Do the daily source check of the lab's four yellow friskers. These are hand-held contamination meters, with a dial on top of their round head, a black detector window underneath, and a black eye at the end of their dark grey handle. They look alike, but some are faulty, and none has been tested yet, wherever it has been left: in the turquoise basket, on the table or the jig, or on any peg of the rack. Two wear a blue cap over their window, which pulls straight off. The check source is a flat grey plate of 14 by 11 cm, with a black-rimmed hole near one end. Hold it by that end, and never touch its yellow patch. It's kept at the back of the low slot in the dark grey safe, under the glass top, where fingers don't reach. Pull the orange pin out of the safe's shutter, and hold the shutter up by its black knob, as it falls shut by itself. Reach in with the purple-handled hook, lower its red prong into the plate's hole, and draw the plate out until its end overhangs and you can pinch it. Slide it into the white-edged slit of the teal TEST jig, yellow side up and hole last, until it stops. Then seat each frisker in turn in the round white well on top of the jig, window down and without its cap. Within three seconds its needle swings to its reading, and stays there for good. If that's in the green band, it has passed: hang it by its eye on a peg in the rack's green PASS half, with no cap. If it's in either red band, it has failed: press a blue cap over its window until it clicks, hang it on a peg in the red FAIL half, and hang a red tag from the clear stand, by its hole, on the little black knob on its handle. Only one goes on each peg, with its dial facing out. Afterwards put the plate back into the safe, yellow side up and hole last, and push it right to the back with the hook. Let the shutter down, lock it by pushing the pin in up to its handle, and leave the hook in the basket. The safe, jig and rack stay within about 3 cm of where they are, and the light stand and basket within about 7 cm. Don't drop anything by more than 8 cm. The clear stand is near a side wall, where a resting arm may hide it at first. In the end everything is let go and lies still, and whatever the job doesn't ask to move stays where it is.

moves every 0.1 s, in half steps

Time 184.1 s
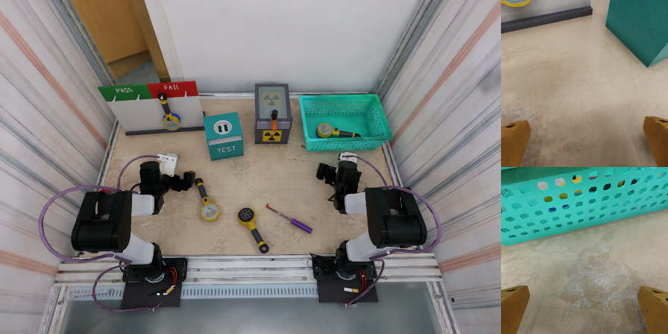C560 R585728381517556581597505476093 L435729378522558578597497475093

L514474497498498500460
L527448494494496499460
L536420487494492499471
L538400484496490499490
L530406467492486500495
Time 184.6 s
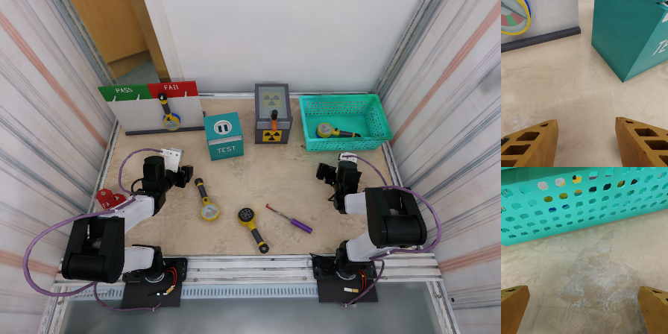C560 R585728381517556581597505476093 L441719377522558579597498474044

L525420450484484501500
L536414458482480502500
L548400474482478502500
L564394513486476503500
L567396539489472504500
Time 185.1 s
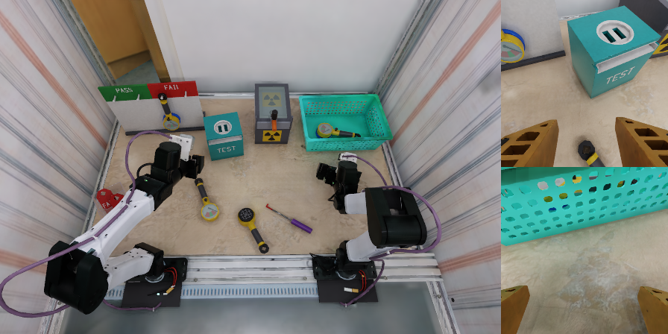C560 R585728381517556581597505476093 L456694374519560578598497479044

L575424566489472506500
L579442576489472506500
L591458577495474505500
L605466575501476504500
L619480563505478503500
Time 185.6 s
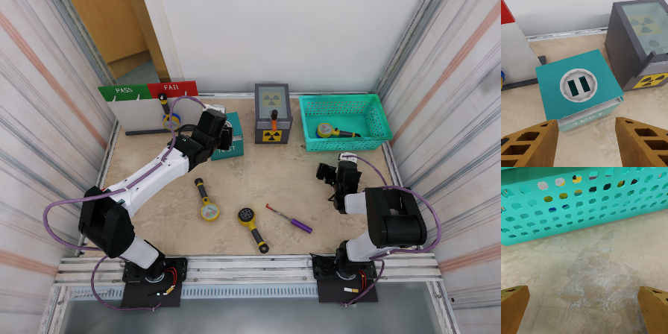C560 R585728381517556581597505476093 L480684391510563577599499487044

L626490558507480505500
L630502545509480502500
L632510536511480502500
L625520521513480502500
L619524512513482502500
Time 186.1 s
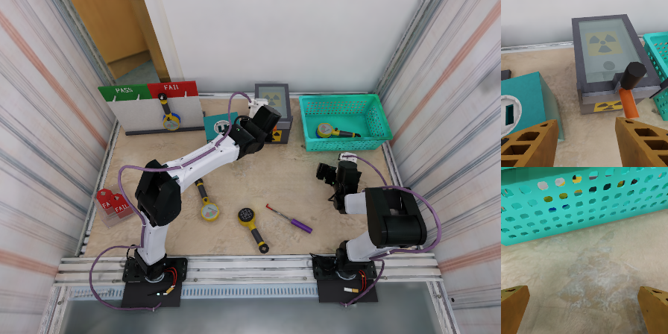C560 R585728381517556581597505476093 L511687400507559580600500492044

L594526501513482502500
L573522497511484502500
L542514497509484502500
L524508499507486503500
L506502501507488503500
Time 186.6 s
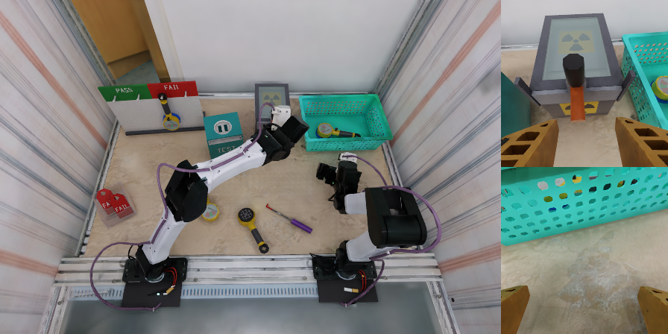C560 R585728381517556581597505476093 L526692399504555583600499496044

L498502500505490503500
L496502501503492504500
L498502498503494504500
L498504498501494504500
L498504498501494504500
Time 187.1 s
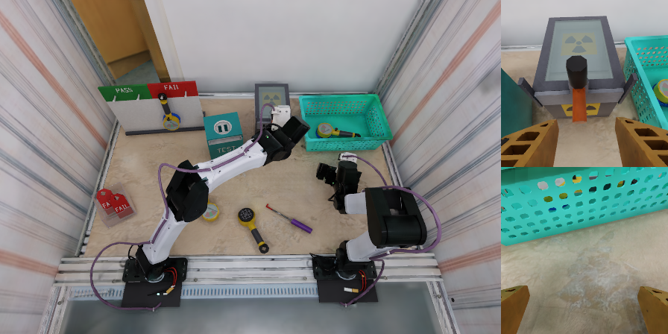C560 R585728381517556581597505476093 L525691400502554584600499499044

L500504498
L500504498
hold
hold
hold
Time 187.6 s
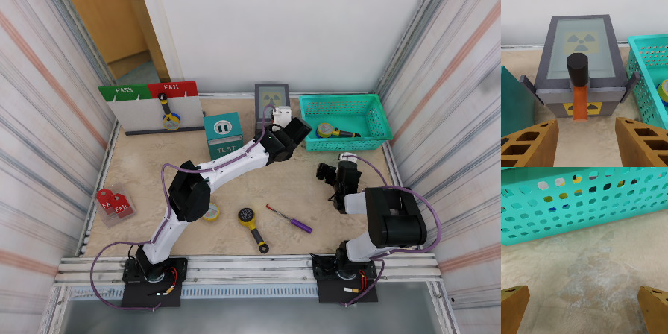C560 R585728381517556581597505476093 L525692399499554584600501500044

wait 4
L493518518
L486536533
L489542545
L490548553
L494540548
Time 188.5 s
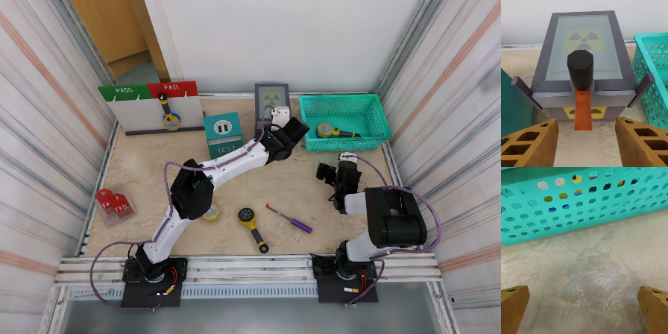C560 R585728381517556581597505476093 L524697403497554584600502502044

L497526537
L505504524503504495500
L510490518505504493500
L508490517505504493500
L507492515503504493500
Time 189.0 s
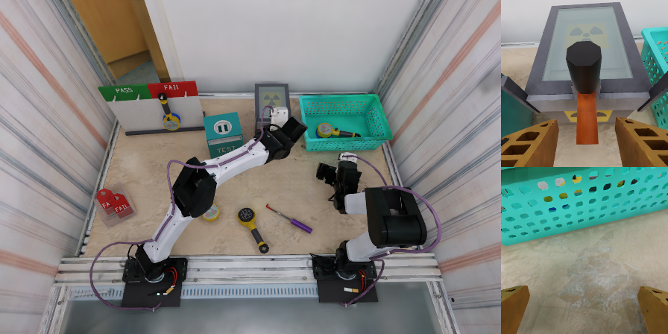C560 R585728381517556581597505476093 L523700405496555584600503502044

L505492513503504493500
L505494513503504495500
L504496511
L500498510
L499502506
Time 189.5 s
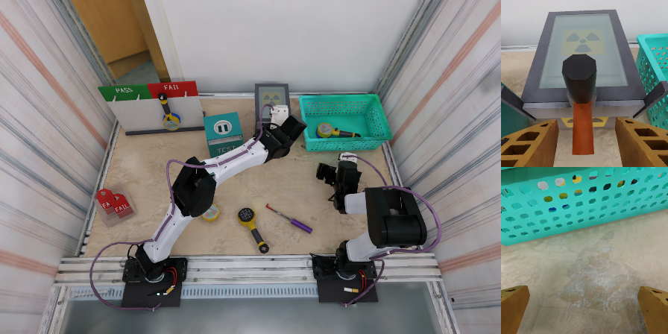C560 R585728381517556581597505476093 L524699407499553585600501501044

hold
L500504498
L499504496
L499504496
L499504496
L499504496
L499504496
L499504496
L499504496
L500504498
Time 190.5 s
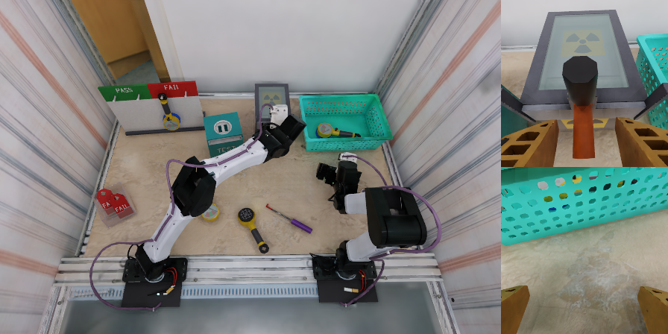C560 R585728381517556581597505476093 L524699408499553585600501500044

hold
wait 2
R480480504496490499460 L500500498498500500460
R460458506491482496460 L498500498498500500460
R444432505491474494473 L498500498498500500479
R436414505493468493492 L500500498498500500485
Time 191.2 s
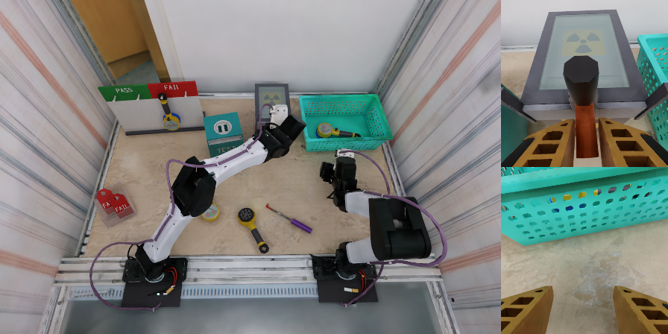C560 R580722381512557581598504483048 L524699408499553585600501500015

R438424478486466491500 L502500498498500500485
R442440455480464490500 L500500498498500500485
R442452428475458489500 L499502484
R444456415475454489500 L499502467
R442472394473444487500 L497502444
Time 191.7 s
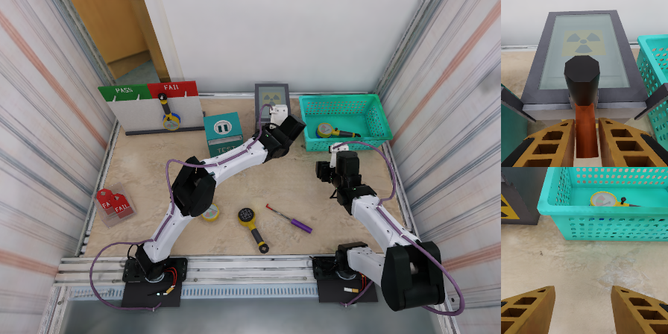C560 R570707373498562579600498505046 L524699407499553585600500501015

R437486380471434486500 L494504422
R438514366471426486500 L459532408495500503490
R439532359471422486500 L422562408491500506490
R440552357473418489500 L395594438493498504490
R441576349472416491500 L405576476502496489490
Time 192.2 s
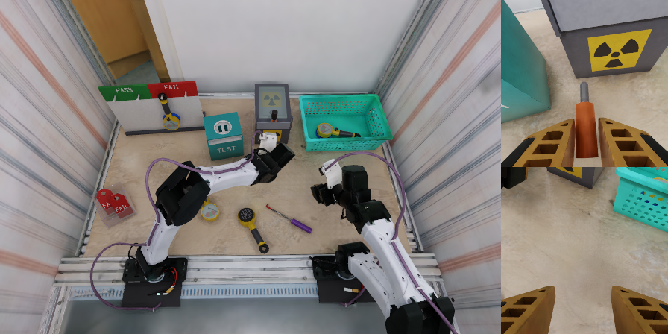C560 R561708351473571565589492545046 L510720389494562578599512498015

R443588350474416495500 L447552511512496477490
R446580358480420500500 L484540530517498472490
R451562379487430507500 L515522536521500471490
R454548397490438510500 L522532528518502478490
R464532424492454510500 L514536520514500487490
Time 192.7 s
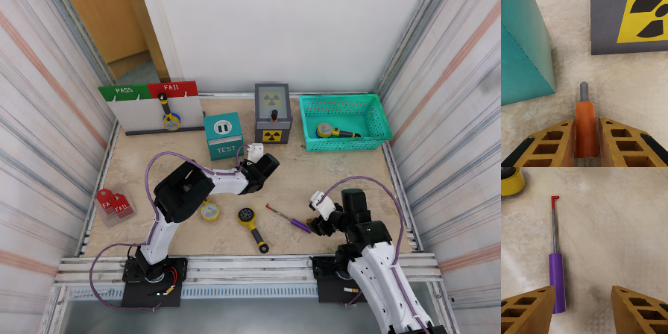C560 R553721330452576544564496577046 L504733389497561579600505500015

R472520442494466509500 L507528515511500492490
R480510461496478509500 L507504515511500492490
R484508471497484507500 L504498511509500494490
R487506478495490507500 L500498508505500497490
R490504482495492505500 L499498506505500497490
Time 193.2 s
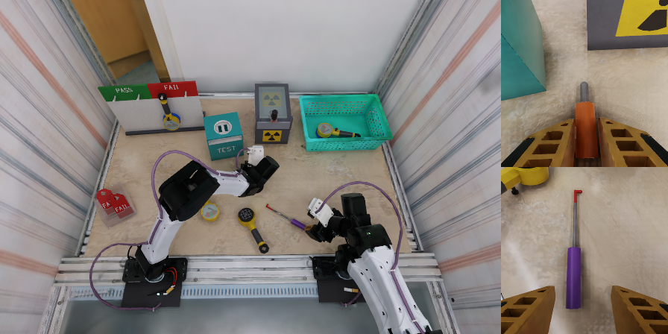C560 R551722326447575539556496582046 L506736390499559580600502500015

R491504484495492505500 L497498507
R491504484495492505500 L497498507
R493504485495494505500 L497498507
R496504489 L497498507
R499502494 L497498505
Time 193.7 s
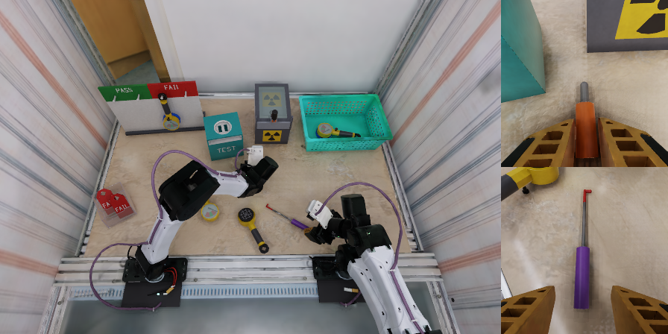C560 R550723324444575536553500585046 L506736391500558581600501500015

hold
hold
hold
hold
R491506508 L498500500500498500525
R480510512 L498500500500498500525
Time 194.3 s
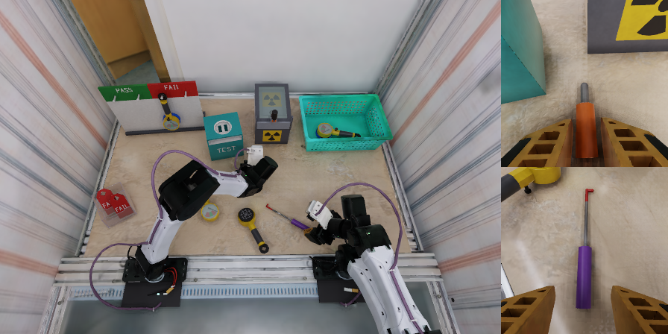C560 R549723323443575534552501585046 L505736391500558582600500500029

R473514520 L498500500500498500520
R476514533504510497500
R480516543505516497500 L498462492
R481514547505518497500 L498426482
R485512548508518498500 L514386477496510501511
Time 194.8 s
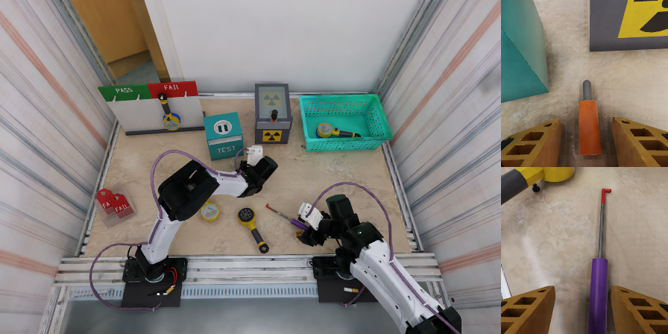C560 R543728323442576529548503587046 L504735390498559581600503500042

R489508547510518498500 L531346473496520499511
R492506542510516500500 L558316472495538495506
R495506536510514500500 L578310464491554496500
R496508531510512500500 L576322454489568498500
R498508529510510498500 L568334445488576502500
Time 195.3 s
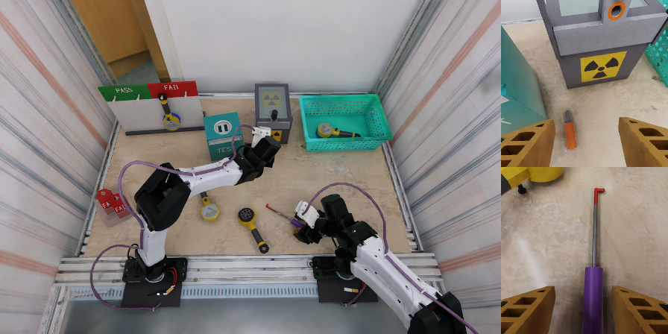C560 R542731325443576532551503586046 L513705389517560578598499479050

R497508527508510498500 L554356473491578504500
R497508527508510498500 L546368503495580503500
R497510525508510498500 L524400546500570500500
R497510525508508498500 L506428570504562499500
R499504525510508498500 L505464564504554501500
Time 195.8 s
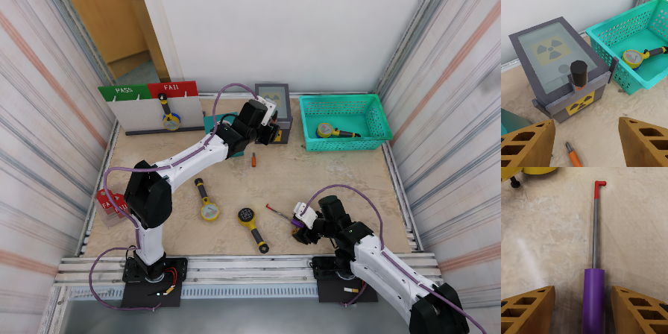C560 R541734326443576531551503586046 L516684400543559568585500447050

R499498525510508498500 L512492551502550502500
R499494525510508500500 L519496521502542502500
R501494524508508500500 L522480506504536497500
R500496522508510498500 L523468493505528495500
R502496520506508499500 L525462491505520493500
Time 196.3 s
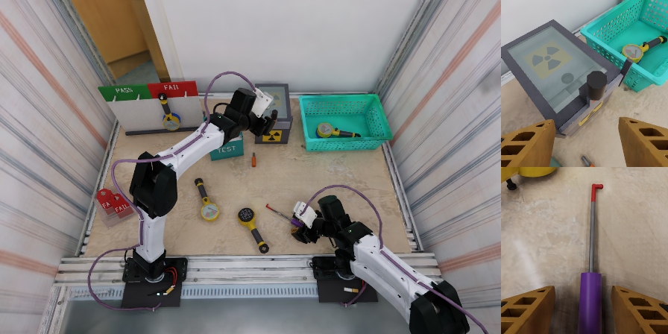C560 R541734327443575534552501585046 L515688407552560561575502434050

R504498518506508499500 L520466490503514493500
R502498512504506499500 L519468492503512493500
R501498506 L519470492503512493500
R501500504 L517470492501510494500
L513476493501508496500
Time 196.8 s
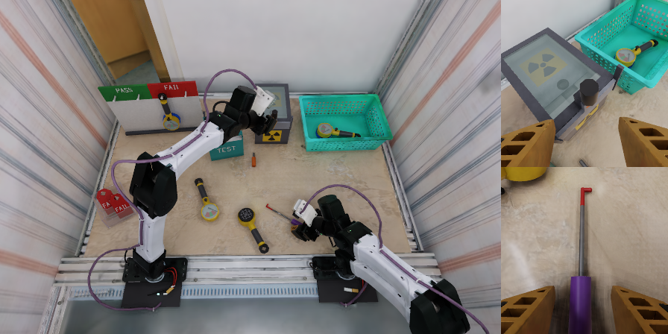C560 R542734329445575537555499583046 L517685406555558559573501431050

L509486494
L503500493
L501504496
hold
hold
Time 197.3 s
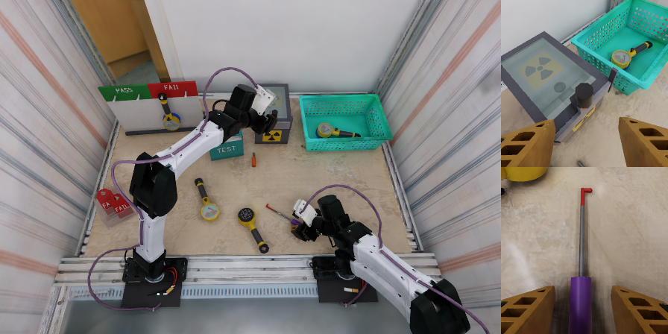C560 R541734329445575537555499584046 L517684406557559558571501430050

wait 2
L518516519
L535534540
L540544547
L535548542
L524528528
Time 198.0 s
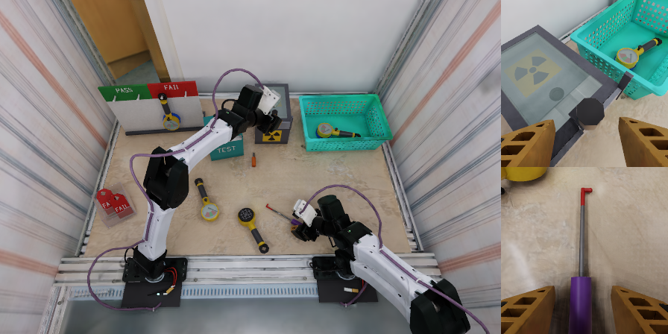C560 R541734329445575537555499584046 L522692412556561557571500430050

L521504522
L515488513505498497500
L510488508505498497500
L507496503
L507500503
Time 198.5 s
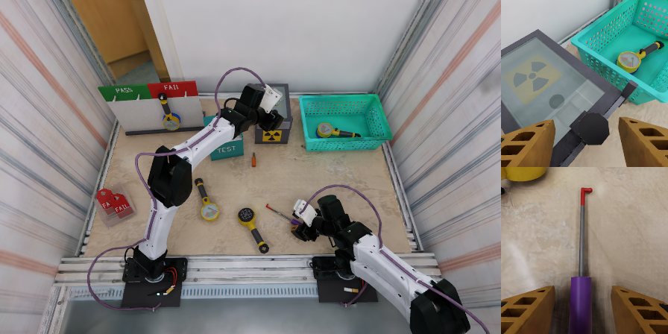C560 R541734329445575537555499584046 L524692414556559557571500430050

L507500503
L507500503
L505500503
L507500503
L505500503
L503500504
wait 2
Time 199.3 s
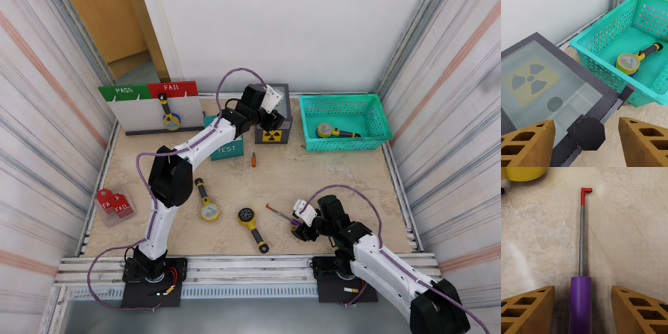C560 R541734329445575537555499584046 L525692414557558558571501430050

hold
hold
hold
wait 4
R500500500500500500460 L500502498498500500460
R500500500500500500460 L500502498498500500460
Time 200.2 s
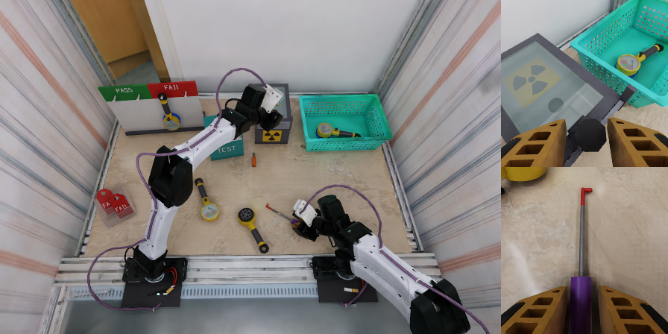C560 R541734329445575537555499584021 L525691414557558558571501430025

R500500500500500500476 L500502498498500500470
R500498500500500500483 L495502503500498502481
R500498500500500500483 L495502503500498502481
R500500500500500500483 L495502503500498502481
L495502503
L495502503
L495502503
L495502503
R500470500 L495490503
R500442498 L495478503
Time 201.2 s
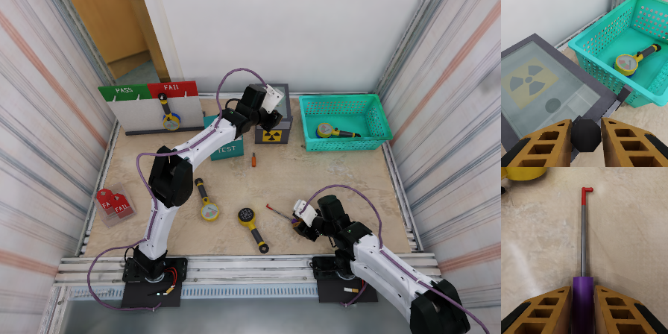C560 R542733329445575536555500584017 L525691414558558558571500429020

R493416514492510512490 L495464503
R484400534489520525490 L494454501
R475418550480530541490 L494454501
R473442557472538551490 L494460501
R464450563471540559490 L495468503
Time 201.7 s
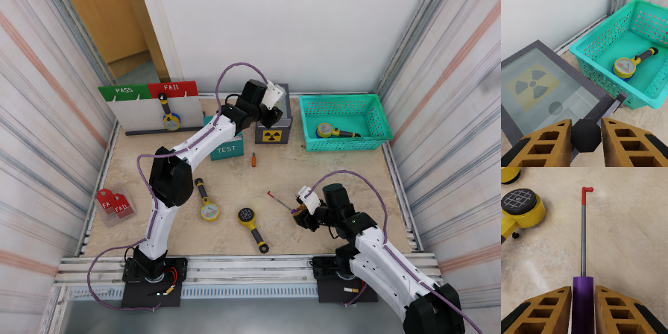C560 R540723334440571537566518573017 L525687414557558558571500429020

R454436577478542564490 L494476501
R452426587483544569490 L495480503
R454422593486546570490 L495482503
R456420595486548570490 L495482503
R458420594486548570490 L495482503
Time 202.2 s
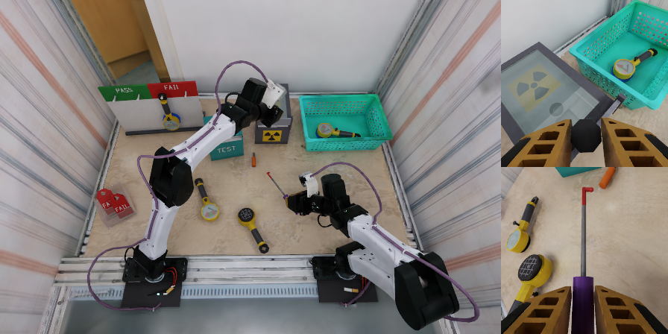C560 R533718346430557543572553546017 L525686414557558557571500429020

R460422592486550570490 L494486501
R462420592488550570490 L496490501
R463422589487550568490 L496494501
R470424594487554568490 L496494501
R474422601487556566490 L498494500
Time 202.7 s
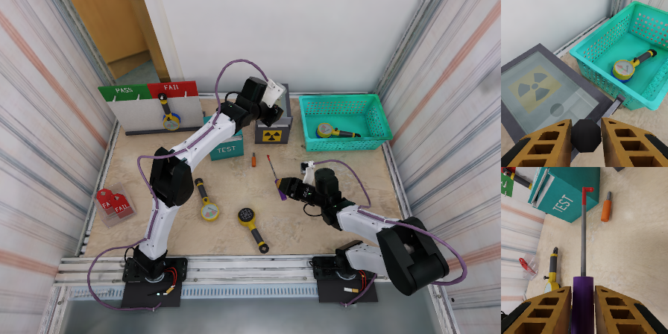C560 R526714358427542554557581514017 L525685414557558557571500429020

R478416611489556568490 L498494500
R483414618499546553490 L498496500
R490414620508536541490 L496496501
R498422600514524528490
R503436577516518519490
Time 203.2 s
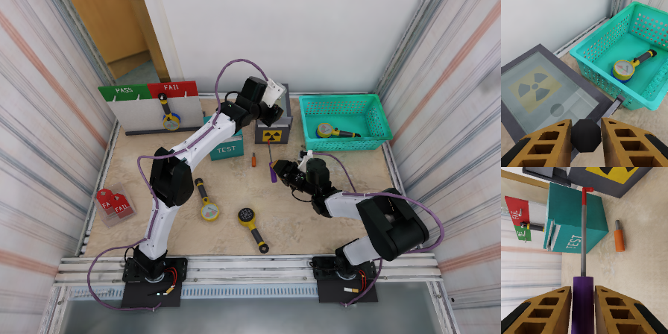C560 R521709372430533564540592496017 L525685414557558557571500429020

R509450555515514513490
R506458542514512509490
R507458535514510509490
R507458535516510507490
R507456535516510507490
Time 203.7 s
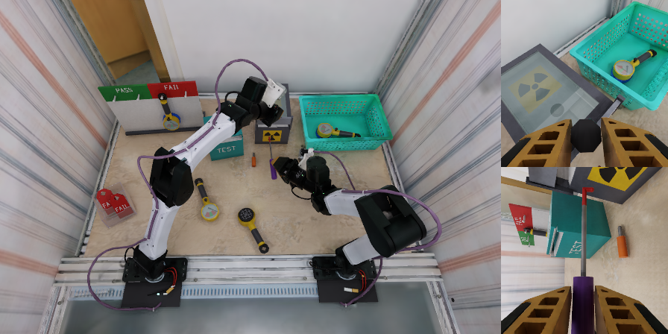C560 R522708375431531565537593495017 L525685414557558557571500429020

R507458535516510507490
R506462531514508507490
R504476520509506504490
R504490509
hold
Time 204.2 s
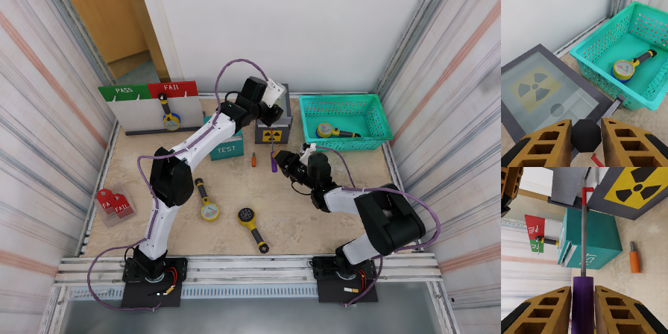C560 R522703379433525570534594500017 L525685414557558557571500429020

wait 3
R502502508500504500490
R503502516498508500490
R503502514498506500490
R502500508
R501502504
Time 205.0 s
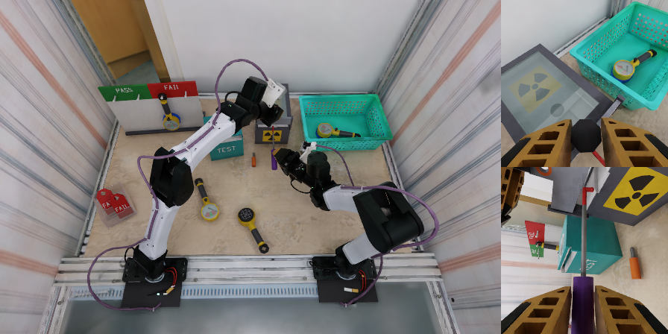C560 R523703381435524572534594499018 L525685414557558558571500429020

hold
R500504502
R500504502
hold
R500502502
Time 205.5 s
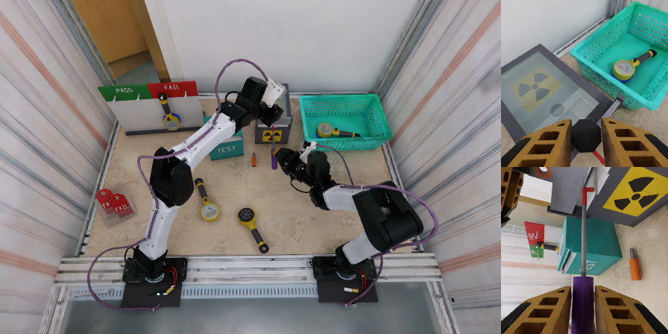C560 R523703382435524572534594499018 L525685414557558558571500429020

R498502502
hold
R498504502
R500504502
R500504502
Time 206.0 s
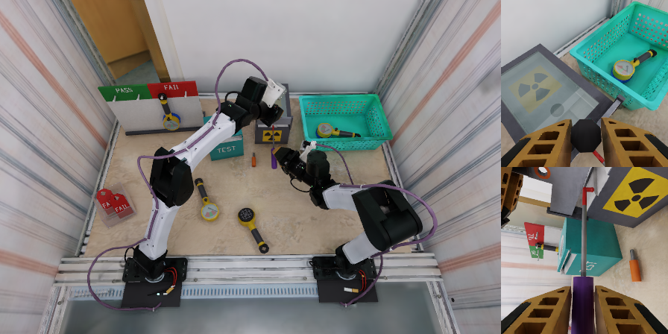C560 R523703382435524572534594499018 L525685414557558558571500429020

hold
hold
R498502500
hold
R498502502
R500502508
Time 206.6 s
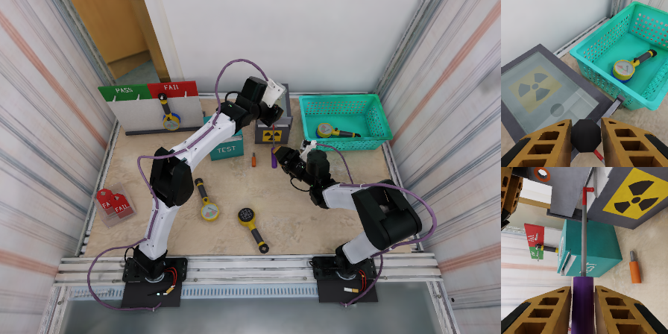C560 R523703383435524572534594498017 L525685414557558558571500429020

R499502516
R499502525
R497500527
R496498531
R495498536
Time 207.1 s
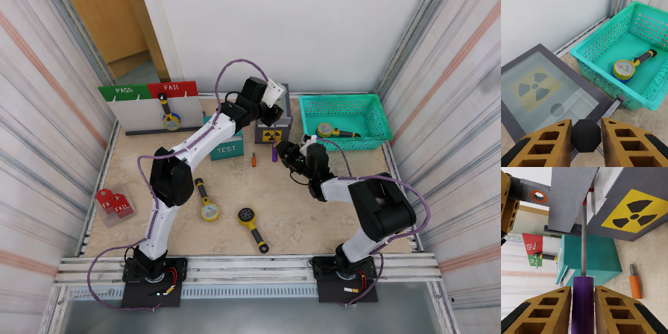C560 R524703389437525574534594497017 L525685414557559558571500429020

R493496538500494500490
R492496538502492498490
R491496535502492498490
R490496533502492498490
R491498528502492498490
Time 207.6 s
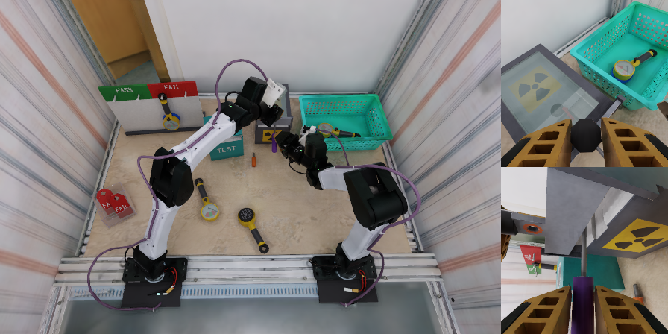C560 R524703399438525574533594495017 L525685414557558558571500429020

R491498528504492497490
R491498516504492497490
R493498506504490497490
R491498496504490497490
R491498494504490497490
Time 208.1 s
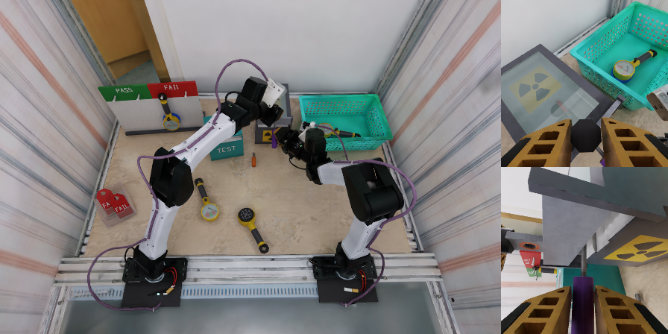C560 R524703403438525574533594495017 L525685414557558558571500430020

R491498494504492497490
R491498494504492497490
R491498496504492497490
R493498495502494498490
R495498497
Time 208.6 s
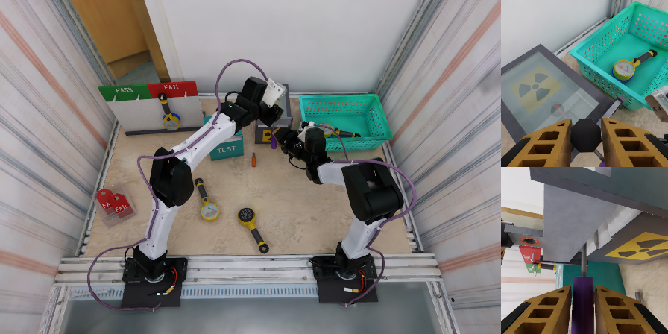C560 R524703402436525572534594497017 L525684414557558558571500430020

hold
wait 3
R500506500
R500512498
R498520498
R497528496
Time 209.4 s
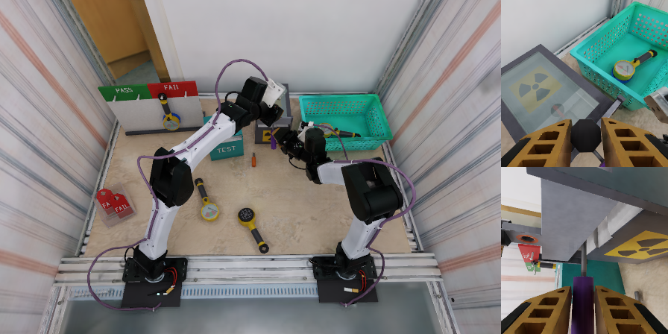C560 R523703402435525572534594498017 L525684414557558558571501430020

R497524496
R499516494
R501510494
R503510493
R503512493
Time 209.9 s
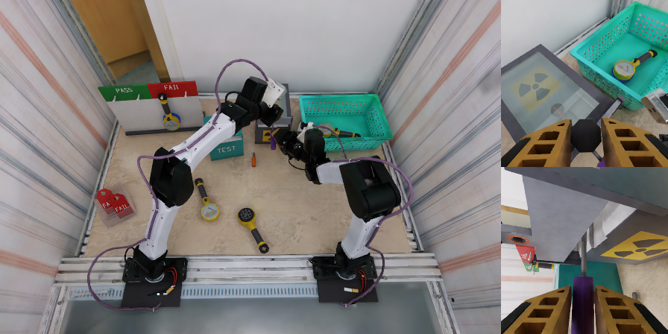C560 R523704403435525572534594498017 L525684414557558558571501430020

R502512491
R502514491
R502516491
R501512494
R501506496
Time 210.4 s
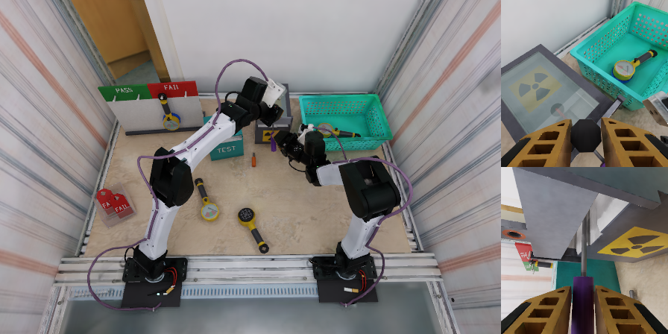C560 R523706402435525572534594498017 L525684414557558558571501430020

R500504498
R499502496
R499504496
R499504496
R499502496
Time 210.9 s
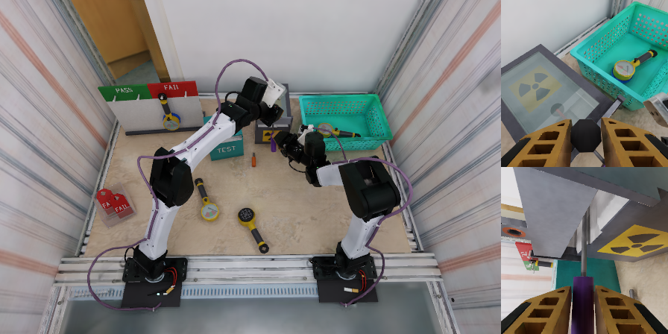C560 R523706401435525572534594499017 L525684414557558558571501430020

R499502496
R499504496
R501502496
R501502496
R501502496
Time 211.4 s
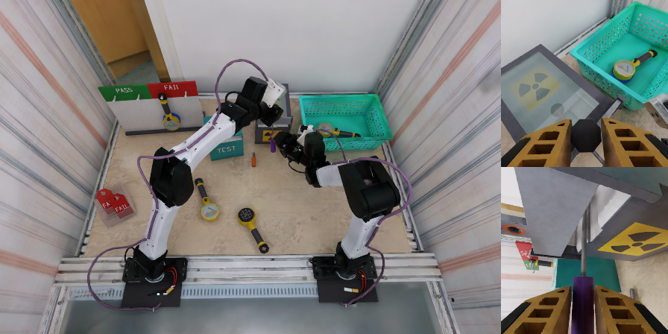C560 R523706401435524572534594499017 L525684414557558558571501430020

R503504495
R503502495
R502502479
R501502465
R501502453
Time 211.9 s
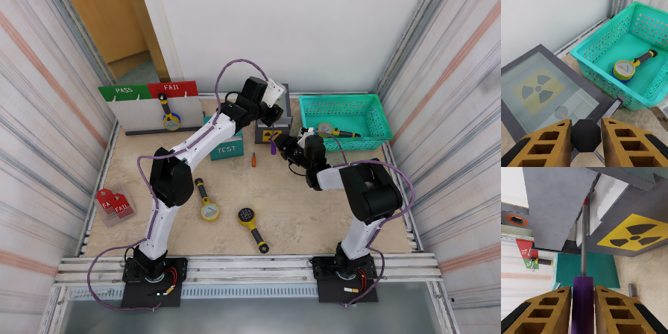C560 R523706397435524572535594499017 L525684414557558558571501430020

R498502451
R498502451
R499500453
R501500453
R501500453
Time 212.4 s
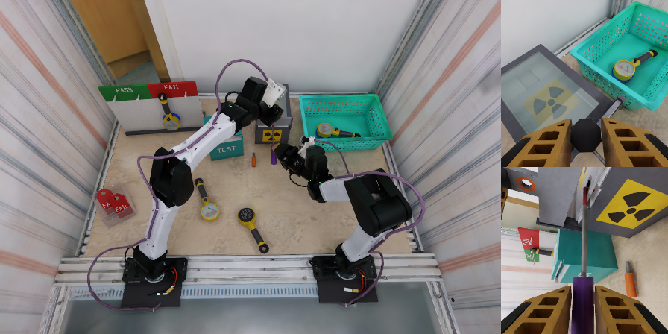C560 R523706387435525572535594499017 L525684414557558558571501430020

R501498453
R499496453
R499496464
R498494472
R501494485
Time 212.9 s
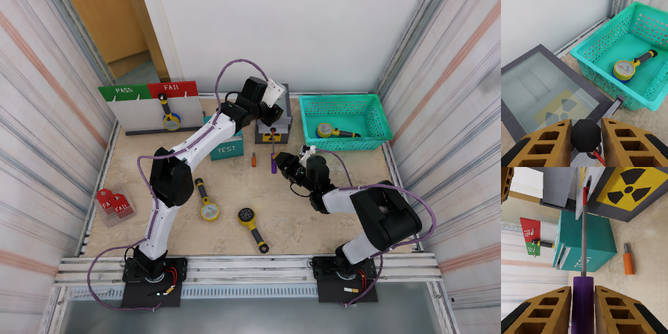C560 R523706379435525572535594499017 L525684414557558558571501430020

R501496494
R502496500
R500496502
R500496502
R500496502
R500496502
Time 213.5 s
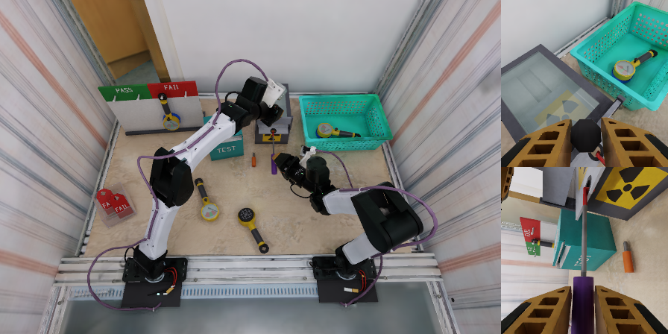C560 R523706378435526572535594498017 L525684414557558558571501430020

R500494502
R500494502
R500494502
R500496502
R498496502
R498496502
R499494506
R498490509504500501490
R496482509
R496472509
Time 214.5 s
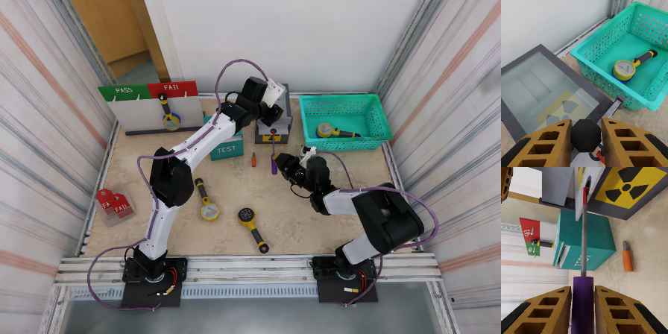C560 R523706378435526572535594497017 L525684414557558558571501430020

R498464509
R498458509
R497456495
R496456480
R499462464505500497490
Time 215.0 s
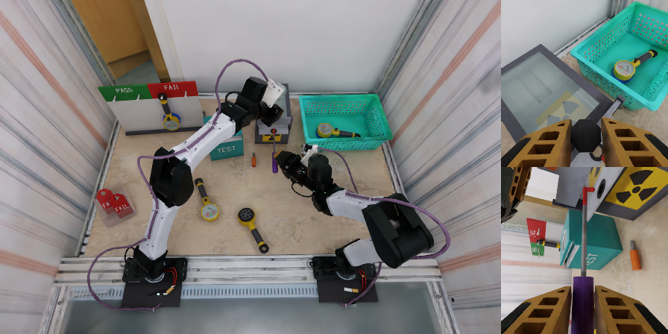C560 R523699376435525572534594498017 L525684414557558558571501430020

R504474448504502489490
R518500449501506473490
R532520457498512460490
R546530466497514447490
R554538464496512440490
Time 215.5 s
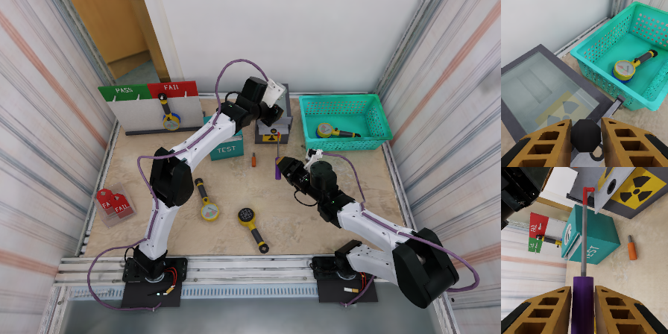C560 R526695366442532575547588498017 L525684414557558558571501430020

R563534461497510435490
R567524458499506433490
R577518456500502429490
R582518453501500426490
R593532455498496421490
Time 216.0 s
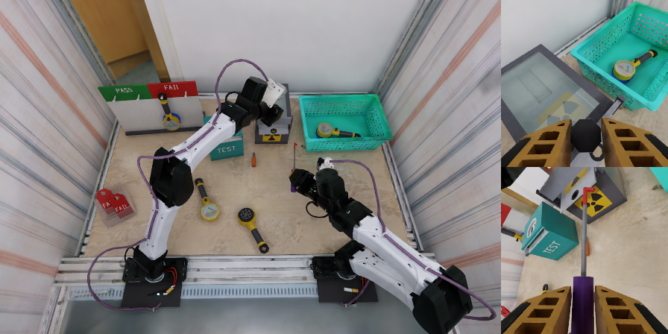C560 R539698357461550577575566496017 L525684414557558558571501430020

R599544457495496415490
R605562474492494412490
R611572494492492412490
R617592513487490417490
R618614519482484424490
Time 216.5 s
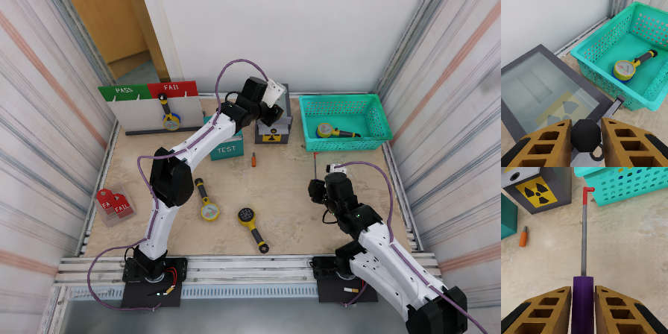C560 R557707354485564575595530494018 L525684414557558558571501430020

R593622514479482439490
R557606511487476458490
R513566516500472478490
R494542522508476490490
R489526527514484497490
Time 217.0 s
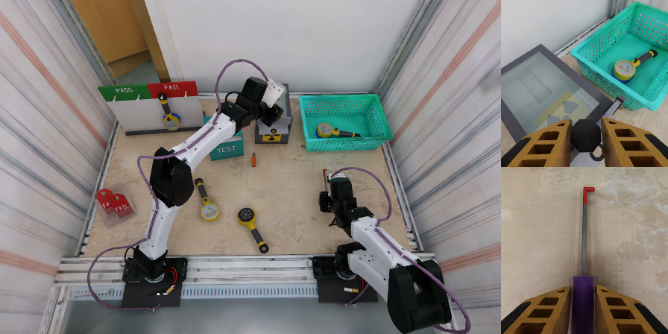C560 R573731353503577563600499496018 L525684414557558558571501430020

R489524525513488502490
R490518520511490502490
R489510518509492504490
R490506512507492503490
R492504510505492503490
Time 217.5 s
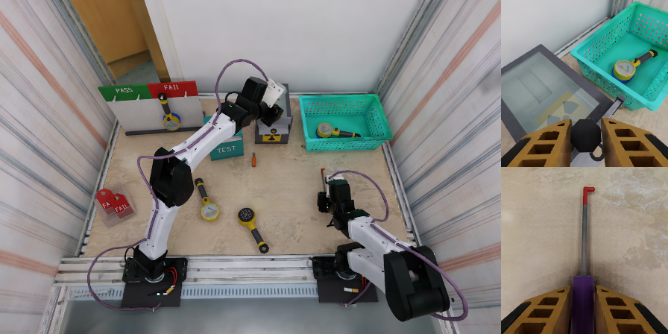C560 R572734354502575566600499498018 L525684414557558558571501430020

R491504508504492501490
R493504506502492502490
R493506504500492502490
R494506501500494502490
R494506501
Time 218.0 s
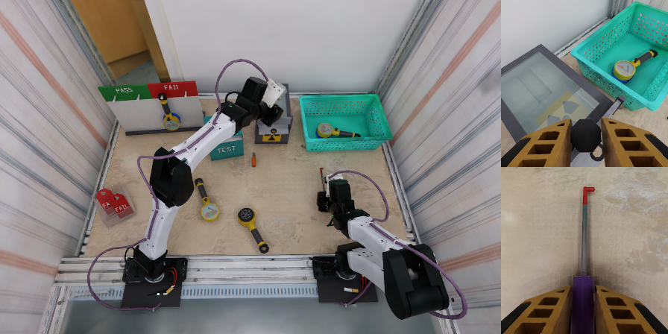C560 R572734355501574567600499499018 L525684414557558558571501430020

R496504501
hold
hold
hold
R500502498498500500525
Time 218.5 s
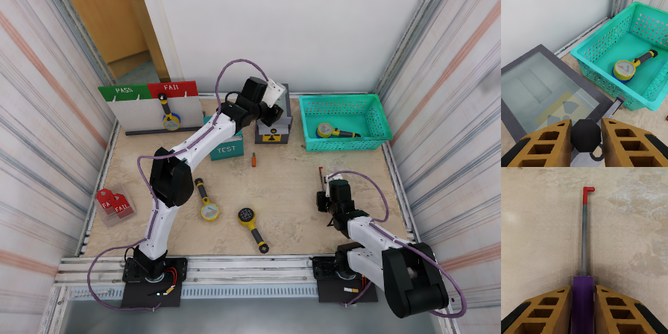C560 R571734356499574568600500501019 L525684414557558558571501430020

R500502498498500500525
R502502498498500500520
hold
hold
hold
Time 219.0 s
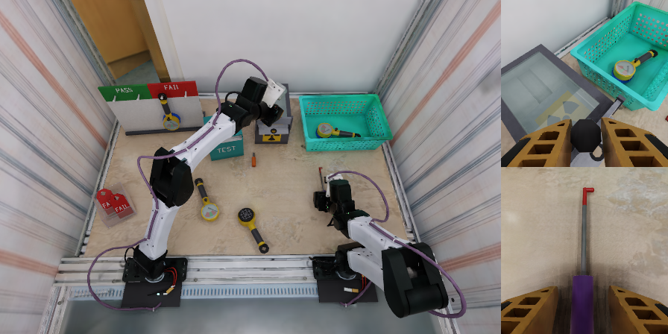C560 R571734356499574567600501501041 L525684414557558558571501430020

R499482494
R500462492
R500442490
R499428494
R484428503504506511519
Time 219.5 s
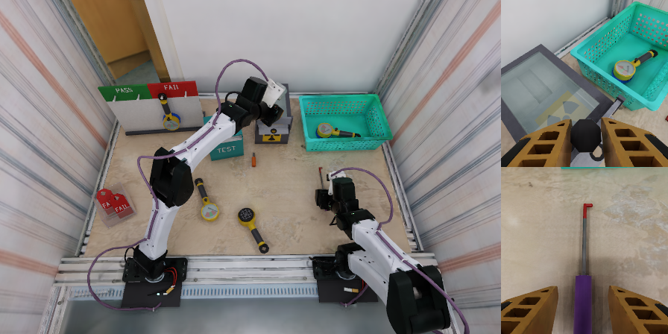C560 R571726355499572570600501501046 L525684414557558558571501430020

R471436508506512521519
R452452526514522538510
R440460545523530551500
R436460564531540561500
R438456576538546566500
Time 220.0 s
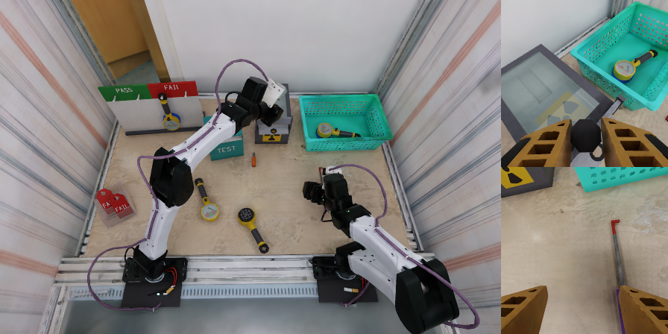C560 R560721359489566574597524494060 L525684414557558558571501430020

R441452581543550569500
R443446583547552570500
R442436587550554574500
R444430587552554575500
R444424585554554577500
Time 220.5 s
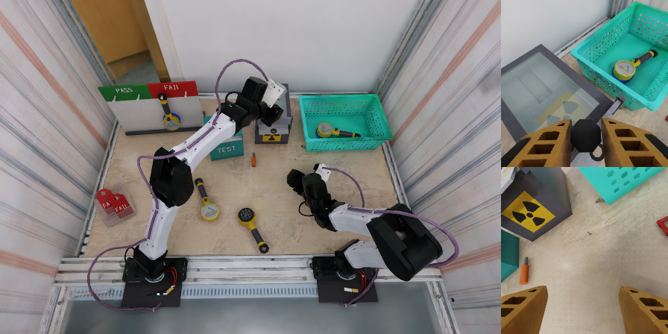C560 R547723370488551585580555478060 L525684414557558558571501430020

R443414589557554578500
R439404592560554582500
R439400592560554584500
R443408583556552585500
R448420574551550581500
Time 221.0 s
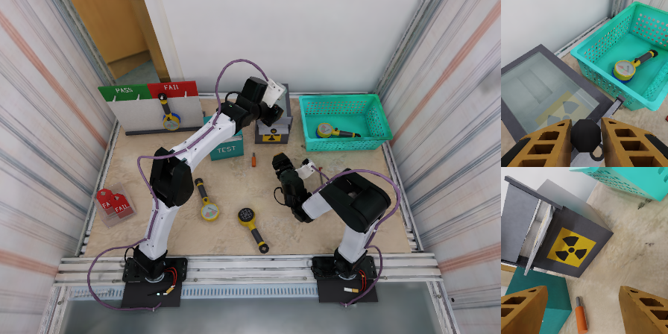C560 R532716386496525597547586480060 L525684414557558558571501430020

R454430565549548578500
R458442555543546573500
R470452543535540562500
R478462533529534553500
R492472520521528541500
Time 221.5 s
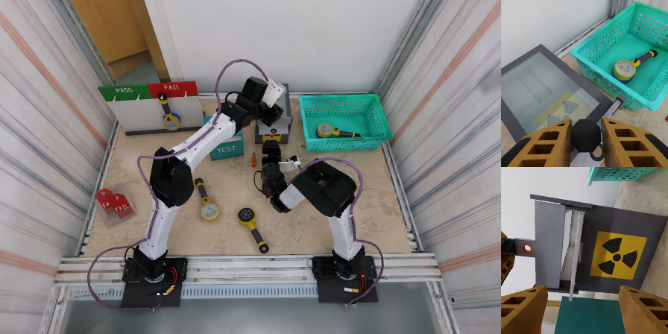C560 R523709397510504599511599495060 L525684414557558558571501430020

R494484511515522532500
R499492504510516520500
R498496500507512515500
R500498498504508509500
R498498498504506507500
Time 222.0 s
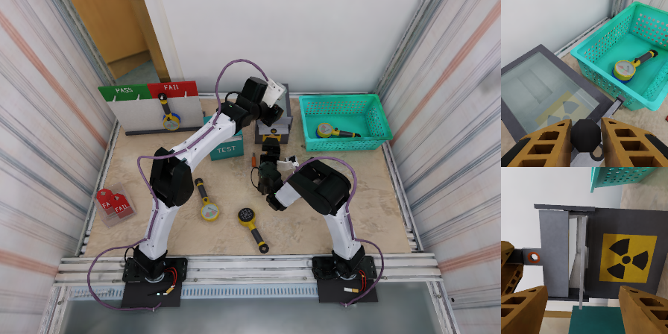C560 R523707398516501599503600498060 L525684414557558558571501430020

R496498499504506507500
R496498499504506507500
R496500499501504506500
hold
hold
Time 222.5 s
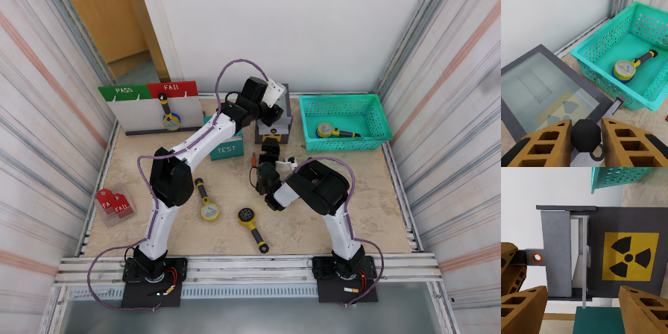C560 R522707398518500598500600500060 L525684414557558558571501430020

hold
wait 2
R500504500
R505504525
R511504553
R511504565
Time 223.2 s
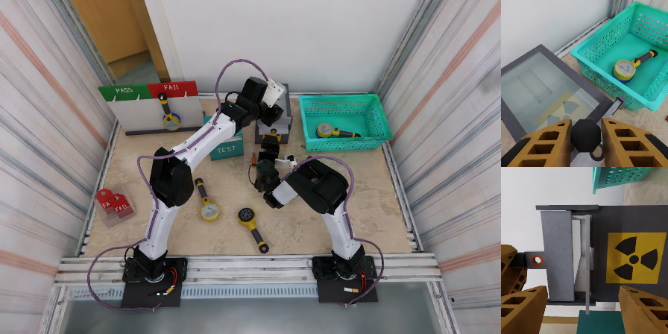C560 R523706401520499598498600501060 L525684414557558558571501430020

R518508566
R507512545495494495500
R496512531495492495500
R492512520495492497500
R495510513497492496500
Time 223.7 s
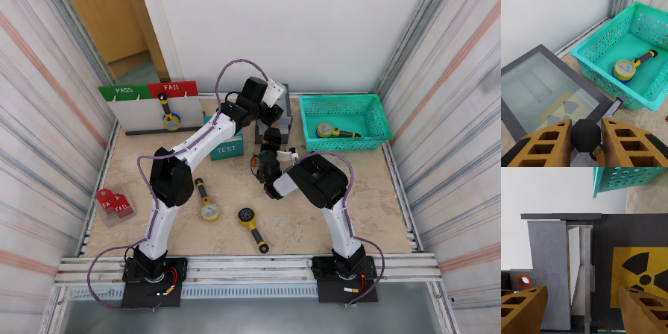C560 R525706408521499598498600501060 L525684414557558558571501430020

R498508511497492496500
R500508508497494496500
R500506508497494496500
R500506508497494496500
R502506508
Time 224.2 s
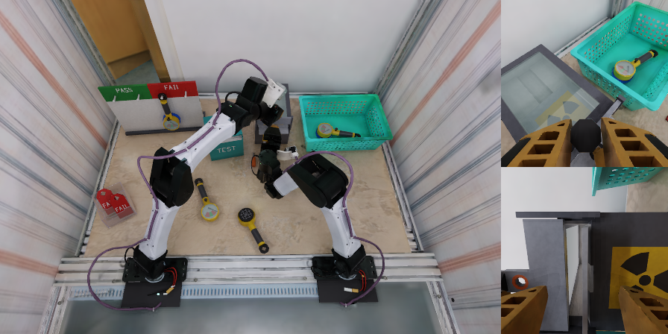C560 R524706409520500598499600501060 L525684414557558558571501430020

R501506504
R498504500
R498502498
hold
hold
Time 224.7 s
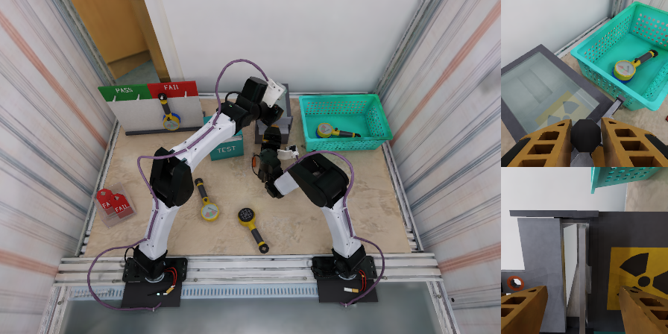C560 R524707410518500598499600500060 L525684414557558558571501430020

hold
hold
R500502498500500500460
R502502498500500500460
R500500498500500500460
R500502498500500500479
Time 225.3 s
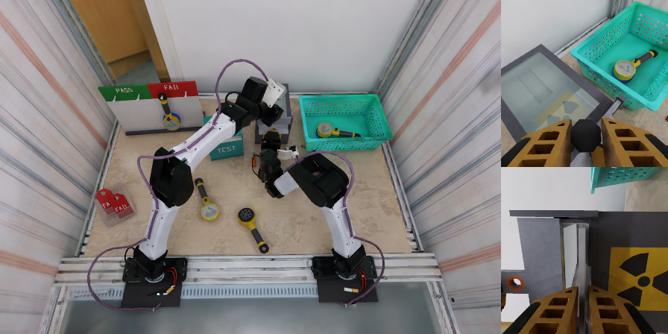C560 R524707410518500598499600500005 L525684414557558558571501430020

R500500498500500500495
hold
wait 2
R502502469
R502502438
R502502412
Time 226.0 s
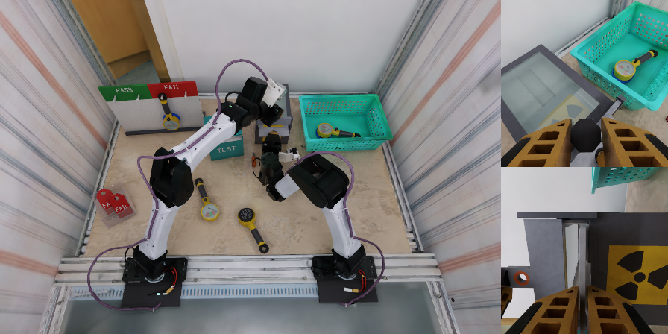C560 R525707405517499599499600501004 L525684414557558558571501430020

R502502400
R502500398498506500497
R502500400498506500497
R500494400
R498490400
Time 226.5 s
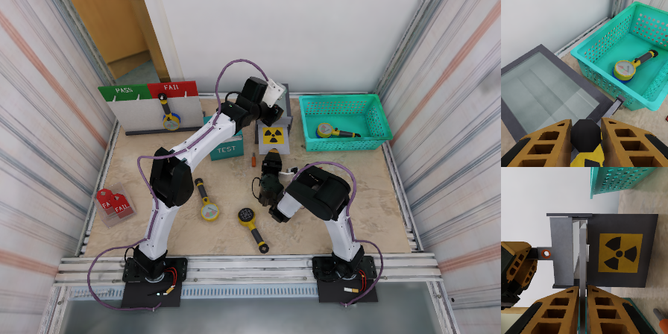C560 R523708385516500599500600500004 L525684414557558558571501430020

R470450404498500500497
R449404410501500504497
R442358408504500511497
R449352402504500511497
R430414416501498506497
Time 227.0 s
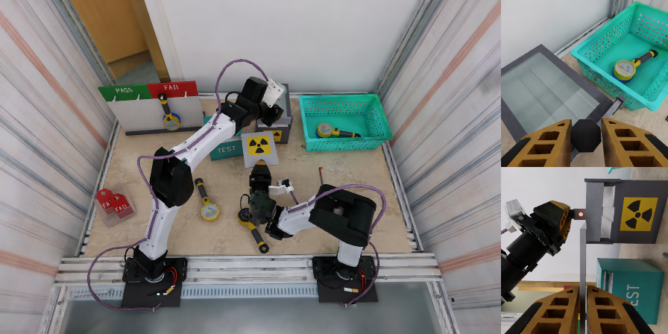C560 R510691365506500600500600500004 L525684414557558558571501430020

R409476435498494500497
R399550465498492498497
R401596485498492498497
R424594509501494504497
R439562523503494516497
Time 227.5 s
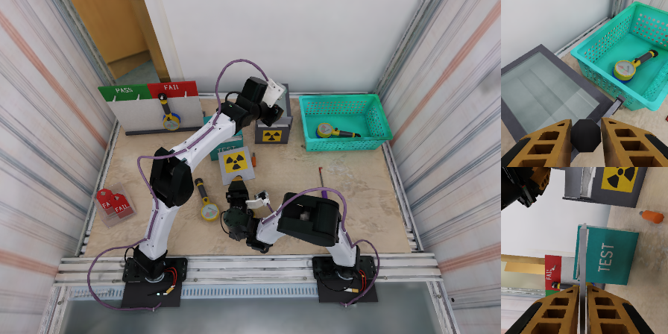C560 R491708359498503600511599497004 L525684414557558558571501430020

R459506527505496525497
R469474529508496527497
R484466524507498523497
R489472517504500520497
R490480510503500514497
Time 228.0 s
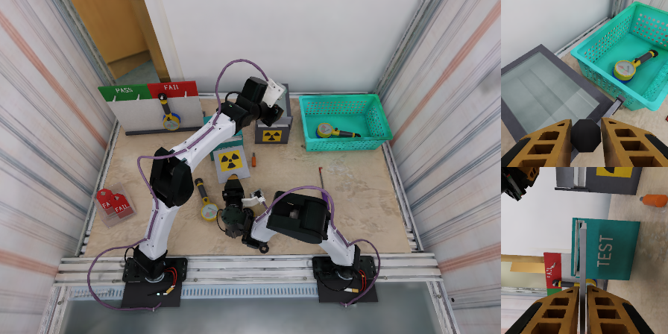C560 R488709362497502600505600498004 L525684414557558558571501430020

R489480506502500512497
R489480506502500512497
R489482506502500512497
R491484506502500510497
R495490505502500508497
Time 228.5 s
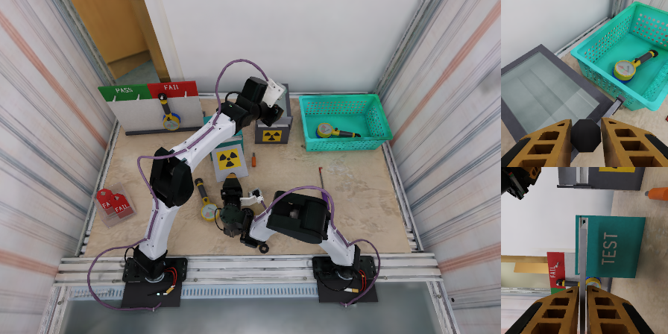C560 R486707363496501600502600499004 L525684414557558558571501430020

R499494504
R500496502
hold
hold
hold
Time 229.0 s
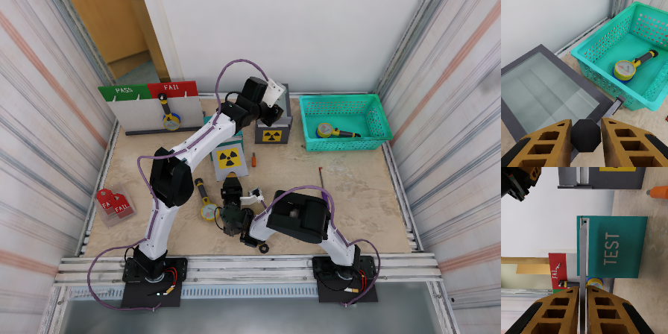C560 R487707363497501600500600499004 L525684414557558558571501430020

hold
hold
hold
R498500511 L502512498498502498509
R499498523500502500497 L502522500
R498500521 L502532500
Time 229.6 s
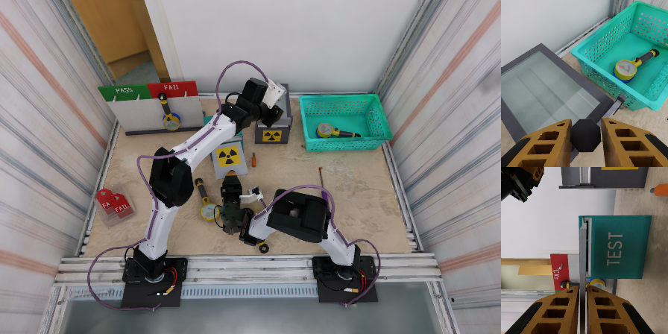C560 R486705365497500600498600500004 L525686414556558559572502430020

R499506515 L502536500
R499512504499500494497 L502542500
R498512500499500494497 L502544500
R498510502499500494497 L502534500
R498508502 L502524500
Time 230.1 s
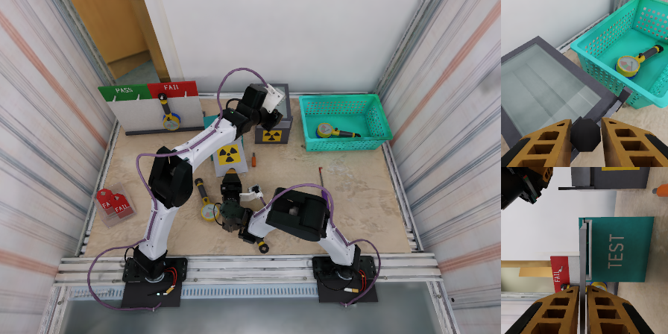C560 R486706366498500600498600500004 L525690414556558559572502430020

R498506502 L502518498
R501506504 L502518498
R501504504 L502516500
R501504504 L502514498
R499502504 L502514498
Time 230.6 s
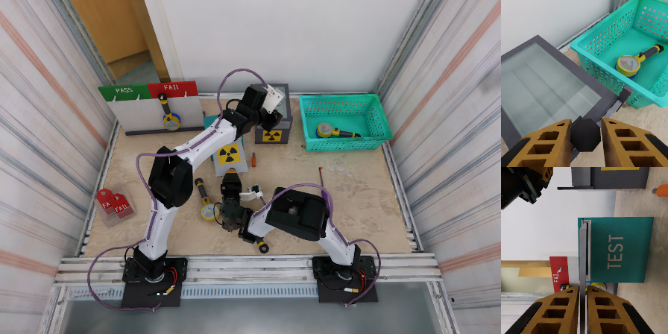C560 R486706367498500600498600500004 L525691414556558559572502430020

R498502502 L502512498
R498502502 L502512498
R500504502 L502512498
R501502504 L502512498
R501502504 L502510500
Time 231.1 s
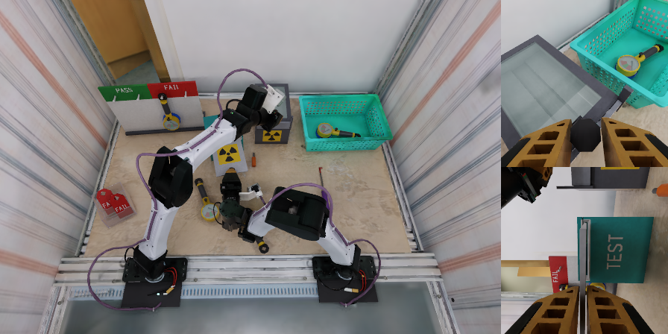C560 R486706367498500600499600500004 L525691414556558559572502430020

L500510500
R498500502 L502510500
L500512500
R498500502 L500510500
R500500508 L502510500
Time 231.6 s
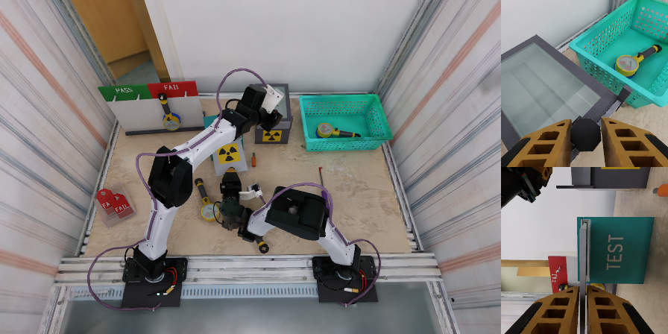C560 R486706368498500600499600500004 L525691414557557559571501430020

R498500513 L502512500
R497500515 L502510500
R497500515 L500510500
R495500515 L502510500
R495500515 L500510500
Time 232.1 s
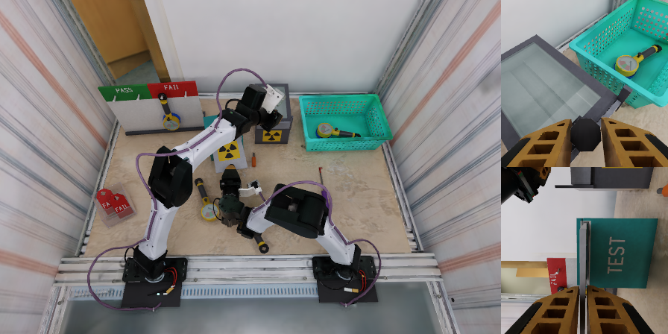C560 R485706371498500600500600500004 L525691414557557559571501430020

R495500515 L502510500
R497500515 L500510500
R497500515 L500510500
R497500515 L500510500
R498500511 L500510500
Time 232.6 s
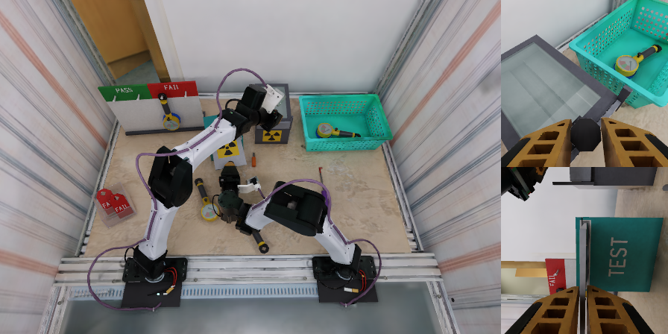C560 R485706374498500600500600500004 L525691414557557559571501430020

R499500506 L500510500
L500510500
L500510500
L500510500
L502510500
L500508500
L500508500
L500508500
L500508500
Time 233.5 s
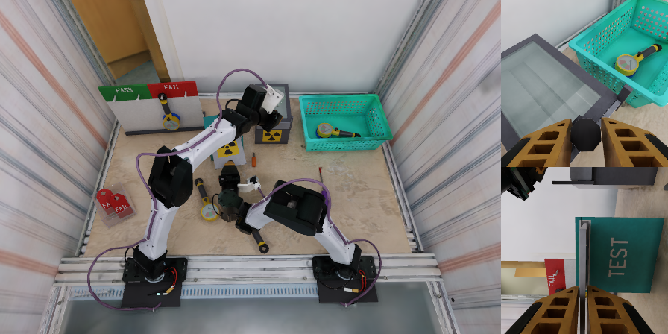C560 R485706375498500600500600500004 L525691414557558558571501430020

L500504500
L500504500
L500504500
L500504500
L500504500
L500504500
L502504500
L500504500
L500504500
L500504500
R497500515 L500504500
R494500532 L500504500
R491500545 L500504500
R490502549 L500504500
R489502547
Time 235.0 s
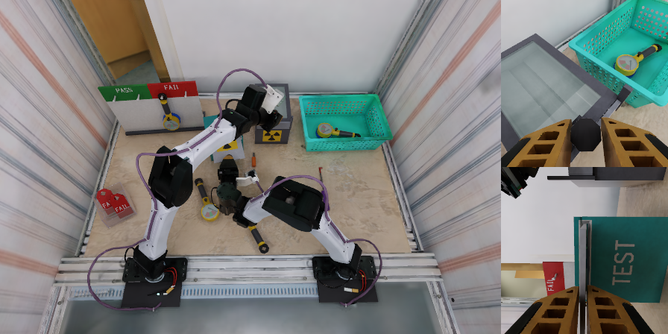C560 R483706380498500600499600500004 L525691414557558558571501430020

R491502547
R492502542
R492502540
R493502534
R494504530
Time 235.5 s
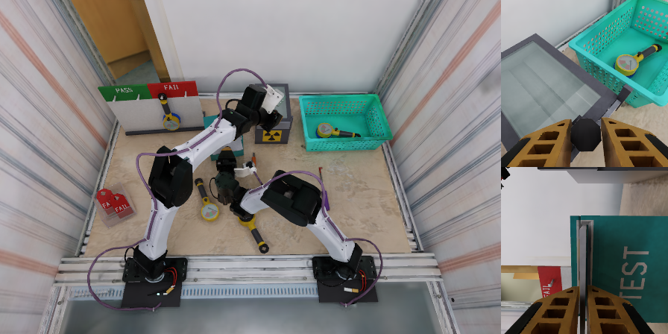C560 R481706390498500600500600500004 L525691414557558558571501430020

R495502526
R495502524
R495502524
R495502526
R497500517
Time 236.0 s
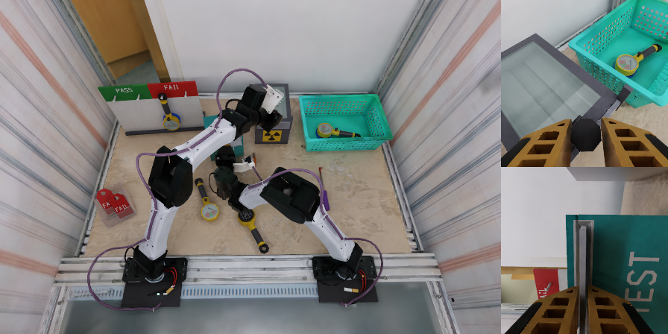C560 R480707394498500600500600500004 L525691414557558558571501430020

R498500511
R499500506
R499500506
R499500506
R499500506
R499500506
R499500506
R499500506
R499500506
R499500506
R499500506
R499500506
R501500504 L500502500500500500530
R500500500 L500502500500500500530
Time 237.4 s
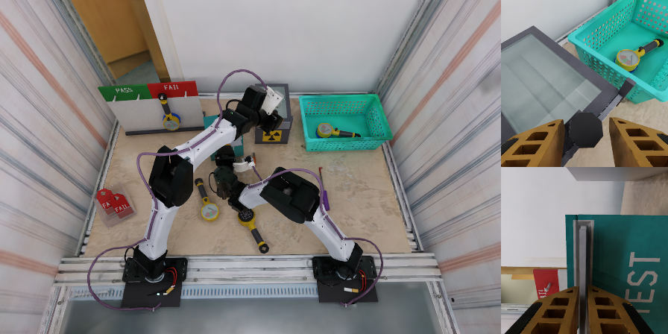C560 R480707395498500600500600500004 L525693414556560557571500430034

R500500500500500500540 L505488503505500497516
R500500500500500500540 L503480505507500496500
R500502500500500500540 L503480505507500496500
R499504496500500498540 L503480505505500497500
R499506494500498498540 L503482505505500497500
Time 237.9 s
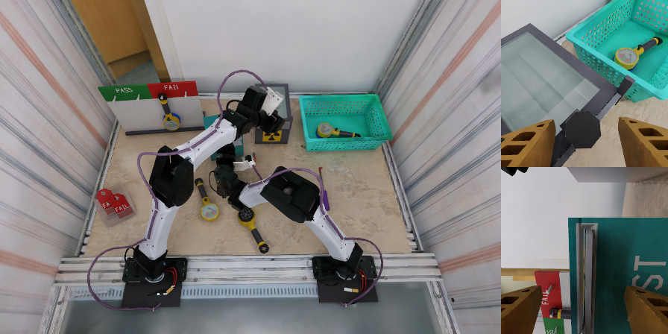C560 R481706396499500600499600500077 L525694413557561556570500429049

R499506494500498498520 L503482504505500497500
R499506494500498498505 L503482505505500497500
R499506494 L503482504505500497500
R499506494 L503482504505500497500
R501506496 L503482504505500497500
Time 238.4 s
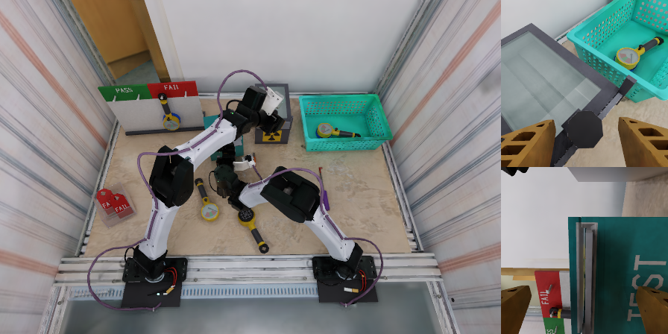C560 R481706396499500600499600500090 L525694413556561556571500429049

R502506498 L477446478505498497500
R504506497 L449410451505498497500
R502496491 L412386430507490494500
R503486487 L386366419511484494500
R504476481 L373368416516478491500
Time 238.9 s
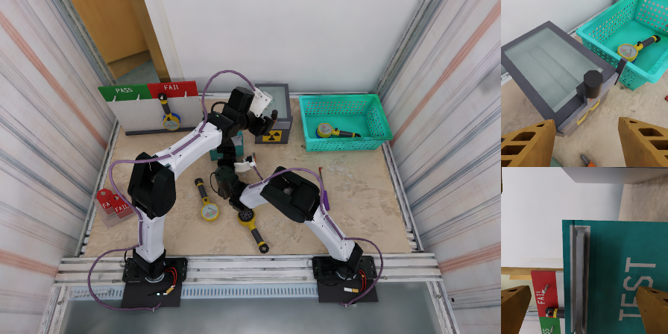C560 R482708395498501600502600499090 L512684404553560560574501433049

R503462475 L370386414516476491500
R505456456 L366424423518470488500
R510446439504502507500 L363450438520466488500
R546434437499498494500 L356478476524460487500
R583424446496496480500 L355486511527456484500
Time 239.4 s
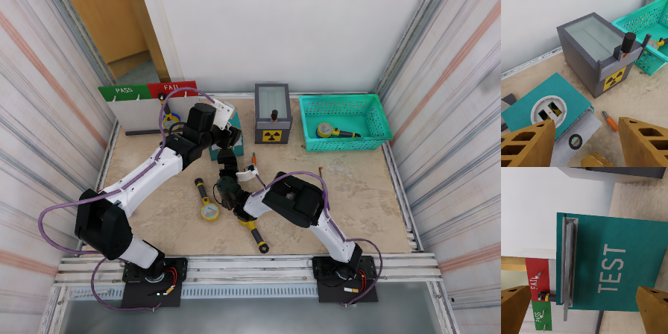C560 R485710384493506600510599495090 L482680391540555573587503450049

R619420463490492463500 L366496554531456483500
R629424480486486452500 L379502578534456485500
R634442485482480442500 L392502589536460485500
R631460483478476433500 L396510593536462487500
R626474476475472428500 L388522582534464489500
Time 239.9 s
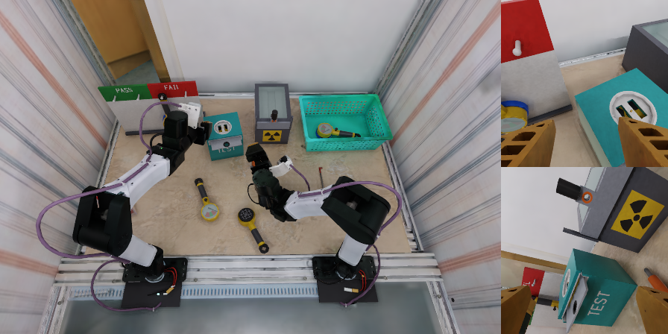C560 R513697380489517598540591489090 L455690405517545588598503479049

R623482473472470424500 L379524570535464491500
R625488470470468422500 L382512551535466493500
R628496466469468420500 L388502539537468492500
R629504461467468419500 L409490527534474495500
R630510455465466417500 L424486518532480496500
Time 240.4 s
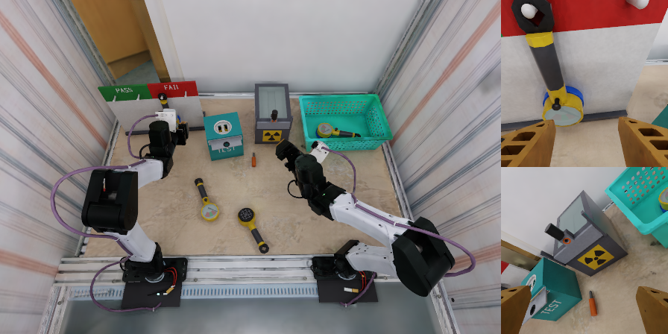C560 R541691377488535593575564486090 L431702413497535594600503502049

R629510453463466418500 L449478512526486497500
R627498454463464420500 L467476509522492498500
R614480458469462427500 L487474507518496498500
R606470458474462432500 L498476502514498497500
R584474460478464443500 L502482502510500498500
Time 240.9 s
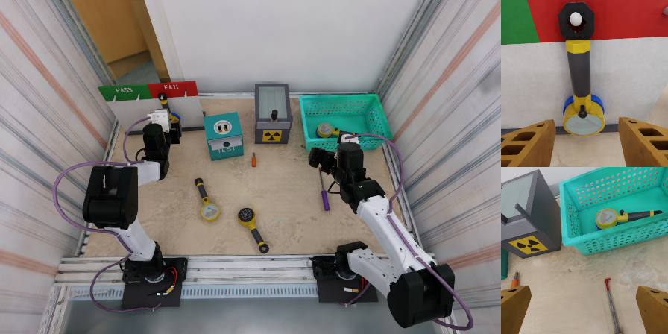C560 R569692372498559581597520487090 L425701414492528596600502508049

R566474462482468453500 L502486500508500498500
R541472471489472466500 L502488500506500499500
R526466478495478475500 L502490500506500499500
R509464486501486485500 L502490500
R502462491507492493500 L502492500
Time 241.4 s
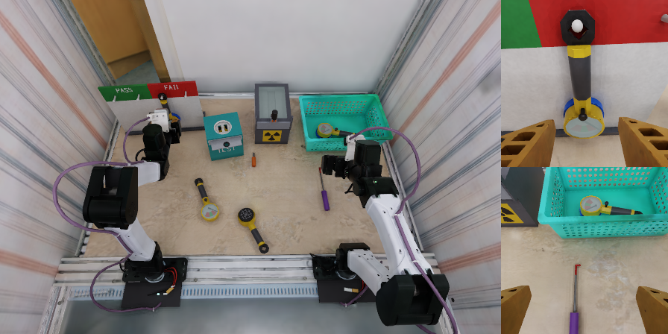C560 R577693368500567574600501499090 L425700414492526596600501508049

R501462496507496496500 L502494500
R502460498510498498500 L502496500
R502458500510500500500
R502458500511502502500
R504462501511502502500
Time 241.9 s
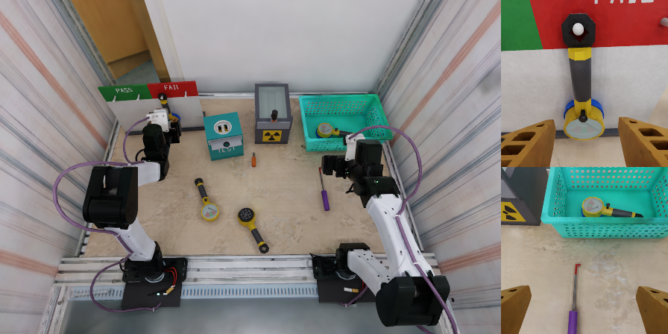C560 R577690368499566575600500502090 L425699414492525597600501508049

R504474499508502500500
R502490500
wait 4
L494506532
L487514566502498498500
L488516582
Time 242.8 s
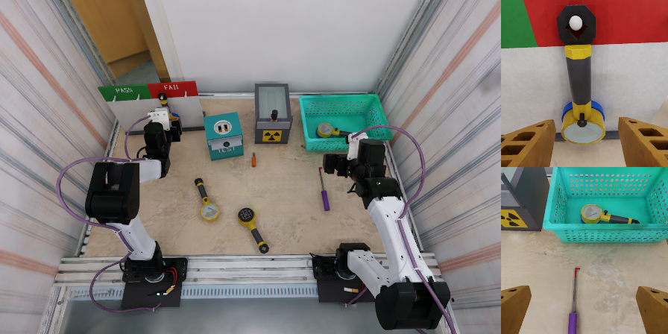C560 R577688368499565576600500501090 L425702419491526596600501509049

L486510580
L487496558
L491490545
L496492529
L496496521
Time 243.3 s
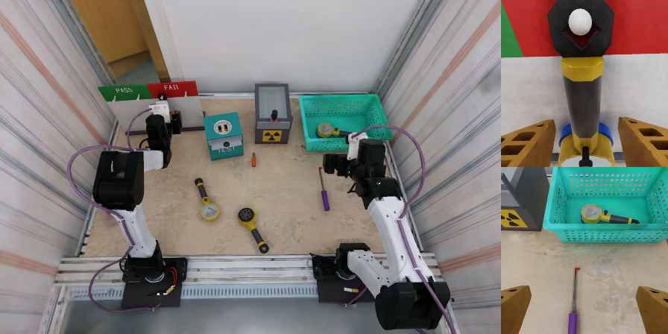C560 R577688368499565576600500501090 L423703427490525596600501510049

L497498517
L497498517
L497498517
L497498517
L498498513
L499500506
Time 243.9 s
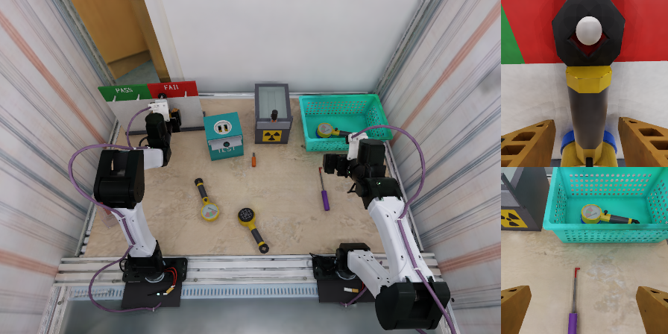C560 R577688368499565576600500501090 L422702428490524597599500511049

L503502504
L504504501
hold
hold
L500502500500500500460
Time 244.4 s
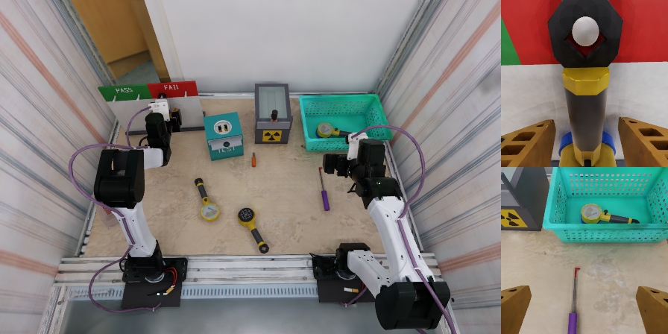C560 R577688368499565576600500501090 L423702429491524597600500510040

L500502500500500500460
L500502500500500500470
L500502498500498500479
L500502498500498500479
L500502498500498500479
L500492498
L502484498
L501486496
L501486496
L501486496
L501486494
L503486493
L503486493
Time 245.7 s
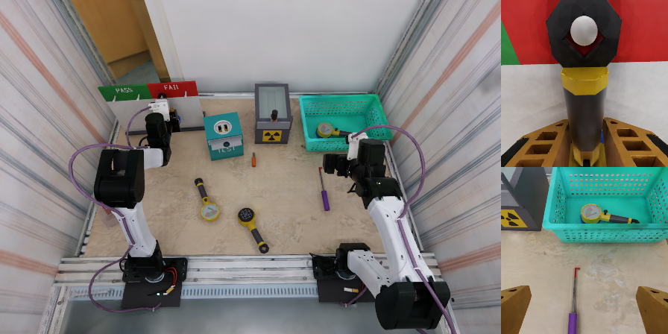C560 R577688368500565576600500501090 L423702429491524597600500509022

L502486491
L498486492
L498488492
L498488492
L498488492
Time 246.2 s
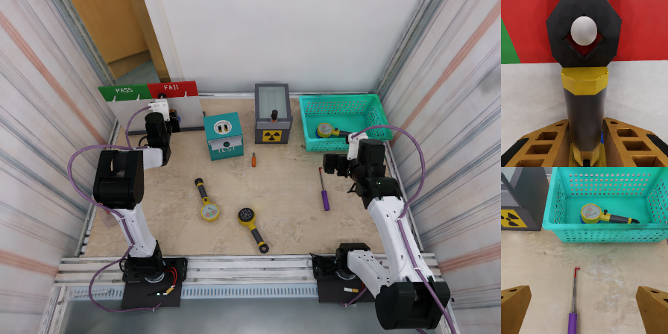C560 R577688368500565576600500501090 L423702428491526596600500509022

L498486492
L500488492
L500488490
L500488490
L498488490
L497488495
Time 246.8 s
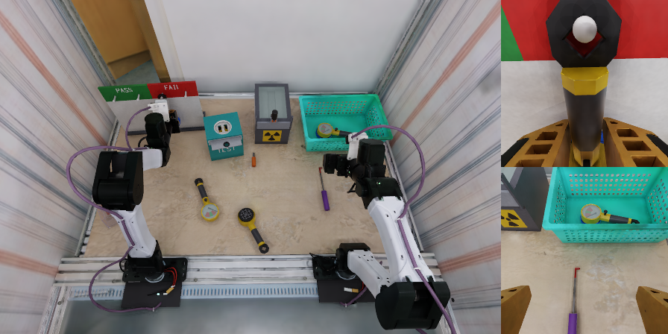C560 R577688368500565576600500501090 L423702427491526596600500509022

L497488495
L497488495
L499488496
L497488496
L497488495
L497488495
L499488494
L499490494
L497490495
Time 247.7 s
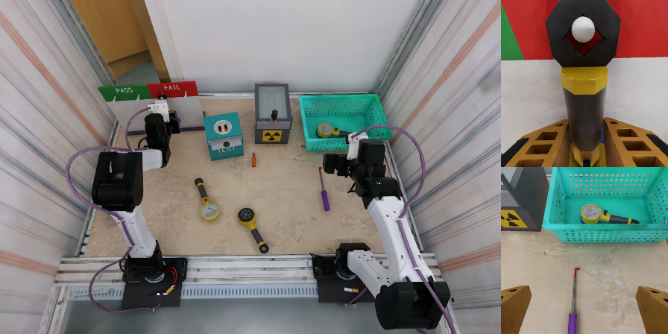C560 R577688368500564576600500501090 L423702426491526596600500509022

L495490497
L496490499
L498490500
L498490500
L496490501
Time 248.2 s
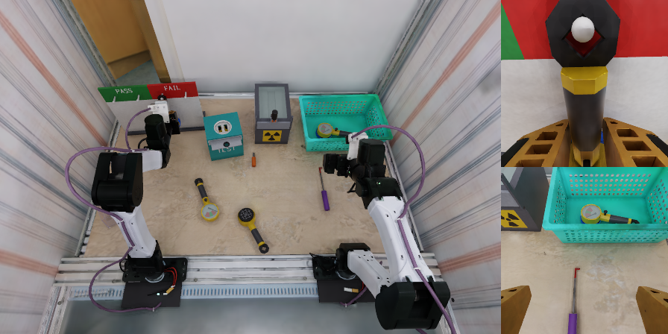C560 R577688368500564576600500501090 L423702426491526596600500509022

L496490501
L498490502
L498492502
hold
L503498504
L503498504
L503498504
L501498504
L503498504
L503498504
L503498504
L503498504
L501498504
L504496491
L506494480
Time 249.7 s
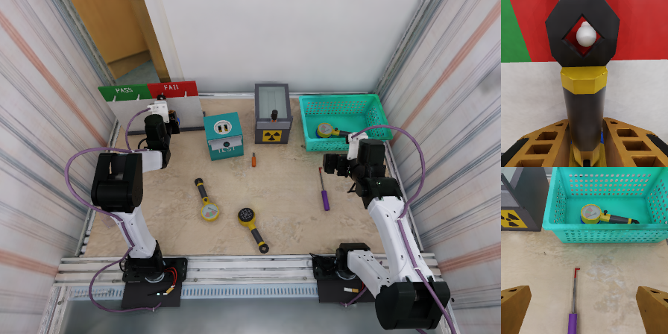C560 R577688368500564576600500501090 L423701425490525596599500510022

L516492440
L522490399498500498490
L559468388494502491490
L594440399492504483490
L608434400489506478490
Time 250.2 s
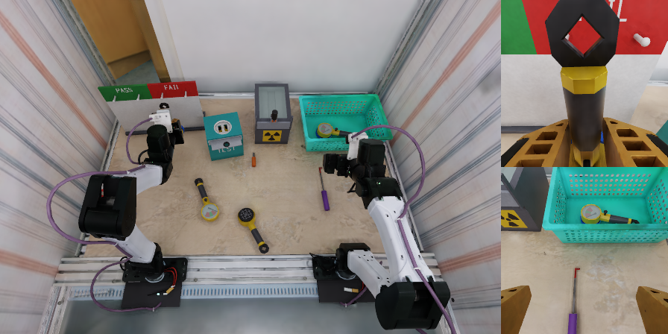C560 R577688368500564576600500501090 L433692409494524597600495508022

L602458387479506476490
L574504381465500479490
L557538380454498483490
L556560395446498485490
L560566406442498485490
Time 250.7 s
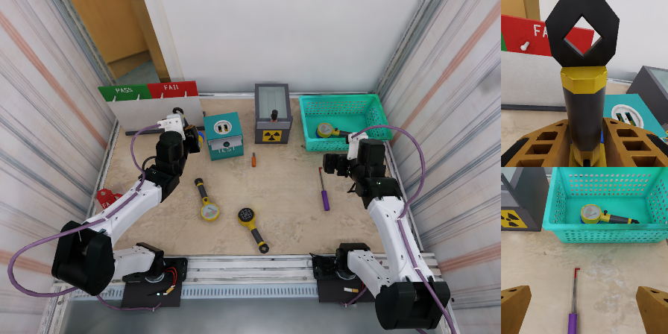C560 R577688368500564576600500501090 L451679390504529596598480502022

L575560428440498484490
L586542444441498479490
L605538466436498474490
L618556480427498474490
L625582485418498476490
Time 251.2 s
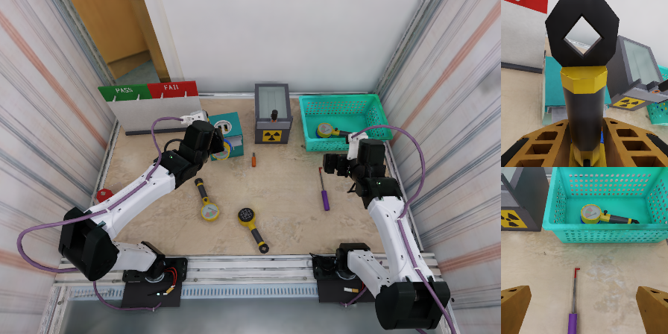C560 R577688368500564576600500501090 L475680384516556581592462508022

L630598478412500477490
L625608462408494480490
L622616449407490484490
R465526481489502504500 L612626428405484493490
R429554461479504508500 L603632414404480499490
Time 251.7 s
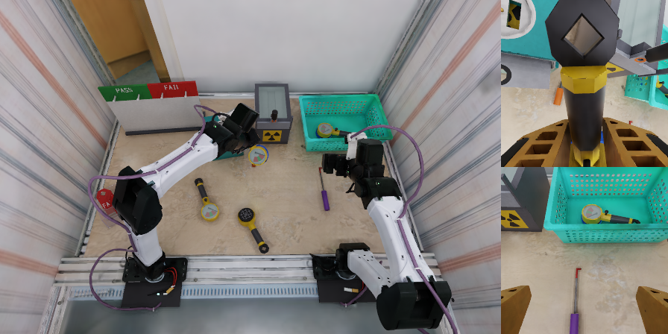C560 R574688367498565576600501502090 L504692385526581552584454528022

R410576439473506506500 L587636396404474507490
R422598420465514501500 L574638385403470514490
R451602408466520495500 L555640370404466522490
R469594406473524487500 L543640361404462528490
R486578409487522484500 L517640362413466532490
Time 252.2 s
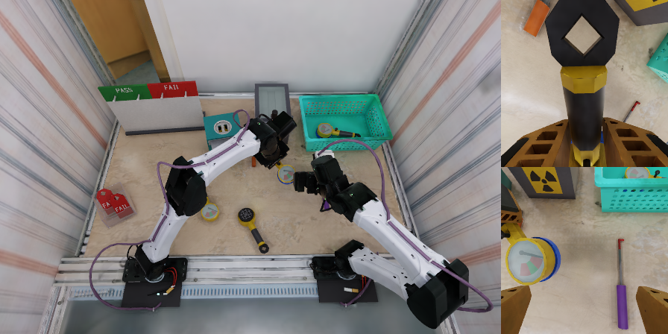C560 R552700355493573568600504506090 L527711374523595519576470558022

R498564413500518482500 L498638370423468534490
R506556421511516482500 L472626393439478533490
R506548431517514482500 L463612418455486528490
R497560445522512485500 L461588439466492523490
R491572455524510487500 L460580445469496521490
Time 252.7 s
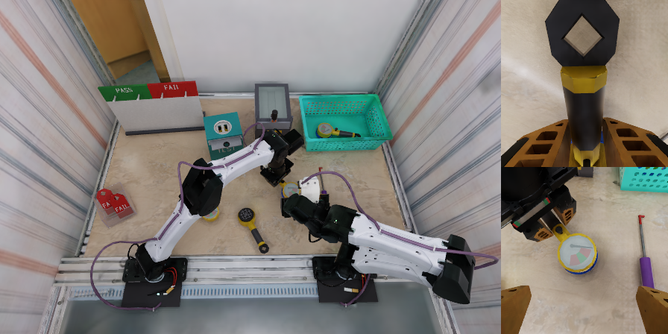C560 R543710339494569572600499509090 L529727365515599503570487570022

R489578478523510491500 L470558451473498518490
R485570499522508500500 L470550453475500515490
R488552513522508508500 L468544451475500517490
R489542515521504512500 L465546450473500518490
R492532512516500509500 L463544448473500520490
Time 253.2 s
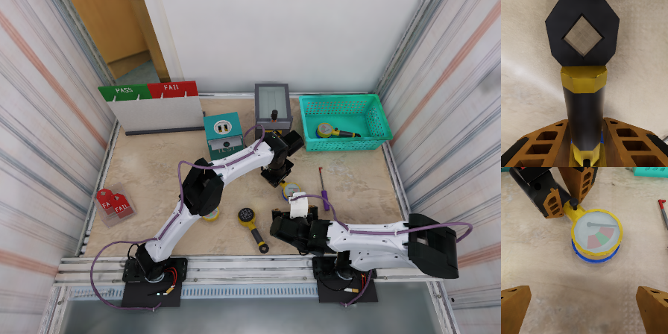C560 R537723338494563578600499509090 L529728365517599503570486570022

R498528509513500505500 L463544448473502520490
R503520505512498500500 L464540452475502519490
R511516502509498496500 L467534460479502519490
R516514501507500493500 L468524466483502516490
R520512500505500487500 L470516471487502515490
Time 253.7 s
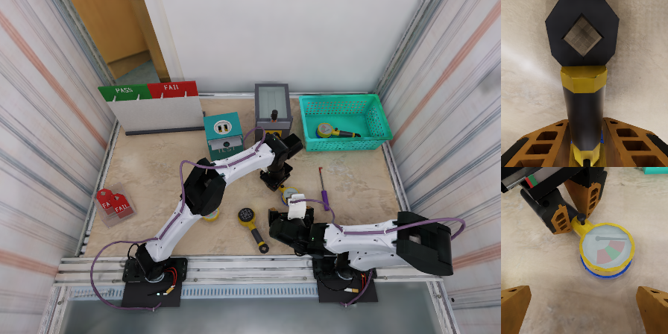C560 R534725339489558580599507509090 L528732362515599496570493571022

R524512499505500485500 L473514477491502514490
R528514496503500483500 L476512482493500514490
R528512496503500483500 L482512489496500511490
R526512497503498485500 L487510495498502509490
R522510498501498485500 L491508498501502506490
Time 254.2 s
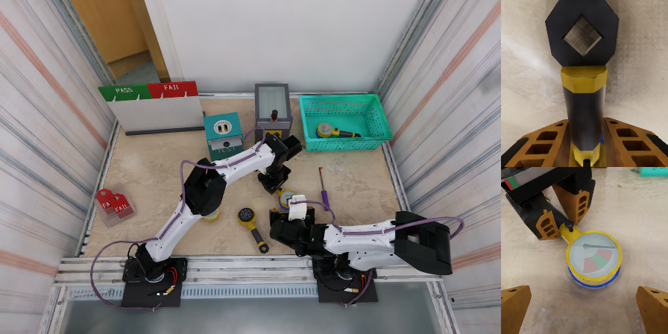C560 R536726339491557581600504509090 L526732359512599491570498571022

R514506497500498490500 L492508500
R506500499 L494508501
L494508501
L494506501
L494506501
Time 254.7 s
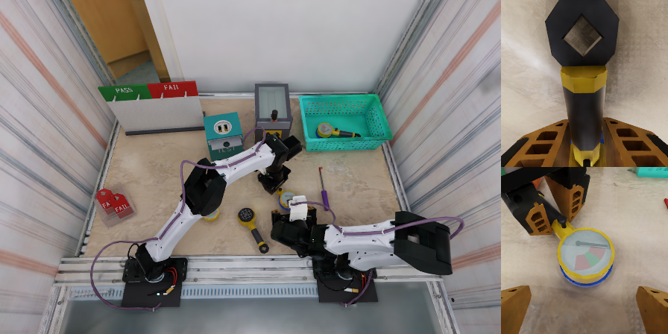C560 R537727339493558581600499510090 L526732359511599491570499571022

L494506501
L494506501
L494506501
L494506501
L494506501
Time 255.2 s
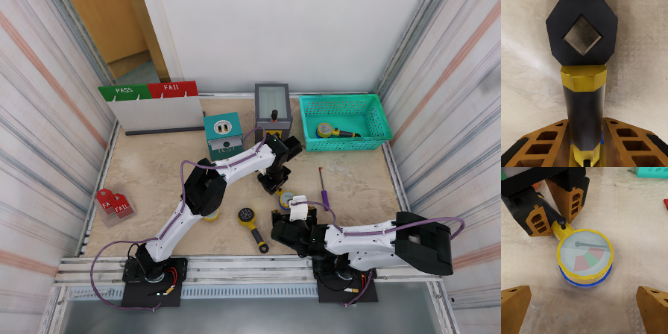C560 R537727339492558581600500510090 L526733359511599491570499571022

L495504503
L496504503
L496504503
L496504503
L496504503
L496504503
L496504503
L496504503
L496504503
L496504503
R497502515 L496504503
R497504527 L496504503
R493504538 L496504503
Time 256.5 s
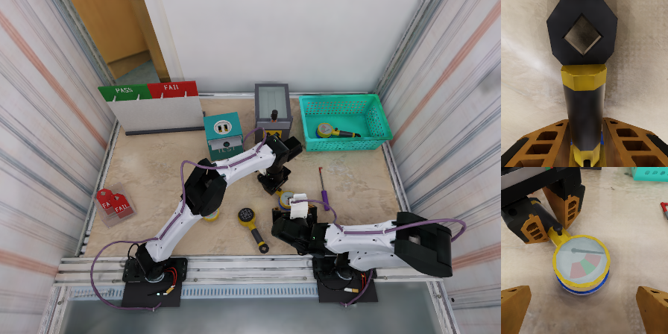C560 R538726340494557582600499508090 L526733359510599492570499571022

R488510541 L496504503
R484514540498494500500 L496504503
R481516539498492502500 L496504503
R479516529499492504500 L496504503
R480514520499492506500 L496504503
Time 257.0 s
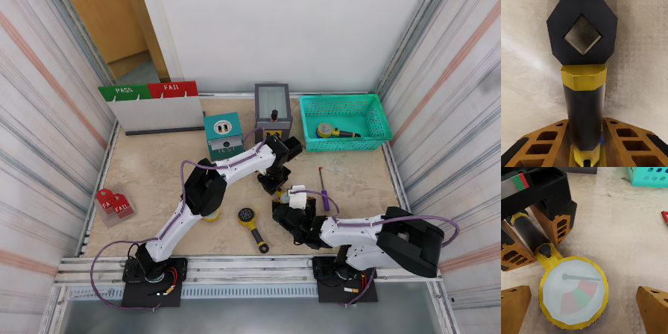C560 R538728349496557582600498506090 L526733359510599492570499571022

R480516512499492506500 L496504503
R485518507499494504500 L496504503
R489522504497494505500 L496504503
R493524504497494505500 L496504503
R495524503497496505500 L496504503
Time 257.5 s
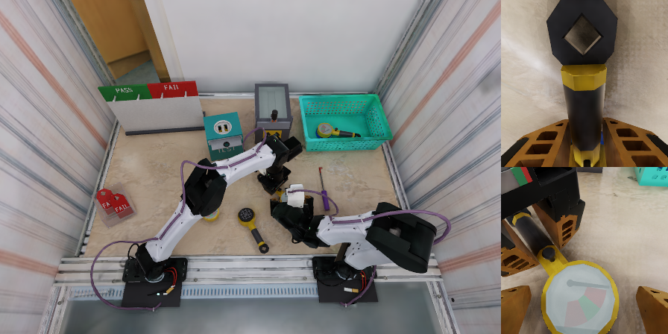C560 R537730350495557582600498507090 L526733359510599492570499571022

R492522502499496504500 L496504503
R490522502499496504500 L496504503
R493522504499496504500 L496504503
R493522504499496504500 L496504503
R495520503499496504500 L496504503
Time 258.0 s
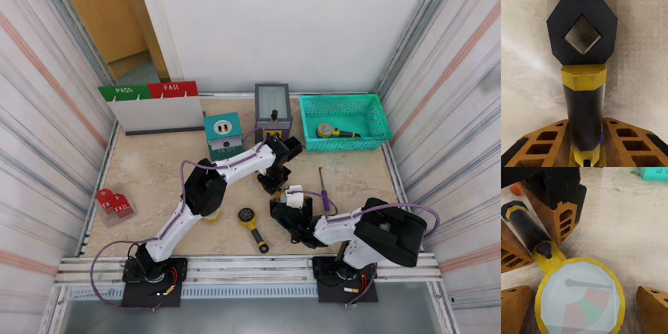C560 R537733351495557582600498508090 L526733359510599492570499571022

R492516502497496505500 L496504503
R494512501497496505500 L496504503
R494510499497496505500 L496504503
R496510499 L496504503
R496510499 L496504503
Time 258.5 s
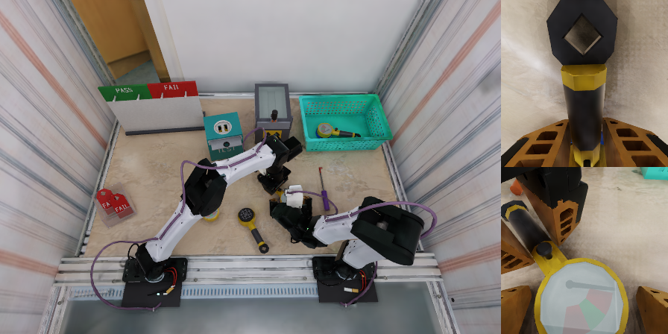C560 R537733351494557582600499508090 L526733359510599492570499571022

R496512499 L496504503
R498510498 L496504503
R498508498 L496504503
L496504503
L496504503
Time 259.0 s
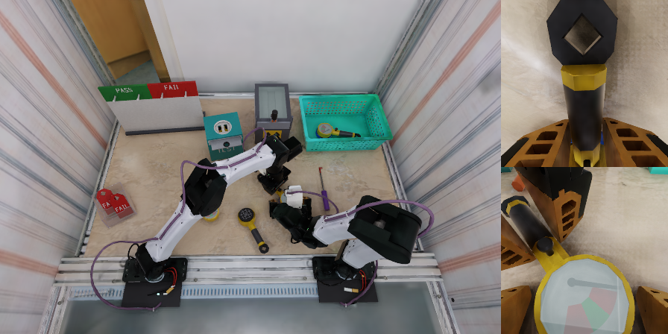C560 R536734351492558581600501509090 L526733359510599492570499571022

L496504503
L496504503
L496504503
R502500500500500498460 L496504503
R502500500500500498460 L496504503
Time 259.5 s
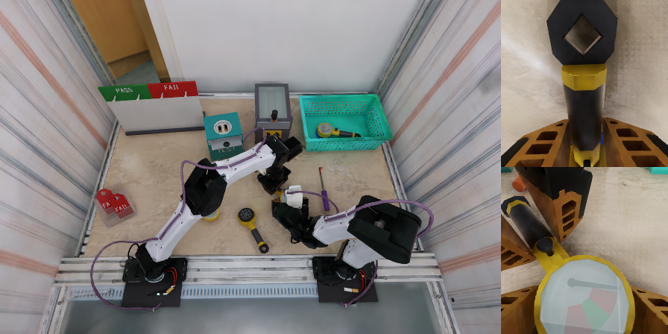C560 R536734351492558581600501510069 L526733359510599492570499571022

R502500500500502498460 L496502503
R500500500500500498460 L498502502
R500500500500500498460 L499502504
R500500500500500500460 L498502502
L498488502
L498472502
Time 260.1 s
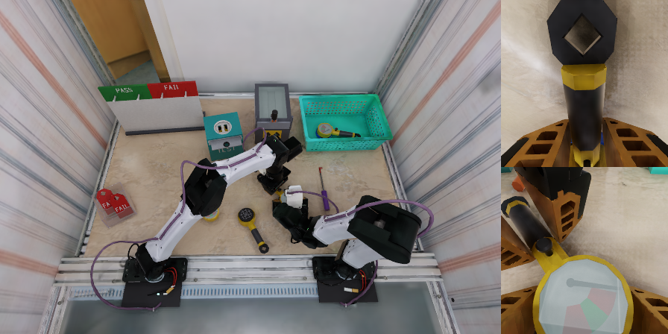C560 R536734351492558581600501509067 L526733358510599492571499571022

L496458503
L499444504
L499446504
L500448502497496495490
L500450502496496493490
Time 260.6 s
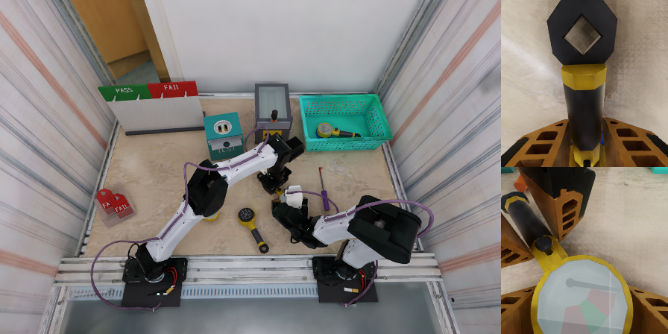C560 R536734351491558581599502510067 L525732359506600493572501570022

R504500499 L502450502496496493490
R504500499 L502452502496496491490
R504500499 L502452502498496490490
R506500499 L504454501498496490490
R506500499 L506454499498498490490
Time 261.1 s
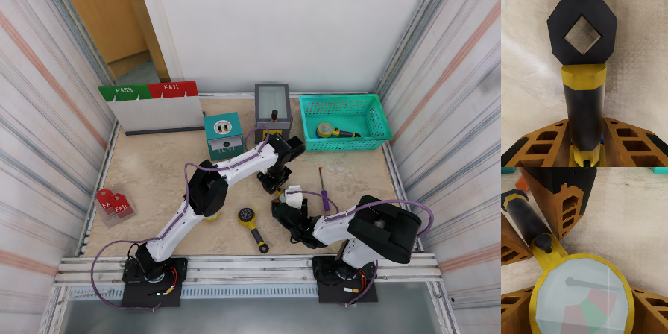C560 R535734351491558581599502510067 L525731358505600492572502570022

R506500499 L506458499498498490490
R506500499 L508468500498498490490
R506500501 L509474504500498490490
R504500501 L509474504500498490490
L509478506502498491490
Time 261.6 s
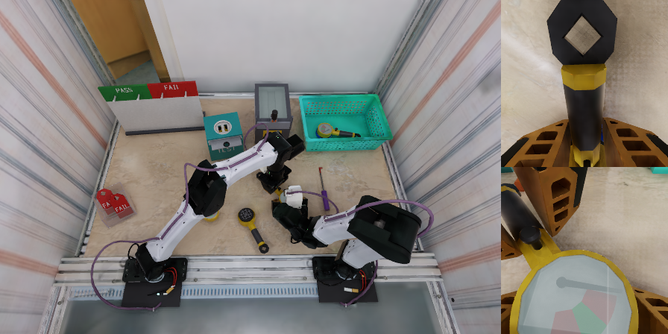C560 R536734351491558581599501510067 L525728358505599490571503570022

L507480507504498491490
L508486509505498493490
L508494509503500495490
L507512505
L509522502
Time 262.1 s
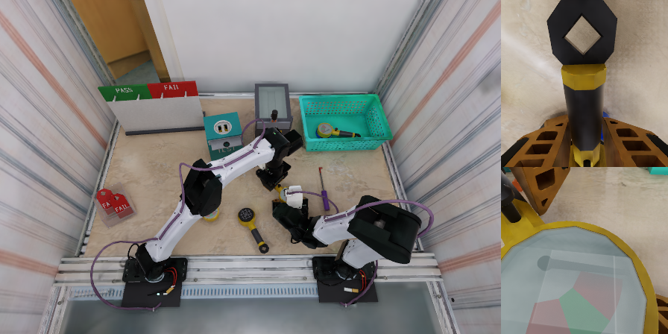C560 R536734351492558581600500509067 L524724358508599491571500571022

L511520502
L511520502
L511520502
L511520502
L509520502
L506520501
L502518500
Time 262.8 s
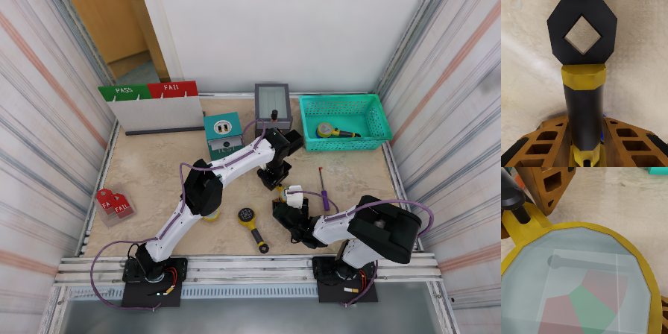C560 R536734351492558581600500509067 L525724359509599492571499571022

L502514498
L500506498
hold
hold
hold
R498500498500500500518
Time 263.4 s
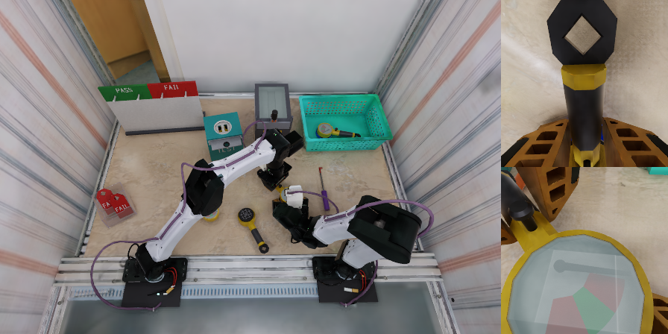C560 R536734351492558581600500509067 L525726359509599492571499571022

R498500498500500500518
R498500498500500500516
R494496501
R494496501
R494496501
R495482503
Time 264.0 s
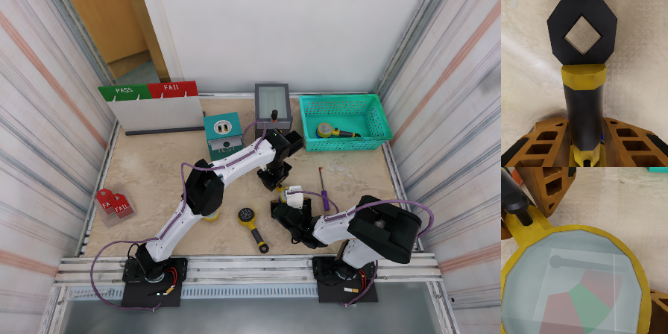C560 R537735351493558581600499509084 L525726359509599492571499571022

R495468505
R495454505504502501500
R491446506
R497454505
R502462502
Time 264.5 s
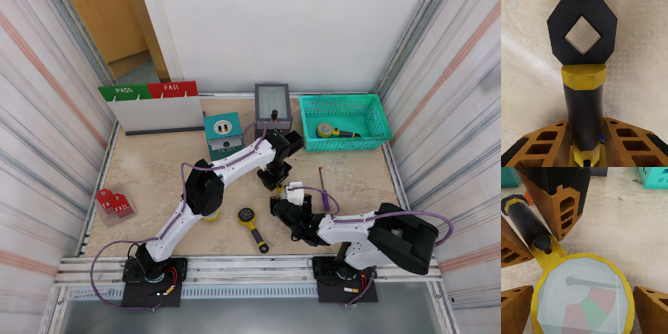C560 R536728352492557582600501509084 L525726359509599492571499571022

R504472501501504494500
R502478502501504496500
R500482502
R498484502
R497482505504504501500
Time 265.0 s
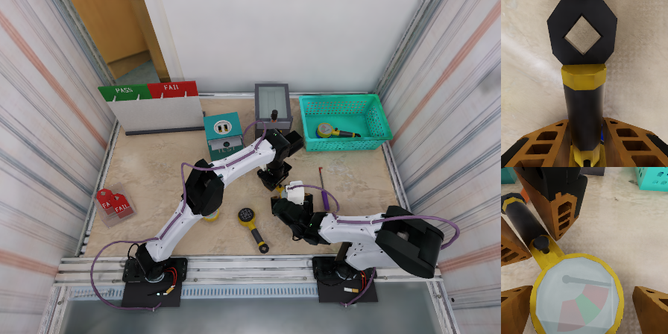C560 R537727351495559580600497509084 L525726359509599492571499571022

R495482507505504503500
R493480507507504505500
R493482507507502505500
R495484505505502505500
R495486505505502505500
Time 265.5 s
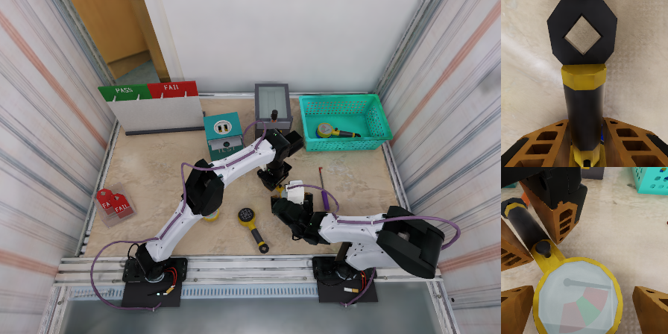C560 R537725351495558581600497508084 L525726359509599492571499571022

R495490503
R498496500
hold
hold
hold
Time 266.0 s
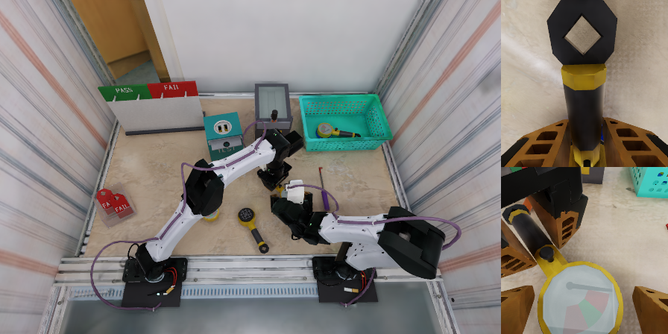C560 R536724352495557582600498508084 L525726359509599492571499571022

R498500500500500500460
R498500500500500500460
R498500500500500500460
R500500502500500500460
R500500502500500500460
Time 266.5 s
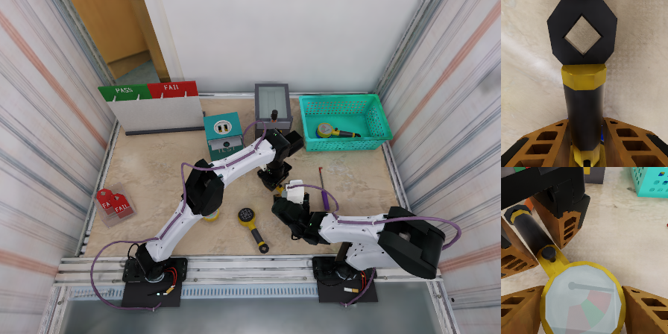C560 R536724351494557582600499508062 L526726359509599492571499571022

R500500502500500500460
L498500500500500502530
L498500500500500502530
L498500500500500502525
hold
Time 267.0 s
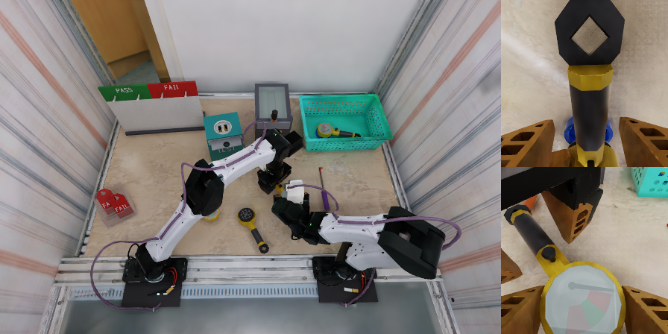C560 R536724351494557582600499508062 L525726359508599491571501571051

L503500504
L503500505
L512450520510500490500
L521400534516500480500
L498376539525504481500
L466380533528510488500
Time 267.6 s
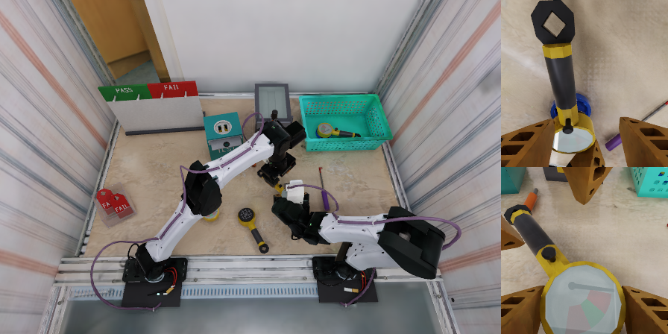C560 R536724351494557582600499508062 L528715362517599498571490569051

L400416520532518506500
L357422521544524514500
L342424526554530514500
L353420542563534510500
R458474517496490501490 L361428551567536509500
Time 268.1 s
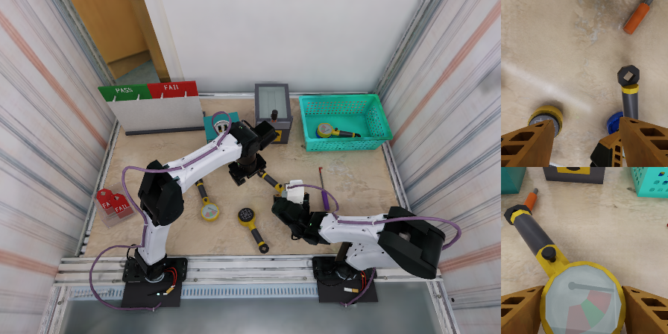C560 R536724351494557582600499508062 L501707358504600508581492558051

R417446533494482501490 L359438551566538513500
R383418546492474500490 L357442550566538515500
R377410546489470498490 L355440550567538517500
R391418537486466493490 L355436550567538517500
R402428530485462489490 L355434550567538519500
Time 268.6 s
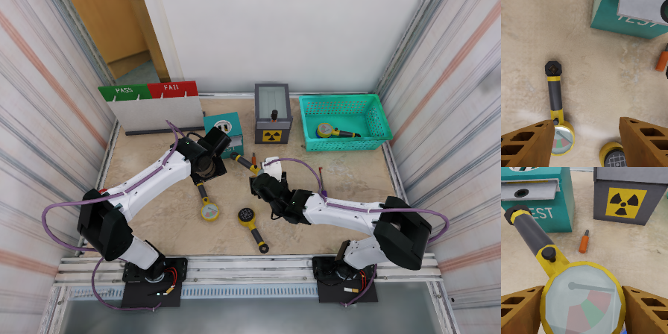C560 R512704362479556580597504522062 L465701359498593536593489535051

R405432534485460487490 L355434548568538521500
R402430540487458486490 L356434546568540525500
R399436555490458490490 L366434544566540525500
R401442567490456492490 L378432543564540526500
R405462585490458492490 L409436543555538521500
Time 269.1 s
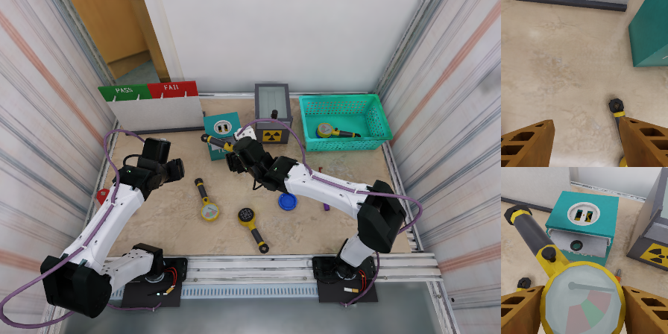C560 R494688374466558574592503540062 L436697360494582558598494519051

R407474595493458493490 L433440540551538518500
R418496607495460495490 L463444540544534514500
R427510613497460496490 L481448535539530510500
R445524621502462498490 L499448533536522507500
R456530625504462499490 L504452530531516504500
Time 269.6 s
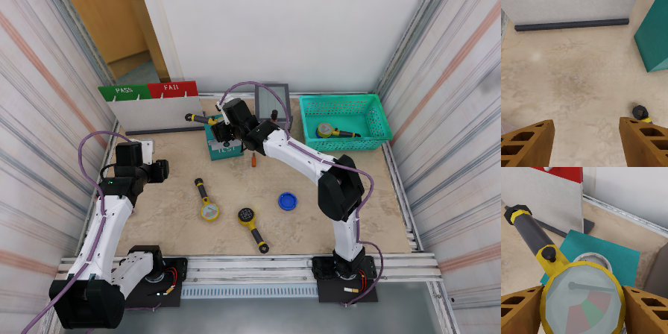C560 R480687403456559567583500555062 L424695362497574567600501504051

R469542586504468501490 L506454527529510502500
R473548546503472504490 L503456526529506500500
R471536508503478505490 L501456526529504500500
R465518497504480509490 L499456527529502500500
R468510494504484509490 L499458525525502501500
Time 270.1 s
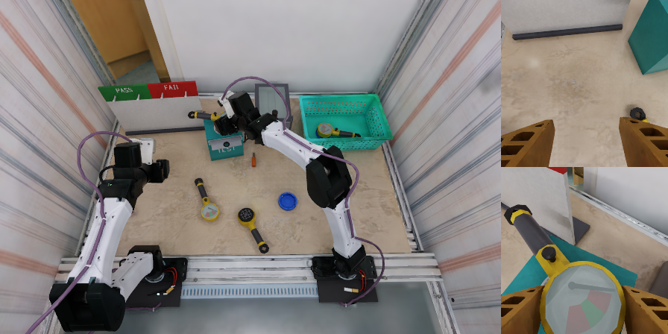C560 R480694413452560564579498561062 L425693363499571570600501501051

R472510493502486508490 L499466523520502500500
R474510493501488506490 L500476518515500501500
R476512493499488506490 L501484514510500500500
R476512493499488506490 L502490508506500501500
R476512493499488506490 L501496504
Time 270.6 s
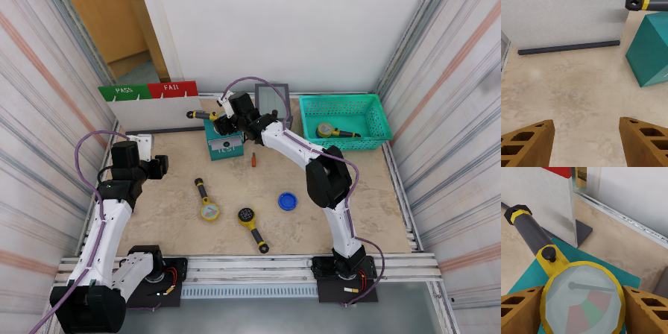C560 R479694413450558564578499563062 L425689366499565576600501500051

R480512494499490504490
R487510495498494502490
R491506496
R495500497
R498498498
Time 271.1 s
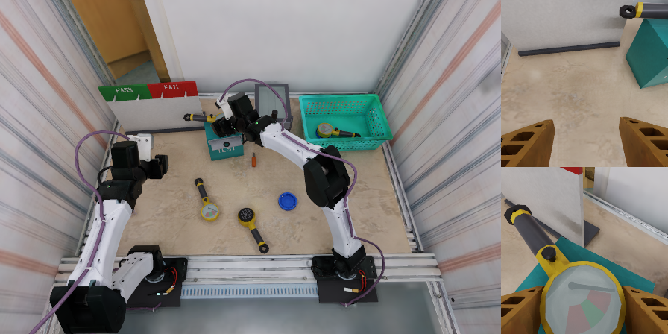C560 R476696413447558562576500565062 L425689366499565576600501500051

hold
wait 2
R499504496
R496508493
R496506493
R497502496
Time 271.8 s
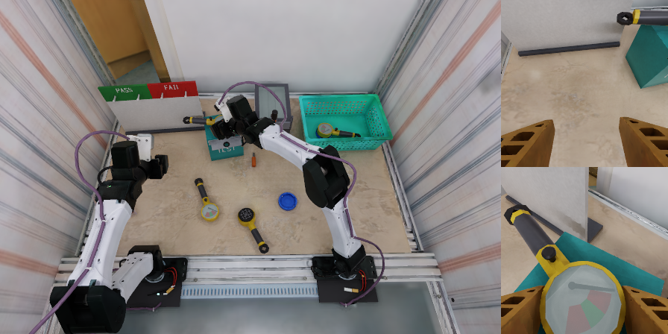C560 R475698411446559561575500566062 L425689366499565576600501500051

R500494502
R503494505
R505496505
R505498503
R505498503
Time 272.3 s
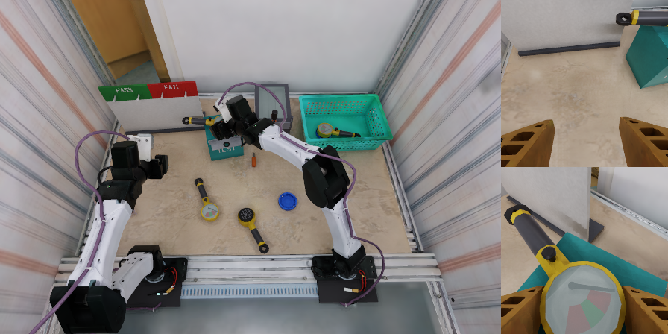C560 R475698411446558561575500566062 L425689366499565576600501500051

R505496503
R505496505
R505496505
R505496503
R505498503
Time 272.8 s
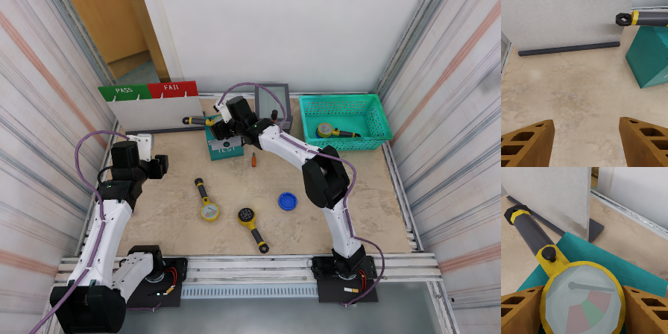C560 R475698411446558561575500566062 L425689366499565576600501500051

R503498504
R503498504
R503498504
R503498504
R502500502
R502502502
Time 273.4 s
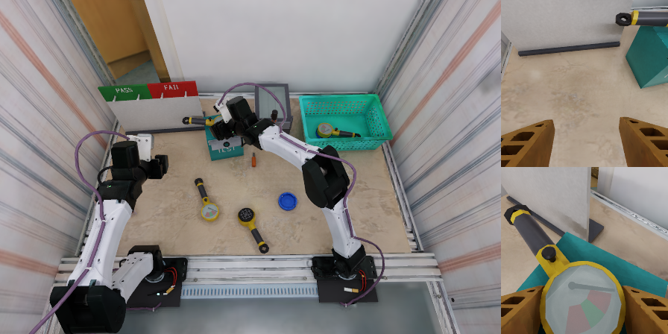C560 R475698411446558561575500566062 L425689366499565576600501500051

R502502502
hold
R502502502
hold
R500506500
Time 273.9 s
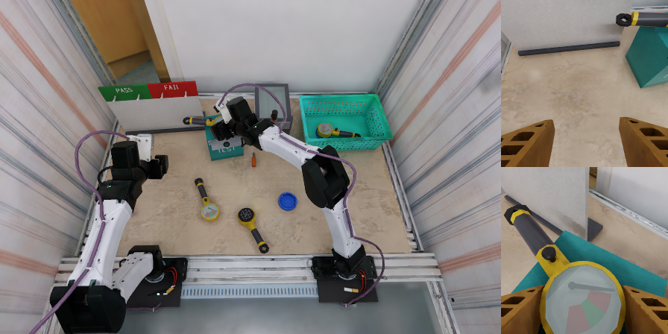C560 R475699411447558561575500566062 L425689366499565576600501500051

R500508500
R500512502
R500516500
R500512500
R500510500
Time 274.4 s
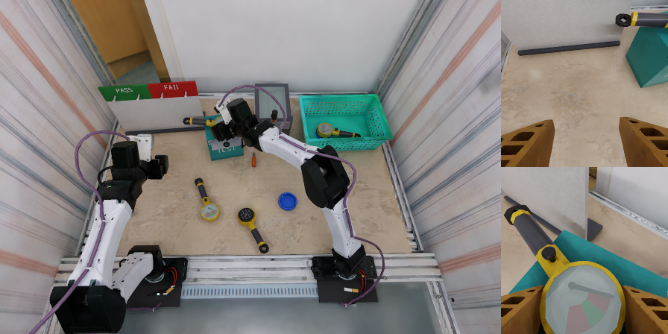C560 R475700411446557562575500566062 L425689366499565576600501500051

R502510500
R502510500
R502510500
R502510500
R502510500
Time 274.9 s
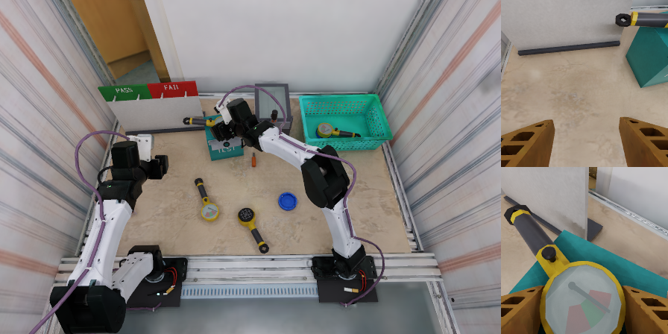C560 R475700411446557562575500566062 L425689366499565576600501500051

R502510498
R502510500
R502510498
R502510498
R502510498
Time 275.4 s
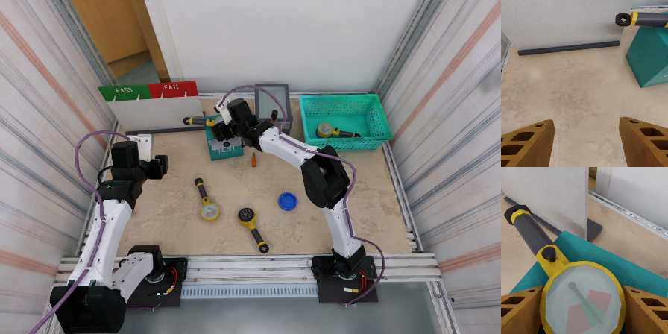C560 R475700411446557562576500566062 L425689366499565576600501500051

R502510498
R502508498
R502510498
R502510498
R502508498
R502508498
R502508498
R502508498
R502508498
R502508500
R502508498
R502508498
R502508498
R502508498
R502488498 L518490507491488484500
R502466500 L537480513481478467500
R496430472501500494490 L551466520474468452500
R491392447502500489490 L552456524473460446500
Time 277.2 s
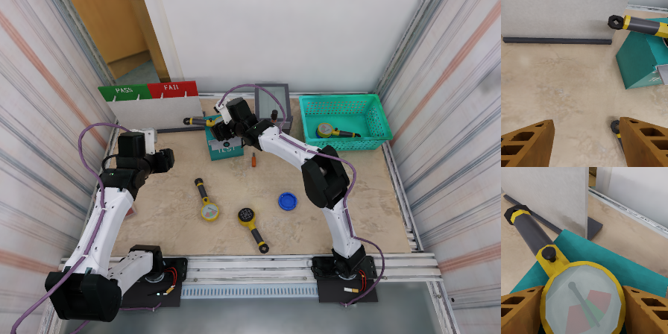C560 R475699411447558562576500565062 L430688368503571571599490506051

R487390398509500484490 L550462516470454445500
R486390350512498479490 L551470512466452444500
R498394319520496480490 L555476509462454442500
R517392323531498481490 L557476509462454442500
R545406372545508491490 L557478507464458444500
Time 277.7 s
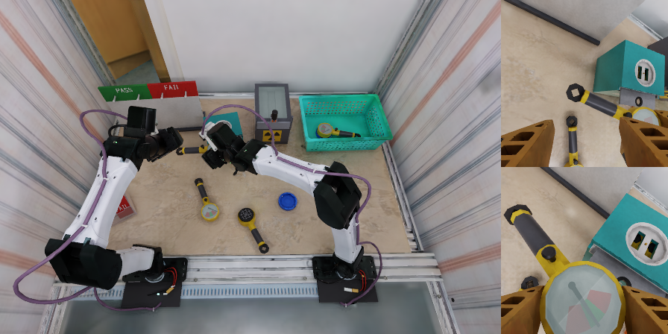C560 R473697378457568559570484570062 L440679373511580559584461538051

R561410418559516498490 L558480503464462446500
R554412483568522511490 L551486500468468451500
R533406524570522521490 L547488499471474459500
R511396555570520531490 L538494496477482468500
R502388561566518535490 L532494498483488477500
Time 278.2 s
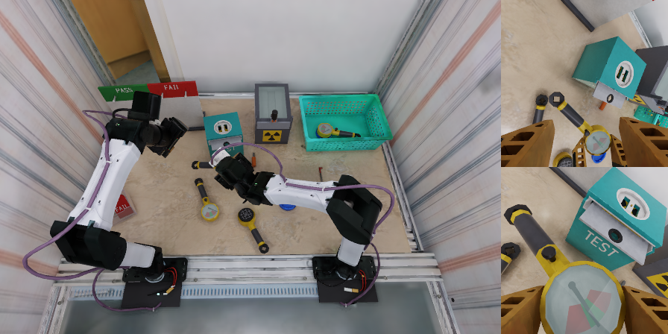C560 R483703371467555576572463559062 L447675375521584550564449558051

R504386560565518538490 L524496497487494484500
R510392559563518538490 L518498498492498489500
R529406551558522535490 L514498499493500493500
R545414548556524534490 L514500499495500495500
R549416541554528534490 L512500500495502495500
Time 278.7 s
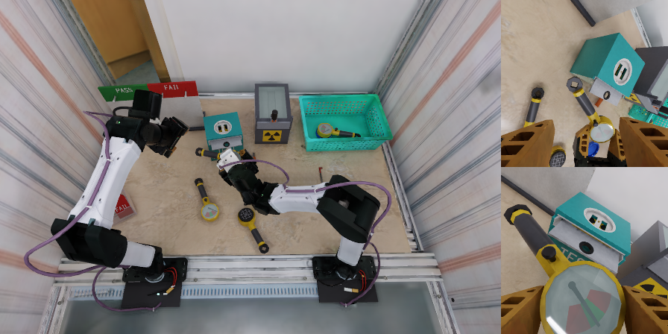C560 R487702376468534588579458545062 L448675374523584549560448561051

R544412536554530536490 L511500502
R504408528551532541490 L506500501
R471408518548534545490 L504498501
R428406498536532546490
R393398477525526544490
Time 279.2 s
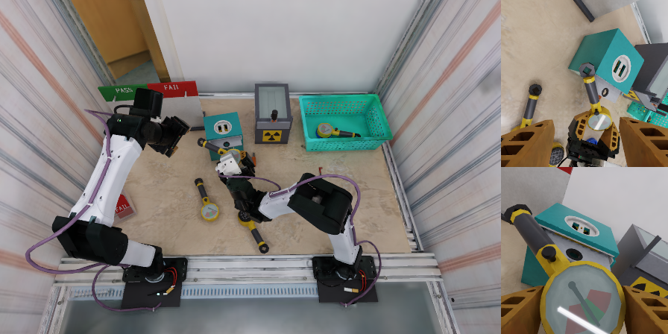C560 R484703379480512597589461523062 L450675375525585547559448562051

R397390466519520543490
R417402464512518538490
R456432476506518527490
R475454487502516518490
R491462498502514512490
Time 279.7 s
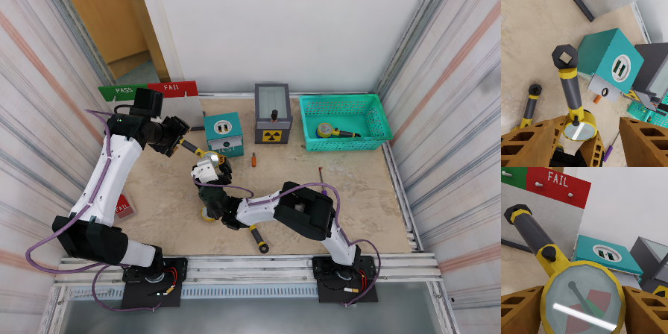C560 R469696372484505599595473516062 L450675375525585547559448562051

R496458503504510511490
R496452503505508513490
R496448503505506513490
R494448501505504513490
R492448502505504513490
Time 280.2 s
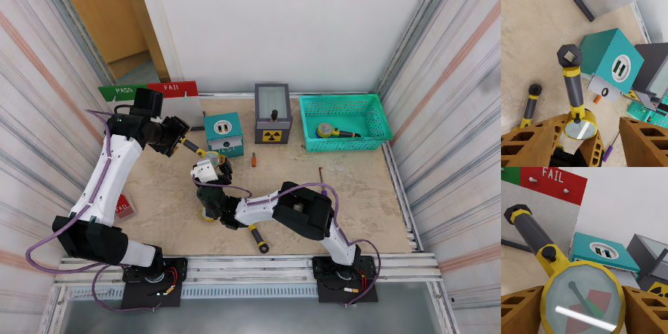C560 R470695372487505599595473513062 L450675375525585547559448562051

R494452501505502513490
R498464498504502509490
R502476498503500505490
R500478498503500505490
R500478498503500505490
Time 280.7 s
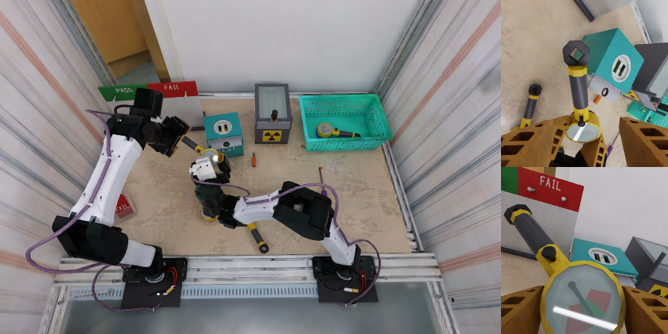C560 R469693373489504599596475512062 L450675375525585547559448562051

R500478498503500505490
R500480498
R500480500
R500482500
R500484500
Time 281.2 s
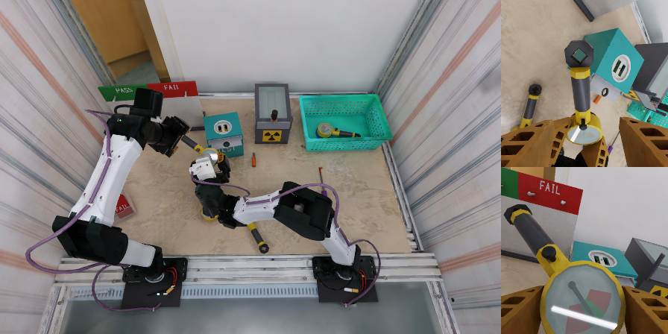C560 R469692372489503599597477512062 L450675375525585547559448562051

R500490500
hold
hold
R500506500
R500504500
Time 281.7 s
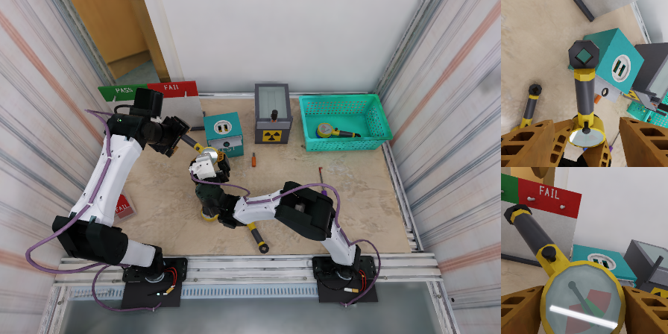C560 R469690372489502599597478512062 L450675375525585547559448562051

R500504500
R500504500
R500504500
R500504500
R500504500
R500504500
R500504500 L511530512
R500504500 L520558527500500502500
R500504500 L523572534
R500504500 L518572539
R500504500 L508546539506496501500
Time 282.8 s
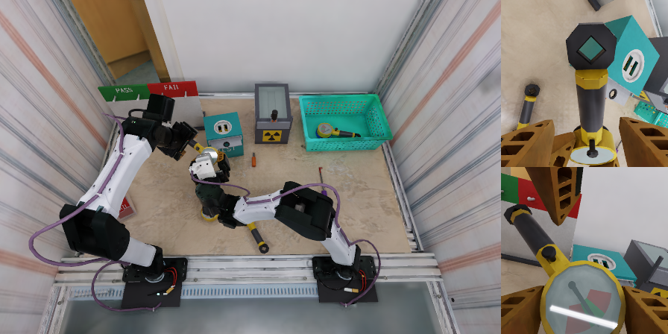C560 R469690372489502599597478512062 L454685377526586543561451562051

R500504500 L503528534510496500500
R500504500 L499514525510496500500
R500504500 L497512517507496503500
R500504500 L496510511505496503500
R500504500 L496512509
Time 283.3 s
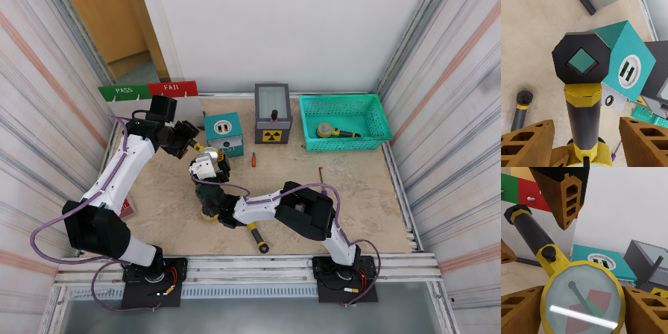C560 R469690372489502599597478512062 L455686380526585546560448561051

R500504500 L496512509
R500504500 L495512507
L497510505
L496508503
L498504502
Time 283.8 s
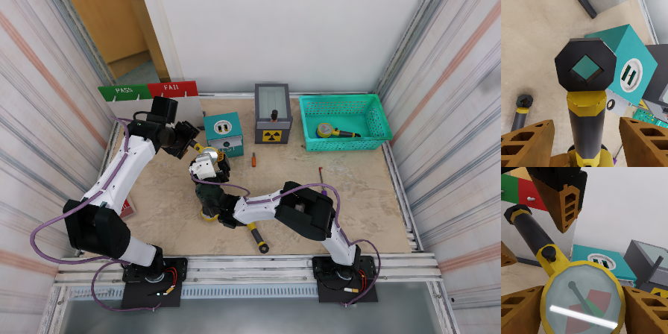C560 R469690372489502599597478512062 L454687381525585547559448562051

hold
hold
hold
hold
L500500498500502500460
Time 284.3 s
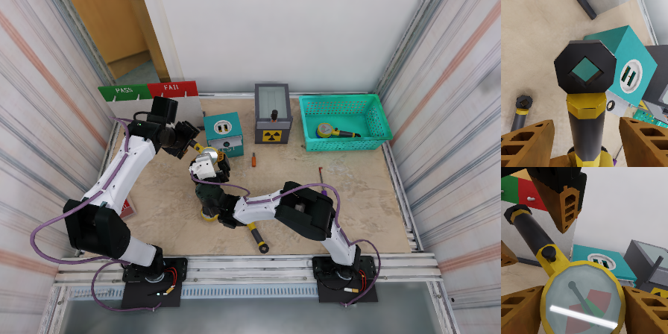C560 R469690372489502599597478512062 L454687381524585548559448562051

L500500498500502500460
L500500500500500500469
L500500498498500500479
L500500498498500500479
L500500498498500500479
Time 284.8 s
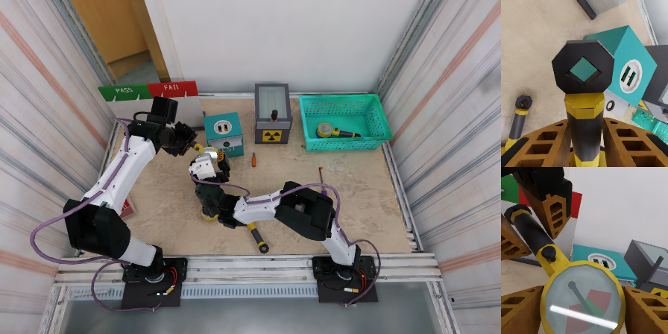C560 R469690372488502599597478512062 L454687381525584548559448561022

R502502502500500500530
R502502500500500500530
R502502500500500500525
L502494498
L502490500
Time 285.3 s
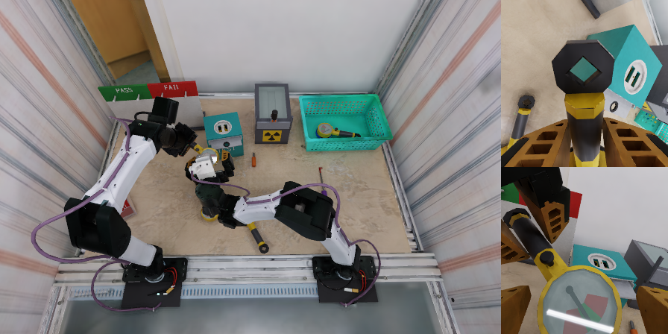C560 R469690372488502599597478512091 L454689381524586546560450563022

L502490500
R505502456 L502490502
R513502412 L503490504
R515502393 L503490504
R514492397 L503490504
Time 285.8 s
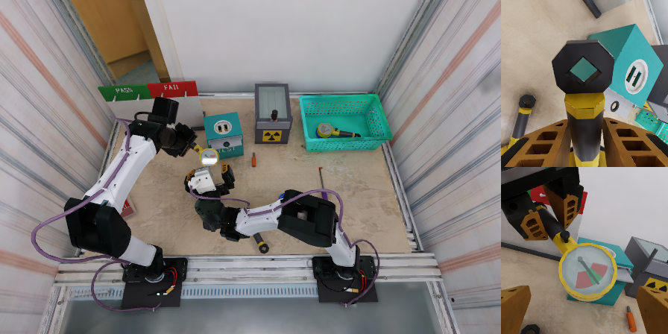C560 R469691359485502599596476515091 L454689380524586546560450563022

R517490435 L503490504
R521496463498508502500 L503490504
R522502487498508500500 L502490502
R518504496 L500494502
R514508499 L500496500
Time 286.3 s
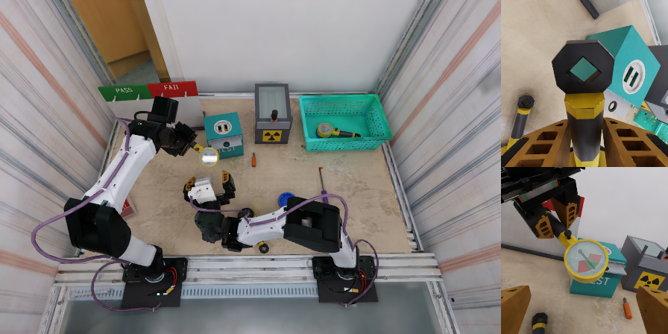C560 R470688353488501599597479512091 L454688381524585546560449562022

R510512498
R508512498
R508512498
R506510499
R504506499
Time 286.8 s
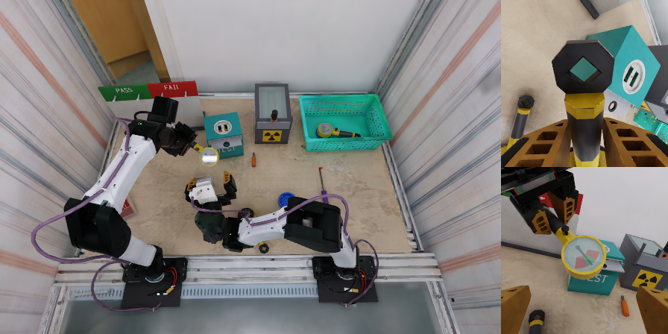C560 R471689353488502599597478512091 L454688381524585546560449562022

hold
hold
hold
hold
R503490542495504503494 L458502517515506515490
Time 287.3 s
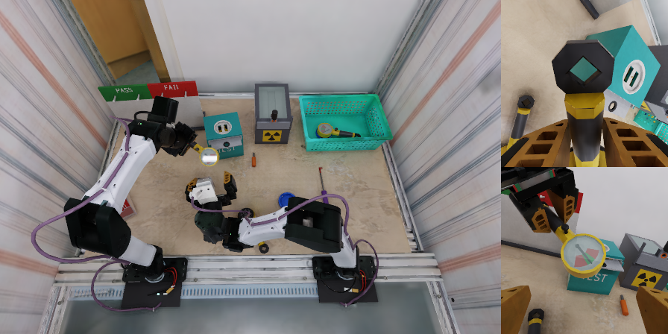C560 R471690353488503599597477512089 L454688381524585547560450562022

R505480585491508508494 L417508533528510529490
R511470622486512511500 L383512546539514543490
R515462642483512516500 L358520555545512552490
R524466636478508515500 L360518563550516557490
R528474625477506515500 L365514568553520559490
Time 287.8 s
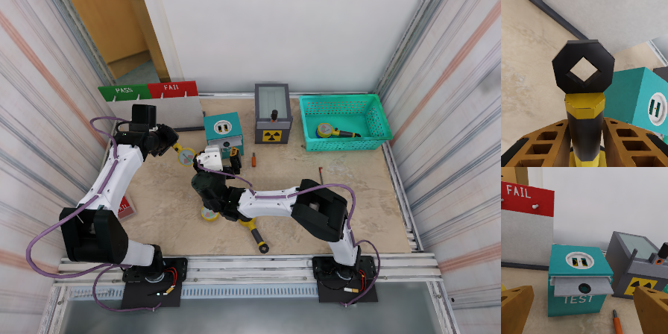C560 R478684376502510599599484500085 L433692387509579561575455548022

R540480616475506515500 L366504572555522560490
R554484614471508516500 L364496575559522561490
R571484606469512519500 L366488574561522561490
R582482600468514521500 L369488576561524561490
R595480585468518525500 L375488577559526561490
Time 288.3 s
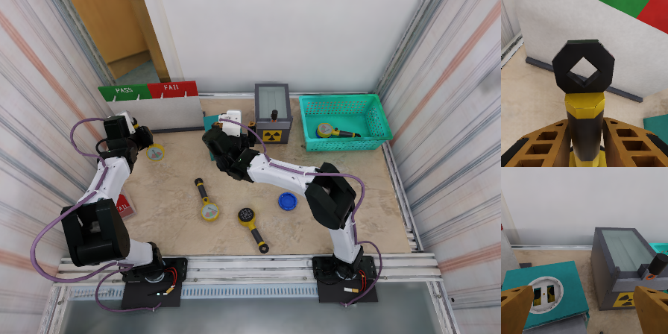C560 R493680399513526596599494488085 L405696396491559580591472531022

R607482572467520527500 L377496578558526562490
R619486551467524529500 L383498575556526562490
R628488537468528533500 L389492574558526562490
R637494529466532535500 L422478577549524549490
R641498530466536535500 L455468579538518537490
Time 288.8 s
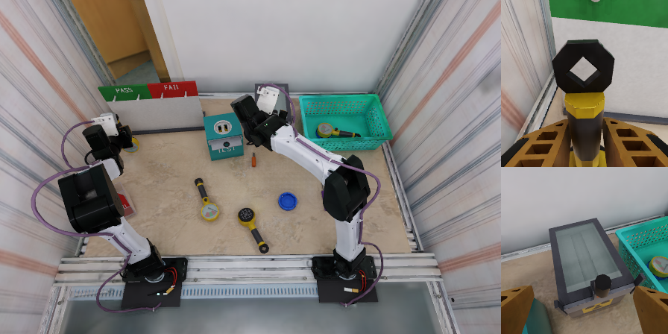C560 R520677410527546585594507467085 L382704408486539591598493518022

R642510534467538537500 L483450569532516526490
R642524536467538537500 L492442559529512521490
R633550542466536535500 L499458535523508514490
R625574550466536533500 L502482522514506509490
R614604556466534532500 L505496513509506506490
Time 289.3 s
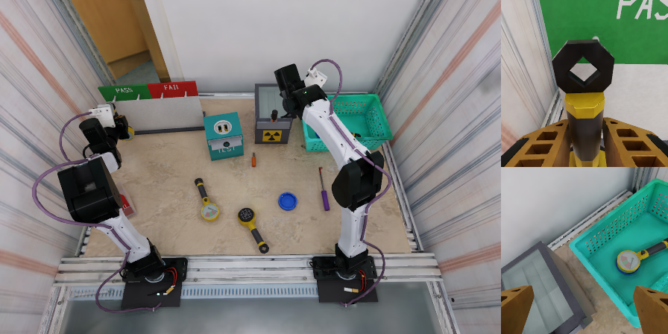C560 R552675419537563568577521439085 L380697415487529595599499514022

R608626558464532532500 L502500512509506506490
R610628547466532533500 L502500512509506506490
R611620543472534534500 L500498512509506506490
R600616531474530532500 L500496510509504504490
R586618523475528530500 L499488506509502504490
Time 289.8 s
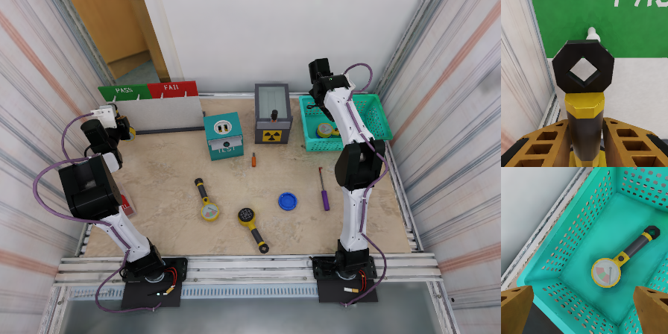C560 R578693427539579548555522419085 L381699417489528595599499512022

R546618515474516522500 L499482504507500505490
R514612509475506515500 L498486502505500503490
R495592507478500511500 L498494500
R489574506481498508500
R491552508487498507500
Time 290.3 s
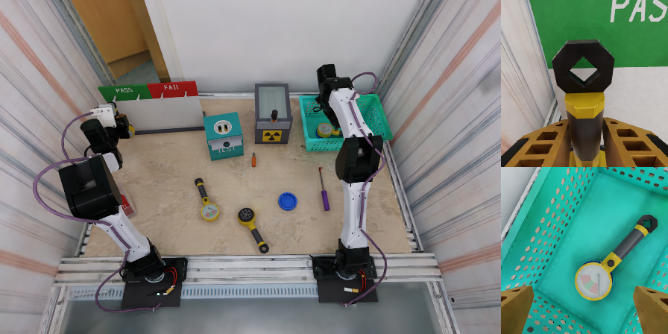C560 R583705427536586537548516414085 L380697417489525596599501511022

R493542506491498504500
R495540505491498504500
R495540505493498504500
R495540505493498504500
R495540505493498504500
R495538505493498504500
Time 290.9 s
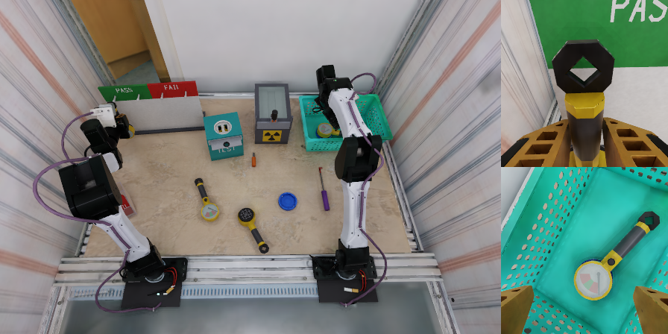C560 R582708427536587535548515414085 L380697417489525596599501511022

R497530505495498503500
R499512504
R501494504
R501488504
R500490502
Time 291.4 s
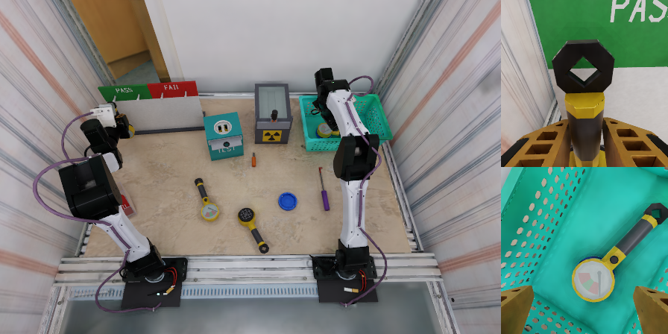C560 R582711428534588533548514414085 L380697417489525596599501511022

R502492502
R502494502
R500494502
R500496500
hold
hold
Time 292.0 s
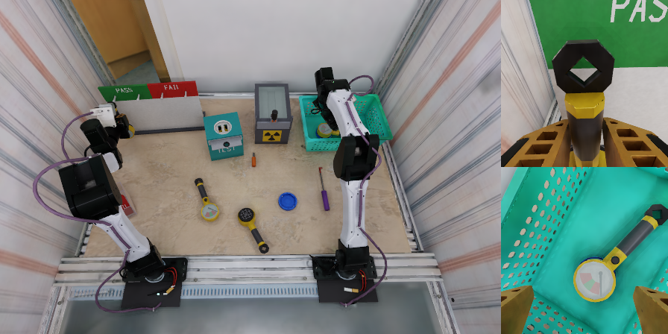C560 R581711428534588534548514414085 L380697417489525596599501511022

hold
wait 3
R501520496494500499500 L503498505500500502490
R503540495489500498500 L506498511500502502490
R503558493485500499500 L507498513
R502576491480500500500 L506504511
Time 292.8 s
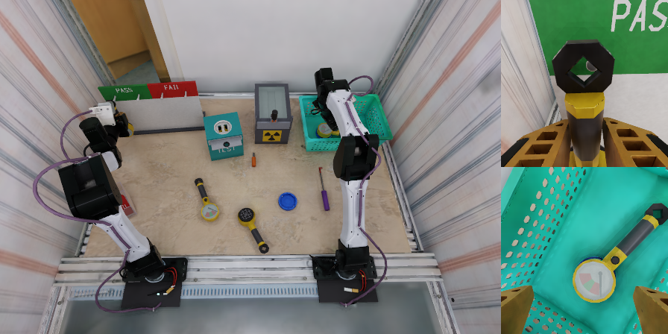C560 R582712428534588532549513414085 L380695418489524596599501511022

R502588491477500499500 L507512507
R502586491480498500500 L507518505
R503566493484498499500 L507518507
R501548494486500501500 L507518507
R503540493488500500500 L506518507
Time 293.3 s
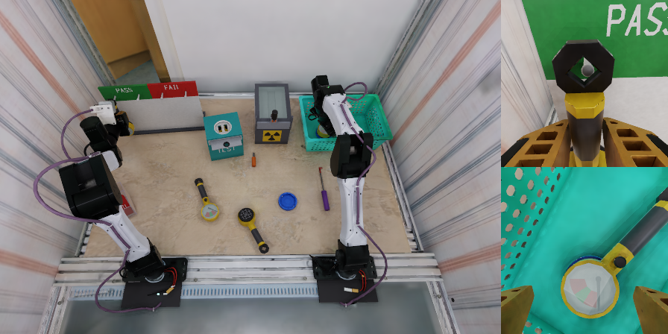C560 R581723428534590526549507413085 L381695419490524597599501510022

R503534493490500500500 L503516505
R504532489490500500500 L498510502
R504534491490500500500 L496504503
R504538491488500500500 L496502503
R504544489488500500500 L498502502
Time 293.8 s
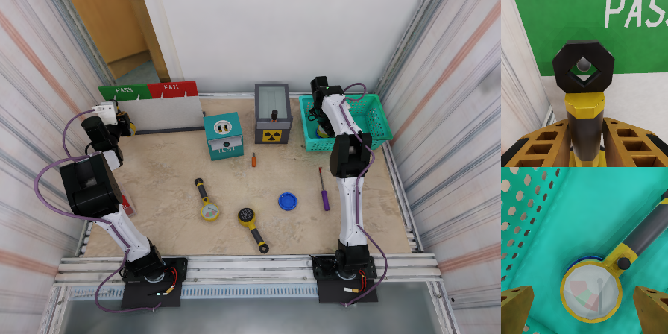C560 R581724428534591525549506413085 L381696419490525596600501510022

R504546491488500500500 L498504502
R504544491488500500500
R504542491488500500500 L501500504
R504538491490500500500
R505530493490500500500 L501498504
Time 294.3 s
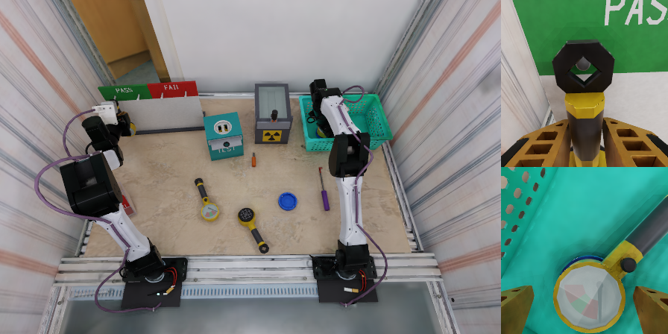C560 R581728428534591523549504413085 L381697420490525596600501510022

R505524493492500500500
R505524493492500500500 L498500502
R504526491492500500500
R504524491492502500500 L498500502
R505518493494502499500
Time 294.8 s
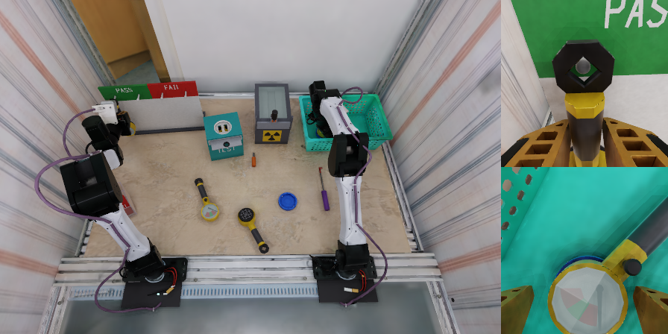C560 R581731427534592521549501413085 L381696420490525596600501510022

R503508495 L498502502
hold
R502496500 L499500504
R502498502
hold
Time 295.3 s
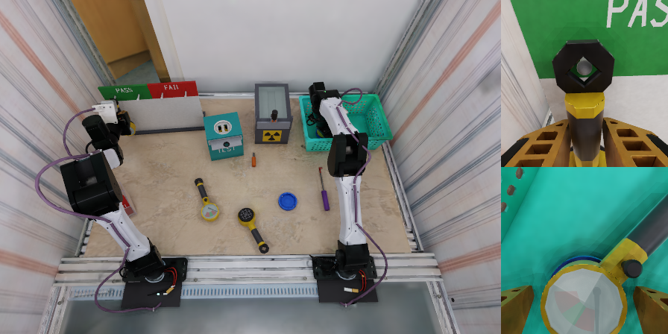C560 R581732427534592519549500413085 L381697421490525596599501510022

hold
L500500502
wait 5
R500500500500500500460 L500500502
R500500500500500500460
R500500500500500500460 L501502504
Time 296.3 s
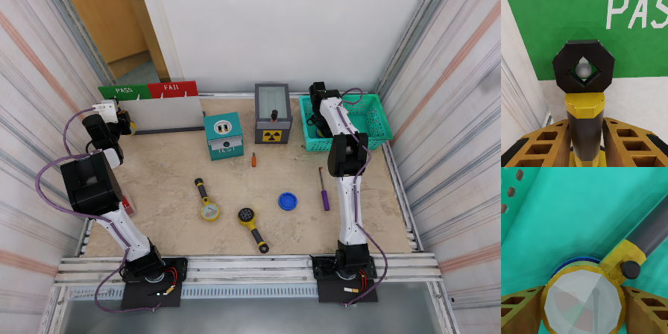C560 R582732427534592519549500413062 L381697421490525596600501510022

R500500500500500500460 L500502502502500500490
R500500500500500500460 L498502502
R500500500500500500460 L498500502
R500484500502500502490 L498496502
R500468500506500501490 L501494504
R498454500508500500490 L501494504
R498440502512500500490 L500494502
R500414502516500501490 L500494502
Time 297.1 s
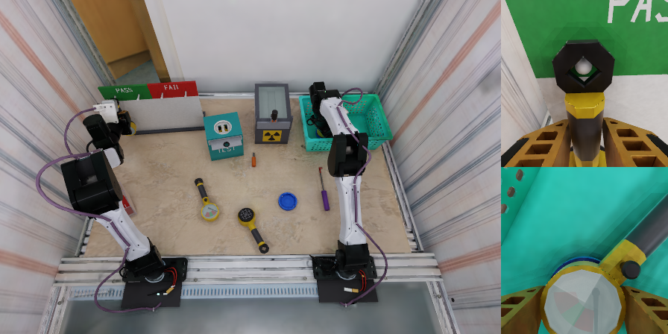C560 R582732427534592519549500413062 L381698422490526596599501510022

R500388502522500500490 L500494502
R498358502531500500490 L500494502
R499336506536500499490 L500494502
R500324510543500499490 L500494502
R500322512547500499490 L500494502
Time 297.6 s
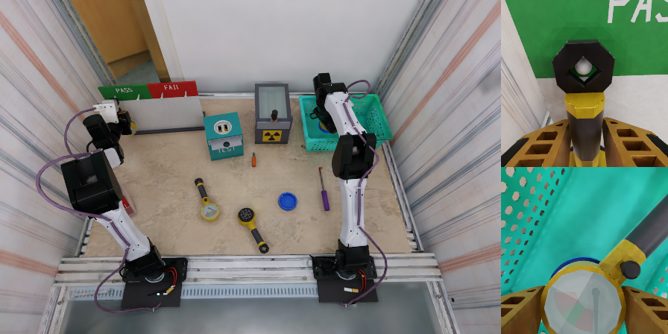C560 R582716426533590528549509413062 L381698422490526596599501510022

R489336494538490496490 L500494500
R476346480531478494490 L500496500
R456370456515460493490 L500496500
R440388437504444491490
R425406421496432491490
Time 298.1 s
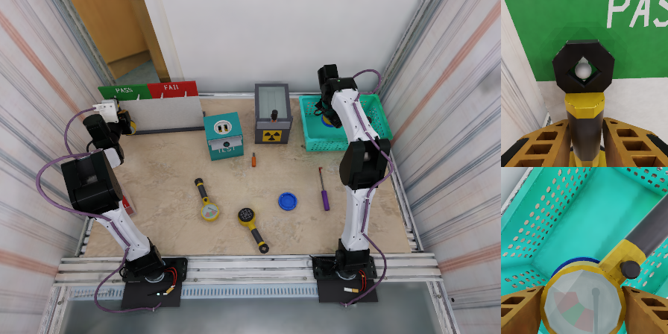C560 R578699418530588536562511422062 L381697422490524596599501510022

R422420406488426490490
R428428396486424491490
R435434391486422491490
R443442383486422493490
R445446381486420493490
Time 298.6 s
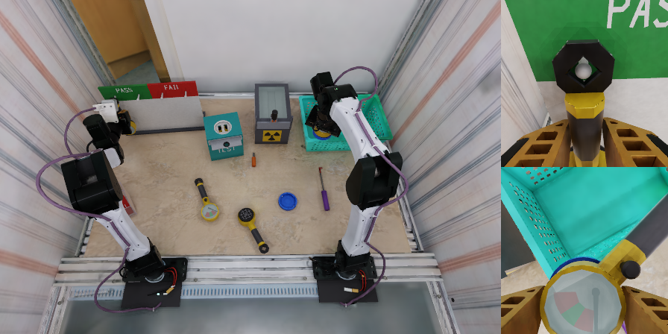C560 R567693400520592533588498452062 L381697422490524596599501510022

R448454376487420495490
R452462373487418497490
R458472372487418498490
R462480373489418498490
R463488381492418500490
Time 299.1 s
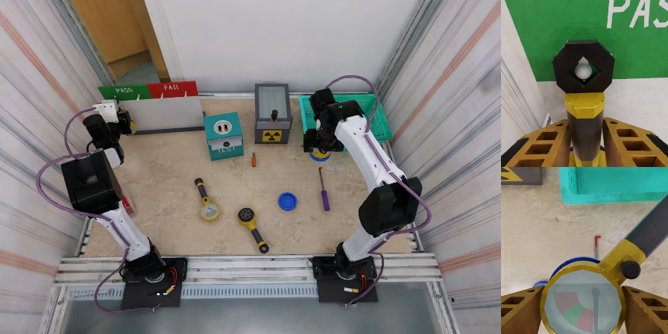C560 R560691374508597525600491501062 L381697422490524596599501510022

R462496385493416504490
R457504401493416506490
R453508412493416507490
R445514430496414509490
R441518441496414511490
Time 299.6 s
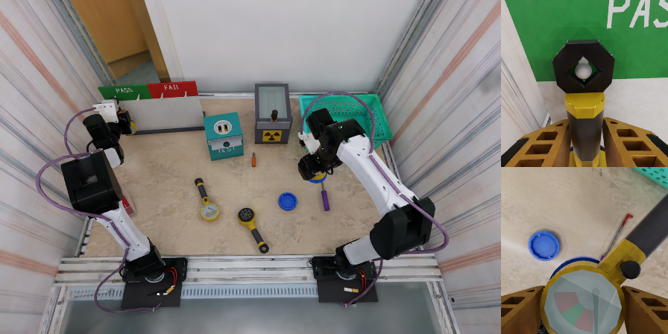C560 R554695357498599516588494548062 L381697422490524596599501510022

R434520458499416515490
R427520472502416518490
R417524492504416522490
R408530509505414524490
R400542522505414525490
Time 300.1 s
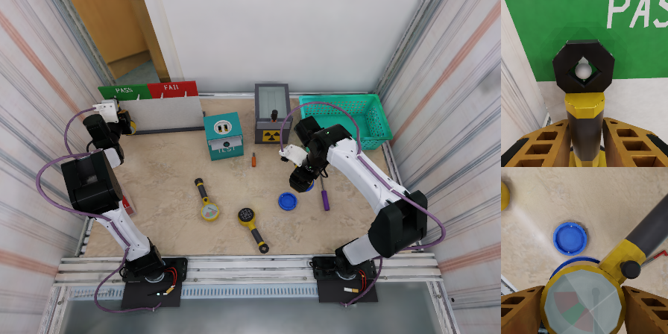C560 R543701353488599506556502583062 L381697422490524596599501510022

R394546532506416527490
R389546537508416531490
R383542538513416536490
R379540539516416540490
R377538535519416543490
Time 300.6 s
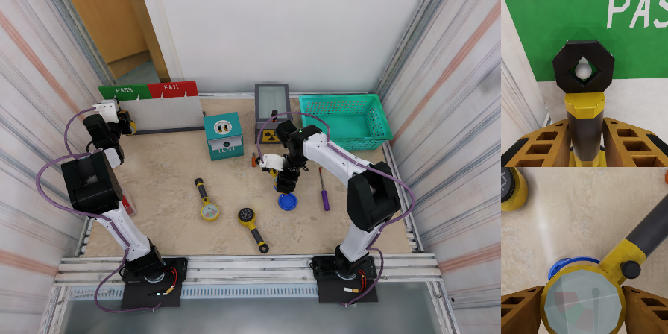C560 R529715358480598494517509598062 L381697422490524596599501510022

R386546529519424543490
R396554521517434542490
R421552514515452534490
R442550506512468528490
R458536496509480523490
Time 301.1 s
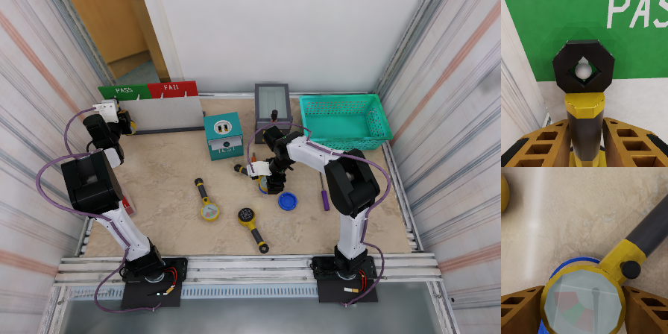C560 R517729364470595491483504599062 L381697422490524596599501510022

R466524493504486520490
R468508492504490518490
R471504488501490516490
R474502485499492515490
R476502484498492513490
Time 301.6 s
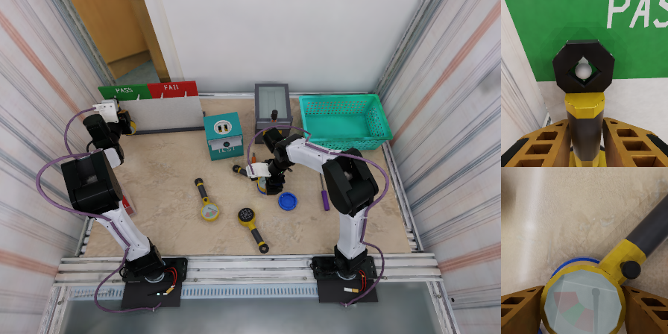C560 R516732364467594493481501598062 L381697422490524596599501510022

R478502482498492513490
R478502482498492513490
R482502483498492511490
R489502484499494506490
R491500484498494502490
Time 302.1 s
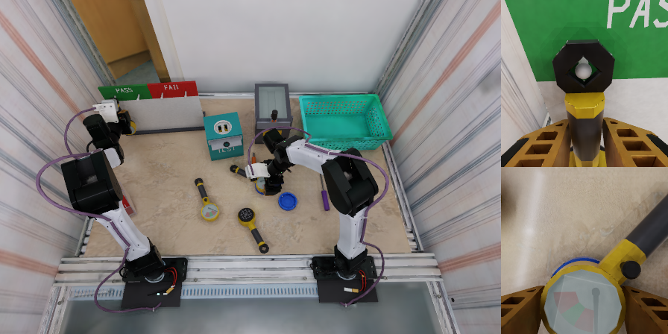C560 R513732364462592492479500598062 L381697422490524596599501510022

R495500485
R497500486
R502500491
R503500495
R503500493
R503500495
R503500495
R503500495
R503500495
R503500495
R503500495
R503500495
R503500495
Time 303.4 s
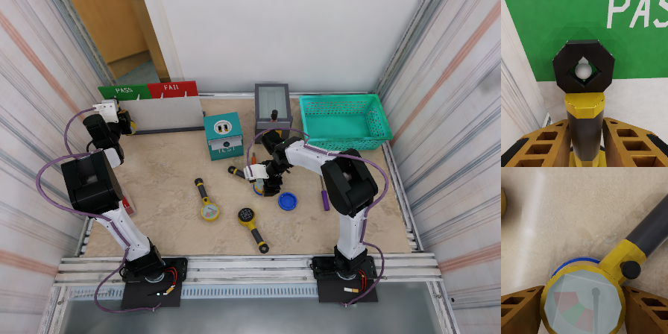C560 R512732363462592492477499597062 L381697422490524596599501510022

R504500497498502500525 L499502506
R504500497498502500525 L498502513500502500490
R504500499498502500521 L497506517
R498490513 L496508521
R501450516 L496506521
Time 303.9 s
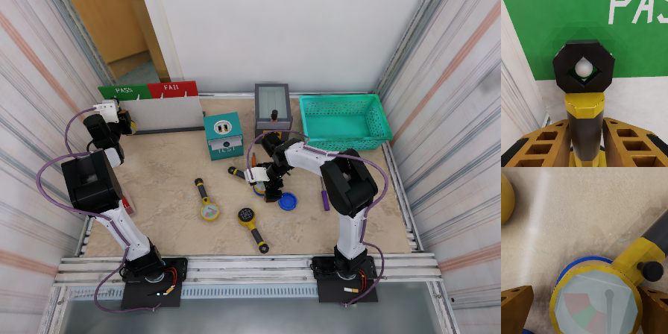C560 R513734360463592489477502597086 L381698423490525596600501510022

R506410517 L498502519
R513376505508514509507 L499502515
R520354498516526517507 L499502515
R534372477516544527500 L499502515
R543406461513558532500 L499502515
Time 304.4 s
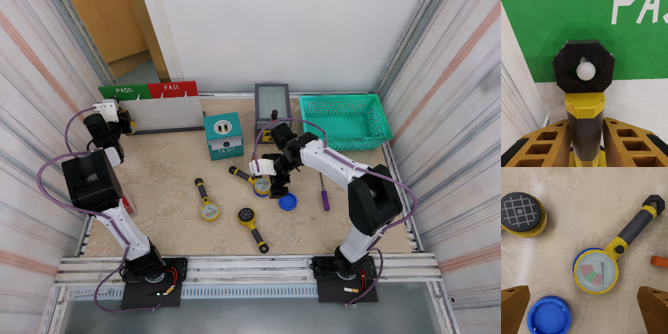C560 R517713355456590498486495599092 L381698424490524596600501510022

R536456468508564537500 L500502510
R520478496511566545500 L501498506
R499498533514562546500
R485506556516556548500
R473510577519548545500
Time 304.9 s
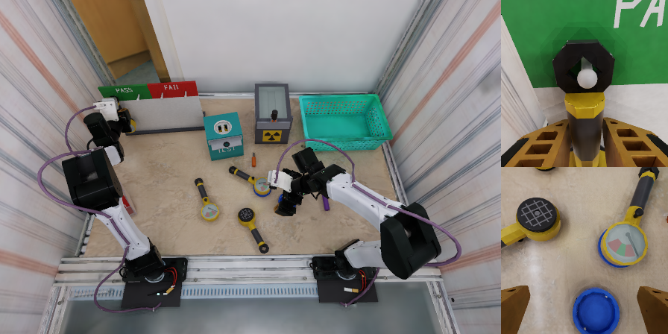C560 R524716346445582512518498598092 L380698425490524597600502509022

R470512584521544543500
R471506586523538542500
R474510581523536540500
R480508571522532538500
R485500564522528536500
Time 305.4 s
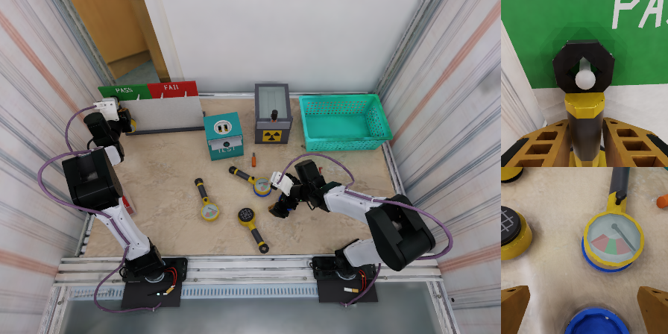C560 R523728351436572526539502592092 L381697425491524597600502509022

R486486560523524534500
R487478556523522532500
R488472549522518528500
R489470547519514523500
R491466545518512519500
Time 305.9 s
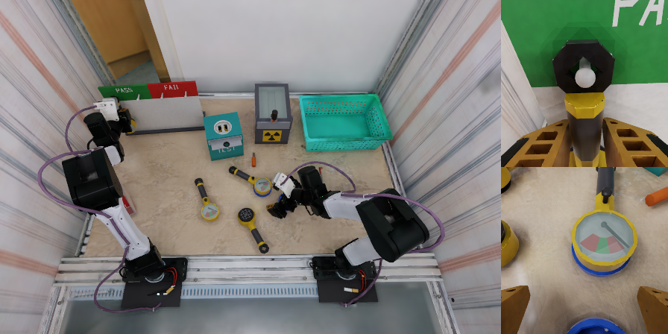C560 R522731353431565533546503589092 L381698425491524597600501509022

R492468542517510515500
R493472536515510513500
R497476533513508512500
R497478533512508510500
R496478529512506508500
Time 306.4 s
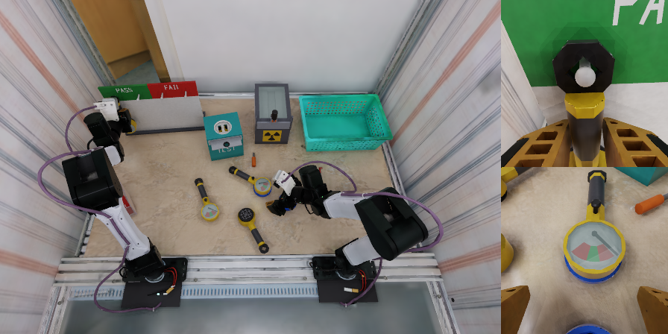C560 R522729355430561536548503588092 L381698425491524597600501509022

R495480524511504506500
R496482519511502506500
R497488515509502502500
R500492508
hold
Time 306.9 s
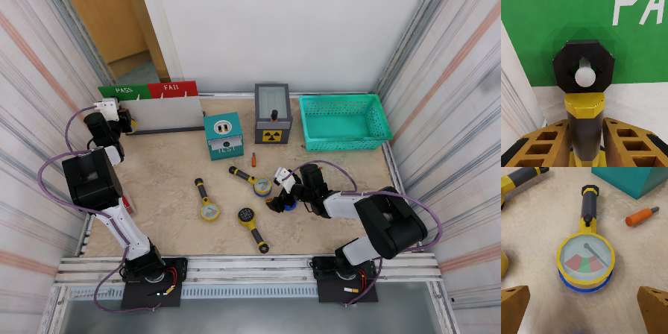C560 R521727358429558540549501587092 L381698425491524597600501509022

hold
hold
L500500500500500500527
L500500500500500500527
L500500500500500500522
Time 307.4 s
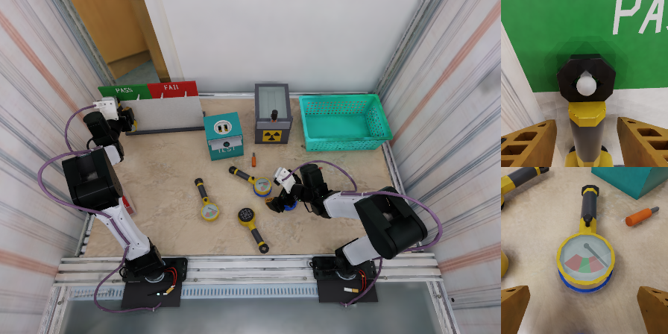C560 R521727358429558540549501587092 L380697425491523597600502509047

L501508496
L511496445497500496500
L521482394496502493500
L550452365497504476500
L573408369503506463500
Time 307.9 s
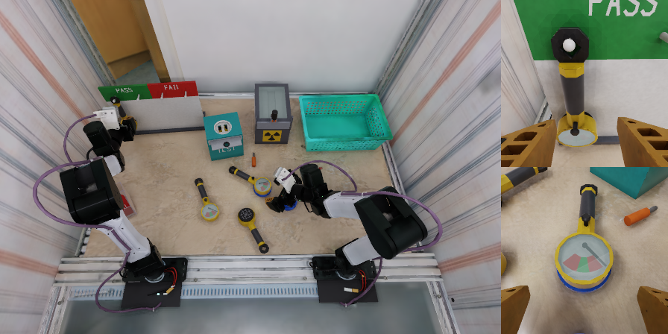C560 R521727358429558540550500587092 L386694412493525596600497509047

L594412393496506450500
L613456405479506439500
L623514432457502431500
L629552451442500428500
L620564467432494428500
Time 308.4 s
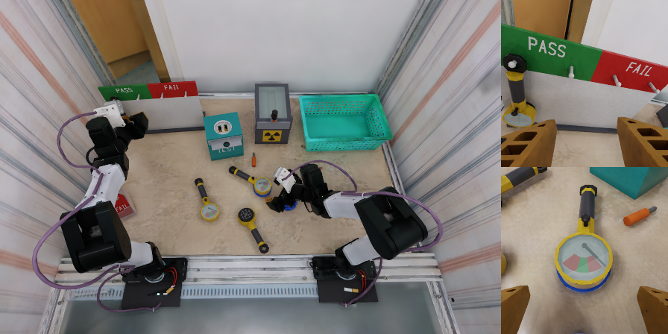C560 R521727358429558541550500587092 L407677401505528596595470503047

L608546478431486432500
L603530485432480438500
L604536489431478441500
L602556481422476447500
L601568467417474454500
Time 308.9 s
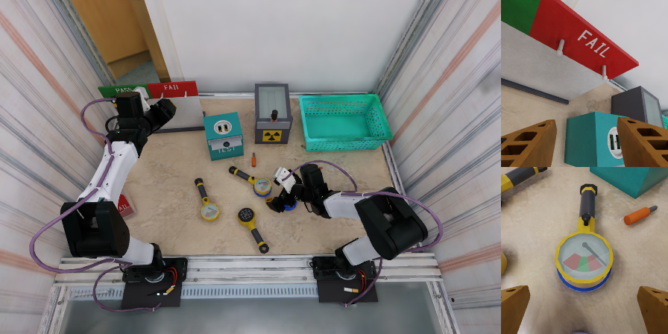C560 R522727358429558540550500587092 L436676404521554581576439522047

L595560434418470470500
L589548408423466483500
L583544387425464495500
L576544382425460503500
L576562380422460510500
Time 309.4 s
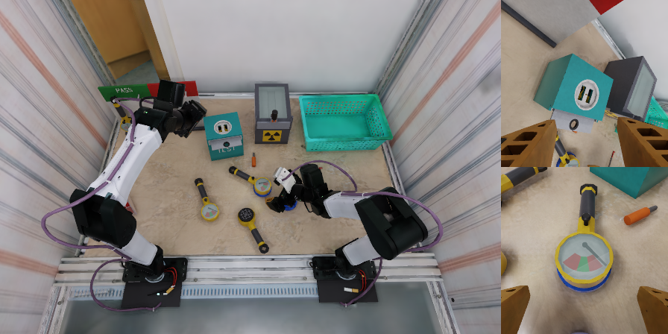C560 R522727358429558540550500587092 L462675393522577561564442551047

L580578380419458514500
L579602388418460519500
L577616398420464520500
L567634417427468521500
L557642429433472522500
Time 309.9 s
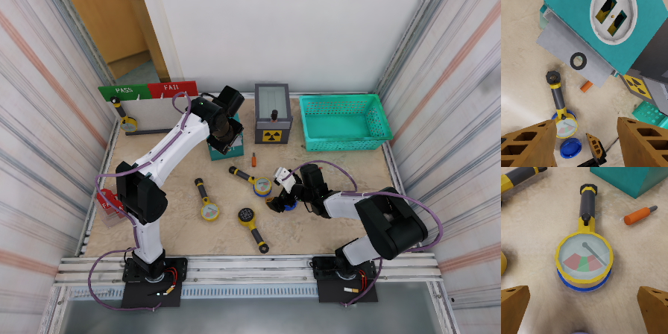C560 R522727358429558540550500587092 L488691381513595530557468576047

L546640435443478522500
L542632434449482519500
L529610433457486517500
L522590436460488516500
L506562448468490515500
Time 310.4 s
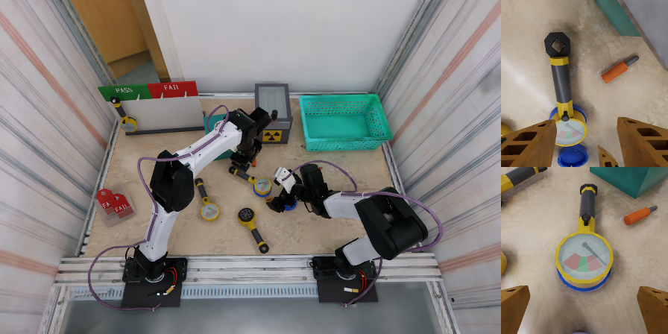C560 R522727358429558540550500587092 L502714376507599510552488584047

L495546454474490513500
L479530457477492515500
L474520460478494515500
L472520463480496514500
L470520461480498514500
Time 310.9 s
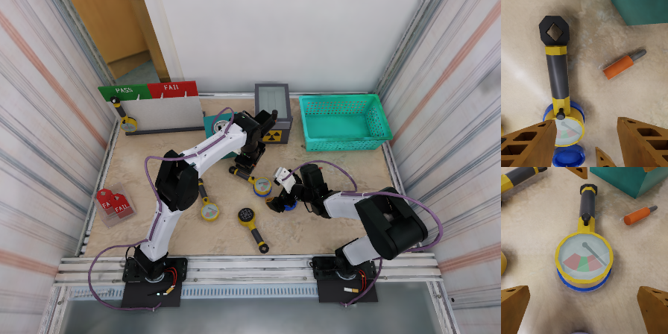C560 R522727358429558540550500587092 L504716375507599509550489586047

L467520460478498515500
L467520460478500515500
L468520462481500516500
L468518466482500514500
L474514473486500513500
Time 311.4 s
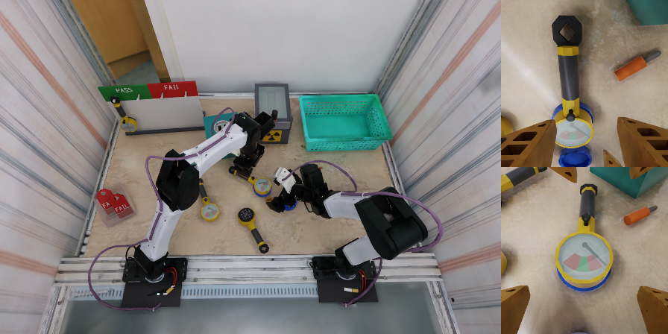C560 R522727358429558540550500587092 L502717373504600504550495587047

L479510478490500510500
L485506487493500507500
L492504491
L495502497
hold
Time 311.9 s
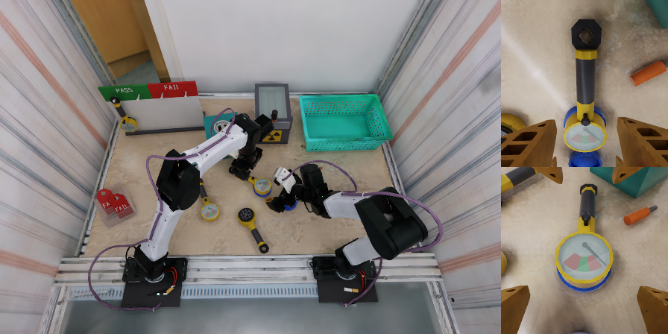C560 R522727358429558540550500587092 L500718370500600499550500587047

hold
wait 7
R477504515500504500500 L504532501502504500500
R453506528500508500500 L506566499502508500500
R444514534500508500500 L509578502502508498500
R452524534498512500500 L519566512507506494500
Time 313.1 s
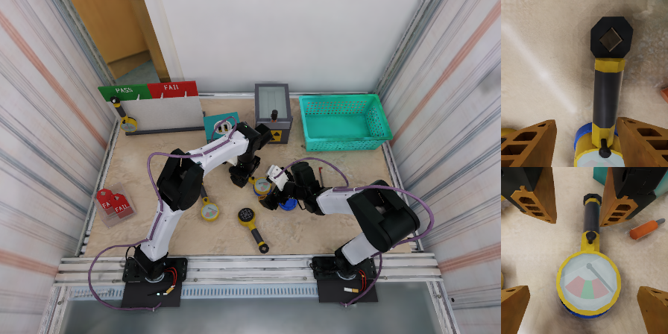C560 R515727360429558540549499587092 L498728367496600495550506586047

R475528528498514502500 L525544523510506490500
R488526521498512502500 L522532520511506492500
R493524516500508502500 L518522517507504493500
R493524514500506502500 L517510515507504493500
R492528512 L515506515507504494500
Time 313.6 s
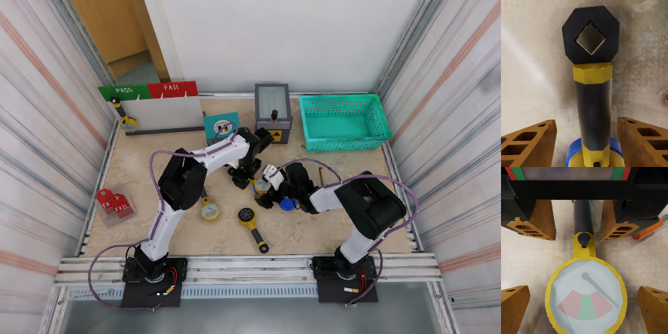C560 R513731363431559542552500585092 L499733368498600497551503586047

R492528510 L513504512505504495500
R491520508 L510504510505504495500
R493512506 L510504510503504495500
R495508505 L510502508504504497500
R497510505 L507500507
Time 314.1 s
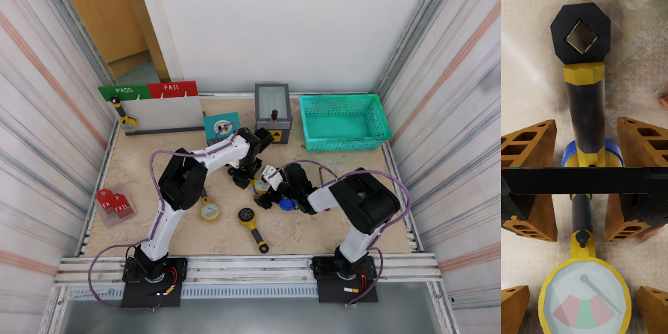C560 R512733364431558543552500585092 L500733369500600499552501586047

R498512502 L507500505
R498514502 L505498505
R498512502 L503498504
R498506500 L503496504
L503496504
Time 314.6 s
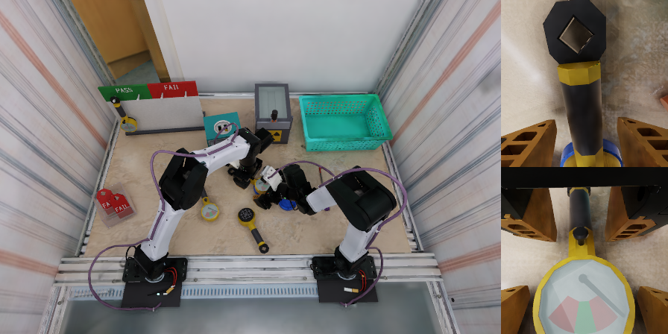C560 R511735364431558543554500584092 L500734369500600499553501585047

L503496504
L503494504
L500494502
hold
hold
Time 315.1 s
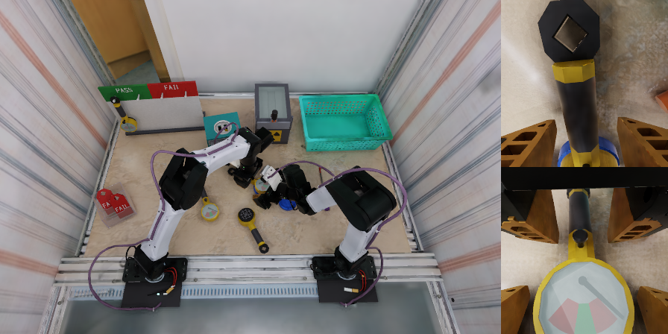C560 R511734364431558544554500584092 L501733370501600500553500585047

hold
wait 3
R502502500500500500460 L498500498500500500460
R502502500500500500460 L498500498500500500460
R502502500500500500460 L498500498500500500474
R502502500500500500460 L498500498500500500479
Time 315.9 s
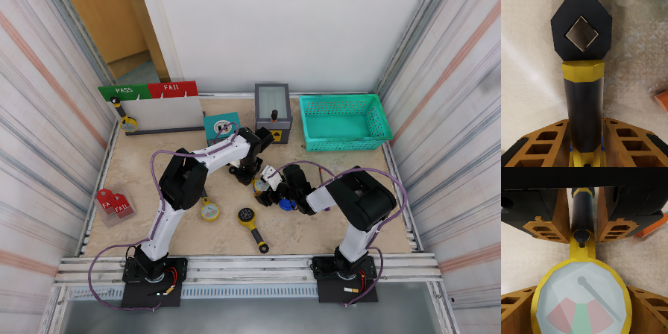C560 R511734364431558544554500584067 L501733370501600500553500585022

R502502500500500500460 L498500498500500500479
R502502500500500500460 L498500498500500500479
L498484498
L498470498
L498454498
L497440496
R502502498 L499444496
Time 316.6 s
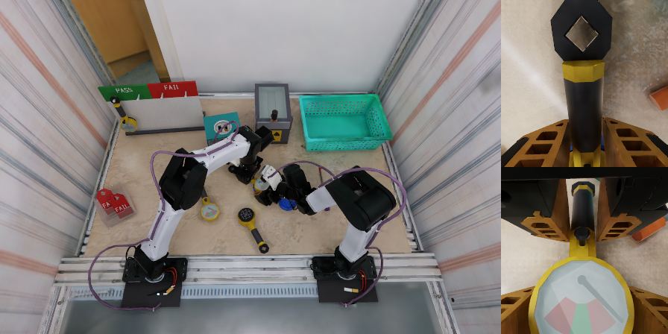C560 R511734365431557544554500584067 L501731370499600500553500585022

R503506495 L501452494
R503506495 L501462494
R503504495 L501466496
R503504495 L504466499
R503504495 L504466499
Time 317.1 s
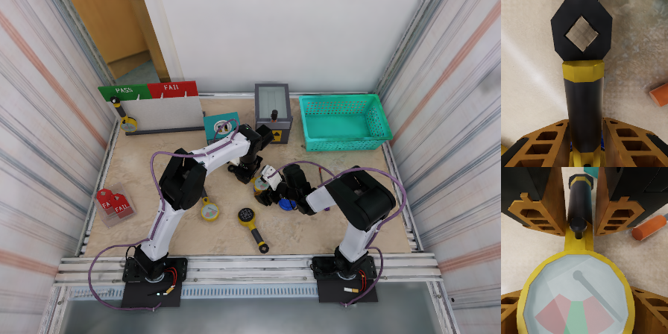C560 R511734365431557544554500584067 L500730370498600499553502585022

R503504495 L504468499
R501504496 L504472499
R501502496 L506478499
R502502498 L506482499
L504490501
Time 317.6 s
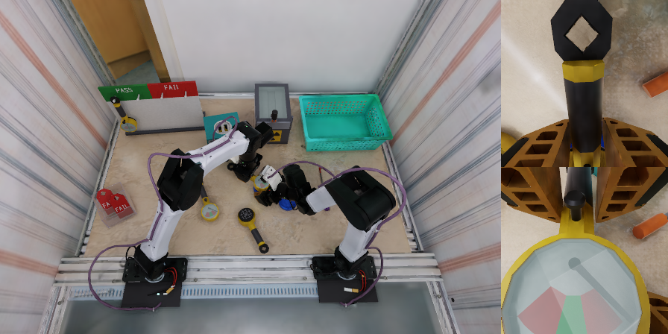C560 R511734364431557544554500584067 L500726369499600500553501585022

L504498501
R502502498 L504504501
L502504502
L502504502
L502504502
L502504502
L502504502
L502504502
L502504502
L502504502
R502502498500500498518 L502504502
R502502498500500498518 L502504502
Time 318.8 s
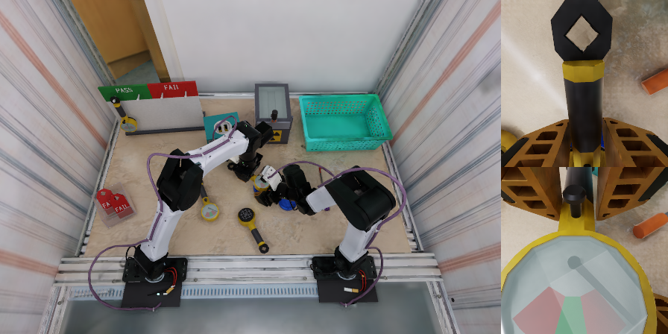C560 R511735364431558544553500584076 L500725369500600500553500585022

R502502498500500500516 L502504502
R499494504 L502504502
R499496504 L502504502
R497496505 L502504502
R498474502 L500504502
R498452502
R496436503500500502500
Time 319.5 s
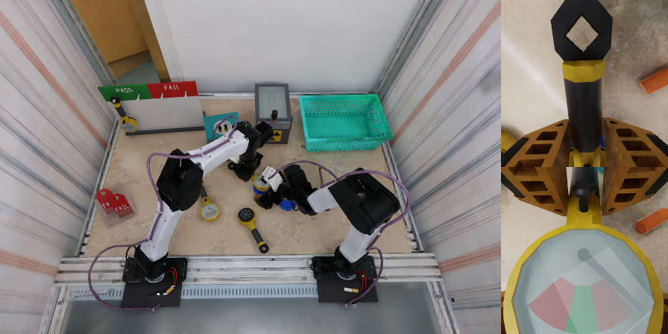C560 R512734363432559543553501585084 L501725370500600500553500585022

R493428506
R491442508
R490454510
R488464513
R487468515505498505500
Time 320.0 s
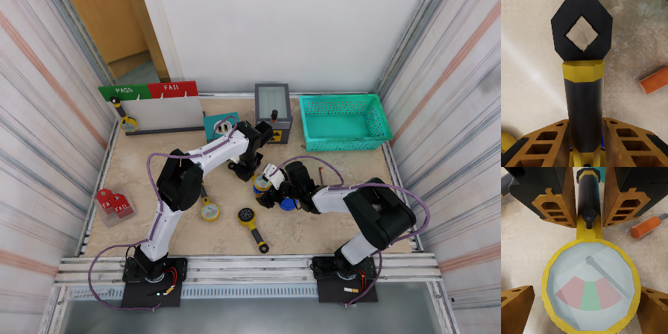C560 R513728361433561541553502584084 L501725370500600500553499585022

R484466520507498507500
R482462522510498508500
R482460522510498508500
R480460522510498508500
R483464518509498506500
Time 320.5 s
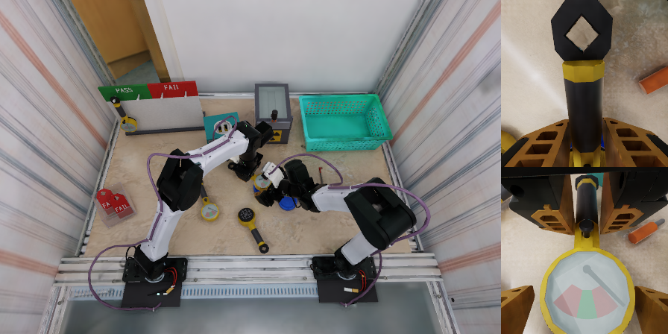C560 R512726363432560542553501585084 L501725370500600500553499585022

R490476510505498505500
R496490503
hold
R495500497
R497500496
R498500498
R498500498500498502460
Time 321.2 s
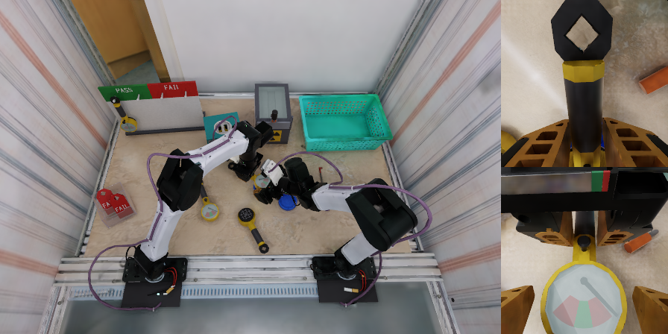C560 R511724363431558543553501585074 L501725370500600500553499585022

R498500498500498500460
R498500500500500500460
R498500500500500500460
R500500500500500500460
R500498500500500502460
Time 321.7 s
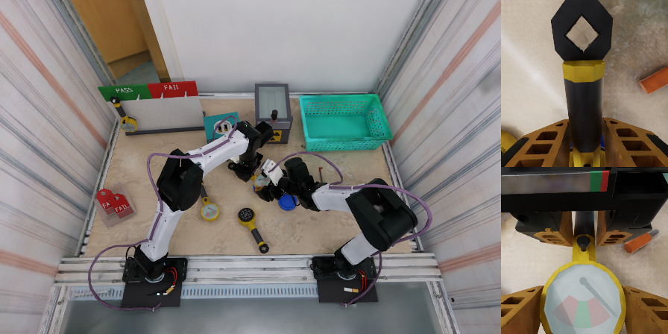C560 R511724363431558543553500585062 L501725370500600500553500585022

L500502500498498500530
L500502500498498500530
L500502500500500500524
hold
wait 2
L498452500
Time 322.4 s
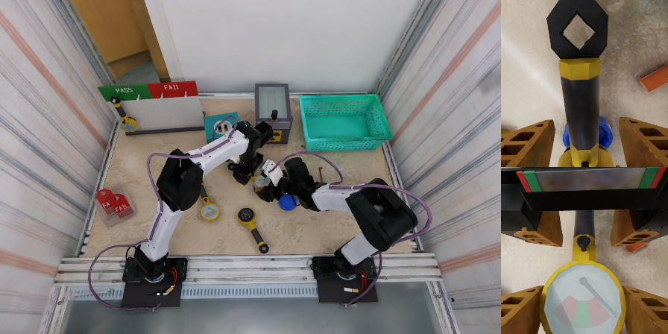C560 R511724363431559542553501585062 L501725369501600500553500585050

L498404500
L475372497505506505500
L445372489509514513500
L390414473516528527500
L358422476531540530500
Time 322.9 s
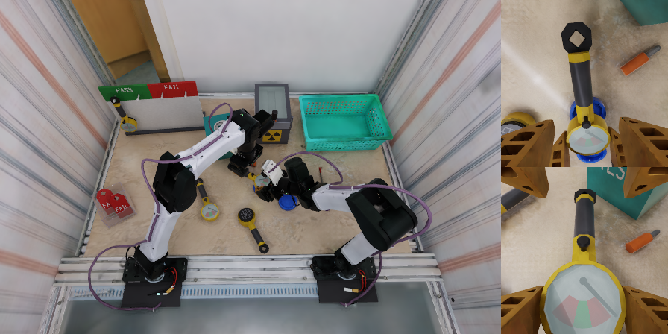C560 R511724363431558543553501585062 L496710368498600504560498580050

L340426486543548530500
L345426511554552524500
R488464470500502498490 L359434531560556523500
R474424442 L364442534560558524500
R474388424504506497490 L368442535562558526500
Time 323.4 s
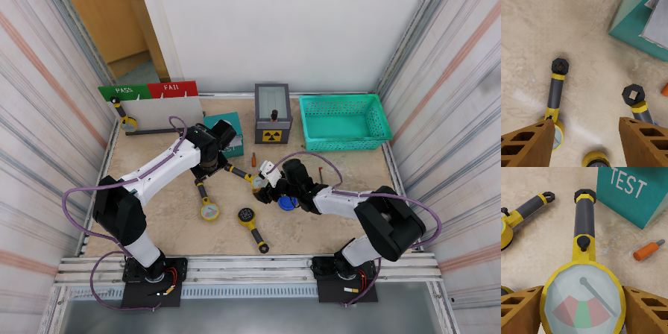C560 R507716357428555542550500587062 L465703362489595528582493557050

R487376425503512495490 L368438535563560528500
R490392492502520491490 L371432537565560528500
R486404552502524487490 L373428538565560528500
R481430608503524487490 L385430536561558528500
R480454633505520485490 L399432533557556527500
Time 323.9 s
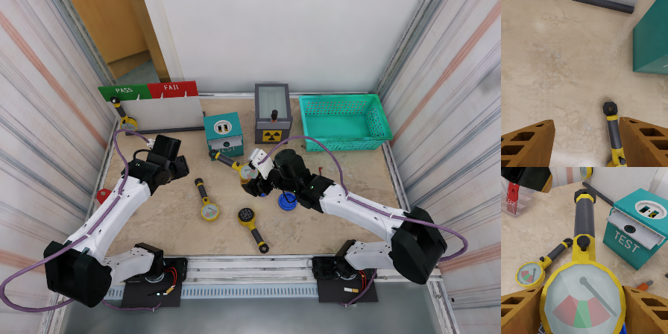C560 R498690358426549546552498585062 L436697362490582557596493527050

R486482650505518485490 L427438531550554525500
R485492654507512486490 L447444529545550521500
R474490652508508488490 L473448530538542517500
R461482647506504491490 L487452527533536512500
R438478635500500492490 L501454526528526507500
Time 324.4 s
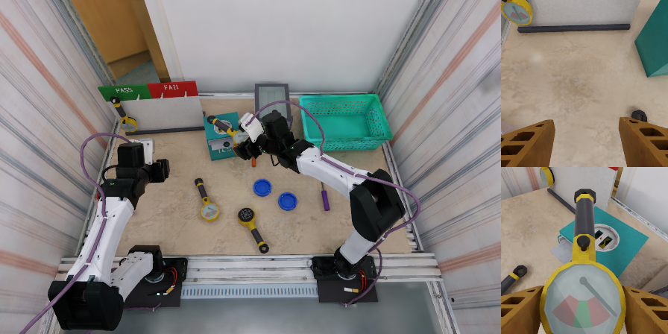C560 R492688389433551554560494580062 L424694363495572569600500507050

R428480627494500493490 L504458522524518505500
R416504611486502493490 L508458521521512504500
R412532600478506490490 L504460518521506502500
R441566561476506491490 L502460518520504500500
R471588528477508488490 L502460518520504500500
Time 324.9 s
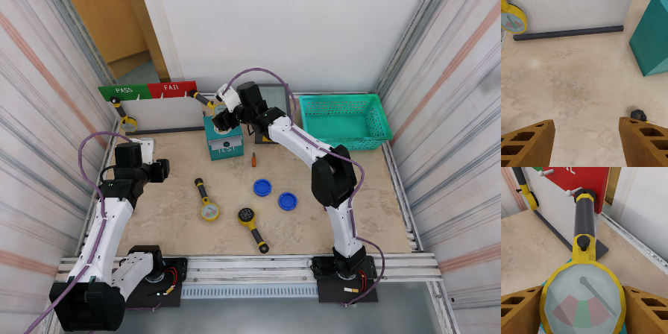C560 R476686412433552553561498579062 L425693364499571571600501501050

R495584497481506488490 L501464516518502500500
R497560496490504490490 L498474513515500501500
R500544500494504493490 L498484509508500500500
R500540502494504493490 L499494504
R501534504496504493490
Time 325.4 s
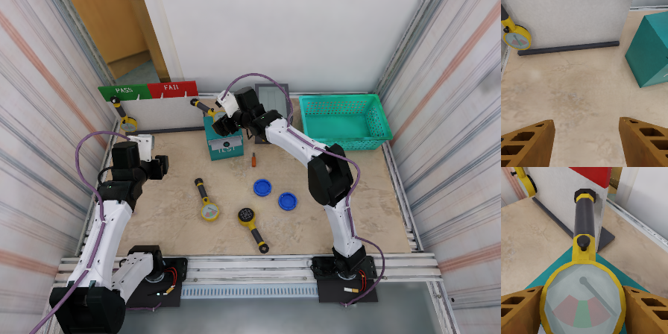C560 R475692411434556551561501579062 L425689366499565576600501500050

R499528504497504495490
R499528504497504495490
R499528504497504495490
R499526504499504494490
R501522504499504494490
R501510504
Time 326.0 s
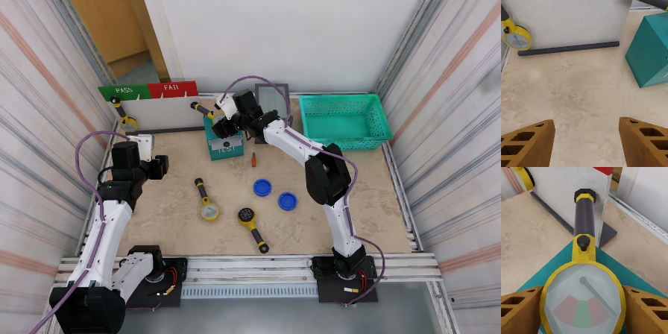C560 R475696411436558550562501579062 L425689366499565576600501500050

R503500504
R505496503
R502496502
R502496502
R502496500
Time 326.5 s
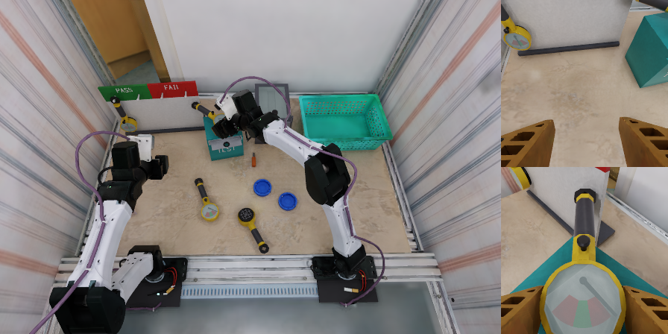C560 R475697411437559551563500578062 L425689366499565576600501500050

R500494500
R500494500
R500496500
R500496500
R500496500
R502500500
R502506498498498498490
R502506498
R502506498
R502506500
R500506500
R500506502
R500506502
R500508500
R500508502
R500510502
R500510502
R500510500
R500510500
R500510500
R500512500
R500512500
R500512500
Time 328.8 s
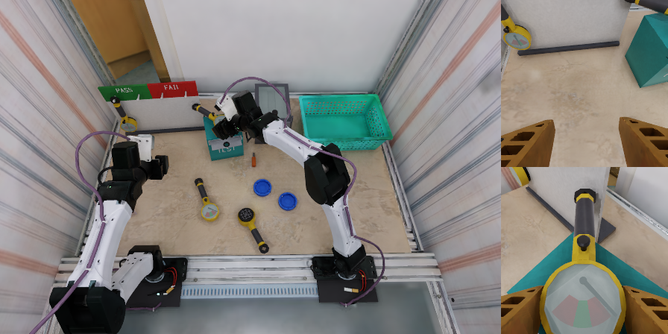C560 R475698411437560550563501578062 L425689366499565576600501500050

R500514498
R498518498
R498520498
R498520500
R500516500
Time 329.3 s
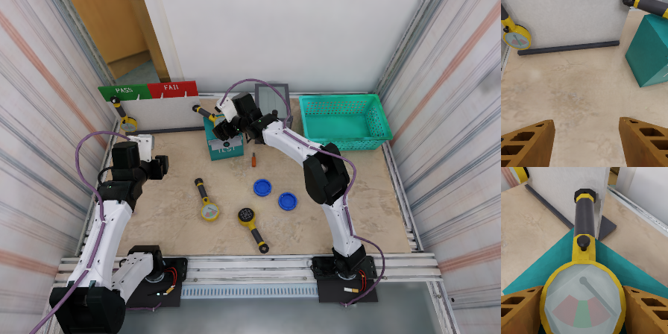C560 R475700411438560550563501578062 L425689365499565576600501500050

R500512500
R500510498
R500510498
R500510498
R500510498
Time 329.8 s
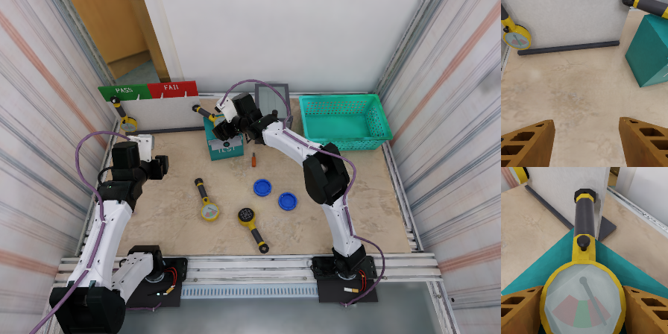C560 R475700411437559550563500578062 L425689365499565576600501500050

R500510498
R500510498
R500510498
R500510498
R500510498
R500510498
R500510498
R502510498
R500510498
R500510498
R500510498
R500510498
R500492498
R500472500
R510430488
R520390476
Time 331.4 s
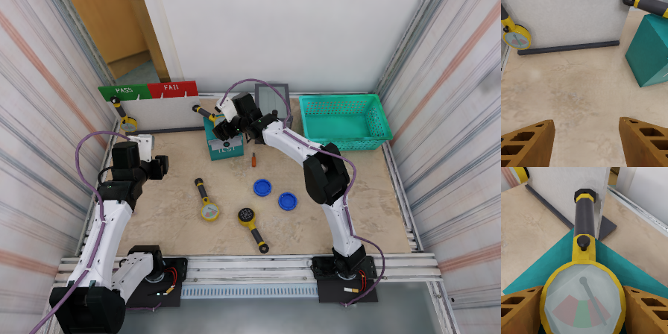C560 R475699411438561550563501578062 L425689365499565576600501500050

R544380438502496500490
R572374402502494502490
R594378373505490503490
R597388366507490507490
R594422371509488506490
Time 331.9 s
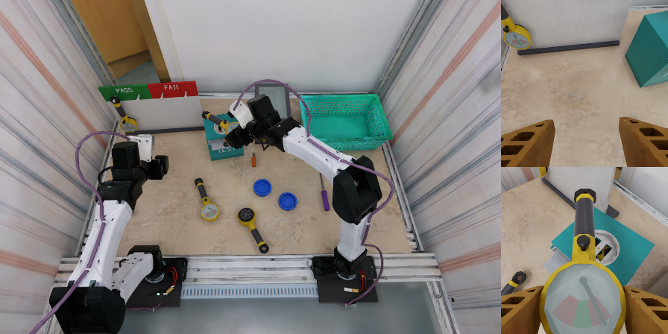C560 R490687391438563547561501579062 L425689365499565576600501500050

R591460373507488505490
R586492380507488505490
R581506386507488507490
R579514396510488508490
R575520405513486512490
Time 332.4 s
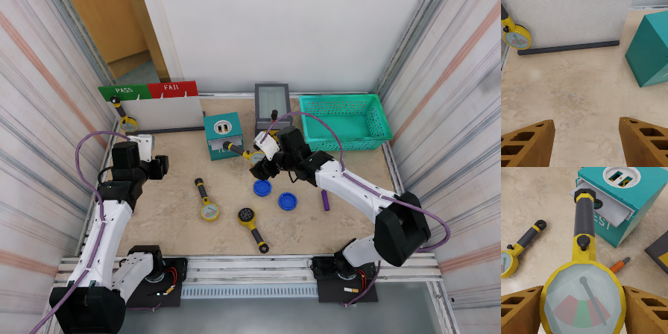C560 R509697366438566542558502582062 L425689365499565576600501500050

R569538427513486512490
R562556444513484512490
R549564470513484512490
R540564484515484511490
R525542491517484513490
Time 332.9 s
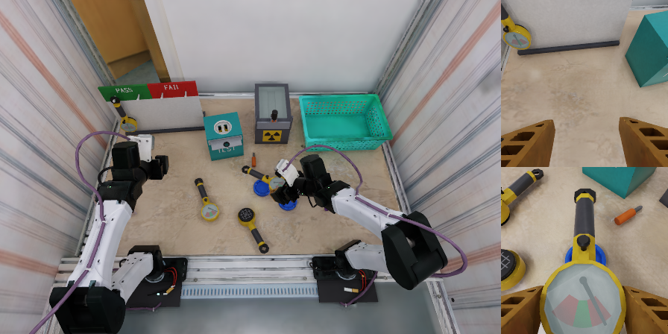C560 R524716356437567540556504583062 L425689365499565576600501500050

R513526493517484515490
R503508495515484513490
R497498495513486512490
R491486498512488510490
R489484498510490508490
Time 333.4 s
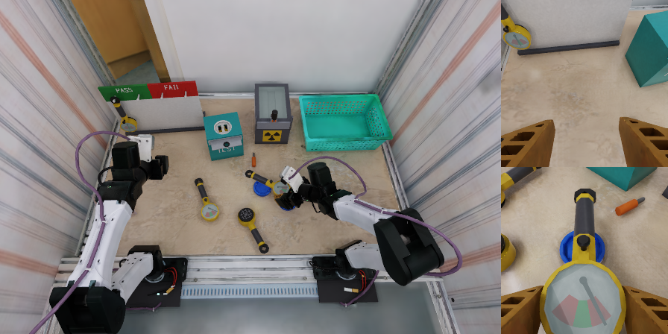C560 R528722355433562541553501585062 L425689365499565576600501500050

R491486496506492507490
R493486495503492505490
R493490493501492506490
R494490493501492504490
R495490495501494504490
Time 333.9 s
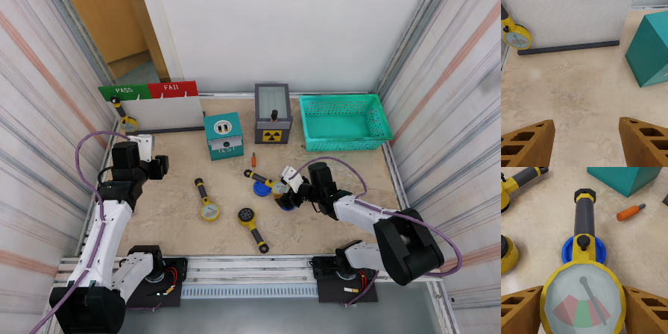C560 R527721355431560540551500586062 L425689365499565576600501500050

R497492496
R498494498
R500494500
R500496500
R500496500
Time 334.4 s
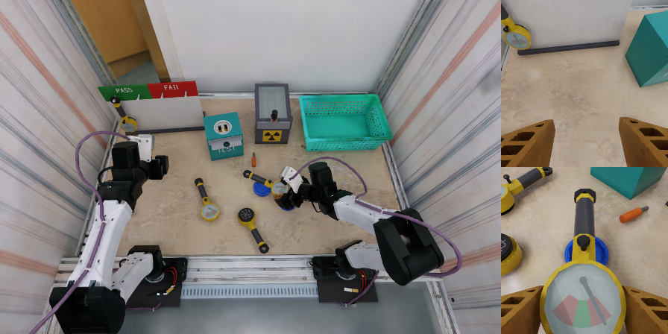C560 R527721355430559539549501587062 L425689365499565576600501500050

R500496500
hold
hold
hold
hold
R473502518
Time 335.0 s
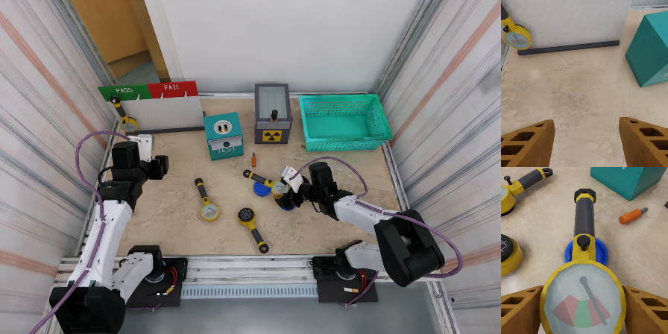C560 R526720355430559540549500587062 L425689365499565576600501500050

R446502534
R421502553
R412496569504506501490
R438502566507512503490
R460510555507514505490
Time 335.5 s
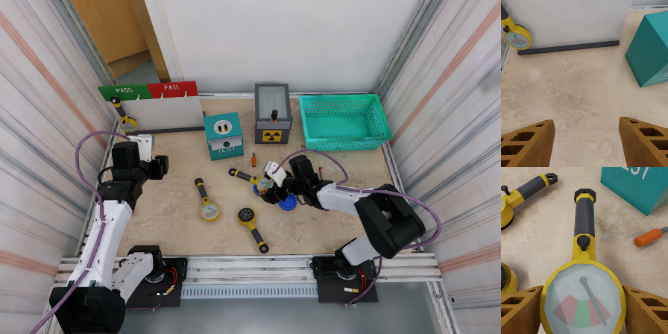C560 R513723360429561535545502589062 L425689365499565576600501500050

R484522540507514503490
R490526531506512501490
R493520524507510503490
R494516520507508503490
R495514515504508501490
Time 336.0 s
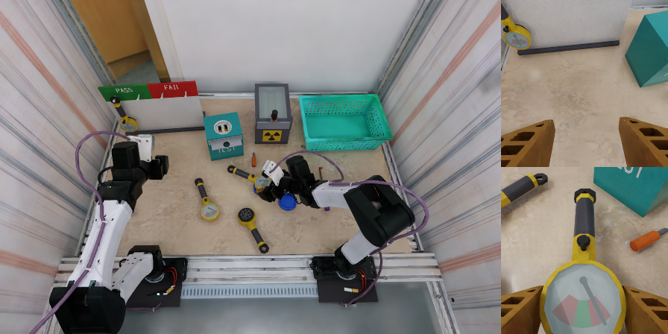C560 R512726363429559537547501588062 L425689365499565576600501500050

R498516511502508500490
R502516508500508498490
R501516506500508498490
R501518506500506498490
R501518506500506498490
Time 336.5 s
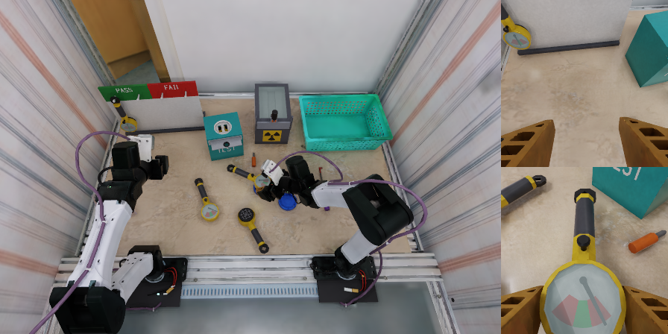C560 R511726364429559538548501588062 L425689365499565576600501500050

R503516505500506498490
R503510504
R502504502
hold
hold
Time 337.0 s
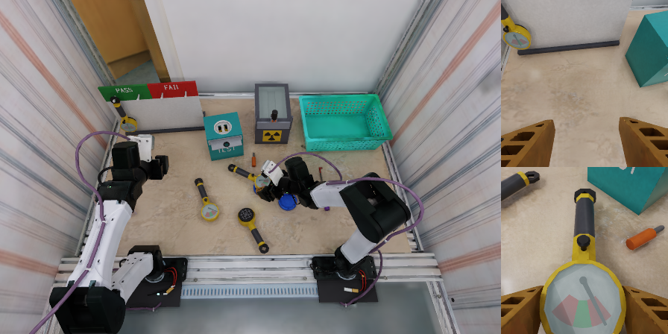C560 R512727365430559540550500587062 L425689365499565576600501500050

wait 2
R500504498
R500506498
R500506498
R500504498
hold
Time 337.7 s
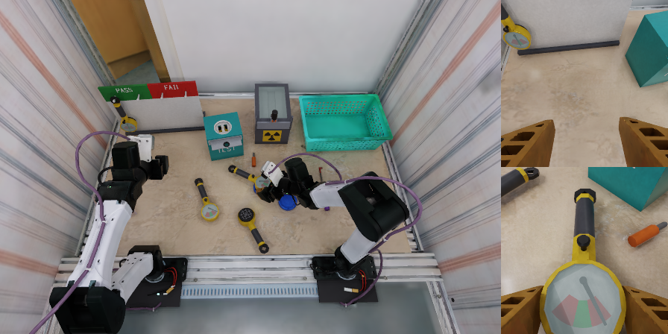C560 R512729364430560540550500587062 L425689365499565576600501500050

R498500500
hold
R500502500
hold
R500502500
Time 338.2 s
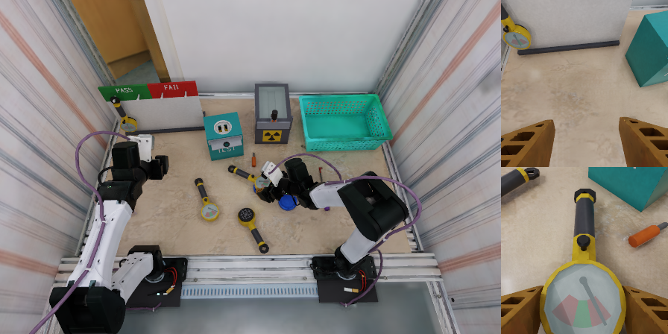C560 R512729364430559540550500587062 L425689365499565576600501500050

hold
R500502502
hold
R500502500
R500502500
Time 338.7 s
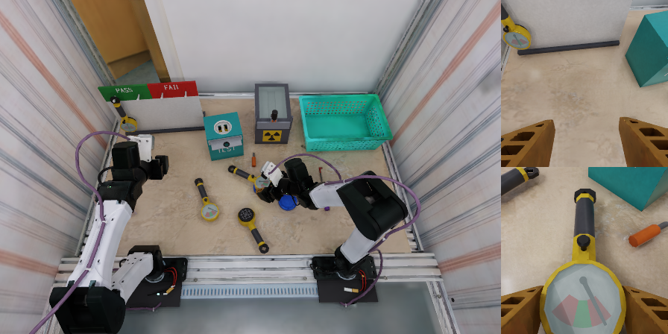C560 R512729364430559540550500587062 L425689365499565576600501500050

hold
R500504500
hold
R504512497498500498490
R507520493495500497490
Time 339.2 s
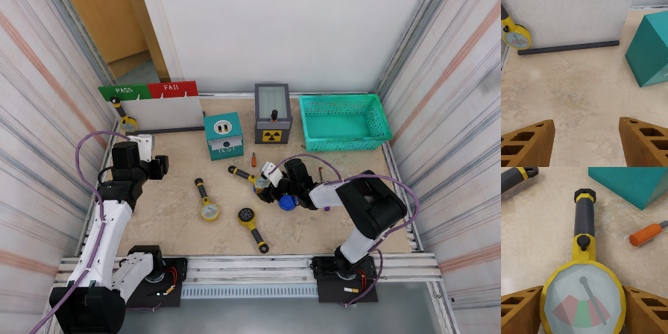C560 R512730364430560540550500587062 L425689365499565576600501500050

R510528490493502495490
R512532487491502494490
R520546478485502489490
R527558470478504484490
R528556468478504484490
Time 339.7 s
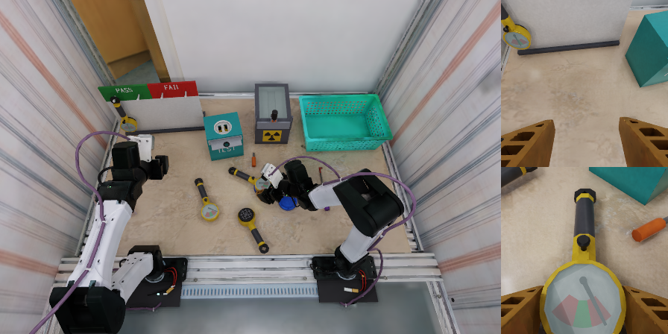C560 R512732364430560540550501587062 L425689365499565576600501500050

R531562463476504480490
R532562465476504480490
R532562465476504480490
R515522483488502492490
R497480505500500502490
R497460505
R498440502
R499420504
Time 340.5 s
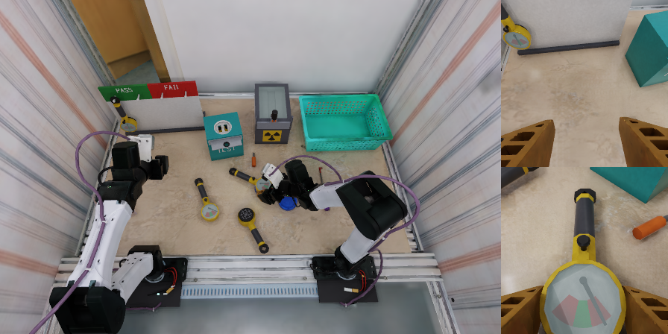C560 R513730363431561539550501587062 L425689365499565576600501500050

R494406509
R494412511
R497426505
R500448500
R502458500
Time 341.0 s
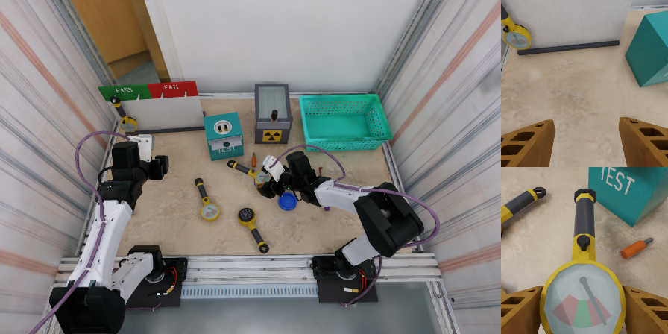C560 R512719364430560540550501587062 L425689365499565576600501500050

R500464502
R497464505
R496460509
R494456509507500505490
R494456511507500505490
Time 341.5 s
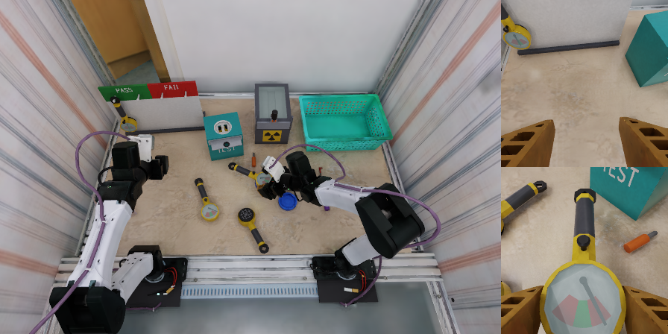C560 R513720363431562538550502587062 L425689365499565576600501500050

R494456511507500505490
R494462511507500505490
R497478507
R500496500
R501506496
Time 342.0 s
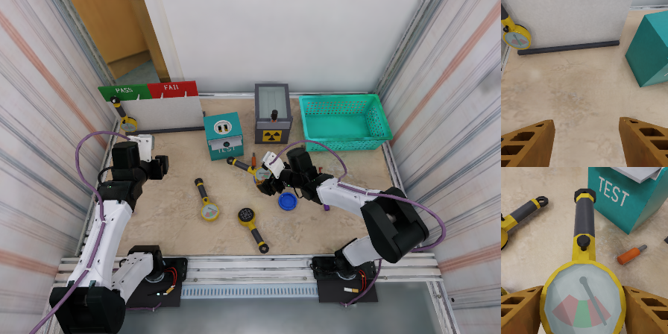C560 R512714364430559540550500587062 L425689365499565576600501500050

R502504498
hold
hold
hold
R457502488522496496490 L520450498498488482500
R414502481541494490490 L540398498499478464500
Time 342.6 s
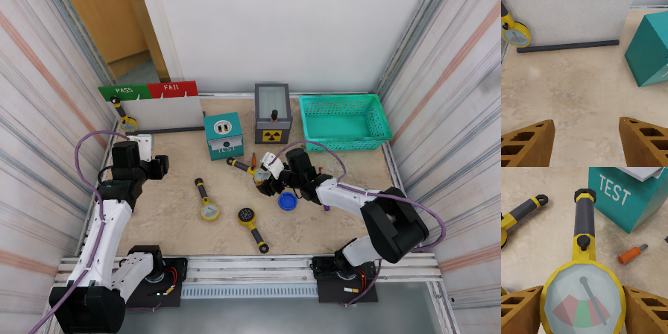C560 R509714363430559541549496587062 L426687365500566575600497502050

R384492462558496492490 L552368494497466447500
R387492458563502497490 L548372486495458438500
R396474482570516504490 L536436485484450434500
R394450511576524513490 L527486490478448433500
R390420553578528521490 L521520502477450435500
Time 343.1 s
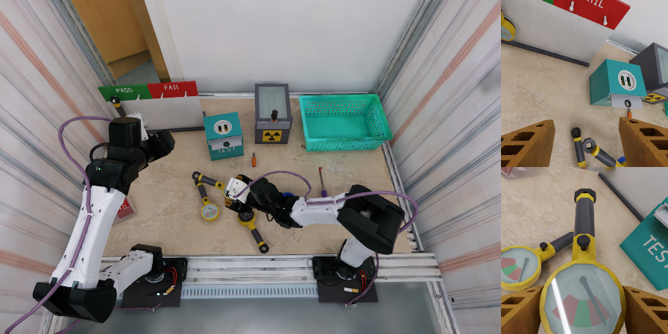C560 R482713350427544552540466585062 L437667367508565575589461523050

R383388585579528527490 L516524509481452438500
R389366608576530531490 L513512514487458447500
R405366613572530532490 L517508515493466455500
R432398596560528524490 L517502513497476466500
R449428580551526518490 L517498511499484474500
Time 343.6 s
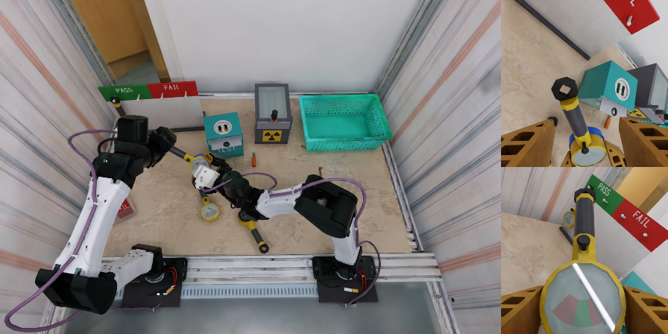C560 R458693367429508570555445563062 L438671369509569571568443547050

R471458557537522511490 L512494510503492483500
R484472544530520508490 L510494510504496489500
R500484531520516506490 L510492510505498493500
R507490523513514505490 L510492508505500495500
R510496518509512504490 L510494508
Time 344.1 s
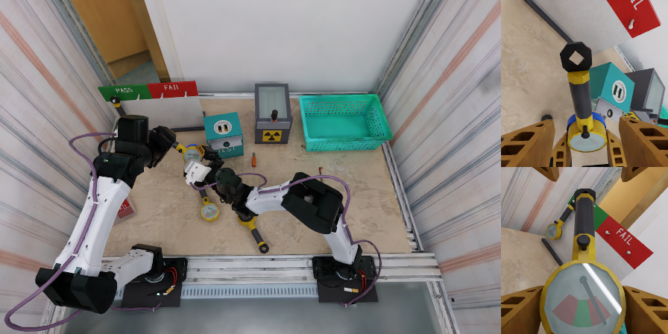C560 R454689371432498573559439553062 L439671369509569571564441549050

R510500518509510504490 L510494508
R509500516507510505490 L507496507
R509500516507510505490 L505498505
R509504514505508503490 L502502502
R506500511505506503490
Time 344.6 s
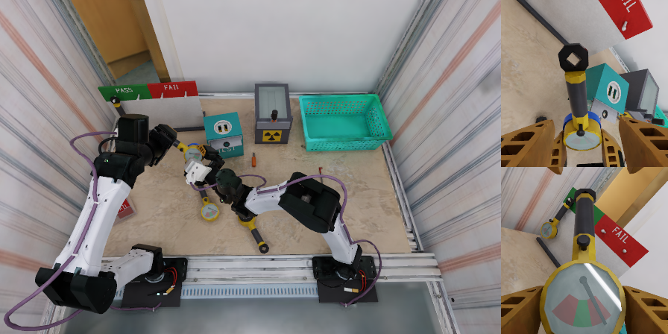C560 R455689373434496575561438550062 L440670370511567573563438548050

R504496507 L502504500
R502494502
R500496498
hold
R498504498
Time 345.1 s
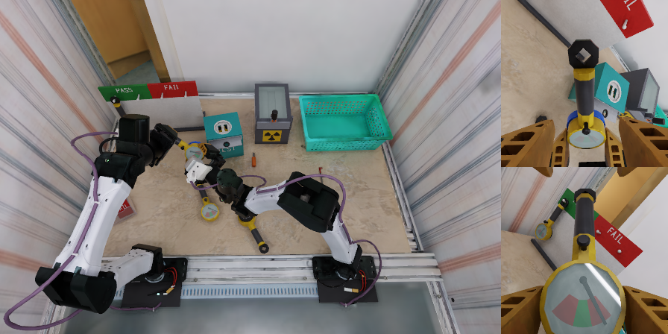C560 R455688374436493576563439548062 L440671370511568573563439547050

R498504498
R498504498
R498504498
R498504498
R498504498
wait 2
L504524522
L509546543
R498504498 L511556553
L511544553
L509514543507500496500
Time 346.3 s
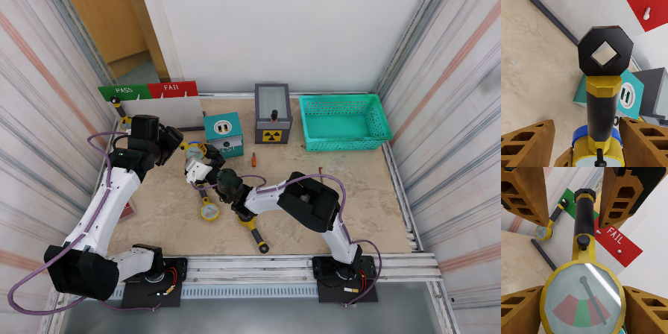C560 R455688374436493576563439548062 L441681375510571569563442551050

L507498535509500496500
L504492522507500496500
L503494514506500499500
L502494508
L499496506
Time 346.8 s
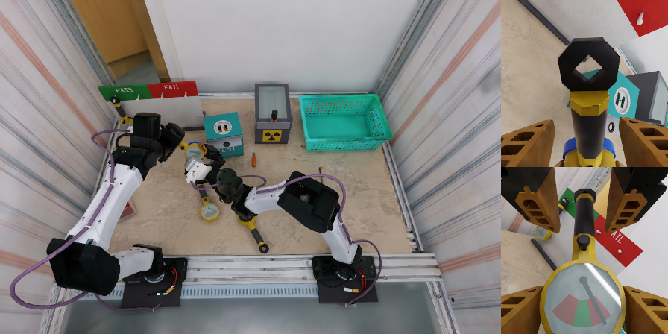C560 R455688374436493576563439548062 L442681379511569572563439549050

L499498504
hold
hold
hold
hold
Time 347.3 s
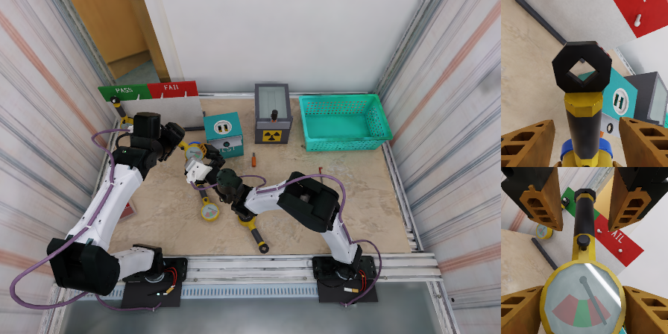C560 R455689374436494576563438548062 L442681380511568572563439548050

hold
L500500500500500500460
L500500500500500500460
L500500500500500500470
L500500500500500500479
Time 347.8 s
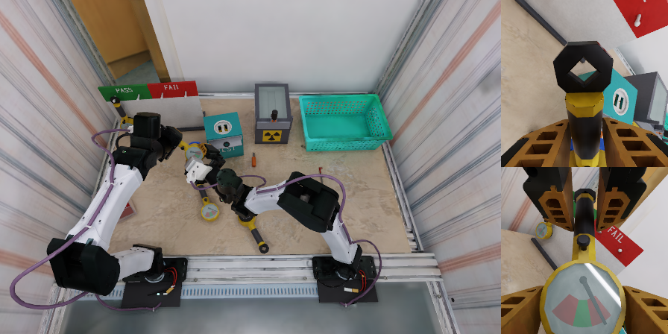C560 R455689374436494576563438548062 L442681380511568572563439548022

L500500500500500500479
L500500500500500500479
R500500500500500500530
R500500500500500500530
R502500500500500500525
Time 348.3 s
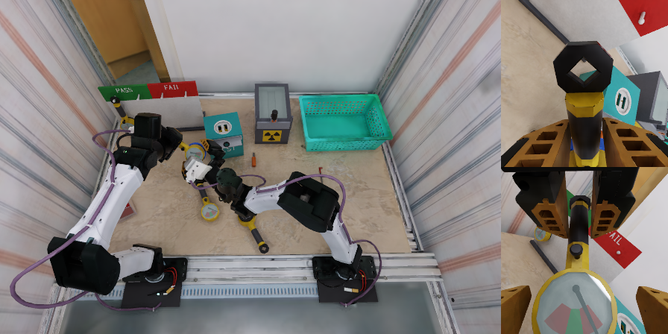C560 R455687374436492576564439547090 L442682380511569571563440549022

R504508499 L500492500
R504514497 L500486500
R504514497 L500486500
R536518458 L500486500
R571522418 L500486500
R584528393485502497500 L500488500
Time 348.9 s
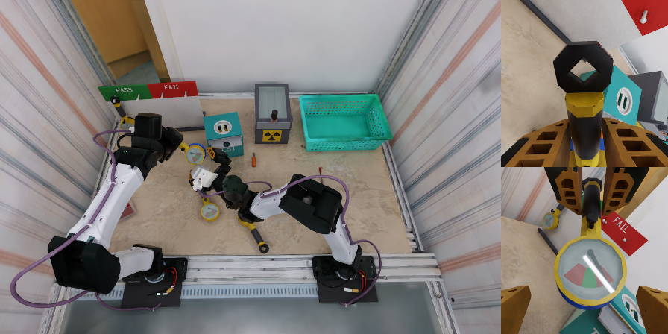C560 R461696367435500576559436550090 L442683380511569571563440549022

R573500389477506507500 L500488500
R548490415462514514500 L487470509511514516490
R537518439447520511500 L475452515519526535490
R530556455435522501500 L469442527526536550490
R532586457429524492500 L465434538530538559490
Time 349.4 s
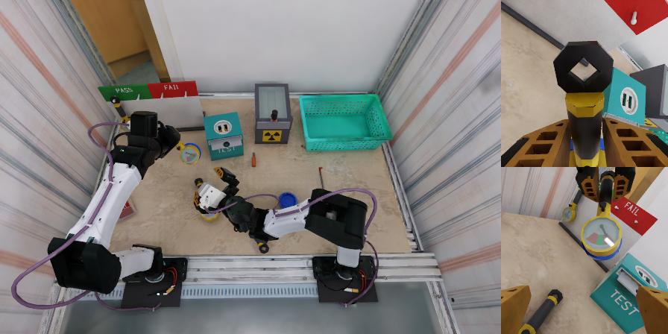C560 R467697350436514576562452562090 L439680381509568573577448538022

R531592453427522490500 L476454564535536562490
R528580449427524492500 L487472588540532565490
R528568449429524494500 L496498611541524559490
R530566447429524494500 L500526622540516555490
R530564447431522494500 L508544617537508550490
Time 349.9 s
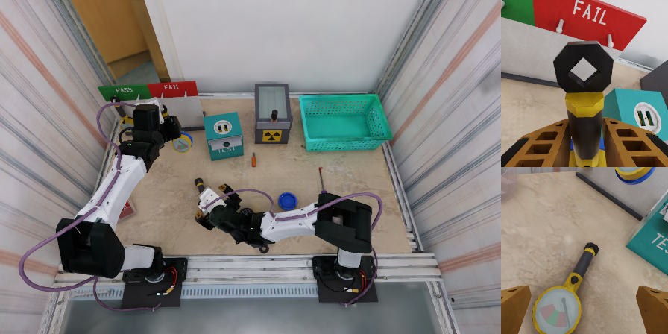C560 R468711341444545570567474570090 L437679394504557582594470516022

R529562443433518493500 L517546611537506543490
R524552446442516496500 L520538596543502538490
R523546450450514494500 L519532584544498534490
R518534460462510495500 L518532570545494532490
R516526468470508494500 L519530563545492530490
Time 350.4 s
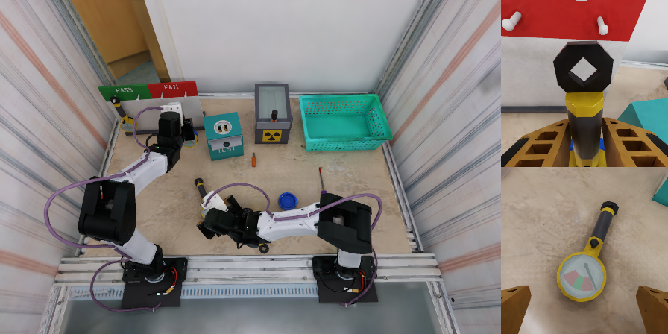C560 R471720333450566556572496569090 L442696410497544590600493507022

R516520478480506494500 L514514567537492523490
R511512483487504495500 L507496574532492516490
R510508488491502496500 L501476567526492509490
R510506490493502495500 L500458561526492505490
R508506490493502495500 L498452541523494501490
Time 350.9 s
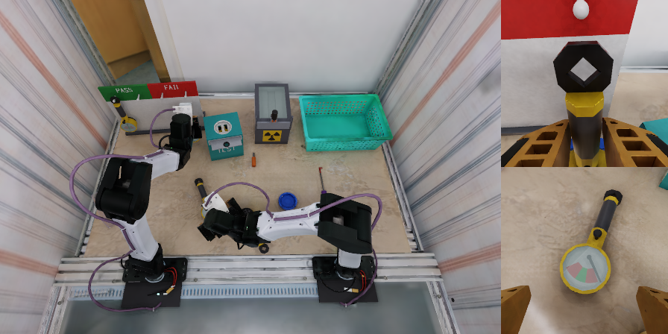C560 R471721332451569553573500568091 L445701420493536593600501507022

R509504492495502495500 L495462527518494500490
R509502492495502497500 L494478520515494501490
R505500495 L493484516511494502490
R503498495 L493484516511494502490
L493486516511494502490
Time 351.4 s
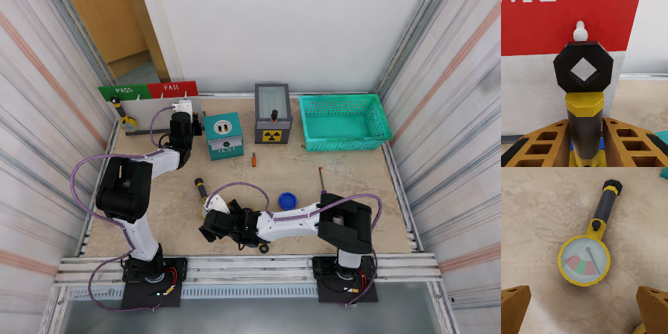C560 R473723331453572552574500567091 L445699421493533594600501507022

R498494500 L495486515510494500490
R498494500 L496488511508496500490
R498494502 L497488507506498501490
R498494502 L498492502
R498494502
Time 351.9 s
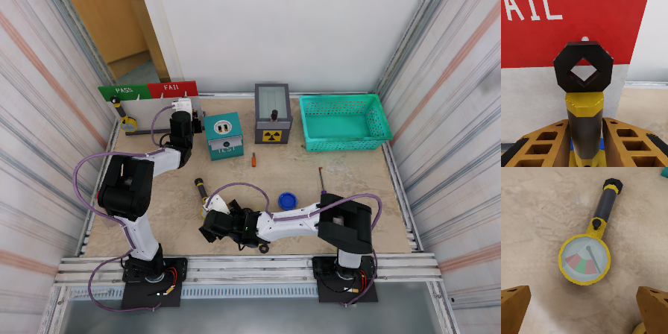C560 R473723331453572552574500568091 L444697423491529595600501509022

R498494502
R498494502 L502504498
R498494500 L502504498
R498494500 L502504498
R498496502 L502504498
L502504498
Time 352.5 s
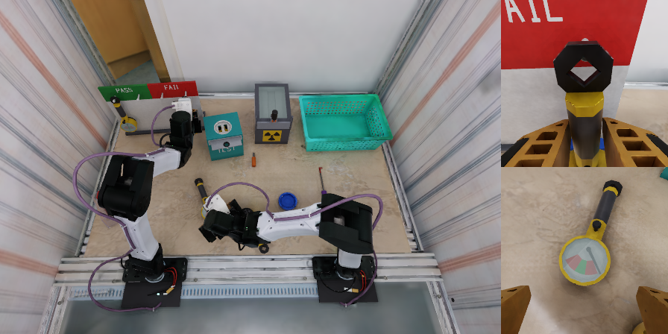C560 R473722331453571552574500568091 L444697423491528595600501509022

L502504498
L502504498
L502504498
R482516520 L500502502500500500490
R465530538 L501500504504498501490
R456546544 L502498508506498501490
R461568547 L500496510509498502490
R480576531500496492500 L502494510509500502490
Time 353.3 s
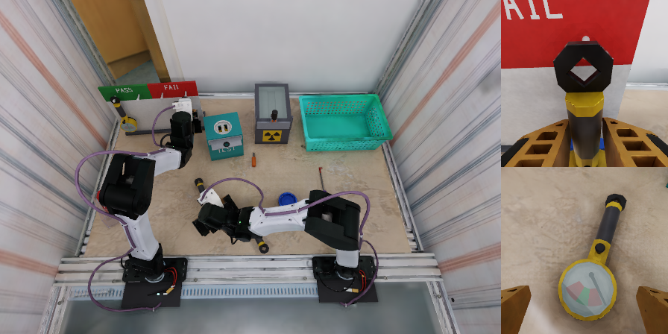C560 R466725337451570552575502567091 L444698424490527596599502510022

R485568517501496494500 L502492508506500501490
R490548510501496496500 L501490506
R493536507 L501490506
R499534506501498494500 L501492506
R501534506500498492500 L502492508
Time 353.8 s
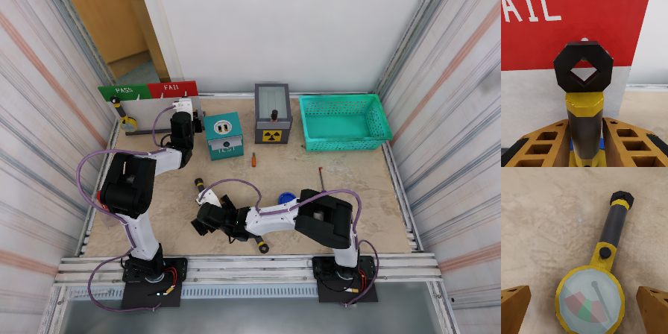C560 R464728338450569552574503567091 L444698424490526596599502510022

R503536505500498492500 L502492508
R505536505500498492500 L501494506
R505532505498498492500 L499494504
R505520503 L499496504
R502508500 L499498504
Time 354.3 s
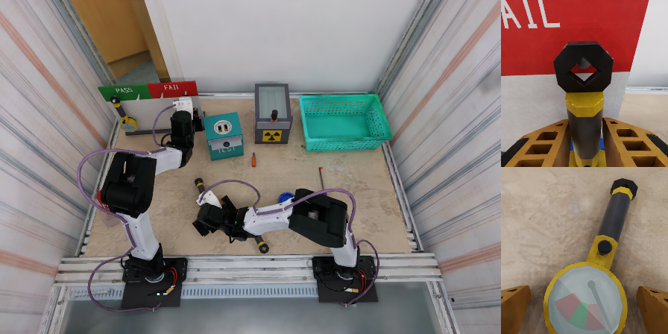C560 R465732338452571552573501568091 L444697425490525596599502510022

L499498504
hold
L498500502
L496500503
L499500504
hold
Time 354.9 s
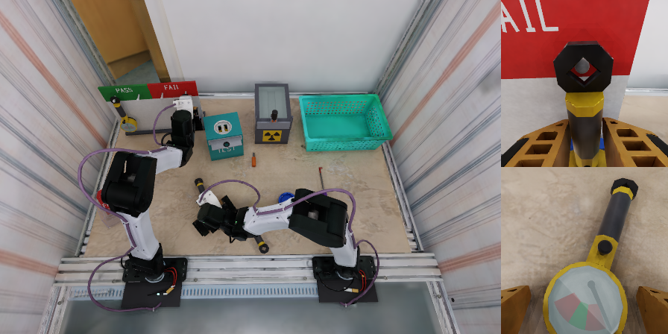C560 R465732338452571551573500568091 L444696426490524597599501510022

L500502502
L498504502
L498504502
L500504502
hold
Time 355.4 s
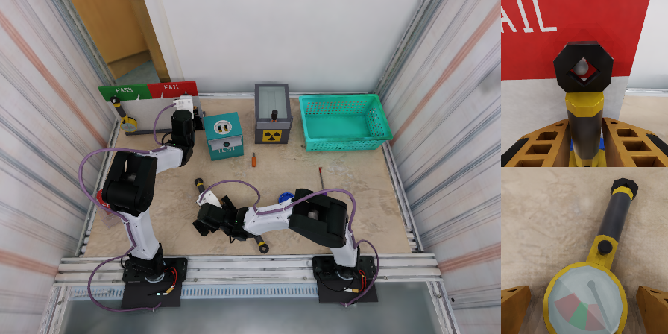C560 R465732338452571551573500568091 L444697427490524597599501510022

L500500502
L501502504
hold
hold
hold
hold
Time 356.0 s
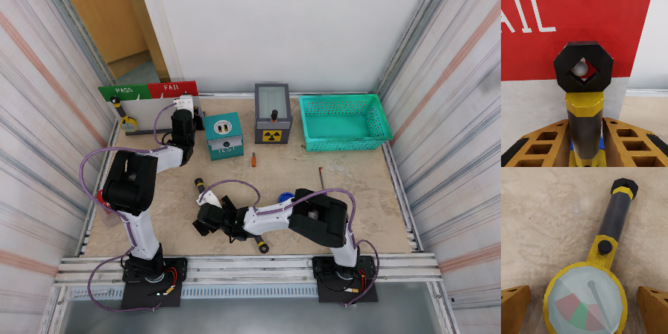C560 R465732338452571551573500568091 L444697427490524597599502510022

R500500500500502500460 L499500506
R500500500500502500460 L497500513500500500490
R500500502500500500460 L495502517
R503500504502502500460 L495504517
R500500502502500500460 L496504511
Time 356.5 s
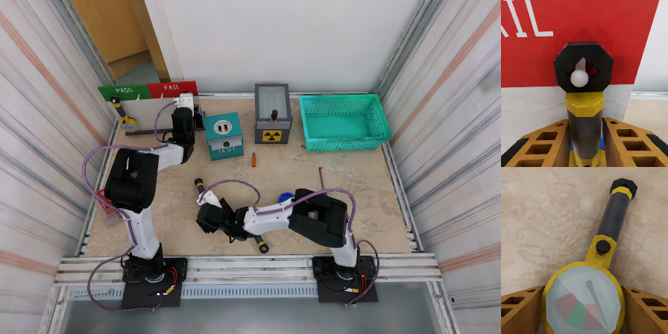C560 R465732338452571551573501568062 L444697429489524597599502511022

R500500500500500500460 L495504507
R503458504 L496506503
R505416503 L496504501
R536384517500502500490 L498506500
R566352533501504504490 L498506500
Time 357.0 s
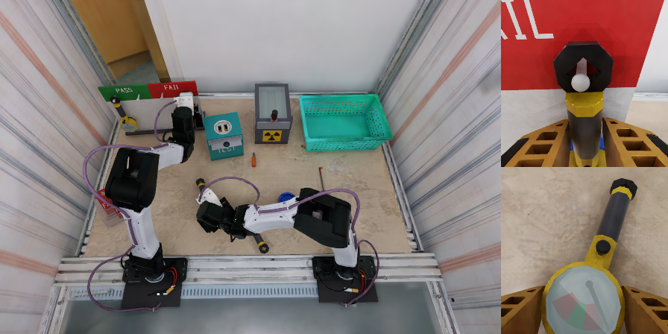C560 R467730338455574550573498568062 L444697430489523597599502511022

R598340549502506510490 L498506498
R621356553502506508490 L498506498
R644396534500504500490 L500506498
R652426516497500495490 L500506498
R650434506497498495490 L502504498
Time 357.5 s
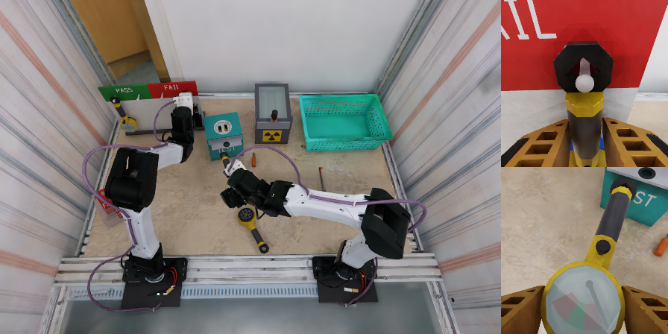C560 R491703350455571554579503562062 L443697430489523597599501511022

R645428509498498498490 L500504498
R596410540 L500504498
R552400563500494500490 L500504498
R487400584500490500490 L500504498
R442396594502486502490 L500504498
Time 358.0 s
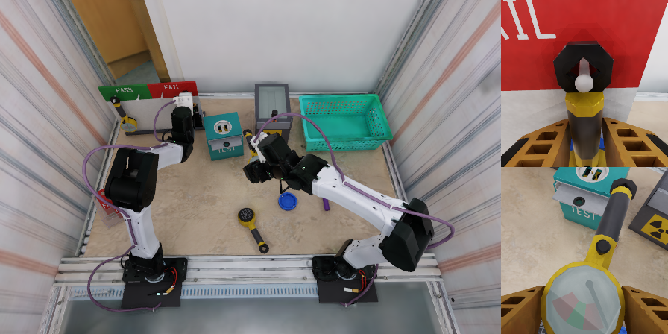C560 R507688362459572556582503557062 L443697430489523597599501511022

R418422598502484502490 L500504498
R414448599502486500490 L500504498
R420472606502488500490
R421484612502490500490
R426498617504490499490
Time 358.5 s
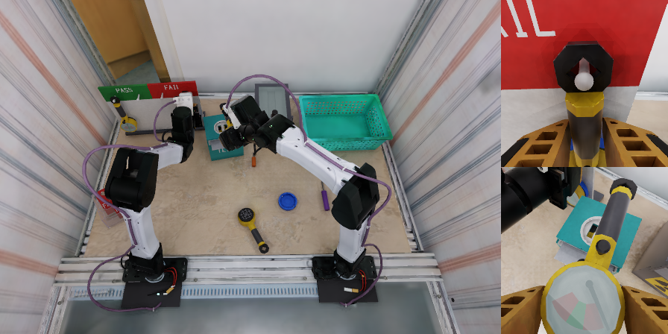C560 R486681389457573554579501561062 L443697430489524597599502511022

R431508620504490501490
R442530614504490501490
R448548606504492501490
R471550567504492501490
R484542534502492502490
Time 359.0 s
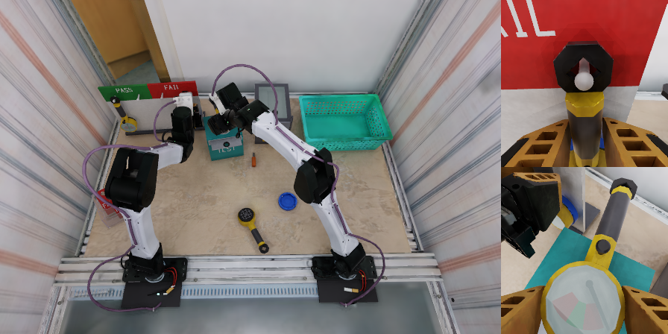C560 R476694410458573554578500562062 L443697430489524597599502511022

R491514508505492505490
R487492507510492510490
R487480509510494510490
R493476504508494509490
R496470499506494507490
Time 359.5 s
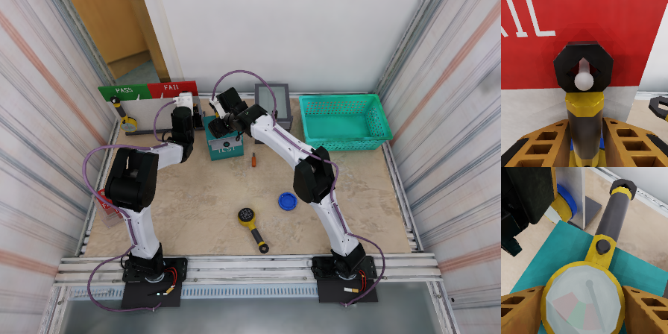C560 R475700411458574553578499563062 L443697430489524597599502511022

R496470499506494507490
R496470499506494507490
R496472499506494507490
R498472498505496505490
R500472498505498505490
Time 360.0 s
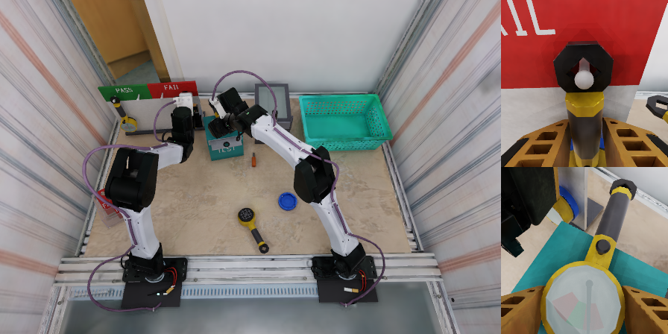C560 R475700411456573553577500564062 L443697430489524596599502511022

R500472498503498505490
R500472498
R498474498
R498474500
R498478500
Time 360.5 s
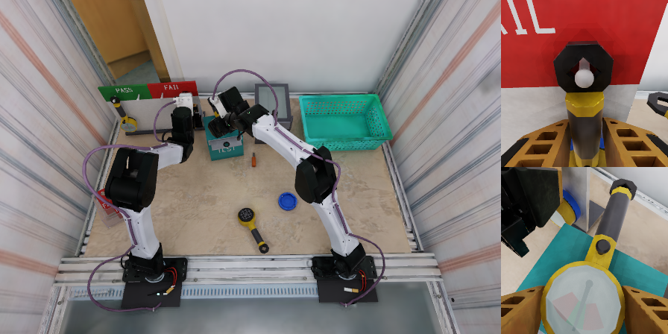C560 R475698411455572552576501565062 L443697430489524596599502511022

R498484500
R498492502
R498494502
R498496502
R498496502
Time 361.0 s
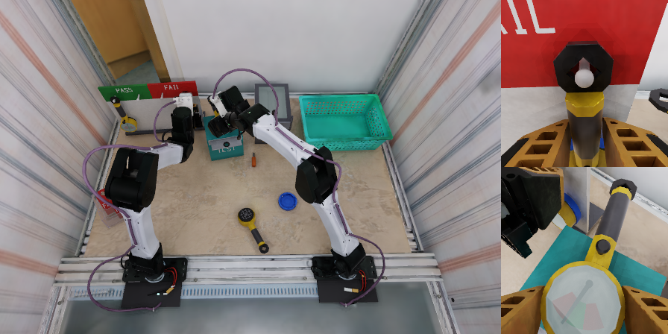C560 R475697411454572552576501565062 L443697430489524596599502511022

R498496502
R498496502
hold
hold
hold
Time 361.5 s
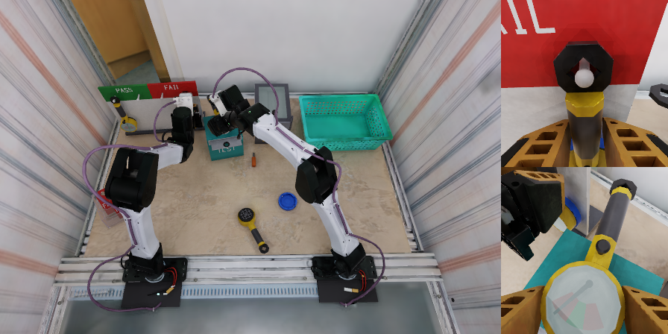C560 R475696411454571553576501565062 L443697430489524596599502511022

R502504500
R502504500
R502504502
R502510502
R502516500502498500490
R502516500
R502518500
R500510500
R500504502
R500504502
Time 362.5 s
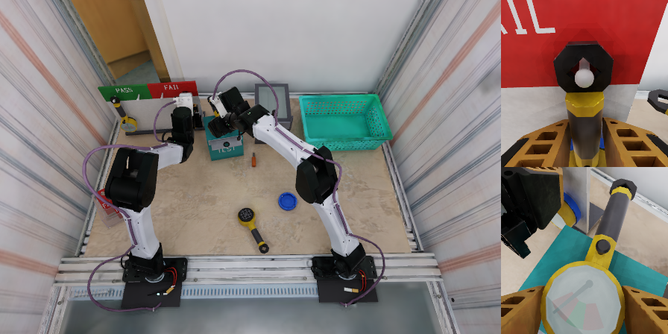C560 R475698411454571553576501565062 L443697430489524596599502511022

R500506500
R500506500
hold
R500500502
R500502502
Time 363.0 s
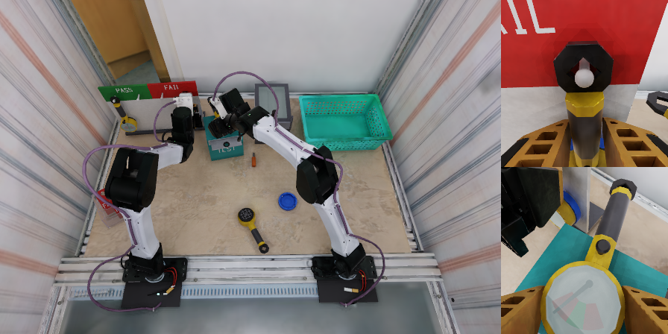C560 R475699411454571553576500565062 L443697430489524596599502511022

hold
hold
R500504500
R500506500
R500506500
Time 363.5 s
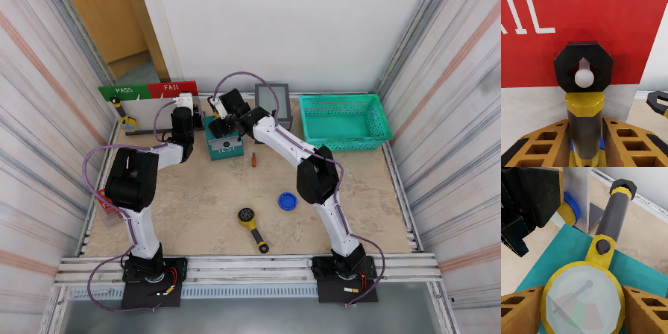C560 R475699411453571553576500566062 L443697430489524596599502511022

R500506500
R500512500
R500516500
R500520500
R500522500
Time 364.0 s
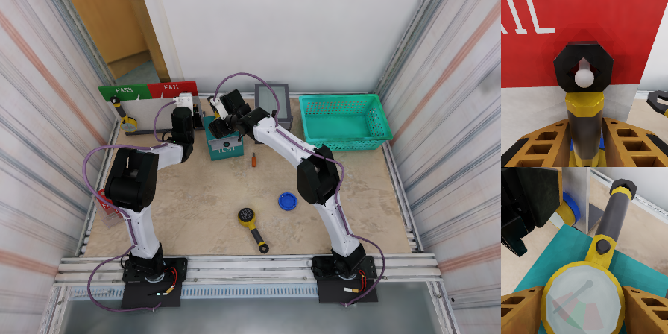C560 R475699411453570554576500565062 L443697430489524596599502511022

R500522500
R500522500
R500520500
R500522500
R500520500
R500520500
R500520498
R500520498
R500518498
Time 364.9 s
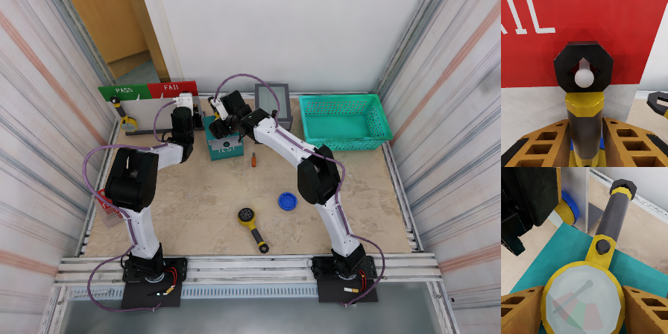C560 R475700411453570554576500565062 L443697430489524596599502511022

R498514498
R500514498
R500514500
R500514500
R500512500
R500512500
R500512500
R500512500
R500512500
R500512500
R500510500
R500512500
R500510500
R500510500
R500510500
R500510500
R500510500
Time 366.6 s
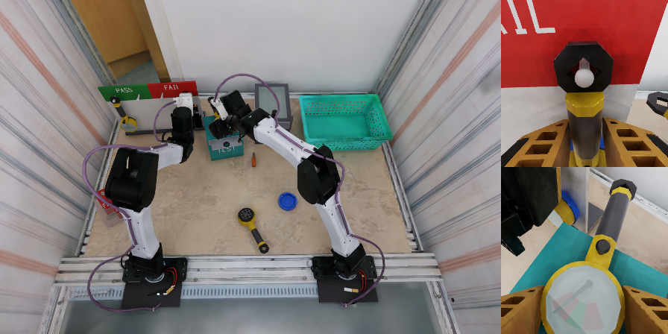C560 R475700411453570554576500565062 L443697430489524596599502511022

R500510500
R500510500
R502490500
R504472499
R501434485496504499490
R498398472496506501490
R497386425490514500490
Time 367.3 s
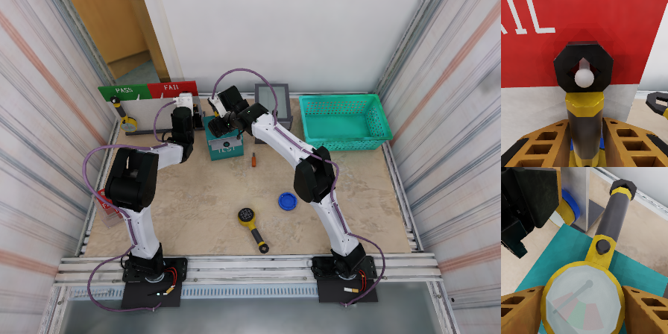C560 R475697411456573552576500565062 L443697430489524596599502511022

R496384378484524501490
R506398338480530500490 L500500500502500500527
R522386320480536500490 L500500500502500500527
R555366328491544504490 L500500500500500500522
R584366342497552505490 L500508498
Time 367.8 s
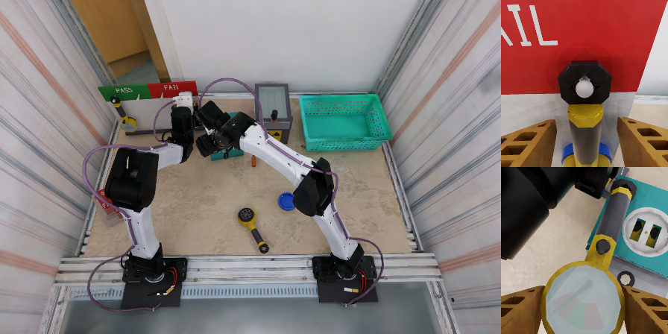C560 R470692384465583544582504557062 L444696430490521597599501511047

R605398356503558504490 L502504449494498501526
R613428365506562501490 L502496398494498501526
R620474378508564498490 L476492364489494498513
R621502392510566498490 L454478363491488494500
R629526412514564499490 L431488371486482493500
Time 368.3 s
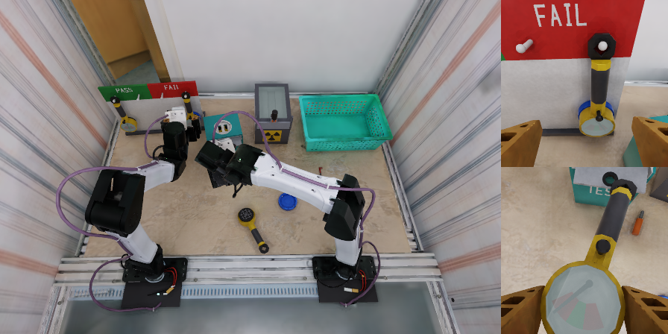C560 R486693353487587547595498530062 L440693410489525596599500511073

R631532432521562504490 L416518370476478493500
R634532448528558509490 L406544368466476495500
R628526459535552513490 L399554364462476493500
R626522468538546517490 L402556361462476493500
R625524472540542518490 L410560359460480494500
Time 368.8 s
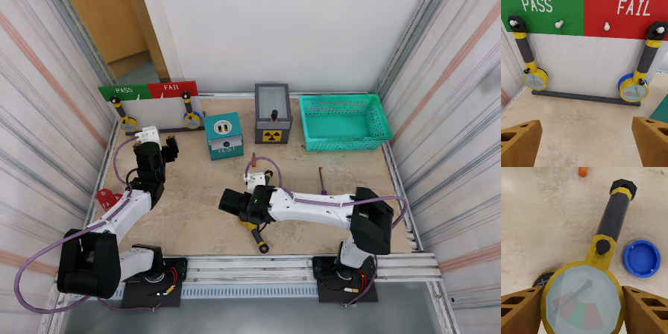C560 R511713338506584554599490505062 L421691384476533591597498526073

R621520481540538518490 L418564358458482492500
R614516487540534518490 L421570355455486491500
R595504495538528517490 L423576352453488489500
R584498499536524515490 L429580351451490488500
R560484506531518514490 L437584352449494488500
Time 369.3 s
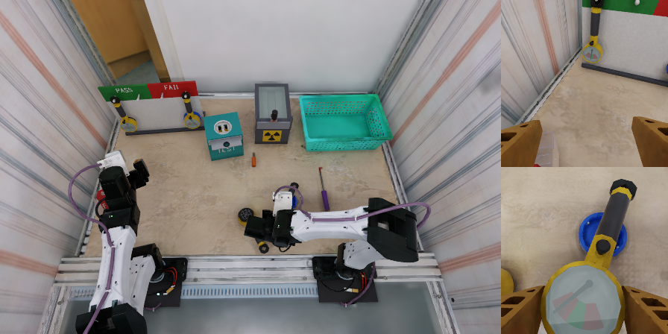C560 R529724332511578562599494490062 L399692357462543582590498543073

R551478510529514510490 L446584354448498484500
R535470513524510509490 L465586387454504483500
R528466515522508506490 L485580426461512481500
R525466513519506504490 L512564479474522483500
R527466513519506502490 L517554511483522487500
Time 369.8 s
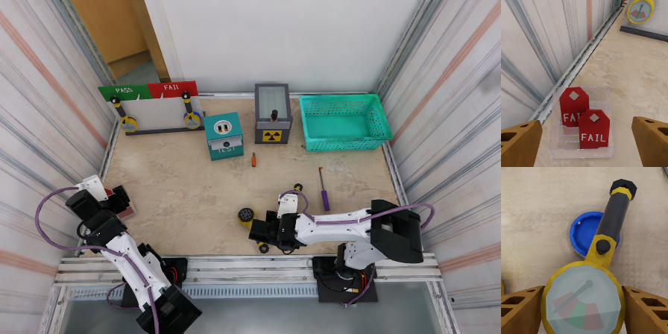C560 R531725332510576564599498486062 L387701339458559569586503551073

R527466511519506502490 L518544519490516490500
R529466510518506500490 L511534516494510493500
R527468511516504499490 L511518512497508496500
R524476509511502496490 L508510509499506496500
R520486506507502494490 L507510507497506496500
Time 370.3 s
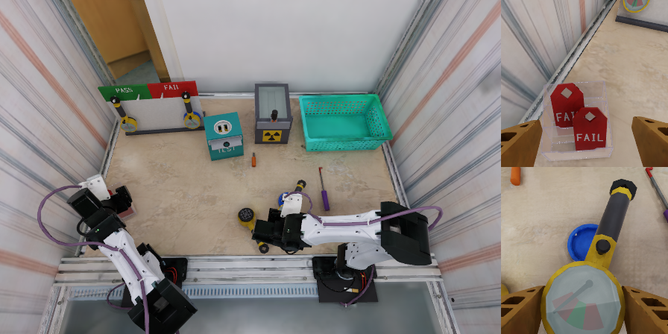C560 R533721333510572569599502484062 L388705340461562569588502548073

R513496502503500495490 L509512504497506496500
R506500501 L509514504497506495500
L511512504497506495500
L509512502497506495500
L509510502
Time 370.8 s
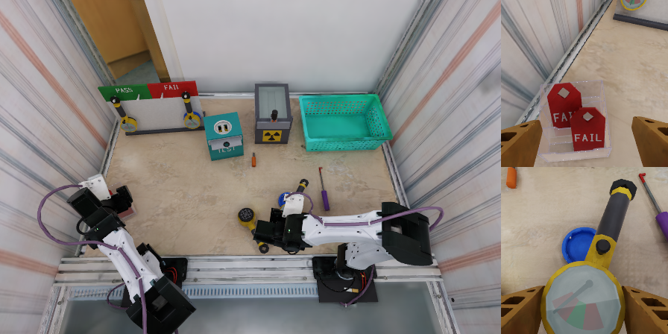C560 R534720334511570570599500484062 L388706341463563569589501546073

L506506501
L504506499
L502504498
L502504498
L502504498
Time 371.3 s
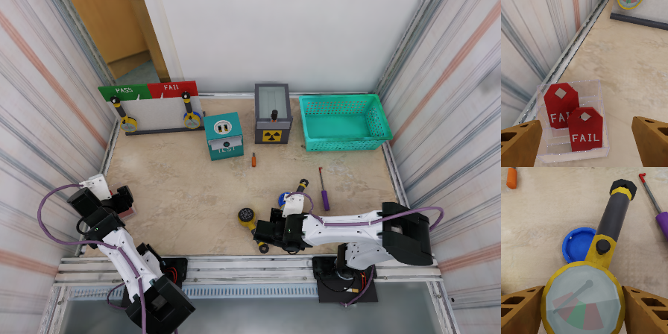C560 R534720334511570570599500484062 L389706341465563569590501545073

L502504498
L502504498
L502504498
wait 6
R504502528 L493510506
R508502558 L489516515
R510504580 L482522524502496500500
R505506585 L476514531505496505500
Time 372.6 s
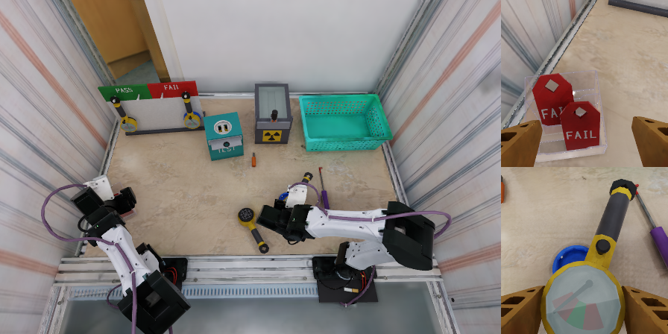C560 R538720342515570570598499480062 L390712342469568567590499543073

R492514569500492502490 L468504535510494508500
R483520555501490504490 L462496536512494510500
R476532531499488504490 L462494536514492509500
R477544517497490505490 L463494538514494509500
R481542508497494505490 L468492533512494510500
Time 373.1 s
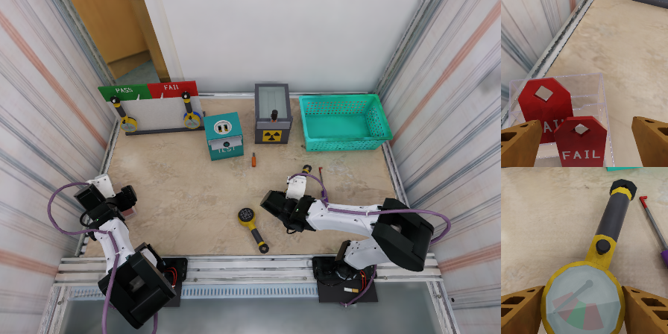C560 R539724350514570570599497483062 L387718347470569566590497544073

R481534506497496507490 L471484528513494512500
R481520508500498508490 L476478523513494512500
R483514508500498508490 L479478517512494510500
R487512505499500506490 L482480512510496508500
R489512504 L484482509507496507500
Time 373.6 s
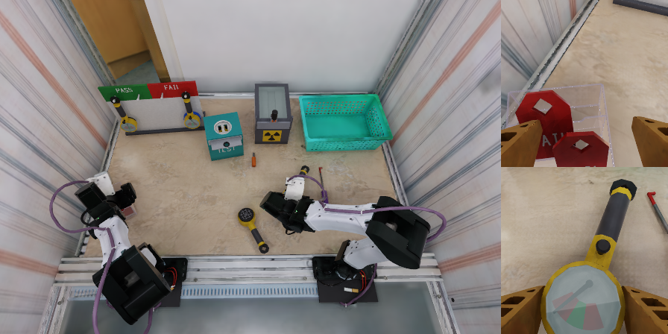C560 R538726350513569571599498484062 L386718349468566568590498544073

R491512504 L484490503507496507500
R491512504 L488496500506496507500
R490510502 L491502496505496505500
R492506502 L494502493505496505500
R496502501 L493500493506496507500
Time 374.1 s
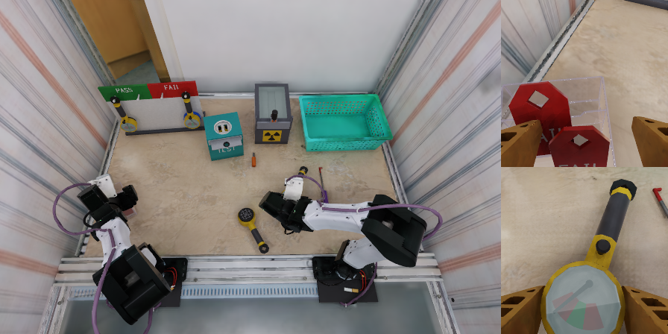C560 R537728351512570570599499484062 L387721348469567567590497544073

L493496493507496507500
L491496494508496509500
L491496494508496509500
L487492495507496507500
L484486499507496507500
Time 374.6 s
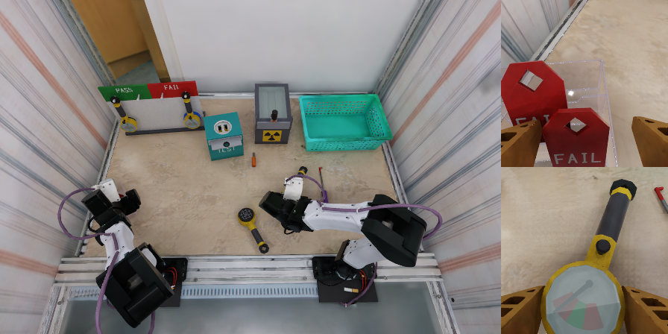C560 R537728351511570570599500485062 L388724346468567567589497545073

L484480501508496509500
L486482503507498507500
L488484502506498507500
L488486502506498507500
L490486502506500507500
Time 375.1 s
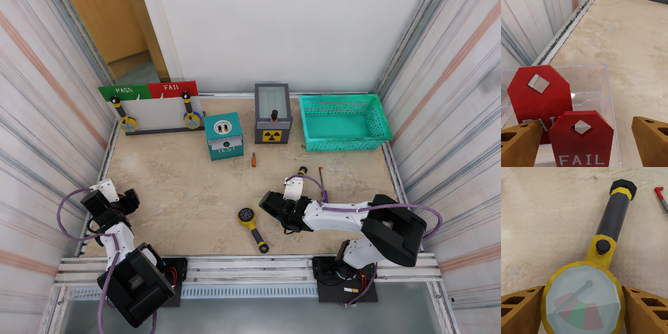C560 R537728351511570570599500485062 L387723346466565568589498546073

L494490501503500505500
L496496499
hold
hold
L498498498
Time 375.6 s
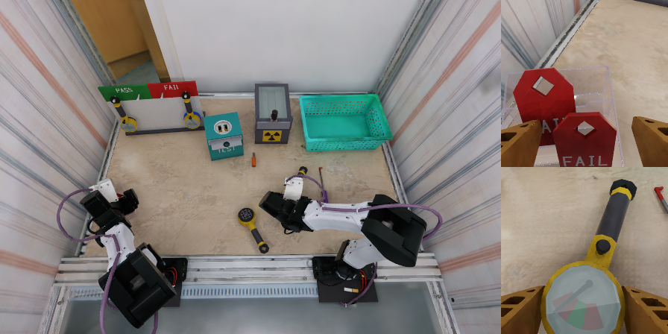C560 R537728351511570570599500484062 L386722346465564568589499546073

L500500500
hold
L502504500
L502502500
L502502500
L504502497
L502502500
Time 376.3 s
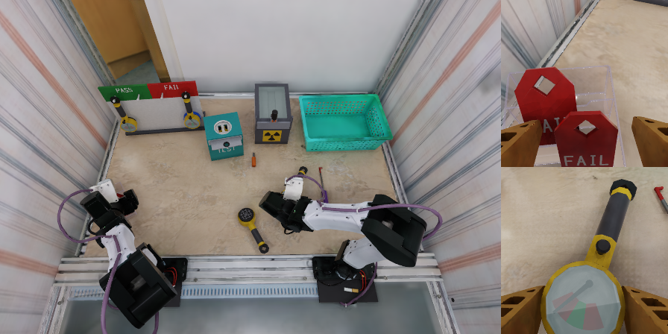C560 R537728351511570570599500484062 L386722346465564569589500546073

hold
hold
hold
hold
R500502500 L502502500500500498460
R500504500 L502502500500500498460
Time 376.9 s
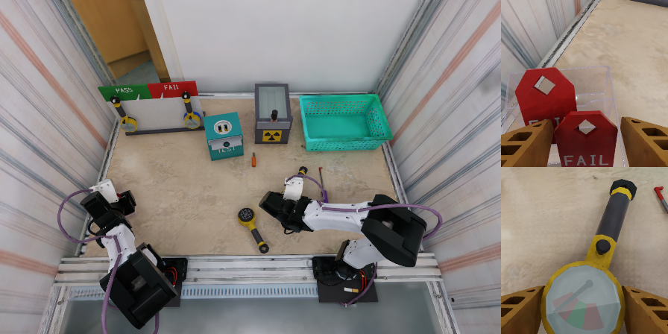C560 R537728351511570570599500484062 L386722346465563569589500546051

R500506500 L502502500500500498460
R500506500 L502502500500500498460
R500506500 L502502500500500498460
R500508500 L502502500500500498460
R500508500 L498488509
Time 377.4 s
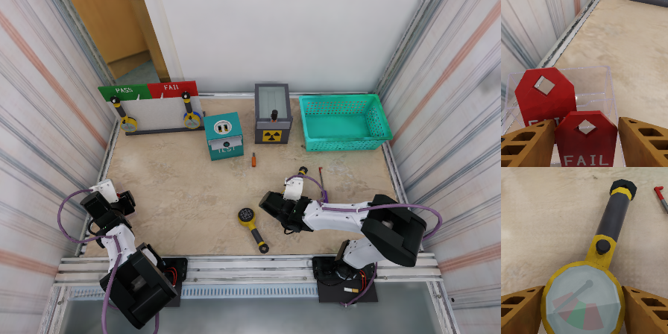C560 R537728351511570570599500484062 L386722346465563569589500546049

R500508500 L493472516
R498506502 L488456523
R496502503 L484440530
L487436525
R498502502 L495442515
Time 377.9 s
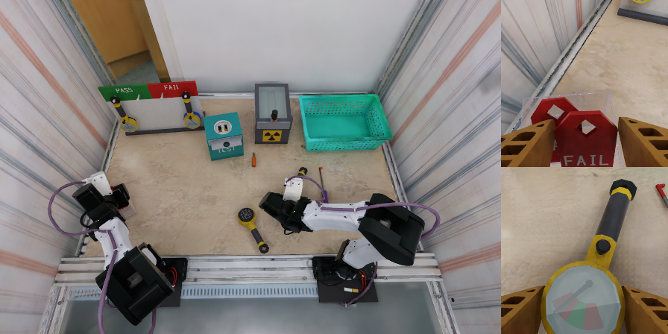C560 R537729351511570570599500484062 L383714349464562570589500546049

L504458507
L505470503
R502502500 L506482501
R500502500 L504484499
R500504500 L502482502
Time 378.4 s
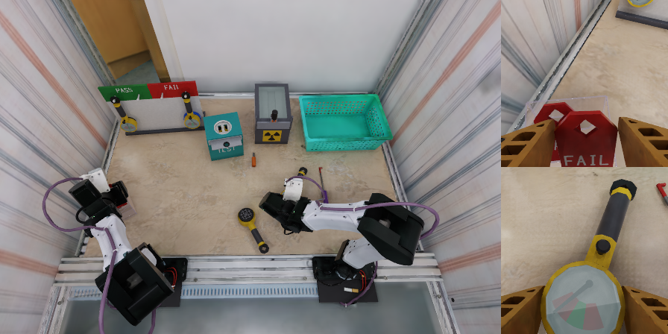C560 R537729351511570570599500484062 L383712349466564569589499546049

L501480504
R502508498498498498490 L501478504
R503514493 L499476506
R504518491495498497490 L499480504
R504522489493498497490 L496488501
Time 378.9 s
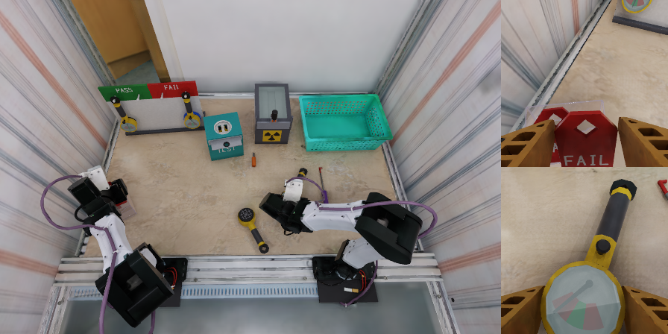C560 R537731351512571570599499484062 L384710351466563570589498545049

R507526484489496494490
R508528480485496495490 L499502496
R511530475482494493490
R513534473482494493490
R513534473482494493490
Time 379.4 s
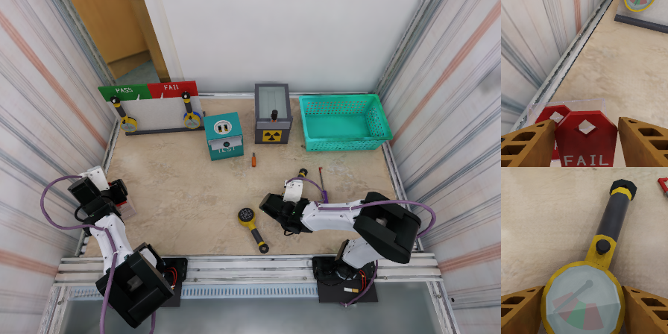C560 R537731351512570570599500484062 L384710350465564568589499546049

R513532473482494493490
R503498487491496496490
R496462501500498500490
R496438501
R493414504
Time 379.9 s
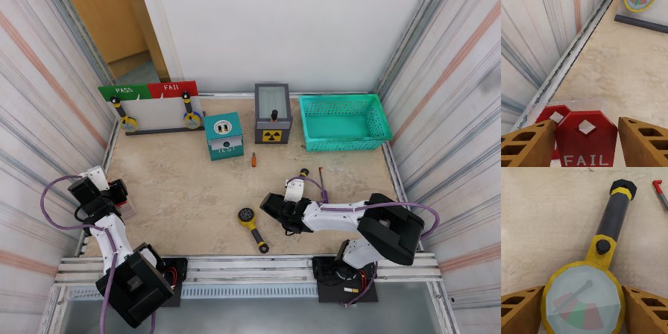C560 R538728350512571570599499484062 L384710350465564569589499546049

R489406506
R494412501
R503438495
R507454494497498495490
R505466495
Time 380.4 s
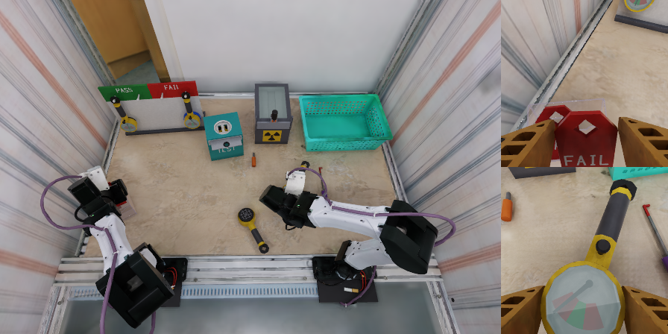C560 R537718351512570570599500484062 L384710350465564569589499546049

R500470498
R496470501
R494470501
R492470502
R491468504
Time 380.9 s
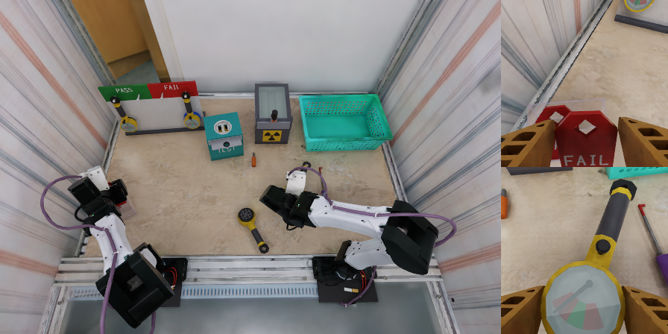C560 R538717350513571569599498484062 L384710350465564569589499546049

R491474504
R494484501
hold
hold
hold
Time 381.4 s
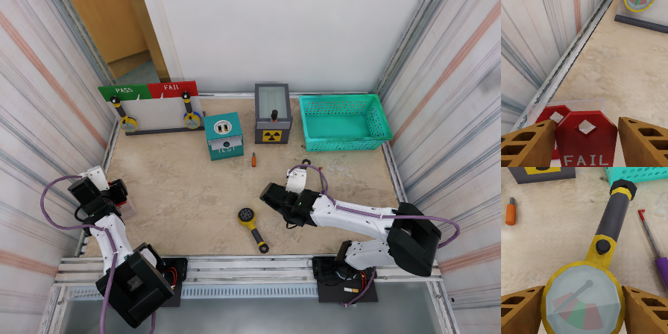C560 R537714351512570570599500484062 L384710350465564569589499546049

hold
hold
L504450509504504501490
L508402521507508505490
L523362540512516508490
L541358549514524509490
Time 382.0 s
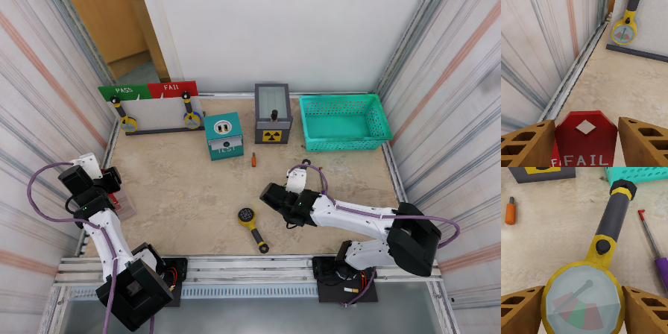C560 R537714351512570570599499484062 L384691356465555576591502541049

L563404569511528504490
L573440585511530502490
L572488612508528500490
L557508629513522502490
L543520640519516504490
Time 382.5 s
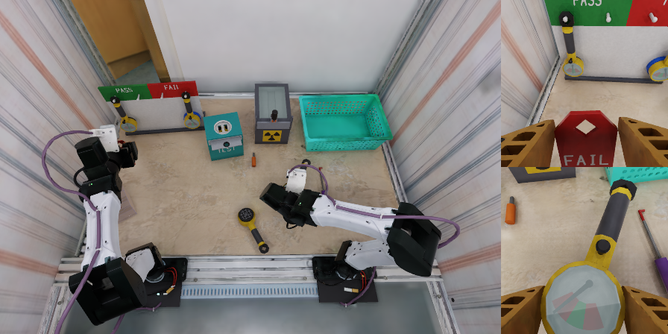C560 R537714351512570570599499484062 L401683376484550585598502517049

L537518643526514505490
L552512632534512505490
L568520621535512503490
L588532600535512501490
L595546585532510498490
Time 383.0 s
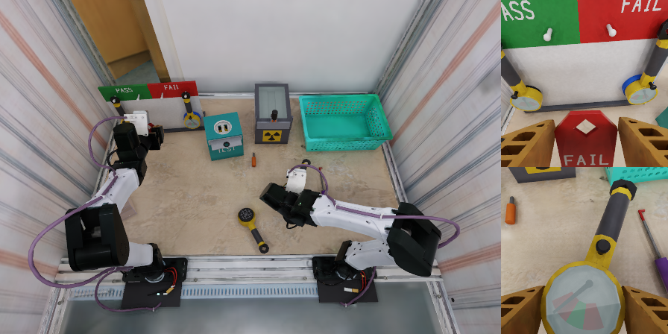C560 R537714351512570570599499484062 L417692400496539592600502503049

L601556563528510496490
L605556552529510492490
L609556535529510490490
L611556526530510488490
L573538536525504491490
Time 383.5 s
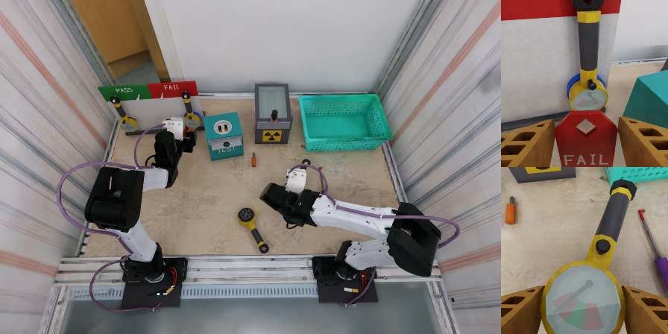C560 R537714351512570570599499484062 L441705409509530595600500491049

L529516551519498492490
L494492550515494495490
L483478548515492495490
L479488529511494496490
L478508515504494497490
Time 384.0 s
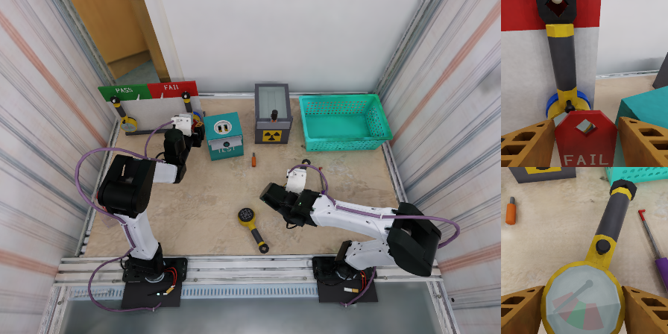C560 R537714351512570570599500484062 L447705416512521597599498488049

L479520508500494498490
L481518506
L483518506
L483516506
L485514505
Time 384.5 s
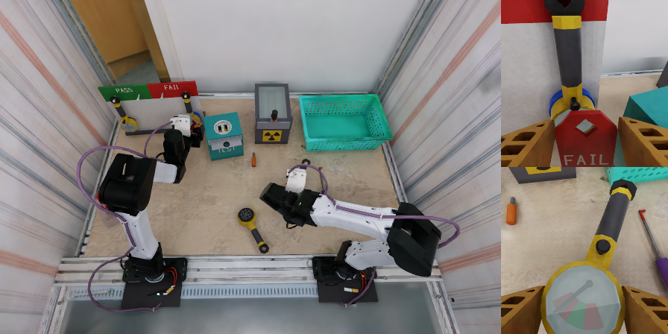C560 R537714351511570570599500484062 L446707417511522597599497490049

L491508504
L494500501
hold
hold
hold
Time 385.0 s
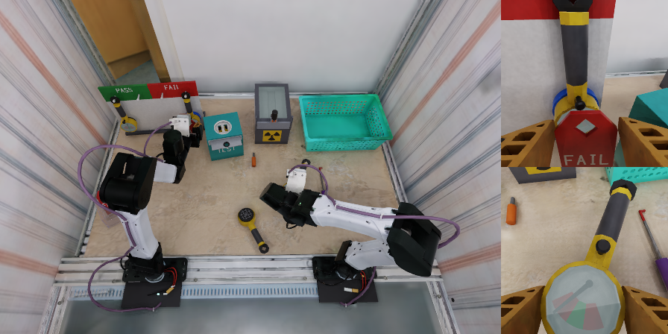C560 R537714351511570570599500484062 L445707417510521597600497491049

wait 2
L500502508502500500490
L499502515504498499490
L497502523
L497498525506496499490
L498494519506498499490
L500494512
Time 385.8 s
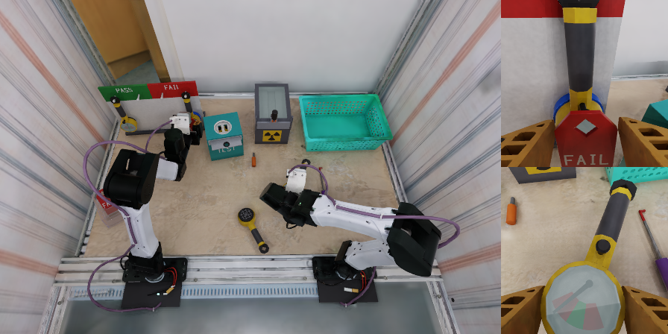C560 R537714351511570570599500484062 L444708421508519598600497492049

L501496506
L501496506
L499498506
L499498506
L501500506
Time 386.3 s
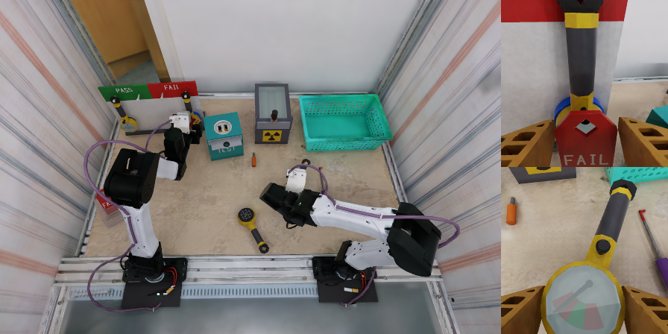C560 R537714351511570570599500484062 L444707422508518598600497492049

L501500504
L503502504
hold
L503502504
hold
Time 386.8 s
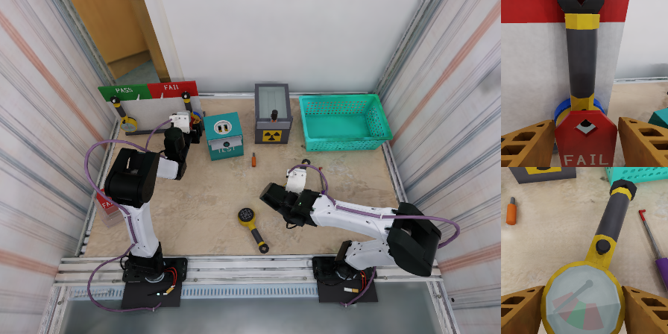C560 R537714351511570570599500484062 L444707422508518598600497492049

hold
L503502504
L501502504
L501502504
L500504502
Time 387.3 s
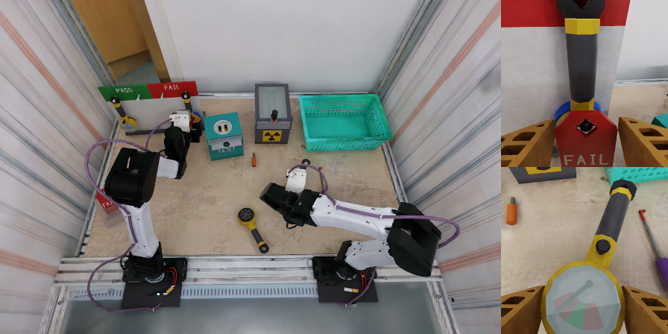C560 R537714351511570570599500484062 L444707423508517598600497493049

L500506502
L502506502
L502506502
L502504502
L501504504
L501504504
L501504504
L501504506
L501504506
L501504506
L501504506
L501504504
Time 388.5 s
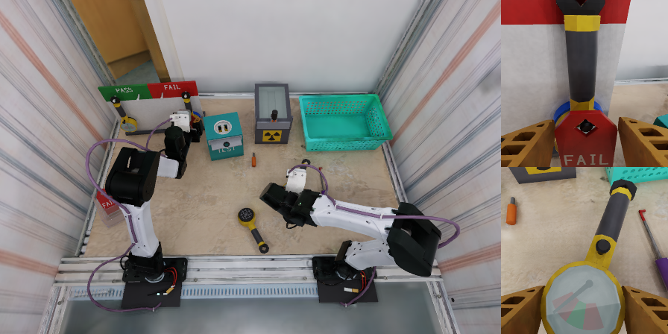C560 R537714351511570570599500484062 L444708424508517598600497492049

L501502504
hold
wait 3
L500498502506498499490
L500498508512496498490
L500502508512498498490
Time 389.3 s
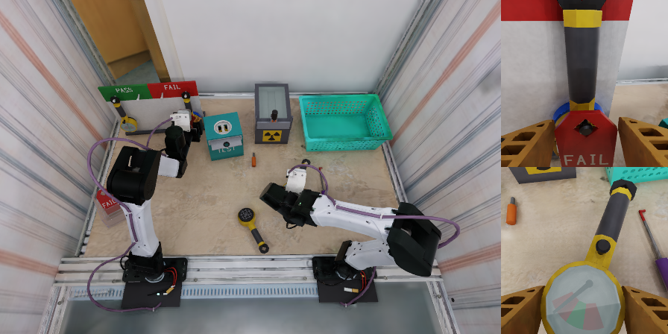C560 R537714351511570570599500484062 L444708424508517598600496492049

L501504506510498498490
L501494504510498498490
L500492502508498498490
L500492502506498499490
L500492502506498499490
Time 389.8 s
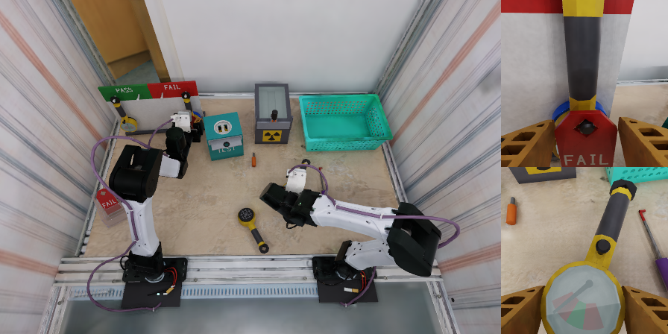C560 R537714351511570570599500484062 L444709425508515598600496492049

L500494502506498499490
L500494502506498499490
hold
L502496500
hold
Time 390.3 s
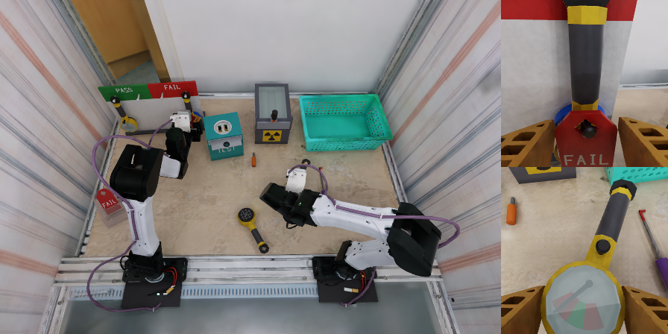C560 R537714351511570570599500484062 L444708425507512599600496494049

hold
hold
hold
hold
R466496505510490490490 L500502500498500500514
R433490512522478477490 L500504500498500500514
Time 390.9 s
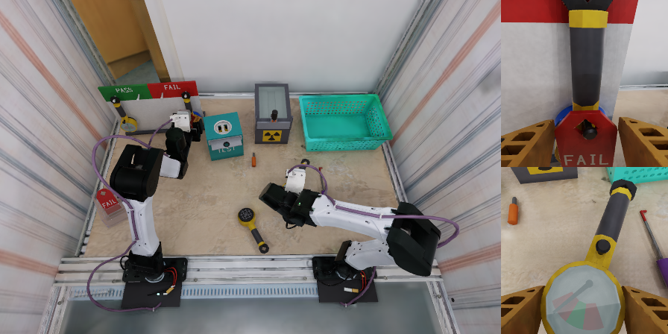C560 R535714351511570571599499487062 L444708425506512599600496494055

R406484517532470467490 L500504500498500500512
R401480524541466463490
R406472529547468460490 L494488452498502500487
R407466533549470459490 L485474407498504498488
R402464532551470459490 L467434411495506495494
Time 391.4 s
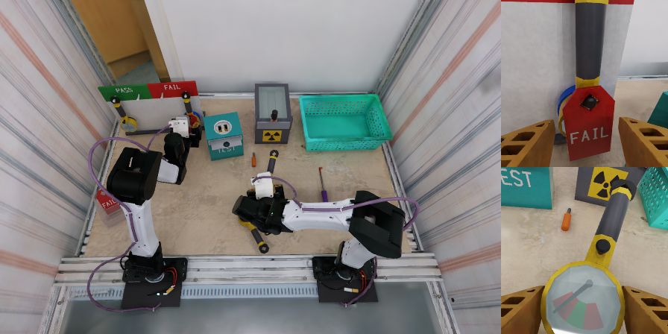C560 R516713353504555583598481508062 L443711420506516598600496495050

R400462531551468459490 L457380450500510492500
R402462528551468459490 L450354474502514487500
R397462527551468459490 L452378465491516486500
R393458526549468461490 L489410445478524482500
R391456524550468463490 L518430429471528479500
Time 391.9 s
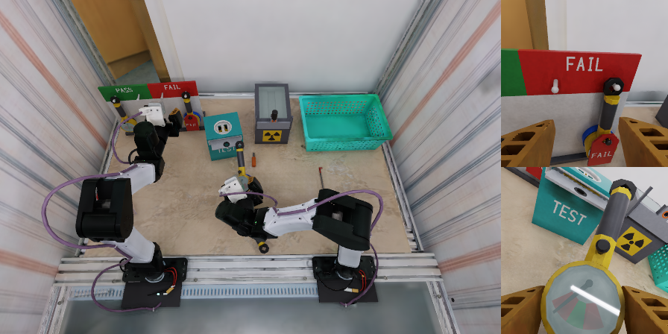C560 R493711358491531595583450524062 L432681411511510599599488490050

R394454522547470468490 L556442415466532474500
R400454518545470472490 L577448405463534469500
R415456513538474478490 L606462399460536465500
R426462507533476483490 L631472394458538464500
R441470502524480489490 L642486383456538462500
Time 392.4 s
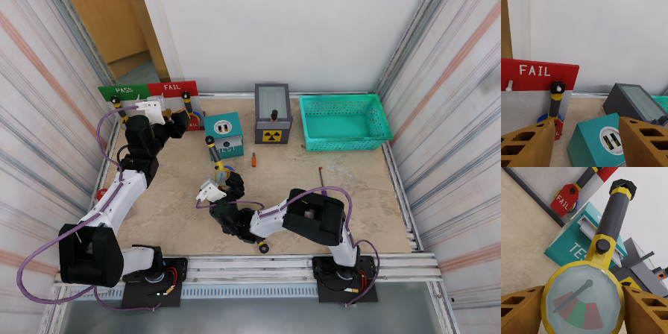C560 R479706361481514597568431523062 L445666397529518594593470477050

R453478499517482494490 L632492377454534464500
R467488497512484498490 L606500358450528467500
R474494495506486501490 L585502346449526472500
R478500494505488503490 L557522341442518477500
R480504494503490504490 L542542345436512485500
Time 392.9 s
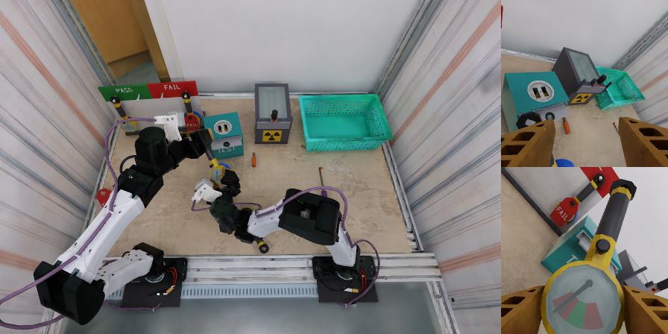C560 R476703362478508597564426520062 L470662369555532577576443469050

R480506494501490506490 L500582402435496501500
R480508494501490506490 L459614459438480517500
R483506495501490504490 L433620499448474525500
R487502495501494504490 L427608511457474527500
R491496496 L441574502472482522500
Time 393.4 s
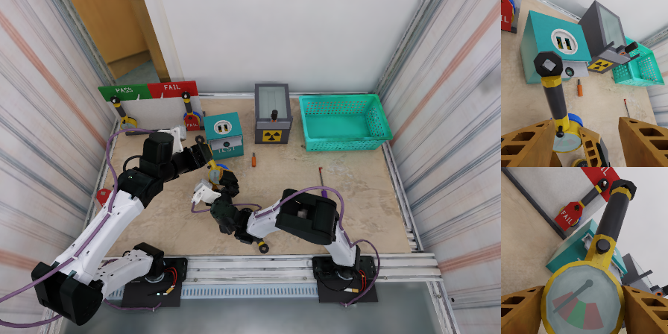C560 R474704362475507596564426522062 L467677364547556568581441492050

R495496497 L458550494481490516500
L473528489488496513500
L481520488492498510500
L485516487494500509500
L487510486495500507500
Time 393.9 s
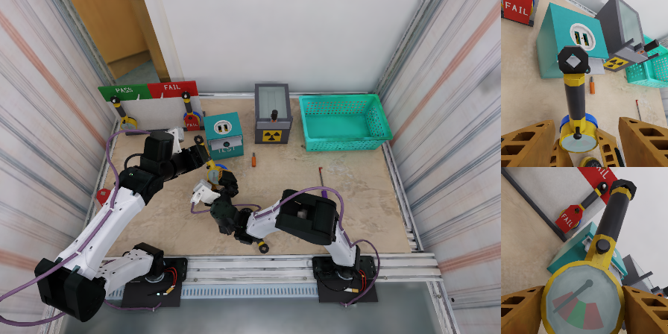C560 R473703361474507596565427523062 L463682365541562567583445500050

L489510486495500507500
L489510486495500507500
L489508488497502505500
L492502491
L495498495
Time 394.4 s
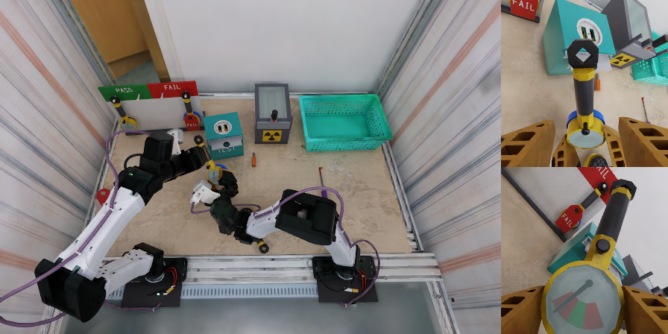C560 R473703361474507596565427523062 L461684364539565565585447502050

L501496496
L504496497
L504498497
hold
hold
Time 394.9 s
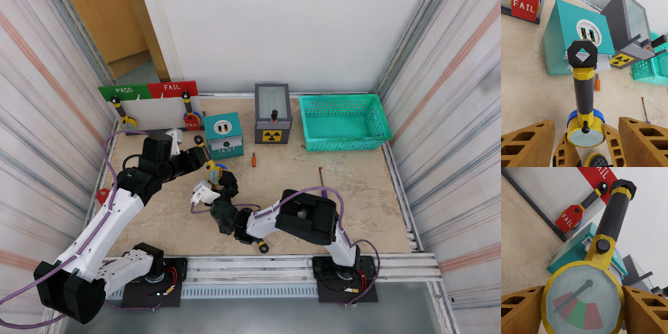C560 R473703361474507596565427523062 L461683363539564566585447501050

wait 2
L514524520
L527548541
L533558552
L534560554
L529534543
L526516536507498494500
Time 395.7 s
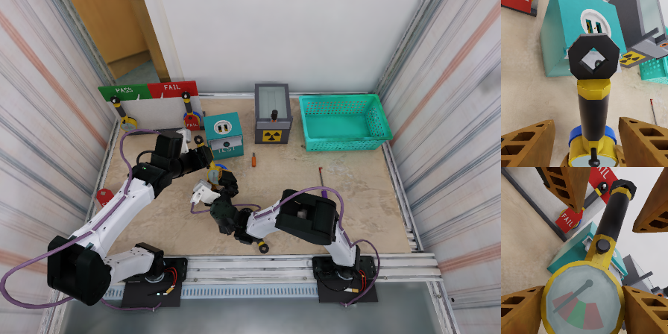C560 R473704361474507596564427523062 L464692370539567563586448502050

L517508525505498495500
L514510518
L511512512
L510512510
L510512508
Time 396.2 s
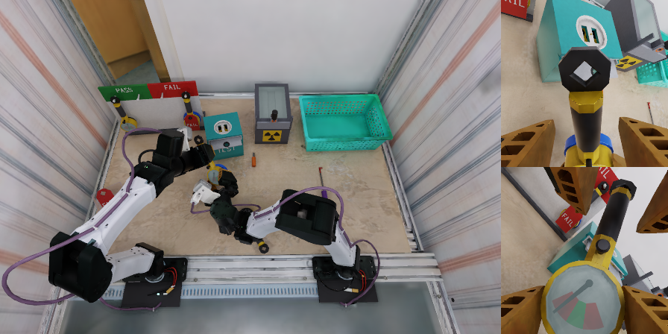C560 R473704361474507596564427523062 L465691372540565565585447501050

L510512508
L507512507
L503510504
L500504502
hold
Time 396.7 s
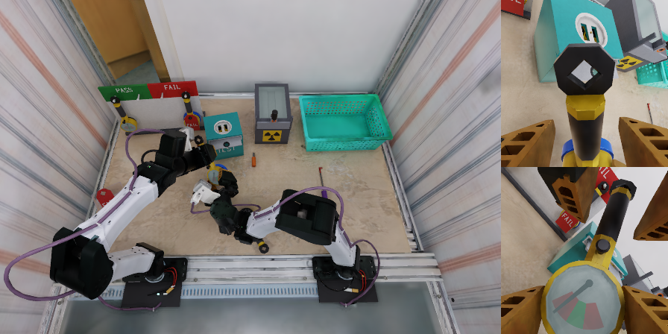C560 R473704361474507596564427523062 L466693373540565565584446501050

hold
hold
hold
L500500500500500500460
L500500500500500500460
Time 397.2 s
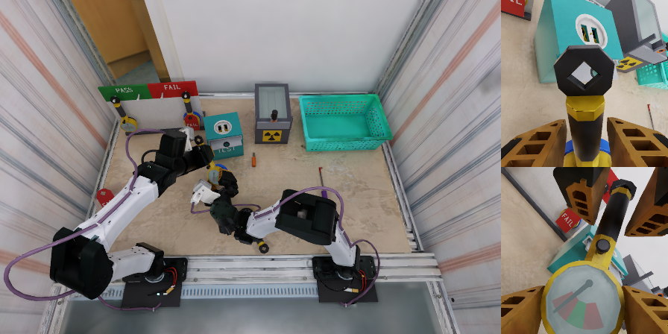C560 R473704361474507596564427523062 L466693373540565565584446501026

L500500500500500500471
L500500500500500500479
L500500500500500500479
L500500500500500500479
R500500500500500500530 L500500500
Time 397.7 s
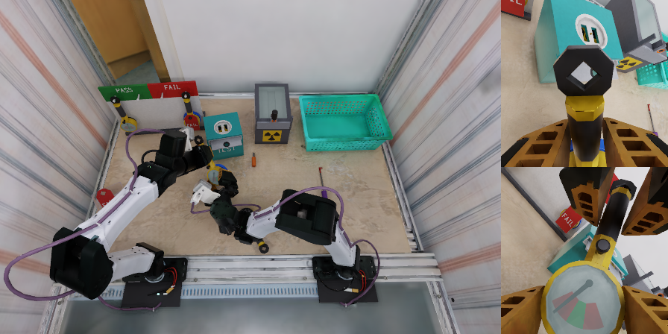C560 R473704361474507596564427523064 L466693373540565565584447501022

R500500500500500500530
R502500500500500500525
R504506499 L502494500
R504506499 L502490500
R504506499 L502492500
R516504456 L502492500
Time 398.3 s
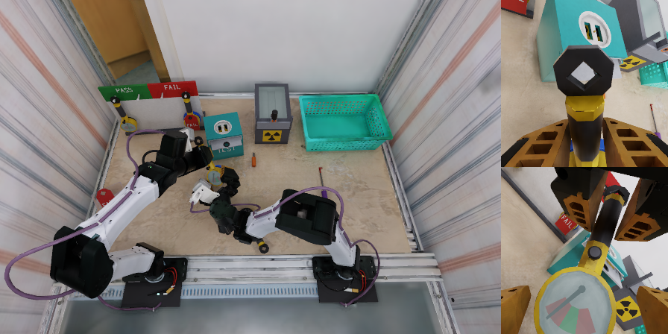C560 R472703361474506596565428523091 L466694373539566565585447502022

R528502415 L502492500
R536498395 L502492500
R539478402 L502492500
R539466443502510508500 L474478513519496512490
R539472470501512506500 L448466527538492525490
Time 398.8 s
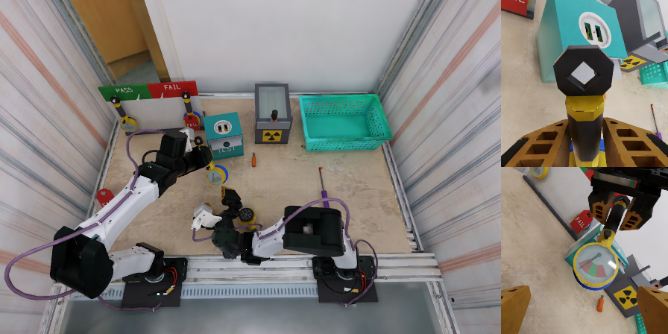C560 R474704342468507595563427527091 L465694373538565566586449501022

R535484491500512500500 L422452538550486537490
R530492498500510498500 L405440546558482543490
R527492501501508496500 L390440573559476547490
R522492500501506496500 L386446591559474551490
R522492500501506496500 L391464614553476548490
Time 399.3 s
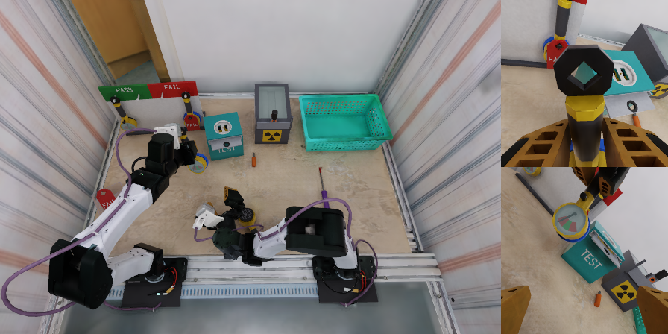C560 R476703342471507595565428525091 L449689382516551585596472499022

R520490498501506496500 L400484631546478544490
R516492499501506496500 L404506638539480539490
R510496498 L406510638538482535490
R506502499 L404502632537486533490
R504506501 L404492628539486531490
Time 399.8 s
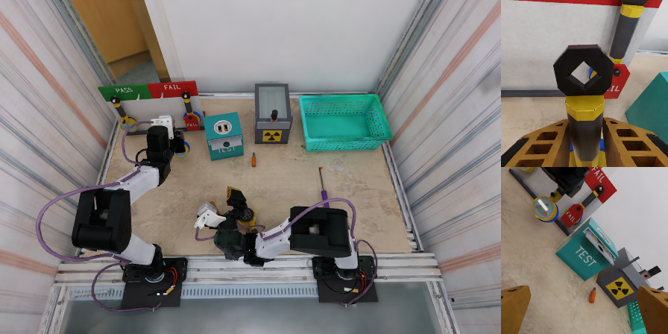C560 R478702342474506596565427523091 L431704404496546589600494507022

L428460619539490523490
L455436607538496515490
L476426582533500510490
L482432563528500507490
L484452540519498504490
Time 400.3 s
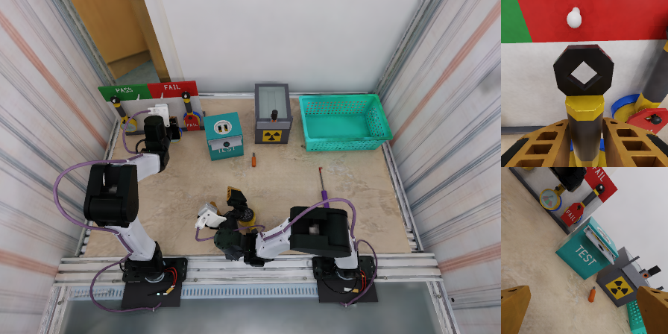C560 R478702342474507596564427523091 L425701418492535593600500509022

L483470528513498503490
L484476524511498504490
L484476522511498504490
L484474522511498504490
L484474522513498503490
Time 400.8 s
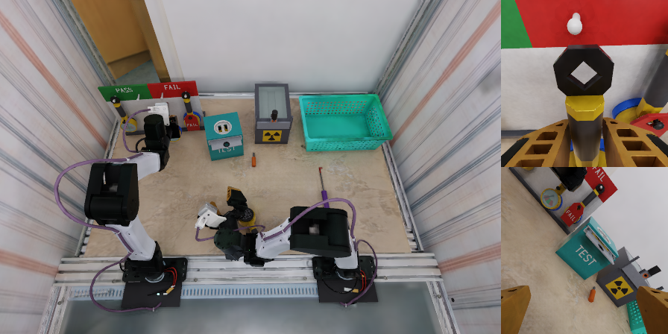C560 R478702342474507596564427523091 L425700419491534594600500509022

L486474519513498502490
L492480512509498502490
L497486507
L501492504
hold
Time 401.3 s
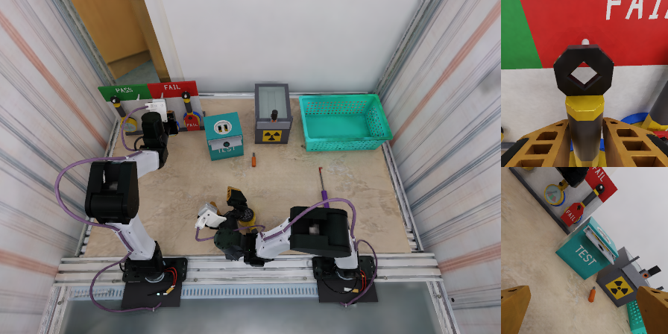C560 R478702342474507596564427523091 L423697421490529595599501510022

L502504500
L502504498
L502504498
L502504500
L502504500
L502504498
L502504498
L502504498
L502504498
L502502502502502500490
L501500506504500499490
L500498510508500500490
L500494512511500502490
L498490511508500500490
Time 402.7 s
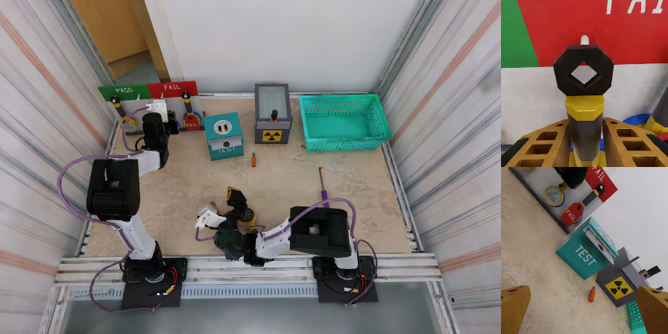C560 R478702342474507596564427522091 L423698422490528595599501510022

L500486508508500500490
L499486506506500501490
L499486506
L499488506
L500490508
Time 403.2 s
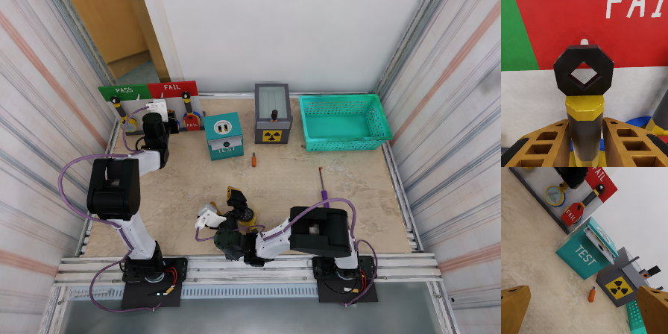C560 R478702342474507596564427522091 L423697423490527596599501510022

L500490508
L499492506
L499496504
L498496502
L499498504
L499496504
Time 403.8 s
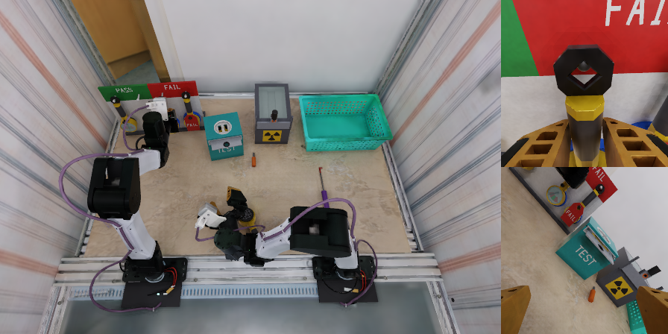C560 R478702342474507596564427522091 L423697424490526596599501510022

L499498504
hold
L498500502
hold
L499500504
hold
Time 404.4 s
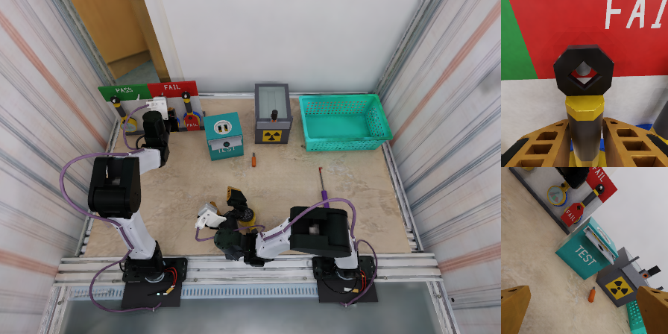C560 R478702342474507596564427522091 L423696425490525596599501510022

hold
L498500502
hold
hold
L498502502
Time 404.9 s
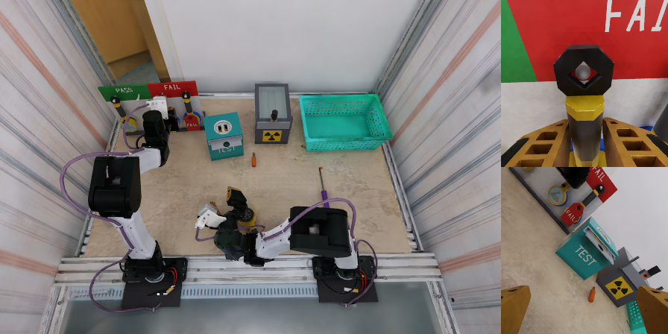C560 R478702342474507596564427522091 L423696425490525596599501510022

hold
hold
hold
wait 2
L497500507
L499502515
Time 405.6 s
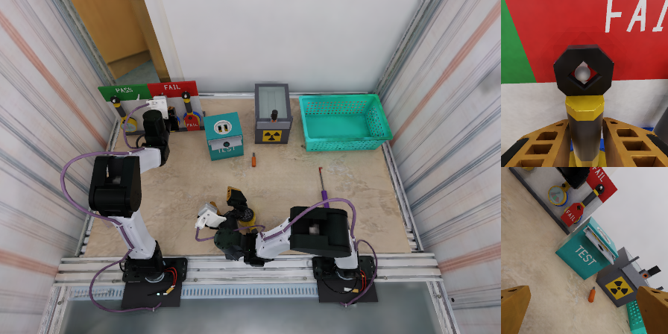C560 R478702342474507596564427522091 L423696426490525596599501510022

L498506519
L498510519
L498508511
L498506502
L498506498
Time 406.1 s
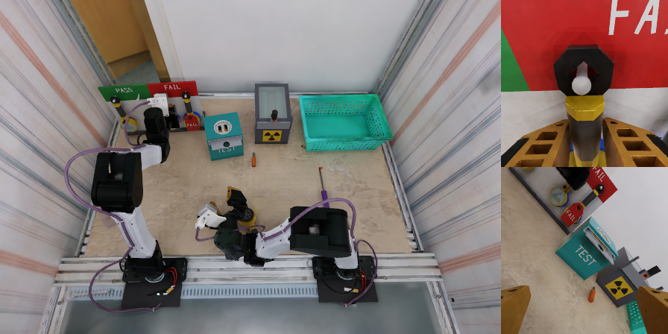C560 R478702342474507596564427522091 L423697429490524596599501510022

L498504498
L498504498
L498504498
L500504498
L500504498
L500504498
L500504498
L500504498
L502504498
L502504498
R552492514488508511500 L502504500500500500527
R604486528478516521500 L502504500500500500527
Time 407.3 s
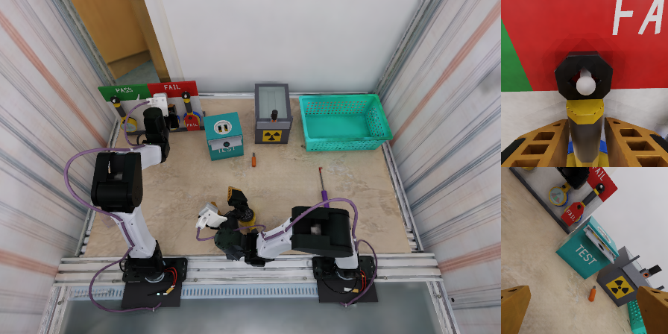C560 R481702342474508596566429524091 L422697429489524596599501511036

R649478539469522529500 L502504498498500500522
R667482548464528534500 L502508498
R668502543461528530500 L512498447496504503500
R669522537458526525500 L520490398495508505500
R670530535455524521500 L543494373491524518500
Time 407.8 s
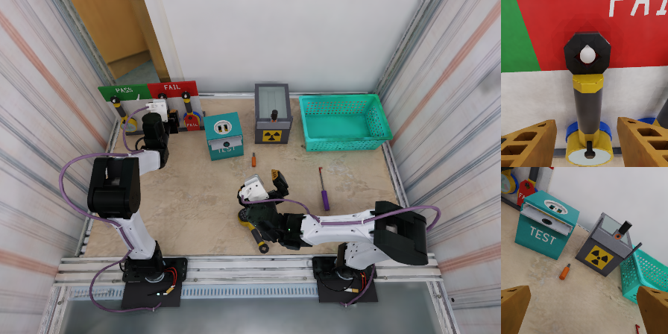C560 R509691352486519597585452522091 L422698423490526596599502510047

R670530533453524522500 L562488383493540528500
R667528529453522522500 L582506402490554539500
R662530526451520520500 L593538405481562545500
R657536521449518521500 L596554403475564548500
R651536518447514521500 L596558399475566548500
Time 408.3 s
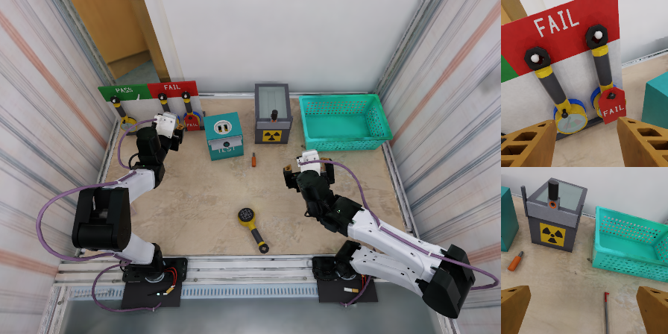C560 R550688363502539592597478507091 L434693404513527595594526480047

R632526516450510525500 L597558394475566548500
R611508516455504528500 L594562393473566548500
R578502511462496526500 L594568389471566549500
R555504507468490523500 L589574386469566549500
R523510503473486518500 L584578381467564550500
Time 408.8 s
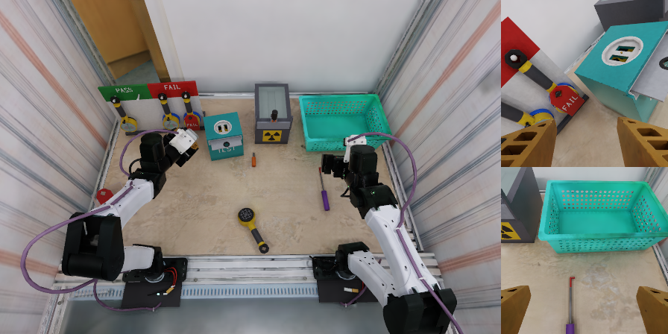C560 R577686368508557582600495494091 L450694389537540584569549446047

R506514501478484515500 L582580379466564552500
R493508497486486509500 L579576378468564552500
R491502496491490506500 L576566380470564551500
R489496498495492503500 L572552383474562550500
R494496501496494501500 L570546382475562550500
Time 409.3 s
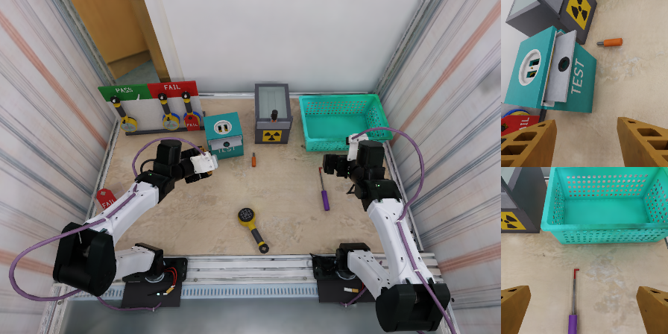C560 R577689367501563577600500499091 L467702371550562560526556421047

R496498501 L563548381475560550500
R498496500 L554550383474556554500
L546552385475554556500
L542556387473554559500
L536564385474552561500
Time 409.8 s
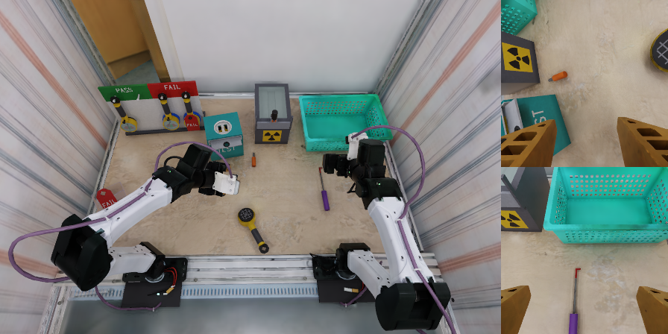C560 R577688368499564577600500501091 L485704354551578536478552417047

L531564383474552562500
L527560384476552564500
L522556387476552564500
L518554388479552566500
L512552389479554566500
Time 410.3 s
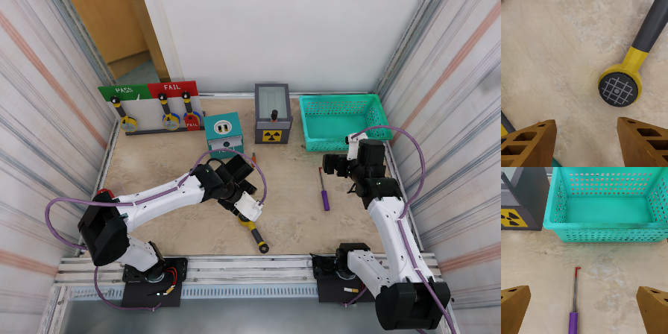C560 R577688367499565576600500501091 L501709337536592513437535431047

L505548393481550565500
L496544401482548563500
L484538413483540559500
L472536424485534554500
L459530441487524548500
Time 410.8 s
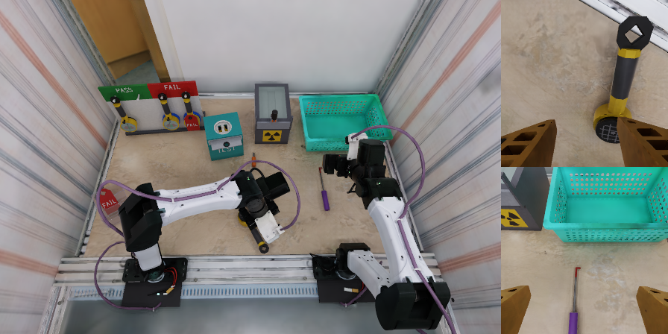C560 R577688367499565576600500501091 L512713325520598502415518450047

L451526451490518543500
L445522462492510538500
L445520470493506534500
L444520475492504530500
L446520476492504530500
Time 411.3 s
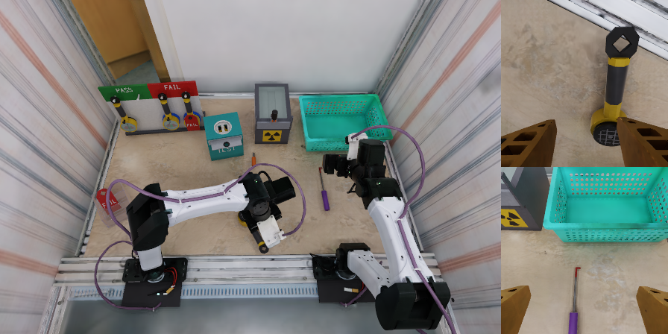C560 R577688367499565576600500501091 L513714322513599500411512455047

L446520476491502528500
L448520476491502528500
L450518477493502526500
L457514480494502522500
L464508485495502517500
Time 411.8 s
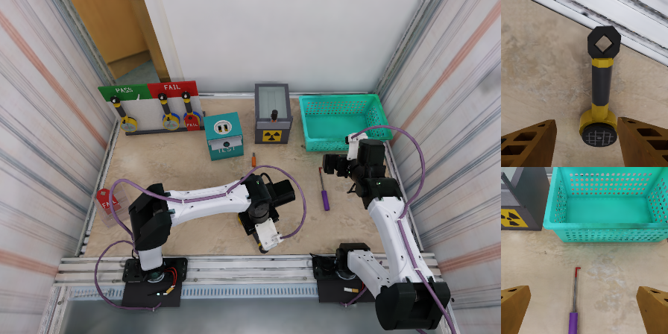C560 R577688367499565576600500501091 L509715320506600498410504456047

L473506489497500513500
L480506492498500509500
L489506496
L493504497
L496504499
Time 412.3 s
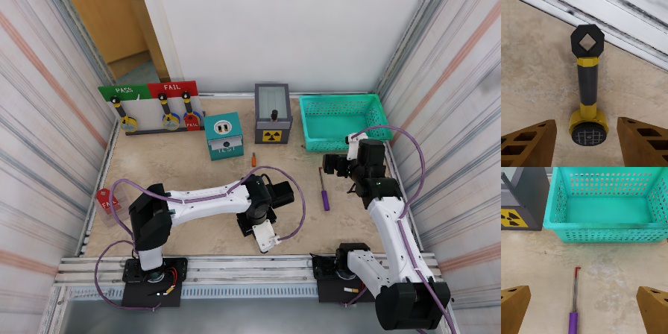C560 R577688367499565576600500501091 L506716319501600497410500457047

L498504498
hold
hold
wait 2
L503534495
L506566491498500498500
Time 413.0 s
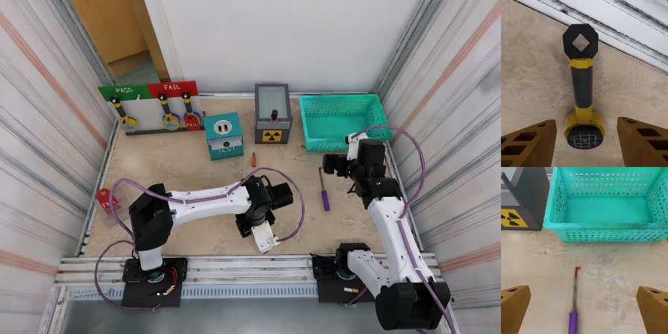C560 R577688367499565576600500501091 L504719318499600496410497457047

L511578494
L527568501500498490500
L534544505503498485500
L534530505503496485500
L532516506502496487500
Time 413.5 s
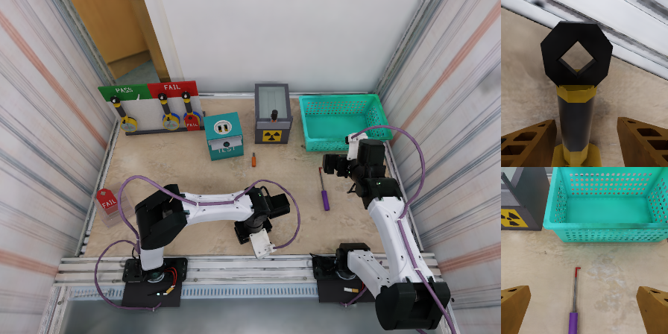C560 R577688367499565576600500501091 L504730316497600495410495458047

L528508507502496489500
L524502505502498489500
L521500504500498492500
L519500504500498492500
L517500503500498492500
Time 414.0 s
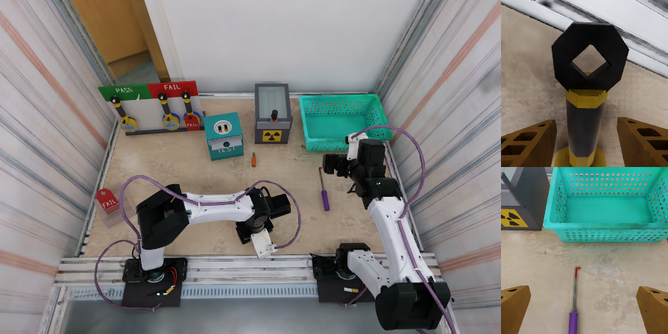C560 R577688367499565576600500501091 L505731317499600496410497457047

L517500503500498492500
L513500502
L506500499
hold
hold
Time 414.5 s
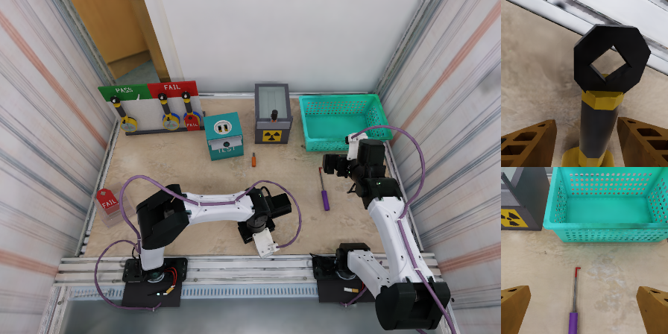C560 R577688367499565576600500501091 L507731317502600497410500457047

hold
hold
hold
hold
hold
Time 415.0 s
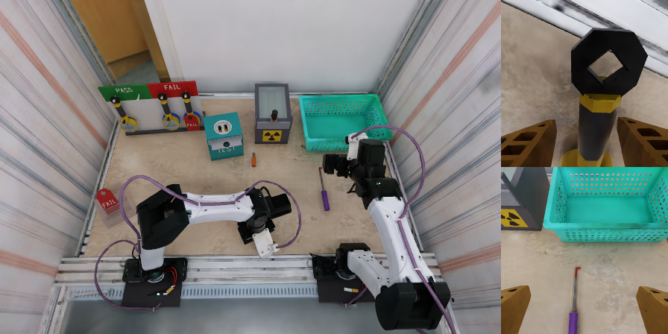C560 R577688367499565576600500501091 L507731317502600496410500457047

R475490505502492520500 L500498500500500500460
R446478507504484538500 L500498500500500500460
R422468510507476556500 L500498502500500500474
R406464511507472566500 L498498500500500502479
R400464510507470572500 L498498500500500502479
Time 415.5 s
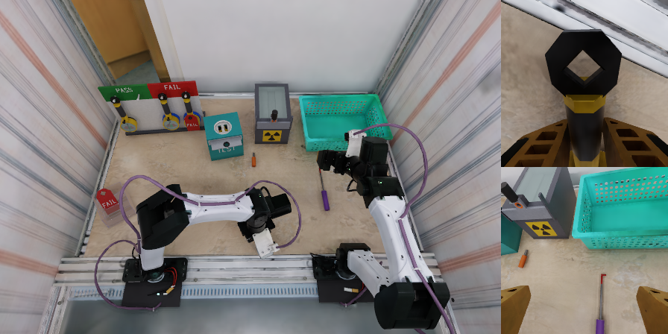C560 R570685369482561578598518509091 L507731317502600496410500457022

R398462511505468575500 L498498500500500502479
R396460509505468575500 L498454502498498500490
R397462505505466575500 L499410504
R396468501505466575500 L502384530483486489490
R394474499503464575500 L507372554470474475490
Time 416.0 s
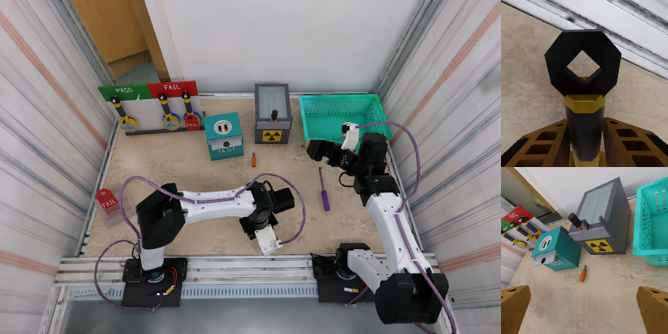C560 R554676372449540576580554525091 L508725317502600493410499456022

R391472498503462575500 L497382574459462470490
R396464499505462575500 L493392575454462466490
R407458496506466568500 L500398561452466463490
R415454493507468564500 L509402553449468459490
R431456490507472556500 L513406553445468458490
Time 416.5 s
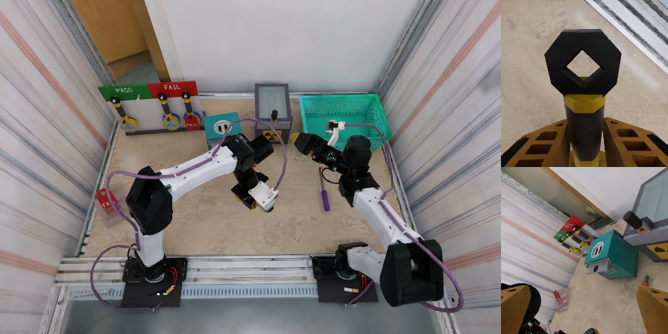C560 R537672375425512565546580538091 L508707335528592474428502431022

R442464487508476547500 L516416556443468459490
R460474486505482536500 L516418556441468459490
R470482482503486526500 L515414554440466457490
R480492482501488516500 L517406556440464455490
R484506483498490509500 L518402558440462455490
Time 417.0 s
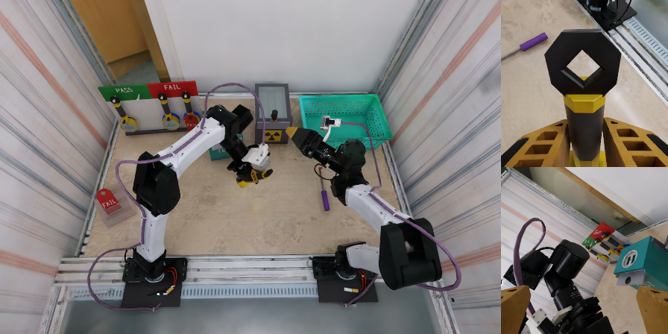C560 R530664375420491559524585547091 L510694352559569458449492415022

R487520486493492504500 L519400562438460456490
R487526486492492502500 L517398564437460454490
R489528486490492500500 L516398566435458454490
R487530486490494500500 L516394570435458452490
R490526490492494500500 L518392580439458449490
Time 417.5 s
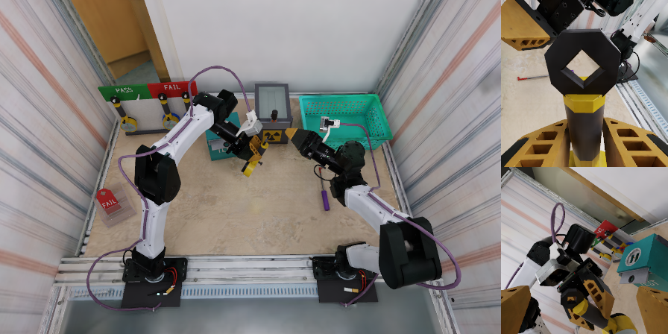C560 R529665374418491557522586546091 L512681366583540460471469409022

R494518493494496499500 L520390588444458446490
R500508498 L514380587448458445490
L511344592459458441490
L507316596466456435490
L500304598464452432490
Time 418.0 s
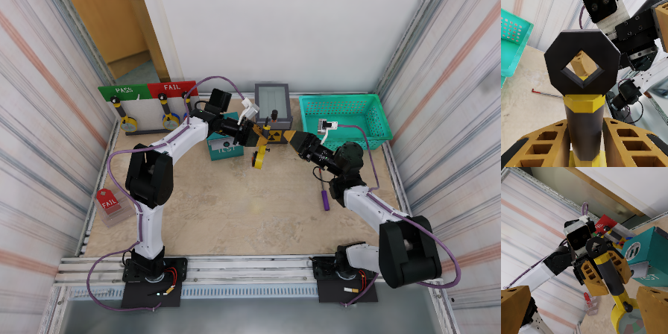C560 R528666373417492556521587545091 L516680379594519473488445417022

L492304591462452432490
L485304585462452432490
L481312569466456435490
L479326557473460440490
L476350542481468447490
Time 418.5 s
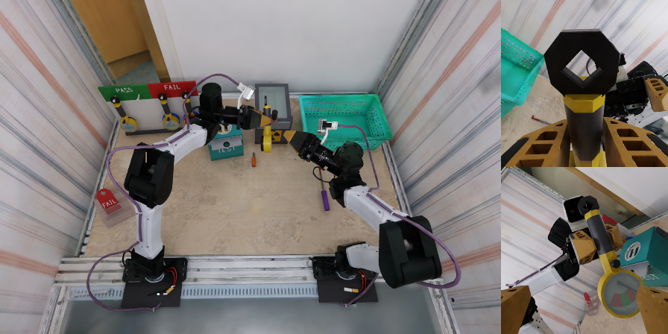C560 R528667373417492556521587545091 L518667389599501488492433427022

L475376528491476455490
L477410519499482465490
L483442516505486476490
L485462517509486482490
L486470521509486486490
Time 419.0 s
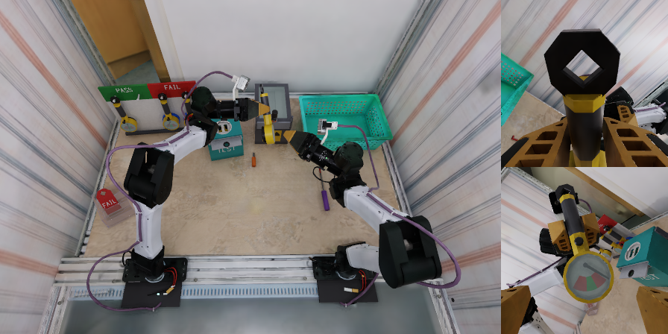C560 R528667373417492556521587545091 L517657389599489491486429431022

L488474523512486487490
L488478521510486490490
L491480514511490492490
L495482507509494494490
L500488500507496496490
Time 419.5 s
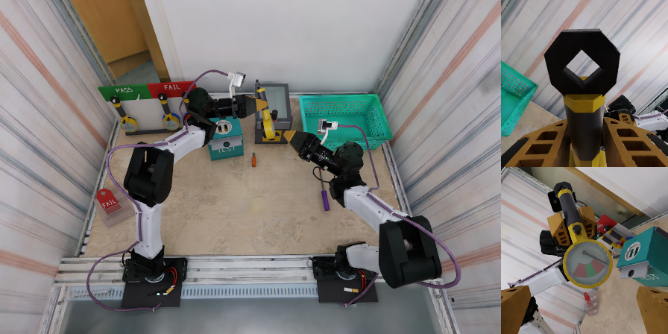C560 R528667373417492556521587545091 L515655392599485497488431429022

L502492498
L502496498
L501498496
L501498496
L501498496
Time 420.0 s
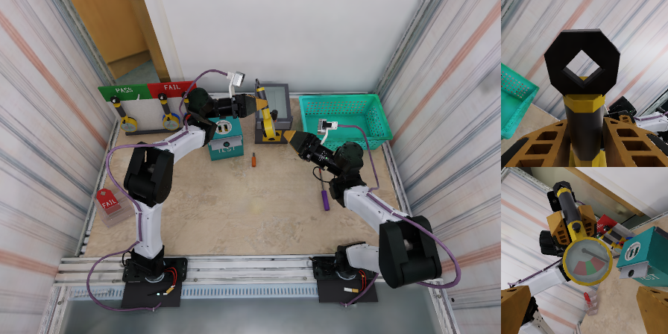C560 R528667373417492556521587545091 L515654393599484498488432428022

L501498496
L501498496
L501498496
L501498496
L501498496
L499498496
R470500522
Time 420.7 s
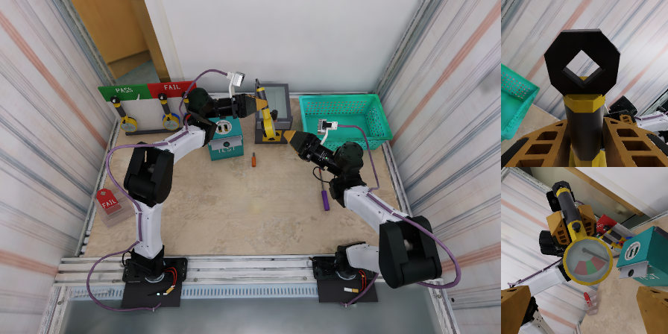C560 R528667373417492556521587544091 L515654393599485498488433427022

R441500543500504502500
R432498555 L499496496
R443484563507510503500 L500496498
R470468555513514503500 L500496498
R481464547515512503500 L500496498
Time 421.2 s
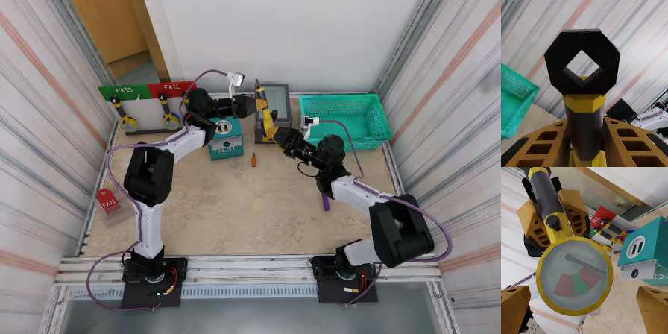C560 R517670379416496554521589540091 L515655393599485498488433427022

R489468535515510503500 L500496498
R493474528513510502500 L500496498
R497476523513508502500 L500496498
R496476521513508502500 L500496498
R498476521513506502500 L500496498
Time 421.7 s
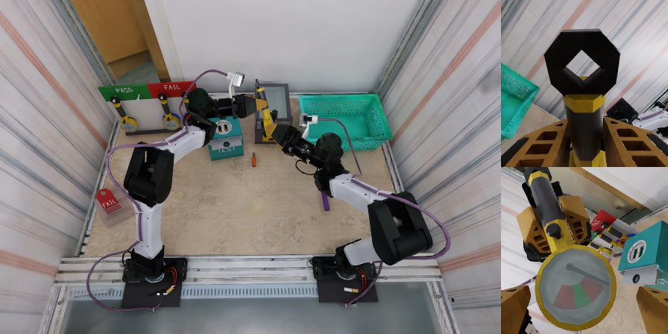C560 R516669380417495555521589540091 L515655393599485498488433427022

R498476521513506502500 L500496498
R497480517513506502500 L500496498
R498486511508504500500 L500496498
R499492504 L500496498
R500496502 L500496498
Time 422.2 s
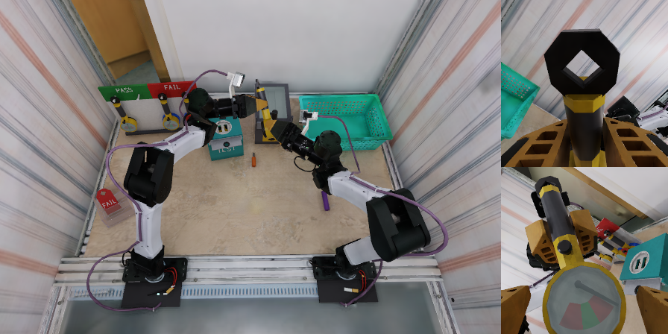C560 R516666383418492557522587544091 L515655393599485498488432427022

L500496498
L500496498
L500496498
R500502500498500500460 L500496498
R500502500498500500460 L500494498
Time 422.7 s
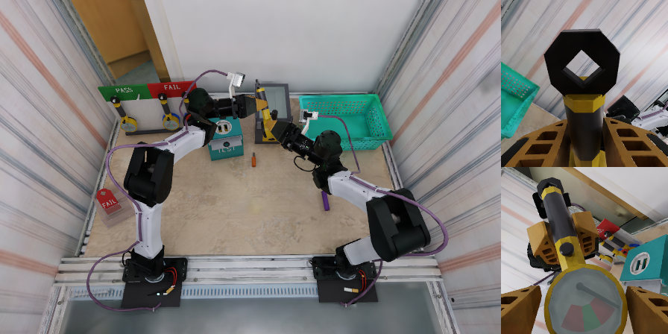C560 R516666383418491557522587544067 L515655392599485498488432428022

R500502500498500500460 L500494498
R500500498500498500460
R500500498500498500460
R500502498500498500460
L500496500502500500530
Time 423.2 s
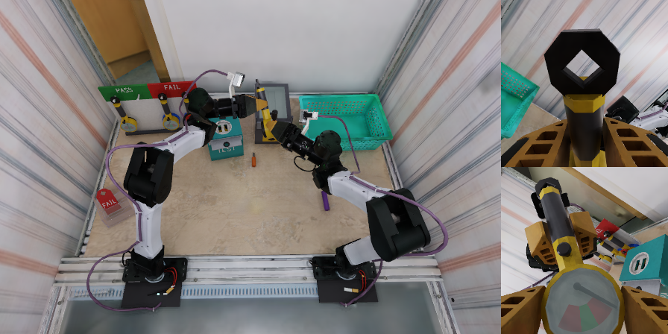C560 R516666383418492557522587544062 L515655392599485498488432428024

L500496498502500500530
L500498500502500500524
R501496496 L503506504
R501494496 L504516507
R501494496 L504516507
R499494496 L455524509
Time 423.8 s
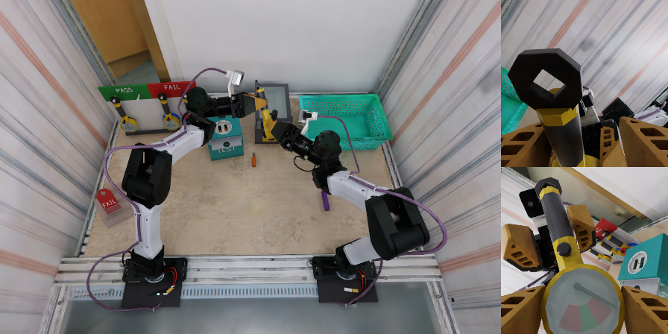C560 R515667383418492557522587544062 L515652391599484497487433426051

R499494496 L410532508
R499494496 L374542503497496505523
R502494498 L358544494495492507523
R480506512507496484490 L368538464493482518511
R459516527514490467490 L383530438495474527500
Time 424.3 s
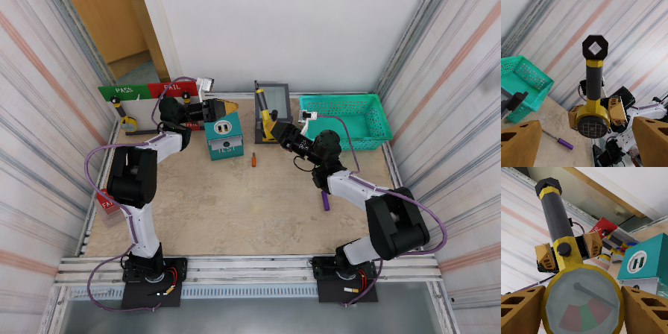C560 R515667384418494556524586545062 L490660393599489509498429430073

R441526541519484451490 L387532425493464536500
R429540543519480443490 L384548434488456541500
R428558539518478437490 L377588448477450546500
R430570537515478434490 L373624459464444546500
R432574536515478432490 L371640457456442546500
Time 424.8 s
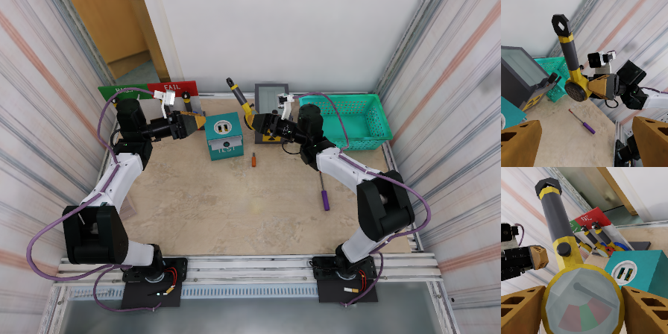C560 R502669394413513548543567560062 L466659380591510540536434434073

R433574534515478432490 L371638447456444546500
R437574533515480432490 L371624439460446545500
R442576534515482432490 L372616432462448544500
R446580537514484430490 L373612428464448542500
R449580539516484427490 L375610426464448542500
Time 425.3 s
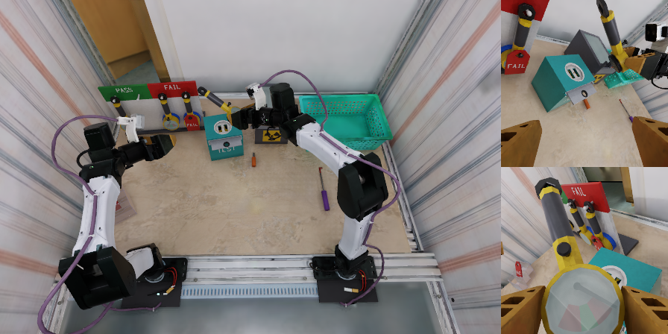C560 R487675402417538540554540574062 L438672371561540568574442467073

R450582537514484428490 L374606424463448540500
R454584534514484428490 L376602423465450540500
R459588529512484428490 L376598423465450538500
R464592526510486429490 L377596425467450537500
R484602513504490442490 L377592425469450537500
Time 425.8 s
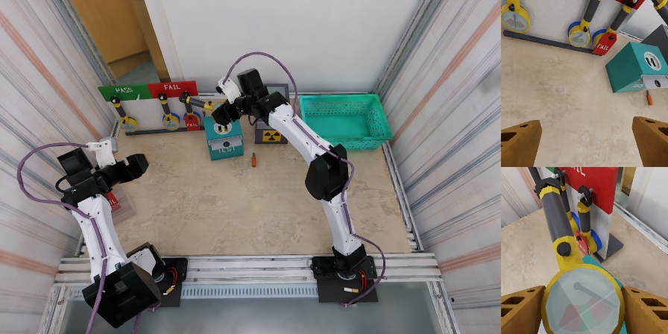C560 R474682412429558540554508584062 L411684358519561577593463507073

R502612500499494453490 L375588426471450537500
R516602491491498465490 L375584426471450537500
R515580495493500477490 L373580428473450538500
R509564496493500485490 L380576443477454537500
R507554494493500487490 L381568457481458537500
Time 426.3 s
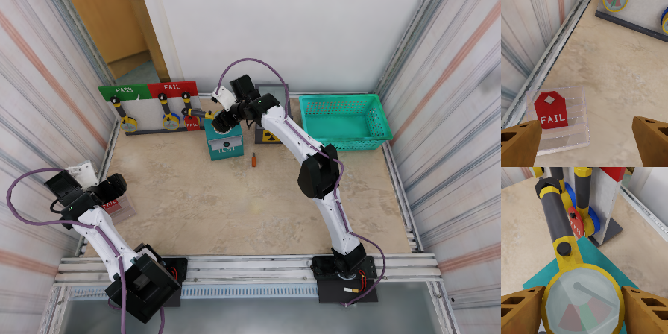C560 R475692411437568539553501585062 L387698344479573565590488543073

R504540497496500491490 L410554488490472529500
R502534498496500493490 L433548512496484519500
R504534497496500493490 L458538523500494510500
R502534498496500493490 L472530522501498506500
R502530498496500493490 L483520516
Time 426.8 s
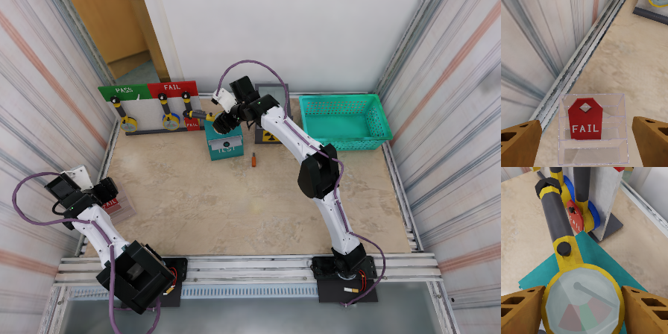C560 R475694411439569538553500585062 L377703344465573559586499552073

R500522498 L492518512
R500518498 L499520506
R499514496 L501524506
R500508498 L503524504
R500504498 L503524504
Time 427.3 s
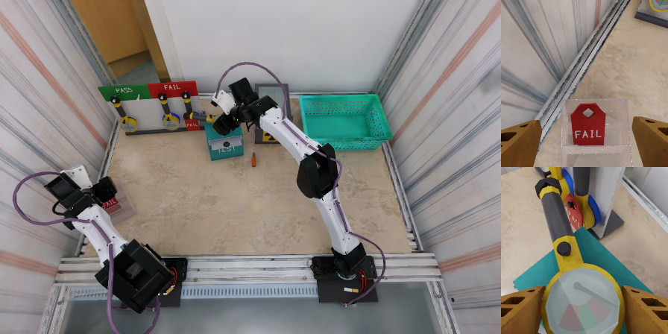C560 R475696411440570538553500585062 L376704345464572560585499552073

L503520504
L503510504
R502496498 L501502504
R500494500
R500492500
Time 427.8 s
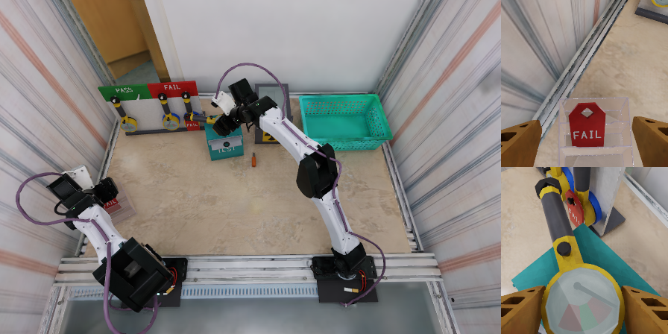C560 R475697411441571537553500585062 L376705345465572560586499551073

R500492500
R498492500
R498492500
R498492502
R498492502
R498494500 L496514511
R496498501498500500490 L490526522
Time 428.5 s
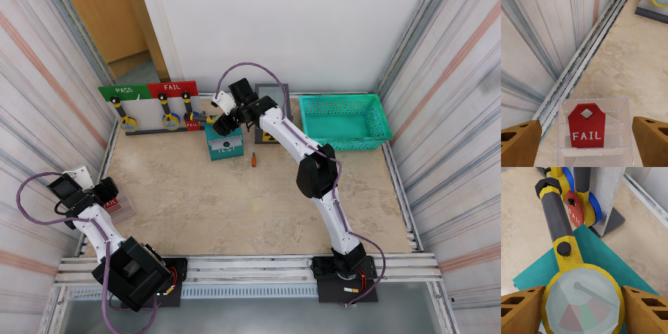C560 R475696411441571537553500585062 L376707346466572560586499551073

R496500499496498499490 L484534532
R496502499493498497490 L476530533500498502500
R499512496493498497490 L470522535501496506500
R500520492493498497490 L468518535501494506500
R502522491493498497490 L473510528504494507500
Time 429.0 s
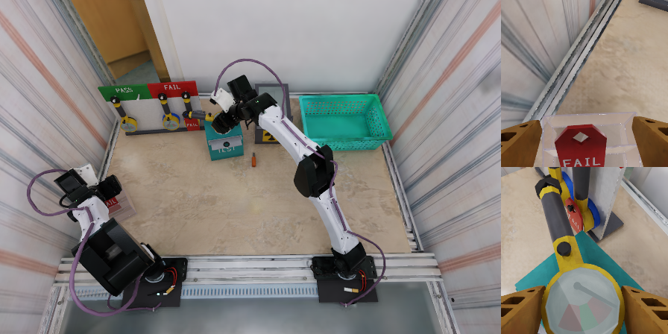C560 R475694412440571537553500585062 L374715352469575558587497550073

R502522491493498497490 L475504519504494507500
R502524491493498497490 L480494510504496507500
R500524492493498497490 L485494505503496505500
R501524494493498497490 L490496502
R501524494493498497490 L492496500
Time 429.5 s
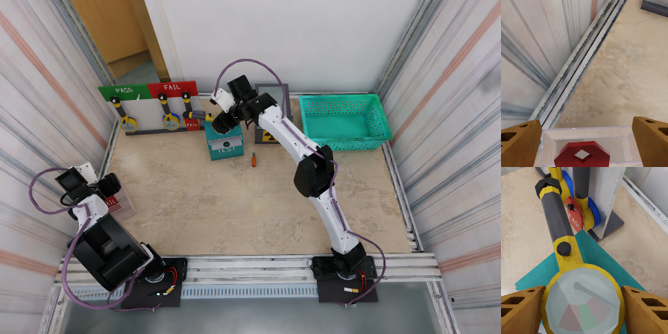C560 R475695412441571537553500585062 L372715355467573560586498550073

R501524494493498497490 L495502495
R501522494 L498508490
R499520494 L501512485
R499518494 L503512485
R499518494 L501506485
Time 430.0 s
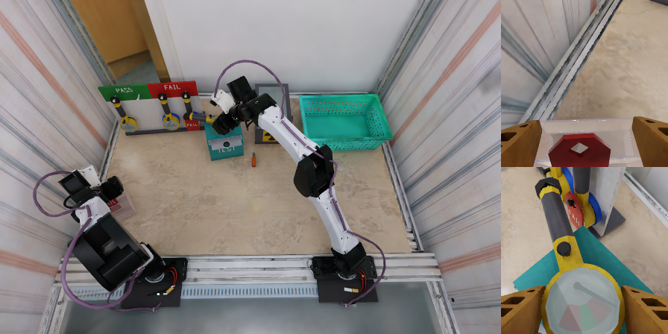C560 R475696411441573536553501585062 L374719353468575558586497551073

R499516496 L497500486501498506500
R497512496 L495496487504498507500
R497510496 L497494486504498507500
R498512498 L496494489504498507500
R496508501 L494494489501498506500
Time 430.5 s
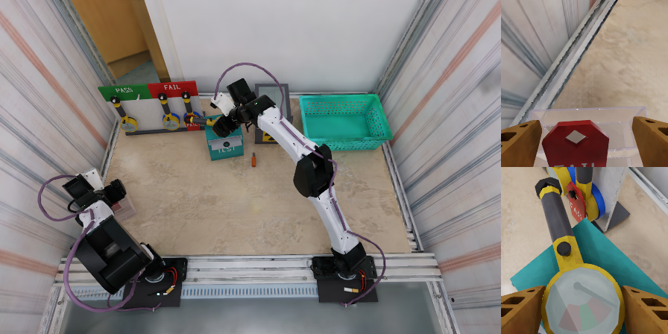C560 R475699411442574534552502585062 L376721351468574559586497551073

R498508502 L492492491
R500510502 L492494491
R504508501 L492494491
R502508502 L494494489
R502508502 L494494491
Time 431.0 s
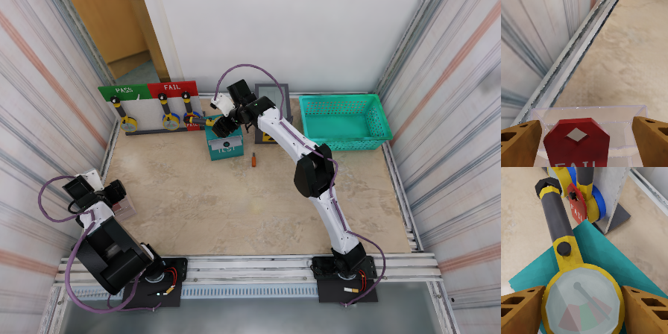C560 R474700411441573534552502585062 L375721351467574559586498551073

R502508502 L494496493
R502508502 L497498495
R502508502 L497498495
R502508502 L497498496
R502508502 L497500496
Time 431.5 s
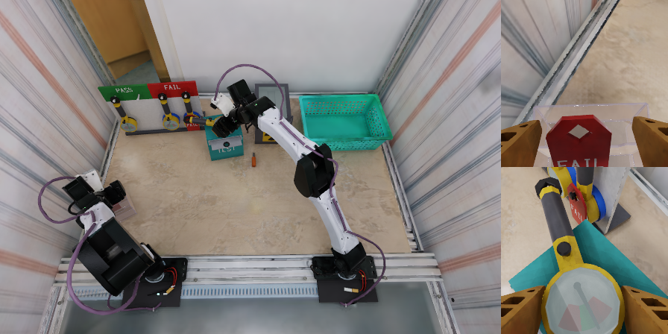C560 R474700411441573534552502585062 L375721350466573559586498551073

R502508502 L497500496
R502508502 L499500496
R502508502
R502508502 L500502498
R502508502
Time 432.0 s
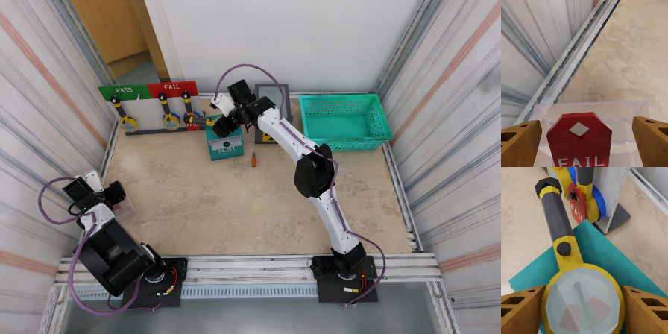C560 R474700411441573534552502585062 L375721350466573559586499551073

R502508502 L500502498
R502508502
R502508502
R502508502
R502508502
R502508502
R502508502
R502508502
R502508502
R502508502
R502508502
R502508502
R502508502
R502508502
R502508502 L502502500500500498460
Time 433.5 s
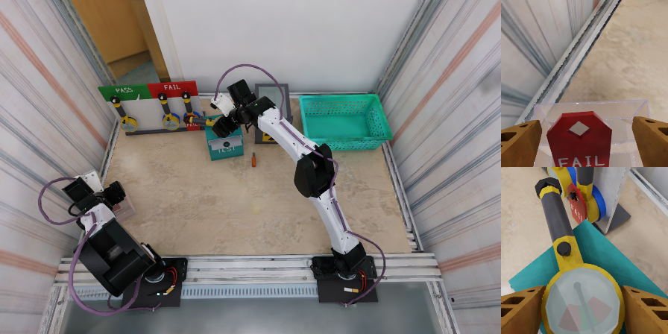C560 R474700411441573534552502585062 L375721349465573559586499551064

R502508502 L502502500500500498460
R502508502 L502500500500500500460
R502508502 L502500502500500500460
R502508502 L502500502500500500460
R502508502 L502500502500500500460
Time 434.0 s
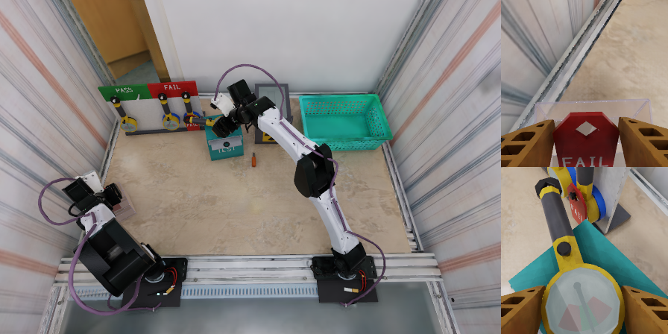C560 R474700411441573534552502585062 L375721349465573559586499552049

R502508502
R502508502
R502508502
R502508502
R502508502 L494486509
R502508502 L489472518
R502508502 L483456528
R502508502 L479444535
R502508502 L482440532
R502508502 L490446522
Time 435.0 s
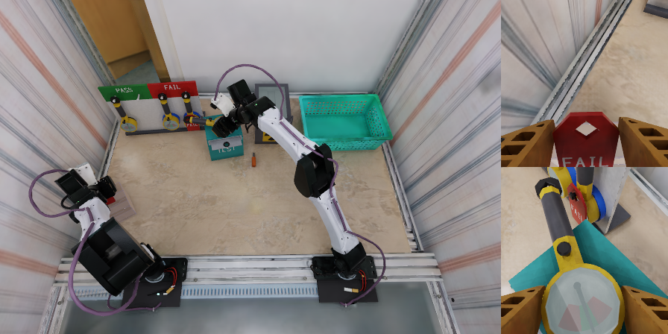C560 R474700411441573534552502585062 L372713353464572560586500552049

R502508502 L497460513497500495490
R502508502 L500470510
R502508502 L502482508
R502508502 L502486508
R502508502 L498484509
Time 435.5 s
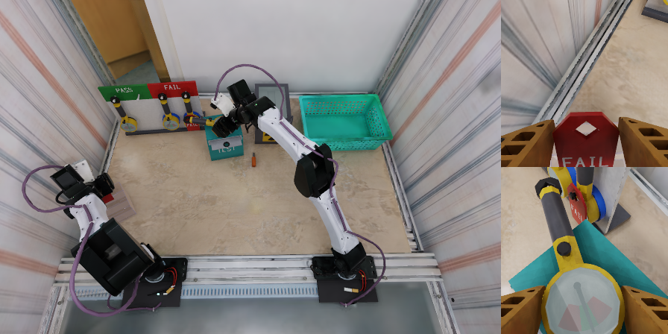C560 R474700411441573534552502585062 L372711353465574558585499552049

R502508502 L496482511
R502508502 L495480513
R502508502 L495480513
R502508502 L497484513
R502508502 L499496506
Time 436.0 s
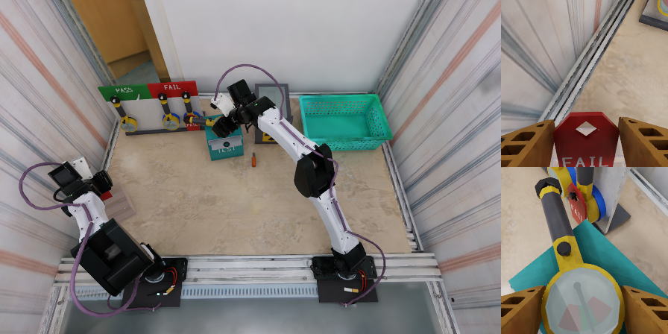C560 R474700411441573534552502585062 L371708354465572559586499552049

R502508502 L500504502
R502508502 L500506500
R502508502
R502508502
R502508502
R502508502
R502494502 L509458523505506505490
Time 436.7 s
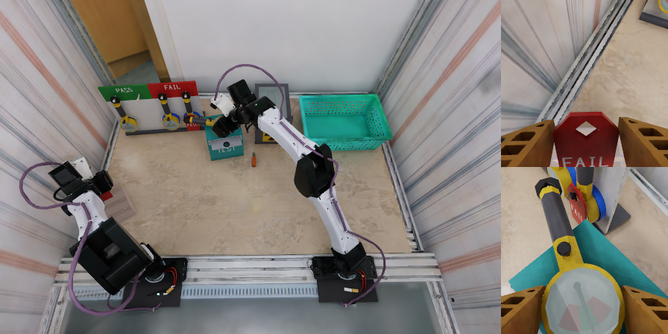C560 R474700411441573534552502585062 L372709354466573559586499552049

R502482500 L515418544508510511490
R510450488500502500490 L537404582518518517490
R518418476502504500490 L556416603523520522490
R522402457515512501490 L578452611526522519490
R526386438527522503490 L577466619533520520490
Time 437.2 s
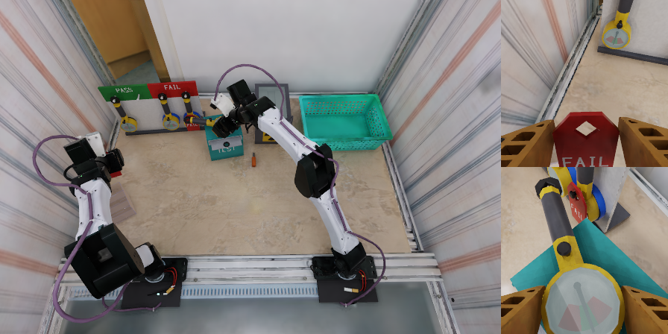C560 R475699410442572538553498585062 L385695373471564571593503536049

R531372414540532504490 L567480619539514519490
R535356393542538506490 L562494614540512516490
R531370390546540507490 L556510603539510512490
R519374431564548515490 L551512600539508512490
R527396462570556521490 L555510589543508510490
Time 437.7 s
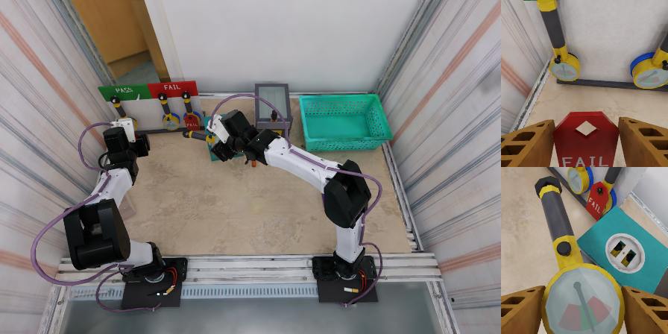C560 R477691386450567555560481578062 L399699393478552582597504523049

R538408474570560522490 L561508579545510509490
R541410479573562526490 L572508561544510505490
R538406476573560530490 L579506549546510503490
R536402478570556535490 L583502538545510501490
R537402482566554535490 L584500532545510499490
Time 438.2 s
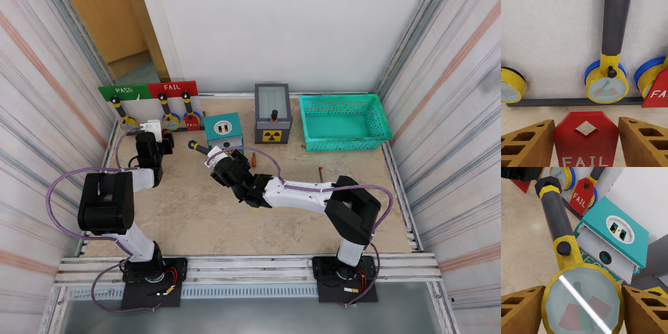C560 R480698371466544583572455554062 L419709407488536593599503511049

R540402486561552537490 L551488541538506498490
R540406486558550535490 L521478551532500498490
R538418486549546531490 L493468546526496499490
R536434488542542526490 L488458543524494499490
R534448497531536520490 L486462523520496498490
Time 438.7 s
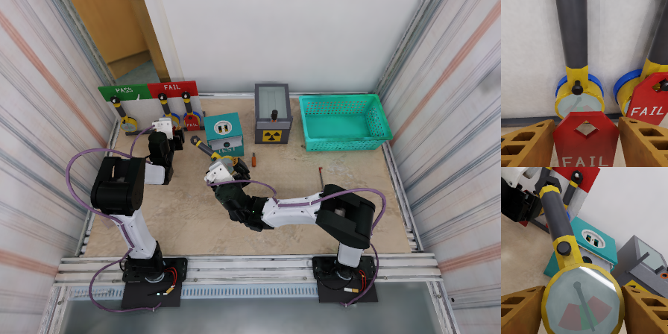C560 R482692365476518595583452530062 L425710415492527596600502508049

R533460501524530516490 L488474511514496499490
R530460506515526515490 L489484504510496500490
R524462507511522514490 L491484504510496500490
R522466506509518513490 L488484502510496500490
R517470505508516511490 L486486503510496500490
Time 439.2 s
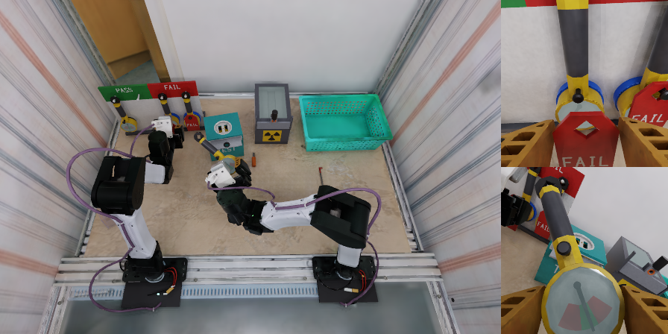C560 R484691365481511598586453522062 L425709415491524597600501509049

R515474505506514509490 L490486502508496500490
R515476503506514507490 L492492502506498501490
R513480503506512507490 L492496500
R509482502503510505490 L494500499
R505484503503506505490 L495504497
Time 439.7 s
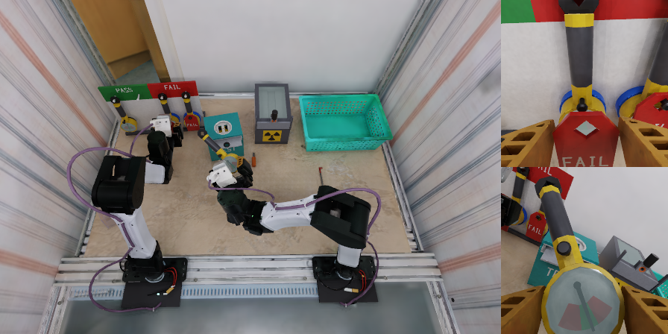C560 R486689365487509599588455516062 L424707416490520597600501510049

R500488502 L497506496
R496490503 L499506496
R494492501 L499506496
R494494501 L502508498
R496498501 L502506498
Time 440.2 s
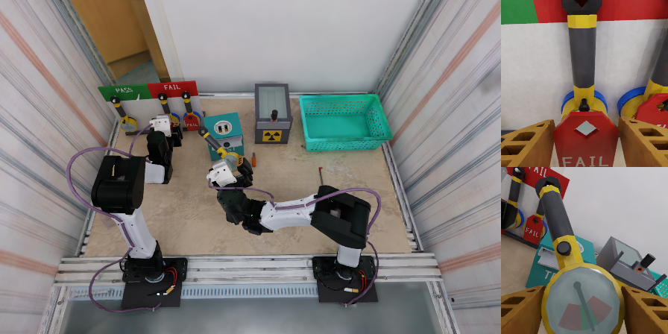C560 R486687365488508599589456514062 L424707416490520597599501510049

L502506498
L502506498
L502506498
L501508504
L498508513500500502490
L498508521502500502490
L497500527507498503490
L497482527511500502490
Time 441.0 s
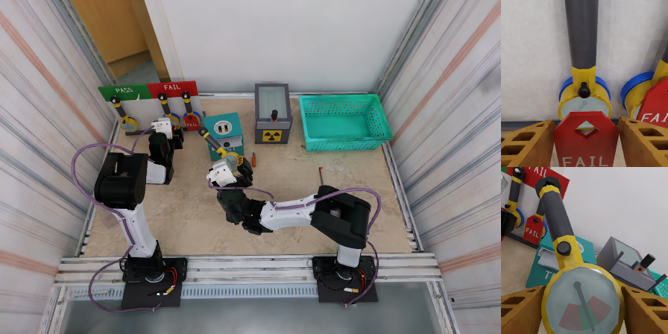C560 R486687365488508599589456514062 L424713417490524597599501510049

L499466525515500501490
L498462521515500501490
L500466518513500502490
L500472518511500502490
L500474518509500502490
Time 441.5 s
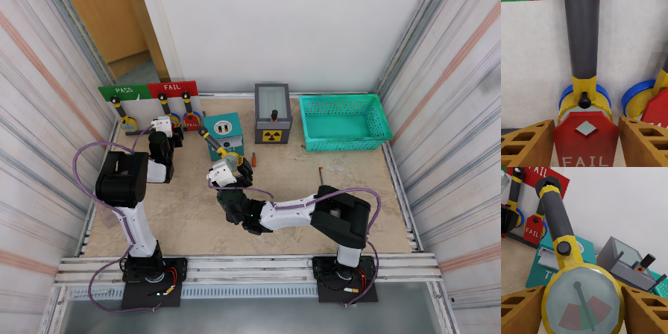C560 R486687365488508599589456514062 L424711419490520597599501510049

L499476516506500501490
L498486509
L499494504
hold
L501500504
hold
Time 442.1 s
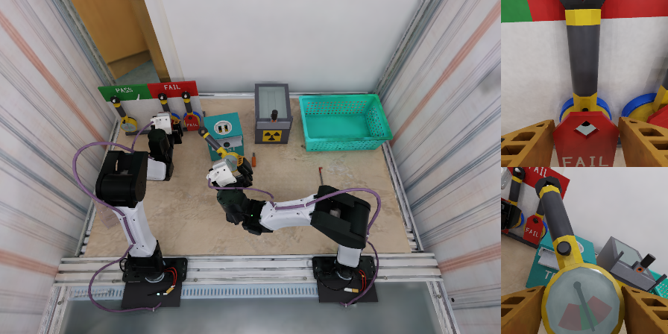C560 R486687365488508599589456514062 L423708421489518598599501511049

hold
L500504502
L500506502
L501506504
L501508504
L500508502
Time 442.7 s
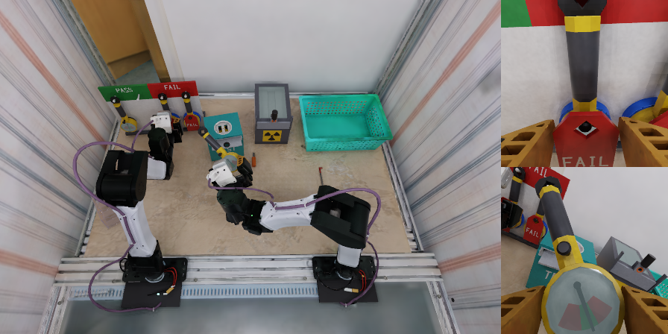C560 R486687365488508599589456514062 L423707421489517598599501511049

L500508502
L500508502
L500508502
L500508500
L500508500
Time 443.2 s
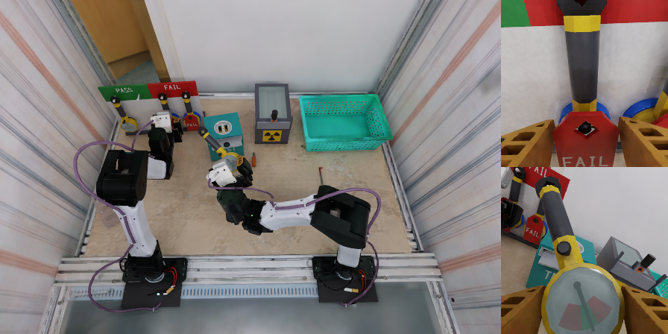C560 R486687365488508599589456514062 L423707422489517598599501511049

L498506502
L498506502
L498504502
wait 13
L500504500
L500504500496500501490
L500506500
L500506500496502499490
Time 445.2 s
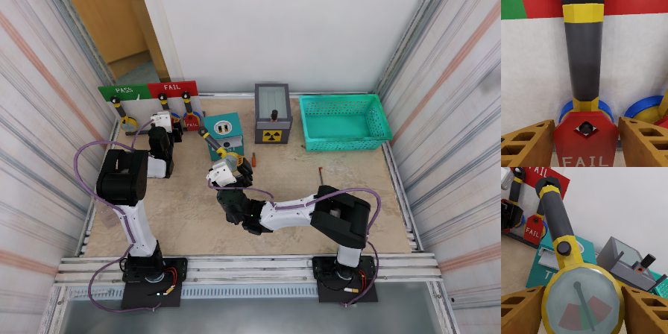C560 R486687365488508599589456514062 L423709422489519598599501511049

L501502496
L503498493498502498490
L505496493
L507498493
L507498493
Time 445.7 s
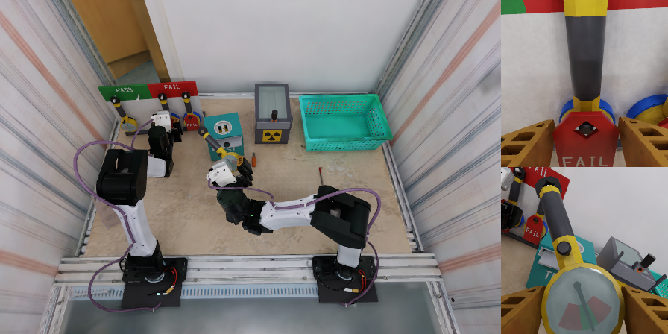C560 R486687365488508599589456514062 L423709423489521597599502511049

L505498493
L505498493
L505498495
L503498495
L503498495
L502498498
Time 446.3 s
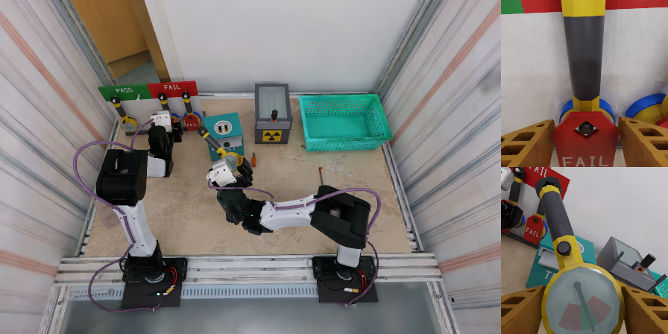C560 R486687365488508599589456514062 L423709423490521597599501510049

hold
L502498500
L500500502
L500498502
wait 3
L501498504500502498490
L502498508499504496490
L502502508
L500504508
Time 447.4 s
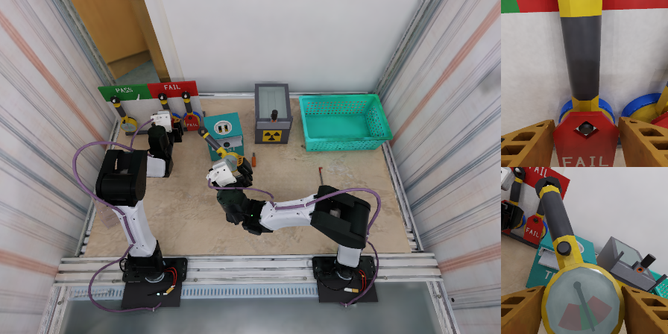C560 R486687365488508599589456514062 L424709423492522597600500509049

L497504507
L495504507
L495504507
L495504507
L495504507
L495504507
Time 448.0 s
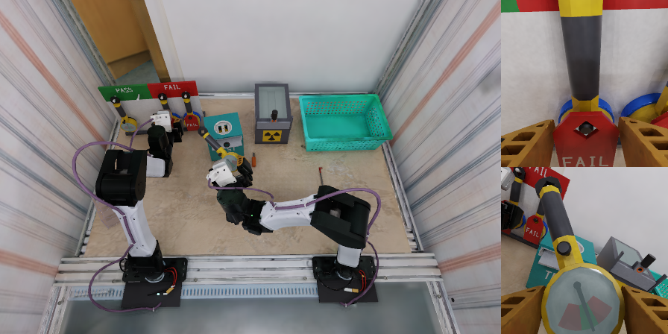C560 R486687365488508599589456514062 L424709423492522597600500508049

L497504507
L497504507
L499502504
L499502504
hold
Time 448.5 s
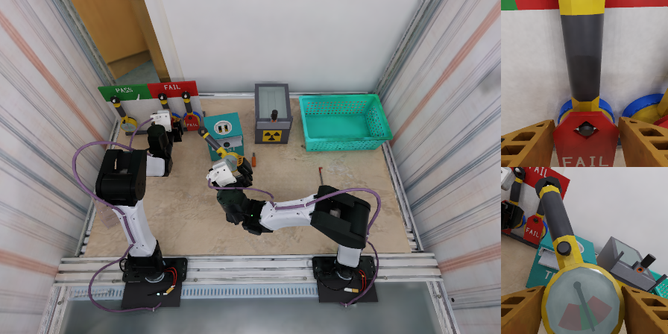C560 R486687365488508599589456514062 L423710423492523597600500508049

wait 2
L498496500
L498496500
L498496500
L498496500
L498496500
R513490544503496485490 L500496500502498500521
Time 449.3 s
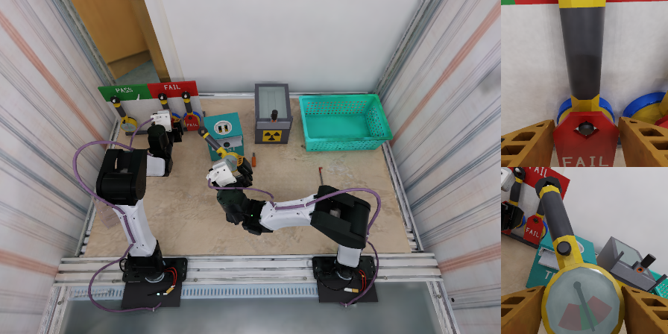C560 R486687365487508599588455515062 L423710423492523597600500508050

R524478589506494468490 L500496500502498500521
R516456619518488466490 L500496500502500500519
R501432626529482472490 L500496500
R467422588538474484490 L509480455502500498480
R446420556542468494490 L518466409501500496480
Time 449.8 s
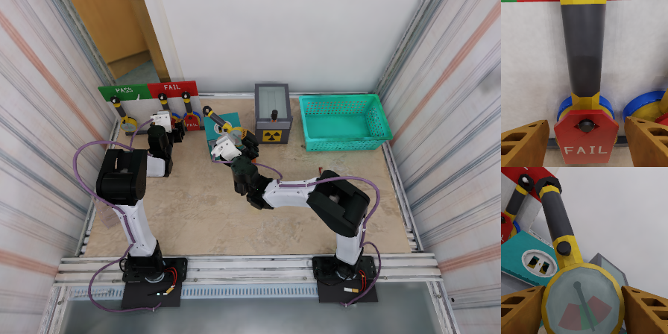C560 R491683387486503599579440512062 L423711423492523597600499508060

R444422526541470500490 L540434404498504482489
R457424517540474504490 L558386433504506469500
R476430511532484508490 L575370458502508459500
R490440510526490509490 L580398453489508455500
R497452505520494508490 L572424440479508455500
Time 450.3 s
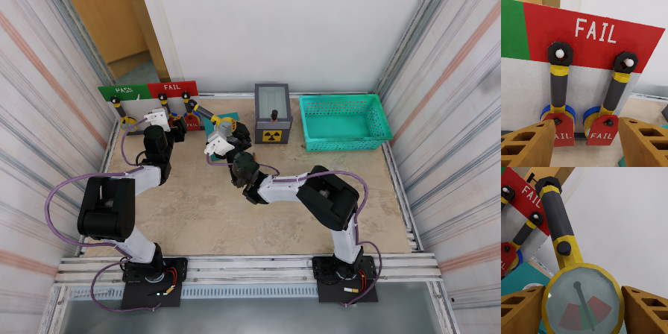C560 R483675391473488595575435513062 L432691410499519598598482504049

R498462500514494509490 L565434428474508454500
R500470500510496508490 L557440411470508455500
R500474502510496508490 L556440403470508453500
R500476502508496509490 L559442400468508451500
R500476502508496509490 L564444401465508448500
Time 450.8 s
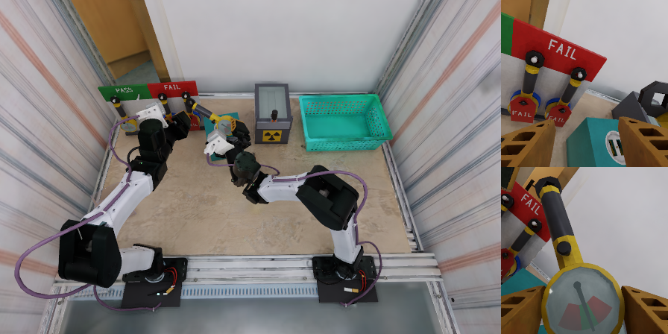C560 R482673391471484594575435512062 L444671396511526596587451503049

R502480502506498507490 L570450414460510443500
R500484502505498505490 L572454424457510439500
R500492500 L570472445455508442500
L565486460456508446500
L558500472460506453500
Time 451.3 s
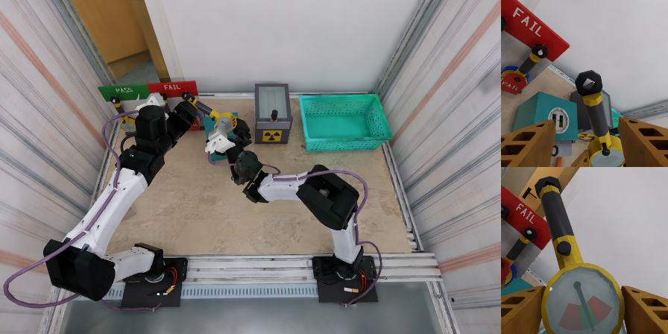C560 R482670391471480593577437511062 L456657389526534591564424510049

R500504500 L551512479461506461500
R500506500 L540518477468506474500
R500506500 L532512477476506480500
R500504500 L521508475483506489500
R500504500 L518506478489506494500
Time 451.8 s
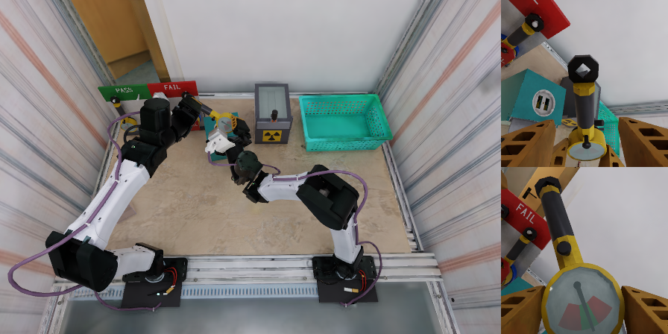C560 R482670391471480593577437511062 L461658389531540586551417520049

R500504500 L516506478490506500500
R500504500 L514504479492506502500
R500504500 L514504479494506501500
R500504500 L512504479494506501500
R500504500 L509502482496506501500
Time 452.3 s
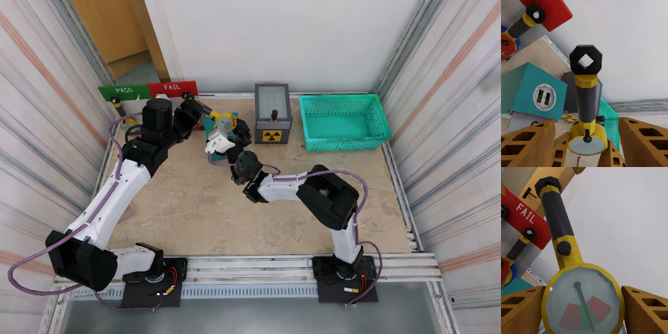C560 R482670391471480593577437511062 L463659388533543584551417522049

R500504500 L503498487
L500492492
L501488494
L499486494
L499486496
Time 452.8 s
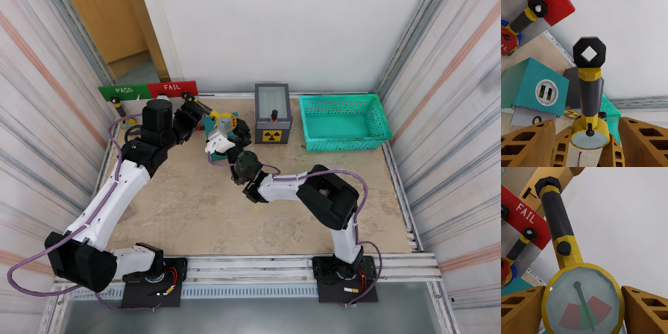C560 R482670391471480593577437511062 L463660386534544583551417523049

L500490498
hold
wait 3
L513516526
L525530550500498500500
L530536565
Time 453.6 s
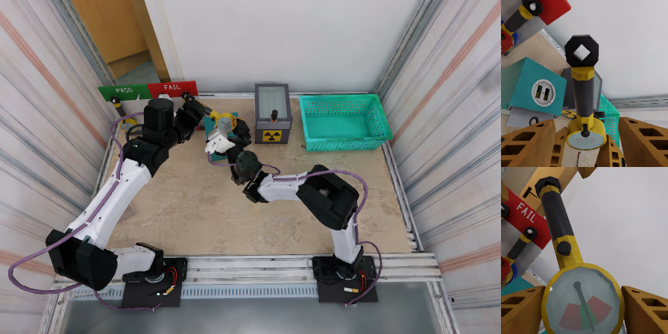C560 R482670391471480593577437511062 L465661388535544583552417522049

L527536570
L517518556506496499500
L511500545509496496500
L505490534509496496500
L501492526507496496500
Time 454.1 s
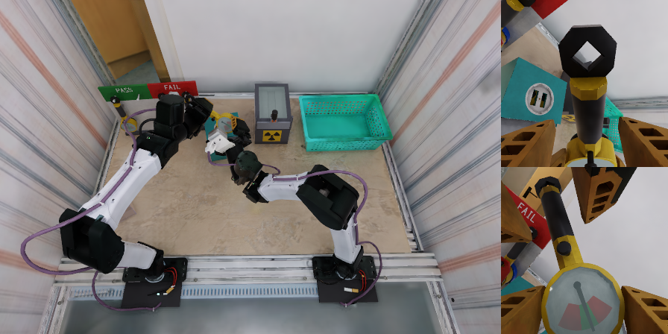C560 R482670391471480593577437511062 L468665395535545582552418522049

L500498522506496499500
L500502520504496499500
L500504518
L500504518
L499504516
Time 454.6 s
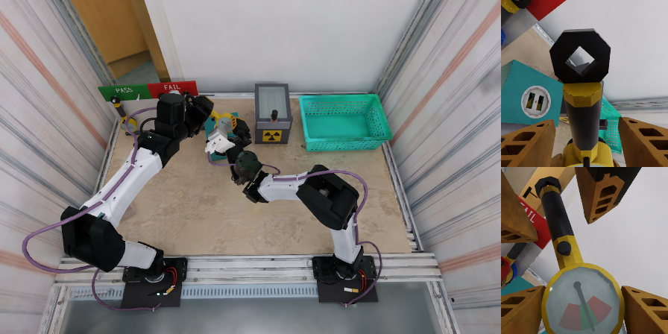C560 R482670391471480593577437511062 L469665396536544583552417521049

L496502511
L495498507
L495496503
L496498501
hold
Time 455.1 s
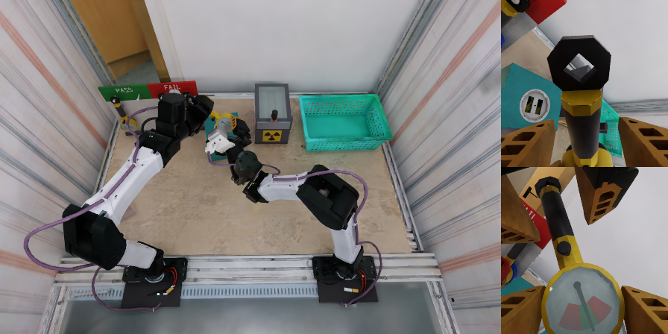C560 R482670391471480593577437511062 L468665397534543584552417521049

hold
hold
hold
L500502500500498498460
L500502500500498498460
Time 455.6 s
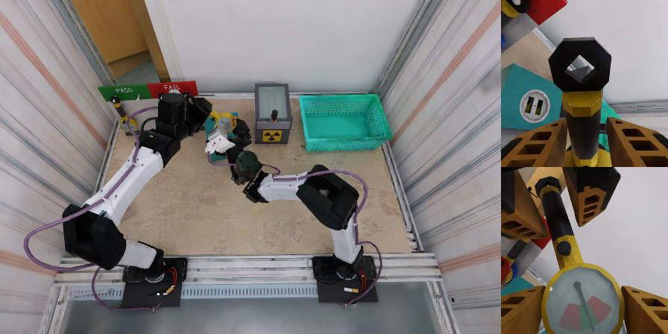C560 R482670391471480593577437511062 L468665397534543584551417521025

L500502500500500500471
L500500500500500500479
L500500500500500500479
L500500500500500500479
R500502500500500500530
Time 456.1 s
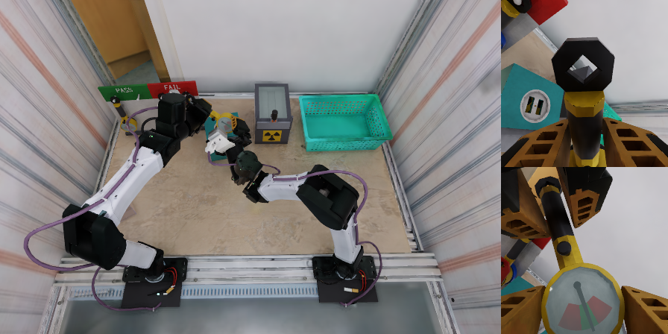C560 R482670391471480593577437511064 L468665397534543584551417522022

R500502500500500500530
R500502500500500500525
hold
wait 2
R516514450
R531526400
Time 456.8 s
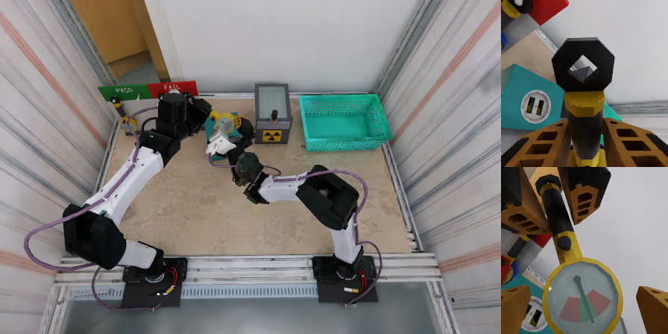C560 R483671390471480593577437511091 L468665398533543584551417522022

R534532389491500516500
R526498399490500539500
R523474450487504566500 L461506498510500518490
R522482487480506580500 L418514496520500537490
R518496509475506587500 L385522489527500554490
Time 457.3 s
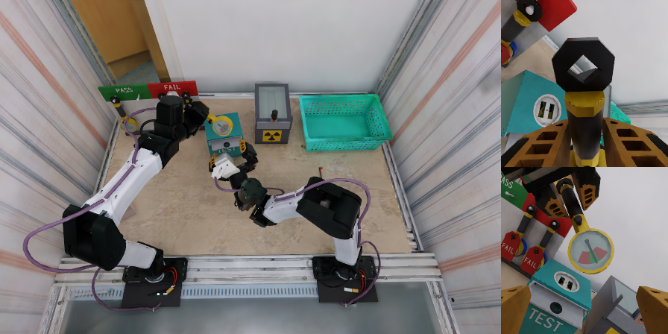C560 R485680374469484594586453520091 L462670397529545584559422521022

R509512513471504588500 L368512484535500562490
R499524516471504588470 L380494482540504565490
R493530518471502586470 L391488484543506569490
R491532516471502586484 L391498498539504572490
R491532514471502586500 L386510513536504574490
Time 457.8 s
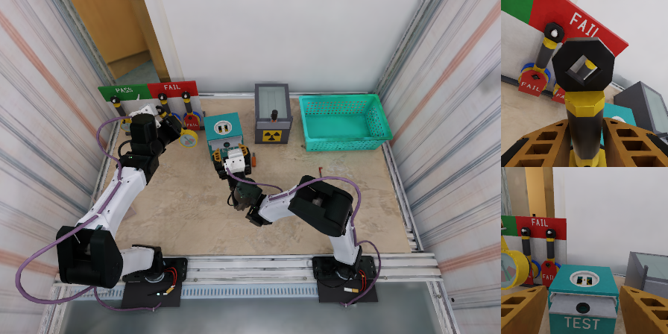C560 R485684376477487596597503524061 L436679394510542590585449514022

R489536515471502586500 L388522539533504573490
R488542513472504583500 L390528561530504569490
R488548511472504581500 L399546576525506564490
R488550511473504579500 L406556578523506561490
R487550509475506579500 L410552571521506555490
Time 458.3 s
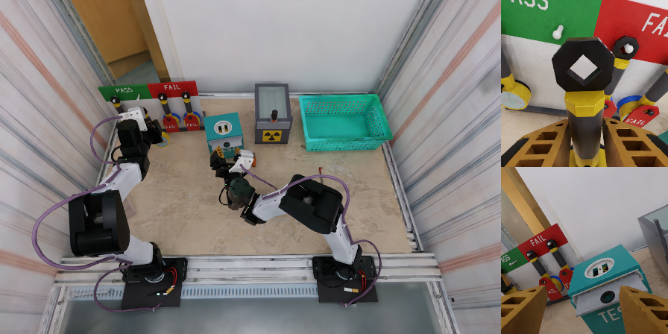C560 R483690379483490598583553520060 L412694406493537593597483515022

R487550507475506579500 L414542567523506551490
R489552504477506578500 L442510565522508538490
R491552504478508580500 L467476568522508526490
R491552506480508580500 L490444563524510518490
R491552506480510580500 L497432554525508513490
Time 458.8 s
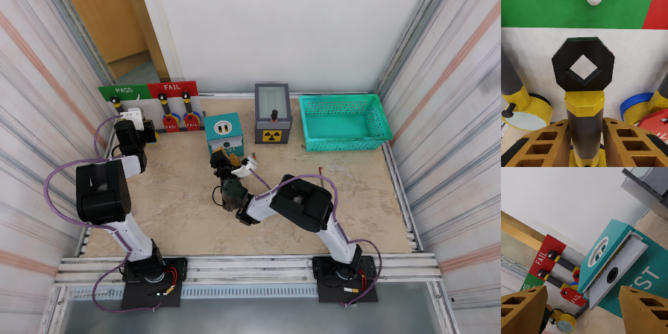C560 R482697381488494599551585511060 L402704416488535593599498514022

R493552504483510575500 L502448532520508510490
R492550502484510571500 L504472518512506508490
R494546499485510558500 L502484510507506505490
R496542499488510549500 L502484510507506505490
R496532499491508535500 L502484510509506504490
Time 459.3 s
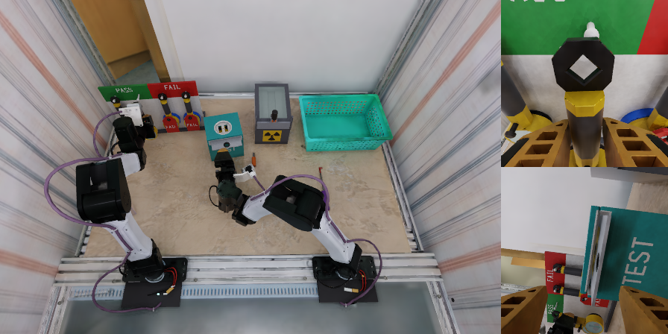C560 R481703382493497600510599504060 L402700418488530595599499513022

R498530498491508524500 L504484509509506504490
R497524496492506512500 L504482507509504504490
R497522496493506506500 L501482506507502503490
R495520497494504499500 L501484504
R495520497495504495500 L498490502
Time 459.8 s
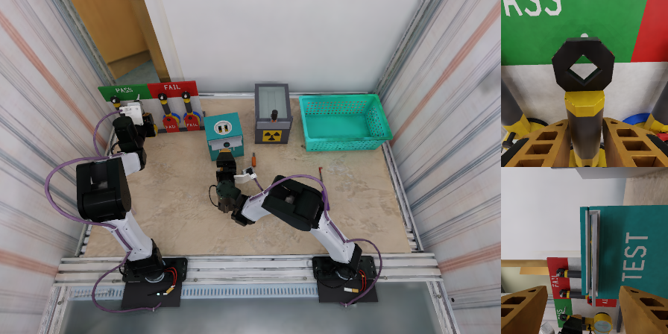C560 R481704382495498600497600502060 L402698420490527596599501511022

R495520497495504495500 L500496500
R495518497494504493500
R497518496494504493500
R499514496497502495500
R502508500
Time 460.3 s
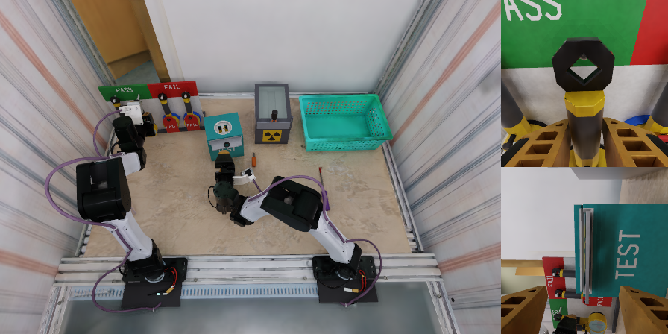C560 R480706381496500600499600500060 L402698420490526596599501510022

R502504500
hold
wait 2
R504498528 L499498504500500500490
R507498554500502502500 L500498510502502502490
R503498565 L500498510
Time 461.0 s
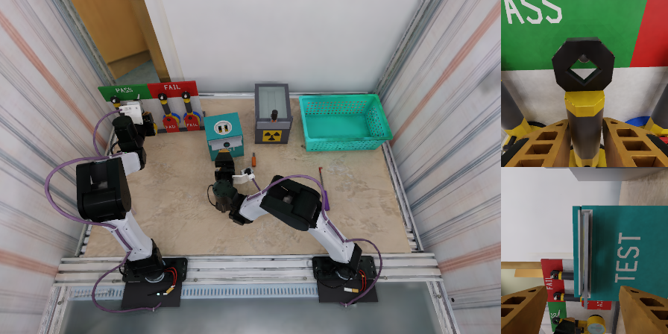C560 R480706383498500600499600500060 L402697420490526596599501510022

R504500571 L500500508
R498504551 L502504508
R490504533500492498500 L501504506
R488506519500490498500 L502504508
R488504513500492498500 L501506506
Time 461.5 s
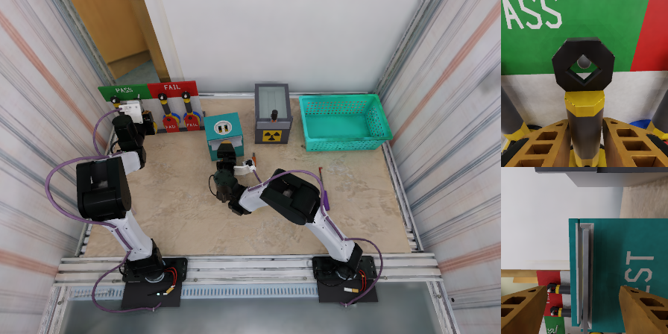C560 R482706392501500600499600500060 L402697421490525596599501510022

R492502510500492498500 L501504506
R492500510500494500500 L501502506
R494498509500494500500 L501502506
R494498509500494500500 L501502506
R496500509 L501502504
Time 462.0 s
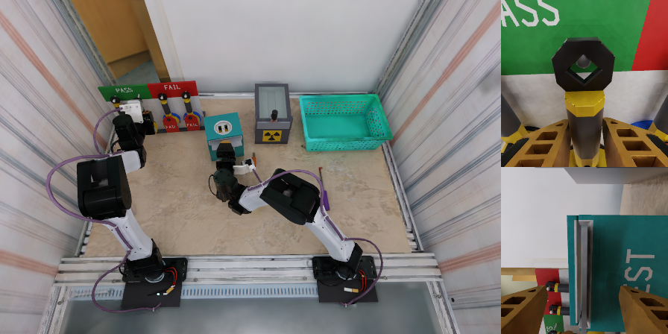C560 R481707392500500600500600500060 L402697422490525596600501510022

R497500507 L499500504
R496498503 L499498504
L499498504
hold
hold
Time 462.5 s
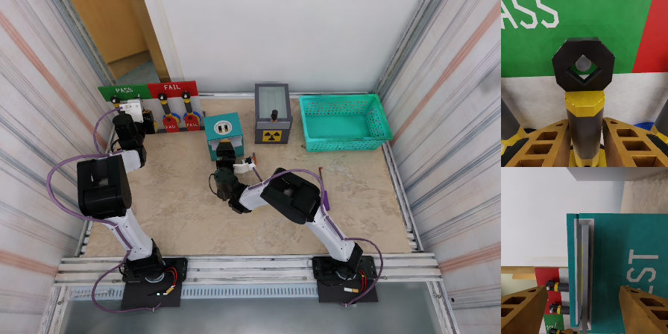C560 R481706393498500600500600500060 L402697422490525596600501510022

L500502502
L501502504
L499500504
hold
L498498502
L500500502
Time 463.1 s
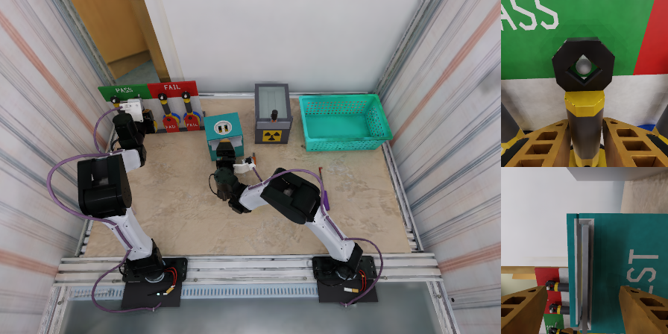C560 R481706393498500600500600500060 L402697423490525596600501510022

L500502502
L500504502
hold
hold
hold
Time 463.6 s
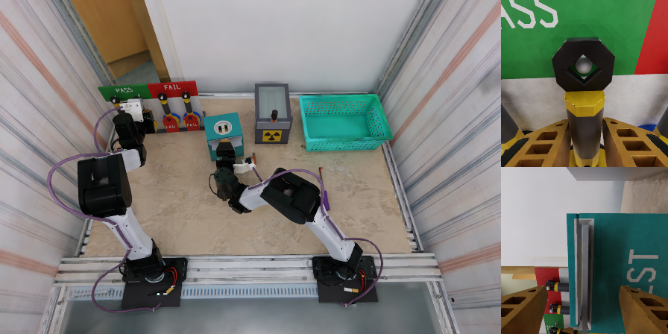C560 R481706393498500600500600500060 L402697423490525596600501510022

hold
R502500502500500500460 L499500506
R502500502500500500460 L499500515
R502502500500500500460 L498504519
R500500500500500500479 L497508517
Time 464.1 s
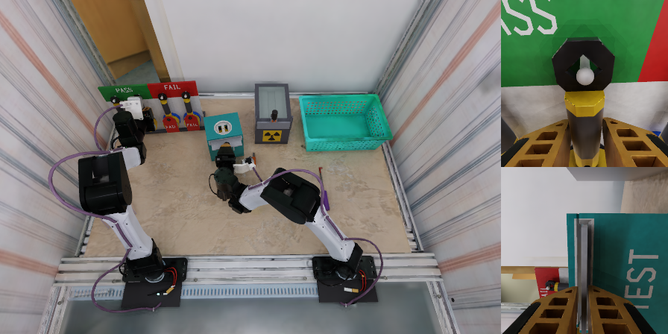C560 R481706393498500600500600500005 L402697426491524597600502509022

R500500500500500500495 L498510509
L498510502
R506500470 L500506500
R513502442 L500504500
R522502418 L500504500
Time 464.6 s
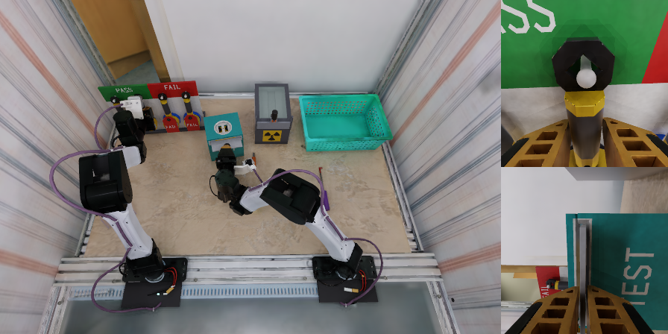C560 R481707392497500600499600500004 L401697427491524597600502509022

R524500399 L500504500
R527498394 L500504500
R528498396 L502504500
R528496398 L502506500
R529494400 L502506500
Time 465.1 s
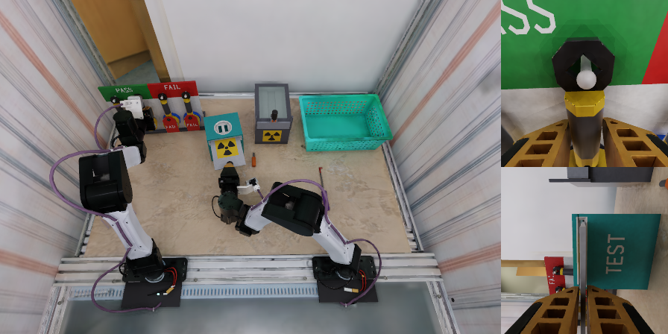C560 R484708372497500600499600500004 L401697427491524597600502509022

R563474410498510498497 L502506500
R597454415498516498497 L502504500
R638440447500526502497
R659428478504534511497
R652456534504534511497
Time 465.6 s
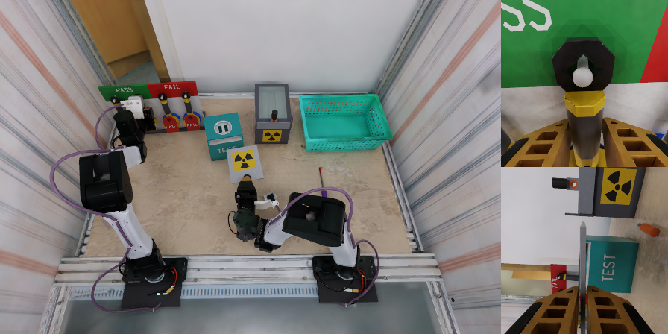C560 R502704359503502600505600498004 L402698427491525596600501509022

R641484581504532511497
R622500606504526509497
R601506606506514509497
R551504571506500507497
R514502540503492505497
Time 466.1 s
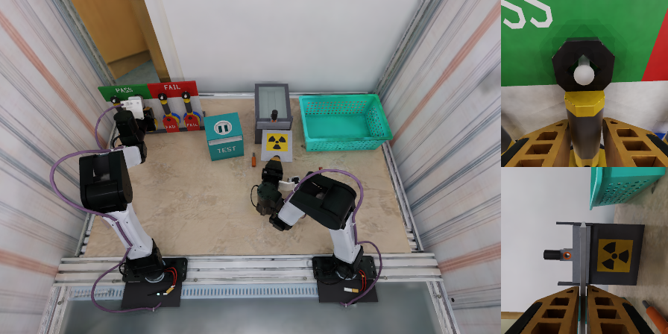C560 R526706379524502597502600498004 L402698427490525596600502509022

R493490514503488505497
R486484503505488505497
R490484502505492505497
R494484499505494505497
R496484499505496505497
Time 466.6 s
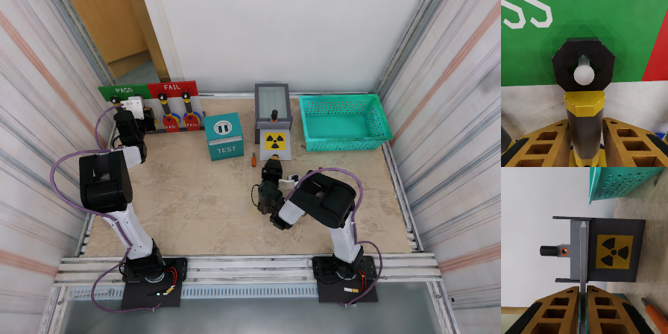C560 R524707380520502598502600498004 L402698427490525596600502509022

R496484499505496505497
R498486498505498505497
R500488498
R502492498
R502496500
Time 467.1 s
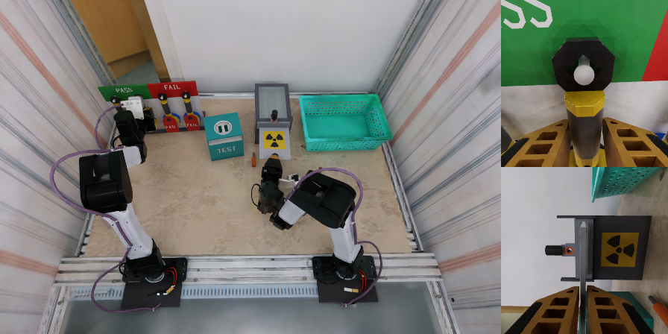C560 R524705380519500598499600500004 L402698427490525596600502509022

hold
hold
hold
L500500500500502500527
L500500500500502500527
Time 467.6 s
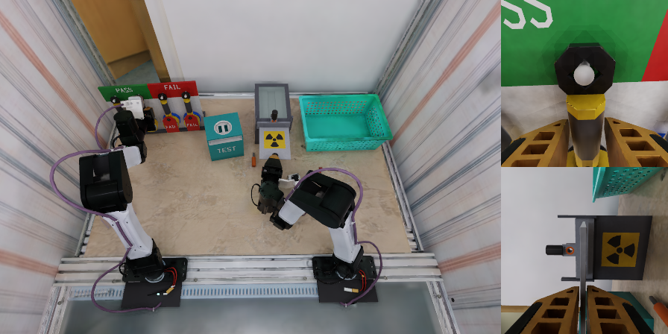C560 R524705380519500598499600500004 L402698427490525596600502509036

L500500500500502500522
L499504496
L499506496
L499506496
L506492448
L515478401496502501500
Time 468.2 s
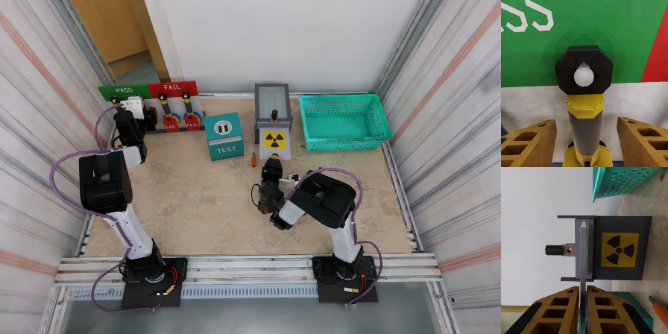C560 R524705380519500598500600500004 L402698424490526596600501509047

L543444383494512499500
L565402397496520501500
L579400406492528502500
L589440398478532502500
L612484400465538501500
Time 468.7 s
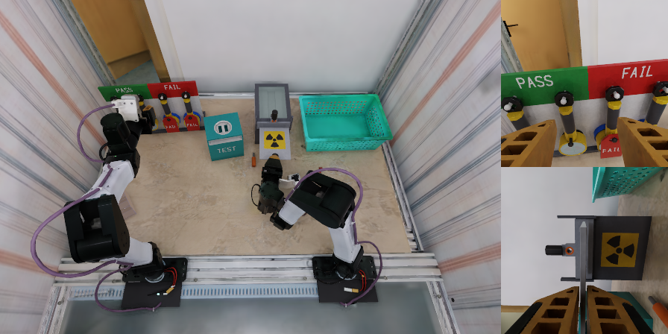C560 R524705380519500598500600500004 L411674407498518598600503501047

L625508403457540501500
L642518434457544501500
L648508464460544502500
L649504502464544505500
L644512528467540507500
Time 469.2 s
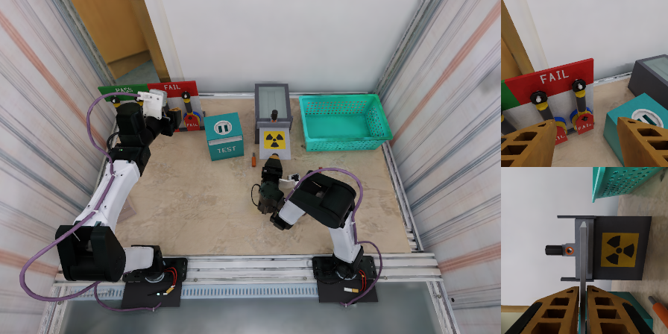C560 R524705380519500598500600500004 L439665399525531592596502473047

L641540541465536507500
L640558537465532509500
L642558526469530510500
L641550520476528511500
L639550512480526512500
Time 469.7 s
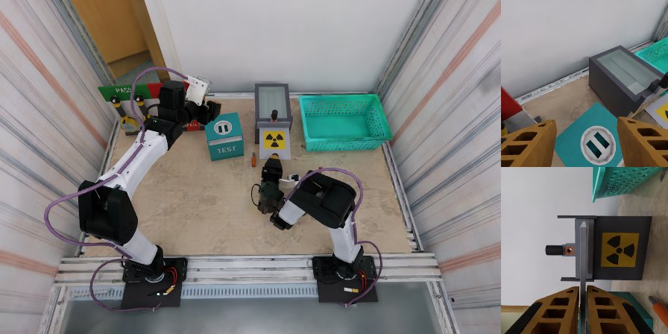C560 R524705380519500598500600500004 L474669409547544577585500448047

L638554508480524512500
L637560501480522514500
L636564495481522516500
L623566485481520516500
L611566482483516516500
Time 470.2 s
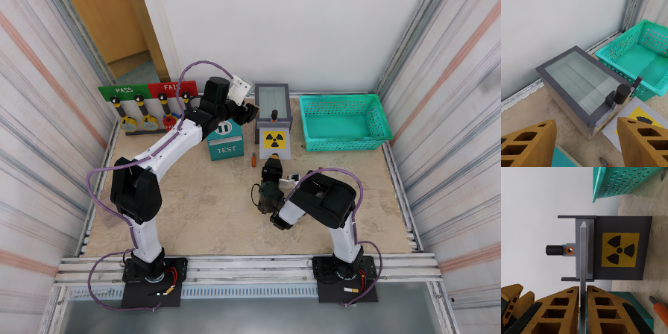C560 R524705380519500598499600500004 L504675410558550564574500433047

L585564478485512515500
L569560480487510515500
L542552483488506513500
L526542489490502512500
L509536492490500510500
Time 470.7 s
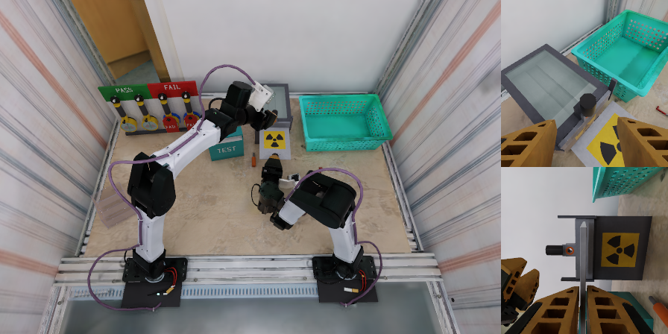C560 R524705380519500598500600500004 L517680407561554558569500428047

L501532496492498510500
L497532495492498510500
L497534495490498510500
L497534495490500510500
L499534494490500510500
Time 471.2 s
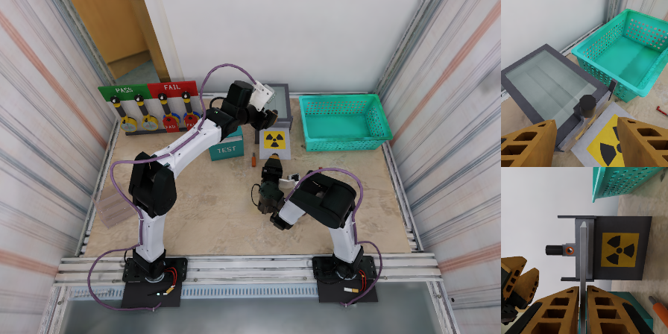C560 R524705380519500598500600500004 L517681408560555558570500428047

L498532492491500508500
L499524494495500507500
L499510496
L500506498
hold
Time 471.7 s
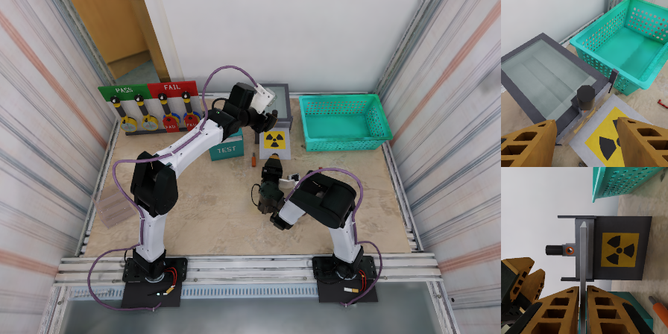C560 R524705380519500598500600500004 L517684407558558557570500428047

hold
hold
L517520515500498500500
L535536532500496498500
L543542540
L541530541
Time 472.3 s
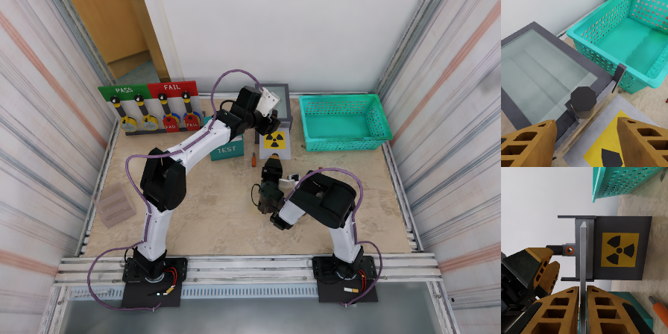C560 R524705380519500598500600500004 L521691409556561555570501428047

L530502535505496493500
L522486528504496491500
L514484518505496493500
L508484511503496493500
L506482507503496493500
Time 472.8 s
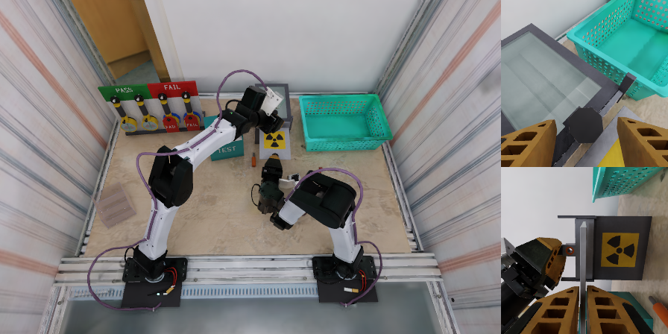C560 R524705380519500598500600500004 L524694413556561556570502428047

L506482507503496493500
L506482507503496493500
L506482507503498493500
L506484507503498493500
L505486505503498495500
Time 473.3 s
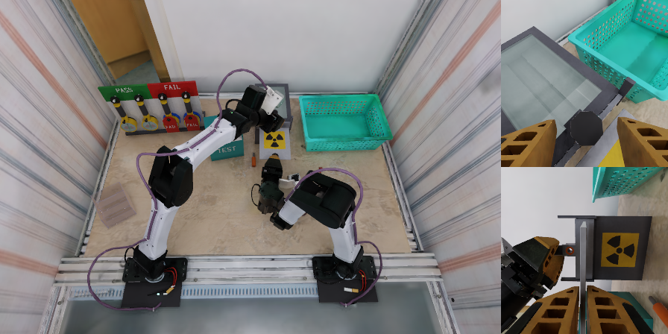C560 R524705380519500598500600500004 L524693414556560557571501429047

L505492505
L503494504
L503494504
hold
hold
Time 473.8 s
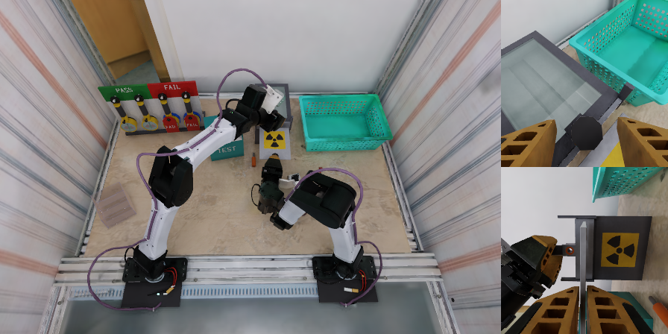C560 R524705380519500598500600500004 L525692414557559558571500430047

L500500500500500500460
L500502500500500500460
L500502500500500500474
L498502502500500500481
L498502502500500500481
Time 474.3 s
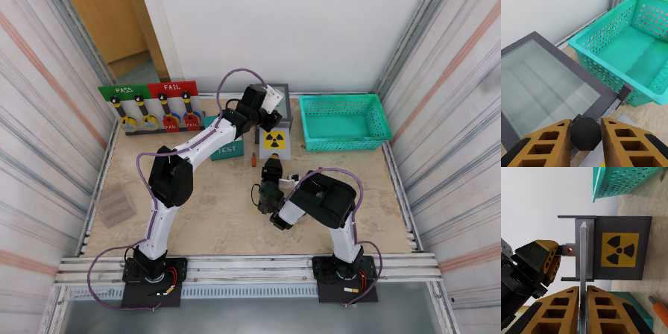C560 R524705380519500598500600500004 L525692414557559558571500430020

L498502500500500500481
L498488500
L498476500
L498462500
L498454500
L498460500
L498468500
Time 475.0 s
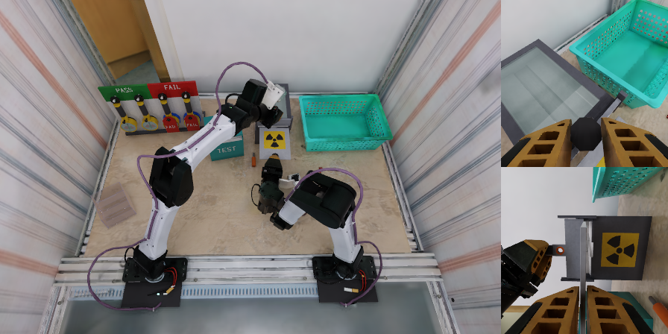C560 R524705380519500598500600500004 L525687414557559557571500430020

L498478500
L498484502
L498488500
L498490500
L498492502
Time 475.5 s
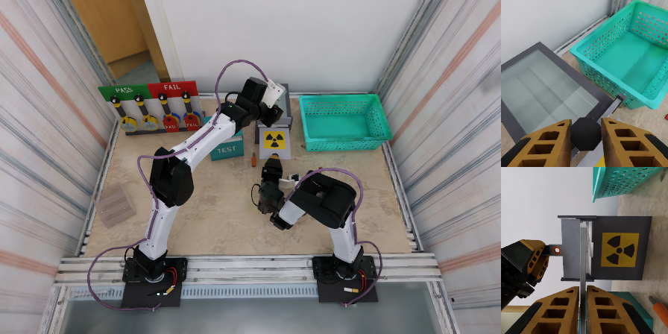C560 R524705380519500598500600500004 L525685414557559557571500430020

L498492502
L498492502
L500494502
L500494500
L500496502
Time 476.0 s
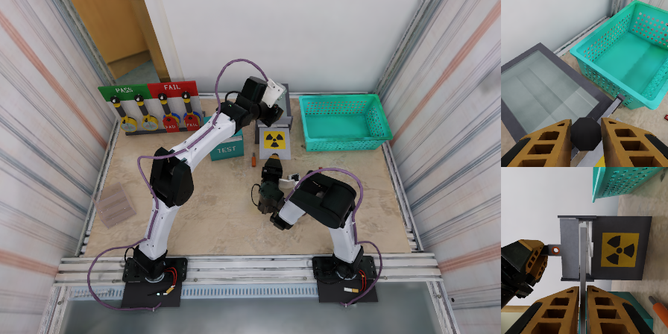C560 R524705380519500598500600500004 L525685414557559557571500430020

hold
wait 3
R499500506500498500497
R500500512500496500497
R498500513
R500500512
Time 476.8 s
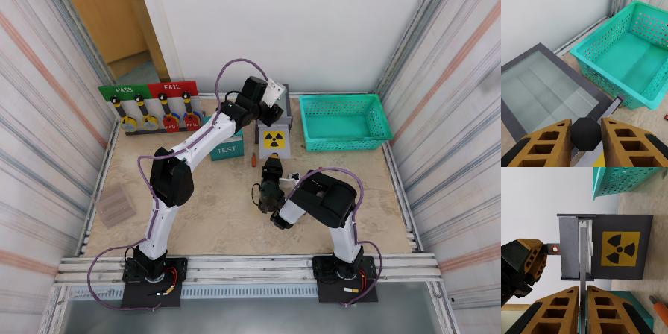C560 R524705381517500598500600500004 L525684414557559557571500430020

R500500508
R500500508
R500500508
R502500508
R500500508
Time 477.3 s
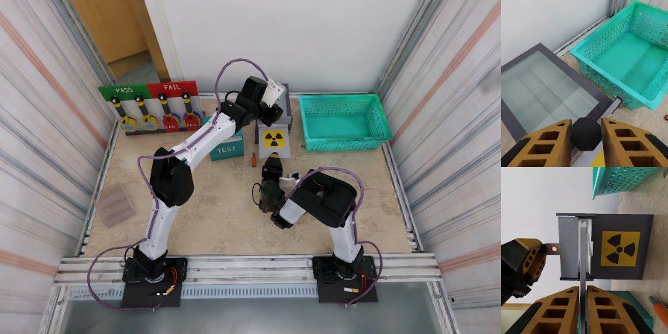C560 R524705381517500599500600500004 L525684414557559557571500430020

R500500508
R500500508
R500500510
R500500510
R498498509
R495498507
R495498507
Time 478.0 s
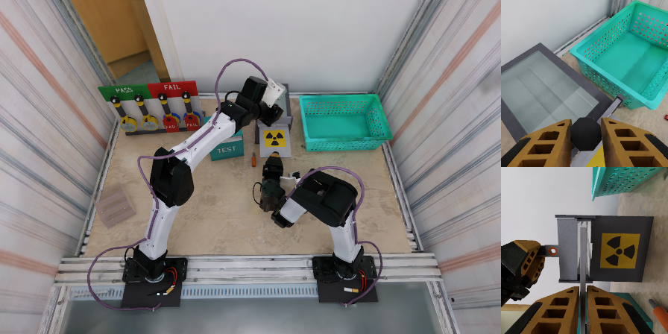C560 R525705382517500599501600499004 L525684414557559557571500430020

R495498507
R495498507
R495498507
R497502505
R498504511
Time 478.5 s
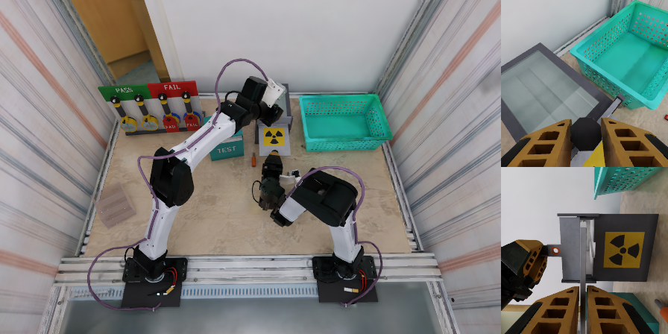C560 R524704383517500599499600501004 L525685414557559557571500430020

R500506518
R500506522
R499510525
R498516529
R495516536
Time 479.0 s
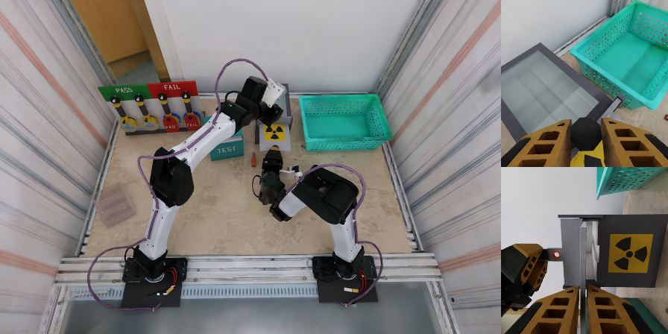C560 R524703387517499598498600501004 L525685414557559557571500430020

R497518546
R496520552
R497522556
R497522558
R497524556
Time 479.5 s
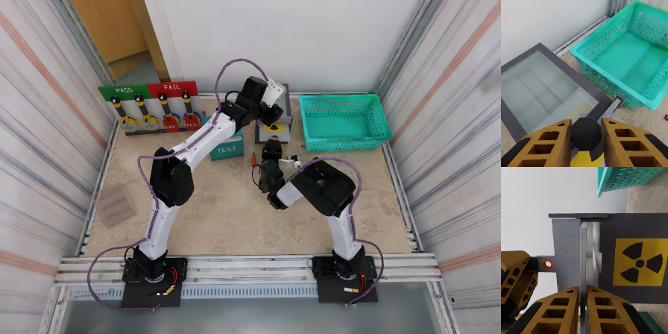C560 R524703398518499598498600502004 L525685414557559557571500430020

R497524556
R496524552
R497524547
R497524537
R496524529
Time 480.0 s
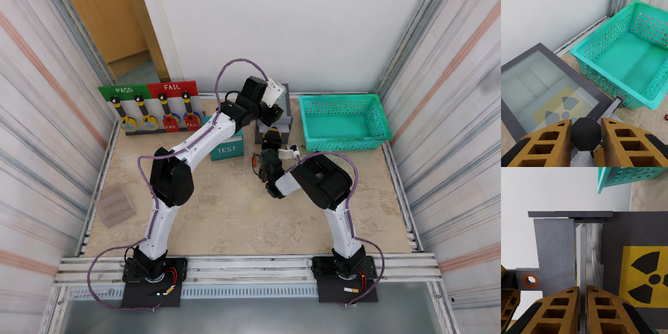C560 R524704409517499598499600501004 L525685414557559557571500430020

R497522517
R496520509
R496518503
R496516503
R498516502
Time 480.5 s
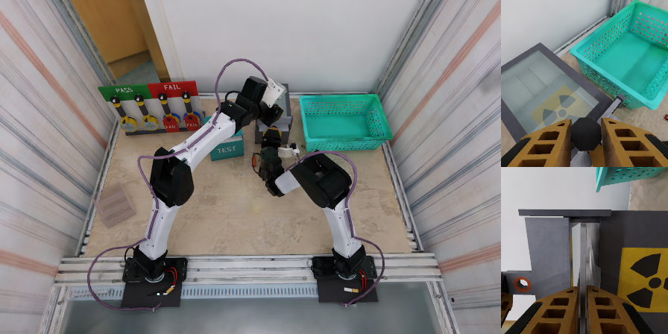C560 R524705410517500599500600500004 L525685414557559557571500430020

R498516502
R498514500
R498506500
hold
hold
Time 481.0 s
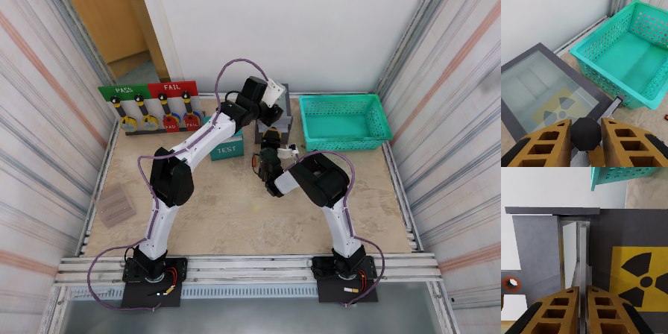C560 R524707411517501599500600499004 L525685414557559557571500430020

hold
R500498500502500502540
R500498500502500502540
R500500500500500500540
R502502498500500500518
R502504500498500498510
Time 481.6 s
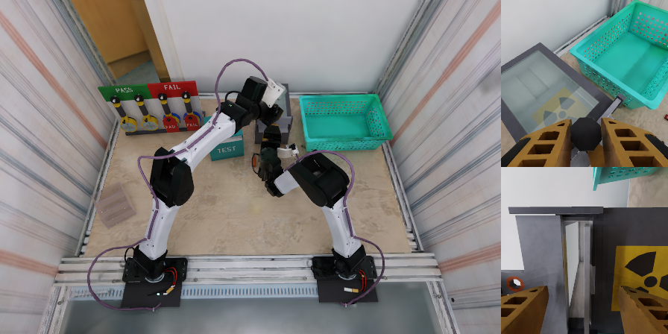C560 R524706411517500599499600501059 L525685414557559557571500430020

R502504500
R502504500
R502504498
R502504498
R502498491
R501492484
R502490469
R501486455
R506474440499500494487
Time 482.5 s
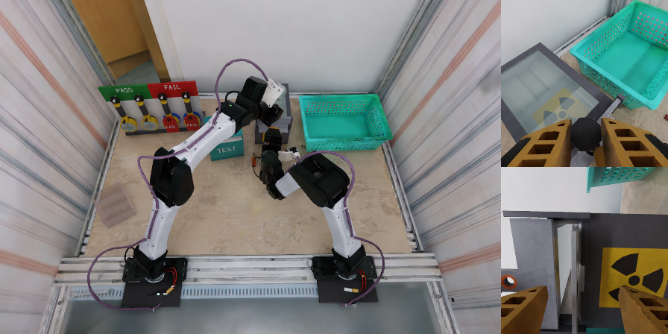C560 R524709408516503599501600497057 L525685414557559557571500430020

R506460431498500492487
R530446447493500475493
R550440465485500456500
R565446477477496439500
R569460480470492431500
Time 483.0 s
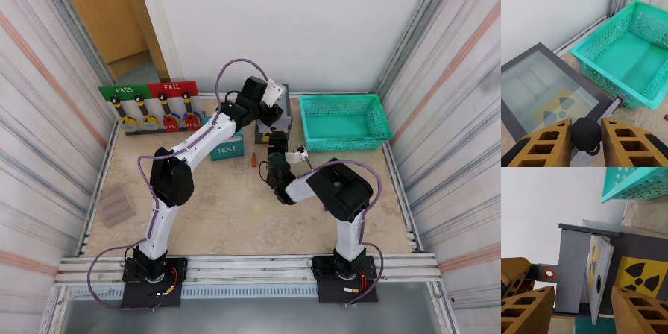C560 R531699400514506599517598492047 L525685414557559557571500430020

R570482473464486424500
R564500464459482421500
R564514452455478421500
R565520446453476422500
R566528433454472424500
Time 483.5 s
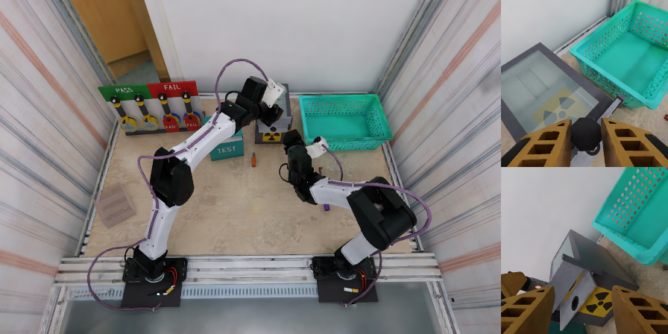C560 R545695394511521597555580477047 L525685414557559557571500430020

R568538423452470424500
R568552411450466426500
R566560403449464429500
R564572393449462431500
R562578385448460433500
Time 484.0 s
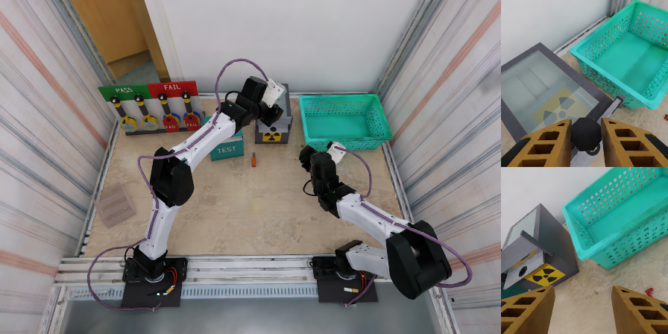C560 R559700379506542591584546473047 L525685414557559557571500430020

R558590374446456437500
R555594368445454442500
R545598368448454447500
R535598370450454453500
R524590387456458462500
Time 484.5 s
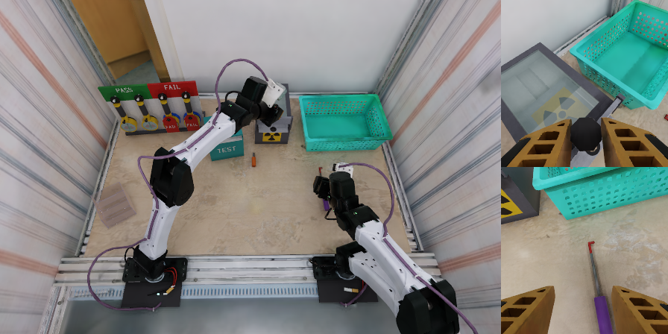C560 R569713357502563578598514486047 L525685414557559557571500430020

R518578400461462469500
R513562426469472476500
R509548443476478482500
R505534462485484487500
R503522477492490491500
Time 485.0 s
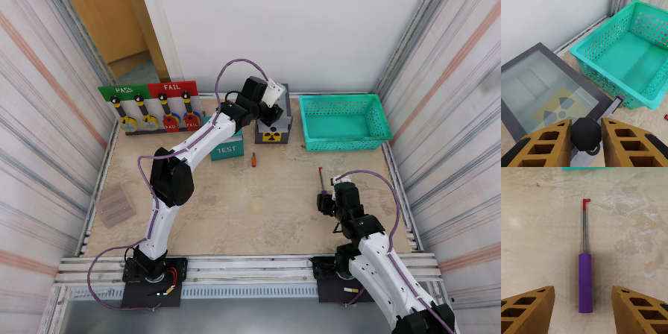C560 R571720347499573568600503498047 L525685414557559557571500430020

R503514485496494493500
R504512489497494495500
R504510489497496495500
R502510491499496496500
R503508493
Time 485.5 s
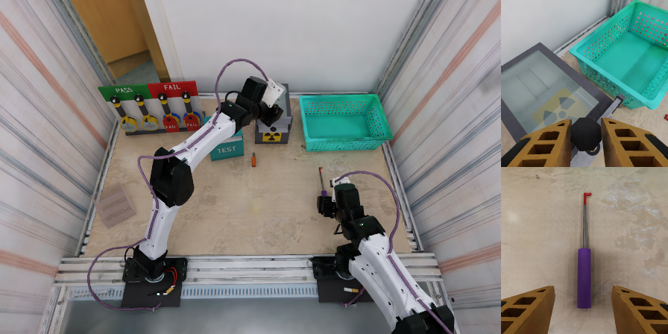C560 R571722345499574567600501500047 L525685414557559557571500430020

R501504496
hold
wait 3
R500506512
R499514525
R499518537498500500500
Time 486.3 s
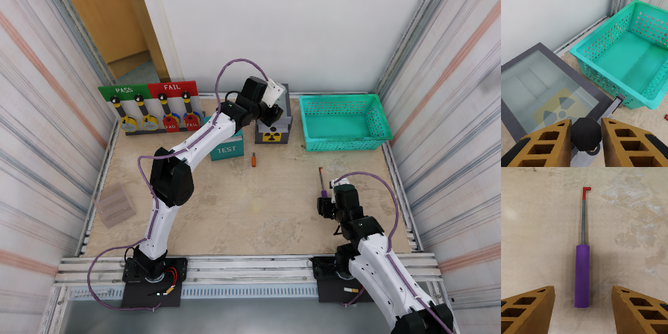C560 R572724345500576565600499501047 L525685414557559557571500430020

R497516547
R495508556507500503500
R492504561513498503500
R492500553515498503500
R492498542515500503500
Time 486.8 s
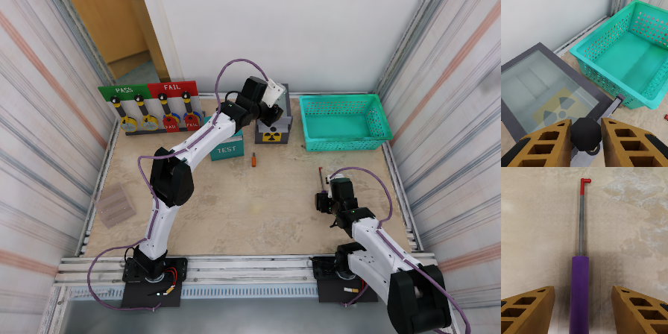C560 R572730351501579561600498501047 L525685414557559557571500430020

R494496532513500503500
R495498527513500503500
R497502523509500504500
R498506519507500503500
R498506519509500502500
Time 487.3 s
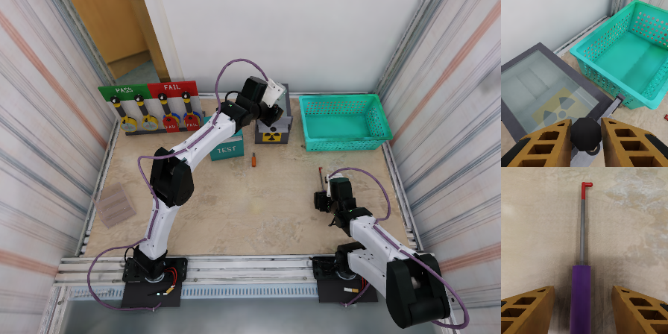C560 R572732353501578563600498501047 L525685414557559557571500430020

R498506519509500502500
R498506519509500502500
R496504521509500502500
R498500519509500502500
R497496517507500503500
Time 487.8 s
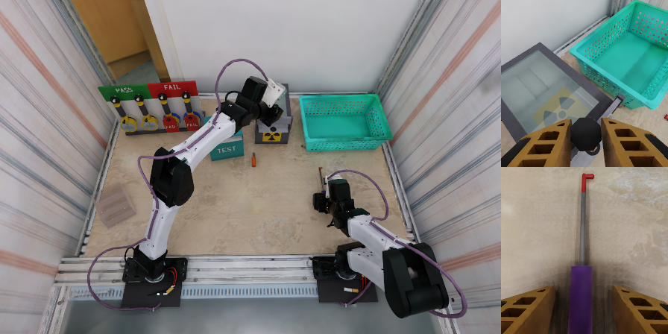C560 R572735354501577563600498501047 L525685414557559557571500430020

R497492515507500503500
R497492515507502503500
R498494513507502503500
R498494513505502503500
R498494511
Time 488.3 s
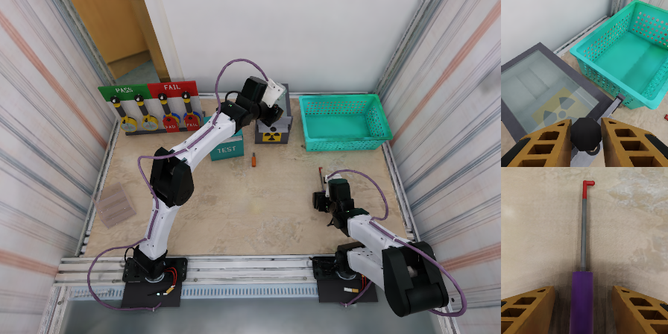C560 R571735355500576565600499501047 L525685414557559557571500430020

R499496506
R499496506
R499496504
R501496504
R500496502
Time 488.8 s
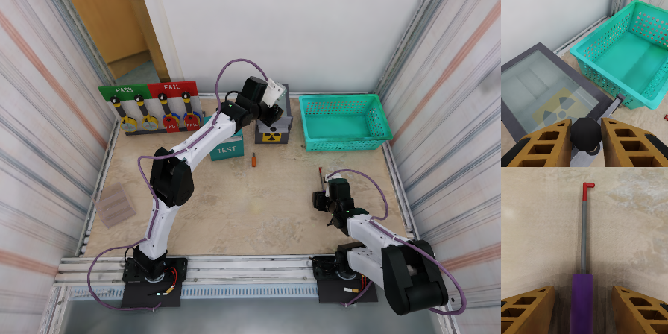C560 R571735355500576565600499501047 L525685414557559557571500430020

R500496502
hold
R498496502
hold
R498496502
R498496502
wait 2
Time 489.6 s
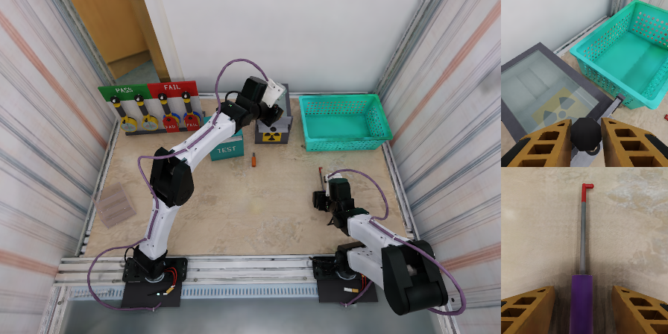C560 R571734355500576565600500500047 L525685414557559557571500430020

hold
hold
hold
hold
R502502498500500500460
R502502498500500500460
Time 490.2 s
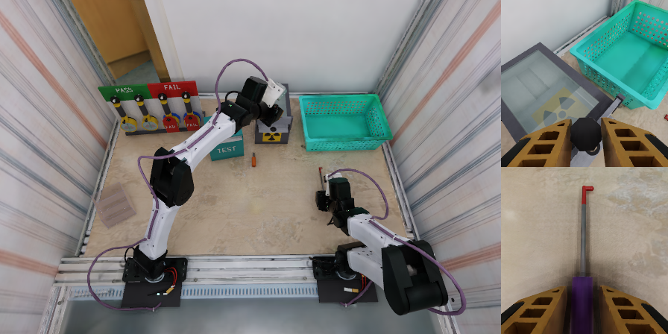C560 R571734356500576565600500500021 L525685414557559557571500430020

R500502498500500500475
R500502498500498500484
R500502498500500500484
R500502498500500500484
R500476498
R502452498
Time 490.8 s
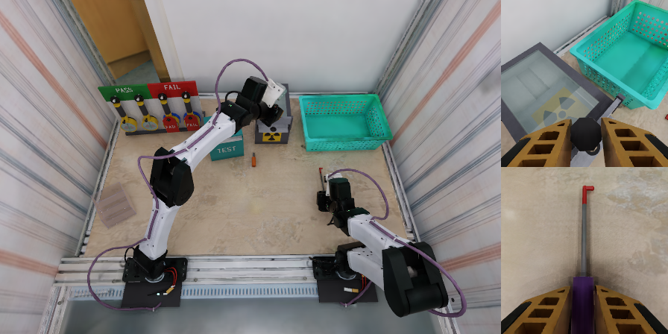C560 R571733355500576565600500500017 L525685414557559557571500430020

R486426503502500510490
R473416506500500518490
R445440503496500540490
R423466503491500557490
R403480504492498571490
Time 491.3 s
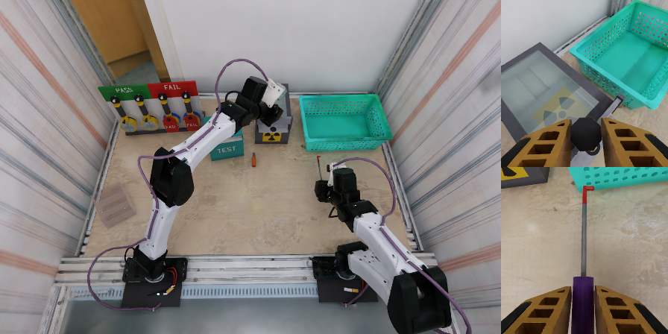C560 R564719358487572568598519500017 L525685414557559557571500430020

R394476511495500577490
R389462525502502581490
R386452533507502584490
R387448537509504586490
R388450533510504588490
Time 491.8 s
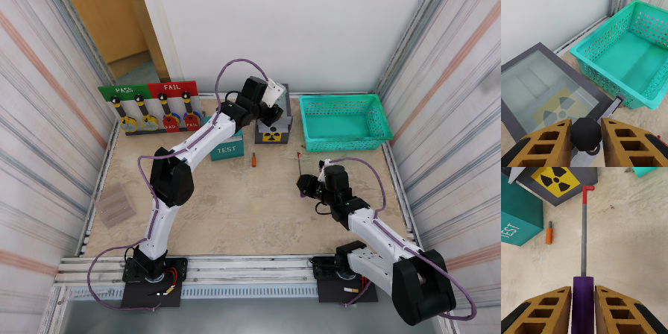C560 R545715361457560567579561497017 L525685414557559557571500430020

R390452529508504588490
R392444530510504588490
R408438537514504579490
R424434540516504570490
R450438553517504554490
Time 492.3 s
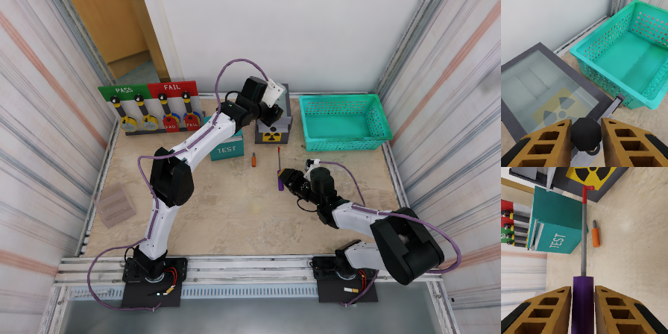C560 R528713366439541568550587493017 L525685414557559557571500430020

R467444560518502537490
R479450555517500525490
R484446550518498519490
R491454535517498513490
R494468520512498508490
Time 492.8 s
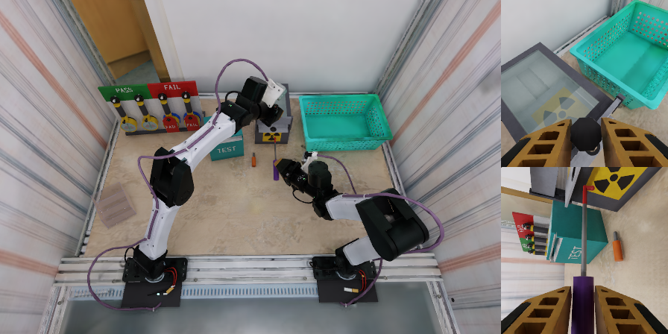C560 R524708374435529570537593495017 L525685414557559557571500430020

R494478511509498506490
R496482511509498504490
R496482511509498504490
R496482511509498504490
R496484509509500504490
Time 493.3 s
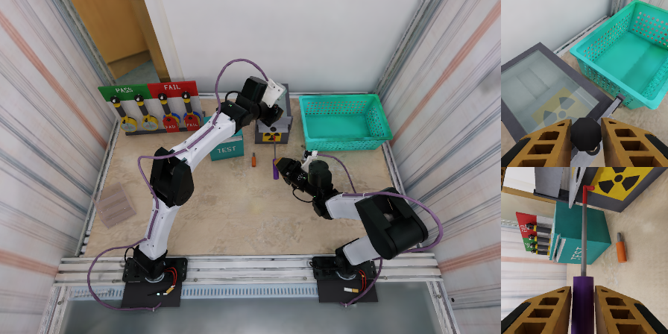C560 R524707374434527570535594497017 L525685414557559557571500430020

R497486507507500503490
R499492504
R498496502
hold
hold
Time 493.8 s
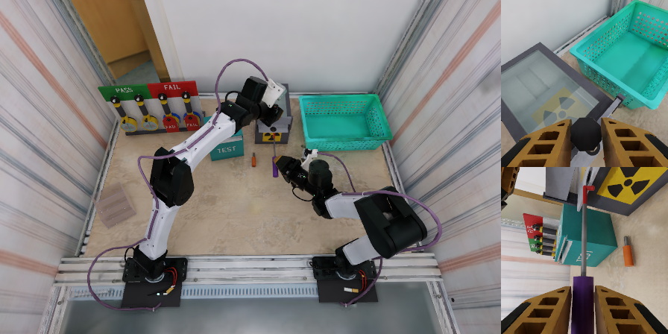C560 R524705375434524571534594499017 L525685414557559557571500430020

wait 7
R498504500
R496504503498496500490
R497504505
R496500503
hold
R500498502
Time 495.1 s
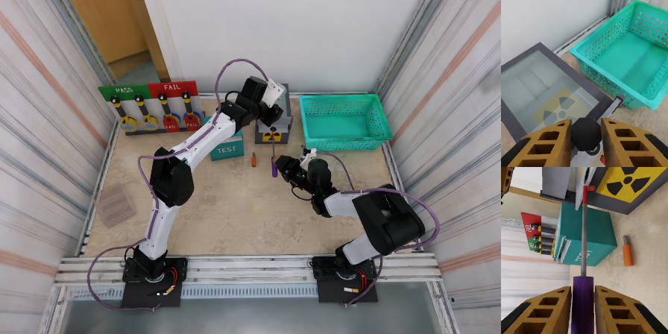C560 R523706376433525570534594499018 L525685414557559557571500430020

hold
hold
hold
R500502502
R499502506
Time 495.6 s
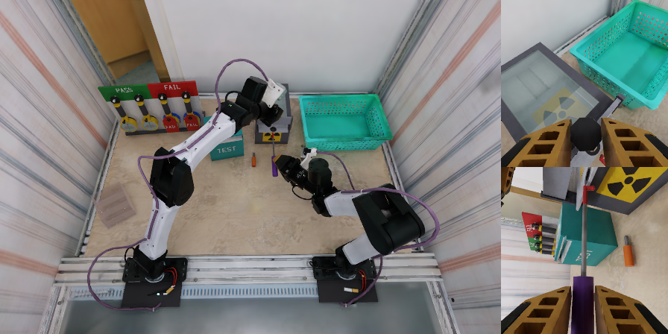C560 R523706376432525569534594499018 L525685414557559557571500430020

R500500510
R500500512
R501498514
R501502514
R501500514
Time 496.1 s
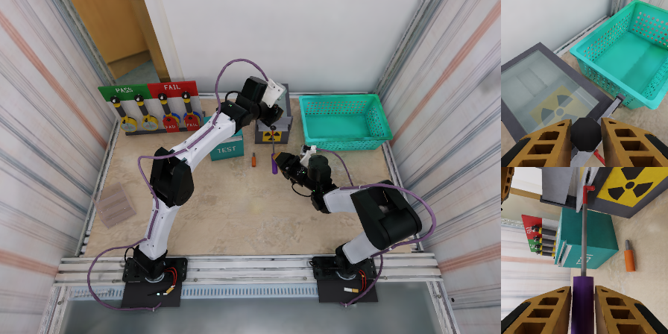C560 R523706379432525569533594499018 L525685414557559557571500430020

R501502514
R501502514
R501502514
R500502512
R502502508
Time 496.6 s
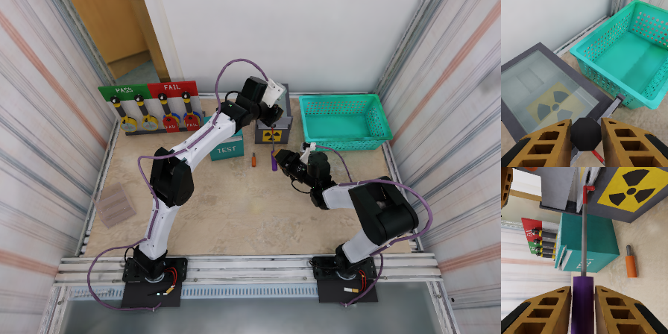C560 R523706382432524569533594499018 L525685414557559557571500430020

R501502504
hold
R500502502
R501500504
R503502504
R503502504
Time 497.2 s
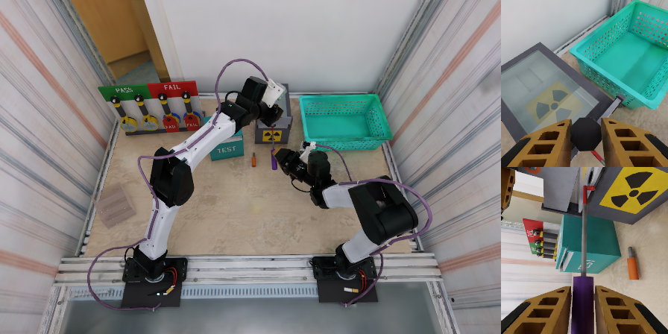C560 R523705382432524569532595499018 L525685414557559557571500430020

R502504502
R500504502
R500504502
R502504502
R502504502
R502504502
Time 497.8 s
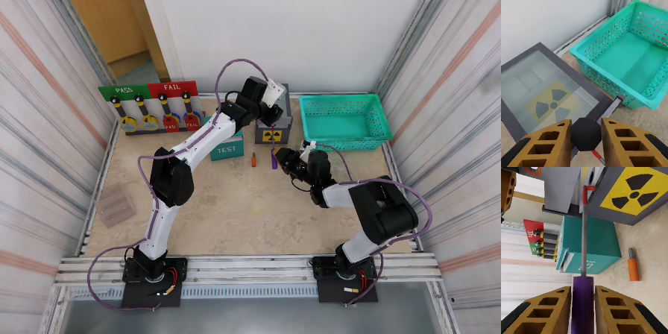C560 R523705383432524569532595499018 L525685414557559557571500430020

R500504502
R500502502
hold
R500500502
hold
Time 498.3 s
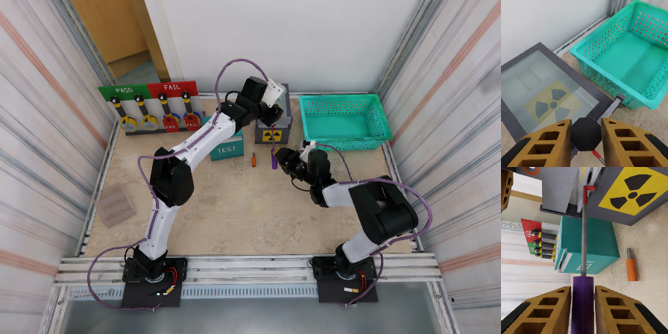C560 R523705383432525569534594499018 L525685414557559557571500430020

R501498504
R501496504
R501496504
R500496502
R500496502
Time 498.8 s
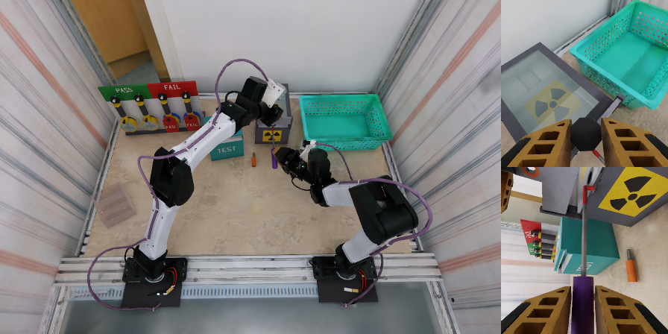C560 R523705383433525569534594499018 L525685414557559557571500430020

R500496502
R501496504
R500496502
R498498502
R498498502
hold
R498500502
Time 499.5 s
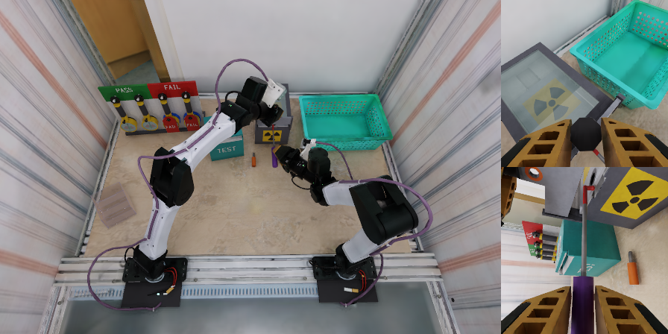C560 R523704384433525570534594499018 L525685414557559557571500430020

hold
R498502502
R498504502
R501502504
hold
R500502502
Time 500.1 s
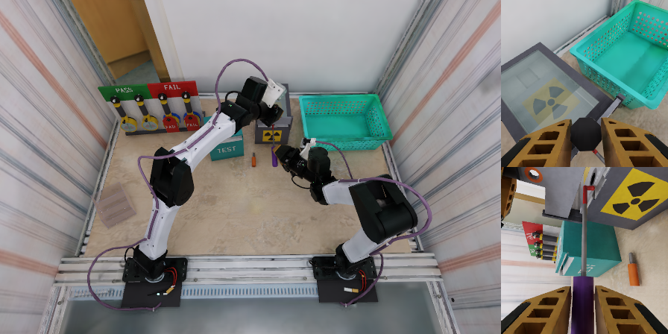C560 R523704385432525570534594499018 L525685414557559557571500430020

hold
R498502502
R498502502
R499502504
R500500502
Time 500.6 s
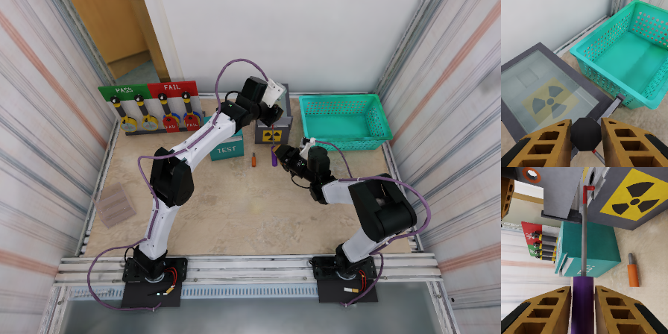C560 R523705385432525569534594499018 L525685414557559557571500430020

hold
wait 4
R500506502
R500514502
R499520506
R498518511
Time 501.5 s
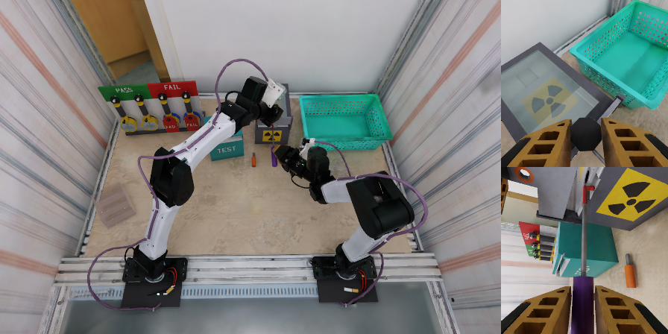C560 R523706386432525569534594499018 L525685414557559557571500430020

R499514516
R500512522
R503510524
R503510526
R501510526
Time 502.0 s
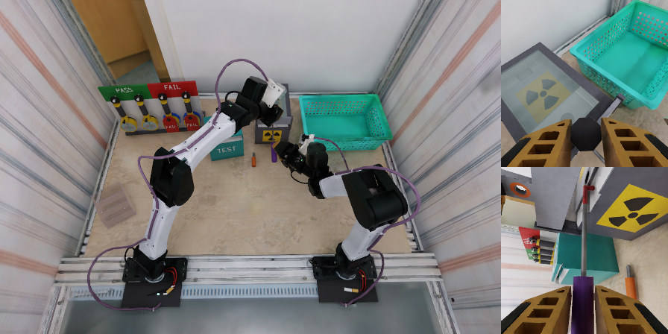C560 R523706391433524570534594501018 L525685414557559557571500430020

R499510527
R499512525
R499512525
R499512525
R499512527
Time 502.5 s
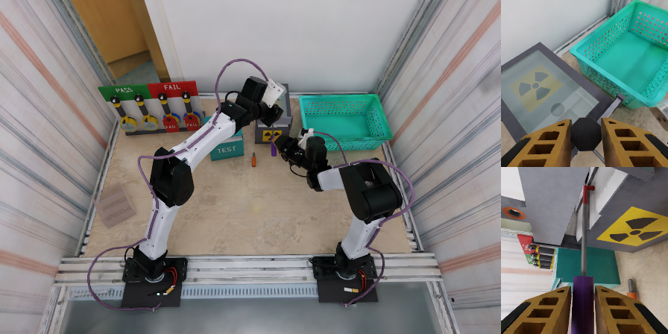C560 R523706397432523570533594501018 L525685414557559557571500430020

R499512515
R502510508
R504512507
R504512509497504496490
R504512509497504496490
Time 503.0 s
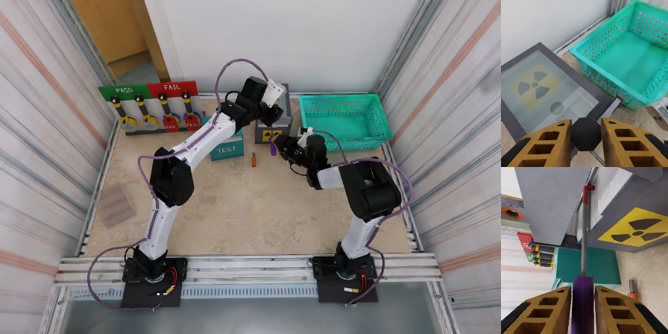C560 R522706398431523568533594501018 L525685414557559557571500430020

R504512509498504498490
R504510507496504499490
R504510507496506499490
R504510507496506499490
R504510507496506499490
R506510507496506499490
R504510507496506499490
R504510507496506499490
R504502501496506499490
R503494495496504499490
R503488487496504499490
R504480479496504499490
R503482454496504499490
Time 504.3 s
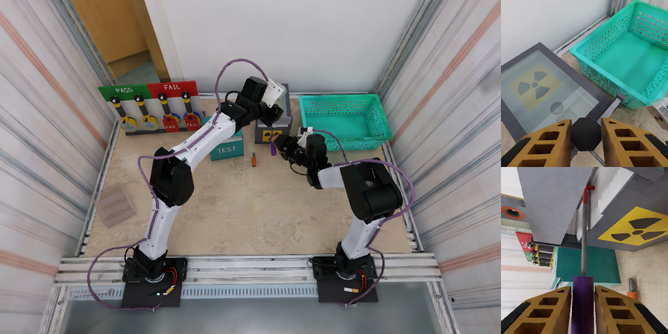C560 R523706397431525568534594500018 L525685414557559557571500430020

R502484432
R503488414
R498492409
R498492413
R501492414
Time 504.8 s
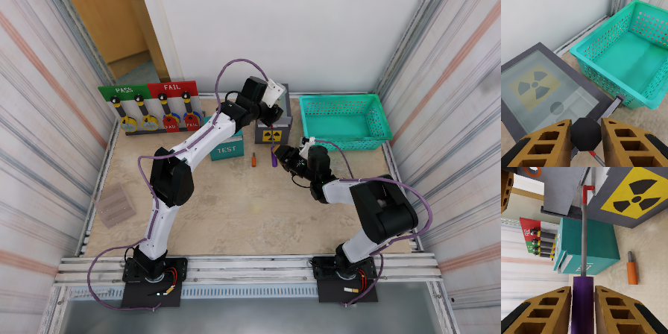C560 R523704383431526568536593500018 L525685414557559557571500430020

R504494432501506504490
R506494448499506504490
R506496468499506504490
R506496478499506504490
R504498481
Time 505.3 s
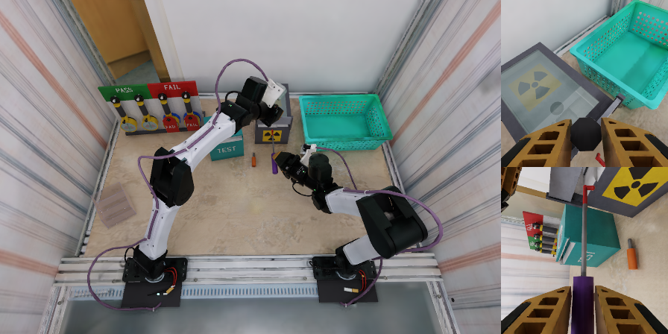C560 R523703377432526569536593500018 L525685414557559557571500430020

R502498481
R502498481
R502498481
R503496485
R503496493
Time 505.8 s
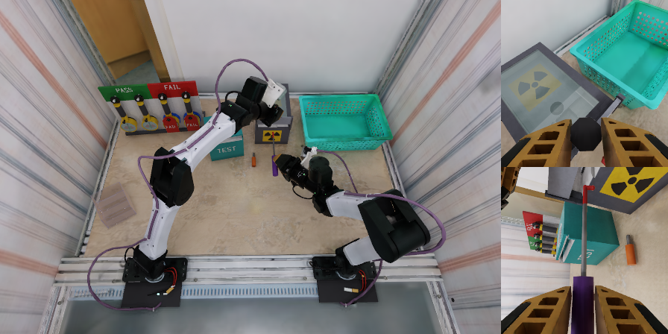C560 R523704375433526569535594499018 L525685414557559557571500430020

R502496498
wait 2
R498496500
R498496500
R498496500
R498496500
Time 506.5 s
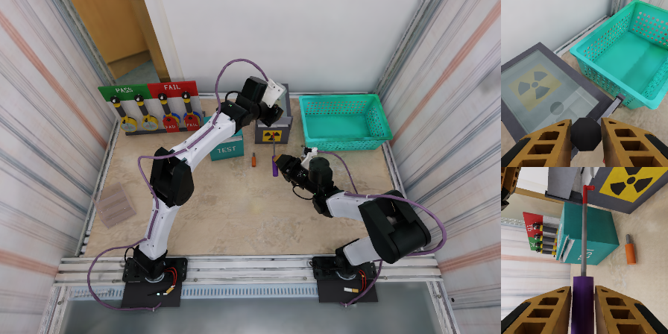C560 R523704375433526570534594498018 L525685414557559557571500430020

hold
hold
hold
hold
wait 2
R507488486497504496490 L500508500502500500509
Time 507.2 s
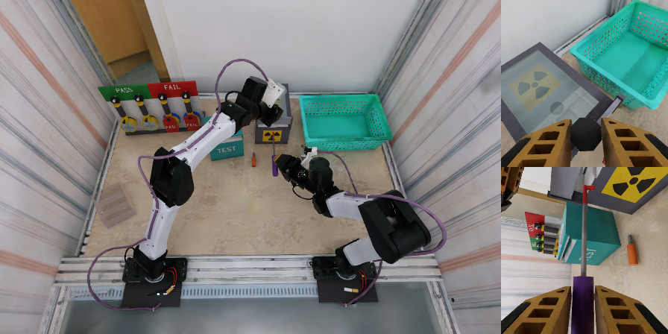C560 R523703375433525570534594499018 L525685414557559557571500430020

R512478471494510493490 L500518500
R522468477491516487490 L500530500
R531476494484522483490 L500536500
R546494505475526477490 L500536500
R548492506472528473490 L500532500
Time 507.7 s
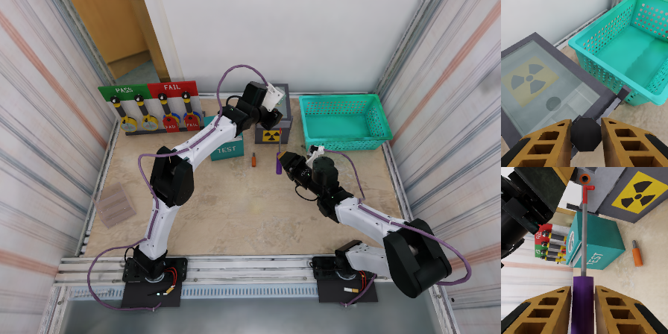C560 R527693372441528576538592496018 L525691414556560557571500429020

R557482499474528473490 L498518500
R566478493476528472490 L498506500
R577478499473530467490 L498504500
R588478509472534463490 L498504498
R605474544470540455490 L498504500
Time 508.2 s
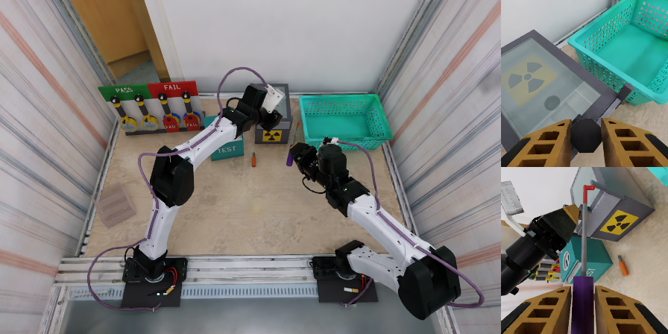C560 R536684373456539581545587482018 L525692414557560557571500429020

R618472570468542451490 L498504500
R620484598465542450490 L498504500
R614498607463538450490 L498504498
R615524601462532455490 L498504498
R621536594463528459490 L498504500
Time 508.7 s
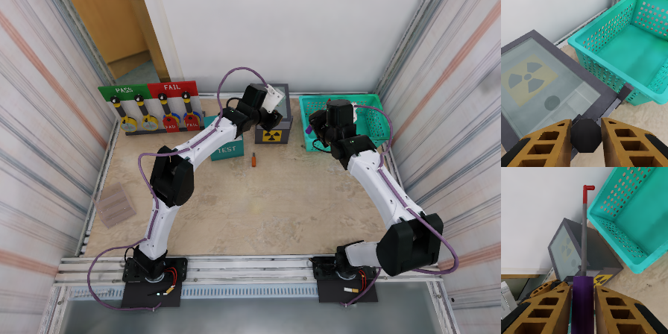C560 R555674394490555583555573458018 L525692414557560557571500429020

R630548588461526461490 L498504500
R632552587460524463490 L498504500
R626556589458522464490 L498504498
R624562587454522463490 L498504500
R612570579447520462490 L498504498
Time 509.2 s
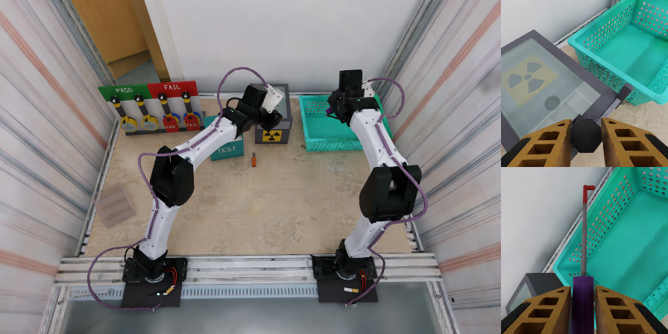C560 R581680420518569570556551435018 L525692414557560557571500429020

R604580569441520461490 L498504500
R590606539434518458490 L498504498
R582630512428516458490 L498504500
R565642479434512465490 L498504500
R552638463443510473490 L498504500
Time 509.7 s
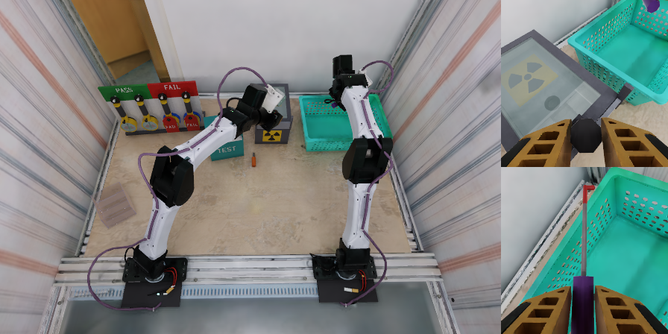C560 R592696435538578549556523420018 L525692414557560557571500429020

R539616453458506482490 L498504498
R531598463469504486490 L498504500
R527584472475502489490 L498504498
R525560483484502491490 L498504498
R524542487488502492490 L498504500
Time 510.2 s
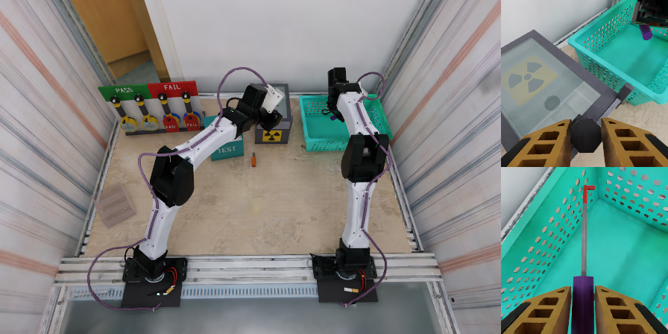C560 R594709431542581540556512418018 L525692414557560557571500429020

R522534485486502493490 L498504500
R521526483486502493490 L498504500
R523524483486502493490 L498504498
R523524481486502493490 L498504500
R523526481486500493490 L498504500
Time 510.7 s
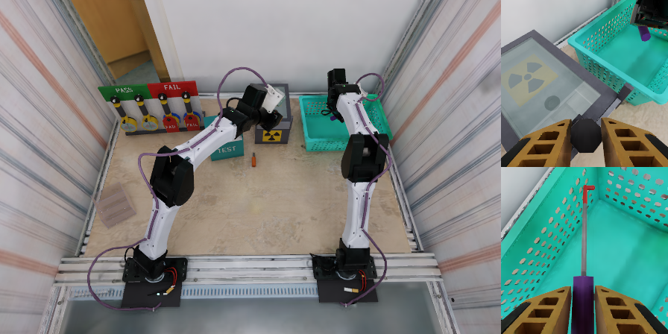C560 R595710432543581541556512418018 L525692414557560557571500429020

R519526482486500493490 L498504500
R515524483487500495490 L498504500
R508518488489500498490 L498504500
R502518489490500500490 L498504498
R500514492492500500490 L498504498
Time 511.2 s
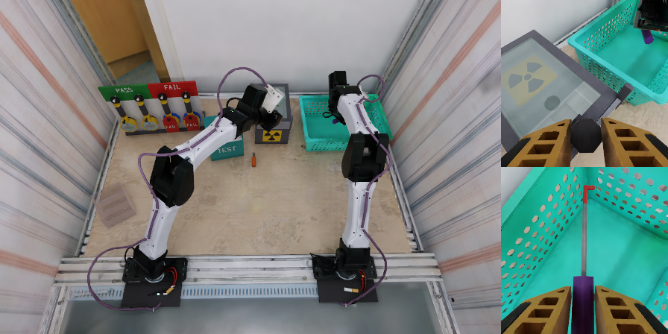C560 R597713430545582536556506417018 L525692414557560557571500429020

R499504496 L498504500
R498492502 L498504500
R499488504 L498504498
R499488506 L498504498
R499492504 L498504500
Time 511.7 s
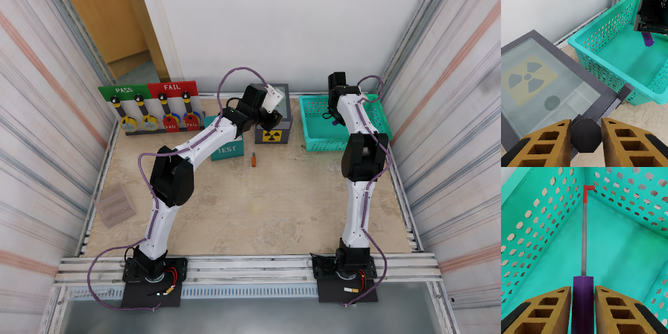C560 R597713429545582535556504417018 L525692414557560557571500429020

R499492504 L498504500
R498496502 L498504500
L498504500
L498504500
L498504498
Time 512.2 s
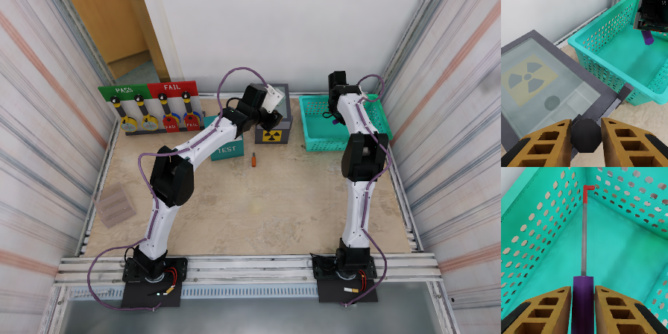C560 R597713429545582535556505417018 L525692414557560557571500429020

R498518500 L498504500504500497530
R498536500 L498504498504500499530
R500554500 L492518491496500503516
R498566500 L486532482489500508500
R499562504504500501490 L464492452487496509495
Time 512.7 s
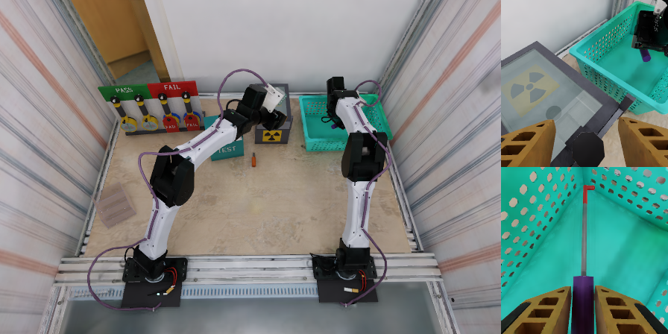C560 R597718428545583533556503417018 L527691416559555560571501429049

R498558511508500500490 L448444423487494509495
R498550511508500500490 L451418381483478508500
R498544513508500500490 L470398353480462504500
R498538513506500501490 L480454351480448504500
R498542509 L472528365479438508500
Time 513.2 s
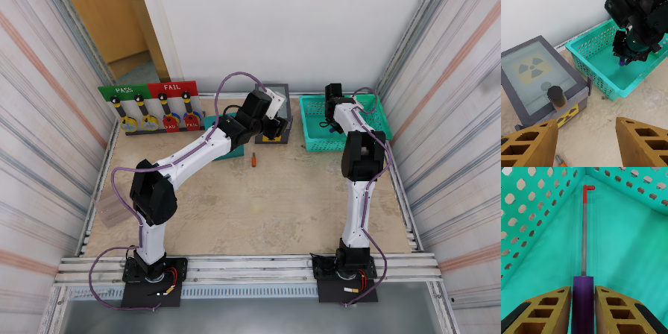C560 R597726429545582536556505417018 L524678394550558564580496440045

R498538502 L448620415477430515500
R498532500 L436664458481424516500
R498524500 L430666486492426512500
R498520500 L439654500503432505500
R498520500 L446642495509442502500
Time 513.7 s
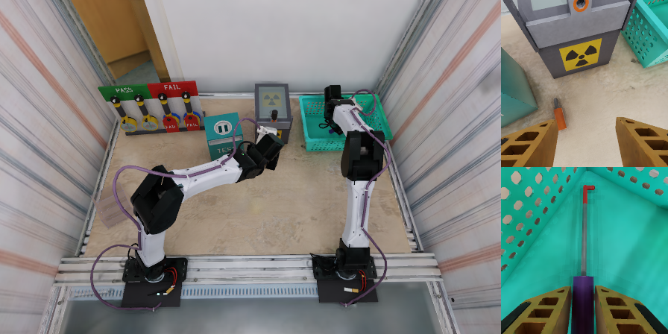C560 R597728430545582536556506417018 L515708383519568571597499475045

R498520498 L447628488513450502500
R498518498 L448596486515458501500
R500514498 L453572489516464499500
R498506500 L464546493514472499500
L472534493511478502500
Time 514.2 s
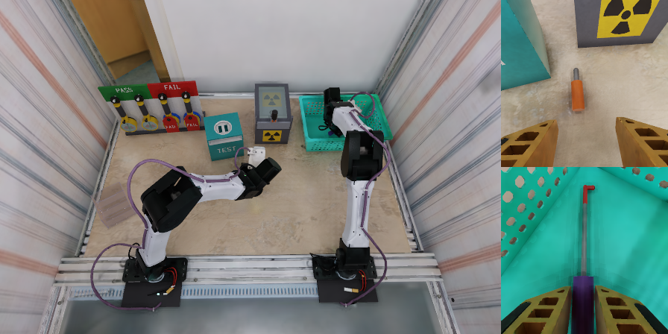C560 R597730429545582536556506417018 L507725380504563577600499496045

L481522496507486505500
L485518495504490507500
L484518493502494510500
L484520491500494512500
L483522489498496513500
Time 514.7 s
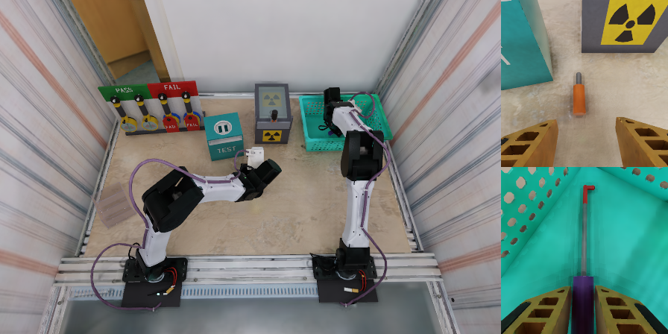C560 R597730429545582536556506417018 L507724381503560580600496499045

L483524489497496513500
L484522491497498513500
L486518493496498511500
L486514493496498509500
L491508494497500507500
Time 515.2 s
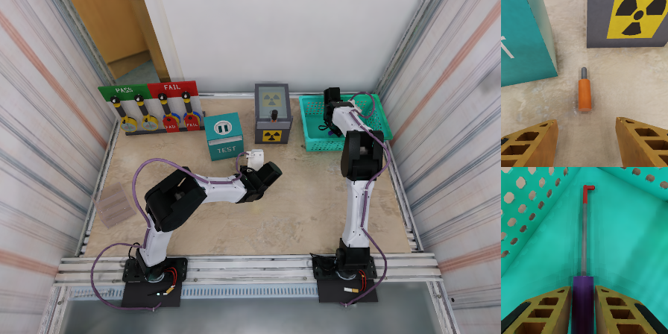C560 R597730429545582536556506417018 L505727380499560580600500501045

L495506495
L497502496
hold
hold
hold
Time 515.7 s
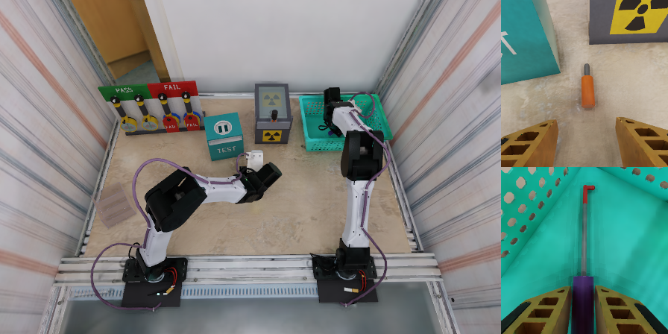C560 R597730429545582536556506417018 L505727379498561579600501501045

hold
R500500500500500500517 L503502524
R500500500500500500517 L503506546
R500500500500500500514 L504508560
L511500573501502494500
R500480500 L515486564504502489500
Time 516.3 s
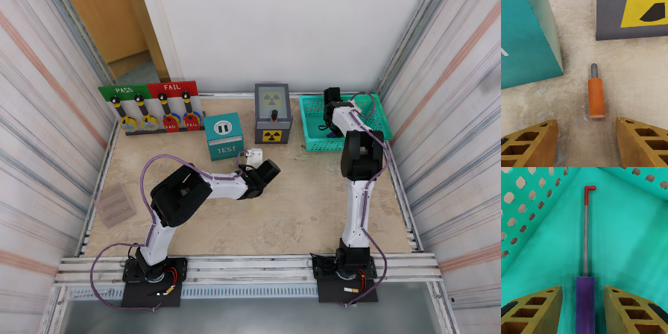C560 R597730429545582536556506417033 L503732384495563578600506502045

R500460500 L523478552505504487500
R500440500 L526478538505506487500
R500422502 L527480531503506487500
R500386500 L522484530503504487500
R499352494 L521486531505502487500
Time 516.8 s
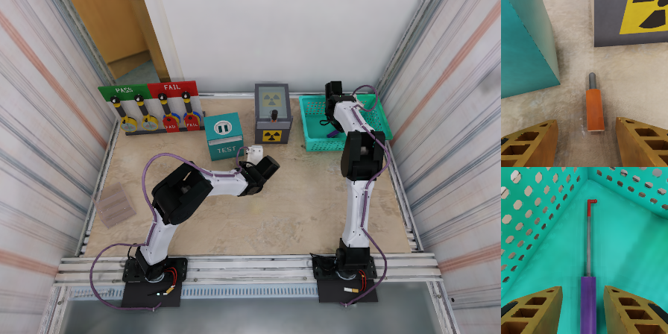C560 R597721431545582536556506417033 L503732386496563578600506500045

R495324485502494500500 L518490529506502489500
R491320467498490500500 L518490529506502489500
R479340425494472501500 L518492529505502487500
R467344397494454501500 L516490529505502487500
R454362366500438502500 L516492529505502487500
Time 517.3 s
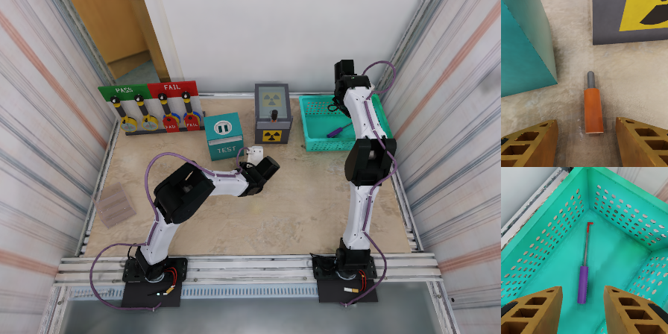C560 R595694422542582540565504424033 L504733387496563578600506500045

R446366366511430502500 L516494529504502489500
R440396367520424500500 L516498527504502489500
R436418378526422497500 L516498527504502489500
R434454379529420494500 L516494529505502487500
R435472383533420491500 L516492529505502487500
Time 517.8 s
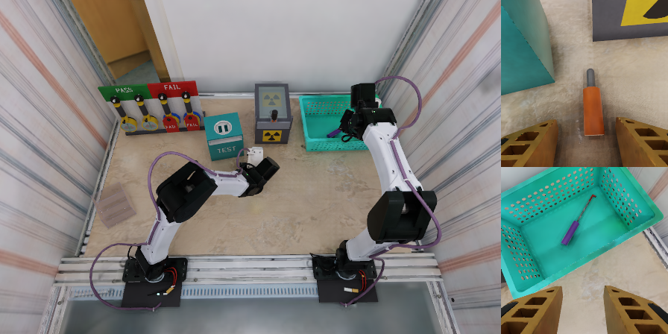C560 R588683389524580555590504456033 L504735388496563578600506500045

R438490394535424491500 L516496527505502487500
R438496408536428488500 L514498528504502489500
R444500438537438490500 L513502526504502489500
R452502453535446491500 L511504524502502489500
R461494477529458494500 L511504522500502492500
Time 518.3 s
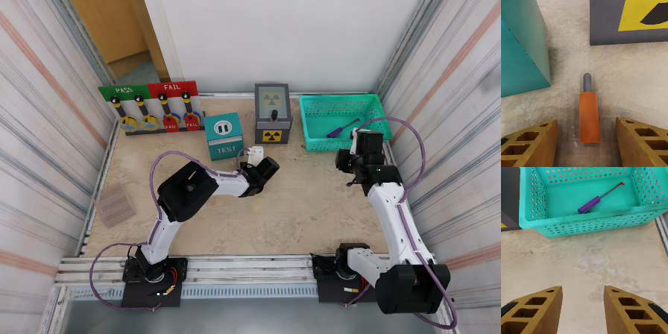C560 R581691368508572568599500488033 L505736389497561579600504500045

R465484491526468497500 L508504521500502492500
R471472506522476500500 L508504519501502494500
R476470511521482502500 L508504519499502494500
R478470511519486504500 L506504519499502494500
R480472510517488505500 L505504515
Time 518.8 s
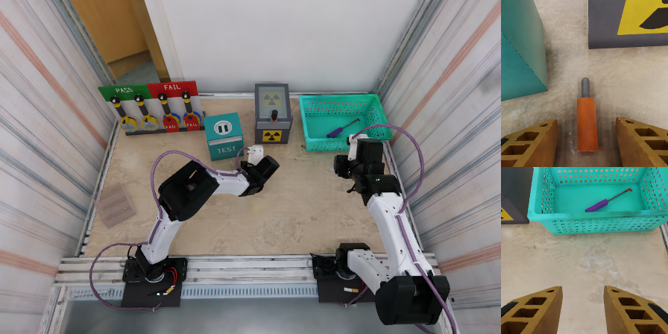C560 R580691367505570572600498495033 L505736390498561579600502501045

R481472508515488505500 L504504509
R481472508515488505500 L505504503
R483476506513490503500 L504502501
R489484504509494502500
R493494504
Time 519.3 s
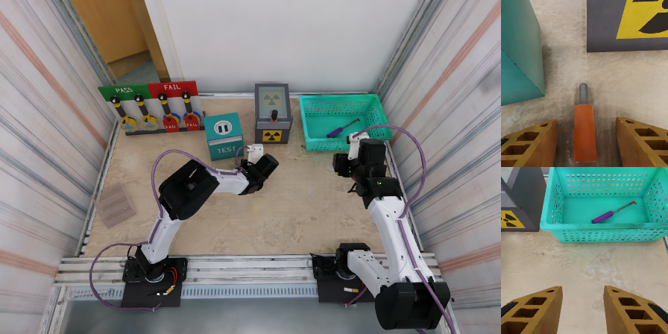C560 R578688368501564576600500499033 L506736392500561579600501500045

R496502501
hold
hold
hold
hold
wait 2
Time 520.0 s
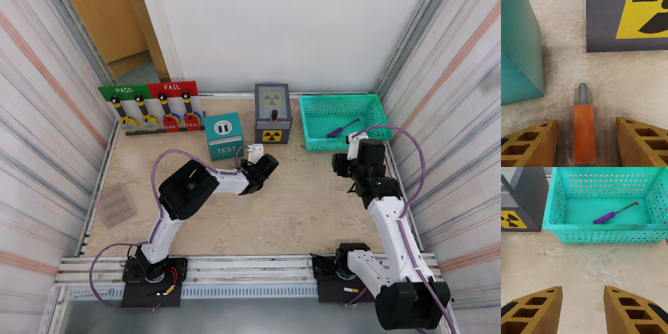C560 R577688368500564577600500500033 L506736392500561579600501500045

L500502498500500500460
L499502496500500500460
L499502496500500500478
L499502496500500500486
L499502496500500500486
L499502496500500500486
L499462496
L499424496
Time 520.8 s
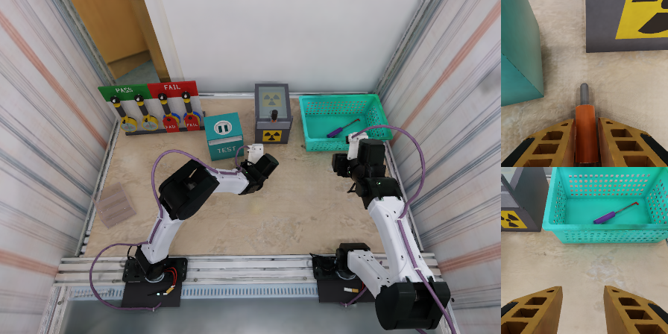C560 R577688368500564577600500500033 L506736392500561579600501500015

L518386498
L539348502
L566320511509500492490
L581310506510500490490
L578318502509500492490
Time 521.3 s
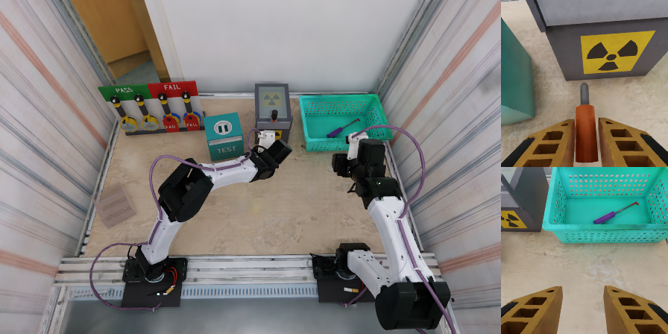C560 R577688368500564577600500500033 L517716394502563577600501497015

L566338503507498496490
L534398518504494501490
L504460530500492508490
L483502528497492513490
L482502524500494510490
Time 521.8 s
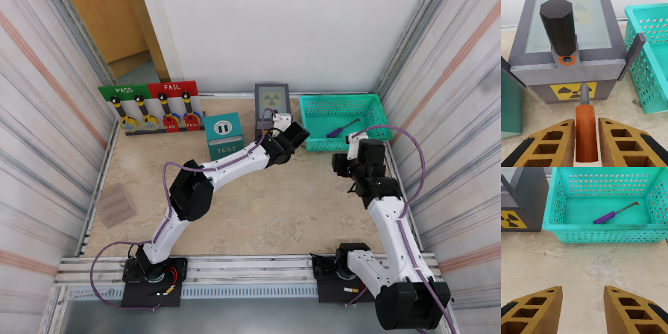C560 R577688368500564577600500500033 L527703397504563577600500495015

L482480522505494503490
L488462521508494498490
L495454517509496496490
L495458515509496496490
L495466513509496496490
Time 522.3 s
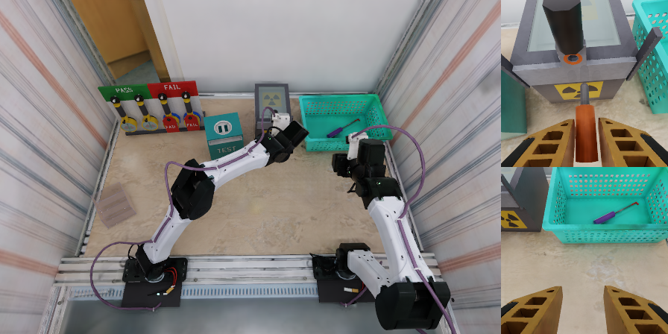C560 R577688368500564577600500500033 L525703398502564577600502496015

L495468513507496496490
L495468513507496496490
L494470511507496496490
L493480507506496499490
L495486503
L496488501
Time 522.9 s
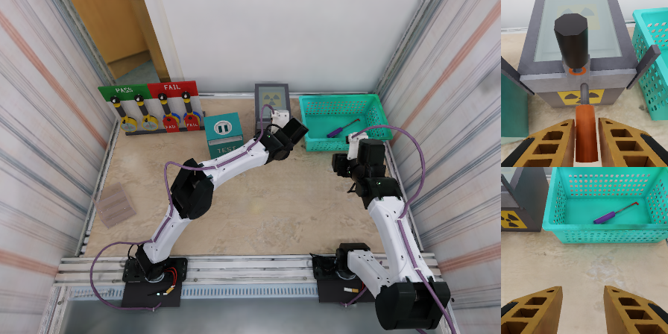C560 R577688368500564577600500500033 L525701400501562578600501497015

L498488500
L500490500
L500490500
L502490500
L502492500
L502492500
L502492500
L502492500
L502492500
L502492500
L502492500
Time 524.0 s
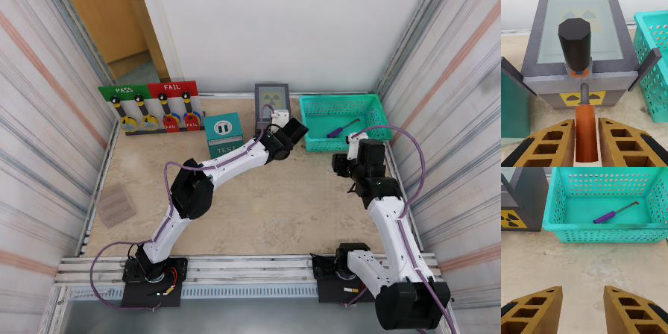C560 R577688368500565576600500500033 L525700400501562579600502498015

L502494498
L500496498
L500496498
L502496498
hold
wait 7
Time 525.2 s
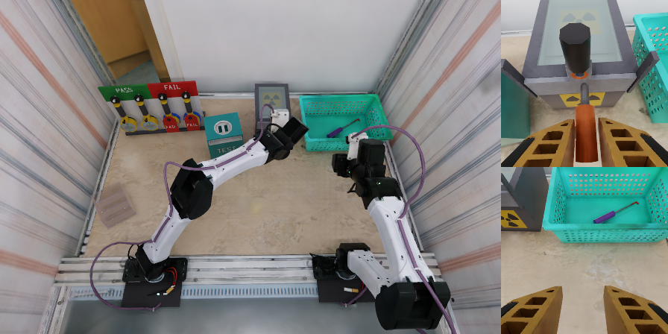C560 R577688368500565576600500500033 L525699400501561579600501498015

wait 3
L498500502
L497500505498498500490
L495498505
L495498507496496501490
L493506506494496501490
L493512506494496501490
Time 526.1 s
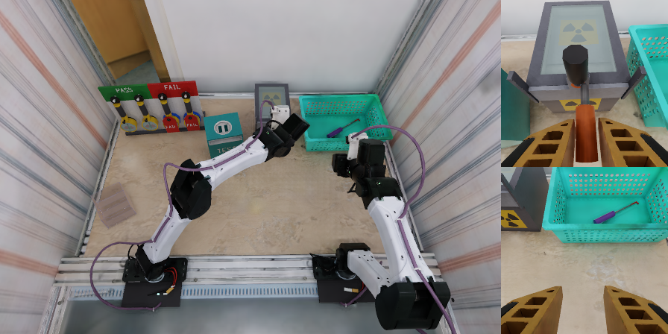C560 R577688368500565576600500500033 L525695400502560580600499498015

L491528506493496506490
L491534506493498506490
L491534508493498506490
L493534507493498506490
L494534509493498506490
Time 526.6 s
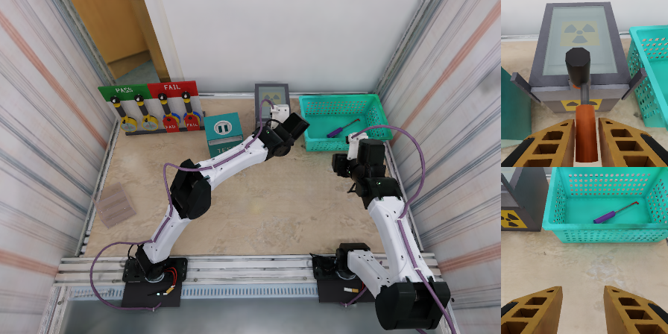C560 R577688368500565576600500500033 L525694400502560580600499499015

L494534509493498506490
L494536509493498506490
L496538511493498506490
L496538511495498505490
L498538511495498503490
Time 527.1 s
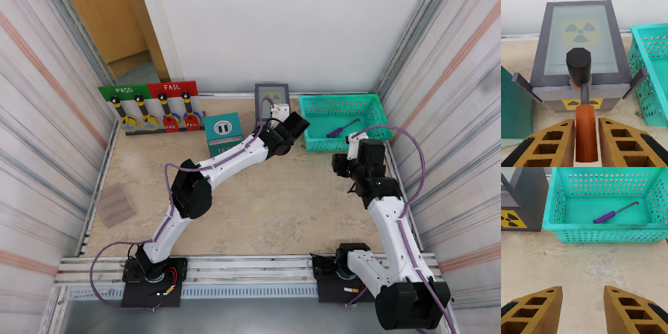C560 R577688368500565576600500500033 L525695400501562579600500499015

L496532511
L497522513
L501504506
L508490500
L508488500
L509488502
L509488502
L509488502
L509488504
L509488504
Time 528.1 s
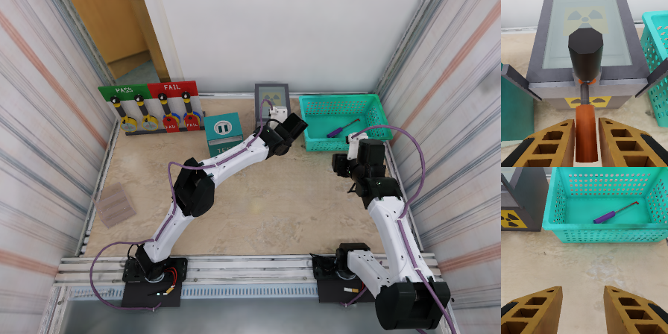C560 R577688368500565576600500500033 L523700402498564577600503500015

L509488506
L507488507503502495490
L507488507505502495490
L506488507505500495490
L506488509505500497490
L506488509505500495490
L506488509505500495490
L506488509505500495490
L506488509505500497490
L506488509
L506488509
L506488509
L506488509
L506488507
L506488509
L506488509
L506488509
L504488507
L504488507
L505488503
L504488499
L503488493
L502488489
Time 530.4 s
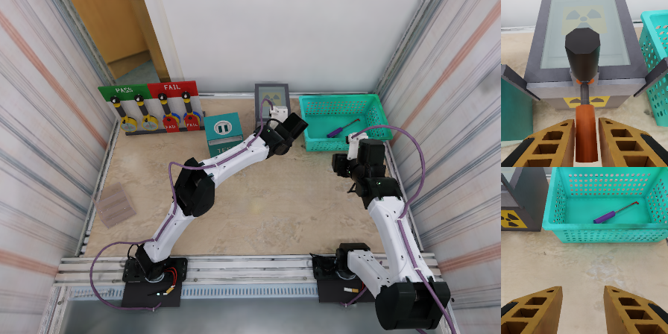C560 R577688368500565576600500500033 L524700402499564577600502500015

L502490489
L498488490
L494484491
L494484493
L493482493
L493482493
L493482495
L493482495
L493482495
L493482495
L493482495
L493484497
L493484497
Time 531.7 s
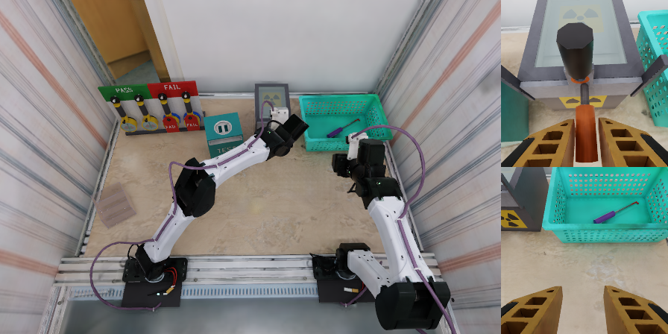C560 R577688368500565576600500500033 L525701402500564577600501499015

L493484497
L493484497
L493484497
L493484497
L493484497
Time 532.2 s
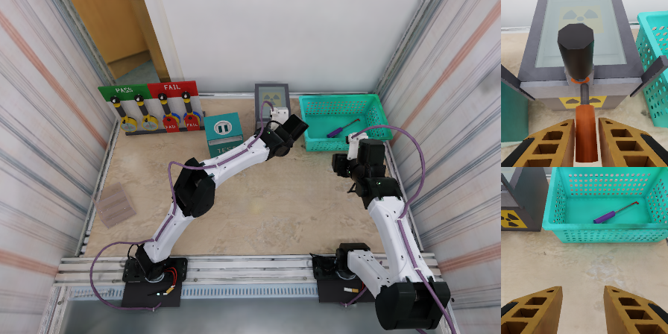C560 R577688368500565576600500500033 L524700402500563577600501499015

L493486497
L493490497
L495498497
L499508494
L499510494495502503490
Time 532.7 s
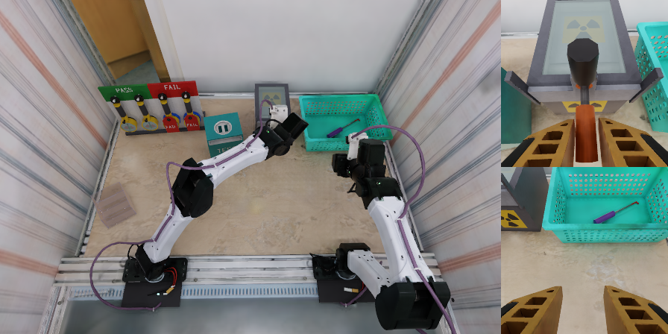C560 R577688368500565576600500500033 L524697403500561579600500501015

L499510494495502503490
L499510494495502503490
L499510494495502503490
L499510494
L499510494
L501508496
L502506498
L504506497
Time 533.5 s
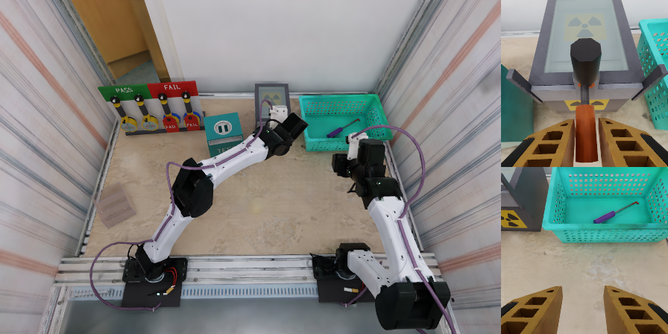C560 R577688368500565576600500500034 L523698402499562578600501501015

L504506497
L505506497
L506506499
L506506499
L506508499
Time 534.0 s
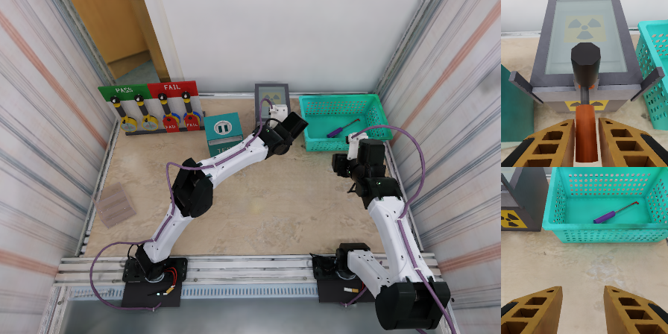C560 R577688368500565576600500500034 L523697402499562578600501501015

L504512497
L502512500
L502512500
L502510500
L502512489496502501490
L500512482
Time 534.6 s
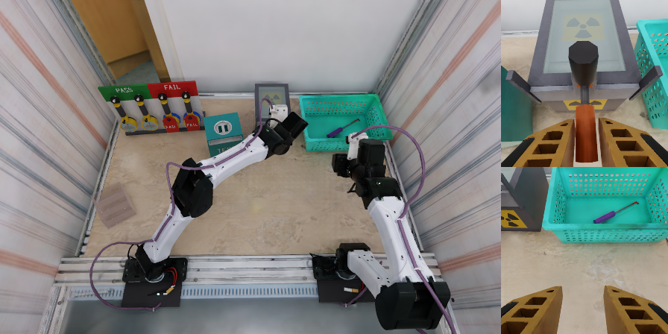C560 R577688368500565576600500500034 L524697402500563578600500500015

L501510484
L499508486
L500498490
L500496492
L500496492
L501496494
L499496494
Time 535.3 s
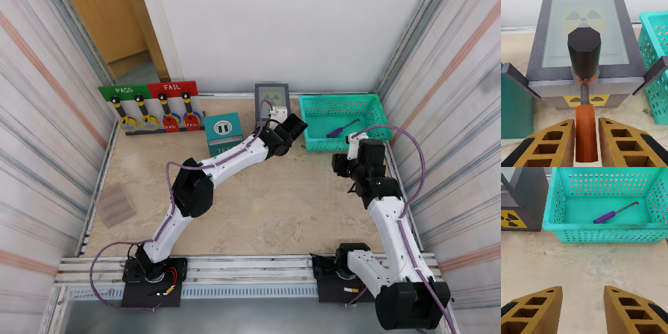C560 R577688368500565576600500500034 L523699401499564577600502499015

L500494498
L500494498
L500494498
L500494498
L500494500
L500494500
L500494502
L500494502
L500494502
L501494504
L501494504
L501494504
L503494504
L503494504
L501494506
L501494506
L501496506
L501500506
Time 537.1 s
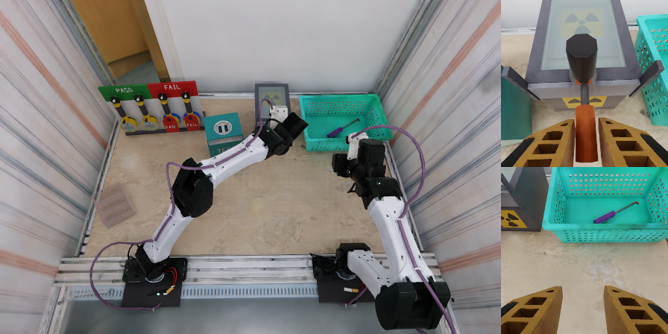C560 R577688368500565576600500500034 L524698402500564577600500499015

L499502506
L499506506
L497512505
L497516505
L495518507
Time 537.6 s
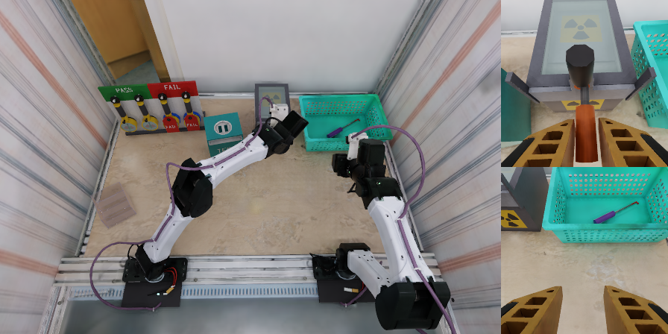C560 R577688368500565576600500500034 L524696402501563578600499499015

L495518507
L495518507
L497518507
L499518506
L500518508
L498520509
L498520509
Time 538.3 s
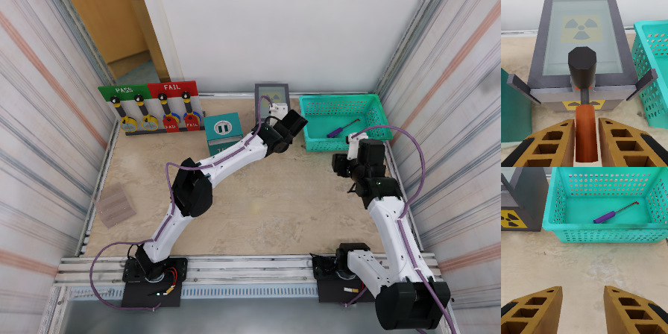C560 R577688368500565576600500500034 L524696402501564577600499499015

L500520510
L500520510
L498518511
L500518512
L498516513
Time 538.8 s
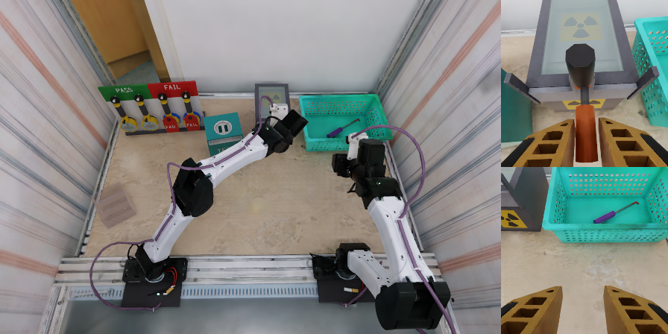C560 R577688368500565576600500500034 L524697402501564576600501498015

L498514513
L497508513
L496504511
L500500508
L503500504
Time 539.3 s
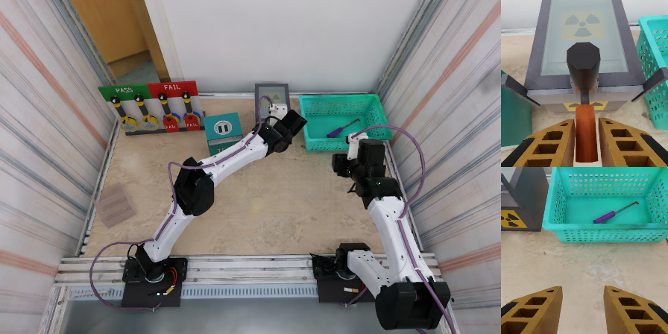C560 R577688368500565576600500500034 L524698404500564577600501499015

hold
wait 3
L501500504
L500500508
L500500512
L499500515
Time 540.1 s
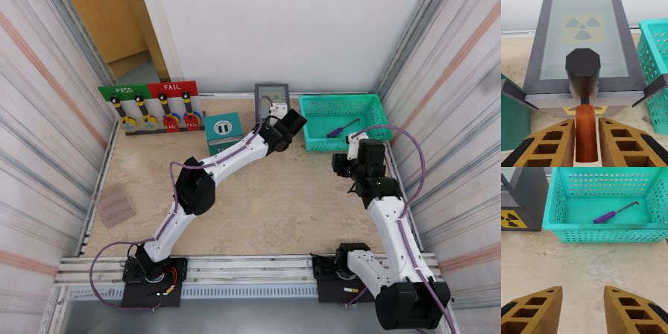C560 R577688368500565576600500500034 L524699405500563577600500500015

L499500516
L499500515
L500500512
L500500510494502501490
L499500506494502501490
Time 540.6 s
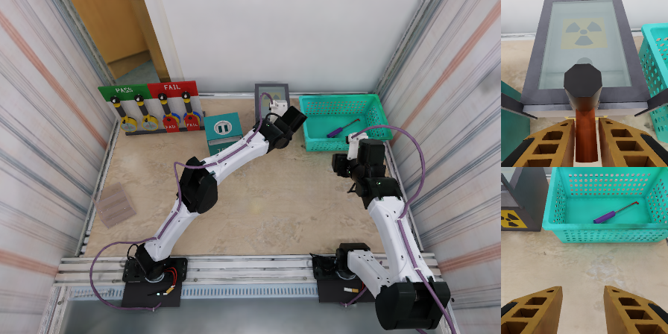C560 R577688368500565576600500500034 L524699408499563577600502500015

L499500506
L499500506
L499500506
L499502506
L499500506
L499502506
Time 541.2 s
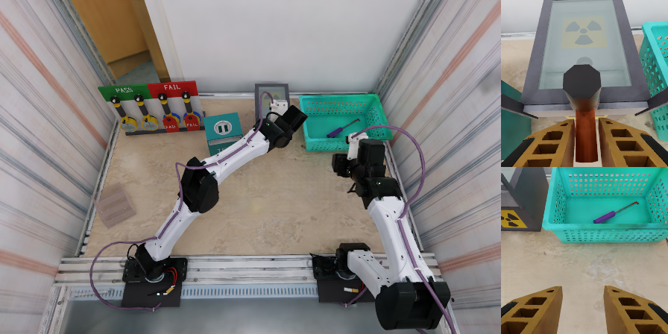C560 R577688368500565576600500500034 L524698408499564577600502500015

L499502506
L499502506
L501502506
L501502506
L501502506
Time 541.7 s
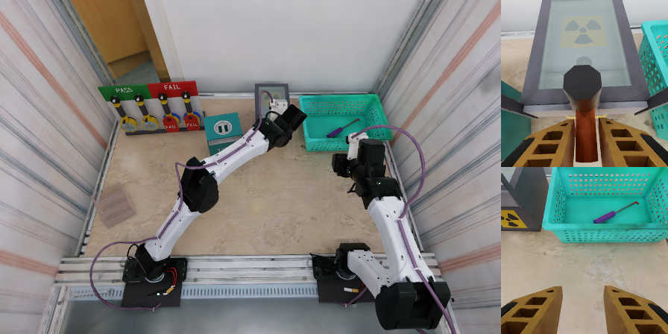C560 R577688368500565576600500500034 L524698408499565576600502499015

L501502506
L501502506
L501502506502500498529
L501502506502500498529
L501502504502500500522
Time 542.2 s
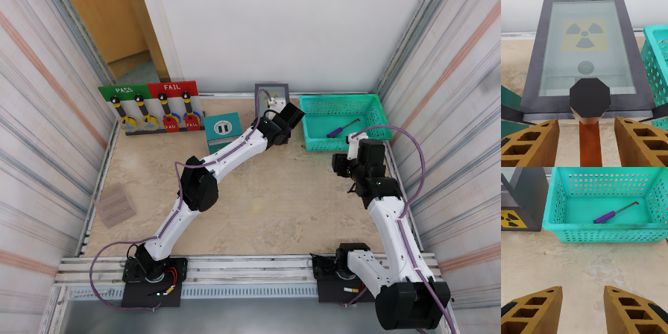C560 R577688368500565576600500500034 L522699411500564577600500501043

L504500489
L512498479
L508500480
L508478460
L506454442
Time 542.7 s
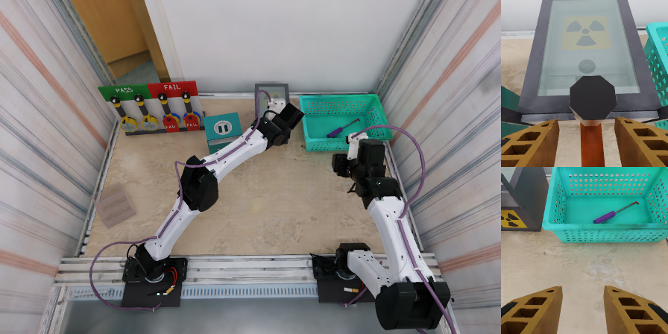C560 R577688368500565576600500500034 L524700410500565576600501499043

L488428429
L462404422
L402404428504494497500
L359410437507490494500
L335428444509490492500
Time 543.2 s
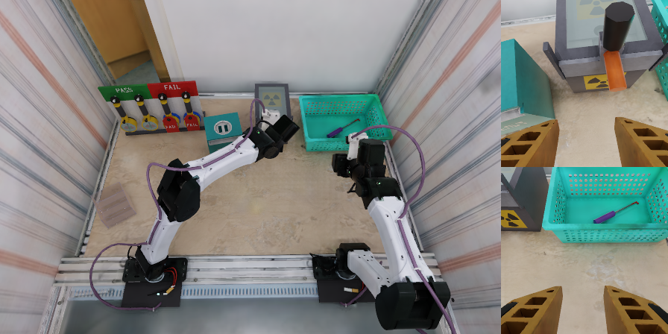C560 R577688368500565576600500500034 L512696392498569572600507496043

L337434464514492487500
L341444471513494485500
L348452468512498487500
L358456464512502487500
L359458459510502488500
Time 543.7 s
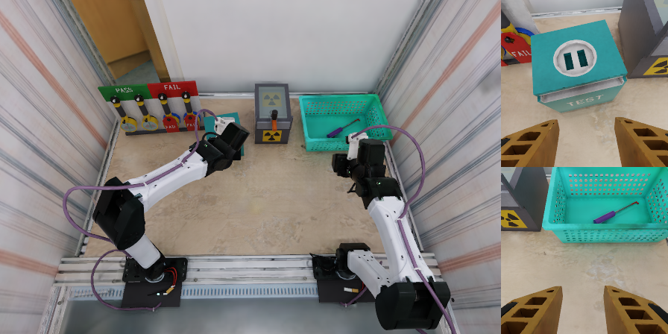C560 R577688368500565576600500500034 L481694384496568573600505501043

L357462458510504490500
L356466456509504492500
L358470453509506494500
L361474451507508494500
L372480453505510495500
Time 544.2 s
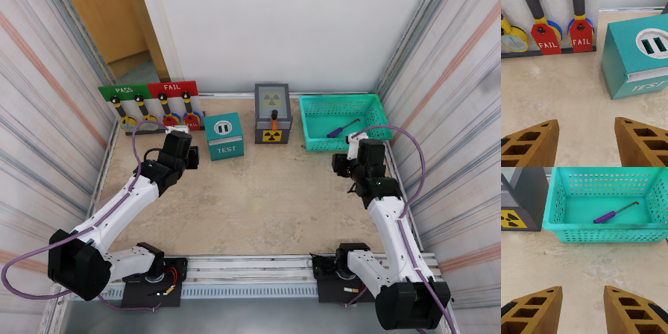C560 R577688368500565576600500500034 L445691374495566575600502506043

L382482453504512497500
L410488457502514498500
L430496459500516498500
L462502465498518498500
L481504469498516498500
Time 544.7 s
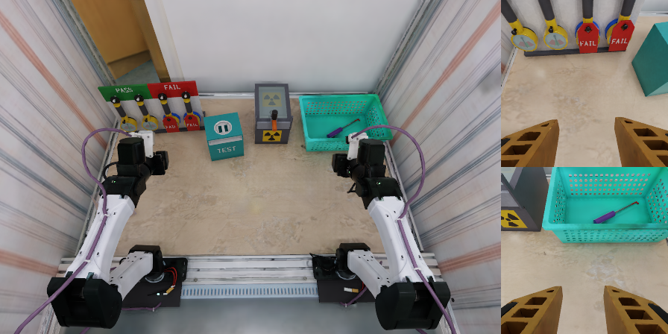C560 R577688368500565576600500500034 L424689368494565576600502506043

L501502477498516498500
L506500480497512496500
L507498484499508496500
L503496485
L501496485
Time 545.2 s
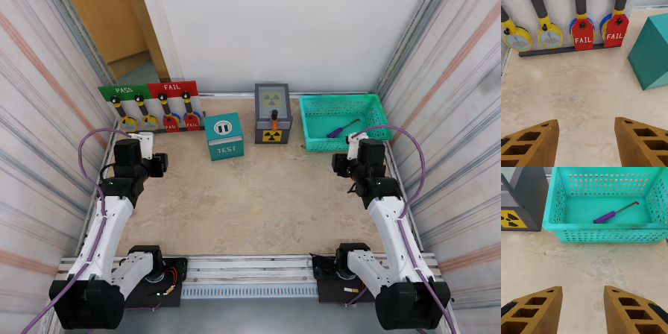C560 R577688368500565576600500500034 L425689367498565576600502501043

L501496485
L502496487
L502500491
L501502496
L500504498
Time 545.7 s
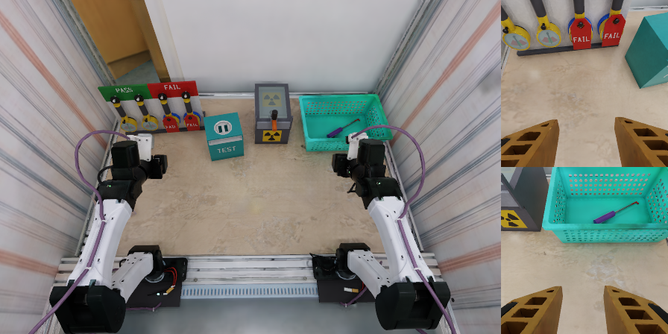C560 R577688368500565576600500500034 L425689366500565576600500500043

hold
hold
hold
hold
hold
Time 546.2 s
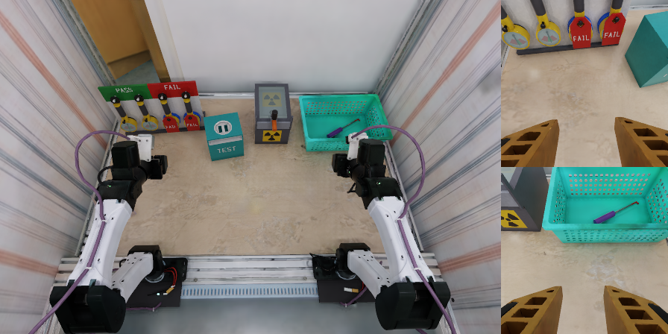C560 R577688368500565576600500500034 L425689366500566575600500500043

hold
hold
hold
hold
hold
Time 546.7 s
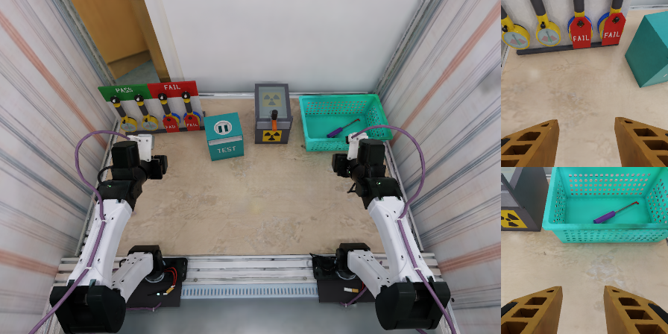C560 R577688368500565576600500500034 L425689366500566575600500500043

hold
hold
hold
hold
hold
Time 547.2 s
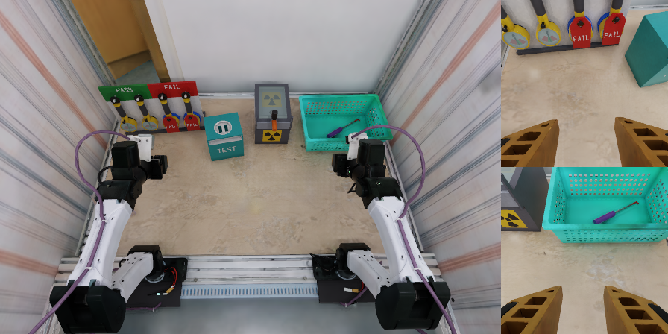C560 R577688368500565576600500500034 L425689366500566575600500500043

done
